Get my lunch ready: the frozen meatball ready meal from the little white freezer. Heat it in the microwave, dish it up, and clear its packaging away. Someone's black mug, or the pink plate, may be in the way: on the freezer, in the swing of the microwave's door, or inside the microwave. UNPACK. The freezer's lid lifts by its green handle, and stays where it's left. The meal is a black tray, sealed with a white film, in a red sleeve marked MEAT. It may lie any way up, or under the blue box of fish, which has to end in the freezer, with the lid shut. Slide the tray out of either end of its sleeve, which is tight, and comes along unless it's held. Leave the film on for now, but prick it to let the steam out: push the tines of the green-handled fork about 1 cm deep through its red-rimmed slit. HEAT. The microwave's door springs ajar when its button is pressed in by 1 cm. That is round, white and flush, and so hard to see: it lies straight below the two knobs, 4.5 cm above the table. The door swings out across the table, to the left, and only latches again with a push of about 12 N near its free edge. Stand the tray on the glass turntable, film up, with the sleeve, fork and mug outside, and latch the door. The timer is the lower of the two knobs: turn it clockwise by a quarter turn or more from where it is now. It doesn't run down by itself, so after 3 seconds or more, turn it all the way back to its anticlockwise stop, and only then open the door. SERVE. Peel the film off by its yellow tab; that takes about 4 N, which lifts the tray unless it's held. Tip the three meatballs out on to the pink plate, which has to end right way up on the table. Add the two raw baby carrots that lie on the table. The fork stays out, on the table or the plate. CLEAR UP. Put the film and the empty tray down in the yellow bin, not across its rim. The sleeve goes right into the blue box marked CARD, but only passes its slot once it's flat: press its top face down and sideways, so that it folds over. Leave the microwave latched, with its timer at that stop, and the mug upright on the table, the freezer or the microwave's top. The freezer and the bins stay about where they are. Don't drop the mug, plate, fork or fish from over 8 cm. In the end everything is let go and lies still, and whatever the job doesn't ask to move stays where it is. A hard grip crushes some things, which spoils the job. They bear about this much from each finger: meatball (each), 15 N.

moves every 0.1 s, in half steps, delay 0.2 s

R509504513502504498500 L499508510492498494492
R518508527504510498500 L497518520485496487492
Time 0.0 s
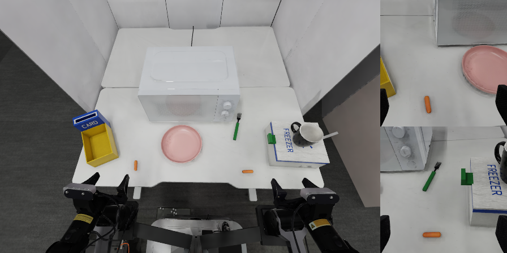C562 R574650279494552585600510502100 L428647284511547588599495491098

R529514546506516494500 L498532534475490479485
R538518560506520492500 L497540546468486476485
R542522568505520490500 L501544550464484474485
R544522569507522490500 L505544552464484476485
R544522569509522489500 L509538546471484480485
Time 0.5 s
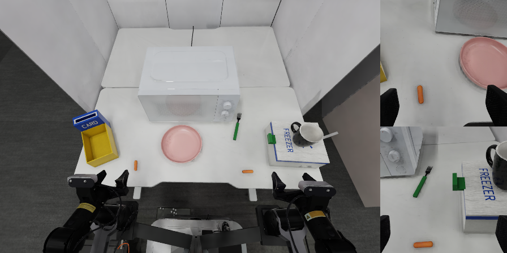C562 R579653287503550587600507493100 L428654290513561578598481499076

R542522570509522489500 L510532539477486483485
R542518564509522489500 L514532537477486483485
R544516557509520489500 L520536537475484481485
R537512546509516491500 L532542540471480480485
R530510536508512494500 L539548542469476480486
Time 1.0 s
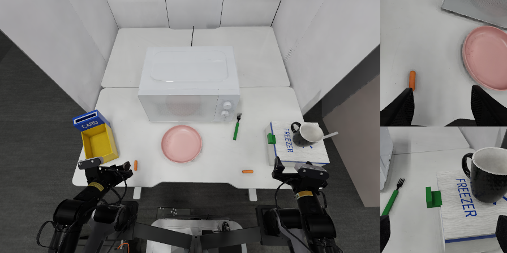C562 R587659300520545587597501477100 L430662297514574565594470514047

R530514534506510494500 L543550543469474482492
R534520536506512496500 L549550543469474482500
R536522534506510498500 L555546541473474482500
R534518530506508500500 L559544541475472481500
R544514527508508498500 L562544538475472483500
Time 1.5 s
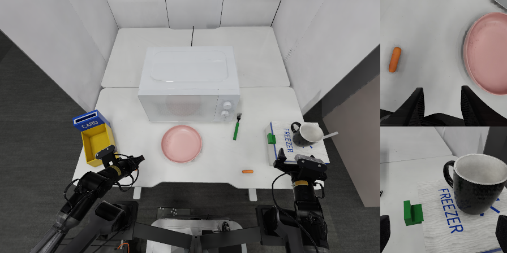C562 R595662307531540586594499467100 L440675304514588545584466541033

R554514527508510498500 L564546536475474485500
R561514520506510500500 L566546532477474487500
R565512516502506502500 L568546530479474487500
R541510512 L549530521487480491500
R517502509 L547526519490482493500
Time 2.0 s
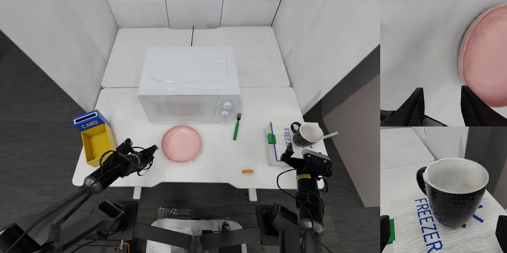C562 R607665311539537584591499458100 L450685309513594530574470561033

R502496508 L545526517490484493500
R502496506 L547528517488484493500
R504498504 L535518512492488494500
R504498504 L531514510494490494500
R502498504 L529514508496490494500
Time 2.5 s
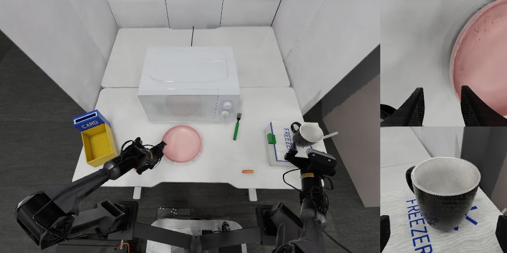C562 R609666312538537585592499460100 L458691312513596523565474572033

L529514508496492494500
L527512508496492496500
L525512509496492496500
L523510509496492496500
L522510507496494496500
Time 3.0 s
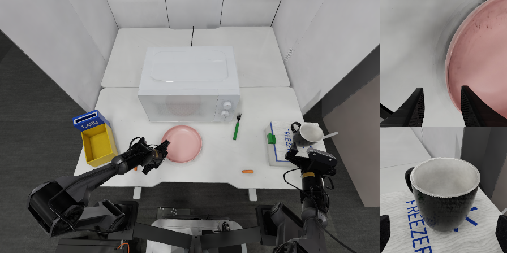C562 R609666312537538585592499460100 L461694313513597521560476576033

L522510507498494496500
L518506505
L514502505
L510500505
L510500505
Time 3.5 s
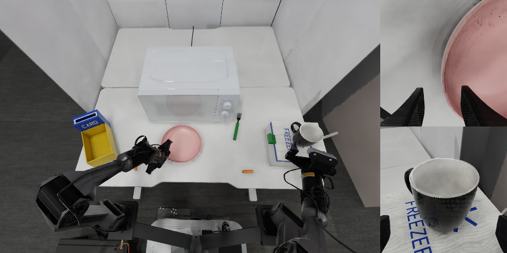C562 R609666312538537585591500459100 L463695313513597519557477579033

L508500506
L508500506
L506500504
L506500502
hold
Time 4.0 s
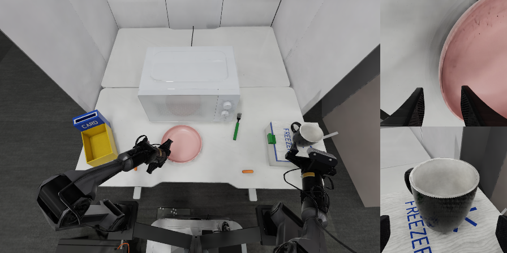C562 R609666312538537585591500460100 L464695314514597520557476578033

hold
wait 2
R505504512 L502518502
R511510523 L506536504
R521516545 L510556505
R530518558504502498500 L508568504
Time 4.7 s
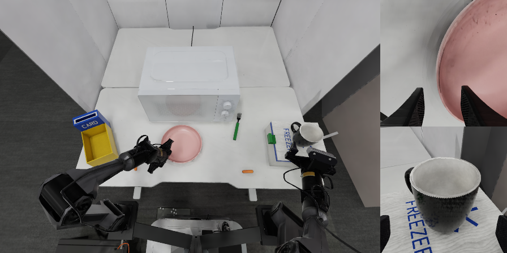C562 R610667315537538585592500460100 L466698315515597520556475579033

R532516562 L504568502
R534512560504502496500 L502562504
R527506552 L498538500
R523506549 L494520496
R514502531 L492508492
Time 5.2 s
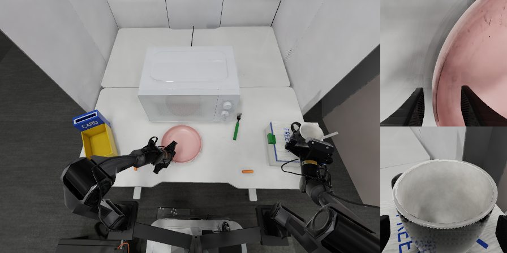C562 R615672326537539585592501460100 L468709317515597520555475579033

R507500514 L492506492
R500498504 L491506491
L489506491
R498498500500500500492 L492506492
R500498500500500500492 L496504496
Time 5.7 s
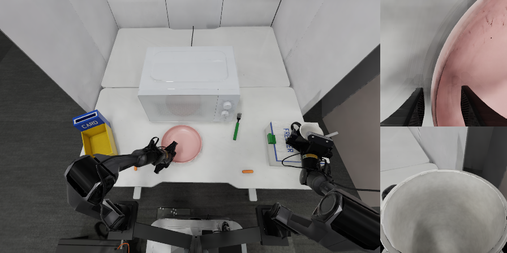C562 R617673330537538585592500460100 L467710316515597520556475579033

R500498500500500500485
R500498500500500500485
R498500500500500500485
R500500498500500500492
R498500500500500500492
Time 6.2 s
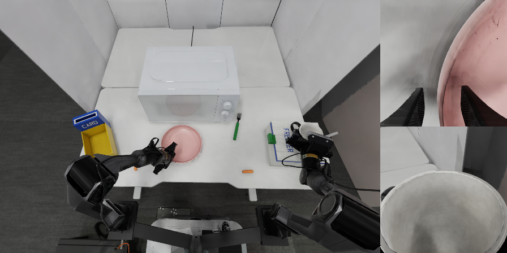C562 R617672330538538585591500459089 L467710316514597520557476579033

R498500500500500500492 L500500500500500500492
L500500500500500500492
L500500500500500500485
L500500500500500500485
L500500500500500500488
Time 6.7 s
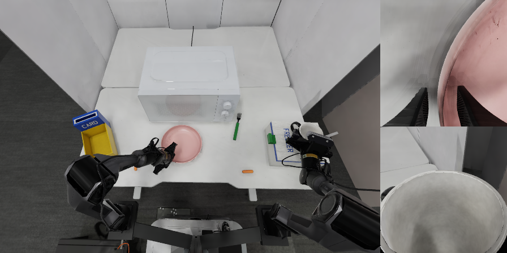C562 R617672330538538585591500459089 L467710316514597520557476579020

L500500500500500500491
L500500500500500500493
L500500500500500500495
L500500500500500500495
L500500500500500500495
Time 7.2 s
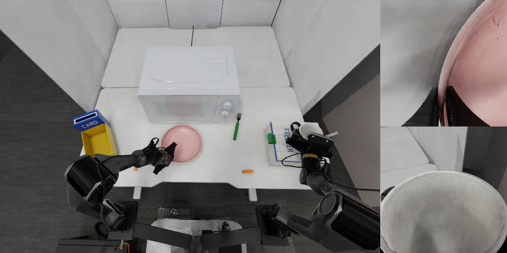C562 R617672330538538585591500459089 L467710316514597520557476579006

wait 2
R498470502
R496440504500498500490
R498442506
R492430533508492498490 L500486498
R479424555512484495490 L500474498
R472416570514480497490 L502464498
R479426557514484497490 L504464500500502500495
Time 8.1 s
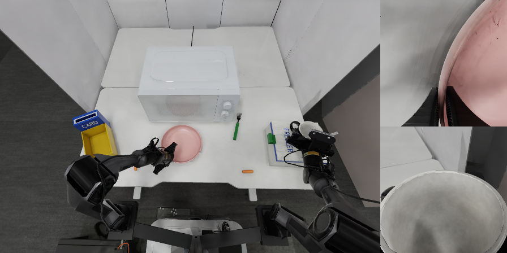C562 R614667332533543584593500463089 L467710316514597520557476579006

R475428556512486497490 L522464497502510498495
R468430560510486497490 L538462494502516496495
R462426568510484497490 L549460489504520496495
R471434556512488499490 L544464493504516496514
R469438556510488499490 L544470493504516496496
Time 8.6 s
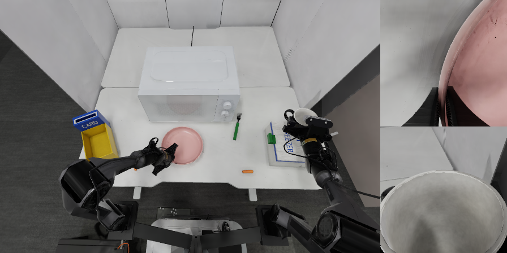C562 R606658343523542588597499475089 L469706312513598517563479575006

R463438558510488499490 L545476489502518496493
R460432567508488500490 L551478485502520496500
R467438554510490499490 L539482488500516496500
R500500500500500500490 L500500500500500500500
R500500500500500500490 L500500500500500500500
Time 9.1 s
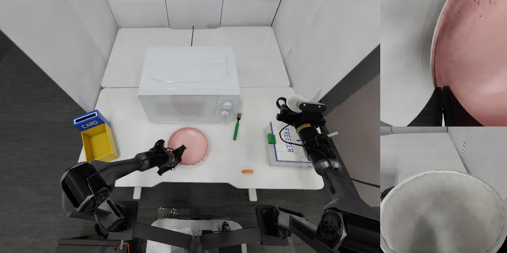C562 R598650353515541590599499484089 L478703310518597517571475566000

R502496502
R503472512508500500490
R503466514512500499490
R503466514512500499490
R504438526520498499490 L496498500500496500532
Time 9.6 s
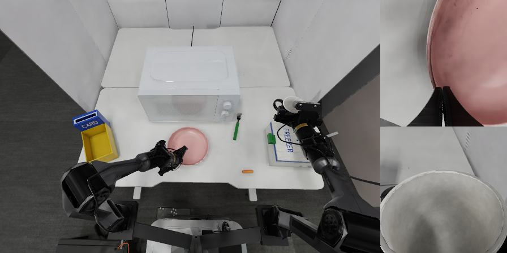C562 R598655351516546587599498483089 L478703310518597516571476566000

R502410538528498500490 L492498500500492500532
R500406538528496500490 L492498500498490500520
R481414545522494501490 L488498503498488500500
R461426552514490501490 L486496503500484500500
R449432557510488499490 L482496503500482500500
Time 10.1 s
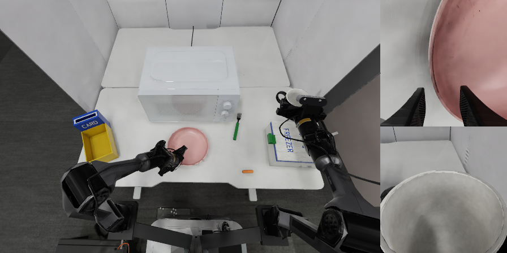C562 R598644356515537592599500484089 L477703310517597517569476568031

R463448544508492500490 L484496503500486500500
R462450542506494502490 L486498503500488500500
R455448547504494500490 L488498505500488500500
R449442551504492502490 L488500505500486500500
R460448540506494502490 L490500505500490500500
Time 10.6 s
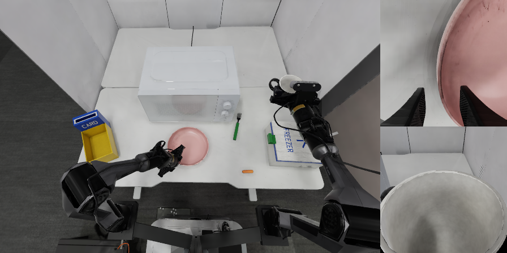C562 R587635367508536593600499491089 L475704310515597518562477575031

R458448539506494502490 L494508504500494500500
R453446543506494500490 L496516504
R447442547506492500490 L498522506
R458450537508494502490 L500518506
R456450535506494500490 L500518508
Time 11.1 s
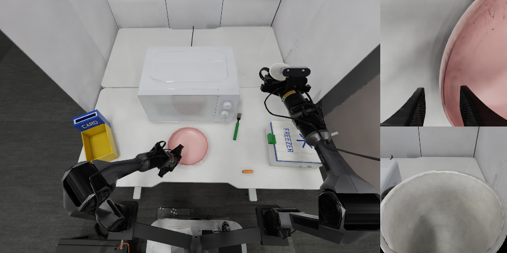C562 R577629375504536593600499496089 L474706311514597518560477577031

R448450537506496502490 L502520508
R439446544506494500490 L502524508
R456454531508496502490 L500518506
R456456529506496502490 L500508504
R448456533506498502490 L498502504
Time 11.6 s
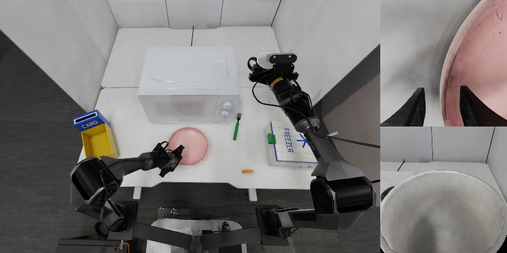C562 R565624383500536593600500500089 L475710312514597518560477577031

R442452538506498500490
R430452538506496502490
R428456536506498502490
R432458534506500502490
R430464532508502502490 L500502500502500500469
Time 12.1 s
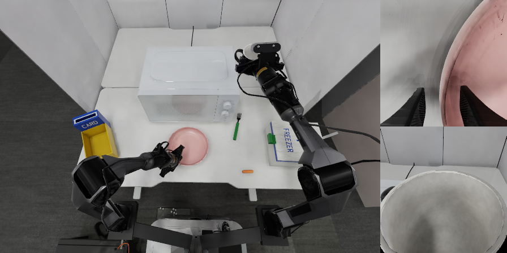C562 R552620391497537593600500503089 L475710312514597518559477577031

R430468530508502500490 L500502500500500500469
R434470528508504500490 L500500500500500500484
R431474526508506502490
R431476522508506502490
R435478520508508502490
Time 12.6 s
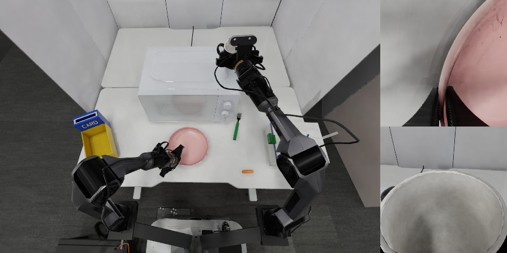C562 R535620397498536593600500502089 L475710312515597519558476578005

R463476512506506502490
R478486507506506502490
R488494505508506500490
R490498505508506502490
R490498505508504502490
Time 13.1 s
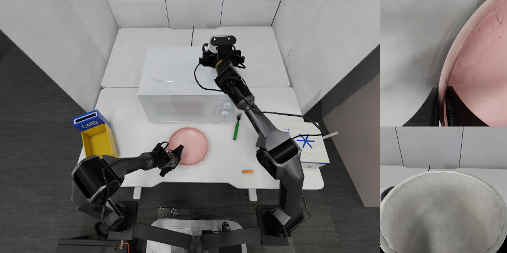C562 R524623400501537593600500499089 L475710313515597519559476577005

R490496505508502500490
R496494504508502500490
R502492504508502500490
R504492502508500500490
R504492502508500500490
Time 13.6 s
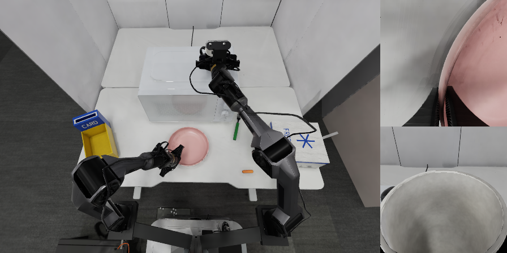C562 R521627401503536593600500497089 L475710313515597519559476577005

R506488502508500500490
R506478502508500502490
R506470502508498502490
R506468500510498501490
R508468500508500500490
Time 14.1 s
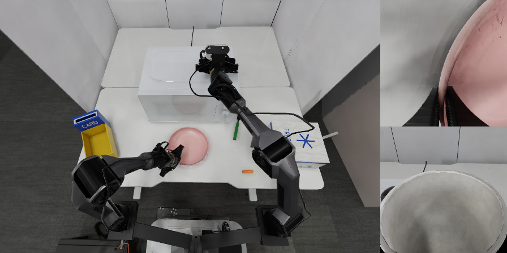C562 R521631401503537593600500497089 L475710313515597519559476577005

R510466499508500500490
R510462499508500500490
R510466499508500502490
R508470502508500500490
R504480502
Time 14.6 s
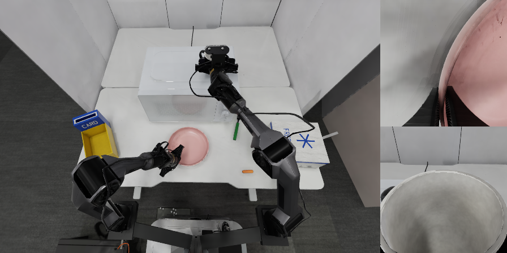C562 R521630401502535594600500497089 L475710313515597519559476577005

R502494502
hold
hold
hold
hold
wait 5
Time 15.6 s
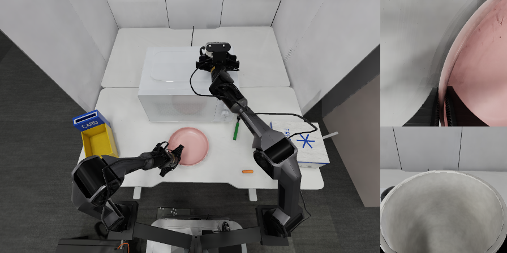C562 R521627401502533594600500498089 L475710313515597519559476577005

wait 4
R498508498496500500490 L500494500
R498514498494500500490 L500486500
R498526496492500500490 L510476493500504500496
R498536496488502501490 L519466489500508500496
R500540496490502501490 L545468475502520498496
R500536498492502500490 L566474468502528496496
R500530498 L578478463504532494496
R500516500 L580480461504534494496
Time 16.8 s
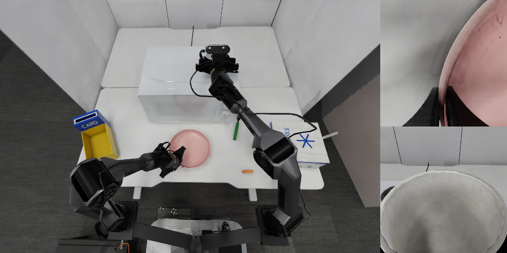C562 R521632400502537593600501498089 L478707308513598515566480572005

R498508500 L578486457502534496496
R498504500 L575490455502534498496
R498504502 L573492453502534498496
R498504500 L568492458502530498496
R498504500 L552492469500522496496
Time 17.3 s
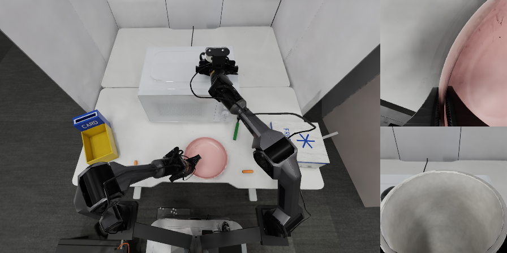C562 R521633400502538592600501497089 L493706299519597512582478553005

R498504500 L543498475500518496496
L537502480500514496496
L535504480502514498496
L533504484502512496496
L527500490502508496496
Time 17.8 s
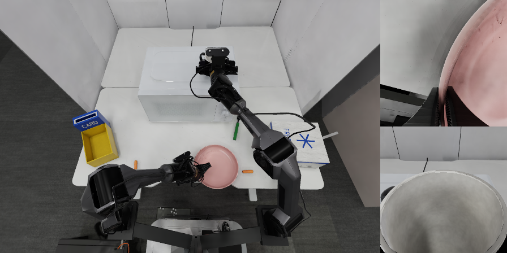C562 R521634400502538592600501497089 L501707294520598509588478541005

L520502497502504496496
L518504499502502494496
L516508501502500494496
L516510501502500494496
L512512501
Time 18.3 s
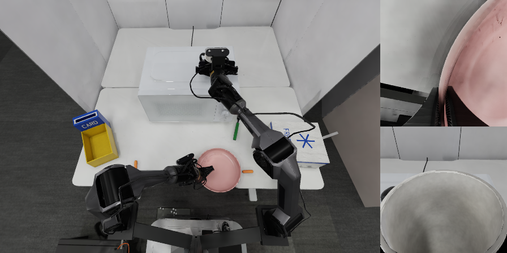C562 R521634400502538592600501497089 L503709292520598508590479538005

L510508499
L506506498
L504504498
L504504498
L504504498
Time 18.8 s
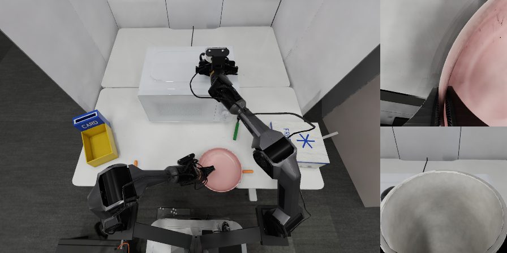C562 R521634400503538592600501497089 L504710293522597509590477538005

L504504498
L502504496
L502502496
hold
hold
hold
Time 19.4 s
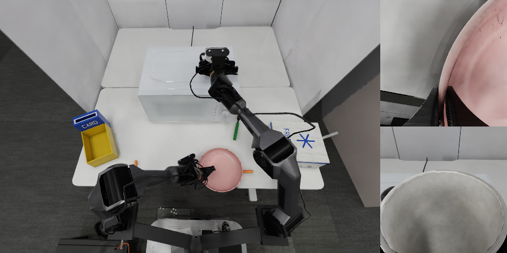C562 R521634400503538592600501497089 L505710293522597509589476538005

hold
R500504500 L498500500500500500522
R500508500 L498500500500500500522
R500508500 L498500500500500500515
R500510500
R498508500500498500514 L494478498
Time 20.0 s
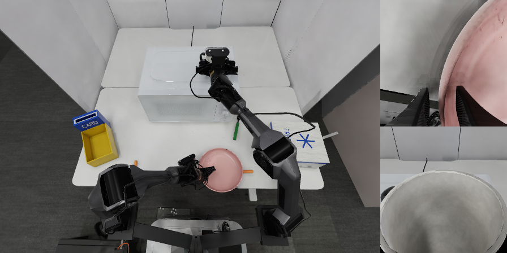C562 R521634400503538592600501497089 L505710292522597509589476538026

R498508500500498500511 L488456497
R498508500500498500508 L485430509506508500500
R498522500 L483416519510516501500
R500528500494500498500 L485424525512518501500
R499522478494500498500 L488424541518524501500
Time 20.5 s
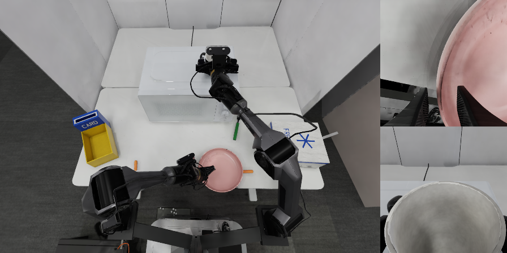C562 R521631400501535594600502498098 L503703292523597509591475534026

R499510458 L491422555524528501500
R500500460 L495434548520524501500
R493484448 L495432552522526501492
R492480436 L495426556524530501492
R495488446 L495436548522524501486
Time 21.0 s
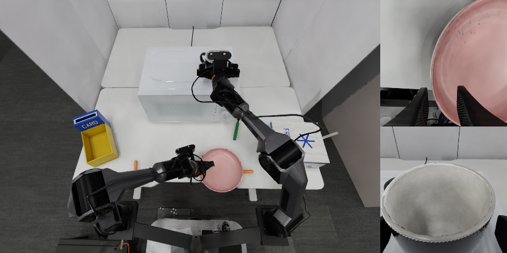C562 R522633394502537593600501497099 L501691299523596516595474516023

R501488444498500498500 L495430548524526501488
R506490438496500496500 L493424553526530502491
R507494447496502496500 L495432544522524501495
R525504454491494491500 L495428548526526500500
R544518459485486485500 L493422553528528502500
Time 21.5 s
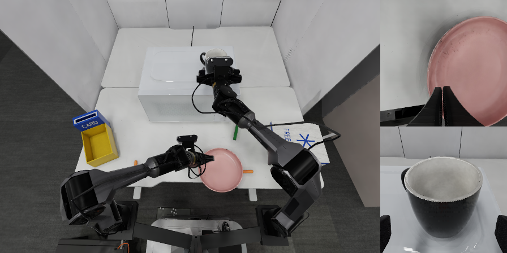C562 R521629382500538593600501499099 L501680308527593524596475492000

R536520468485486485500 L493432545524524503500
R542524471485482483500 L493426547526524502500
R548530469485476481500 L491420551528526502500
R539526476487480485500 L491430543524522501500
R540528474489480485492 L491424545526524502500
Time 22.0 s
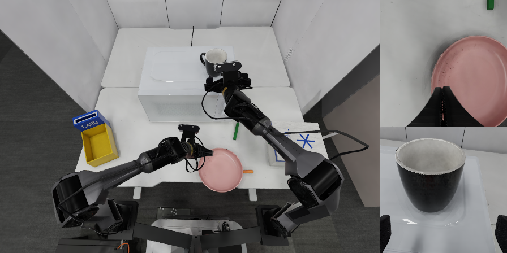C562 R530632375495546589599491511099 L500670316530590532594479472000

R544532469489478485492 L491418547528526502500
R535528476491482487485 L492430539524522503500
R537532476493482486485 L492424541526522500500
R540538472495480484486 L493418543528526502500
R531530476495484486492 L494428534524520501500
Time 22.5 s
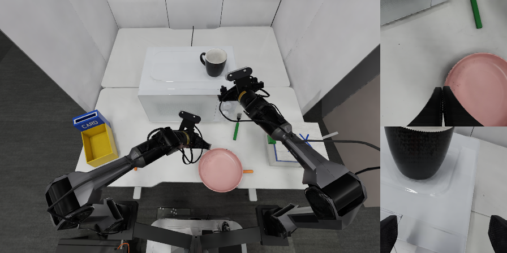C562 R539638369488554584595481526077 L500658324535585541586488451000

R533534478497484486500 L492422537526522500500
R539540478499484484500 L490416539528524500500
R531534484501486488500 L492428531524520501500
R535540484503488484500 L493448518516510499500
R541544483505486484500 L494468508508502498500
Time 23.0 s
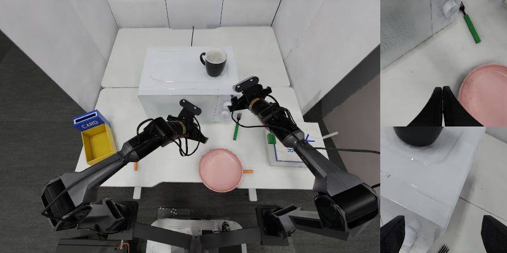C562 R547645364485557581589472536072 L499647331540579547577499436000

R549554481507486480500 L496474504
R551560481509486475500 L496474504
R547562481511486475500 L494474504
R545560479513486475500 L496480502
R541562475514486473500 L498488502
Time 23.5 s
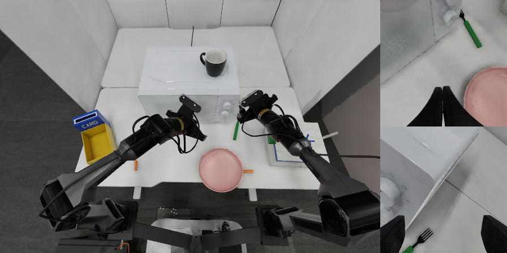C562 R557657360486556582580458543072 L499645332541578548576500435000

R536562472514486471500 L498494502
R534562466514488465500
R536562464514492465500
R538564460510498459500
R540564460505504458500
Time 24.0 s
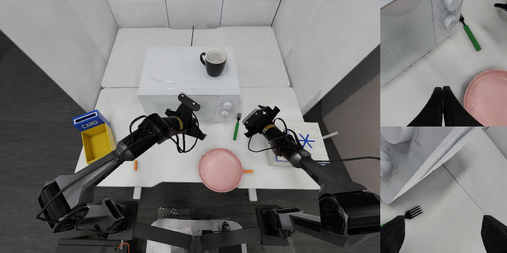C562 R564671352489551586562436545072 L499643332541577549576500436000

R540562458501510454500
R536560458497512452500
R529556456493514452500
R526552458489516455500
R520536469492512468500
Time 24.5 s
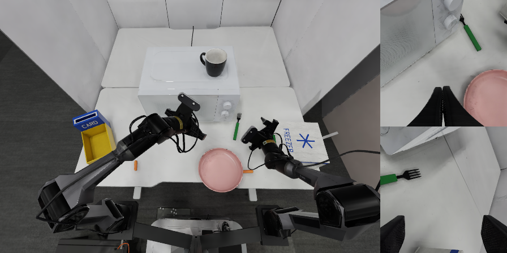C562 R570681344507550586543421542072 L499643332541577549577500436000

R516530469492512470500
R512526469492512472500
R510526467492510470500
R511522475493508478500
R511516477493508480500
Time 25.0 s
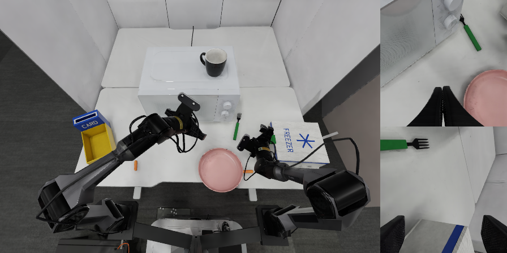C562 R572686339524550584528414543072 L499643332541577549577500436000

R509514477495508482500
R507514476495506480500
R509514475495506480500
R509514475493506480500
R509512477493506484500
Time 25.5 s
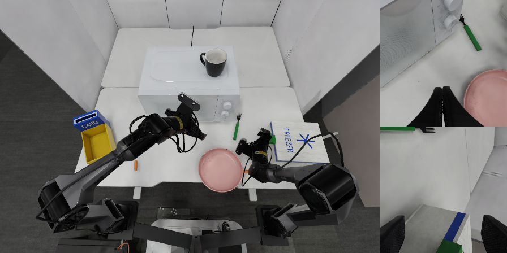C562 R573687335532547582519412543072 L499643332541577549577500436000

R509512483495504488500
R507510488496504492500
R506510492496502496500
R506510492
R504510494
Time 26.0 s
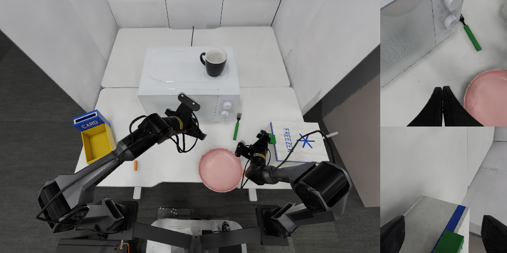C562 R574687333537546581515411544072 L499643332541577549577500436000

R504510494
R504508494
R504506496
R502504496
hold
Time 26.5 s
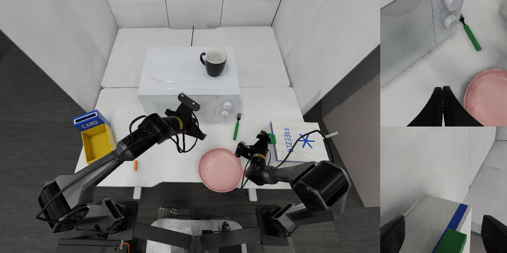C562 R574688333537547580514412545072 L499643332541577549577500436000

hold
hold
hold
R514500505
R529500508
R547498513
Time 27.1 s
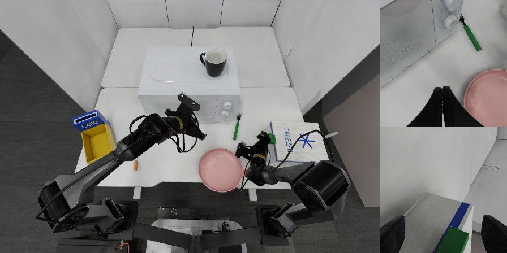C562 R574688332538547580514412545072 L499643332541577549577500436000

R555496517
R551482517507502510500
R543470515511504515500
R529452510518508527500
R518438507520510535500
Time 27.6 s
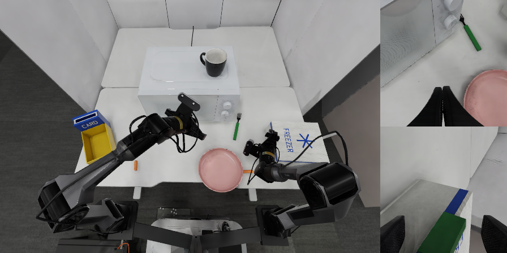C562 R585687335538547580516412544072 L499643332541577549577500436000

R514430503523514541500
R516424503525516541500
R520416507528518540500
R527410510533520542500
R533406510533520542500
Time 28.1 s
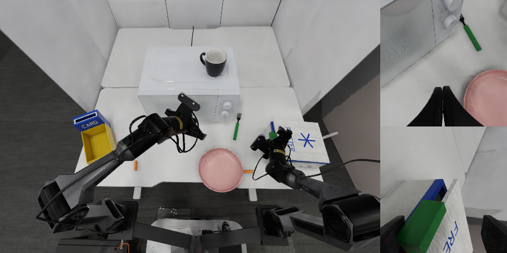C562 R589677334534547581541415533072 L499643332541577549577500436000

R537400512534522540500
R545394511534524538500
R551392511534526538500
R561392508534526538500
R566394504532528538500
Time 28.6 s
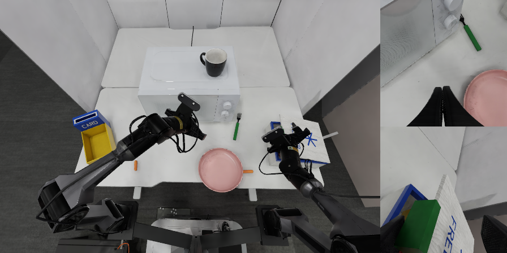C562 R594663334532544584567427513072 L499643332541577549577500436000

R574398502532528536500
R580400499530528534500
R578410497526528532500
R574418496524524527500
R562432496519520519500
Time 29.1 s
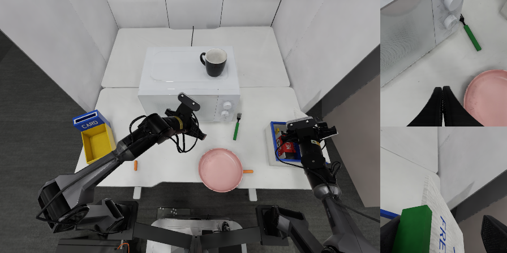C562 R607649334535541584585447490072 L499643332541577549577500436000

R552444495517516515500
R562444496515518519500
R576442495518520525500
R562450496515518519500
R564454496515516521500
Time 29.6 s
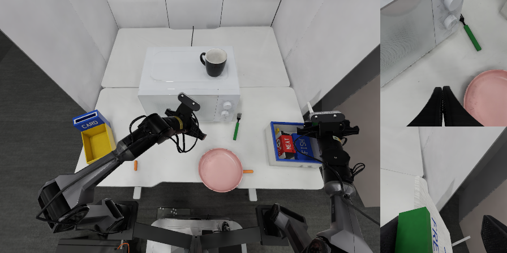C562 R620640333539540583590463475072 L499643332541577549577500436000

R572456496514518525500
R586456493514518527500
R592460490514518529500
R592468490514514529500
R590474491514514531500
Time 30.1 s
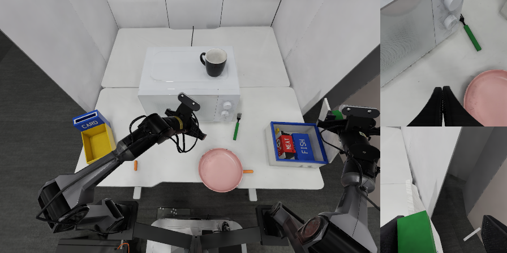C562 R633635333540542581591480465072 L499643332541577549577500436000

R588480491514510533500
R584484491514508531500
R560486492511506521500
R550488493509506517500
R546490493507504516500
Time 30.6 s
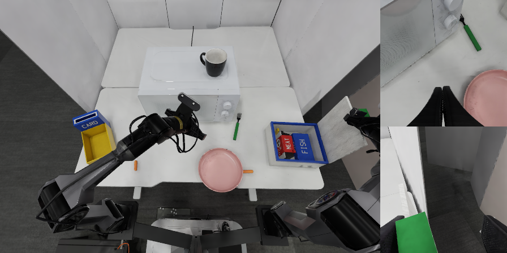C562 R649634332536545582591503458072 L499643332541577549577500436000

R546490493507504514500
R538490494507504510500
R532490494504504506500
R528490494504504504500
R528490494504504504500
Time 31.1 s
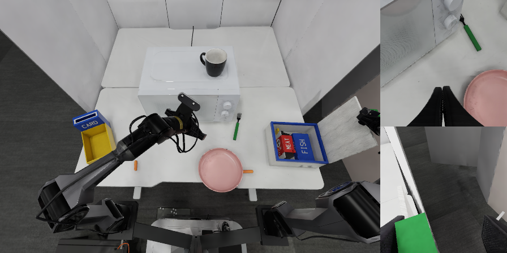C562 R656635331533546582590512457072 L499643332541577549577500436000

R526490492504504504500
R526490492504504504500
R526490492
R522490493
R516490493
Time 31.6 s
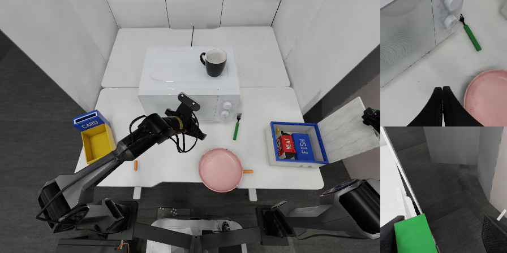C562 R659635331533546582589515456072 L499643332541577549577500436000

R512488493
R510488493
R510488493
R510488493
R510488495
R508490496
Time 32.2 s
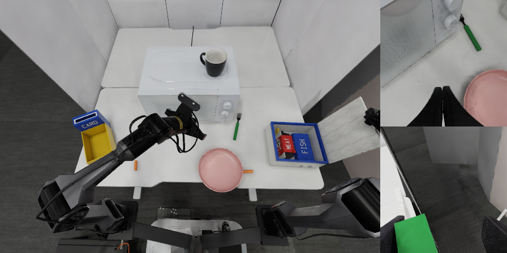C562 R661636331532546582589516456072 L499643332541577549577500436000

R504492498
R502494498
R500496500
hold
hold
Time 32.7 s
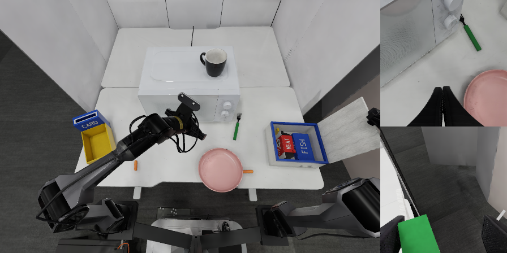C562 R662635330533546582588516455072 L499643332541577549577500436000

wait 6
R486480495
R471462490500496498500
R457432489498494494500
R449414489496490492500
R432436504494488492500
R419468519492488492500
R418494529490490493500
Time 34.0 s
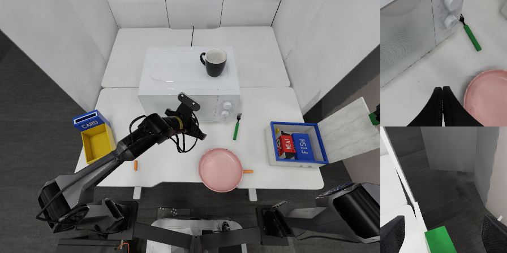C562 R654619329534543583589512457072 L499643332541577549577500436000

R418516533490490493492
R420530529490492495492
R425534527492494496485
R425540525492494496485
R425546523492492496485
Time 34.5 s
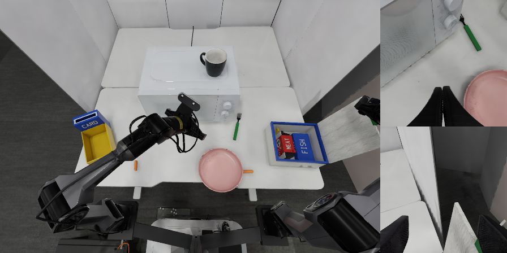C562 R639619334532545584592506462058 L499643332541577549577500436000

R431548520490492499485
R431554520492492498485
R431556520492492496485
R433556518494490496485
R433556518494490496485
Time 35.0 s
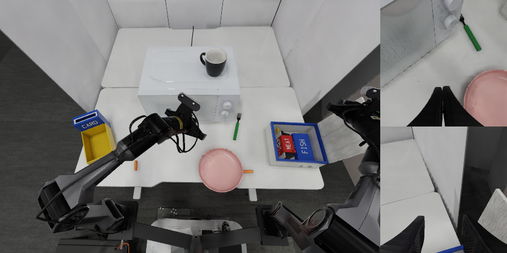C562 R624627339528548583594504466029 L499643332541577549577500436000

R431556518496488496486
R435552518496490496488
R433554518498488494491
R429554518498486494494
R431552516498486494500
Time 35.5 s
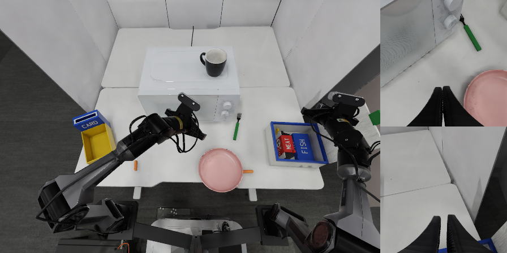C562 R608638344522549585596503474000 L499643332541577549577500436000

R431552514500486494500
R431556514500486494500
R433556514500486494500
R433562516500486496500
R431566514498486496500
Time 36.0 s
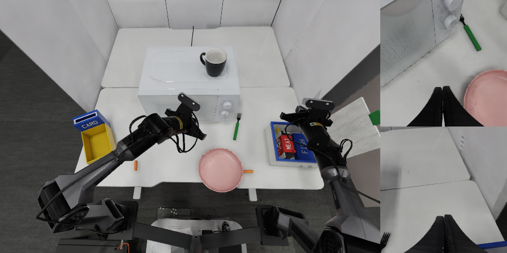C562 R594647347515547587598501482000 L499643332541577549577500436000

R433566512498486496500
R432568510498486496500
R432570510498486496500
R434568508500486496500
R434568504500484494500
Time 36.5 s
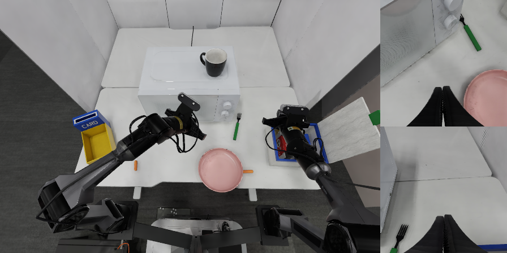C562 R583658349509546588599501489000 L499643332541577549577500436000

R430568502500484494500
R432566502498482494500
R430566502498480496500
R428566500500480496500
R428566498500478496500
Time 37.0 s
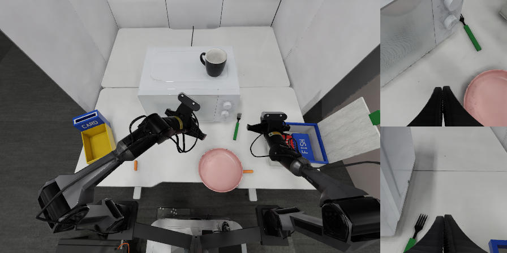C562 R571670351502546589600500498000 L499643332541577549577500436000

R426564500500476498500
R424564503500474498500
R424560501502474498500
R422560503502474498500
R422562507502472500500
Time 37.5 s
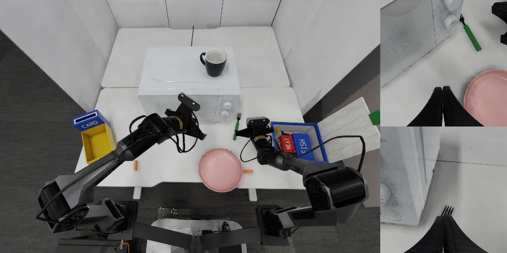C562 R557682353491545589599499511000 L499643332541577549577500436000

R424558509504472500500
R423554515506472502500
R423554519506472502500
R427554516506472504500
R435550524506474502500
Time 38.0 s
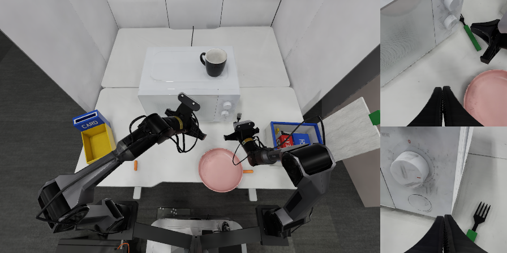C562 R545694356477543587597500525000 L499643332541577549577500436000

R446542527506478502500
R456536529504482502500
R470524528502486502500
R481516525500490500500
R489512521500494498500
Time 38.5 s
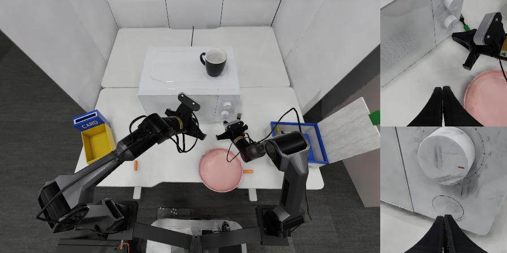C562 R535702363466539586593500536000 L499643332541577549577500436000

R493514512498496498500
R492516508496496498500
R495514510496496498500
R495512512496496498500
R495510514
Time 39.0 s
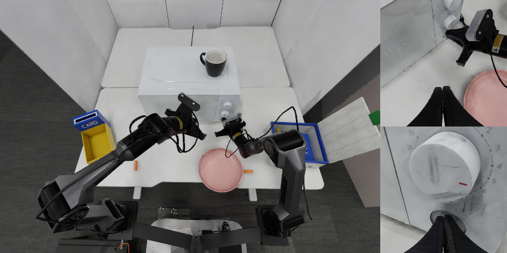C562 R535702368465538586593501537000 L499643332541577549577500436000

R497510510
R496510506
R496508502
R498506500
R498506500
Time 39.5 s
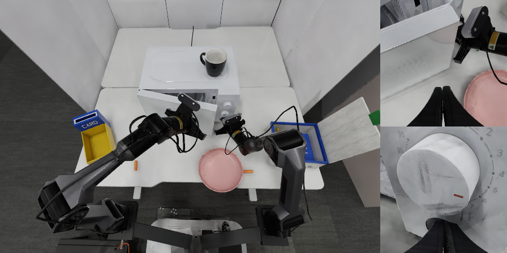C562 R535702370465539585593501538000 L499643332541577549577500436000

R498506500
R498506500
R498504500
hold
hold
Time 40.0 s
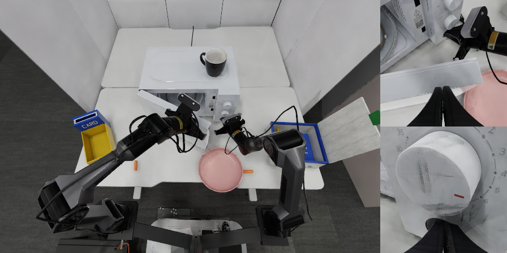C562 R534703370464539585592501539000 L499643332541577549577500436000

hold
hold
hold
hold
hold
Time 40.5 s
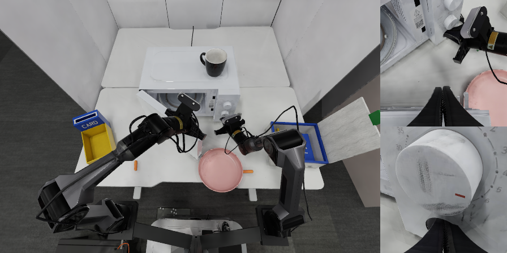C562 R534703370464539585592500539000 L499643332541577549577500436000

hold
hold
hold
hold
hold
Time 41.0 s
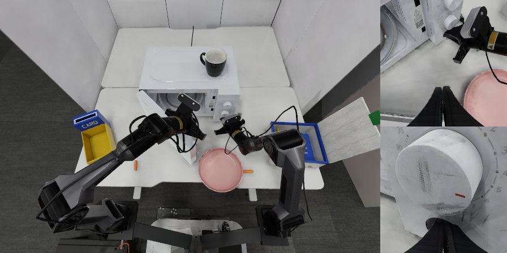C562 R534703370464539585592500539000 L499643332541577549577500436000

hold
hold
hold
hold
hold
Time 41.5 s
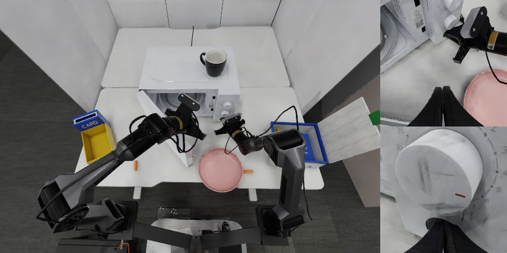C562 R534703370464539585592500539000 L499643332541577549577500436000

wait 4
L502510502
L504520506
L507532510
L509546513
R505500482 L511556515498498500500
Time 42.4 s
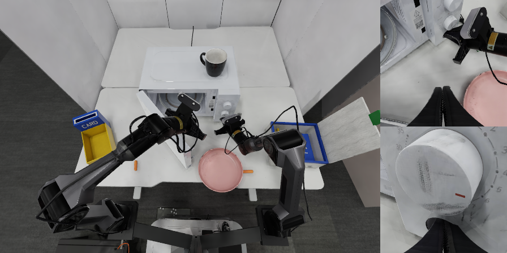C562 R534703370464539585592500539000 L499644332542576549576500436000

R508498465 L511562517
R517492443500500498540 L494554494
R522480433500502498540 L476542471
R536464438496508496540 L459528452498500502500
R551454443488516493534 L451510445
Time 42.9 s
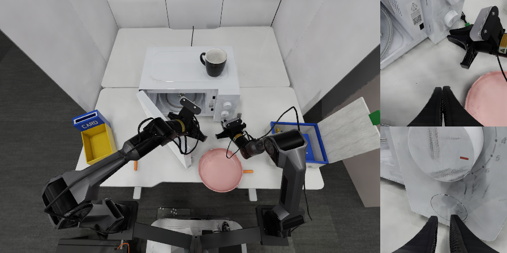C562 R536704362464542583592501539031 L498653332541577549577499436000

R540466464490512493520 L468502460
R548472465483516491507 L466504460
R558472460479518489500 L459508454
R550478467483514491500 L466510462
R556476467482516493500 L460512462
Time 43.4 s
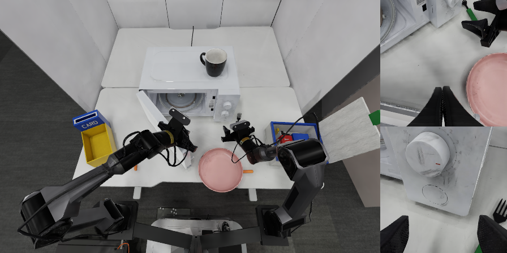C562 R545695355474550583596500529064 L489653323542576549577499436000

R562472464479516491500 L453512459
R550478469482512493500 L462512466
R554478467480512493500 L458512466498498504500
R560472464478514493500 L452514465496496504500
R548476471484510495500 L458514470496496504500
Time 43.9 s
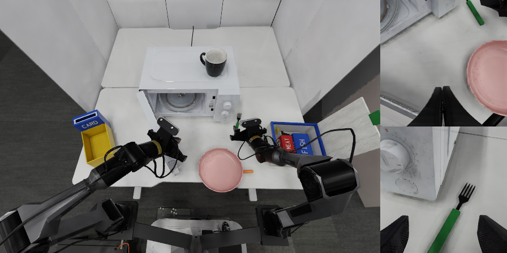C562 R556689350485561578598500519064 L482652316542575550577499436000

R550472471484510497500 L456516475496494504500
R558468468482510497500 L452516475496494504500
R545474475486506497500 L461514480496494504500
R548478473486506497500 L461514482496494506500
R556478469484508495500 L459514480496494504500
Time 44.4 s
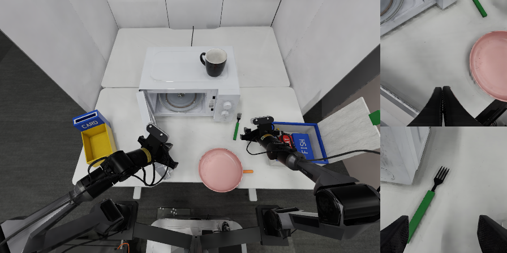C562 R568683343493571570599499510064 L473652310541576551579499439000

R568476462480510495500 L455516481498492504500
R572478458478510495500 L457516481498492504500
R571484456478510497500 L459516482496492504500
R569488456478510499500 L459514484496490506500
R568492458480510499500 L469514490496494506500
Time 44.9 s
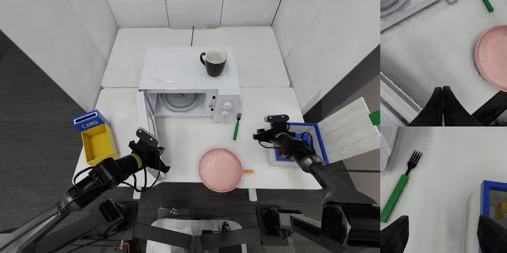C562 R581679337500580561600498502064 L466652307539575553581499442000

R568494458480508501500 L482516495496496504500
R542496471486504501500 L490516497
R536498474488504501500 L494516496
R536498474490504503500 L496514496
R540500474490504503500 L496512496
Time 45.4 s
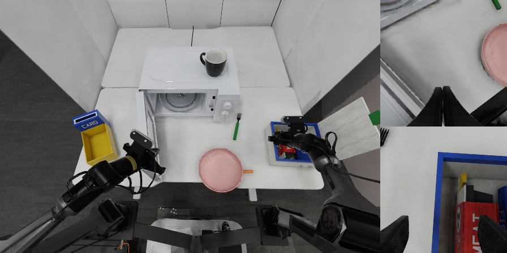C562 R594678330504586550600498495064 L463652307537576554583499445000

R525500480492500500500 L496510496
R519502483494500502500 L498508498
R517502485494500502500 L498504498
R517504485494500502500
R513504487494500502500
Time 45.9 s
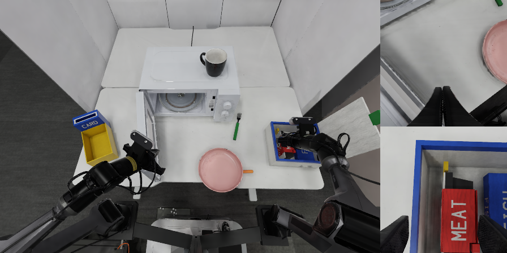C562 R601678326505589546600499492064 L463654306536577553583500444000

R511504487494500502500
R511504487
R511504487494500502500
R511504489
R506504494
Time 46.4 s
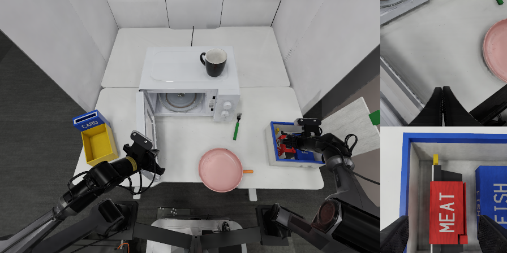C562 R604678324505590543600499491064 L462654306536577553583500444000

R500504496
R496504496
R496504498
R496504498
R496504498
R498502498
R498502498
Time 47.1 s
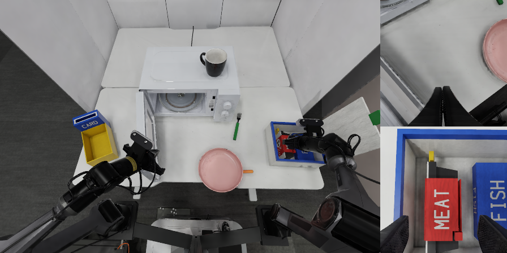C562 R605678324504591542600499491064 L462654306535577553583500444000

hold
hold
hold
R500518498
R500534498
R502558498
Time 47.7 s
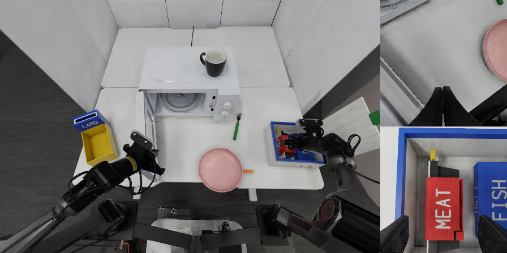C562 R605679324503591542600500492064 L462654306535577553583500444000

R504572498
R506570498 L516494503
R506564500 L532488506
R506556502 L553482517496492492540
R506552502 L566484526491486489540
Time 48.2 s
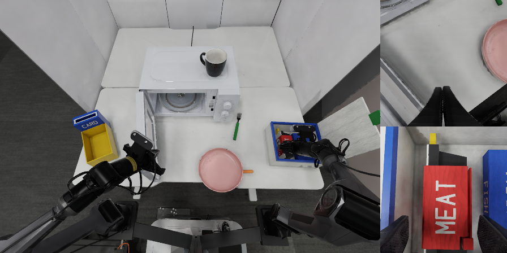C562 R604692323502591541600501492064 L464652306537576553583499444000

R504532500 L570488534485478483540
R504516498 L572490538483474477540
R504506498 L573492542480472473540
R502504498 L575492542480472471538
R502504496500502500492 L575496542480472469522
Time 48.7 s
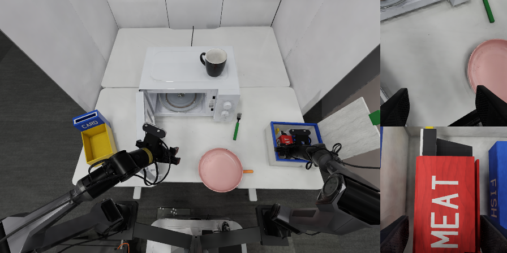C562 R604698323502591542600501492064 L477651312536579550590486458078

R502504496500502500492 L569500540480470469508
R502502498500500498485 L563506540480470467500
R502502498500500498485 L556510539480470467500
R500500498500500500485 L550514539482470467500
R500500498498500500485 L546516537482470469500
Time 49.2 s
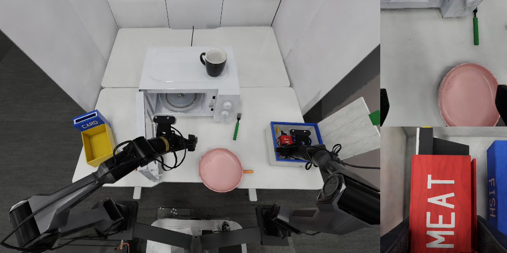C562 R605698323503590542600501491051 L489652320541578546591463481099

R500476498498500500492 L544518539482468469500
R498452500500500500492 L542520540482468469500
R498426502500498500492 L540518536482470469500
R503402510 L536516534484474471500
R507406512506500498490 L532512528489478477500
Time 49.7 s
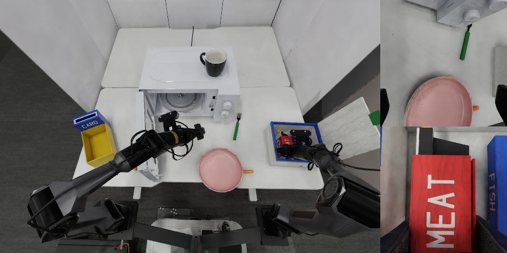C562 R604695321502592540600502492050 L497657326546577545584446507099

R507404510 L530512528489478477500
R504402508 L532512530487478477500
R504408506 L530510528489480479500
R482414507504498504490 L521506519493488484500
R460418508505494510490 L513500511499494490500
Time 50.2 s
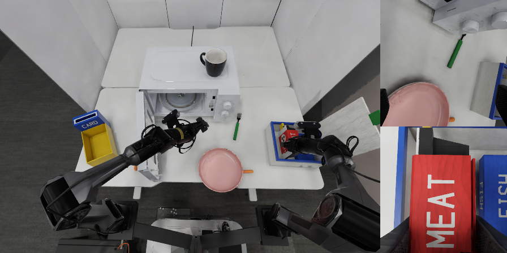C562 R604678322502592540600502493050 L502661331549575545573437525099

R462434508505494510490 L509498509
R446454509505490514490 L506500508
R431468512505488520490 L506500506
R417474513505486524490 L506502506
R411476513506486526490 L504502504
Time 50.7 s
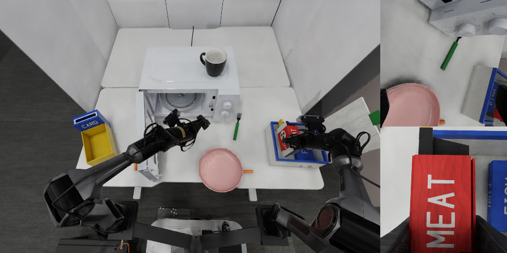C562 R594671322490592538599512498050 L503660332551573546570434528099

R411480513506484526490 L502502502
R409484512506484526490
R408488508504482526490
R406492508502482526490
R406494506502482528490
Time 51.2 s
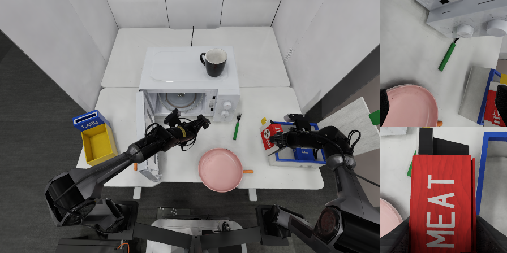C562 R579670324472588537596527506050 L503660332552572546569433528099

R406494506500482528490
R406494504500482528490
R406492504500482528490
R406492502500482528490
R406492500500482528490
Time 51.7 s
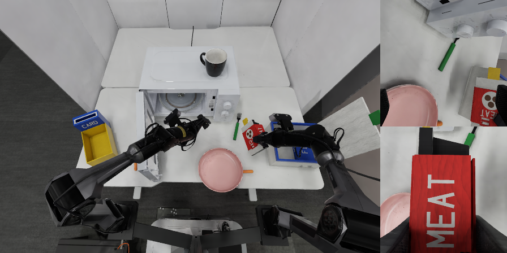C562 R561671324453582532589544516050 L503660332551572546569433528099

R406490500500482528490
R406490500500484528490
R406488502500484528490
R408488502500484528490
R436486504501490520490
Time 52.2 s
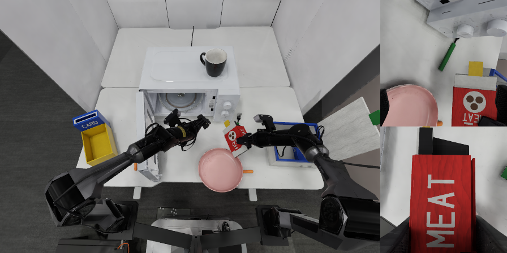C562 R543672323436574523577559523050 L503660332551572546569433528099

R442484502503490518490
R442484502503490518490
R442486502503490518490
R456486501503492514490
R462484500503494512490
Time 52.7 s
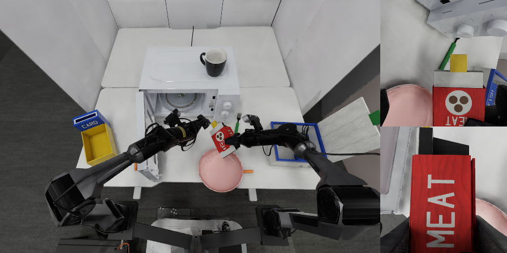C562 R531673323427566518568568527050 L503661332551572546569433528099

R464484500501494512490
R464484500501494512490
R468484500503494512490
R470482500503494512490
R470480500505494510490
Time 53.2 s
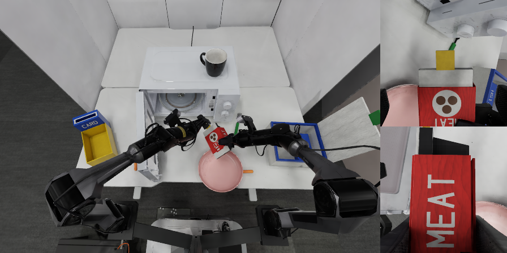C562 R526673323424563515564571528050 L503661332551572546569433528099

R470482500503494510490
R472482500503494510490
R478482501503494510490
R484480503504496508490
R486478503504496506490
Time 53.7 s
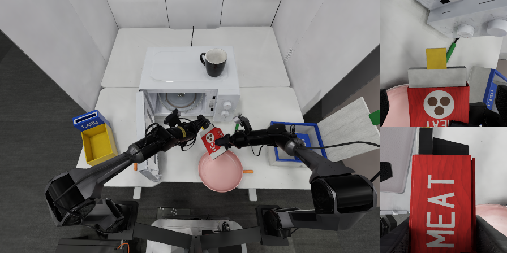C562 R523674323422560514562574528050 L503661332551572546569433528099

R486478501504496506490
R486478501504496506490
R488478503504496506490
R490478503504496506490
R492482500502498506490
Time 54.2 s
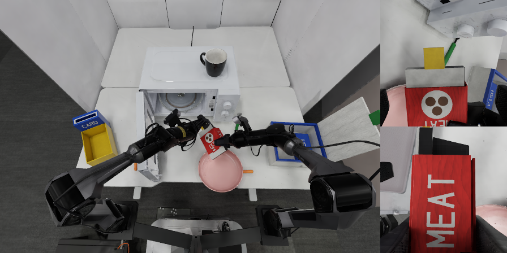C562 R522673323421560513561574529050 L503661332551572546569433528099

R494490498
R498494498
R500496498
hold
hold
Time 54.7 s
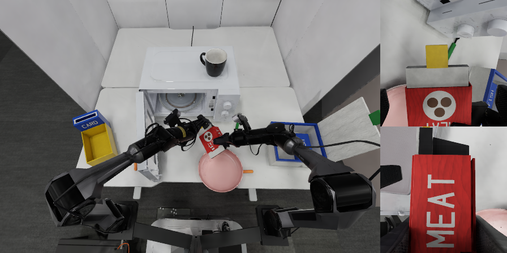C562 R521671323419558513559575530050 L503661332551572546569433528099

hold
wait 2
L506508506
L511518511498498500500
L519532521498498498500
L526538526498498496500
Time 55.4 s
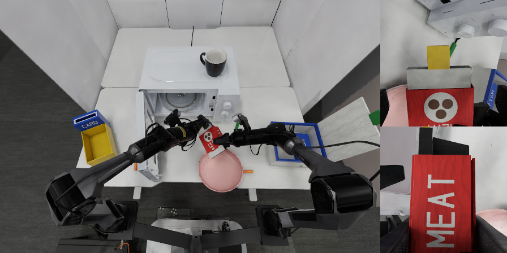C562 R521671323419558513559575530050 L504662333551573545570434528099

L532534530500500494500
L532526530502500494500
L530518528504500494500
L528514526
L521504521
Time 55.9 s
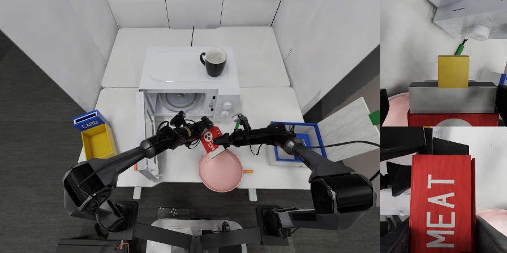C562 R521671323419558513559575530050 L508672337551574544569434531099

L515494513
L508490508
L506488506
L506488506502500498492
L506488506502502498492
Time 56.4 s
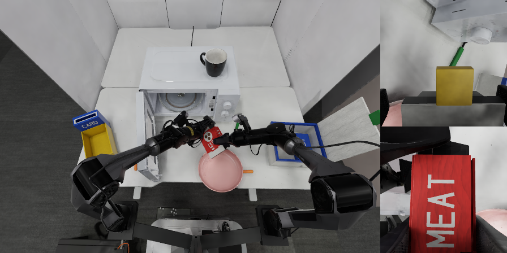C562 R521671323419558513559575530050 L510674339551573544568434531099

L506490506502502498485
L502496502502500500485
L500500500500500500485
L500500500500500500485
L498502500500500500485
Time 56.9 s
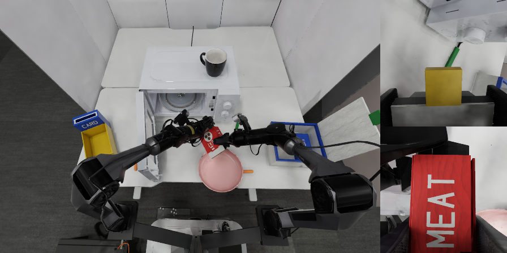C562 R521671323419558513559575530050 L511673339552572545568432529078

L498502500500500500492
L500502500500500500492
R502500494 L496500506500500500492
R505502488 L493500512
R511502477 L487500525
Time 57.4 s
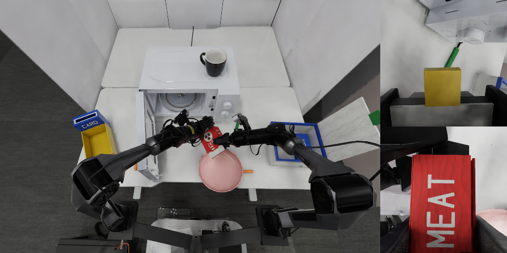C562 R521671323419558513559575530050 L511673339553572545568432529078

R512502469 L480500537
R514504461 L473500546
R515504453498494500490 L463502556500494502490
R515504455498494500490 L467502550
R515504457 L473502544
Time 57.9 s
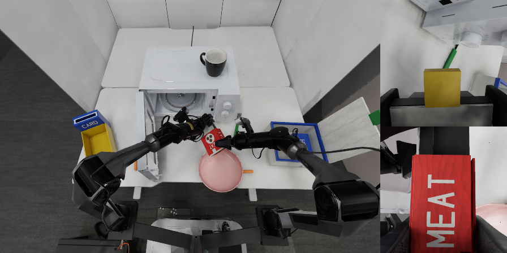C562 R523671319420557515559575530050 L510672344554572544567432529078

R510504467 L476502532
R510506469 L476500532
R510506469 L474500536
R510506465498494498490 L470500542
R508506467498492498490 L466500542504494504490
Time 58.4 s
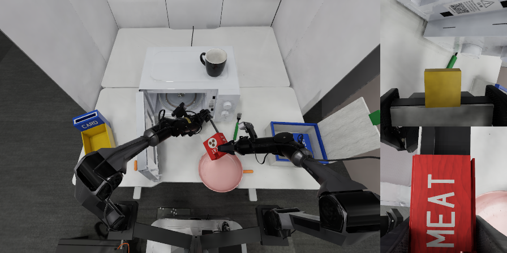C562 R525670315420557516559575530050 L510672346555572542567432529078

R508508465498492498490 L459500549504492504490
R508508463498490498490 L453502555506490504490
R510510459498490498490 L450502561506490504490
R509510457498490498490 L446502567506488504490
R508510459498488498490 L442502568508488506490
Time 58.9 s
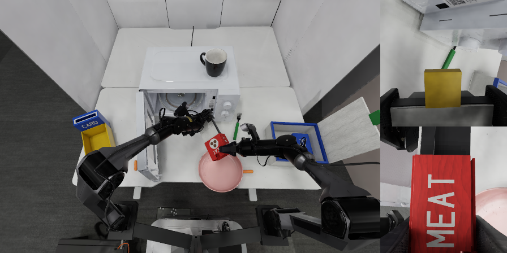C562 R527670314420557519560575528050 L511672346556573539568432529078

R504510462498486498490 L440502570510486505490
R502512464498486498490 L438502570510484505490
R502512464498486498490 L436502570512484505490
R502512464498486498490 L436502570512484505490
R502512464498486498490 L438502570512484505490
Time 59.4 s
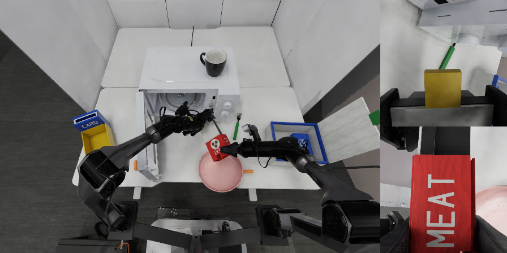C562 R527670313420556520560575528050 L512672345557573537568433529078

R502512464498486498490 L438502570512484505490
R502512464496486496490 L438502570512484505490
R502512464496484496490 L438502570512484505490
R491520456492478496490 L443492556518480503490
R485528451490472495490 L449484545522476501490
R486528461490476495490 L475480518520484499490
R493520480492486496490 L500474494512494495490
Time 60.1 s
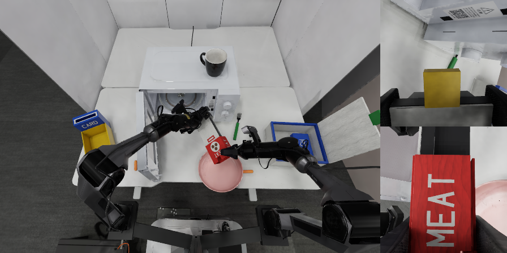C562 R527671309419557513558575531050 L505673352551573546568433531078

R500516494494494496490 L509470491508498494490
R504512498 L508470498506498494490
R508512496498500496490 L502472506506498494490
R509512491 L499472512506500496490
R509512487 L497472516506500496490
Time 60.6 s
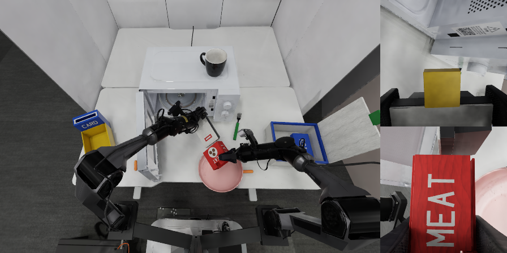C562 R525672307418557507556576532050 L504674352550572549567433531078

R511512485 L497472518506498496490
R513512485 L497474518504498496490
R513512487 L499480516
R513512487498502496490 L497484514
R513510491500504496490 L500490508498502496490
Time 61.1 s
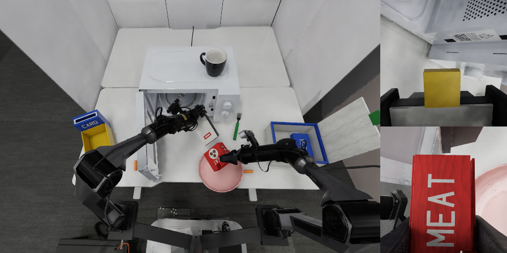C562 R526671305418557507556576532050 L503672354550571550567432529078

R516508497502504498490 L502492504496504498490
R512508499 L504490502
R510510499 L506486500
R506510498 L504484502
R506510498 L504484502
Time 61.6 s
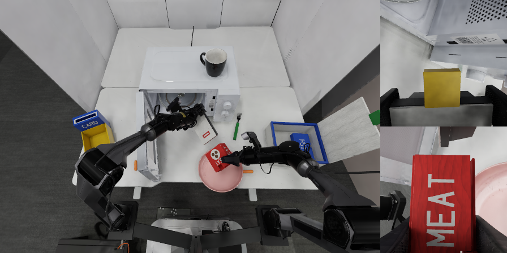C562 R528671304419557509557575533050 L503673355551572548568433529078

R504510498 L504484502
R504510498 L504486500
R504508500 L502490500
R504506502 L502492500
R502506502 L502492500
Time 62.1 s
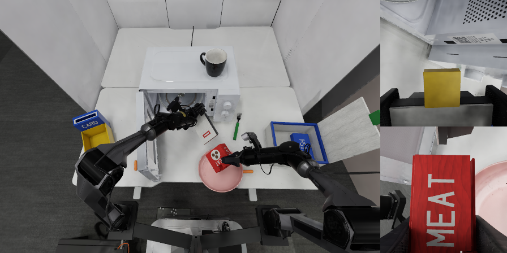C562 R528672304419557509557575532050 L503672355551572548568432529078

R502506500 L500492500
R502504500 L500494500
R502504500 L500496500
R502504502 L500496500
hold
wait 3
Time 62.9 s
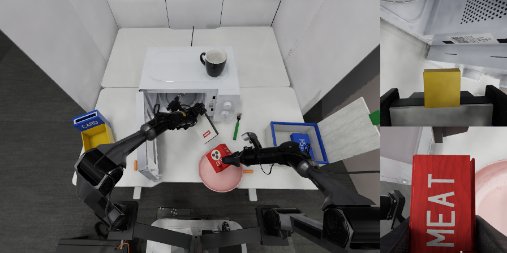C562 R528672304419558509558575532050 L503672355551571548568432529078

hold
R494500502508496494490 L488514499494498504490
R490500507515492487490 L478530497487496509490
R483498511525488480490 L460550494479494517490
R479492515535484478490 L447566493473492524490
R477486517539482476490 L441580490468490530490
R477484517541480475490 L439586486466488534490
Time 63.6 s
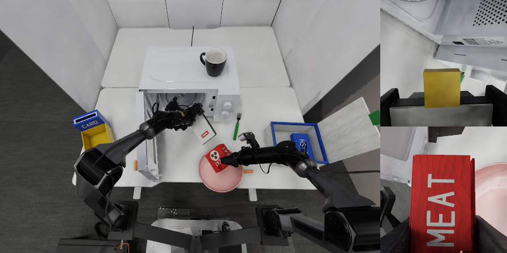C562 R526674305424564511562566542050 L499675355546578543570438537078

R477484517543480475490 L437584484466486538490
R479484517543482477490 L435580484466484540490
R481484517543482477490 L433576484466482540490
R483484517543482477490 L429574482466482540490
R483484519543482479490 L424566495468482540490
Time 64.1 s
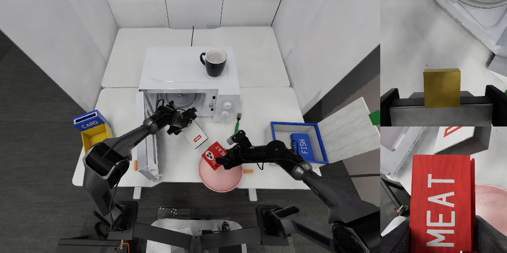C562 R522673307434573518563540566050 L487688352523593528576465555078

R485484521543482479490 L418558507470482540490
R483484523545482481490 L419546527476484536490
R481484523547482481490 L420538539480486531490
R477484523547482485490 L438552532485490525490
R475486522545482485490 L451568519489494519490
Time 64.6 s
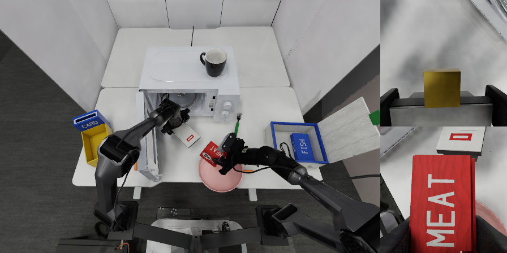C562 R519673309443577530556510582050 L474696356500599513573491567078

R473490518545480487490 L468574504491498515490
R471494516545478487490 L482570495493500510490
R471498516545480487490 L488548495494502506490
R471498516545480487490 L490532497496502506490
R475496514539482490490 L490524493496502506490
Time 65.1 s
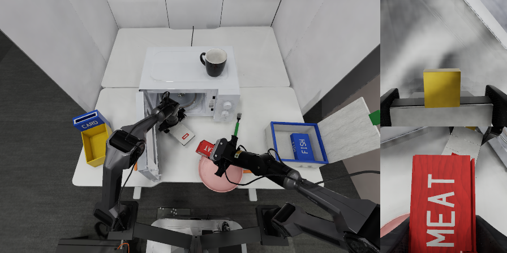C562 R514673312445571544543479588050 L469706359493599509571498570078

R477494511534484492490 L490522493496502506490
R477494511536484492490 L490522493496502506490
R475496514541482489490 L490520493496502506490
R475494516545482487490 L490518493496500504490
R477494517545482487490 L494512492
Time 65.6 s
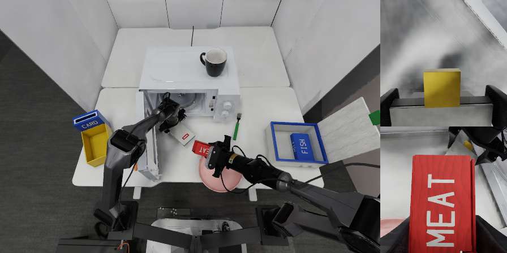C562 R510674315444564553527454584050 L469707359492599509572499570078

R481492517545480487490 L496506496
R481490517545478487490
R479488515545474487490
R477486515545474487490
R477486513543472487490
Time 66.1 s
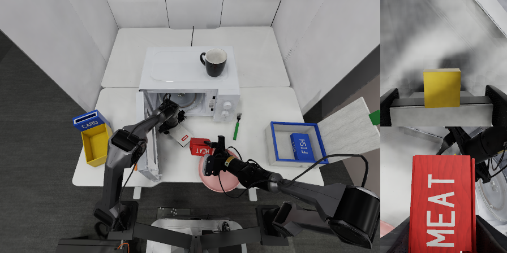C562 R507675318443554562510429570050 L468708359491599508572501570078

R477486515543470489490
R479486515541468489490
R479488513539468490490
R479488513539466490490
R479488513537466490490
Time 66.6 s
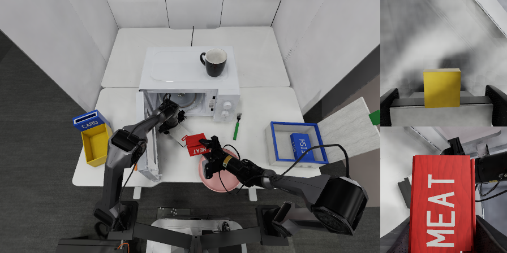C562 R503675321435544562488413548050 L468708359491599508572501570078

R481486513538464492490
R481482513540464494490
R483478511530474498490
R483478511530476498490
R487480513532474498490
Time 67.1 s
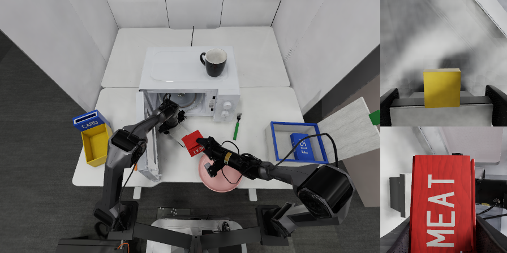C562 R501677323425537554471407523050 L468708359491599508572501570078

R489482515538468498490
R491484511540464498490
R490482507528474502490
R492482500516486505490
R492482500508494506490
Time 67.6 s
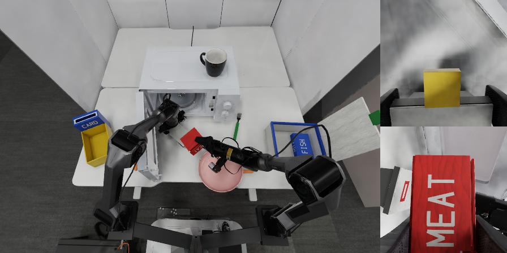C562 R501677326417531546464407498050 L468708359491599508572501570078

R494482502506498506490
R494484502504498506490
R494484502504498506490
R494486502
R496490502
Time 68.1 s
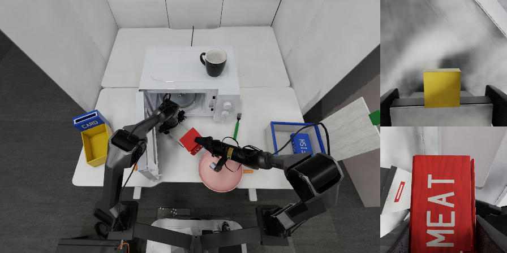C562 R500675326415528545466406494050 L468708359491599508572501570078

R498496500
hold
hold
hold
hold
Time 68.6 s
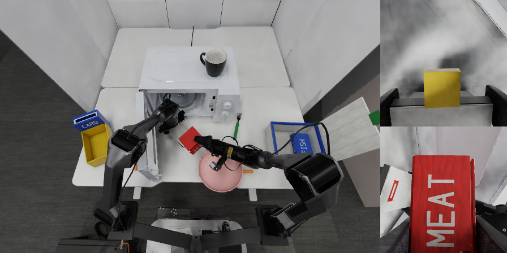C562 R500674326415527545467406493050 L468708359491599508572501570078

L500500500500502500523
L502500500500502500523
L500500500500500500514
hold
hold
hold
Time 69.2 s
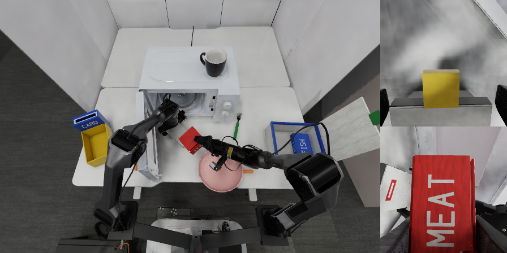C562 R500674326415527545467406493050 L468708359491599508572501570099

hold
L500478498
L500454498
L513426485502502496500
L528406472505504490500
L547406455509508481500
L560418440509512477500
L559416448509524477500
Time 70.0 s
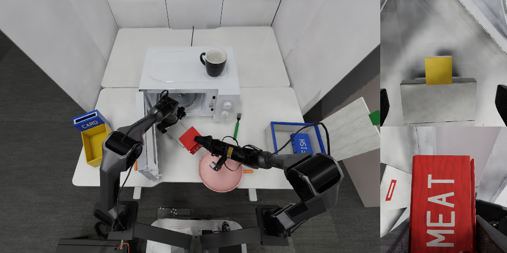C562 R500674326415527545467406493050 L471695357495599513573495569099

L556404467511534479500
L545398485513542485500
L536400492513546491500
L528408492512546495500
L523416489510548497500
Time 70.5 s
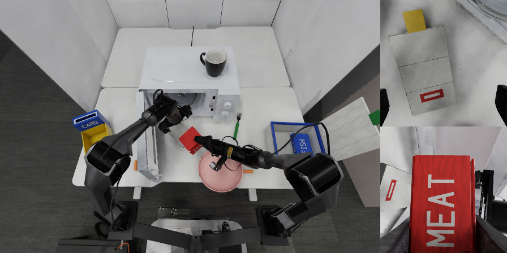C562 R500674326415527545467406493050 L480676351511597520586480547099

L521428483510548497500
L521434477510548497500
L520444467510548497500
L520450461510548497500
L515462449510548497500
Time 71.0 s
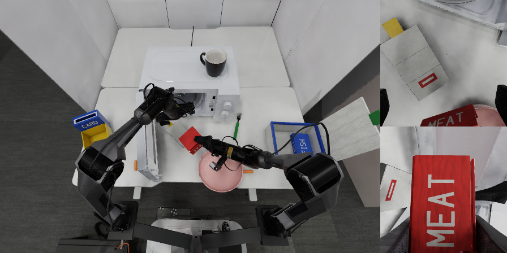C562 R500674326415527545467406493050 L482665348518596522596478519099

L512474439508548500500
L508478435506548500500
L508476437508548498500
L506476442510548497500
L507476445510548497500
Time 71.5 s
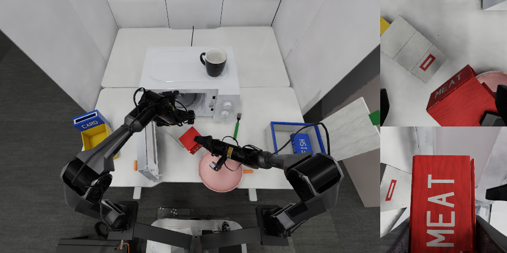C562 R500674326415527545467406493050 L483659337524595519597478486099

L507478451510548497500
L507482455508548498500
L512490461508550500500
L512498463508550500500
L516512467506550500500
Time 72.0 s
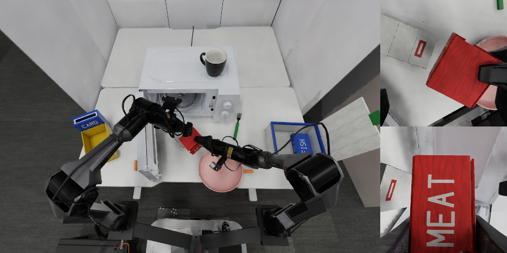C562 R500674326415527545467406493050 L483656328530594516585481451099

L520520469506546500500
L519516479504532498500
L519514487506524498500
L517514491504518498500
L518516493504516496500
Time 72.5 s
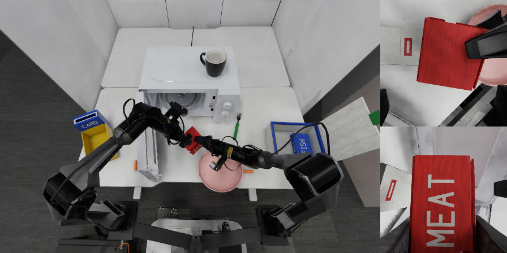C562 R500674326415527545467406493050 L484660324532594511571483432099

L518516493502514496500
L518516493502514496500
L518516493502512498500
L518518493502512498500
L516516495500510498500
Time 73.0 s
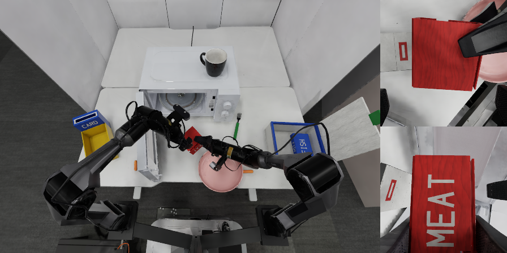C562 R500674326415527545467406493050 L485663323534594510564485424099

L514512497498506498500
L512508497
L510504497
L510502497
L510502497
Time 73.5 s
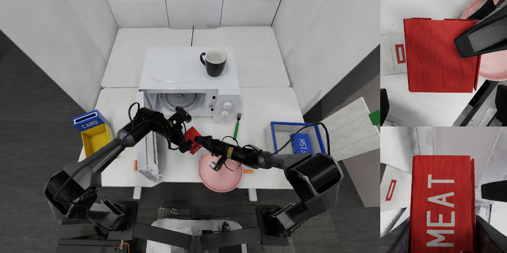C562 R500674326415527545467406493050 L486664322534594509561486422099

L510502497
L506500500
L504498502
hold
hold
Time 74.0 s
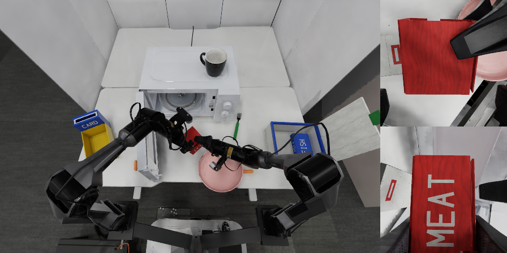C562 R500674326415527545467406493050 L487665322535593508561484422099

hold
hold
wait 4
L506518502502502500500
L510534505
L514548505502504502500
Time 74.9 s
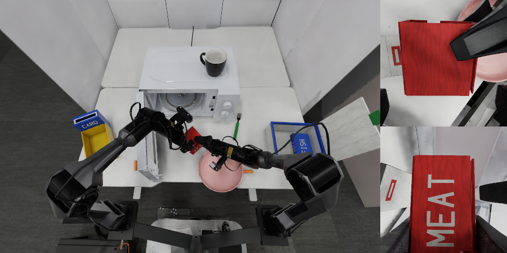C562 R500674326415527545467406493050 L488665322535593509560485422099

L512552501
L510548497500504502500
L506540498
L504532498
L504528496
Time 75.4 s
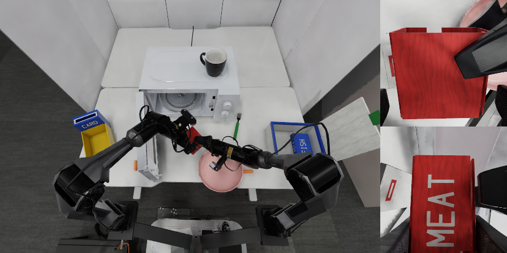C562 R500674326415527545467406493050 L491673324535593510559486420099

L504526496
L502526496
L502524496
L500522494
L500518492
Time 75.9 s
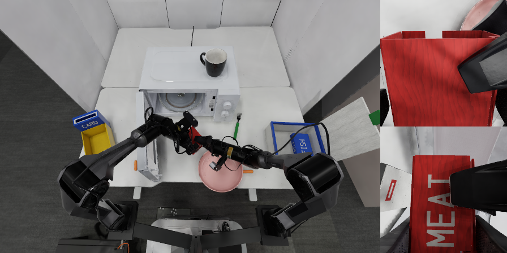C562 R500674326415527545467406493050 L492677325536593510558486420099

L498514492
L496510492
L494510492
L494510492498500502492
L496506494500500502492
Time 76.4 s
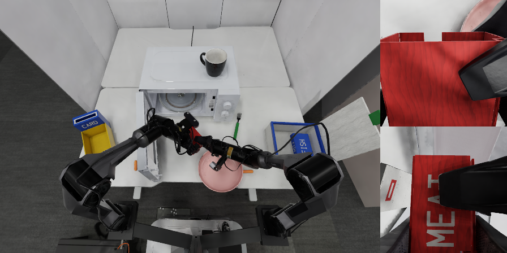C562 R500674326415527545467406493050 L493678324536593510558486420099

L498502498500500500485
L500500500500500500485
L498498500500500500485
L498498500500500500485
L500498500500500500492
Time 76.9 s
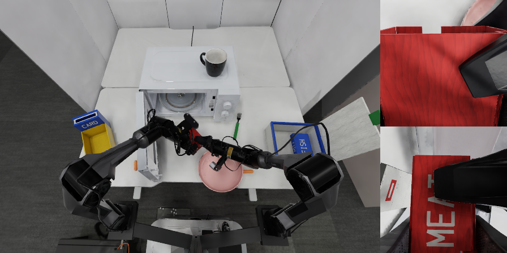C562 R500674326415527545467406493050 L492679324535593509558486420083

L500498500500500500492
L500498500500500500492
hold
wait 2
R500498500500500500520
R500500500500500500520
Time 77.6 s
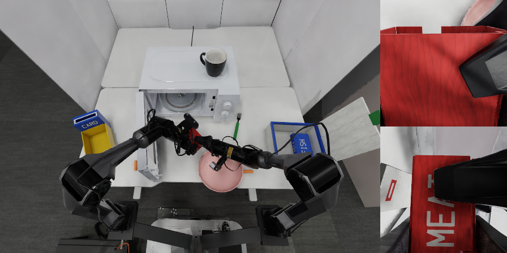C562 R500674326415527545467406493053 L492679324535593509558486420083

R500500500498500500512
hold
hold
hold
hold
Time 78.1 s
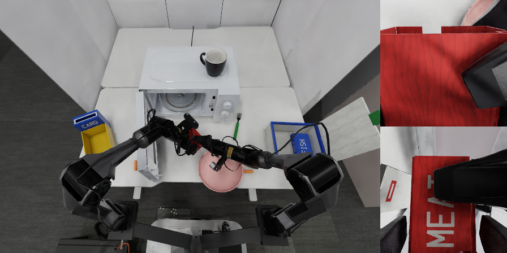C562 R500674326415527545467406494068 L492679324535593509558486420083

hold
R518494493 L477500511500498500460
R533490484 L455500525
R551488475 L456474531502484496490
R558486470 L466444530502472492490
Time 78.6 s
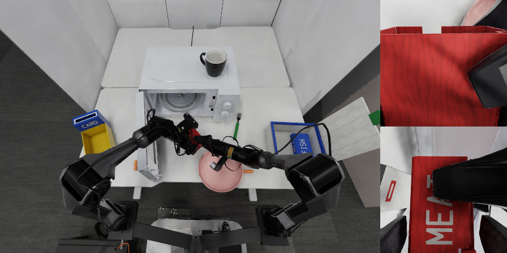C562 R502673325415527545467406494068 L490679326535593510559486420083

R550486471 L479436523502470492490
R545486483494508508500 L483426523501466490490
R544486493489516513500 L481420525501464490490
R536488502487516515500 L481430521501468490490
R531490514483522519500 L475428522501464490490
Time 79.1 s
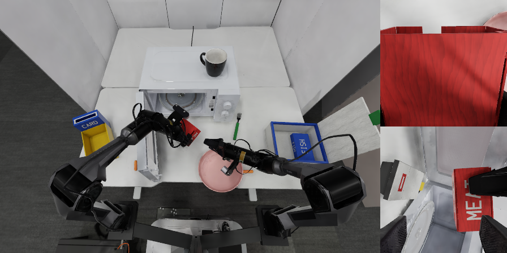C562 R512671321416527547468405497068 L486667331537591518572483433083

R526492524481526523500 L471424520499460488490
R519494523485524519500 L473438518499468490490
R522496527483526521476 L467436518499466490490
R524502529479530523476 L461432518499462488490
R517504521483524519488 L467446514499468490490
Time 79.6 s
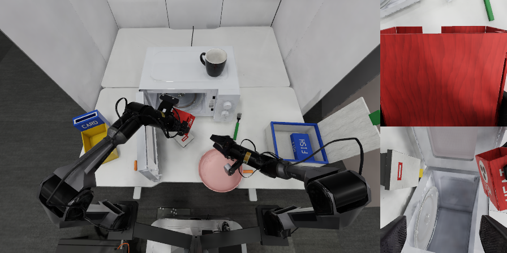C562 R517670324421523557480403511057 L481654334539589526584477452083

R519506523481526519500 L459444515501464490490
R522506525479528523500 L451442517499460488490
R526508528476532528500 L439436520499452486490
R528508530476534530500 L431434522499450486490
R528510530476536530500 L425442521499450486490
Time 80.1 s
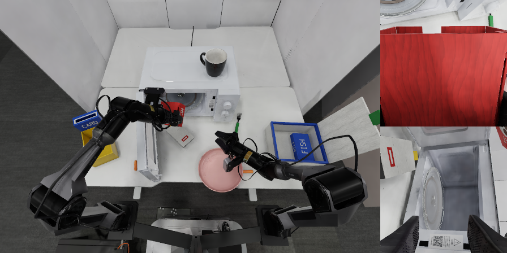C562 R521670330430521568498404527045 L473643337537586535592469477083

R528510530476536530500 L421450519499450486490
R528512530476536530500 L417458519499448488490
R530514528476536532500 L417462517499448490490
R530516528478536531500 L415470517497448490490
R532514528478538531500 L413476515497448490490
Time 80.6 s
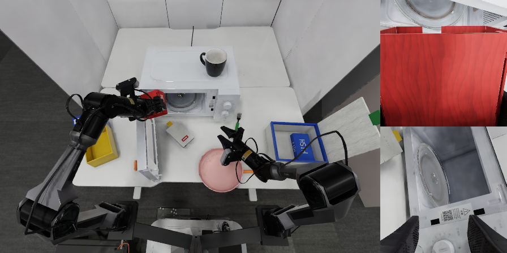C562 R527672336444521580525412540045 L458634341530584545591461511083

R532514528480538531500 L411486513498448492490
R532516530482538531500 L411492511496448492490
R532520530482538531500 L412504509494448494490
R532518530484536531500 L416514507492450494490
R532518528486536533500 L420526507490450495490
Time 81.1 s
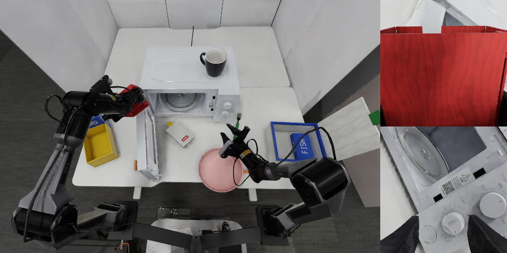C562 R533676341462524589553427543045 L441632344518584551579457544083

R532520526486538533500 L422538505486450495490
R529522522486538533500 L426554504482450495490
R531524522488538531500 L430566506478452493490
R531526520488538531500 L440582506476452493490
R529528516488538531500 L446588505474454494490
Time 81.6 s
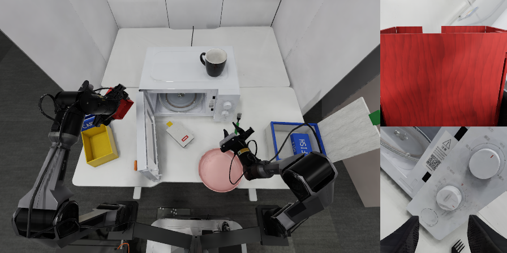C562 R539680346480528594578446532045 L426638345505588547557459571083

R521520511491526521500 L462566504482468497490
R519524509491526521500 L470566508482470497490
R519528511491528521500 L471574510482468495490
R517524509493524518500 L475566510484472495490
R519526509491524519500 L479574509484472497490
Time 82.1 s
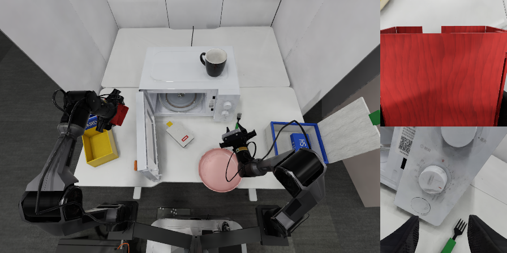C562 R543685348495532595591463517045 L419652346499594534535469588083

R517528509491526521500 L483580511482470497490
R514528507493524518500 L485576511484472497490
R514530507493524518500 L489582511482470497490
R517530509491526519500 L491586511482470497490
R515528509493526518500 L492586508484470497490
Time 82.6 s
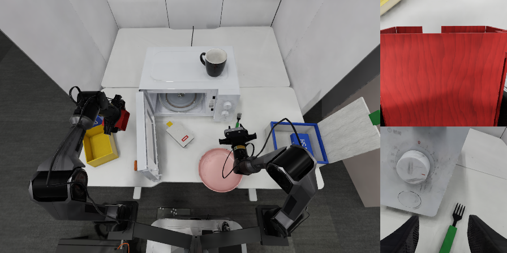C562 R547690350507536593597476502045 L417666347497598520516480597083

R515530509493526518500 L494590506484472497490
R515532509493526520500 L498592504484472497490
R515534511493524520500 L500594502482472497490
R517534511491526521500 L500596500484476499490
R517534511493526520500 L502592500488482499490
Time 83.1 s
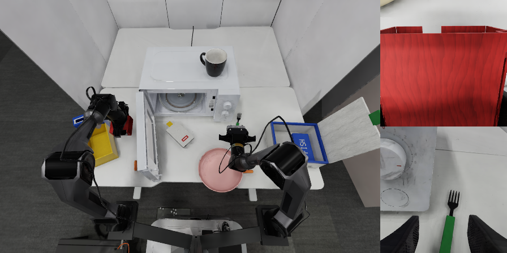C562 R550695352518542589598491485045 L417684348497600507495493600083

R517532511493526518500 L502586500490486501490
R516526507495518512500 L502560500494490500490
R512516503496510506500 L502552500496494500490
R508510500 L500546498
R506506500 L500548498
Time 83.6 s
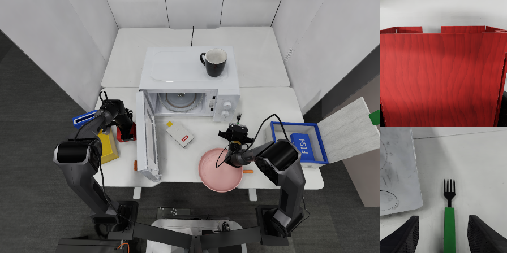C562 R552699354524547585596501472045 L418697348498600500485499599083

R506506500 L500544496
R506506500 L498534496
R504506502 L498528496
R502504502 L498526496
L498528496
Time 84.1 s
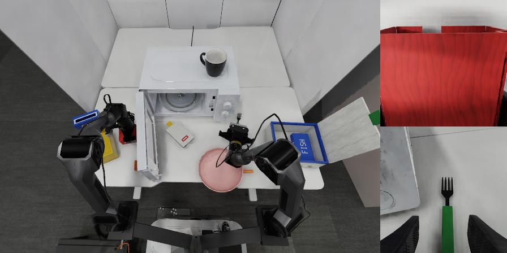C562 R552700354525547585596501471045 L418703348498600500484499599083

L498530496
L498530496
L498524496
L498518494
L498514494
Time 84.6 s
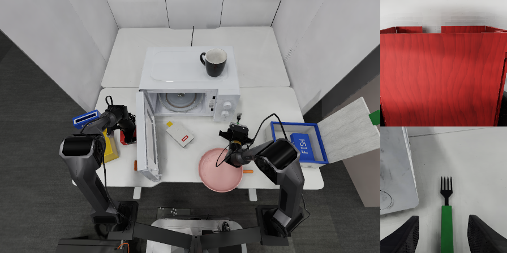C562 R552700354525548584596502471045 L418707349498600500484499599083

L498512494
L498512494
L498512494
L498510494
L500506498
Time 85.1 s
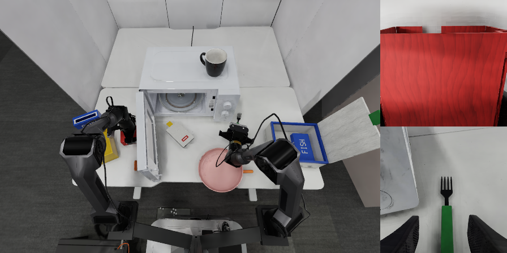C562 R552700354525548584596501471045 L418708348498600500484499599083

hold
hold
hold
hold
R504510504 L500500500500500500518
R507520510 L500500500500500500518
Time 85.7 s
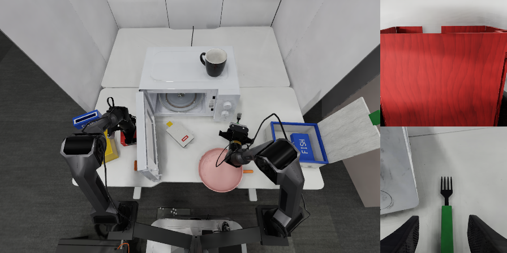C562 R552700354525548584596501471045 L418709348497600500484500599083

R511536519 L500500500500500500514
R512544527
R508544526 L500476500
R505538522 L500452498
R501518516 L492442496
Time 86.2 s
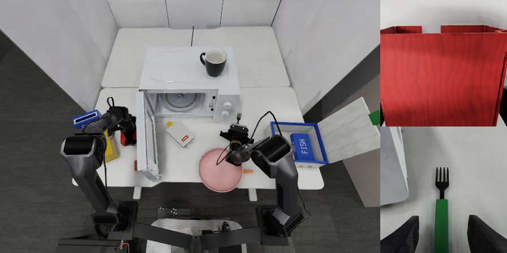C562 R555710357526550583596500470045 L418708348497600500484500599099

R499502510 L486436493
R496492506 L479452489
R496490506 L475468487
R496492504504500500460 L477484489500500500460
R496492504504500500460 L481494487500500500460
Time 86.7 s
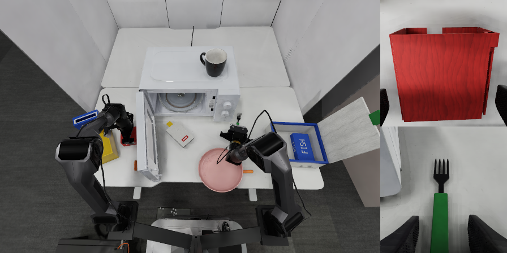C562 R555712358526549583596500471045 L416701347497600501484499599099

R498494504504500500470 L487504489498500500460
R498496502502500500486 L492508496500502500460
R498498500502500500486 L492506504500502500468
R498498500502500500486 L491506511500502500485
L491504519
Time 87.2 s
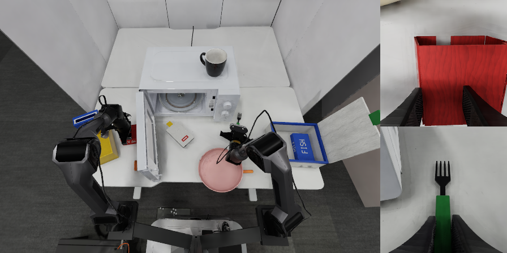C562 R556712359526548584595500470015 L414702346497600500484500599023

L491504523
R500478500 L489504525
R500454500 L490504527
R507440478492490502490 L490506527
R517442451482482503490 L491508525
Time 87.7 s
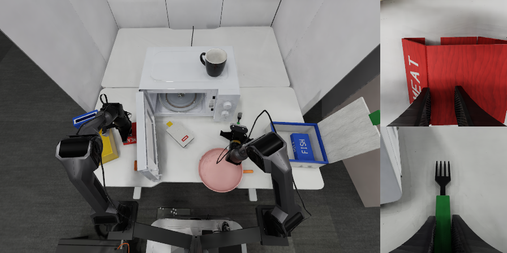C562 R555707359525547585596502470014 L413704351497600501485499599021

R515466451482484503490 L491506517
R518482441480478503490 L491508517
R518488431476474503490 L491512519
R509490417472466506490 L491518519
R497490412470462508490 L491522517
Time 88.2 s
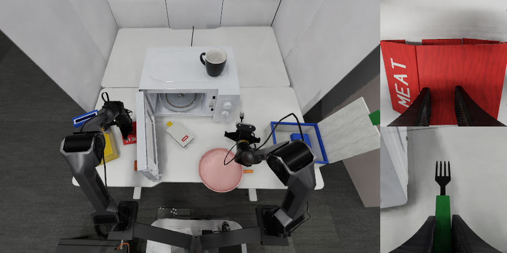C562 R558699350514555582598502482014 L413706354497600501485499599021

R479486421472458508490 L491524515
R466484430472458506490 L491526517
R453476449472456504490 L493516512
R446472461472456502490 L493510510
R436468476470458500490 L492510508
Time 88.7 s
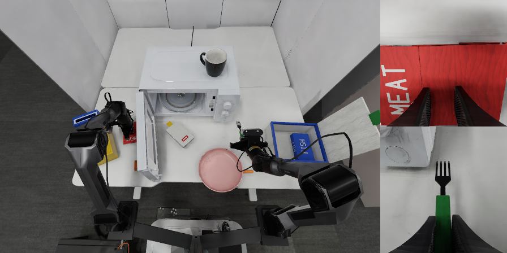C562 R554694336489569572599507509014 L412711356497600499485501599021

R429462484470460498490 L494510508
R451474487478474497490 L494510506
R447474483480474495490 L494510506
R439472482478472495490 L494510506
R449476485482478497490 L492510506
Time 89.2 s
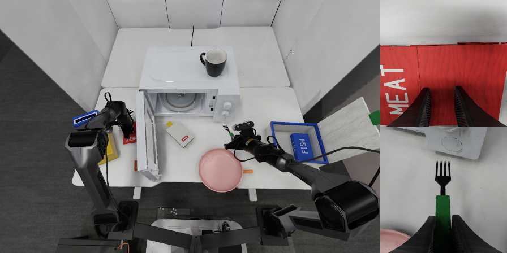C562 R542688334474579555595510531014 L412711356497600499485500599021

R447476485482476495490 L494510506
R437478482477474491490 L494510506
R449484483481478491490 L492510506
R447482483483478489490 L494510506
R441480482481478487490 L494510506
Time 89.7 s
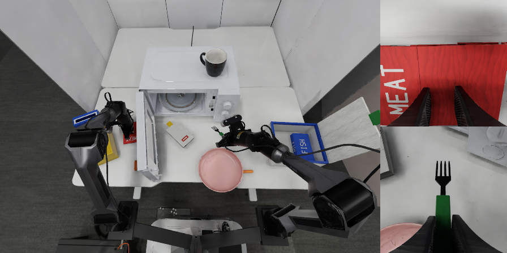C562 R528680333468586540588512546014 L412711356497600499485500599021

R453484485485482489490 L494510506
R449484485485482485490 L494508506
R441482486485482481490 L492510506
R455488487487486485490 L492510506
R453490487487486481490 L494510506
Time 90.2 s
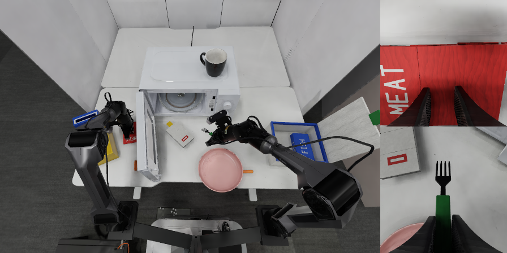C562 R516676332470591529582509556014 L412711356497600499485500599021

R447494487485484479490 L494510506
R459496488487488481490 L494510506
R463500482487488483490 L494510506
R467506482487490483490 L492510506
R467506482487490483490 L492510506
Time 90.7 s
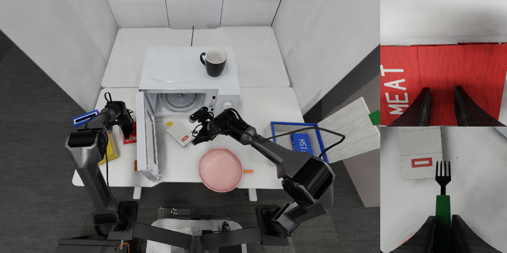C562 R506674332477595521577505563014 L412711356497600499485500599021

R473504484489492485490 L494510506
R481508485491494487490 L494508506
R487512489493496488490 L492510506
R491512491493496490490 L494510506
R493512490494496492490 L494510506
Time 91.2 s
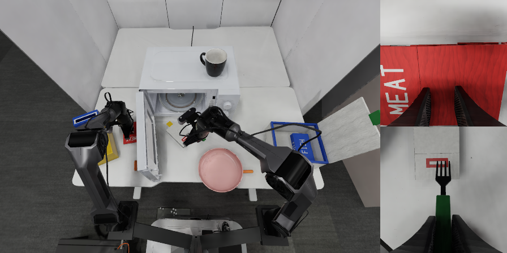C562 R498676330484598515574502567014 L412711356497600499485500599021

R493510490494496492490 L492510506
R493510490496496492490 L494510506
R493510490496496492490 L494508506
R500506492496498494490 L494510506
R504502492496500496490 L492510506
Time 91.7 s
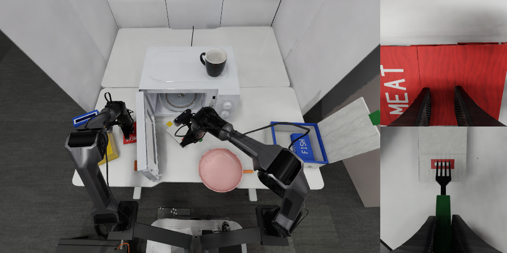C562 R496678330486598512573501569014 L412711356497600499485500599021

R506500492 L492508506
R506500494 L494510506
R506500494 L494510506
R506500494 L492510506
R506500494 L492510506
R504500496 L494510506
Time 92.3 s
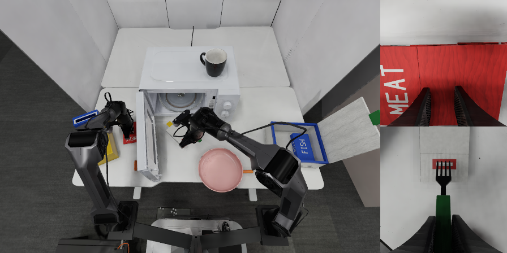C562 R496679330487599512573501569014 L412711356497600499485500599021

L494510506
L492510506
L494510506
L494510506
R500502500 L494510506
R500508502500498500490 L492510506
R500512504 L492510506
R500516506 L494510506
R498520504 L494486506
R498520504 L492462506
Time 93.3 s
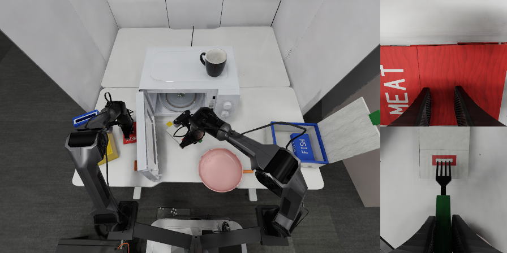C562 R496679329488599511573501569015 L412711356497600499485500599021

R498518504 L492438504502508500540
R498516504 L492422504502514500540
R498514504 L494422502500516500540
R496516504 L494440504500526498540
R494518506 L494460504498536498529
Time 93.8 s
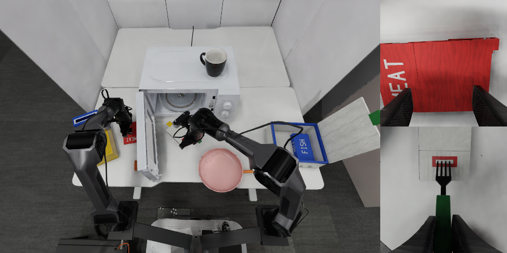C562 R496681330488599511573501569015 L412702358496600500492499600076

R492522508 L494474504498542498512
R493524510 L496480506500546498500
R493520510 L496486506500546496500
R494518508 L494488506498546496500
R496516506 L494490506498546496500
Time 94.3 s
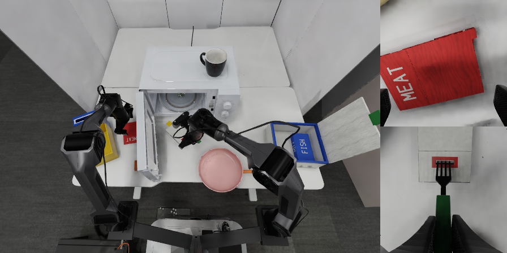C562 R495683330488599511572501569015 L411699359497600500523500597096

R498514506 L496494504498546498500
R498512506 L496496504498546498500
R496514506 L498496506498548498500
R498512504 L496496506498548496500
R500510504 L496496504496548496500
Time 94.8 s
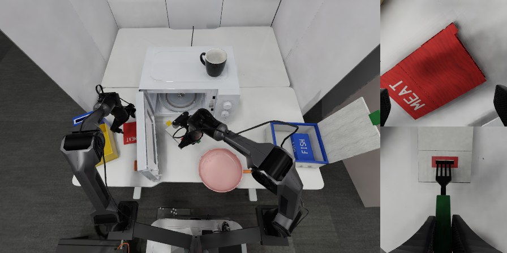C562 R494683331488599511572501569015 L411699360497600500551501586096

R502510502 L494496504496546496500
R502510500 L494496504498546496500
R502510500 L492496504498546496500
R502510500 L492496504498546496500
R504510500 L492496504498546496500
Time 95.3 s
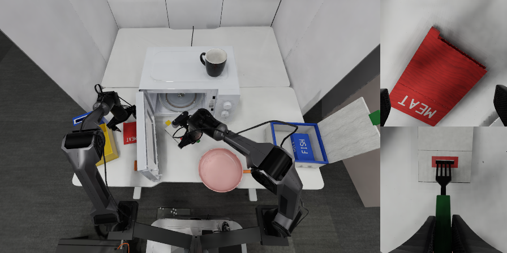C562 R494684331487598512572501569015 L410700361499600499576501564096

R504510500 L494496502498548496500
R504510500 L498496504498548496500
R504508498 L502496504498548496500
R504508498 L506496506498546498500
R504508498 L508496506498546498500
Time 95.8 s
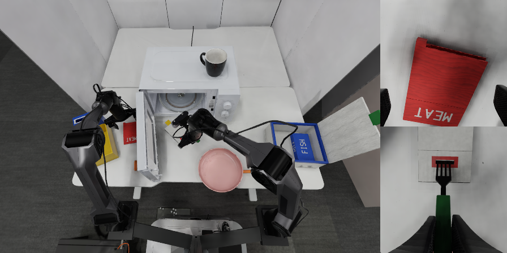C562 R494684331487598512572501570015 L409701362499600499594501535096

R504508498 L504494504498530498500
R504508498 L504494502500518498500
R504508498 L504492502500506496500
R504508498 L504492502
R504508498 L504492500
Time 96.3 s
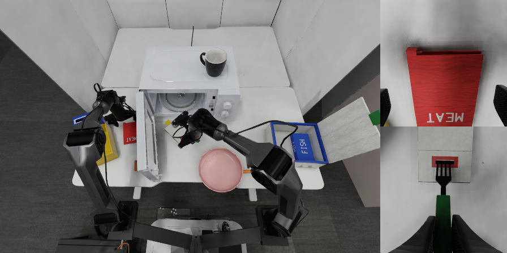C562 R494684331487598512572501570015 L409701363499600498599501517096

R504508498 L504492500
R504508498 L502494500
R504508498 L500494500
R504508498 L498496500
R504508498
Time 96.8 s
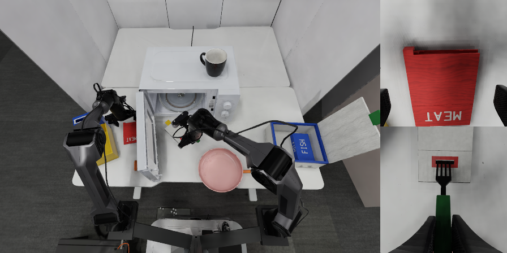C562 R494684331487598512572501570015 L410701363501600498599500516096

R504508498
R504508498
R506502496 L498510508
R510496493 L497524514
R513486489 L497544520
R517478485 L495562522
R531456476 L495564518
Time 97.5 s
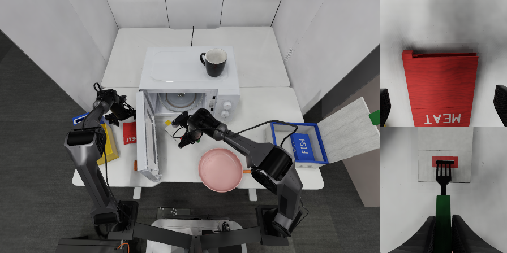C562 R494684331487598512572501570015 L410703364501600497599500516096

R542432469 L497558516
R560434468500502502490 L497536512
R574446471 L499520510
R581470477504504504490 L498510506
R577484483506506506490 L498508504
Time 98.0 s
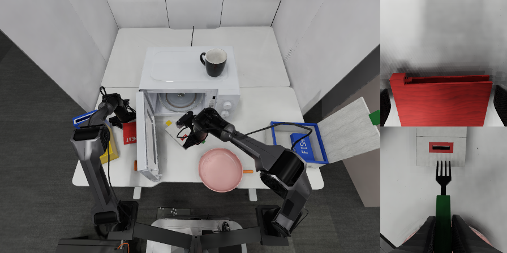C562 R503678327489599510572501569015 L410712365501600496599500516096

R575490485508506508490 L498510504
R573494488510506507490 L498510504
R546488493508502506490 L500508502500498502460
R520482497508500506490 L500506500500498500460
R504478500506500506490 L500504498500498500460
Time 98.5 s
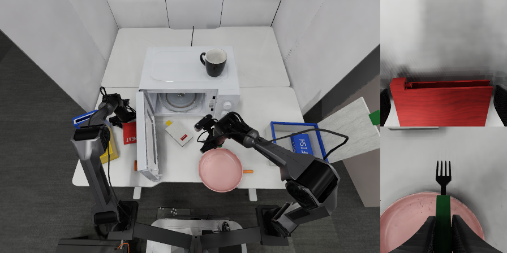C562 R519680324488599512575501566015 L409713366501600497599500516083

R500476500506500506490 L500504498500500500460
R500478500 L500504498500500500460
R500478498 L500502498
R500482498 L500502498
R500490498 L500502498
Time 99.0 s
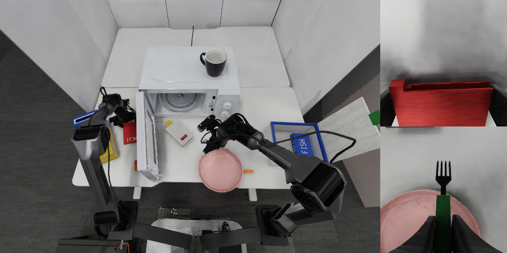C562 R519678324486598515575501566015 L409713366501600497599500516083

R500496498
L500482500504500502490
L500460498506500502490
L498434500512496503490
L492408504516494503490
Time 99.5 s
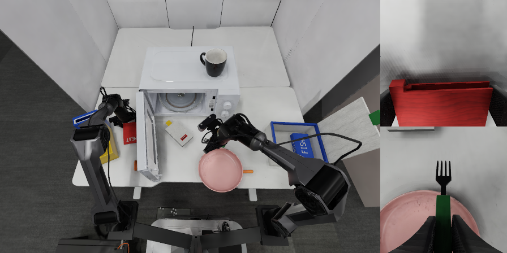C562 R519677324485598516575501566015 L409711365501600498599499516083

L491406509518494503490
L489404509520494503490
L484402507520492505490
L482400507520490505490
L480396507522490505490
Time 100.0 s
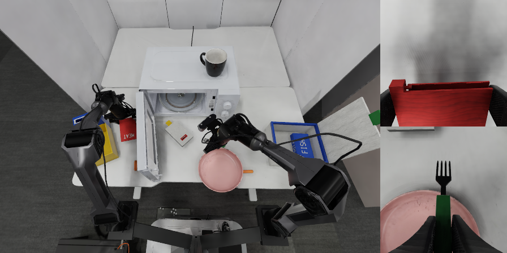C562 R519677324485598516575501566015 L408697366500600509598499520084

L478396503522490507490
L476396499524490507490
L470396498527490508490
L464396498531490510490
L464404498531490510490
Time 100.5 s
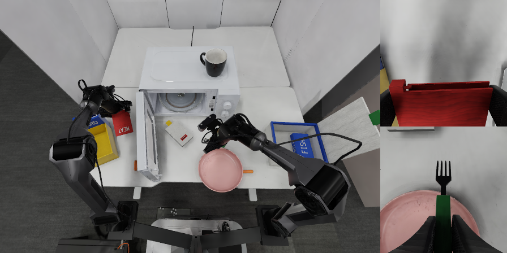C562 R519677324485598516575501566015 L404678367495597526596498527084

L456408501535492514490
L448408503541492518490
L440416504543494521490
L436422506546494525490
L438424504546494525490
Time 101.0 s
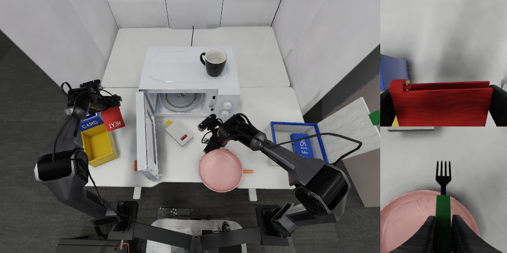C562 R519677324485598516575501566015 L395663367484587547595500532084

L440424504546494525490
L444416501547494521490
L448410497549494519490
L450410497551494517490
L452412497551496517490
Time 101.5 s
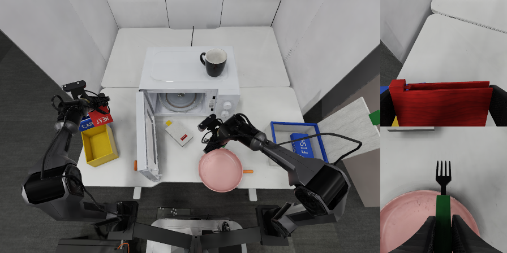C562 R519677324485598516575501566015 L384654367472569567593503536084

L452420497551496519490
L450426497549498519490
L448440497549498521490
L446450495547498521490
L450466495543500519490
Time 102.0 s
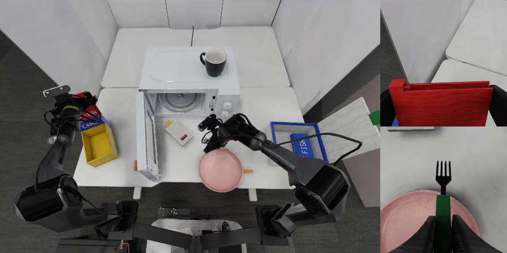C562 R519677324485598516575501566015 L374645366464541584592500540084

L456482497535500516490
L466494498527502512490
L480492501517502509490
L492494502512502505490
L496498502508502504490
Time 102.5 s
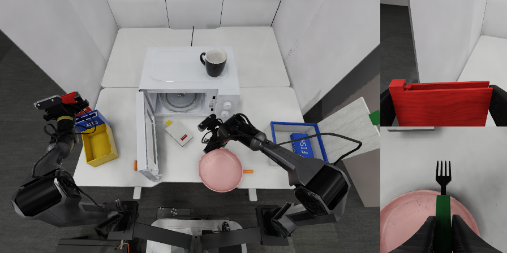C562 R519677324485598516575501566015 L364644364460519590591500541084

L498504502504502504490
L498504502
L496504502504500504490
L496504502504500504490
L496502502
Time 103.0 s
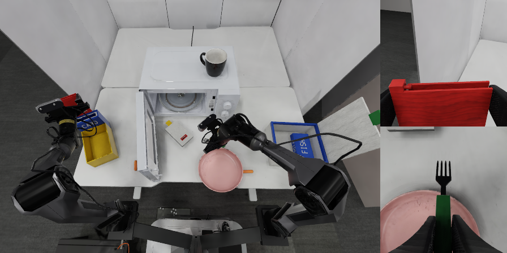C562 R519677324485598516575501566015 L365646364461516591592499540084

L494494500
L494490502
L496488502
L496488502
L496488502
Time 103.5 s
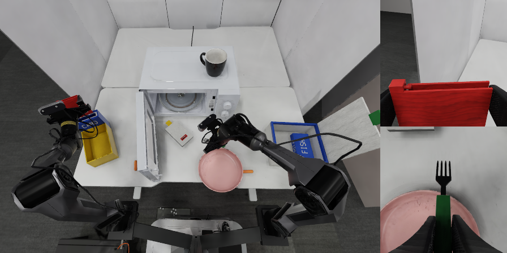C562 R519677324485598516575501566015 L364648364461516591592499540084

L496488502
L498488504
L498488502
L498490502
L498490502
L498492502
L500494502
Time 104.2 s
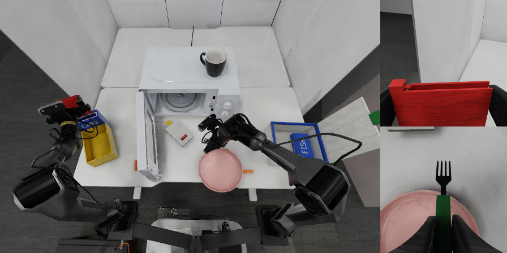C562 R519677324485598516575501566015 L364648364460515591592499540084

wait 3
L500502498
L502504496502500502490
L504510492
L505516488
L505530490
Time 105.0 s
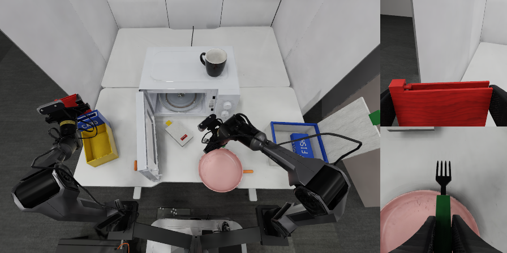C562 R519677324485598516575501566015 L364646364460512591592500540084

L504538492
L502542494
L504546494
L504552492
L504560492
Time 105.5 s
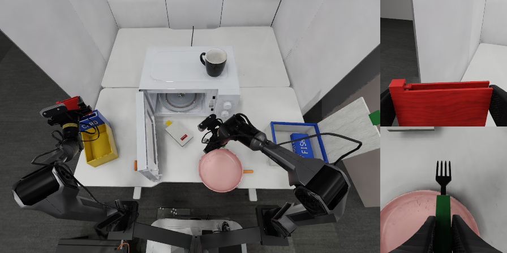C562 R519677324485598516575501566015 L365650363460511591592500540084

L504570492
L503576490
L504556492
L504552492
L504550492
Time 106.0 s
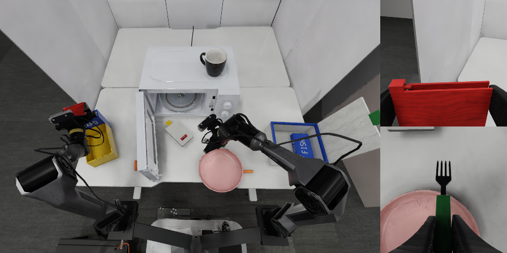C562 R519677324485598516575501566015 L365661362460512591592500540084

L503554490
L503542490
L504536492
L504534492
L506534492
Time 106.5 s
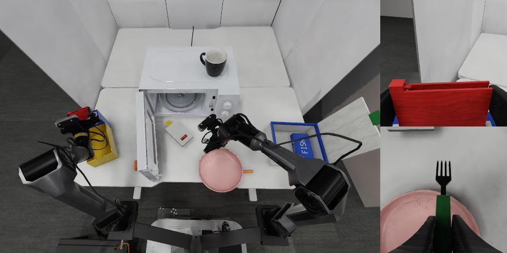C562 R519677324485598516575501566015 L365668362460511591592500540084

L506534492
L506532492
L506532492
L506532492
L506526492
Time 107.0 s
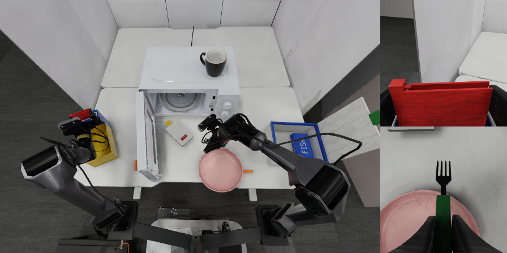C562 R519677324485598516575501566015 L365672362460511591592500540084

L504522492
L504522492
L506522492494502498490
L504522492494502498490
L504522494494500498490
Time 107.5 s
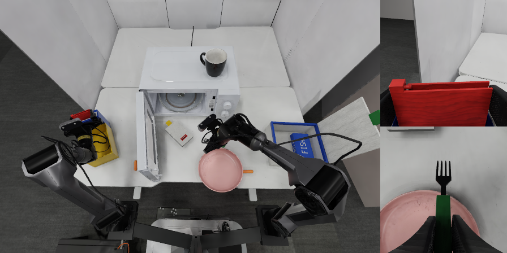C562 R519677324485598516575501566015 L365672361460510591592500540084

L506520496
L506510498
L504504500
L504502500
hold
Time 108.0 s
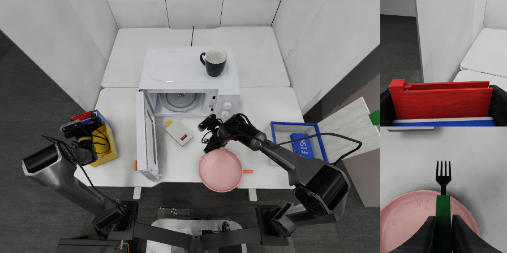C562 R519677324485598516575501566015 L365675360460512591591501541083

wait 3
L502500500500502498517
L502500500500500500517
L500500500500500500514
L498496502
L498496502
L498496502
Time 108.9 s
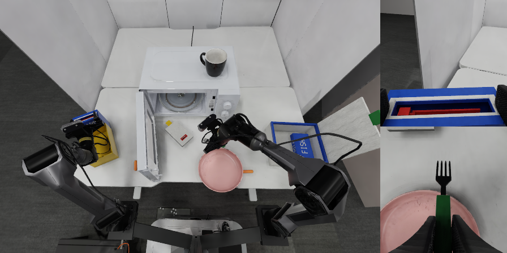C562 R519677324485598516575501566015 L366675360460513591592501540099

L498496502
L498494502
L498492502
L503472490
L509450477
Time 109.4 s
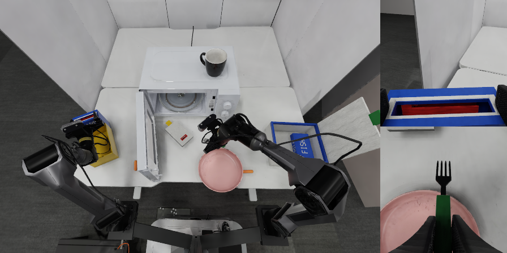C562 R519677324485598516575501566015 L366675360460513591592501540099

L534424472498504496500
L559414474491510491500
L574432492487514487500
L583456507485516485500
L583474515483516483500
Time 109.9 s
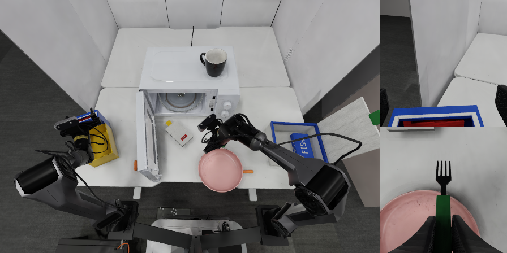C562 R519677324485598516575501566015 L373659357464514592593499537099

L555484513487510487500
L555476511489508489500
L565472510487510487500
L577466511485512485500
L579464507485510481500
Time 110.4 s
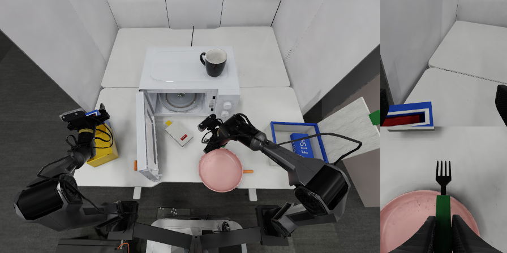C562 R519677324485598515575501566015 L388656359475527593596495527099

L578464505483508481500
L578464503481508481500
L552474501487504485500
L552472499487504487500
L560468500485506485500
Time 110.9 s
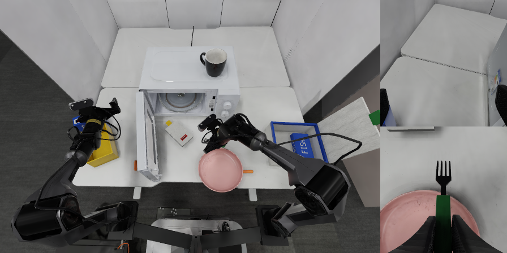C562 R519677324485598515575501566015 L404649361486540591597487521099

L574458502483508483500
L554466501487506489500
L554466497487504489500
L562464496485506489500
L574456496481506489500
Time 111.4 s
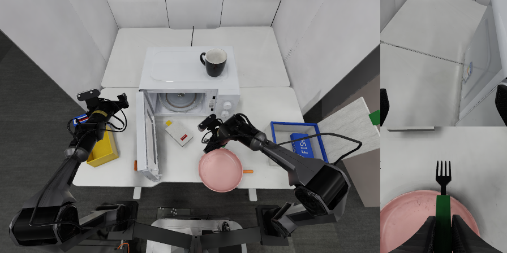C562 R519677324485598515575501566015 L417644362495551586596480518099

L552464495488504493500
L554470493485504491500
L562472492481504491500
L576468491479504489500
L552484493484502493500
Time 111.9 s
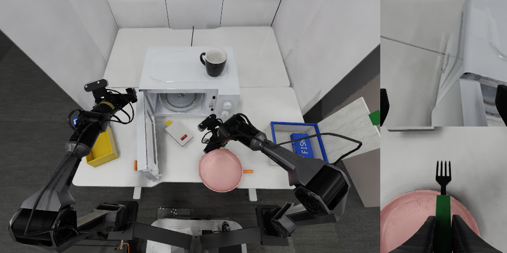C562 R519677324485598515575501566015 L430636362502558581596476515099

L552492491484500493500
L561496488480500493500
L573492486479500491500
L575500479477498491500
L577510475475496491500
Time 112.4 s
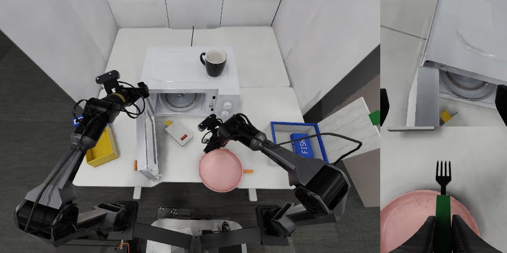C562 R519677324485598515575501566015 L444632360508567574595472516099

L571514476476494493500
L569524474476492493500
L566532472476490493500
L562536472478490495500
L556546473478488497500
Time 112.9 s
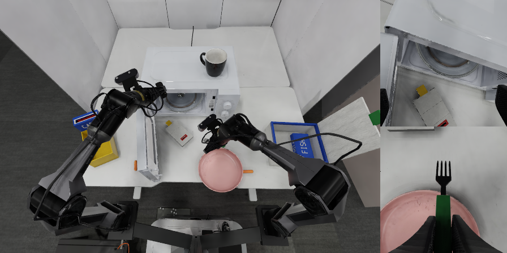C562 R519677324485598515575501566015 L461635355511577563592469522099

L554554473476486497500
L549554475476486497500
L543562477476484499500
L537570480474484502500
L533570482476484501500
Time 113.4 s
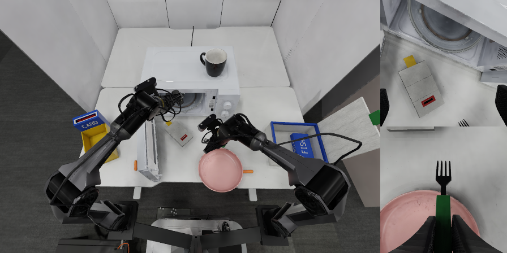C562 R519677324485598515575501566015 L473645349509586551589471534099

L525576486474484502500
L523580489472482502500
L519578491474484502500
L512580493472484502500
L508582498472484500500
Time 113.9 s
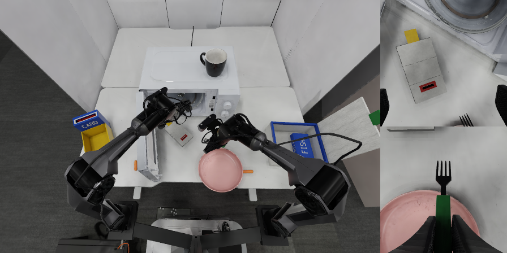C562 R519677324485598515575501566015 L479662347503593536585479548099

L502578502472484500500
L494580506472482500500
L491580509472482500500
L488574507474484500500
L490552503480488501500
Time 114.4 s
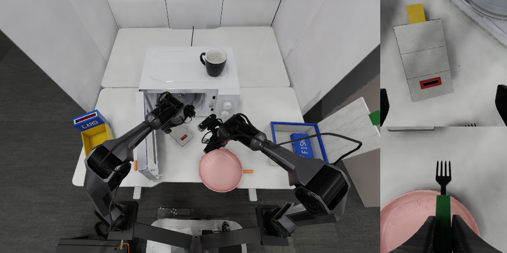C562 R519677324485598515575501566015 L480678348501598520580488558099

L490540503484490499500
L488534503486492499500
L488534503486492499500
L490532501488492499500
L492526500488494501500
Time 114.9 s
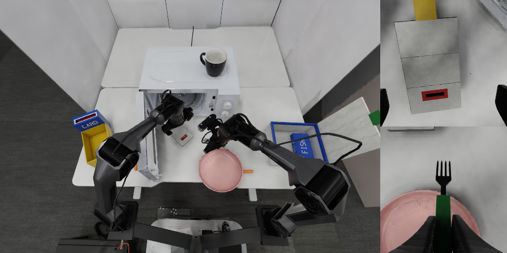C562 R519677324485598515575501566015 L479689350500600509576494565099

L492522500490496501500
L492518500490496501500
L492518498490496501500
L492518498490496501500
L492514496492496500500
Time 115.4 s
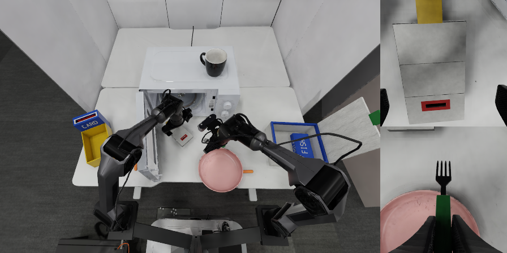C562 R519677324485598515575501566015 L478693351501600505574496567099

L494508494494498500500
L494504494
L494502494
L494502496
L496502494
L496502494
L496502494
L496502496
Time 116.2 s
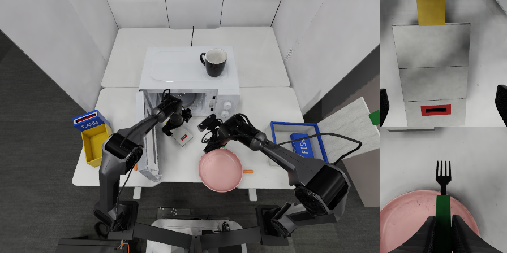C562 R519677324485598515575501566015 L478695351501600503573497568099

L496502498
hold
hold
hold
hold
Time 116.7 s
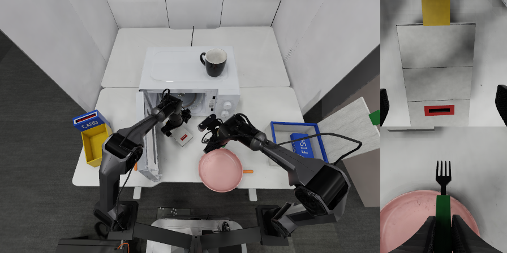C562 R519677324485598515575501566015 L477695350500600501573499569099

L500516498
L500530496
L500550494500498500500
L502562496
L504562500
L504556502
L504536504
L502518504
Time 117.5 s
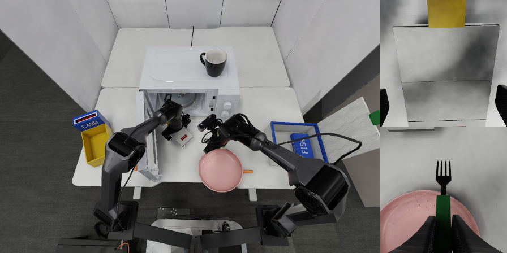C562 R519677324485598515575501566015 L476706349499600499573501568099

L502506504
L502504502
L502504502502498498492
L502504502502498498492
L502502502502498498485
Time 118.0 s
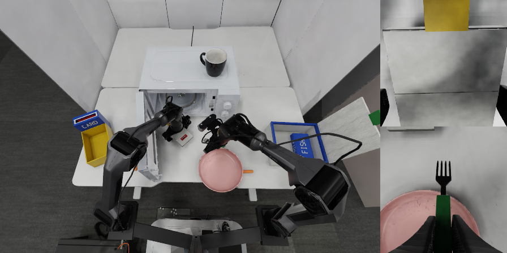C562 R519677324485598515575501566015 L476708349499600499573501569096

L502502500502498500485
L500500500500498500485
L500498500500500500485
L500500498500500500485
L498500498500500500492
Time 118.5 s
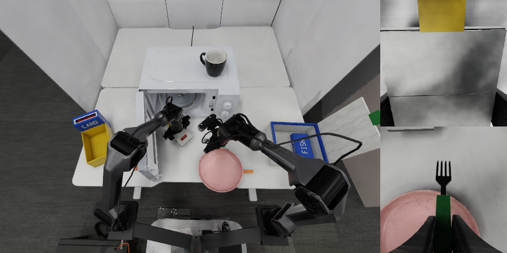C562 R519677324485598515575501566015 L476708349500600501572499570078

L498500498500500500492
L498490498500500500492
L498482498
L512480473
L525478456
L532478458
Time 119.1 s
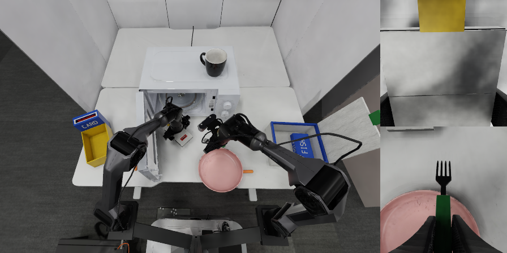C562 R519677324485598515575501566015 L476708348500600500572500570078

L527478478504528498490
L516480497504552498490
L508482506506592498490
L508482508506620500490
L508482508506638498490
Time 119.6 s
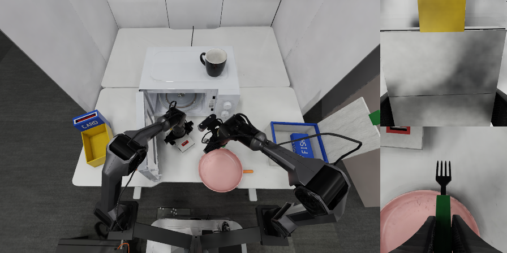C562 R519677324485598515575501566015 L479707341498600498586502551078

L509482509506642498490
L507482510506644498490
L507482510506644498490
L507482510506644498490
L507482510506644500490
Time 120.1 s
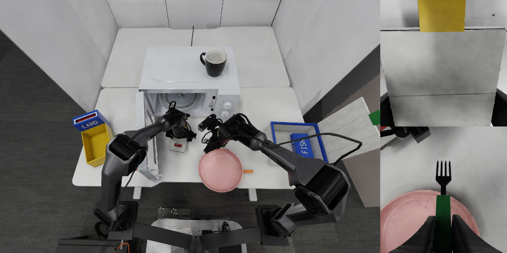C562 R519677324485598515575501566015 L479707341498600498590501456078

L507482510506644500490
L507482510506644498490
L507482510504644500490
L507482510504644500490
L507482510504634500490
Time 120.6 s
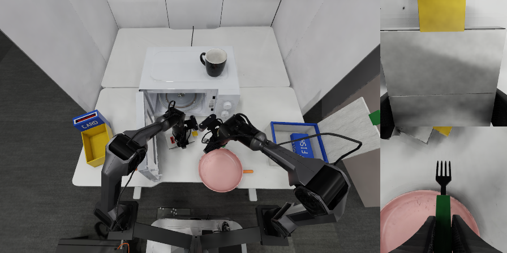C562 R519677324485598515575501566015 L480707341499600500500500400078

L504486508502624500490
L504488508502600502490
L502490506502578502490
L509492491502546500490
L515494481502524500490
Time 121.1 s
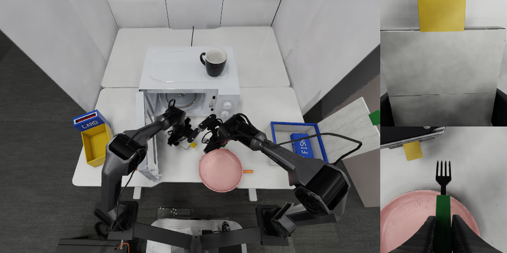C562 R519677324485598515575501566015 L480706342500600500435501424078

L519494475502510500490
L523490479504506500490
L521486487504502498490
L519484491506502496490
L514484497506502496490
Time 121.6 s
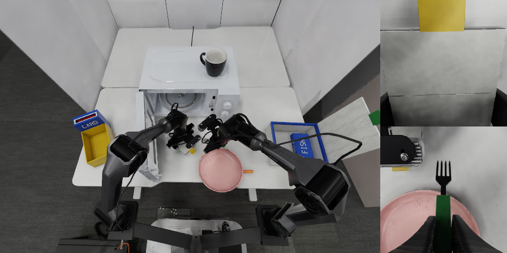C562 R519677324485598515575501566015 L482708336499600498428497430078

L512490501506502498490
L510496505
L510500507
L508502508
L506500506
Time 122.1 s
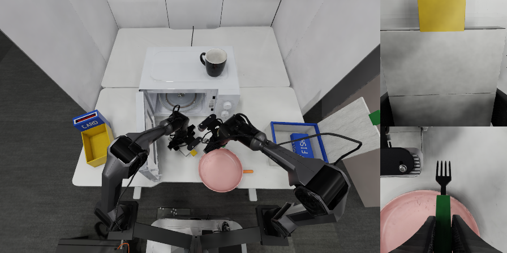C562 R519677324485598515575501566015 L483708335499600499428499430078

L506500504
L506500504
L506500504
L506500504
L506500504
L506500504
L506500504
L504500504
L504500504
L504500504
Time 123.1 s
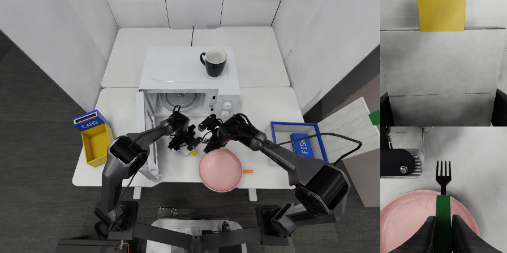C562 R519677324485598515575501566015 L483708335499600500428499431078

L502500504502498498523
L502500504500498498523
L498500500498498500515
L494500494
L494500494
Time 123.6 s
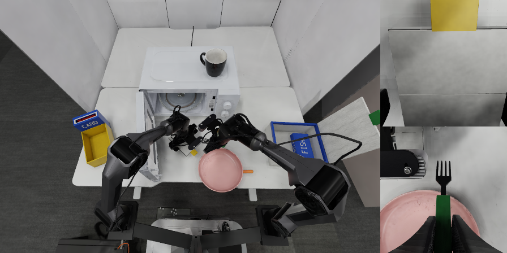C562 R519677324485598515575501566015 L485708337502600503427503431099

L494500494
L496500494
L496498498
hold
L500474500
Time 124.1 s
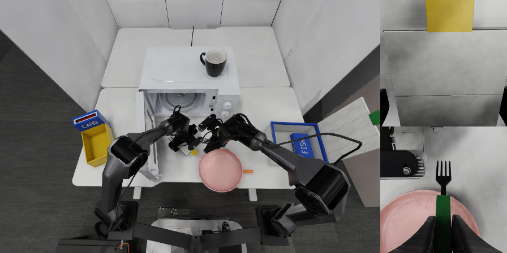C562 R519677324485598515575501566015 L484708336500600501428501431099

L500450498
L489432513502498500500
L482418531506498498500
L482434529506498498500
L472450542508496496500
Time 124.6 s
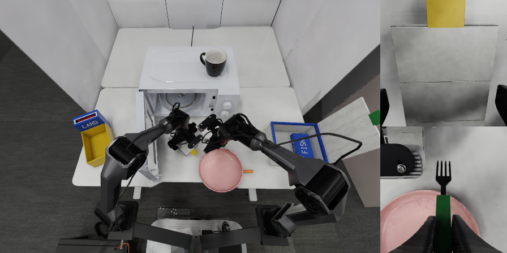C562 R519677324485598515575501566015 L483701338500600500429500430099

L463462554508496496500
L467446558511496489500
L477428553515496483500
L489420543517496481500
L501408524519498481500
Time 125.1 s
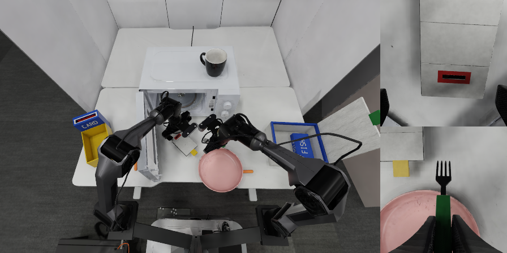C562 R519677324485598515575501566015 L477692348505600505433507426099

L511402509519498481500
L514400501519498483500
L510426499515498487500
R490500503 L506428492515498489500
R482500505 L505420484515498489500
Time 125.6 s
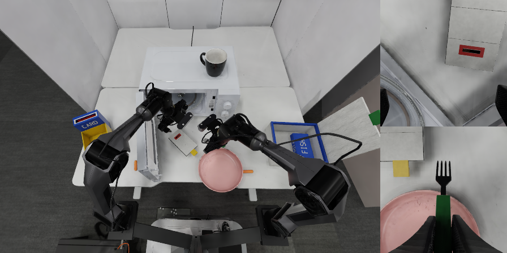C562 R519677324485598515575501566015 L478675351516597516437523426099

R474500508 L505410476517498487500
R478500505 L505434478511498489500
R472502506498498498490 L494440472511498489500
R462502508 L484438467511498489500
R455500511 L476424463513498487500
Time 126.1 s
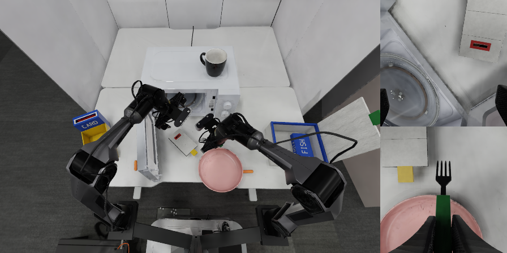C562 R516676324485598515575501566015 L478661348522594526440534428099

R466502508 L482442475511500489500
R466502508 L474446474511500489500
R463502510500498498490 L464444470513500487500
R457500513 L458436468515500485500
R451500513500496498490 L454432467519498485500
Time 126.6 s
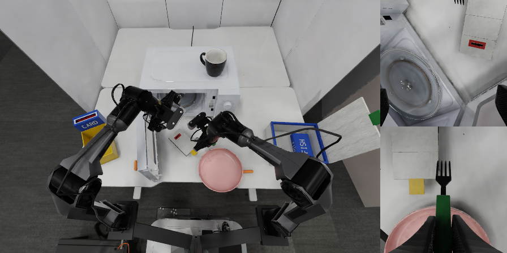C562 R508676326485598514574502567015 L473649342529590532444543429099

R451500513 L454436467519498487500
R455502511 L458444468517498487500
R455502511500498498490 L475464483513498491500
R457502511 L490482493510500495500
R461502510 L498492498506500498500
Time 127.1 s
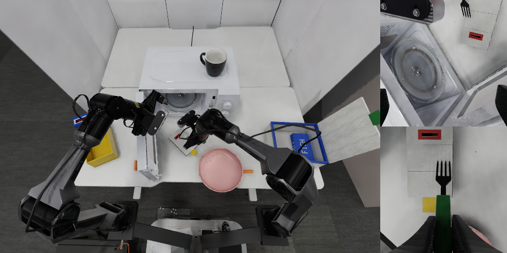C562 R498676328485598513573502568015 L464637336536584541450554433099

R468502508 L500494502
R476506507500498498490 L500494502
R482510507 L500494502
R484512507 L500494502
R484512507 L500494502
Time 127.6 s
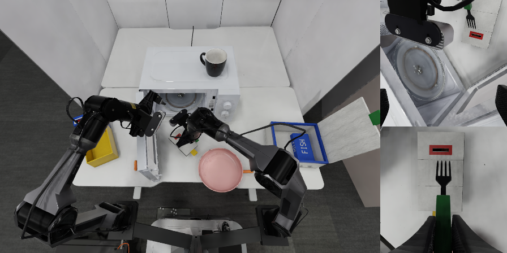C562 R492677330485598513573502569015 L464637335536583541450555433099

R484512507
R484512507
R488508505
R492504504
R496502502
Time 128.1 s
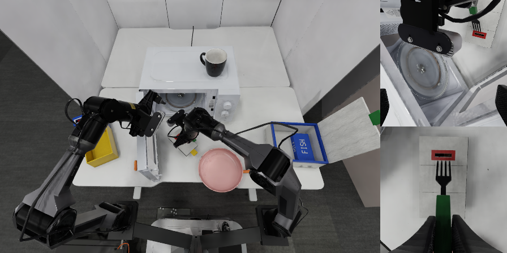C562 R489679330485598512572502569015 L464636335537583543450556434099

R498502502
hold
hold
hold
hold
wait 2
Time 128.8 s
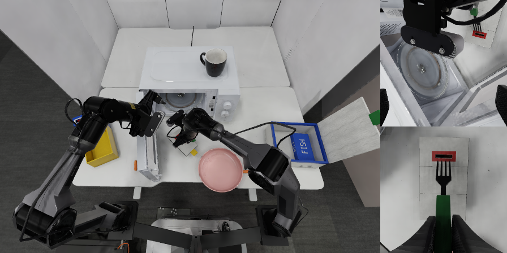C562 R489679331485598513572502569015 L464636335537583543450556434099

hold
R496502502
R494506504
R492512506
R492514506
R494514506
R496512504
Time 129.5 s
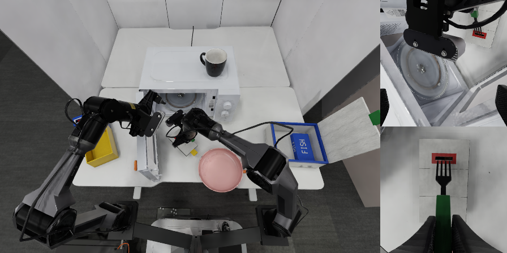C562 R488681331486598512572502569015 L464636335537583543450556434099

R494510506
R496510506
R494514506
R494514508
R493514510
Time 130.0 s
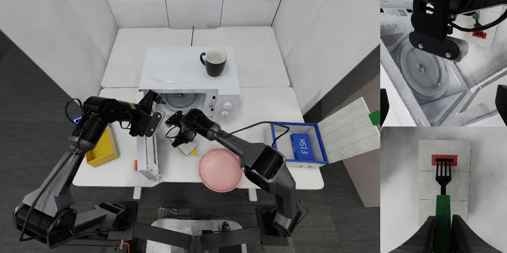C562 R487683332486598512572502569015 L464636335537583543450556434099

R493514510
R493512510
R496508508
R498504506
R500502506
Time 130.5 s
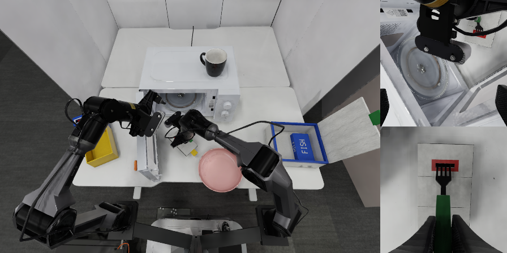C562 R486686333486598512572502569015 L464636335537583543450556434099

R500502504
R500502504
R500502504
R500500504
R500500504
hold
R504494498
R508486494
R513478487
R517468483
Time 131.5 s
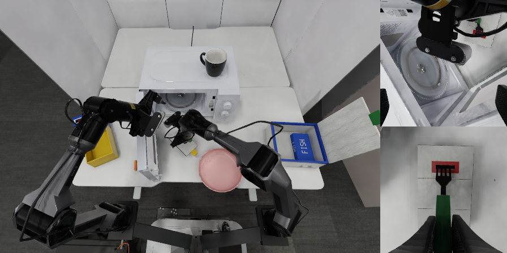C562 R486686333486598513572502569015 L464636335537583543450556434099

R535462488500502504490
R552462493500506506490
R566468504503512510490
R575476513503516516490
R579484513505516518490 L510514501496502504500
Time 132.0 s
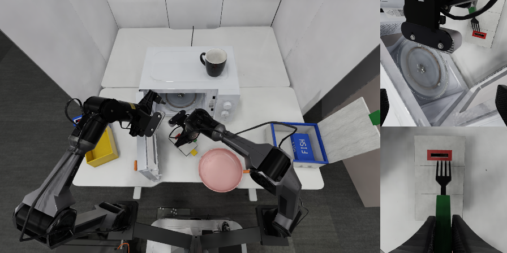C562 R495679332483597515575503566015 L464636335537583543450556434099

R579490511505516518490 L520528505492504506500
R577496507505518518490 L533546508487504511500
R576502505505518518490 L543562511483504515500
R576508503507518518490 L547568511483504517500
R576510501509518517490 L547568509483506519500
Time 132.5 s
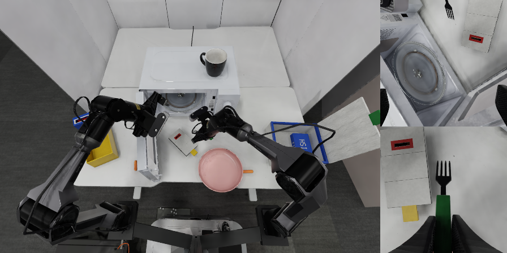C562 R510679334476595520582509557015 L468641336535586537446551433099

R574512500513520517490 L543568509485506519500
R574514500515522515490 L541568508485504519500
R576516499517524515490 L536574506483504519500
R576516499519526513490 L532576504483504519500
R576520499523528511490 L526578502483504519500
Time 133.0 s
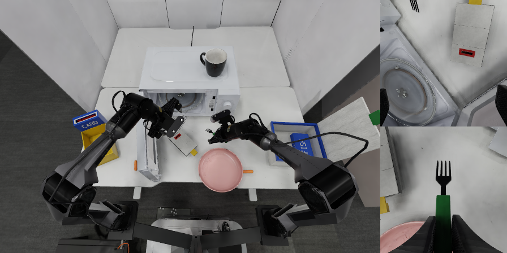C562 R527683334470590532588514545015 L478655337526593527439537430099

R574522502525528509490 L520580501483506521500
R574526502524530505490 L514582499483506521500
R574528502526530502490 L512582499485506519500
R572532506528532500490 L510582497485506519500
R571536510528536500490 L508582498485506519500
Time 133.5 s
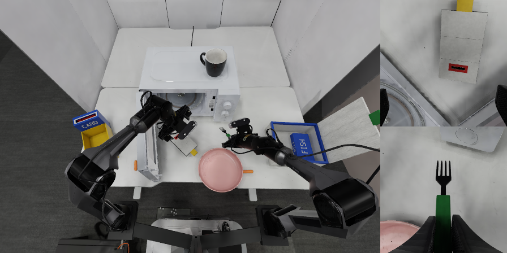C562 R543689333474582550595512528015 L482672337516598515433522429099

R563536522530538500490 L508582498485506519500
R560538532530540498490 L508582500487506517500
R549530549530540496490 L506582498487506517500
R536524562530540494490 L506582498489506517500
R520518571530538492490 L504556500493504512500
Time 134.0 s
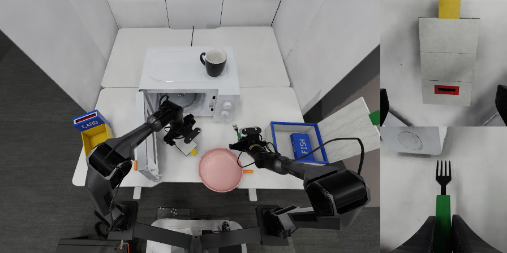C562 R555697339491570570600507506015 L483688336506600504429507430099

R511512579531536490490 L504530502496504508500
R499510578531536488490 L504510506
R492512571527536488490 L504504504
R493510547519526491490 L502504504
R498518526514518493490 L502506502
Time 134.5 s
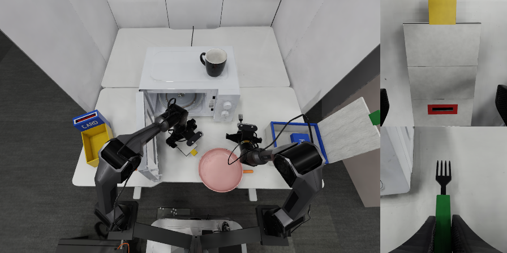C562 R556702355516554583598503479015 L484695336502600500428501431099

R499526516508512496490 L502504502
R497528512506510496490
R497524510506508498490
R498516506506506500490
R500512504504506500490
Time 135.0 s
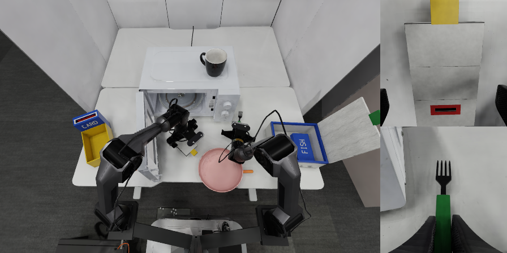C562 R556707358524549584596500472015 L484695336501600501427501432099

R500512502
R498514500
R498514500
R498514500
R498508500
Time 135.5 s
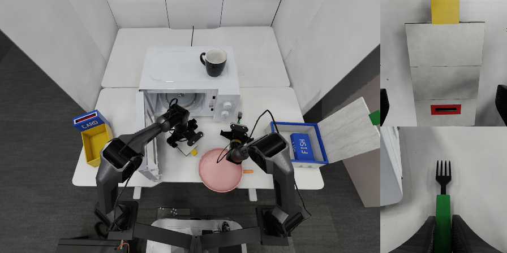C562 R556711359526549583595500470015 L484695336501600501427501432099

hold
hold
hold
hold
L496516498
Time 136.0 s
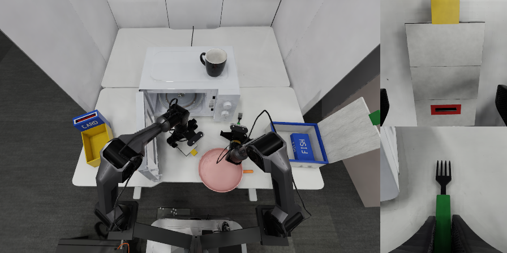C562 R556712359527548584595500470015 L484695336501600501427501432099

L494532498
L494550498500498500500
L494562500
L496560502
L496556502
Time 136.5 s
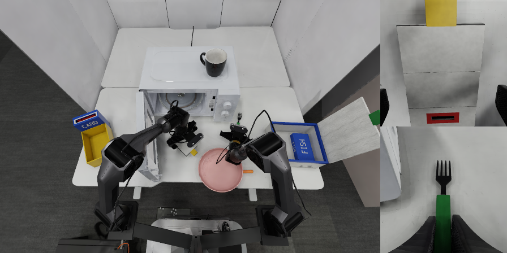C562 R556712359526548584595500470015 L483701335500600500427499431099

L496536502
L496520502
L496508502
L496506500
L496506500502498498492
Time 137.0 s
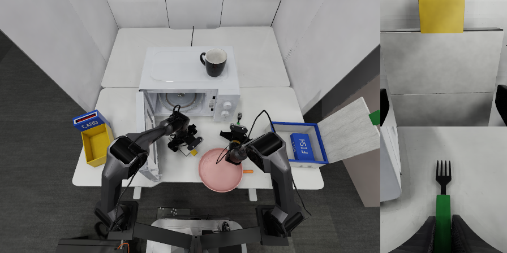C562 R556712359526548584595500470015 L483707335500600500427500431099

L496506500502498498492
L496502502500500498485
L498498502500500500485
L498498502500500500485
L500498502500500500485
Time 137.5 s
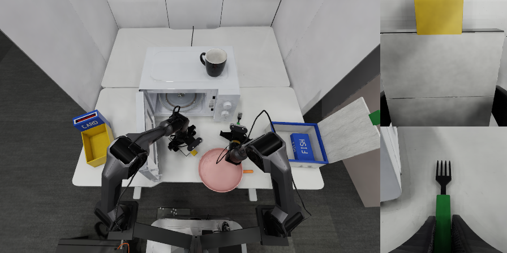C562 R556712359526548584595500470015 L483708335500600500427500431080

L500498502500500500485
L500498502500500500492
L500498502502500500492
L502488502502500500492
L500480502
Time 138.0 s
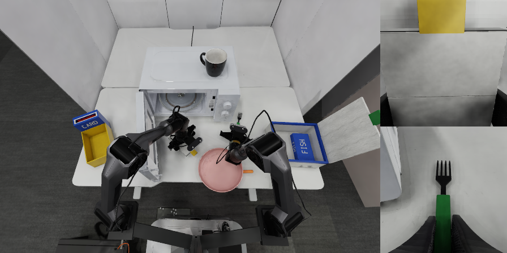C562 R555712359526548584595500470015 L483708335500600500427500431078

L483478525
L469474546
L465476550
L476486530500480500490
L491494509498458500490
L500496496496424498490
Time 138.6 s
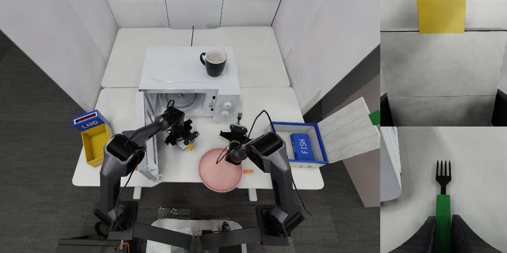C562 R555712359526548584595500470015 L478705343501600502430502429078

L502496496496398498490
L502496496496384496490
L504496496496378496490
L504496496496376496490
L504496496498374496490
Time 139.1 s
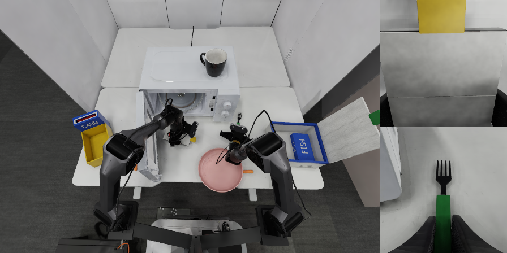C562 R555712359526548584595500470015 L478705343500600501488501401078

L504496494498374494490
L504496494498376494490
L506492498500376494490
L508488502502376494490
L508488504502376494490
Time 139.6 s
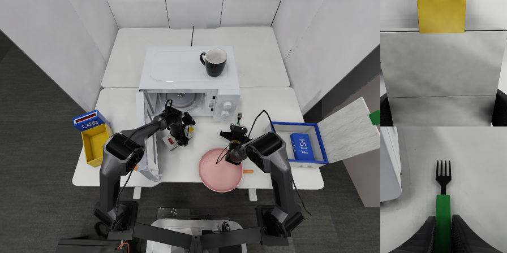C562 R555712359526548584595500470015 L477707342498600498569500427078

L508486504502376496490
L508486504504384496490
L508486502504392496490
L508486502504416496490
L508488502504436498490
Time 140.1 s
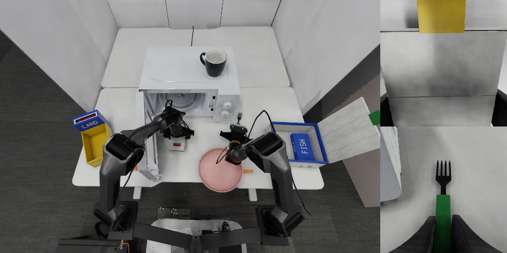C562 R555712359526548584595500470015 L477707342499600498600501505078

L497488516504464498490
L490490529504484498490
L486490535506494498490
L484494535
L486496529
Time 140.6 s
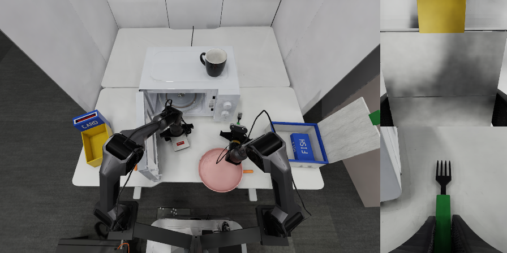C562 R555712359526548584595500470015 L476706344501600499595500533078

L489496523
L493496518
L499500512
L500506508
L502510508
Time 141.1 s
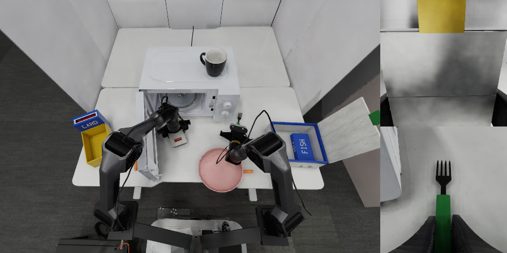C562 R555712359526548584595500470015 L473707348501600500594499533078

L502508506
L502504506
L504500508
L504498508
L504498506
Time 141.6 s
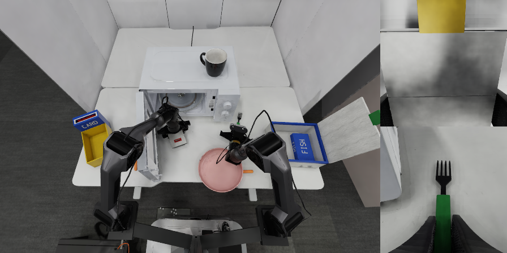C562 R555712359526548584595500470015 L473708348500600499594500533078

L504498506
L504498508
L504498508
L502498506
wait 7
R500500500500500500526 L500500498498500502523
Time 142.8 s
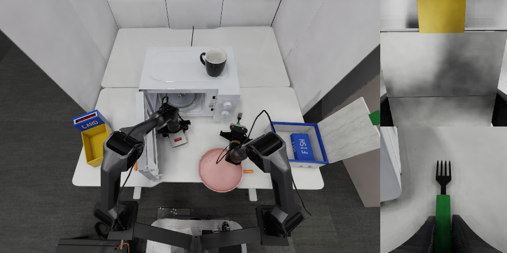C562 R555712359526548584595500470015 L473708349501600500595499533078

R500500500500500500525 L500500498498500500523
R500500500500500500518 L498502498498500500514
L498504492
L498504492
L498504492
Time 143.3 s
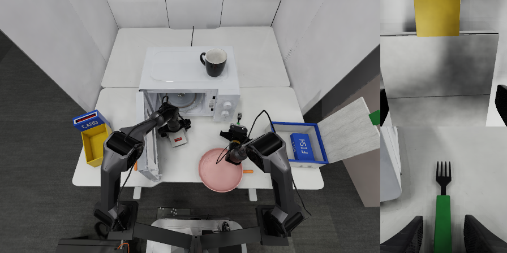C562 R555712359526548584595500470038 L474708350501600501595498532099

L498504494
L500504496
L500504496
R498478492500500500506 L498480496
R495456484500498500506 L498456496
R478438469498494500540 L503420490504502502500
R461434456494488500540 L513388489510506499500
R451454457492486500540 L523382485516508499500
R452474463492484500522 L529392478518512501500
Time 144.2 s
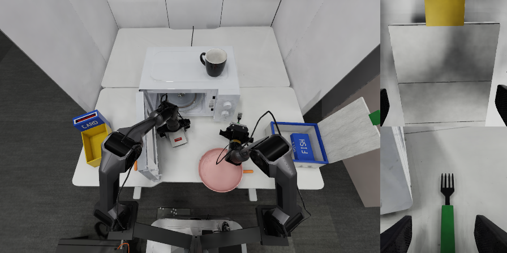C562 R552702356524546585596502473077 L473700348500600501595499531099

R454488467492486500508 L530404474520512501500
R454492469494486500500 L524408472520512501492
R454490471496486500500 L520410469522512501492
R454490471498486500500 L516412467520512501485
R454490473498488500500 L510410467522514499485
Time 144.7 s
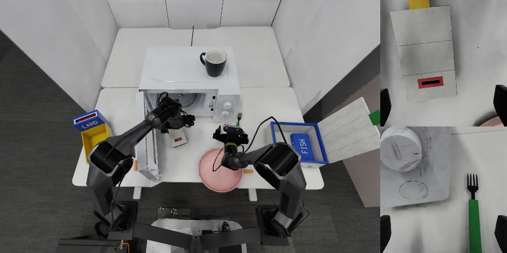C562 R540697350513548587599503484098 L480679343502599515598495520089

R452490475500488498500 L502410470522516497485
R455490477500488498500 L498408472522516495485
R453486479502488500500 L490408475522518495485
R451484483504488502500 L484408475522518495485
R449482485506488502500 L478410475522520495485
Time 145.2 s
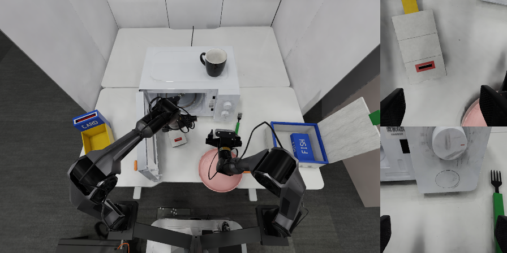C562 R530696346506548588600502492098 L481663338507596527599490510063

R449482485506488502500 L470414476522520497485
R449484483504488500500 L460418474522520497485
R451488483504490500500 L457424477522518497485
R445488479504488498500 L446434473522518497485
R439488478504486498500 L438440470522516497485
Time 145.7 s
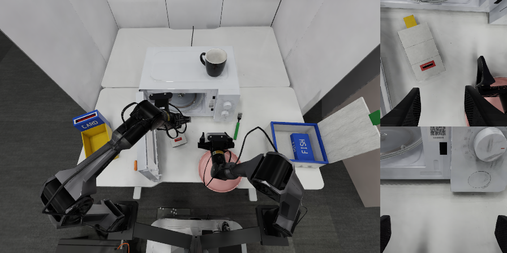C562 R519693342497545589600504501098 L475646333515591539599486494034

R455492483502488498500 L455458479516512495485
R453492479502488500500 L457466479516512495486
R444490475502486500500 L452472475518512495489
R430488470504482500500 L442480467520512497492
R426488470504482500500 L438486466520510497500
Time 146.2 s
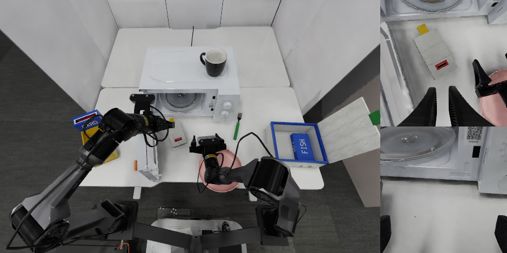C562 R507691338488543590599505511098 L463639327519587546598487484005

R424494473504482500500 L438496466520508499500
R424498475506484498500 L440502466520508499500
R427510478506484498500 L442506465520506501500
R427516482506484496500 L444508463522506503500
R427526488504484494500 L446512461524506505500
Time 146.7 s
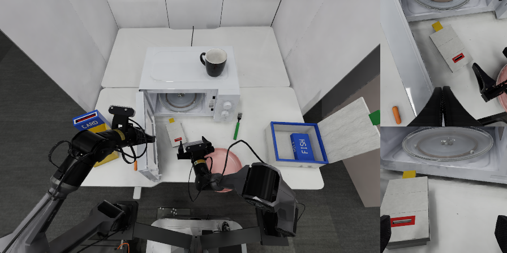C562 R489690332476539589597505524098 L447641317521582554597491477000

R425530491506484494500 L448514461524504505500
R449520493504488494500 L468506476518504503500
R476510495502492496500 L479510481518502501500
R492502498 L483516483518502501500
R496500500 L481520481516502503500
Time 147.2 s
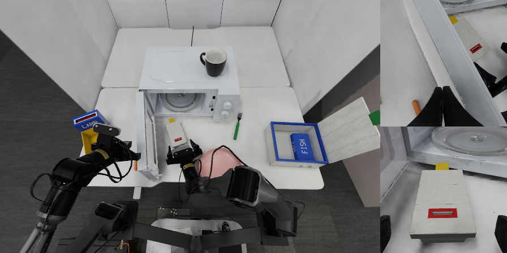C562 R479695330470538588595502531098 L439645310519577561596497474000

L489508491512500501500
L496506498510500499500
L500506504510500497500
L500510504508500498500
L500508504508500498500
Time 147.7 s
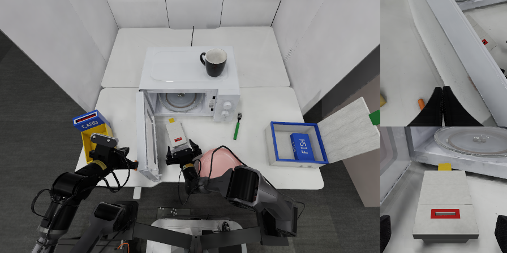C562 R479694330470538588595502532098 L436650307518574565596500473000

L502506506508500498500
L502506506508500496500
L502506506506498496500
L502502506506498498500
L502496506508498498500
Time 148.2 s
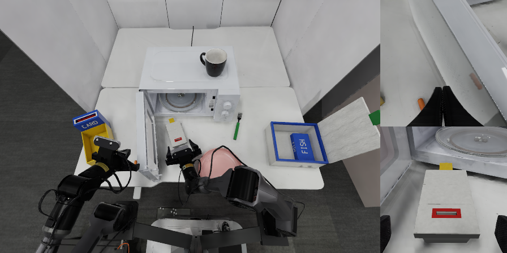C562 R479695330469538587595501533098 L436654307518574565596500473000

L502492506508498498500
L500490506508500498500
L500488506506500498500
L500488506506500498500
L502490504
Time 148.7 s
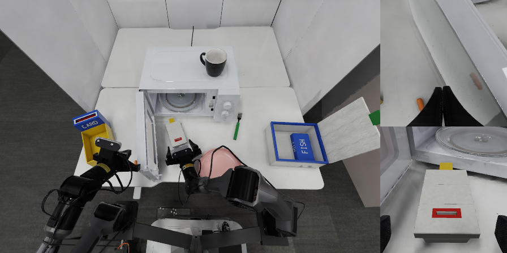C562 R479695330469538587594501533098 L436655307518573566596500473000

L502492504
L502494502
hold
hold
hold
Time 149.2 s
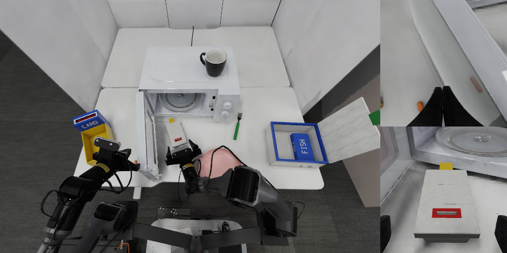C562 R479695330469538587594501533098 L436654308519572567596500473000

R498512508
R497524516
R496540528
R498550536500504502500
R496550534
R496544530
R497524520
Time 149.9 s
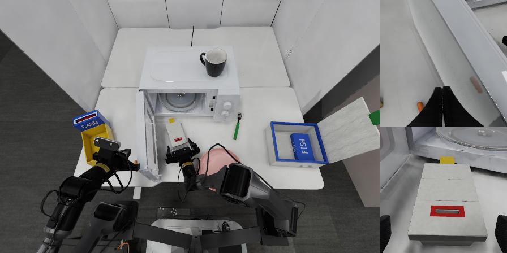C562 R477703335470538587594500533098 L436654308519572567596500473000

R501510512
R502500506
R502500504
R504500504500502502492
R504500504500502502492
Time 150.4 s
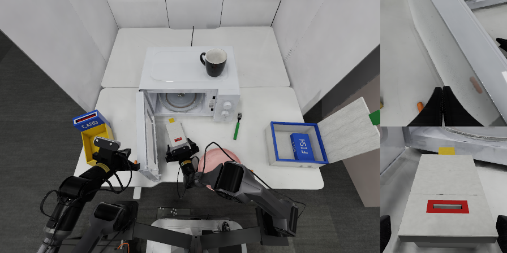C562 R476706337470538587594501533097 L436654308519572567596500473000

R504498504500502502485
R504500502500502500485
R502500502500500500485
R502500500500500500485
R502500500500500500485
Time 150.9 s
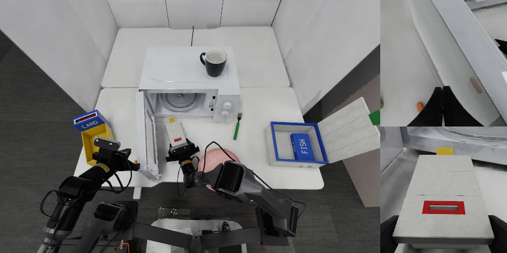C562 R477706337470538587595501532078 L436654308519572567596500473000

R500500500500500500492
R500500500500500500492
R502476500500500500492
R502452500
R502418500
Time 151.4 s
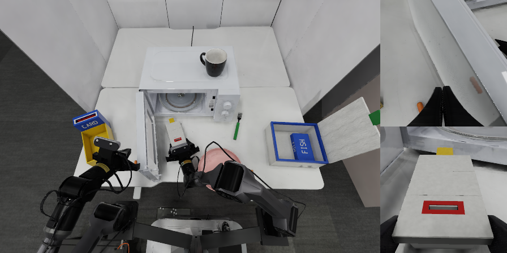C562 R477706337470538587595501532078 L436654308519572567596500473000

R500388502
R501390524504506502490
R503408546504510500490
R502442566504514500490
R505464578502516502490
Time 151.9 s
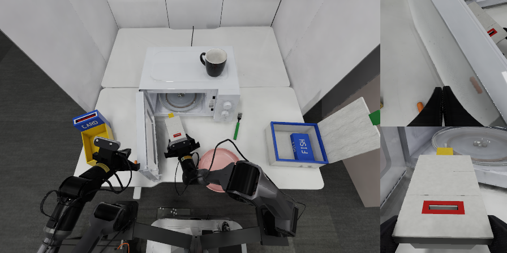C562 R477691340472539588595501530078 L436654308519572567596500473000

R505476582502516502490
R503488582502516500490
R501490582502516500490
R501488582502516500490
R501486582502516502490
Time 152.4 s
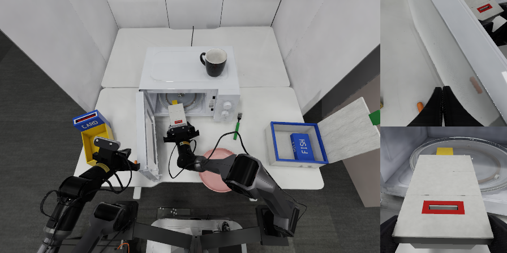C562 R479688356483539591598501518078 L436654308519572567596500473000

R501484582502516502490
R499484582502512500490
R499484580502510500490
R497486578
R492486571
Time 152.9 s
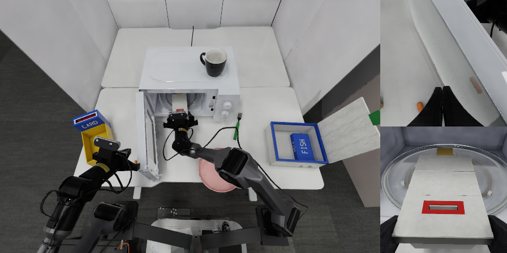C562 R480689375495538592600501505078 L436654308519572567596500473000

R491484551
R488482541
R488482537
R486480535
R486480529
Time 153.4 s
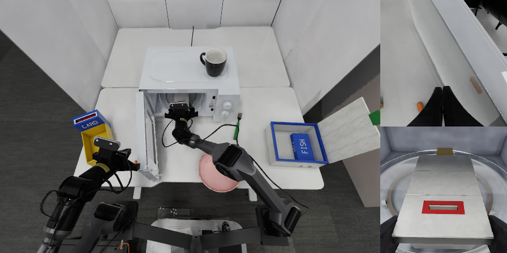C562 R481691385497539592600501503078 L436654308519572567596500473000

R485478523
R487482517
R489488511
R488494507
R488498507
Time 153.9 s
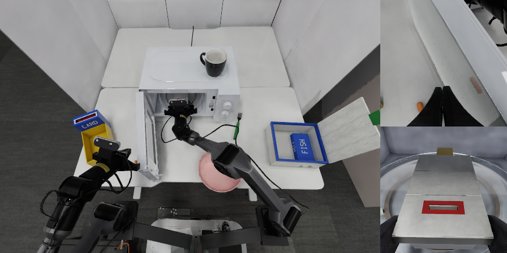C562 R480692389496538592600501504078 L436654308519572567596500473000

R488498507
R488496505
R490496503
R490496501
R490496501
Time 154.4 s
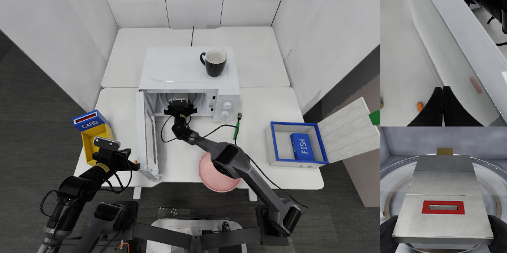C562 R480692390496538593600501504078 L436654308519572567596500473000

R490498503
R490498501
R492496500
R494496500
R496498498
R498498500
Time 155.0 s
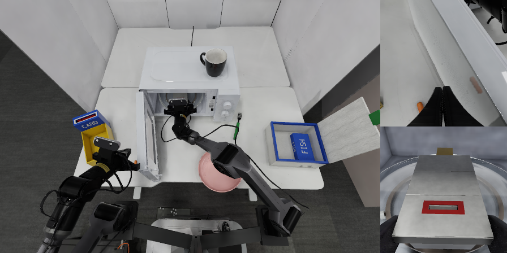C562 R480692390495538593600501505078 L436654308519572567596500473000

R498498500
hold
hold
R500498500500502500522
R500498500500502500522
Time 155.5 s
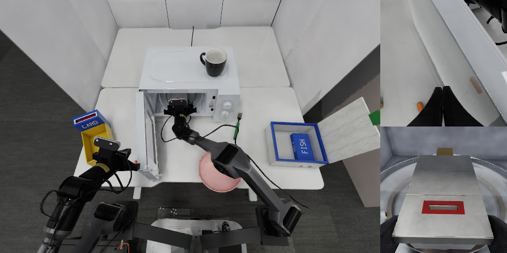C562 R479692390495537593600501505082 L436654308519572567596500473000

R502500500500500500514
R504504498
R504506498
R502504498
hold
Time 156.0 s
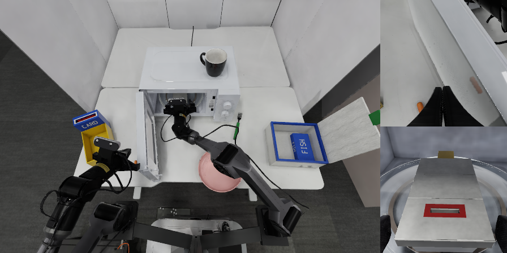C562 R479691390494537593600501506098 L436654308519572567596500473000

R502500472
R503496446
R503490424
R499482414
R501478416
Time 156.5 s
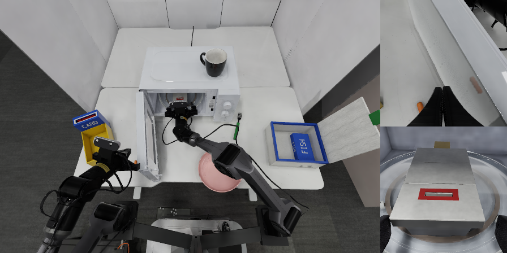C562 R481693384495539592600500505099 L436654308519572567596500473000

R519472425502504502500
R536466432500506502500
R546462437500508502500
R557460450502508502500
R566458458502508502500
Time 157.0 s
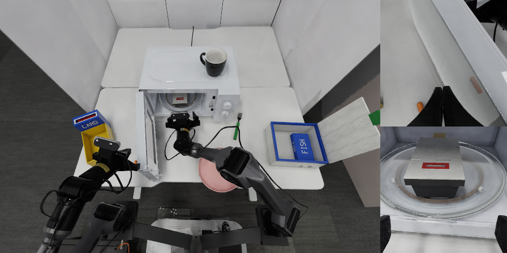C562 R485688367496541591600501504099 L436654308519572567596500473000

R572458466500508502500
R551468479502506502500
R553468483502506500492
R563468480502506500492
R579464477502508500485
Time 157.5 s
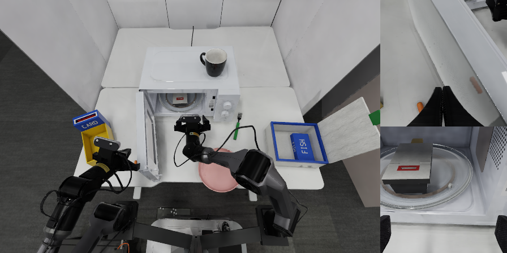C562 R496682360498542591600502501095 L436654308519572567596500473000

R559472486502508500485
R560470490502508500486
R567468488502506500492
R581464485502508500500
R558474490
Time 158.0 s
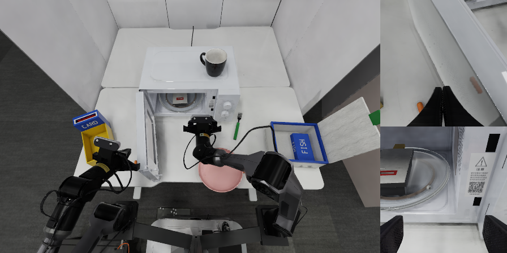C562 R509676356502542591600502497072 L436654308519572567596500473000

R556474493
R564472492500504502500
R576466491
R554474495
R554474495502504500500
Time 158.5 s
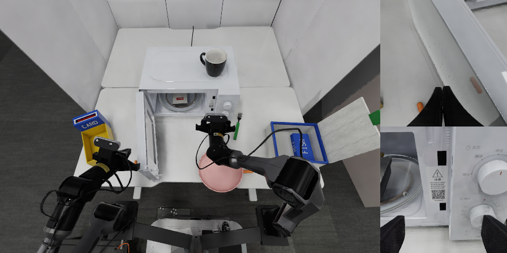C562 R524669354505542591600504493072 L436654308519572567596500473000

R562472496
R576466495502504498500
R556476499
R554476499
R562472498500500498500
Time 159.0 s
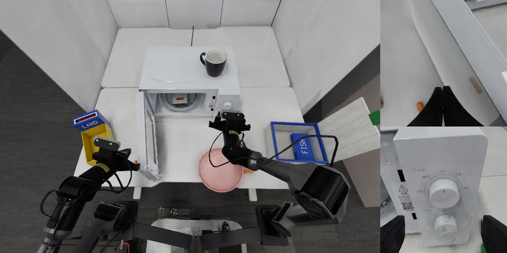C562 R538663353508541591599505489072 L436654308519572567596500473000

R574466500502502498500
R554474501
R554476499
R562474498502500498500
R574468498504502498500
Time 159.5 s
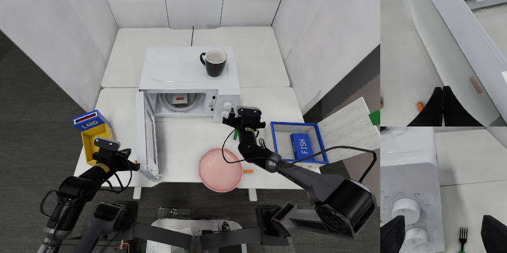C562 R549657353509540591599506488072 L436654308519572567596500473000

R554476499
R552476499502502498500
R560474498
R574468496502502498500
R554478497
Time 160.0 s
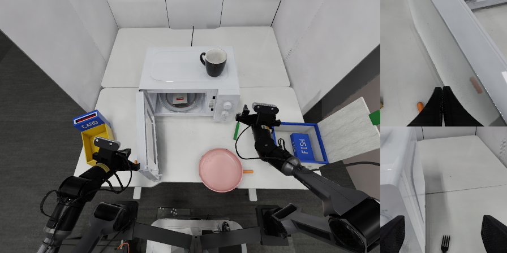C562 R564650352511538592599508485072 L436654308519572567596500473000

R552478495502502498500
R560476494502502498500
R574470492504504498500
R552476495
R552476493
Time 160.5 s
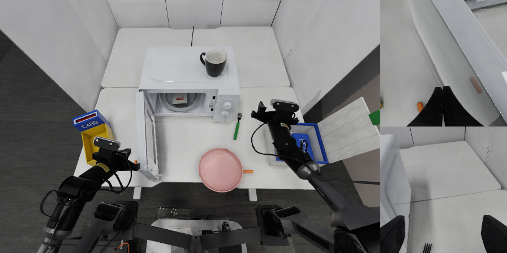C562 R577645351514536592598508482072 L436654308519572567596500473000

R560472492500504500500
R572462492502506500500
R550466495
R552466495504504500500
R560462492502504500500
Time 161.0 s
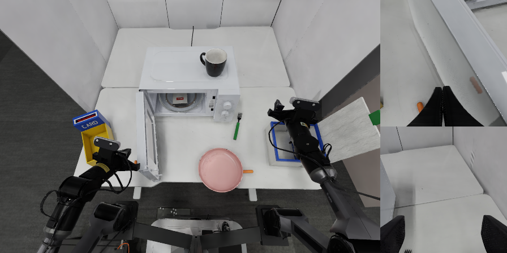C562 R590640349517536592597507479072 L436654308519572567596500473000

R574456490504506498500
R552464493
R550464493502504496500
R558460490
R571452488502506498500
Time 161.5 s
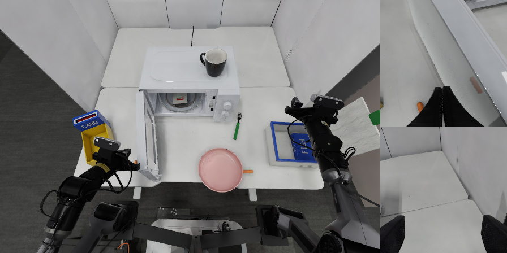C562 R603634347521535591596507475072 L436654308519572567596500473000

R552464493
R552466493500506500500
R562468490
R573462488500506500500
R554474493
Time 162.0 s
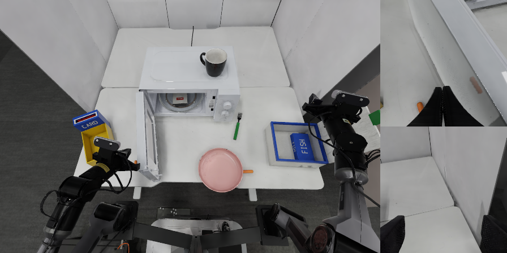C562 R615627344525534591595506471072 L436654308519572567596500473000

R554472491500504500500
R561470488500506500500
R575464483500506500500
R553476489
R555482487498504502500
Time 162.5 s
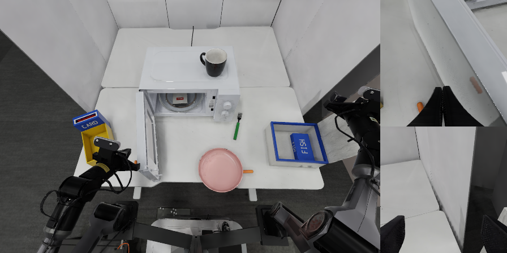C562 R628620341530534589594506466072 L436654308519572567596500473000

R563484482498504502500
R573480478498506502500
R576490471496506504500
R576498471494506508500
R570504472495504510500
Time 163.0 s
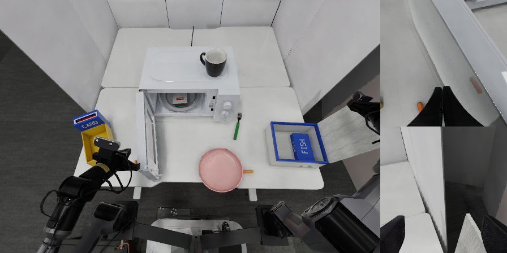C562 R641617336533536587592506462072 L436654308519572567596500473000

R549506481496502508500
R537510484496502508500
R531514486499502510500
R533514486499504510500
R529514488498504508500
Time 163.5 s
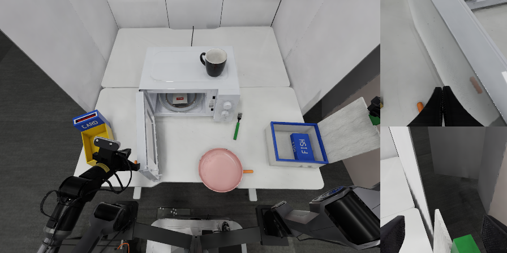C562 R652619331533541585591510460072 L436654308519572567596500473000

R525510490498502508500
R521508491500502506500
R520506493500502506500
R518506493
R518504495500502506500
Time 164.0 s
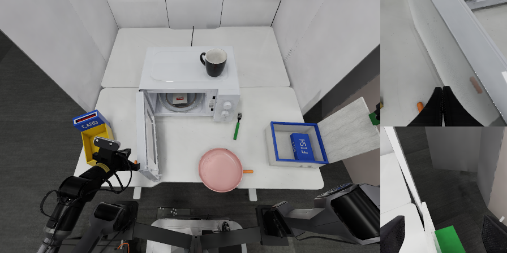C562 R656621328533544583590513458072 L436654308519572567596500473000

R518504495
R514502499
R510500499
R506498502
R506498502
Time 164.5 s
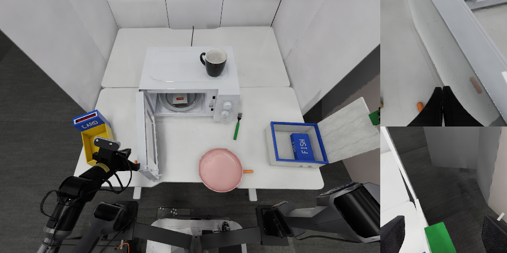C562 R658623327533545583589515457072 L436654308519572567596500473000

R506498502
R506496502
R504496502
hold
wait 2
R498516508 L518500501502508500500
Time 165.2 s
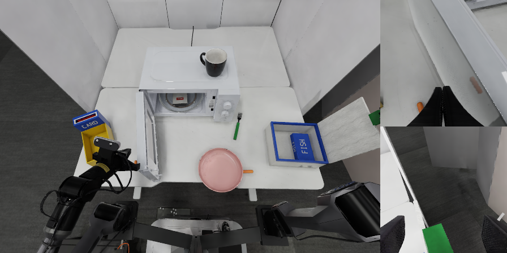C562 R659622327533545583589515457072 L436654308519572567596500473000

R497532516 L538502504502516500500
R494554526 L562500506504526498500
R492570533 L577502511506532500500
R468552528495500488500 L585502515508534498500
R445530519493498476500 L589502517512536495500
R427506512490496467500 L589504519517532491500
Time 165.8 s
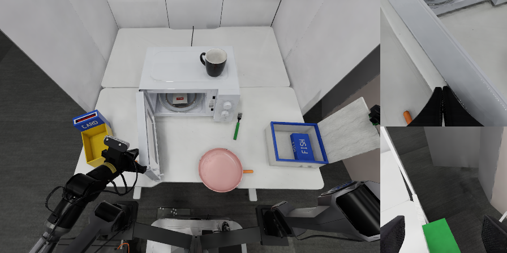C562 R657632331533545583589516456072 L448654308531570564590500457000

R420492509492496462500 L591506519521530489500
R416494507492494462500 L591510519525526486500
R410498507490490461500 L589512521527524482500
R408504508488486461500 L575512519525518484500
R408510508488484463500 L561508516521514487500
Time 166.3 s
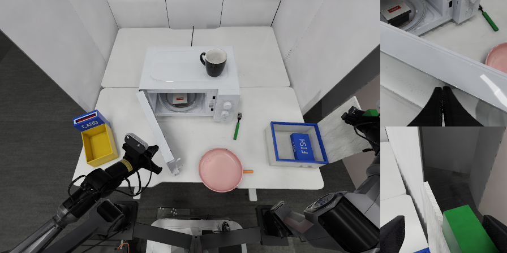C562 R642633333541542581590494458072 L465654311549557565580500440000

R412516507488484465500 L547506513517510489500
R412522507488482465500 L539508512513508491500
R414528507488482465500 L547510515515510487500
R416534505488480465500 L557512519517510485500
R434530502490484471500 L568512526521512479500
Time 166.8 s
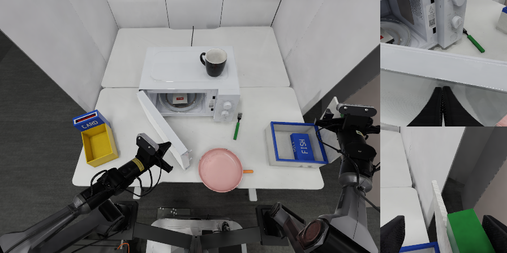C562 R624636335541538583590471469072 L475655315559545567575500434000

R452524501492486474500 L570510532523512477500
R458522501493488478500 L572508538521510477500
R458526501491486479500 L575504540521508479500
R446538501488482473500 L571500546519504483500
R438548502486480467500 L567494552519500483500
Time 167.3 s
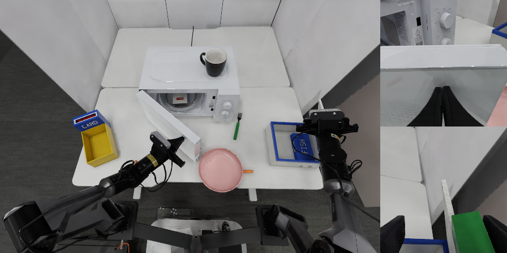C562 R612642336538537585587455481072 L491659324568527568571499429000

R434554502484478463500 L562492560515492487500
R438558502482478461500 L556492563511484491500
R442562502479478459500 L550494569508474494500
R446568501479480459500 L544496571506466496500
R452572501477480459500 L537498574504458498500
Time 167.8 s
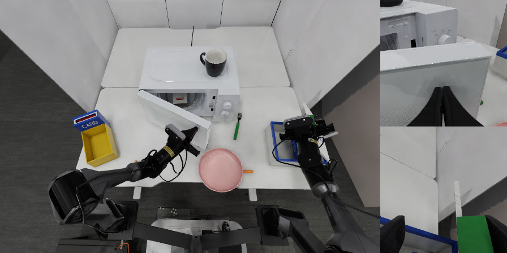C562 R600652337534538586577437498072 L502658335565517574575499434000

R458574501477480457500 L528498572502452500500
R462574500477480455500 L522500571502450502500
R464572498479480455500 L518500571502450502500
R470568498479480455500 L512502567502454502500
R474566500479480455500 L510502562502460502500
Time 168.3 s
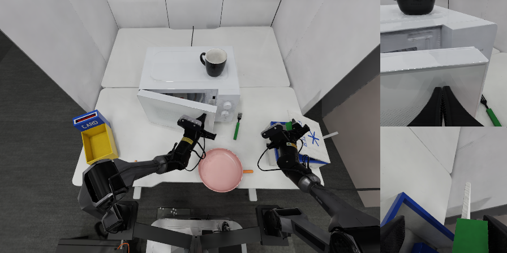C562 R591668337534544583557420519072 L510658351539516591592498461000

R478566499479480455500 L505502554500468504500
R480564499479478453500 L503504546500474504500
R484560497481480457500 L502504540500482504500
R488554497482482461500 L500504536502488504500
R490548499484486469500 L498504536502492504500
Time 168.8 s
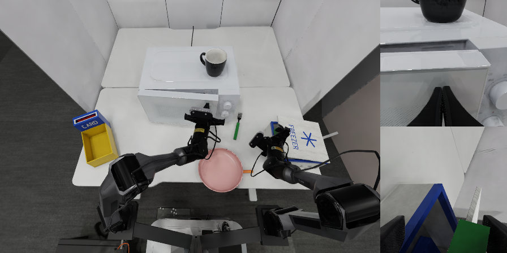C562 R587683337537547580530413538072 L513657361520516597598497481000

R492540498487488477500 L494502538502492504500
R492524498493490484500 L490502537502494506500
R494518500495492490500 L486502537502494506500
R494516500496494492500 L484502537502496504500
R494516500496494494500 L484502537502496504500
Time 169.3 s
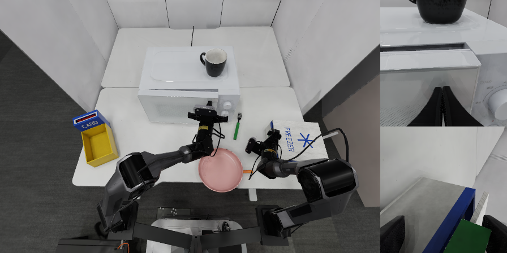C562 R587692337539550577516414548072 L515657364517516597598498483000

R494512502496496494500 L484502537
R494504502500496496500 L484502539502496504500
R494502502500496496500 L484502541502496504500
R494500500 L484502541502496504500
R494500500 L484502533502496504500
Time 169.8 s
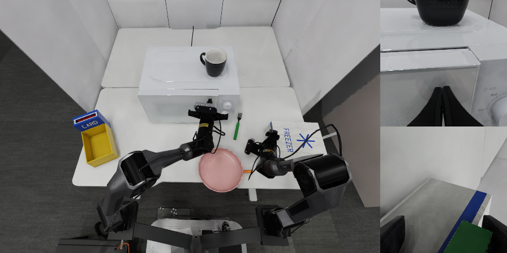C562 R587694337539552576514415551072 L516657367517516597599497483000

R494500500 L482502529502494504500
R494498500 L480502529502494504500
R494498498 L480502531502494504500
R496500498 L478502529502494504500
L478502529502494504500
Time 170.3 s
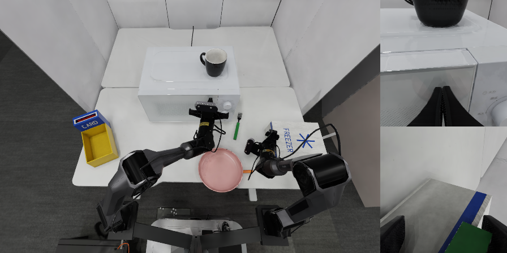C562 R586694337539552576513415551072 L516658367517516597598497483000

L478502529502494504500
L478502529502494504500
L478502529502494504500
L478502529502494504500
L478502529502494504500
L478502529502494504500
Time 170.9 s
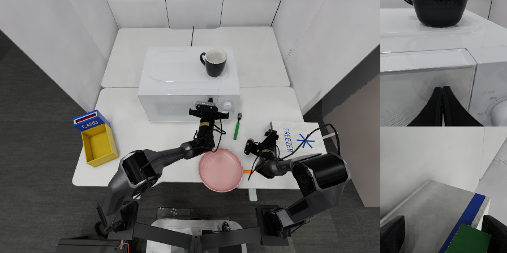C562 R586694337539551577512415551072 L516658367517516597598497483000

L478502529502494504500
L478502529502494504500
L478502529502494504500
R500482500506500502500 L477502513502494504500
R500464500510500503500 L476502495502494504500
R475460491512500503500 L476506469502496504500
R451464487512500503500 L477506443
R437476484511504509500 L476500439496510502500
R435482486511508515500 L477496443490526503500
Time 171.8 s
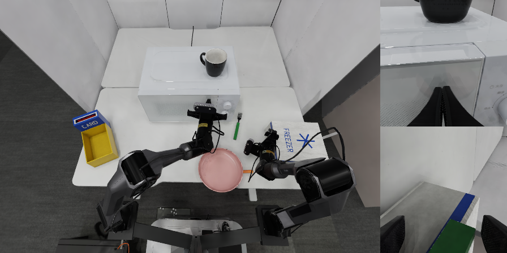C562 R581690336536549580512413548072 L513659364515517597599499485000

R446484499514510527500 L472494464486536503500
R453482515518512539500 L473496480484544503500
R460480526521514547492 L471498486482544505500
R460482528521514551492 L473498484480546507500
R458484529519512551500 L474494474477542511500
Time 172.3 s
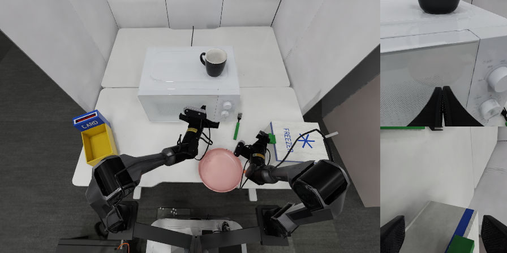C562 R571689334533548581528413541068 L507657357536526590593497463000

R456484529519510551500 L474494468473538516500
R454484529519510549500 L475490459469532518500
R454484529519510549500 L477486453465526520500
R454488531519510549500 L481476447465524520500
R454492529517510551500 L483466445467520522500
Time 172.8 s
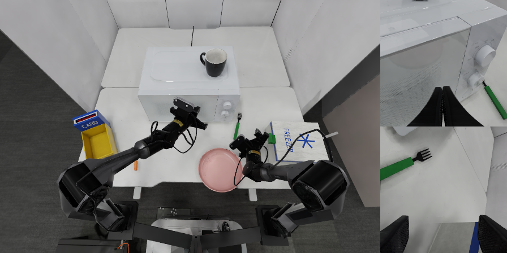C562 R564687338524548584558423527064 L502654352554545571581493442000

R452492529517508551500 L482468437470516526500
R454490531517510549500 L480470433472512532500
R454490531515510549500 L483470425476504536500
R454488531515510547500 L489468419480500539500
R467488524512506533500 L490478442488496529500
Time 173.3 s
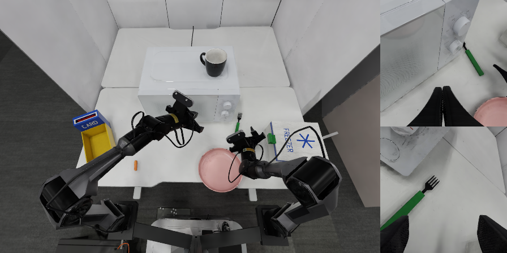C562 R556687343515546588581443515064 L499646339551568552576493435000

R467488522512506535500 L490490471495496516500
R463486524514508539500 L493498490498498506500
R458484531517510545500 L498500496
R458482533519510547500 L500498496
R458482533519510549500 L500496496
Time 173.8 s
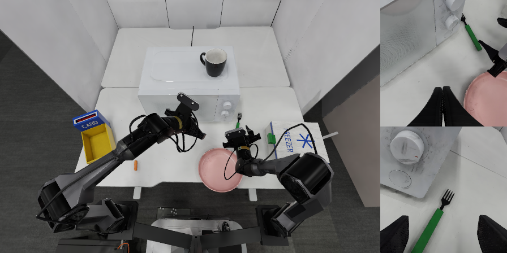C562 R549687346509543590594465507064 L498644332541577549577499436000

R458482531519508549500 L500498498
R460480532519508549500
R460480534517508549500
R464480536517508547500
R468480532515508541500
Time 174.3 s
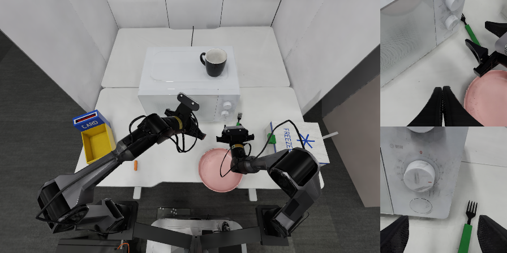C562 R542687351503537593600496499064 L498644332541577549577500436000

R474482528514508533500
R481482521511504521500
R485482521509504519500
R485482521509504519500
R483482523511504521500
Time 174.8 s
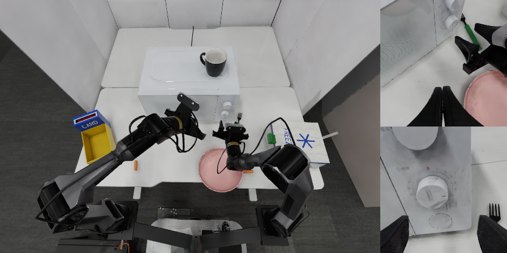C562 R538686355500532595598518494064 L498643332541577549577500436000

R483484523511504523500
R485484523511504521500
R489484517509502513500
R493482514506502508500
R497484512506502504500
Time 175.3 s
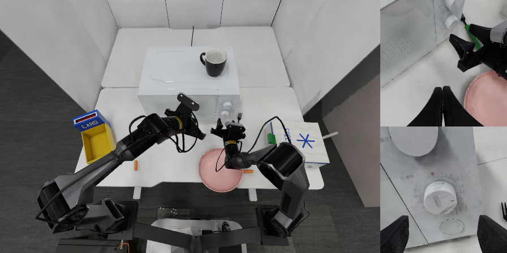C562 R535686357499529596595529493064 L498643332541577549577500436000

R497484510504502504500
R497486510
R497486510
R498488508
R500492504
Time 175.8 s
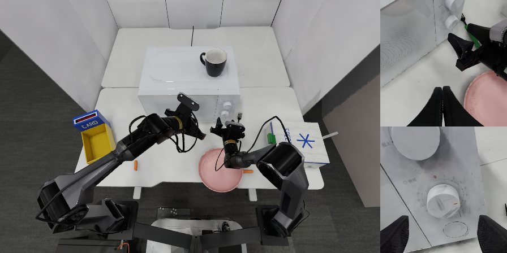C562 R535685358498527596595530493064 L498643332541577549577500436000

R502496502
R502496500
hold
hold
hold
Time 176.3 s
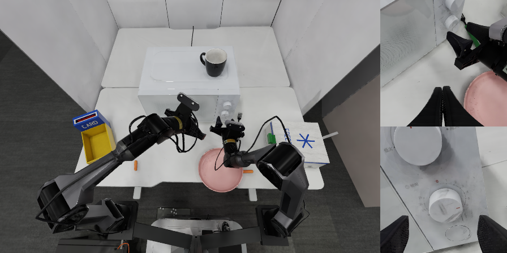C562 R535685358499527596595531493064 L498643332541577549577500436000

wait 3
R501504510504500498500
R501506520506502500500
R501506520
R501506520
R503506518504502500500
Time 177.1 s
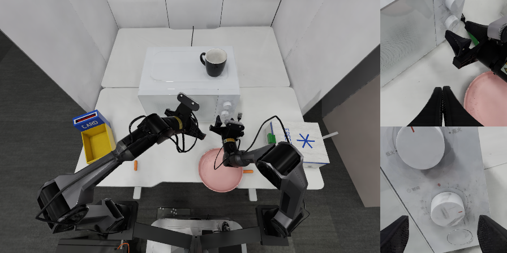C562 R534684360499525597595531493064 L498643332541577549577500436000

R503508520506502500500
R503508520506502500500
R503508520506502500500
R501506518
R501506512
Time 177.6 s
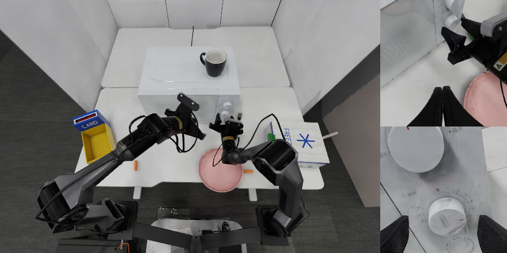C562 R535685364501522597595531492064 L498643332541577549577500436000

R500504508
R502504504
R502504504
R502504504502500500492
R502504502502500500492
R502504502502500500485
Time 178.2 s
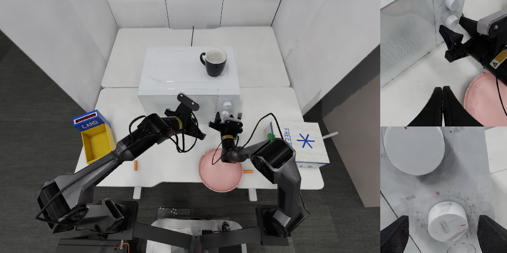C562 R535685365501522598595531492060 L498644332541577549577500436000

R500502502502500500485
R500500500500500500485
R500500500500500500485
R498500500500500500485
R498498498500500500485
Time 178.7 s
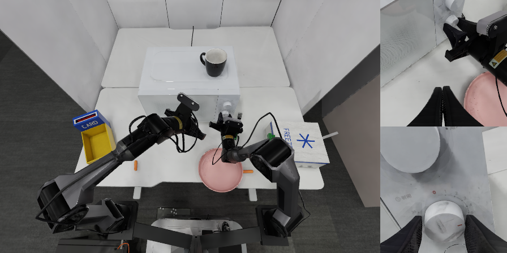C562 R536686365502521598595530492037 L498644332541577549577500436000

R496498498500500500492
R498500500500500500492
R498498500501508542492
R498498500501516584490
R498500500503522616490
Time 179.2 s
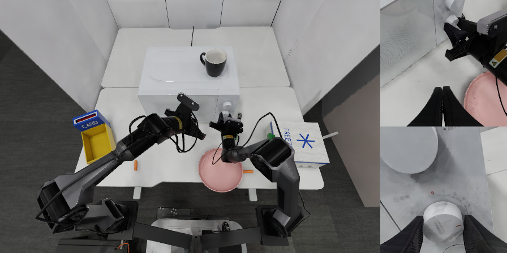C562 R536686365502521598594533491037 L498644332541577549577500436000

R498500500502524628490
R498500500502524630490
R500500500502524630490
R500500500502526630490
R500502500500524630490
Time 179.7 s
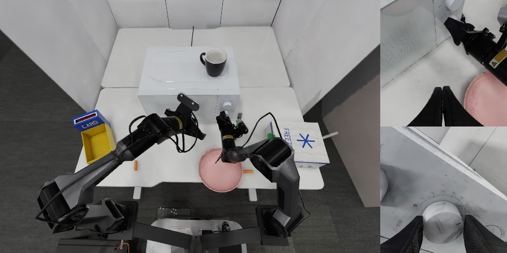C562 R535686365502520598537591481038 L498644332541577549577500436000

R500502500500524630490
R500502500500524630490
R500502500499516588490
R500502500497508546490
R500504500497504514490
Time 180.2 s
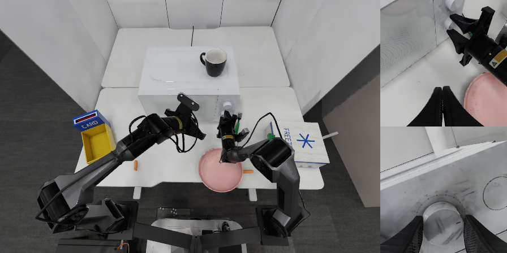C562 R535686365502519598452586485038 L498644332541577549577500436000

R500504500496502504490
hold
hold
hold
hold
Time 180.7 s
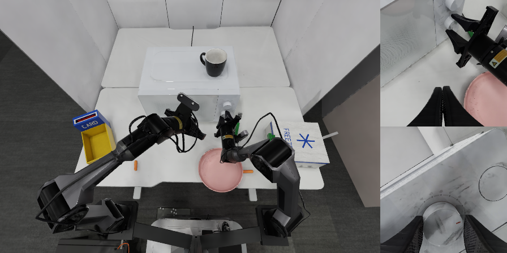C562 R535686365503519598447583485038 L498644332541577549577500436000

hold
hold
hold
hold
hold
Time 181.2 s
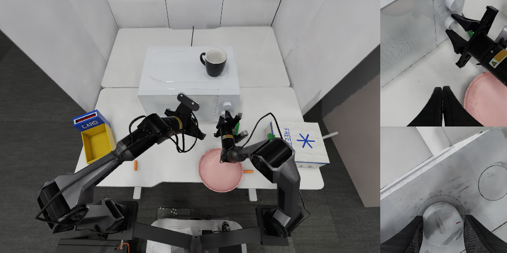C562 R535686365503520598446583485038 L498644332541577549577500436000

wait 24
R500500500500492460490
R500500500499484418490
R500500500497478388490
R498502500496476376490
R498502500498476374490
R500500500498476374490
R500500500498476376490
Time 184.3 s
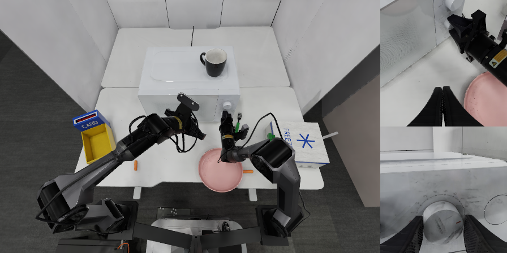C562 R535686365502521598514597479038 L498644332541577549577500436000

R500500500498476376490
R500498500500474374490
R500498502500474374490
R498498502500474374490
R498496500500474374490
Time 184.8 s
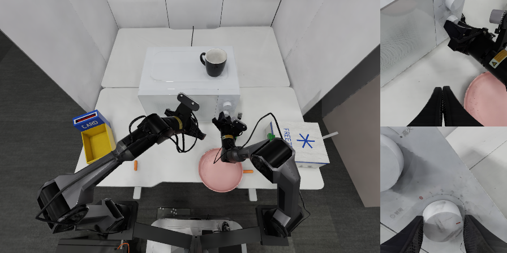C562 R535686365502522597586549487037 L498644332541577549577500436000

R498496500502474374490
R496496500502472372490
R498496502502472372490
R496496500502472370490
R494496500500472370490
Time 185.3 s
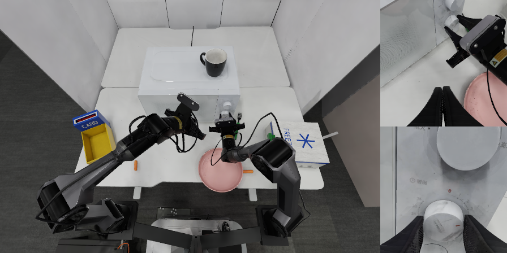C562 R536686365504523597590457507037 L498644332541577549577500436000

R494496500500472370490
R494498500500472370490
R494498500500472372490
R494498500501480414490
R494500500501486454490
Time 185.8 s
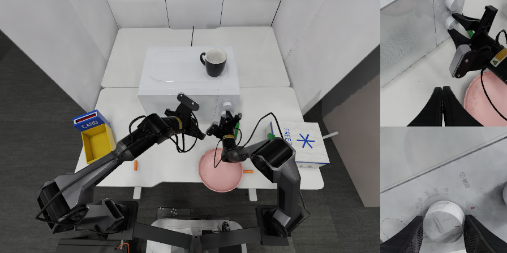C562 R536686365505522598529406519038 L498644332541577549577500436000

R492500500500490472490
R492500500501492476490
R492500498501492476490
R494500500501492478490
R494500500501492478490
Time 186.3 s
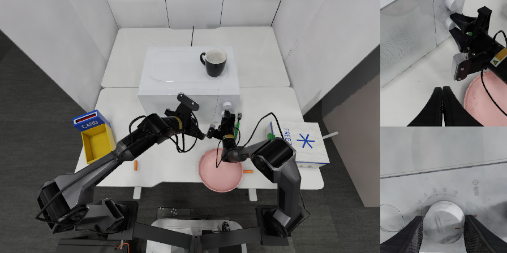C562 R536686365504522597519404521038 L498644332541577549577500436000

R494500500503492478490
R494500500503492480490
R494500500503492480522
R492500498501492480522
R496498498503496488514
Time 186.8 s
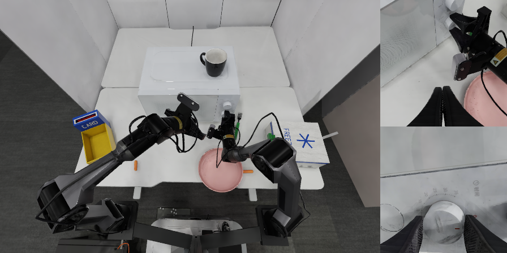C562 R535686365503522597513403522045 L498644332541577549577500436000

R506494500
R510494501504506506500
R510492501504506508500
R508494500502504506500
R506494492501504514500
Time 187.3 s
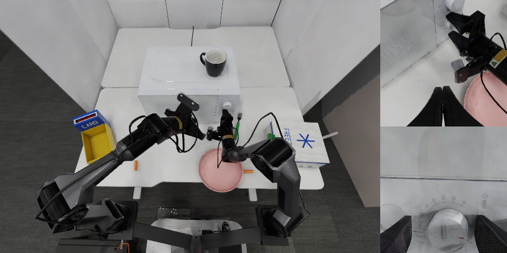C562 R534686365501522598505403522059 L498644332541577549577500436000

R503494484497504522500
R502492474494506534500
R500488468493506543500
R500490464491504549500
R502494464489504549500
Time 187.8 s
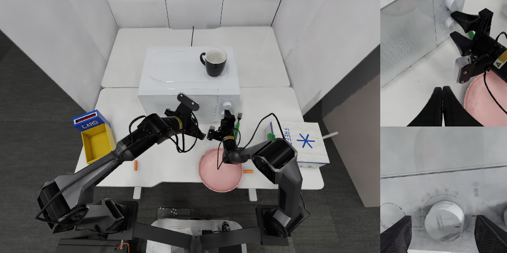C562 R535685362501523597522405522059 L498644332541577549577500436000

R506500468487502549500
R508504471485498549500
R511510477485498549492
R515514483483498547492
R513520487483500547485
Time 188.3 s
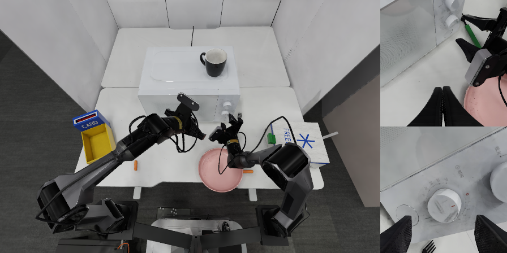C562 R537685356494530595557422528054 L498644332541577549577500436000

R509524491481500545485
R504526496481500545485
R500526498481500545485
R498528498481502545485
R498532498481502545485
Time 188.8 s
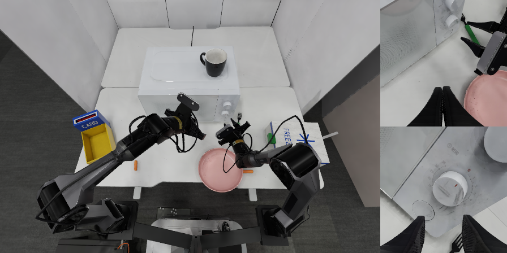C562 R539688356486537592577446533028 L498644332541577549577500436000

R496540498481500545486
R494546500481500545489
R484550505483496545492
R477546513487496545495
R474536532492494541500
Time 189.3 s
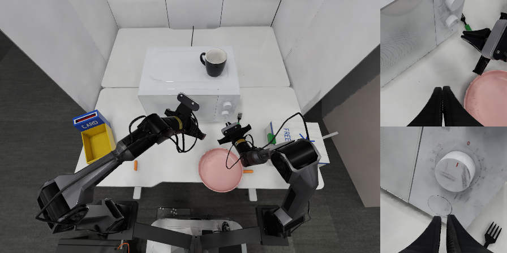C562 R539696356475542587591478536000 L498644332541577549577500436000

R474526542496494532500
R482516537499496520500
R490508535501496510500
R496504532
R500502532
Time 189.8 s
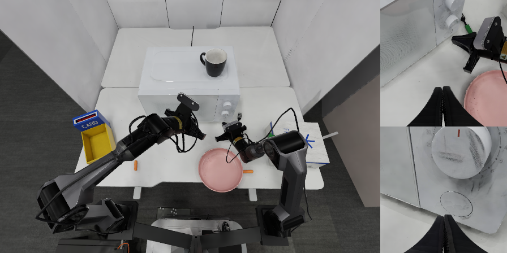C562 R534703362465539585592500538000 L498644332541577549577500436000

R501504524
R501506520
R501506518
R503504520
R503500522
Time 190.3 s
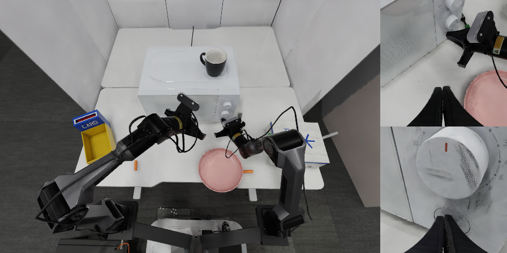C562 R534703367463538585592500539000 L498644332541577549577500436000

R505500522
R505500518
R505500512
R504500508
R504500508
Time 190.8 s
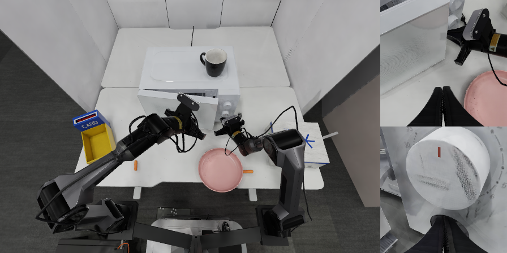C562 R534703369463539585592501540000 L498644332541577549577500436000

R504498508
R504500508
R504500506
R504500504
R504500504
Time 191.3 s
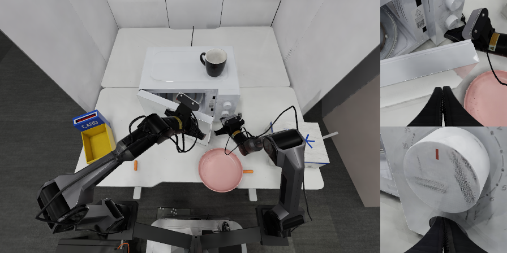C562 R534703370463539584592500540000 L498644332541577549577500436000

R504500502
R504500502
hold
hold
hold
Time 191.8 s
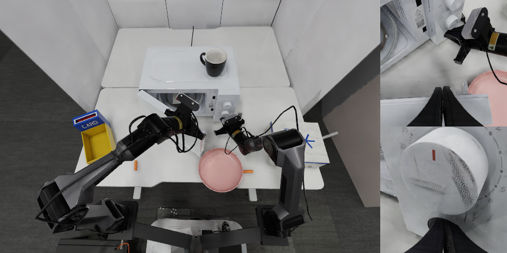C562 R534703370463539584592500540000 L498644332541577549577500436000

hold
hold
hold
hold
hold
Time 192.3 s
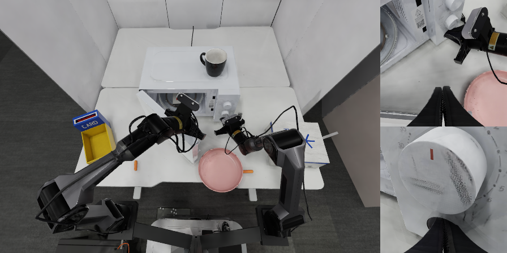C562 R534703370463539584592500540000 L498644332541577549577500436000

hold
hold
hold
hold
hold
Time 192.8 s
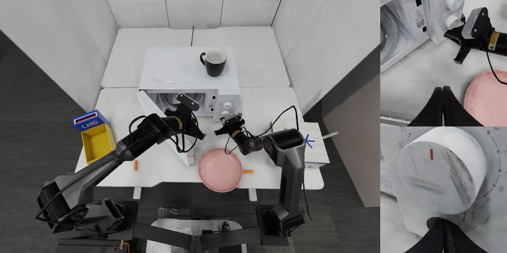C562 R534703370463539584592500540000 L498644332541577549577500436000

hold
hold
hold
hold
hold
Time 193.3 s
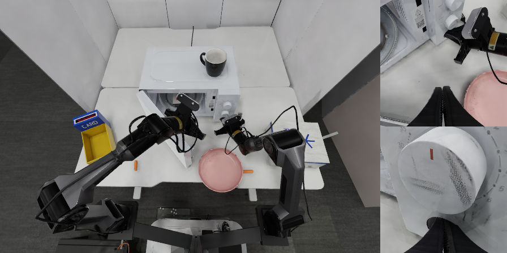C562 R534703370463539584592500540000 L498644332541577549577500436000

L491502489
L482506475
L476516467
L474524468500502498500
R505498482 L485532481
R508496463 L496536492
R510492437498502500540 L502538500
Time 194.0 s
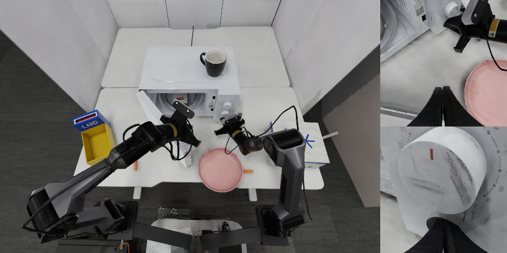C562 R534703370463539584592500540000 L493648326541578548576500435000

R509484423498504500540 L504538502
R485472423492514500540 L504524504
R459468424486520501540 L504510504
R459478444488516501540 L502504506
R453492455488516499537 L490504493
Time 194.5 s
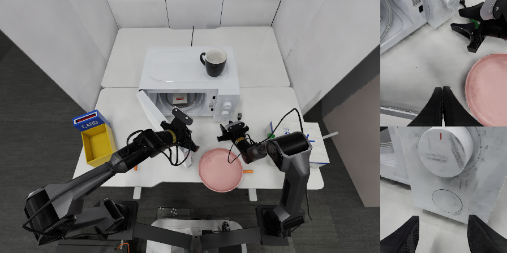C562 R535699358470541586595501532061 L493654326542577548576500435000

R441498459488516497521 L477506481
R422500469492516496508 L458504466
R413496483498514498500 L447506455500496500500
R414498497500512498500 L441506453
R414504503500508498500 L439506456500494502500
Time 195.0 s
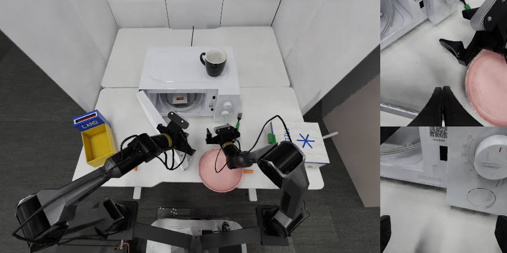C562 R523695353482544588598502519098 L487654321542576549576499435000

R416506509502508498500 L439504460
R415502513502506498500 L440506462498494502500
R417496517504506498500 L444506467496492502500
R417492521504506500500 L446506471496492502500
R417490523504504500500 L449506477496490502500
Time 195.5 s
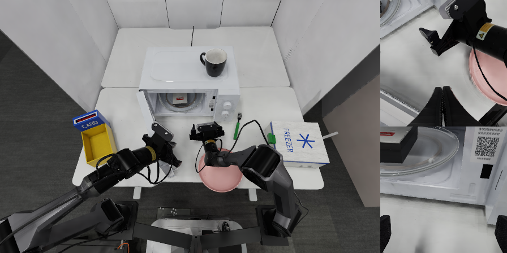C562 R506694358489541591599501511099 L476654312541576551578500437000

R417488523504504498500 L453508481496490502500
R421488521504502498500 L459508484496490502500
R429488514504500498500 L465506488498492502500
R440490510502500498500 L469506492498492502500
R460496500 L478506495498494502500
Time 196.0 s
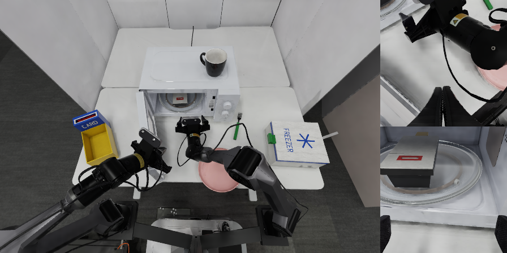C562 R492690366493536593600502506099 L468654308539576552580499441000

R466498498 L482506497496496502500
R466498496502498498500 L484506497496496502500
R464498496 L484506495496496502500
R464498494 L488508493
R468498494 L488508495
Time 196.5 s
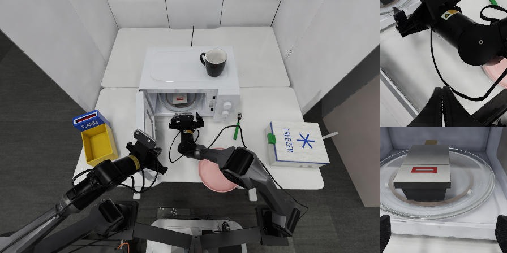C562 R486688369495535594600502504099 L465653307538576554582500443000

R469496492502496498500 L488506495
R469498492 L490506495496496502500
R469498492 L490506495
R473500490 L492508494
R477502487 L492506496
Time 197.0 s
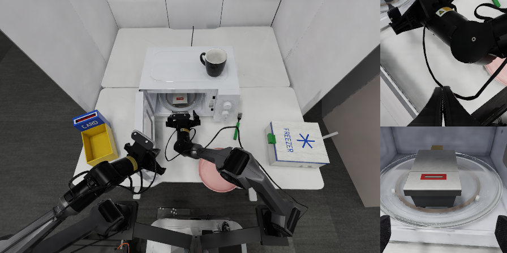C562 R483687371496534594600502504099 L463654307537576554583500444000

R481504485 L494506498
R481506485 L494506498
R481504485 L494506498
R481504485 L494506498
R485504487 L496504498
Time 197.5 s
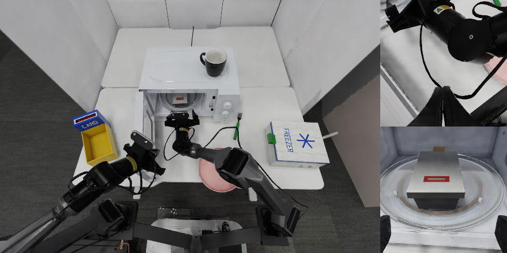C562 R482687371496534594600502504099 L463654306537576554583500444000

R492502492
hold
hold
hold
R499504516500502500500
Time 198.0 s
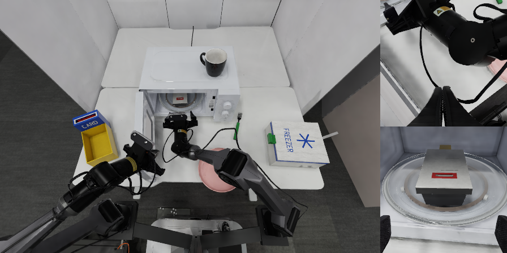C562 R480687369494534594600501506099 L463654306536577553583500444000

R498506530
R499508552500504500500
R500510568500506500500
R503512576 L518490503
R502512574 L534480504
R502510560 L513456511504494498500
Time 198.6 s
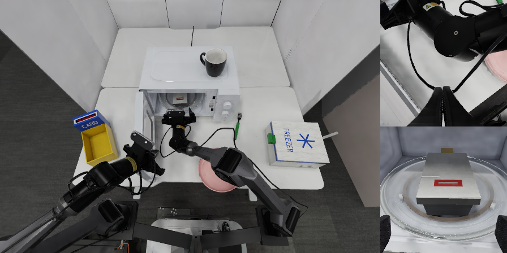C562 R478689378497533594600501503099 L463654306536577553583499445000

R501506548 L485440517506488496500
R502504538 L467438516504486498500
R500502538 L451442513504484498500
R501502542 L438444510506482498500
R502502534 L452460505506488498500
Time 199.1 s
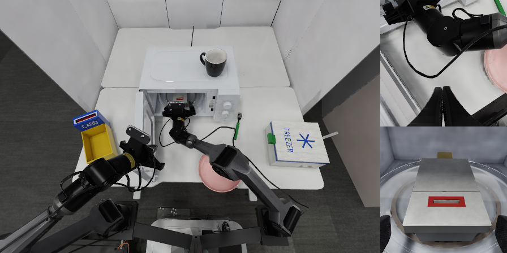C562 R478690388497533594600500503099 L460645309532575557588499452000

R503502522 L448474501504488498500
R501500512 L440482498504486498500
R500498508 L428486496506482500500
R498498506 L424490495506480502500
R498496506500500504460 L427506492504478502500
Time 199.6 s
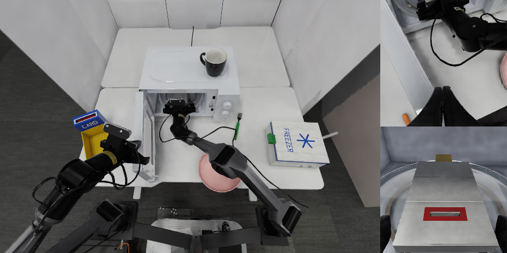C562 R479691392498534594600500502099 L446639310525573564594499465000

R498496504500500504460 L431520490502478502500
R500498504500500502460 L449544493500482500500
R500498504500500502460 L464560496500488500500
R502498504500500502460 L484570501
R502498502500500502460 L496570506
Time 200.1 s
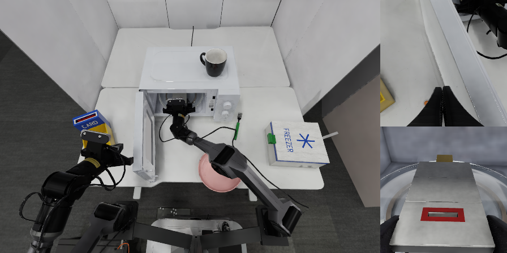C562 R478691392498533594600501502078 L432645307513573567598500481000

R504488496 L502542508506500498500
R503478490 L502512508506500500500
R504480460 L504494508508502500500
R500484434 L502492508506502500500
R497484418 L502492508506502500500
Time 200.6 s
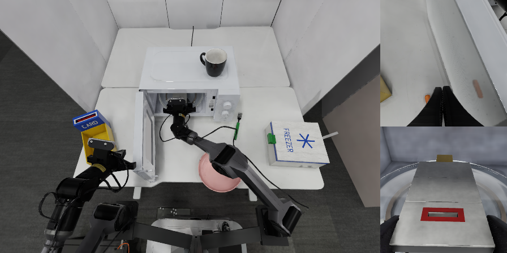C562 R480691390497535594600501503078 L431655307512573567598499482000

R492484408 L502494508
R490484404 L502494506
R492490406 L502498502
R496488406
R498490406502502500490
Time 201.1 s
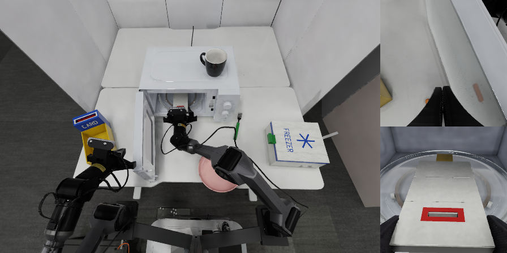C562 R480690374497535593600501503078 L431654308513572568598500481000

R498490408
R502488408
R508486407
R513484411
R533474424
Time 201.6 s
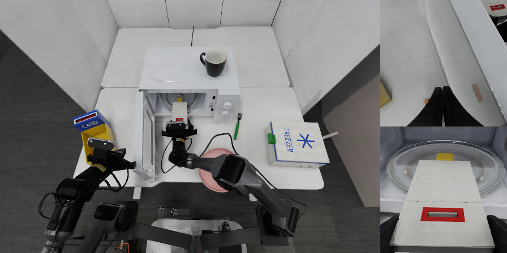C562 R480690356497536593600500503078 L431654308513572569598500481000

R552464435
R567452446506502504490
R573444453508502504490
R572444458510500501490
R572444462510500501490
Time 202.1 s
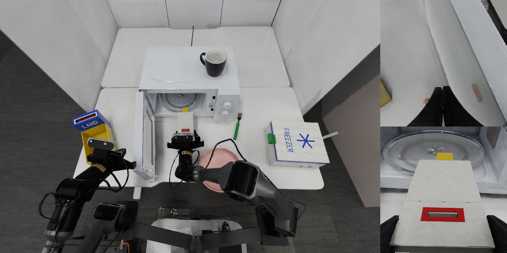C562 R490688342497539592600500503078 L431654308513572569598500481000

R549454475510500501490
R549456475510500501490
R556456471510498499490
R570452464510498499490
R551460475512498501490
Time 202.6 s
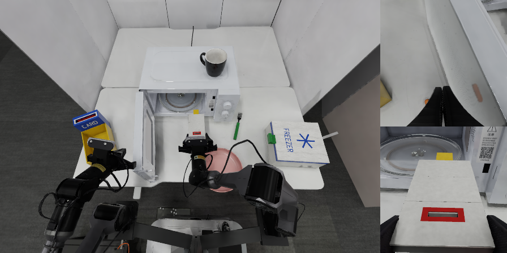C562 R504682334497540592600500503078 L431654308513572569598500481000

R551460477512498501490
R558460472510498501490
R570458468510498499490
R578458469510498499490
R579460473510498499490
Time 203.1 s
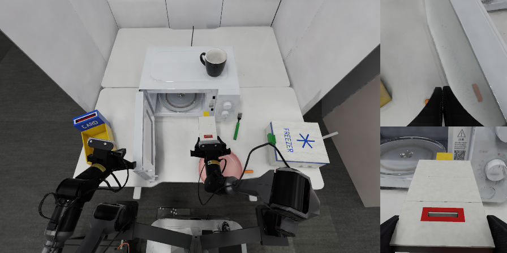C562 R516678329496539592600501504078 L431654308513572569598500481000

R575462477510500499490
R553468487510500501490
R546474491510500501490
R542476493510502499490
R542478495508502500490
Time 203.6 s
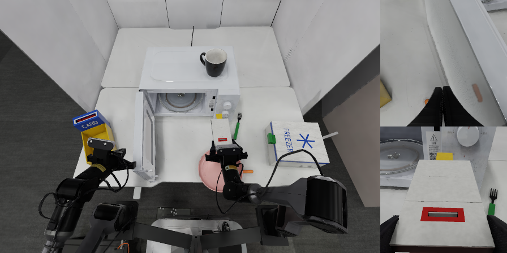C562 R529674324495538592600501505078 L431654308513572569598500481000

R538478498508502500490
R534480498508502500490
R526484498508500500490
R522484499506500498490
R520484499506500500490
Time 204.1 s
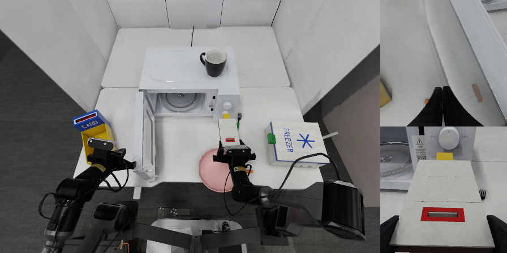C562 R536672323496538593600502504078 L431654308513572569598500481000

R520484499506500498490
R522486499506500498490
R516488499506500498490
R510488499508500498490
R506488502508498498490
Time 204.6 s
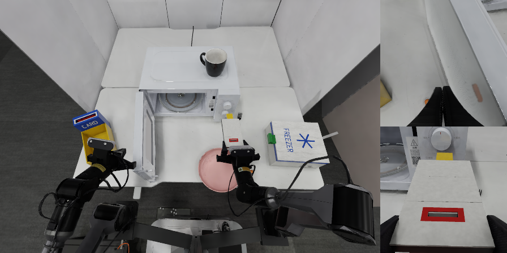C562 R539671322496538592600503503078 L431654308513572569598500481000

R504488502508500498490
R504488502508500498490
R504486502508500498490
R504488502506500498490
R502490502
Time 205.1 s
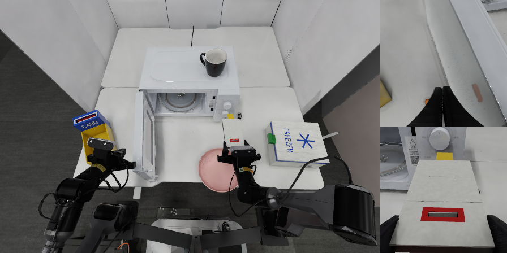C562 R539671322496537593600502503078 L431654308513572569598500481000

R502494500
hold
hold
hold
hold
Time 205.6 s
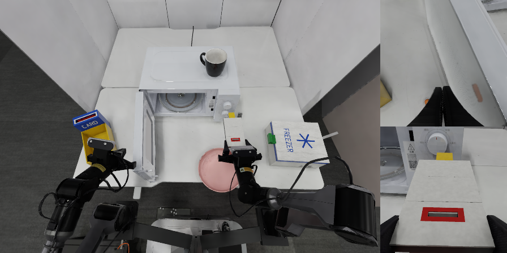C562 R540670322497535593600502503078 L431654308513572569598500481000

hold
R502506496 L518500501500508500500
R504512494498496498490 L536500500500518500500
R507520488 L560500502502528500500
R509526485498494500490 L574500504502534500500
R509530483496494500490 L583502507502536500500
R511534481496494498490 L585502509504536500500
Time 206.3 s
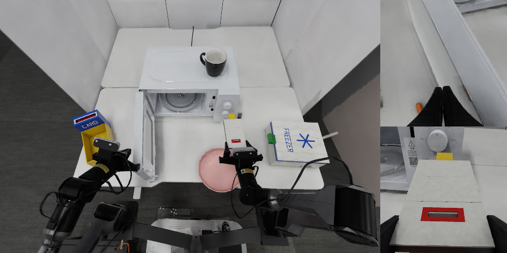C562 R541672321495536593600500505078 L440653308523571567595499468000

R509534481496494498490 L587502513508534496500
R511534481496494498490 L587500515512532493500
R507522490 L587504517517530491500
R504512496 L589506517521528489500
R502506500 L589508519525524484500
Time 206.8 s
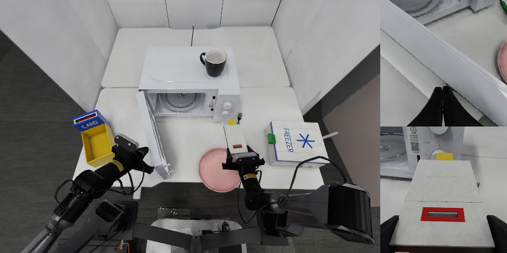C562 R543678317491538592599499511078 L456654310541565564584500446000

R502506500 L588508523527522482500
R504506500 L580506523527518482500
R504504500 L574504524525516482500
L572504526523514481500
L572504528523512479500
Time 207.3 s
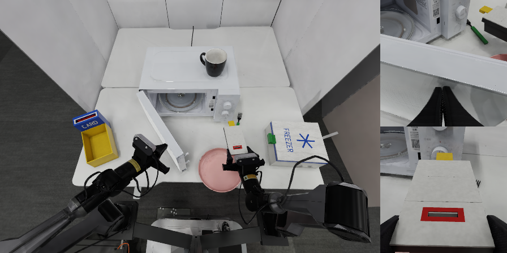C562 R543678317490538592599499511078 L473656314557548567576500435000

L576504529523512477500
L578504533523512477500
L575502540521510479500
L575500544519508481500
L573496550517504483500
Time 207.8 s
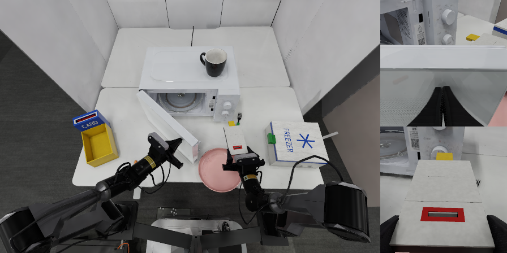C562 R543678317490538592599499511078 L487658321566530569572500431000

L573490554517500485500
L566490560513492487500
L560490566509482491500
L552492571506472494500
L549494573504466498500
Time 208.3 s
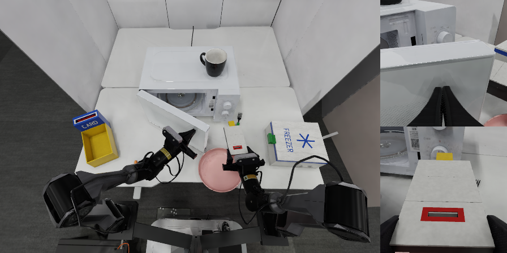C562 R543678317490538592599499511078 L500659333567517572574500432000

L541496574502458498500
L534496572500454500500
L528500570498452500500
L524500569498452500500
L520500563500458500500
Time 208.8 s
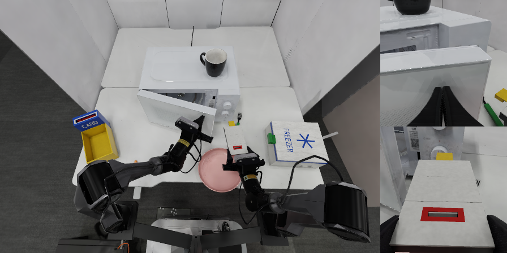C562 R543678317491538592599499511078 L508658348543516589590499457000

L518500559500464500500
L515500551500472500500
L515500545500480502500
L512500539500486502500
L510500535500492502500
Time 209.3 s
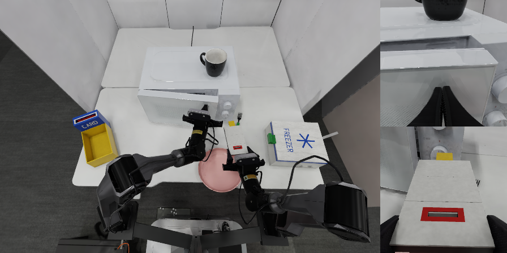C562 R543678317491538592599499511078 L511658361519516597598498481000

L508500536
L504498540502496502500
L503498544
L499498544
L497498544
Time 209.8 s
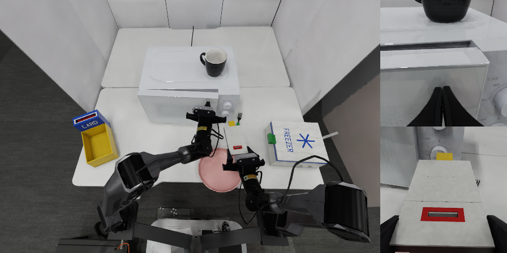C562 R543678317491538592599499511078 L514658363516516597599499484000

L497498544
L497498542
L496498540
L494498534
L494498532
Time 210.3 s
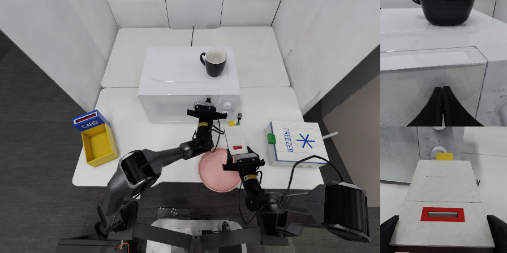C562 R543678317491538592599499511078 L514658367515516597599499485000

L492498533
L492498533
L492498533
L492498533
L490498533
L490498533
L490498533
L490498533
L490498533
L490498533
L490498533
L490498533
L490498533
L490498533
L491498515
L490500497
R482500501500496502490 L488502471
R462500500502490502490 L489502445
R436502500502484504490 L476498435496502492540
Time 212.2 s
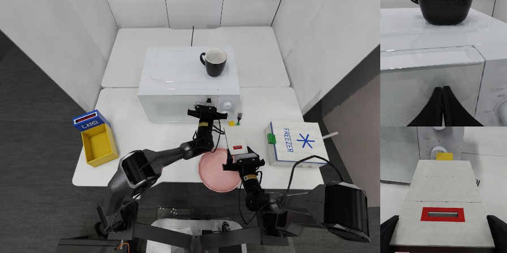C562 R543679317491539592599499511078 L513659367514517598599501485000

R414500501504478506490 L466498434491504485540
R406502502504474506490 L445502453485506479540
R404506500504474506490 L434506470481506477523
R404510498502474504490 L435510480476508475509
R404510498502474504490 L433512486474510476500
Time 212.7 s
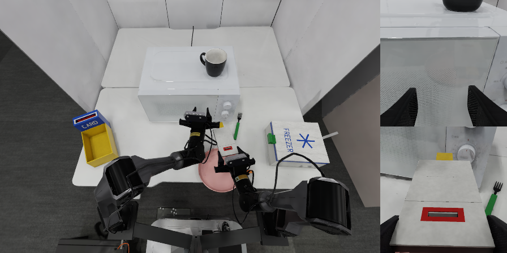C562 R530681317479538590597499523078 L503660355516522596599492486053

R406510498502474504490 L433512488472510474500
R406512498500474504490 L433510490472510474500
R404510496500474506490 L432508494470510476500
R404510496500474506490 L432508494468510476500
R403510494500476504490 L432510494467508478500
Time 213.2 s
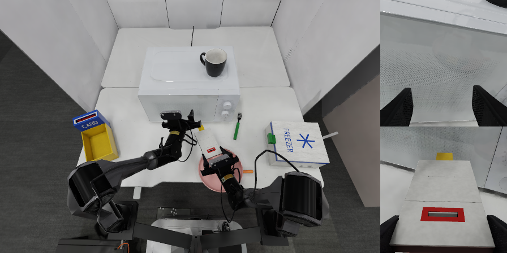C562 R512684317464537586592498539078 L485661354523536590595471487055

R405510492498476504490 L432512494465506480500
R407516490498474504490 L431518492461502482500
R409522487500474502490 L429520488459500484500
R413530487498474502490 L431524484457498485500
R415534487498474502490 L435524482455498485500
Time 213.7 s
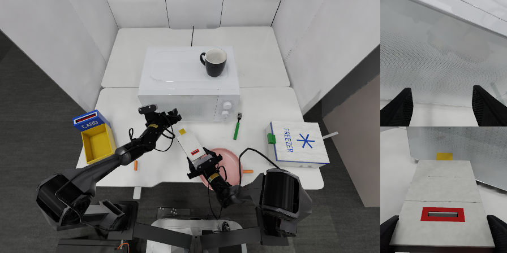C562 R495689315450536579584499554078 L468663355529553580589454498055

R417534487498474502490 L443524479455494483500
R415534491496474502490 L447522479455492485500
R414524497498474502490 L451526477455490489500
R412514503498476504490 L454528475455490491500
R414508509500478506490 L458534474453488493500
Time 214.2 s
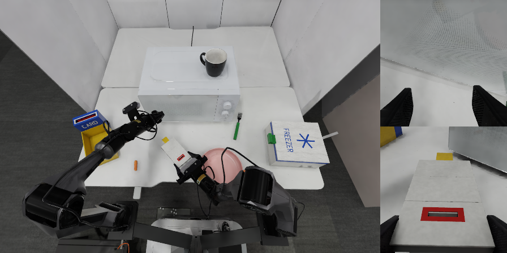C562 R478698312437538568573499568078 L454668351531572563582447520055

R417506515502480506490 L460540472452488495500
R445524511500488504490 L462546472450486499500
R470540508498494502490 L464550470450486503500
R492542502496498498490 L468550470450484505500
R500532502496500496490 L470550470450484507500
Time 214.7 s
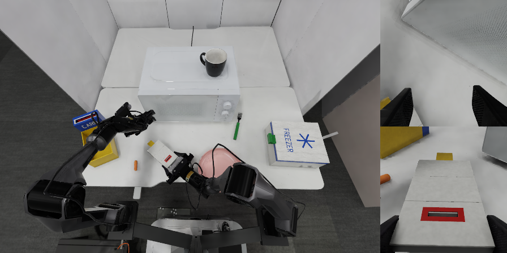C562 R466704313429538560564500577078 L446675347528586541577454544055

R506536500494500492490 L474550472450484509500
R510548497491500489490 L478550471451484511500
R510546497491500489490 L487534479464490508500
R512544495491500489490 L491532479468490508500
R512546495491498489490 L493530480470492506500
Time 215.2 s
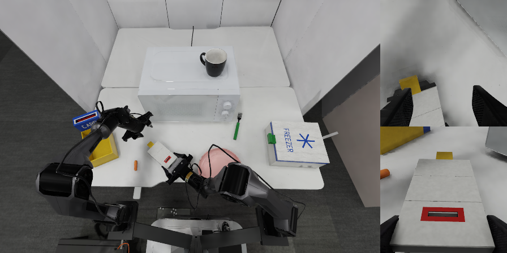C562 R465705314428535560564500577078 L441684342520597516572474565055

R512546495489498487490 L497530480468490506500
R514544495489500487490 L497522482476496505500
R514546495489500487490 L499518482478496505500
R514546493489500487490 L501518484480498507500
R514544495489500487490 L501520484478496507500
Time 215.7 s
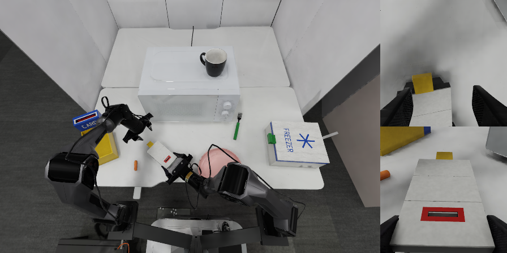C562 R465705314428534560564500577078 L440688340517598503568486572055

R514544495489500487490 L501520482478496507500
R514544495489500487490 L501520482478496505500
R514542495489500487490 L501516484480498505500
R514544493489500487490 L501510488486500505500
R514542495489500487490 L499506490490502505500
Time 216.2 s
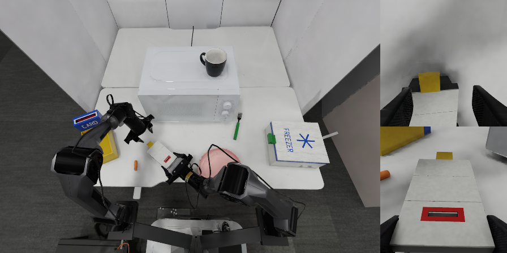C562 R465705314428534560564500577078 L440692338515599493565495576055

R514542495489500487490 L500502492492502502500
R514542495489500487490 L500502492494502502500
R512542495491500489490 L500504492494502502500
R514542495491500489490 L500504494
R514542495489500487490 L500502496
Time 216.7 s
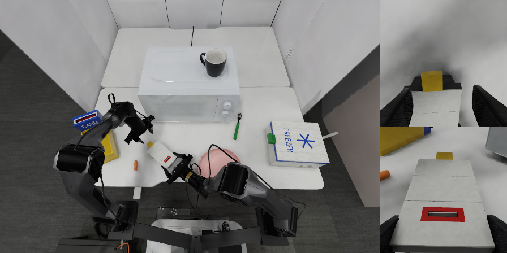C562 R465705314428534560564500577078 L440692338514599491565497576055

R514544493489500487490
R514544493489500487490
R514542495489500487490
R514542493489500487490 L502516494500500502500
R514544493489500487490 L501532488500498504500
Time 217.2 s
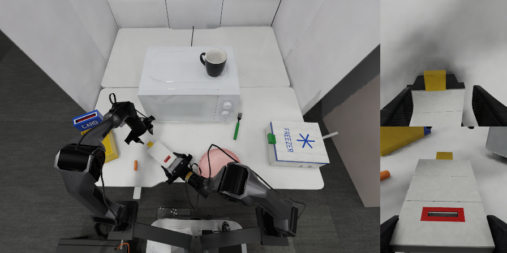C562 R465705314428534560564500577078 L440692337513599489566499575055

R514542495489500487490 L503552484
R514542495489500487490 L503566484502496506500
R514542495489500487490 L503564490
R514542495491500487490 L504560494
R514542495491500487490 L502538498
R514542495489500487490 L500520500
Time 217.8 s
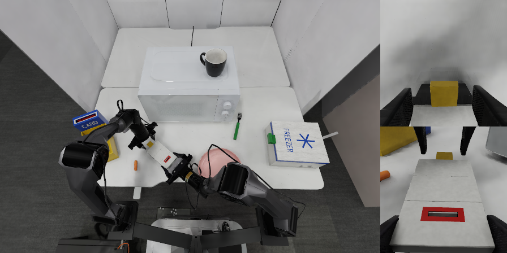C562 R465705314428534560564500577078 L441703333510599488565502576055

R514542493489500487490 L500508500
R514542493489500487490 L500506500
R514542495489500487490 L500506500502500500460
R514542495489500487490 L500506500502500500460
R514540495491500489490 L500506500502500500460
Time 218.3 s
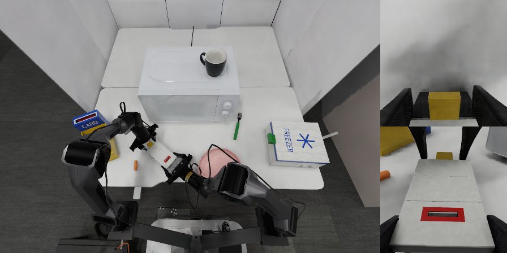C562 R464705314428534560564500577078 L441705333510599489565502576040

R514540495491500489490 L500504498500500500476
R514540495491500489490 L500504498500500500476
R514540495491500489490 L500502498500500500476
R514540493491500489490 L500496498
R514540493491500489490 L500490498502500502490
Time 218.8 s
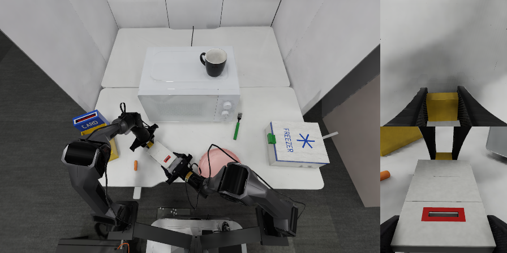C562 R464705314428534560564500577078 L441705333510599490565501576025

R514540493491500489490 L500480498504500506490
R514538495491500489490 L500472498506500508490
R514540495491500489490 L500464498506500508490
R514540493491500489490 L500456500506500508490
R514540493491500487490 L498450504506500508490
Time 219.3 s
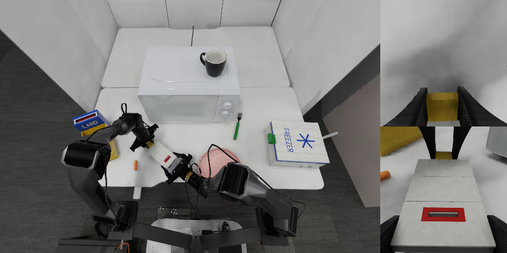C562 R464705314428534560564500577078 L441704333507600493565501576025

R514540495491500487490 L492446506506500508490
R514540493491500489490 L483442517504498504490
R514540493489500489490 L474440526
R514540493489500489490 L466440532
R514540493491500487490 L462440532
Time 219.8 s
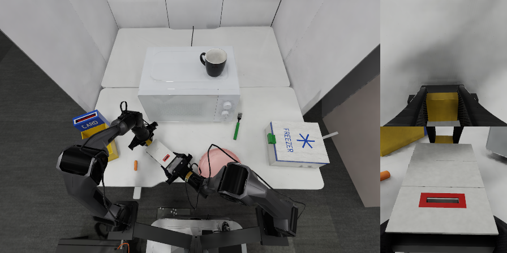C562 R464705314428534560564500577078 L440697335503600495564502576025

R514540493491500487490 L471454524
R514540493491500489490 L483468513
R514540493489500489490 L490478505
R514540493489500489490 L494480504
R514540493491500487490 L494480504
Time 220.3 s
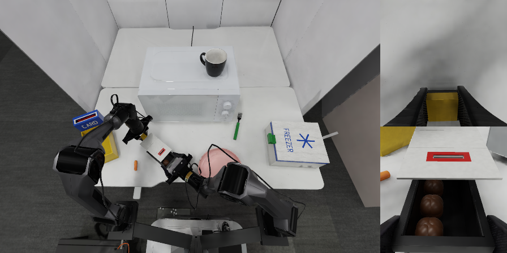C562 R464705314428534560564500577078 L435692339503600496564501577025

R514540493491500487490 L496482504
R514540493491500489490 L498488502
R514540495489500489490 L498494502
R514540493489500489490
R514540493491500487490
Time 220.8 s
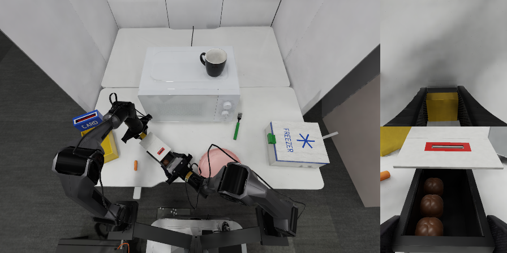C562 R464705314428534560564500577078 L435690339503600496564501576025

R514540493491500487490
R514540493491500487490
R514518493489500489490 L490476503508498500490
R516498493489500489490 L482452507516496499490
R526472492491500485490 L461444510518500501490
R536448492495498482490 L444452509516504503490
R534446494497498486490 L446468507510506503490
R544440499503496486490 L442476508506510506490
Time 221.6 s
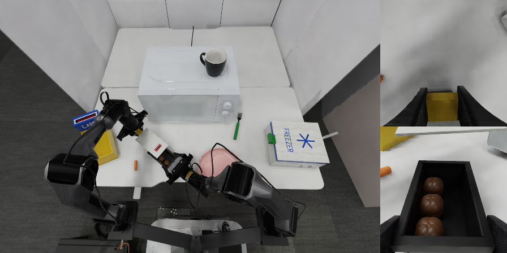C562 R467704312430543557563499578078 L430681341503600506564493577025

R554430503509496485490 L434478510504514508490
R542436505509496491490 L450484509504514506490
R547434507511496491490 L443482511504514506490
R557434507511494487490 L435478514504516506490
R540442506511494491490 L453484511504512506490
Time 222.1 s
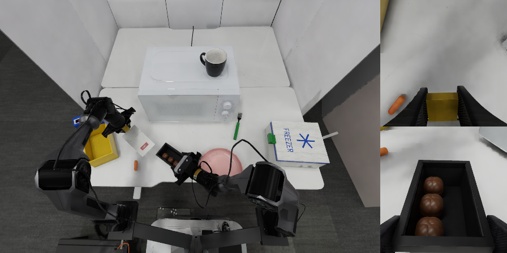C562 R480697311436554554559490580078 L416676344500599511571493570025

R544444505511494491490 L447486511504514506490
R554442505511494489490 L437486512504516508490
R568438504513492485490 L423480515507518510490
R574438504513492483490 L417482515507520510490
R574442502513490483490 L417484515505520510490
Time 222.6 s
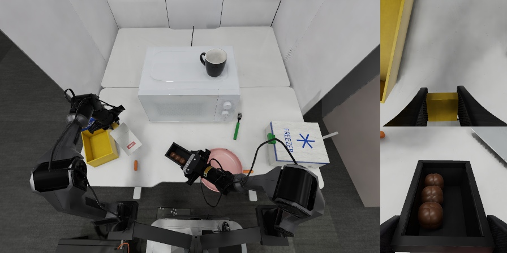C562 R491691310440560552553481583078 L404672346496599515577493563025

R574446502513490485490 L419484515504520508490
R546456503512492493490 L448494509500514504490
R546458503512492493490 L448498509500514504490
R556454503511492491490 L441498512502516504490
R568452500515490487490 L429506516504518506490
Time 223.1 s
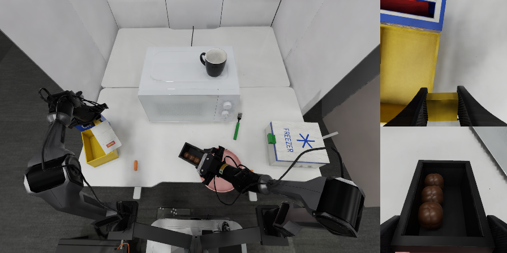C562 R506686309445566550544472585078 L388667348492598519584497554025

R574452498515488485490 L421512521506518508490
R574454496515488485490 L429534522511518509490
R576454493513490485490 L433550526515516509490
R576456491515488485490 L457570523514510507490
R575458489517488483490 L477588513512506505490
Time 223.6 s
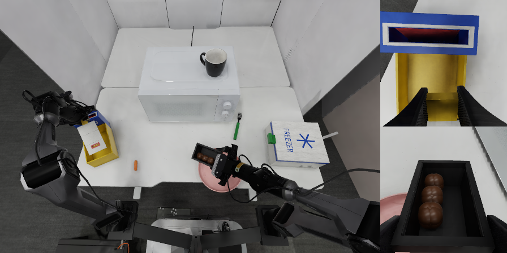C562 R522680307449570550534463587078 L372668350488596525590500543025

R575462487517488481490 L492598506510502503490
R573466486517490481490 L500598504512500501490
R548472491513494489490 L502570506510500501490
R544478491513494487490 L502562506508498500490
R544480493513494487490 L500558506
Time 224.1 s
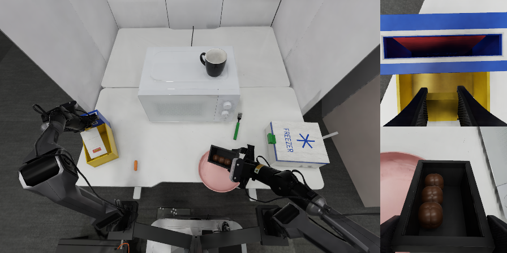C562 R537676303456574550521454586078 L370685349486594531592501539025

R546482493513496487490 L500562504
R530484496511496491490 L502550502
R522484497510498495490 L502542502
R522484499510498495490 L502540502
R520484499510498495490 L502540502
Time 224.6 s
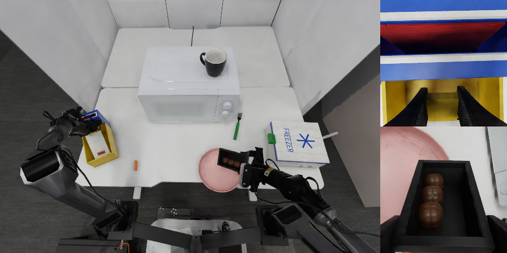C562 R545676301461577551514450586078 L370692349486594532592500539025

R516484499510498495490 L502538502
R514484499510500497490 L502534502
R516486499510500497490 L502534502
R516486501510500495490 L502534500
R514486501510498495490 L502534500
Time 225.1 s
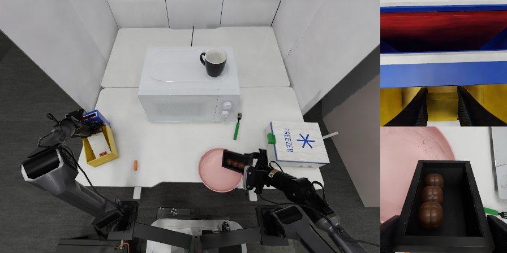C562 R549676299464578551511449585078 L370697350486593533592500539025

R508484504510500499490 L502528498
R504484506510500501490 L502522498
R498484506508502504490 L502520498
R496482506508502504490 L504518498
R496482506508502504490 L504518498
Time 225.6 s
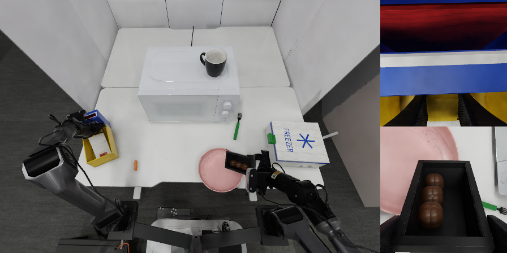C562 R551677298466578552507447585078 L370699350486593533592500539025

R498482508508502504490 L502514500
R498484508506502504490 L502510500
R498488508 L502504500
R498490506
R498490506
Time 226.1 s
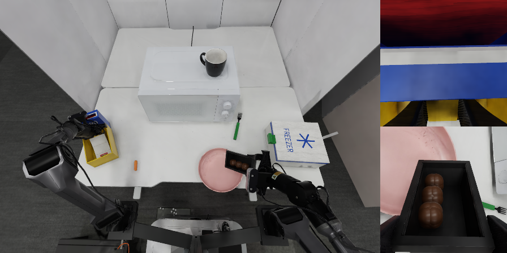C562 R551676298465577553509446584078 L370701349486593533592500540025

R500492506
R500494504
hold
hold
hold
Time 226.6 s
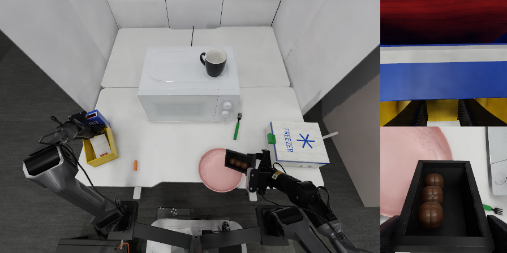C562 R551675299465576554509445583078 L370701349486593533592500540025

hold
R498502500504498496490 L500500500500500502526
R494506500509494489490 L500500500500500502526
R490508499513492483490 L498500500500500502520
R492514496517492479490
R494516496517492477490 L500470496
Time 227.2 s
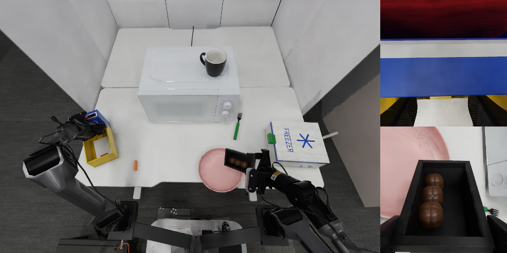C562 R549674299466575557505441581078 L370701349486593533591499541050

R494516500519492477490 L503444490
R494514500519492479490 L513422485500500498500
R498516500517494477490 L519408483500498496500
R500518500513496477490 L521410483500498494500
R498520500516494471490 L543426485501494484540
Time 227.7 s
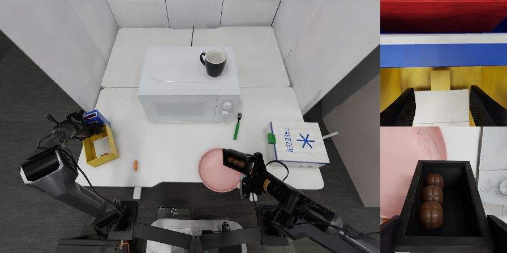C562 R546675299471571565491431572078 L372692347486594533591499541050

R496520500520490465490 L567444486501490476540
R502516502518492471490 L558466490501490480535
R500512504520492471490 L566476492501488476516
R498514504522490465490 L575482489500486470506
R494514504526486458490 L591484486500484462500
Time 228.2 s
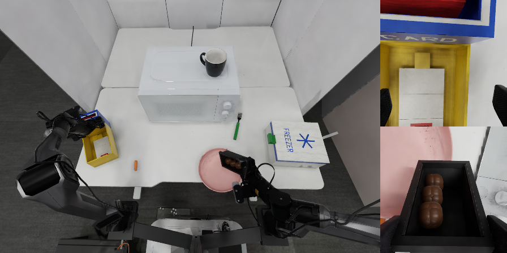C562 R542678298477569569473427563078 L381683345496594532587488548099

R492512506527484456490 L597482484497482458500
R490506507528482458490 L599482482497482458500
R488502507528482458490 L599482482497482458500
R485496509528480458490 L599484480495482456500
R481490509528480458490 L599486480495480456500
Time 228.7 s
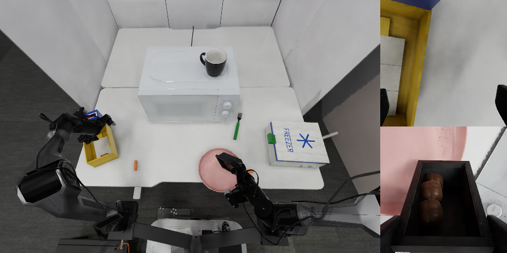C562 R539682296485566574449431551078 L397681342514594532575469558099

R477488509526476458490 L599490480495480456500
R477486509525476456490 L599494480495482454500
R476488507523474457490 L599494484495482454500
R478488507523474457490 L599494486495482454500
R480490507522474459490 L593492488495484458500
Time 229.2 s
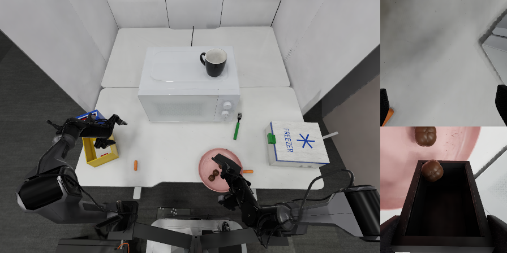C562 R533683296489561578426443534078 L415681339534588533554453569099

R483490509520476463490 L584492491496486464500
R487490509518480467490 L570490496496488470500
R495488510517488477490 L546488499499492480500
R501488510515492485490 L536488500501494484500
R505488510513496489490 L534488498501496486500
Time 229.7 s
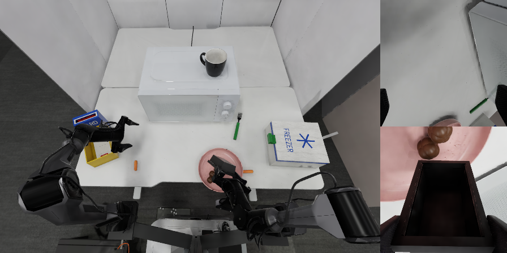C562 R528683295489559580411458519078 L429681337550580534534446577099

R505488510511498491490 L534490498501496488500
R507488510512498493490 L530490498501496490500
R507488510512498493490 L526490500501496490500
R507492510510498493490 L524488501501496490500
R506496506506500496490 L524488501501496490500
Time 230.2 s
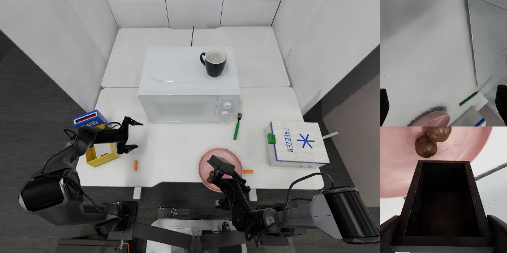C562 R528682296489557581410459517078 L435681337554577534528445579099

R506500504 L524490501501496490500
R506500502 L520490499502498492500
L514490499
L508490502
L508490502
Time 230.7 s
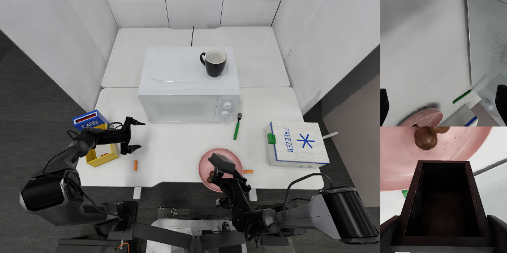C562 R529681297490555583410460516078 L437681337556574536523444580099

L508490502
L506490500
L504494500
L502496498
L502498498
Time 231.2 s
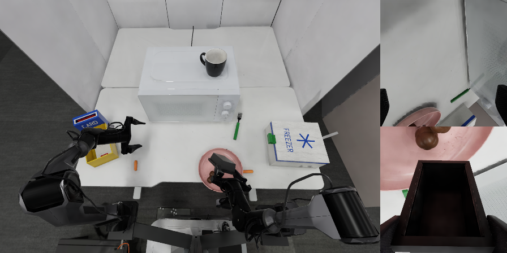C562 R529681297490555583409461516078 L438680337557574537522443579099

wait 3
R496486502501500510490
R492470502499502518490
R482452507498506532490
R473440512496508540490
R455442521495512544490
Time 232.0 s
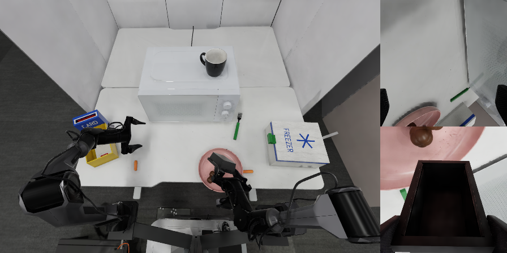C562 R528678297487555583413454516078 L438680337557573537522443579099

R442448528493514547490
R428462532489516545490
R420474535485514545490
R416492537479514543490
R416504537476514542490
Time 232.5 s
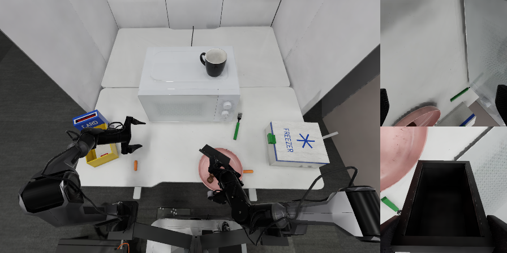C562 R518669303481554582432433528078 L438680337557573536522443579099

R416512535474512540490
R416516535474512540490
R416518535474512540490
R416520535476512542490
R416518535478512541490
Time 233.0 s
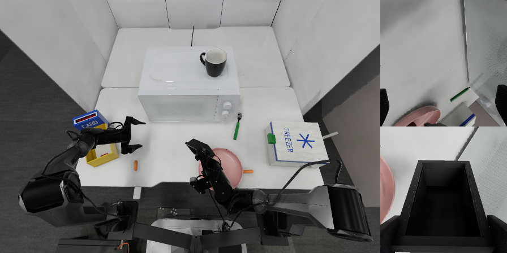C562 R502672311475562575456424548078 L438680337557573536522443579099

R416516535478512541490
R416512535478512539490
R416512535478512539490
R416510535476514540490
R414510535474514540490
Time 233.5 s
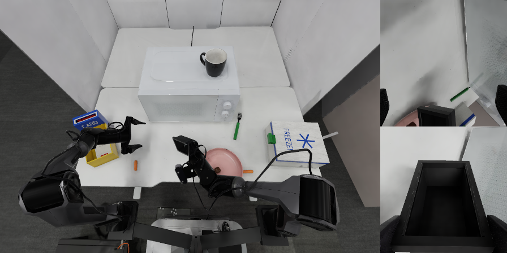C562 R488677319468565569479424561078 L438680337557573536522443579099

R414506533474514540490
R414506533474514540490
R420502529474512540490
R427498526478512535490
R437496522480510531490
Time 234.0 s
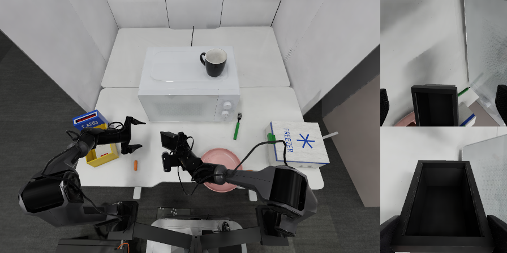C562 R473680326460567563502432573078 L438680337557573536522443579099

R455494513487506523490
R463492510489504521490
R463490510489504521490
R461488510491504521490
R463486510491504521490
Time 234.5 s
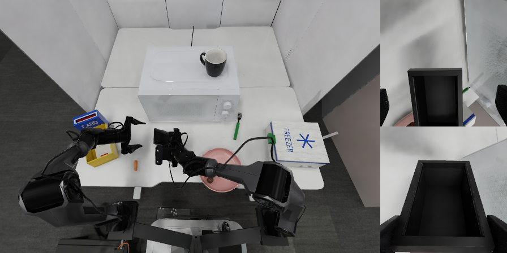C562 R467681328457567561512437577078 L438680337557573536522443579099

R466486508491502519490
R466486508491502519490
R468488508493502516490
R470488508493502516490
R474486506495500514490
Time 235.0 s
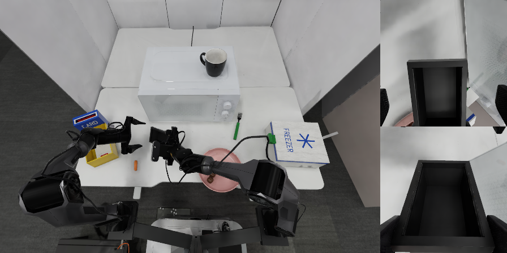C562 R463682330455566560518441579078 L438680337557573536522443579099

R480486503495500512490
R482484501497500512490
R482486501497498510490
R482486501497498510490
R482486501499498510490
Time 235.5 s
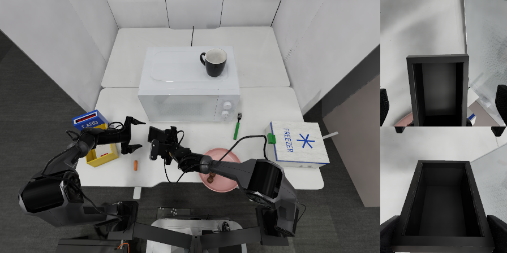C562 R462682331454566560521443579078 L438680337557573536522443579099

R486488501498498508490
R492492500
R496496502
hold
hold
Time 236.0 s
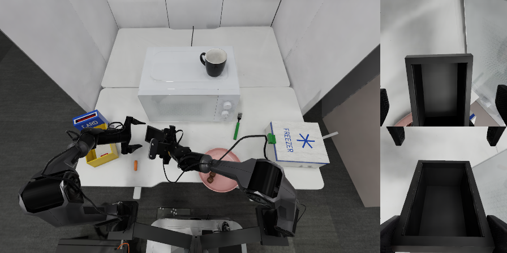C562 R460680331451565558522444580078 L438680337557573536522443579099

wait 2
L510514507
L521526513498498500500
L527538518
L523544521
L519542519
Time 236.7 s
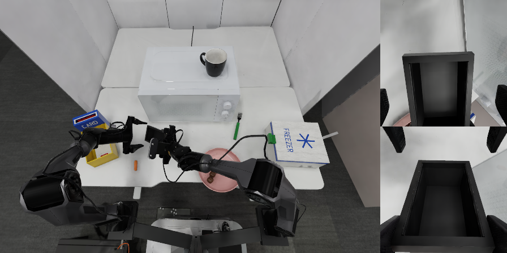C562 R460680331451565558522444580078 L441682338558573536522443579099

L515536515
L511530513
L509528511
L509526509
L509526509
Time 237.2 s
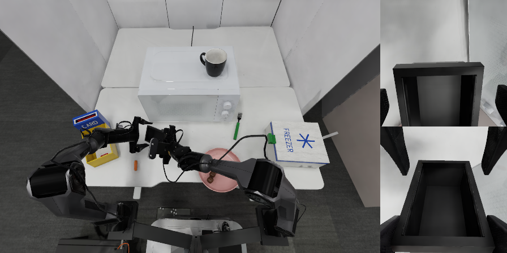C562 R460680331451565558522444580078 L445687340558573536521443580099

L509526509
L506524508
L502518506
L500514504
L498514502
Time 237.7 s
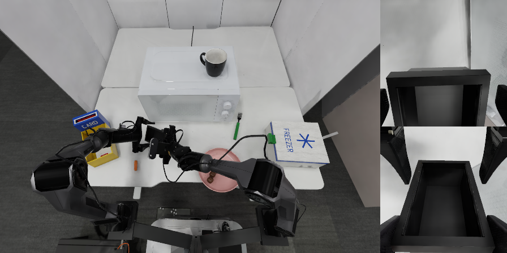C562 R460680331451565558522444580078 L446689342558573537521443580099

L498514502
L498514502498498504460
L498510502498498504460
L498506500498500502460
L498504500498500500460
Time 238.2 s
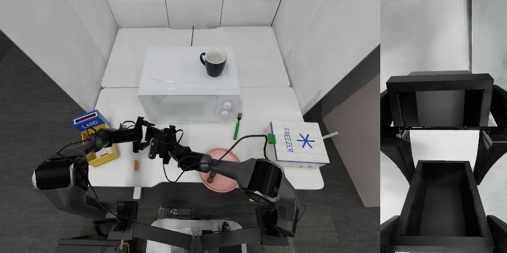C562 R460680331451565558522444580078 L446691342557574537522444580078

L500502500498500500460
L500502500500500502460
hold
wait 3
R502498500500500500522
R500498500500500500522
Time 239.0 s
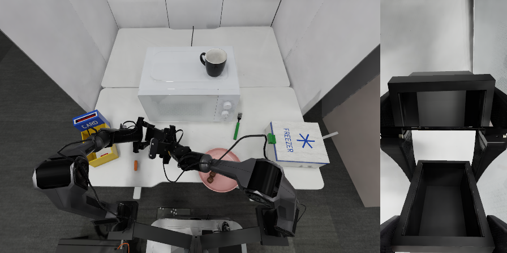C562 R460681331451565558522445580078 L446691342557574536522444580078

R500496500500500500518
L500496500
R513488485 L500494500
R524476472 L500494500
R544470461498502496500 L479476491500502500490
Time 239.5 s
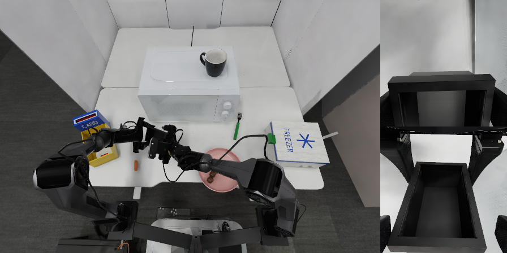C562 R460679331451564559523444580099 L446692342555575536523444580078

R553474453496500492500 L457458483500504502490
R546486461496500492500 L455454483502504504490
R556504467493502488500 L445462493505510514490
R570520470489502485500 L434470502507516522490
R582528471487502481460 L424472507508520528490
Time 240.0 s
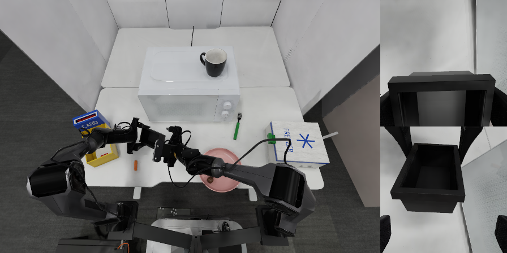C562 R469671324451565558522445581099 L439688339554577534526446580078

R587530473487500479460 L416472507508522530490
R591530476487502479460 L416472507508522532490
R593530478487502479465 L416472505508522532490
R591530478487502481478 L414472505506522534490
R591530478487502481492 L414472505506522534490
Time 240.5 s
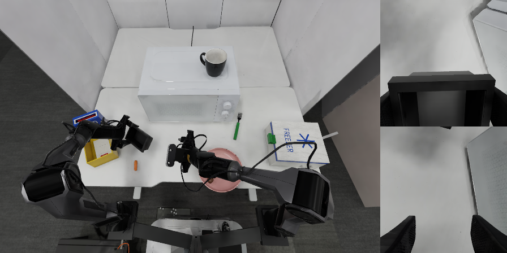C562 R485674319459575552516450585037 L423684340542586530548451573078

R591530478487502481500 L414474507506522534490
R591532476487502481500 L414476505506522534490
R591532474485500481500 L412476507504522534490
R589534473485500481500 L412476507502522536490
R589534473483500483500 L412474507500522536490
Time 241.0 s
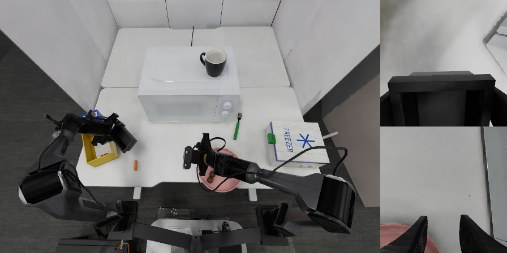C562 R502677315468583546511455588030 L406680341526592528568462563078

R588534471483500483500 L412474507500522536490
R590532470483500483500 L410478507500522536490
R588530471483500483500 L410484507500520536490
R590528470483500483500 L410494509500520536490
R590526470481500483500 L411502511500520536490
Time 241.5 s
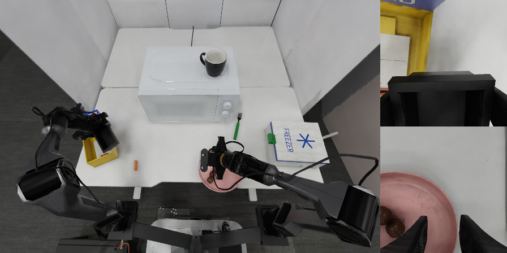C562 R519681310476589538507462592030 L388676342507596525584481551078

R590526468481498483500 L419520513502518534490
R588528467481498483500 L425534517504516532490
R586530465481498483500 L449550517505510522490
R586532465481498483500 L471564512505506512490
R586536467479498483500 L484570507504502506490
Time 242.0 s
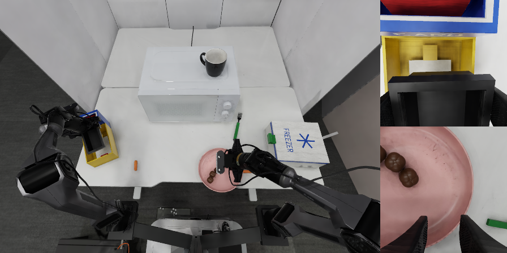C562 R537684306485594529503471596030 L375682343491597524591498541078

R584542467479496483500 L488570507504502504490
R556534473483496487500 L489544509504500504490
R545538477483498491500 L491538511504500504490
R539542482484500493500 L491536511506500504490
R539548482483500491500 L492538508506500504490
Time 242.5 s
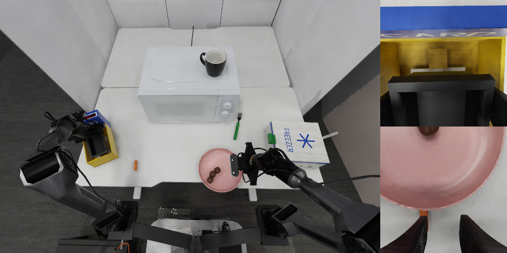C562 R552689302493598520499480598030 L374696343490597523592500540078

R527538484486500495500 L494526506
R519536489488500497500 L494510508
R515536491490500497500 L494502508
R515536489490500497500 L494502506
R513532489490502499500 L492502506
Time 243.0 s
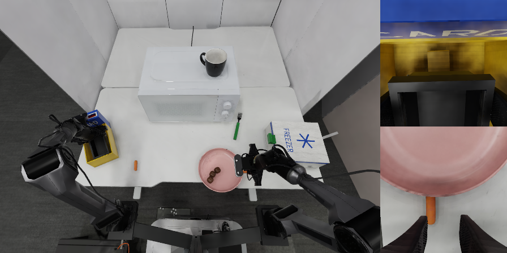C562 R556695302496599514498486599030 L373699343489597524592500540078

R513530489490500499500 L492504506
R511530489492500498500 L494502506
R511530487492502498500 L496504504
R511530487490502499500 L500502500
R509524487492502498500
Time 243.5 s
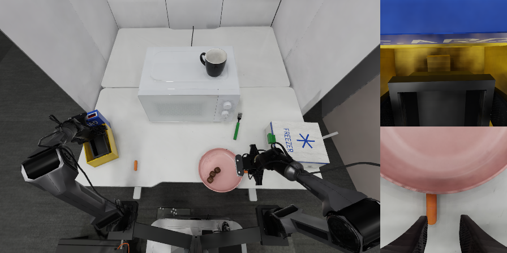C562 R558698302497599512498488599030 L373699344488596526592500540078

R505518488492500498500
R503514486494500498500
R503514486494500498500
R503514486494502500500
R503514486494502500500
R503510490
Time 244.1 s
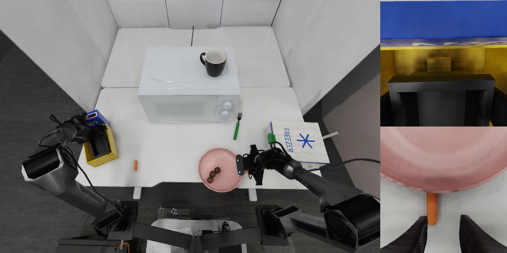C562 R559700302497599511499489599030 L373700345488596526592500540078

R502506494
R502502496
hold
hold
hold
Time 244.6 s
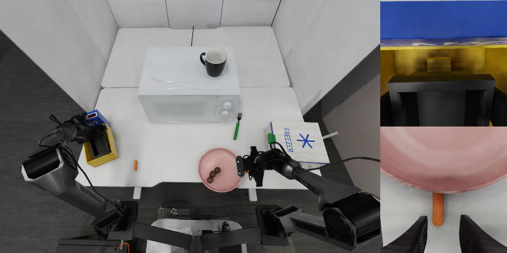C562 R559701300497600508499492600030 L373700345488596526592500540078

hold
R500512500 L500502498498500498514
R502526500 L500500498498500500511
R504544500 L500500498498500500509
R506556500
R504556502 L498474502
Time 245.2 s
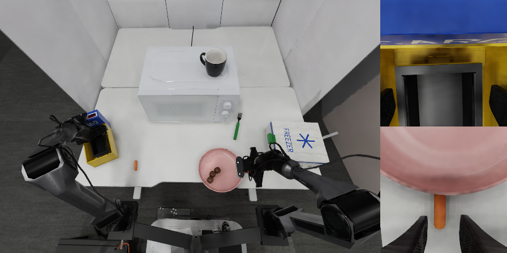C562 R560705300497600508500492600030 L373700344489596526592500540088

R502550502 L498450502
R500530504 L506422502
R500514504 L512402503506502502500
R500504504 L514410505506502502500
L538434500506506502500
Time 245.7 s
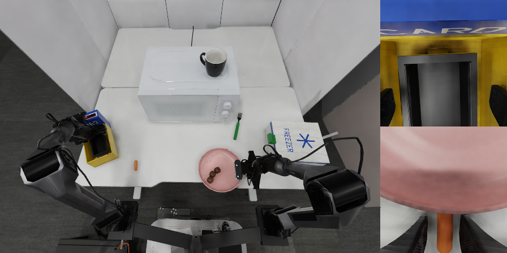C562 R560713300497600508500492600030 L374693342490597523592500540088

L560454492504508500500
R500502502500500498492 L575470485504510500492
R500502502500500498492 L581484479502510498492
R500502502502498498485 L581488477500510498485
R500502504502498498486 L579488479502510500485
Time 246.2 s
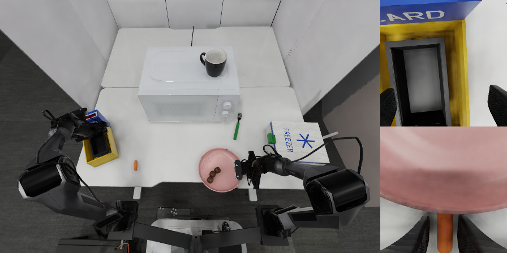C562 R560713300497600508501492600023 L386685339493597524594499534081

R498502504502498500489 L579486481502510500485
R498502502500500500491 L579488483502510500485
R502476500500498500495 L579490483504510498485
R506452502500500500495 L579492481502510498485
R504426500500500500495 L571496480504510498489
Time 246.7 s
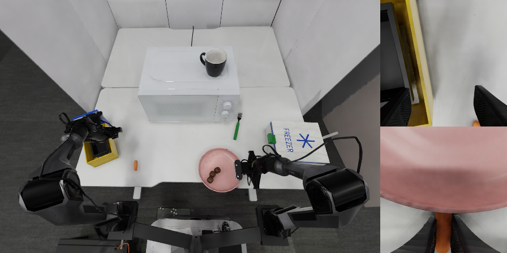C562 R560713300498600509500491600013 L402685334496597523597498526052

R502414496 L565500480504508498494
R500424494 L549500485504506498500
R471450488 L549506481504506500500
R443472483 L551514475506508500500
R425484481 L548526465504508500500
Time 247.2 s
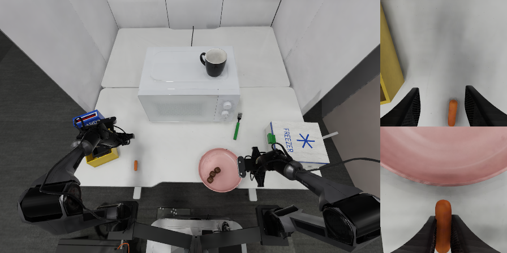C562 R560700300498600509499491600013 L415687327500598520598496520041

R421486483 L540534460504508500500
R421490483 L528540458504508500500
R421492483500502502490 L519542457506508500500
R425506483 L511542455506506502500
R433516484 L507540457504506502500
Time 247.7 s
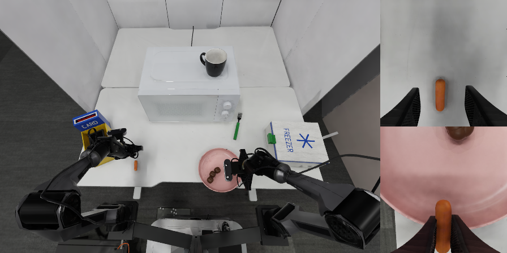C562 R543699296497600509499491600012 L423696315501599516599497514041

R453512491 L507524478506504502500
R470522500 L504508498508504500500
R482530505 L503496512510502499500
R488534505 L503492514508502500500
R494530500 L503492514508500500500
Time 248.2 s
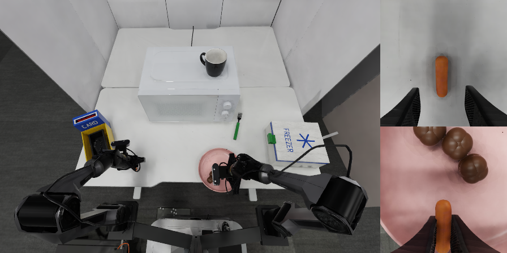C562 R535705294498600508500492600012 L423702308501599515599497511041

R496526498 L503492512508500500500
R498520498 L503492514508500500500
R498518498 L503494510
R500516498 L502496506
R500516498 L500498504
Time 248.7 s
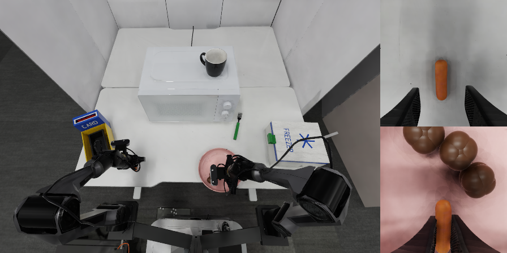C562 R534710294497600509500491600012 L423702309501598518599497511041

R500516498
R500510498
R500504498
hold
hold
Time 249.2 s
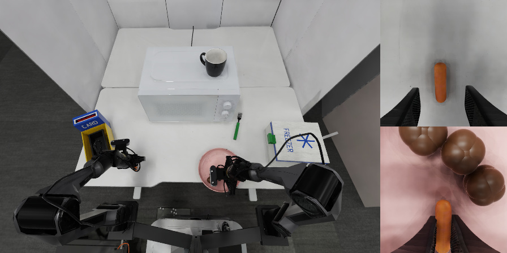C562 R534713294497600509500491600012 L424701310501598519599497511041

hold
R502500498498500498515 L500512500
R502500498498500500515 L500526498
R502498498500500500510 L500546496
R502500498 L500562494
R502476498 L500562496
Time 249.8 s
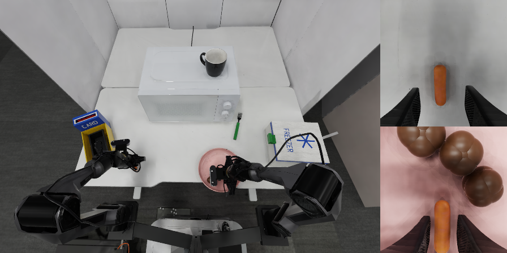C562 R534712294497600509499491600025 L424705310501598520599497511041

R502452498 L500556498
R510428499500506500500 L500536498
R514414505502510504500 L500518498
R517416509504512506500 L500510496
R533424514508520508500 L500508494
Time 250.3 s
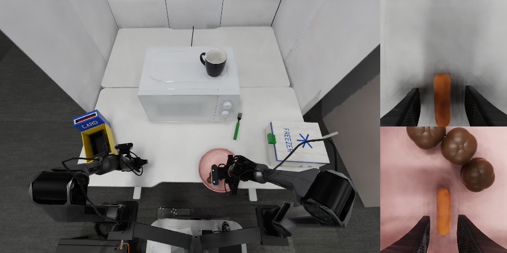C562 R536704294497600509502491600025 L424713310501598520599497511041

R547430519511528511500 L500508494
R543446517511526509500 L500506492
R551450513511530509500 L500506494496498500492
R559450512511534511500 L500504494496498500492
R545460511509528509500 L500504494496500500485
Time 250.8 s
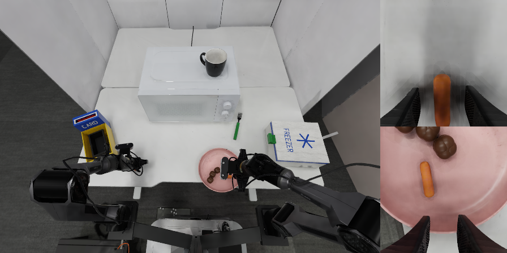C562 R545690297493598517520484597025 L424713310501598520599497511035

R543466509509530509540 L502504494496500500485
R547466511509534509540 L502504494496500500485
R500500500500500500540 L500500500500500500500
R500500500500500500539 L500500500500500500505
R498500500500500500526 L500498500500500500507
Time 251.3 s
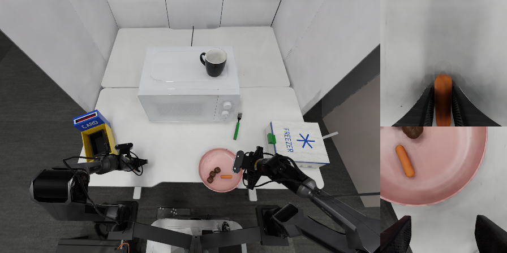C562 R552685298492597523536481591073 L423713310501598520599497512014

R502494506502504502510
R500492506
R500492506
R500494506
R513488509506512506500 L500498498500500500492
R521484511508520508500 L500498498500500500492
R535480512509532509500 L500498498500500500489
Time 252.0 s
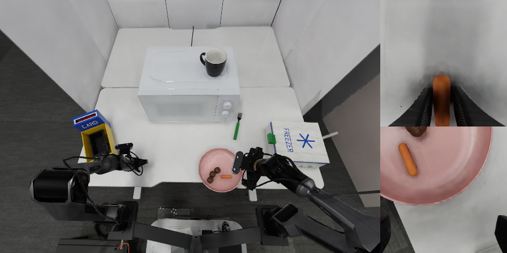C562 R552685298493597522535482592099 L423713310501598520599497512017

R543478511509538509500 L500498498500500500491
R547476511511542511500 L500498498500500500492
R549478509511544511500 L500498498500500500495
R549478509509544511500 L500470500500500500495
R549478509509544511500 L500442500
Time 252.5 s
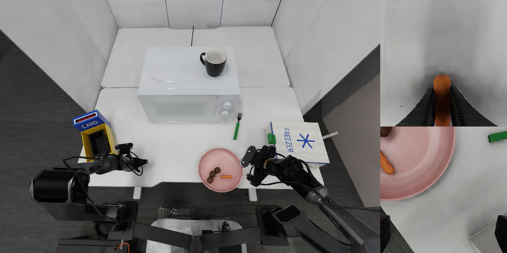C562 R561681301493594532559478578099 L423713310501598520599497512013

R547478507509542511500 L514424501500504500490
R545480507509540511500 L529418508500508500490
R532484506507530510500 L531432510502508500490
R532484506507530510500 L551458511502512500490
R535480508507532510500 L571480510502516500490
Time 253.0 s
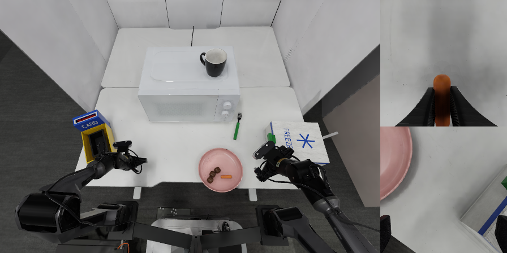C562 R571677303497592539580479556099 L427701309502598518600497509013

R531482508506528508500 L567488512504514500490
R531478510508528508500 L571490514504514500490
R535474512511532509500 L579494513502516500490
R531476512510528507500 L571496512502516498490
R533476514510530507500 L573496510502516498490
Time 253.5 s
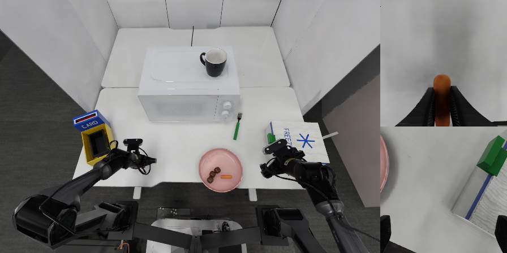C562 R578674304501590543591481538099 L440698309503598519600497497013

R535474514511532509500 L581498509500518498490
R531474514510528507500 L573498510500514500490
R519478513510516505500 L575496509502516500490
R509484509506508502500 L581496509502518500490
R503486510506502500500 L573496510502516498490
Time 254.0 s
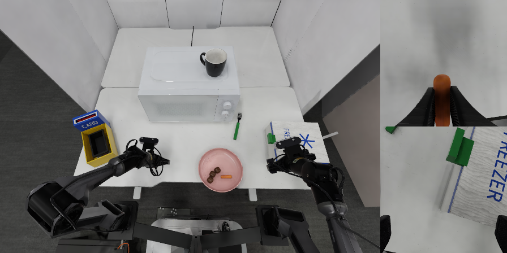C562 R584672305505589545597485519099 L456698310506598518599497484013

R503488510 L577496509500516498490
R500488508 L583498507500518500490
R500488508 L574498506500516500490
R500490508 L576498505500516498490
R500494506 L582496505500518498490
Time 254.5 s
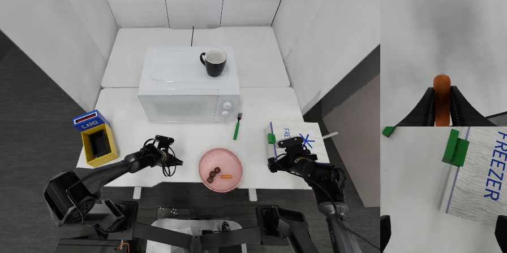C562 R584671305505588546597485518099 L469698310508598517596497473013

R500496504 L574496506502516498490
L578496503500518498490
L584498503500518500490
L576498503500516500490
L580496501500518498490
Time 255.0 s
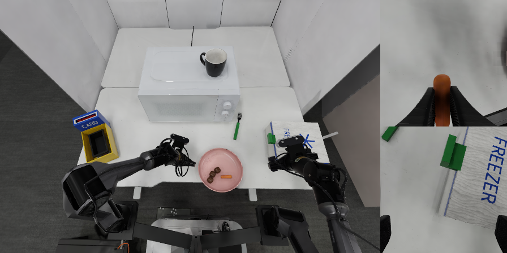C562 R584670306505588548597485517099 L485698311510598517592497461013

L584496503500520498490
L576496501500518498490
L580496499500518498490
L584498499500520498490
L576498499500518498490
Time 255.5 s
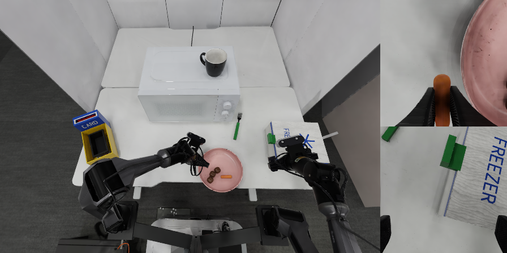C562 R584670306505588548597485517099 L498697311512598516588497452013

L580500499498518498490
L586502499498520498490
L574504498500518498490
L554522497500512498490
L536538498500508498490
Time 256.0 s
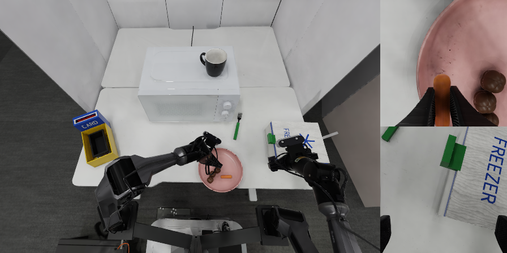C562 R584670306505588548597485517099 L514698311513598514580498441013

L528544500500506498490
L530538502500506494490
L530522502502504494490
L526516502502504492490
L524514505502502492490
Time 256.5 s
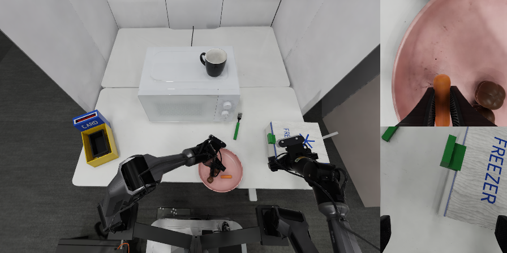C562 R584670306505588548597485517099 L515706310511599512579499439013

L522516505504502492490
L520518503502502494490
L516518503
L514520501
L514518501
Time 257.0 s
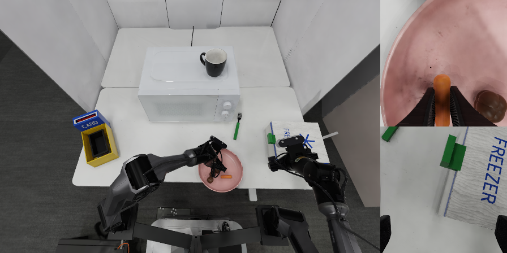C562 R584670306505588548597485517099 L517709311512599512579498438013

L514512501
L512508499
L512504499
L512504499
L512504499
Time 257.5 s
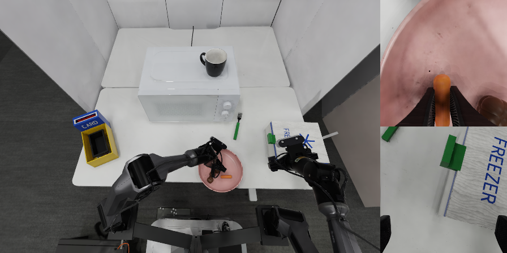C562 R584670306505588548597485517099 L517711311512598512579498438013

L512504499
L510502499
L506502500
L504500500
hold
hold
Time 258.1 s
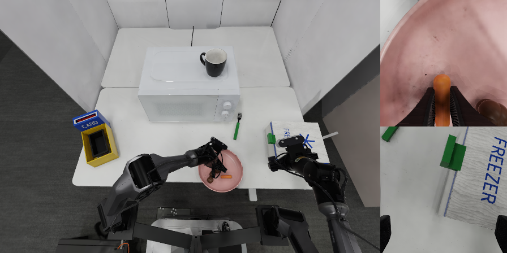C562 R584670306505588548597485517099 L518712311514598513578497438013

hold
L502500502500500500514
L502500500500500500511
L502498502500500500508
hold
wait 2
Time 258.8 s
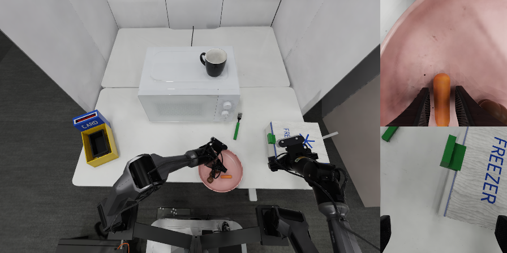C562 R584670306505588548597485517099 L518712311514598512578497438023

L498474500
L498450498
L482416499502500500500
L470388498506500496500
L446392499510500493500
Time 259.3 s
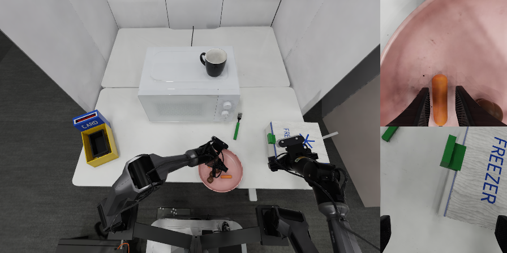C562 R584670306505588548597485517099 L519707311515598513578497438023

L424412499510502493500
L410434501512502495540
L410442505514502493540
L414448509515500491540
L417452511517500491540
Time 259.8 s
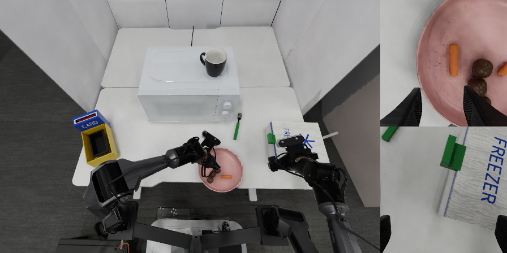C562 R584670306505588548597485517099 L506688309520596518577496437057

L417456513517500491530
L417458513518500493513
L423462511516500493500
L432466510516500493500
L444472507514502495500
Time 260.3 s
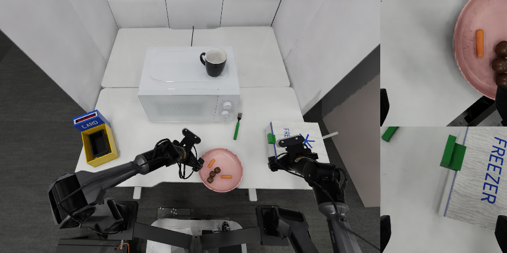C562 R584670306505588548597485517099 L490679311525593527578497437099

L464482506510500497500
L470486506508500498500
L470486506506500496500
L468486506508500498500
L474488504506500498500
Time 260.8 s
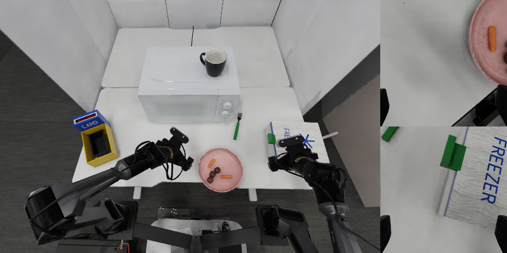C562 R584670306505588548597485517099 L482675312527591532577499436099

L478490501506498496500
L478490501504498496500
L478490501504498496500
L478490501
L484492501
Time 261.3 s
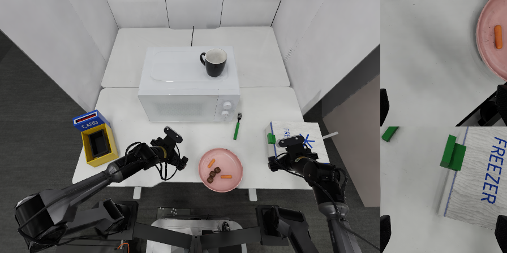C562 R584670306505588548597485517099 L478673312529589534577499436099

L490496501
L492498498
L492500498
L492500498
L492500498
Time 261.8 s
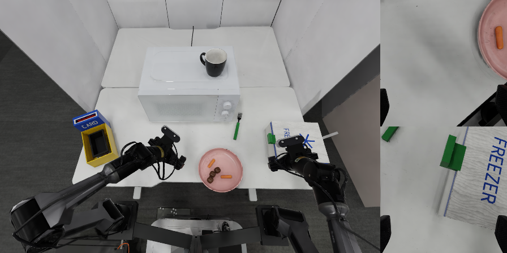C562 R584670306505588548597485517099 L477672312530589535577499436099

L494500500
hold
hold
hold
hold
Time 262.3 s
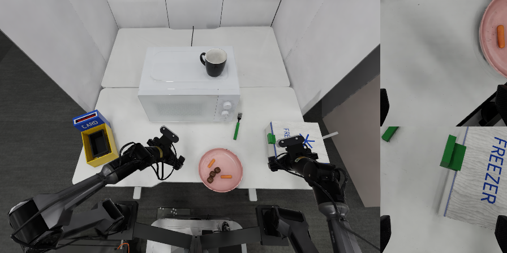C562 R584670306505588548597485517099 L475672312529589535577499437099

hold
hold
hold
hold
hold
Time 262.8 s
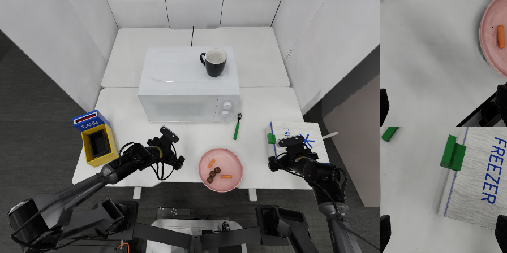C562 R584670306505588548597485517099 L476672312530589535577499437099

hold
hold
hold
hold
hold
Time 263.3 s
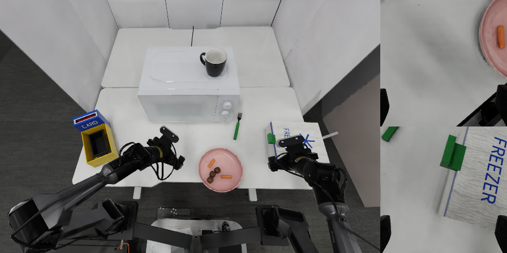C562 R584670306505588548597485517099 L476672312530589535577499437099

done
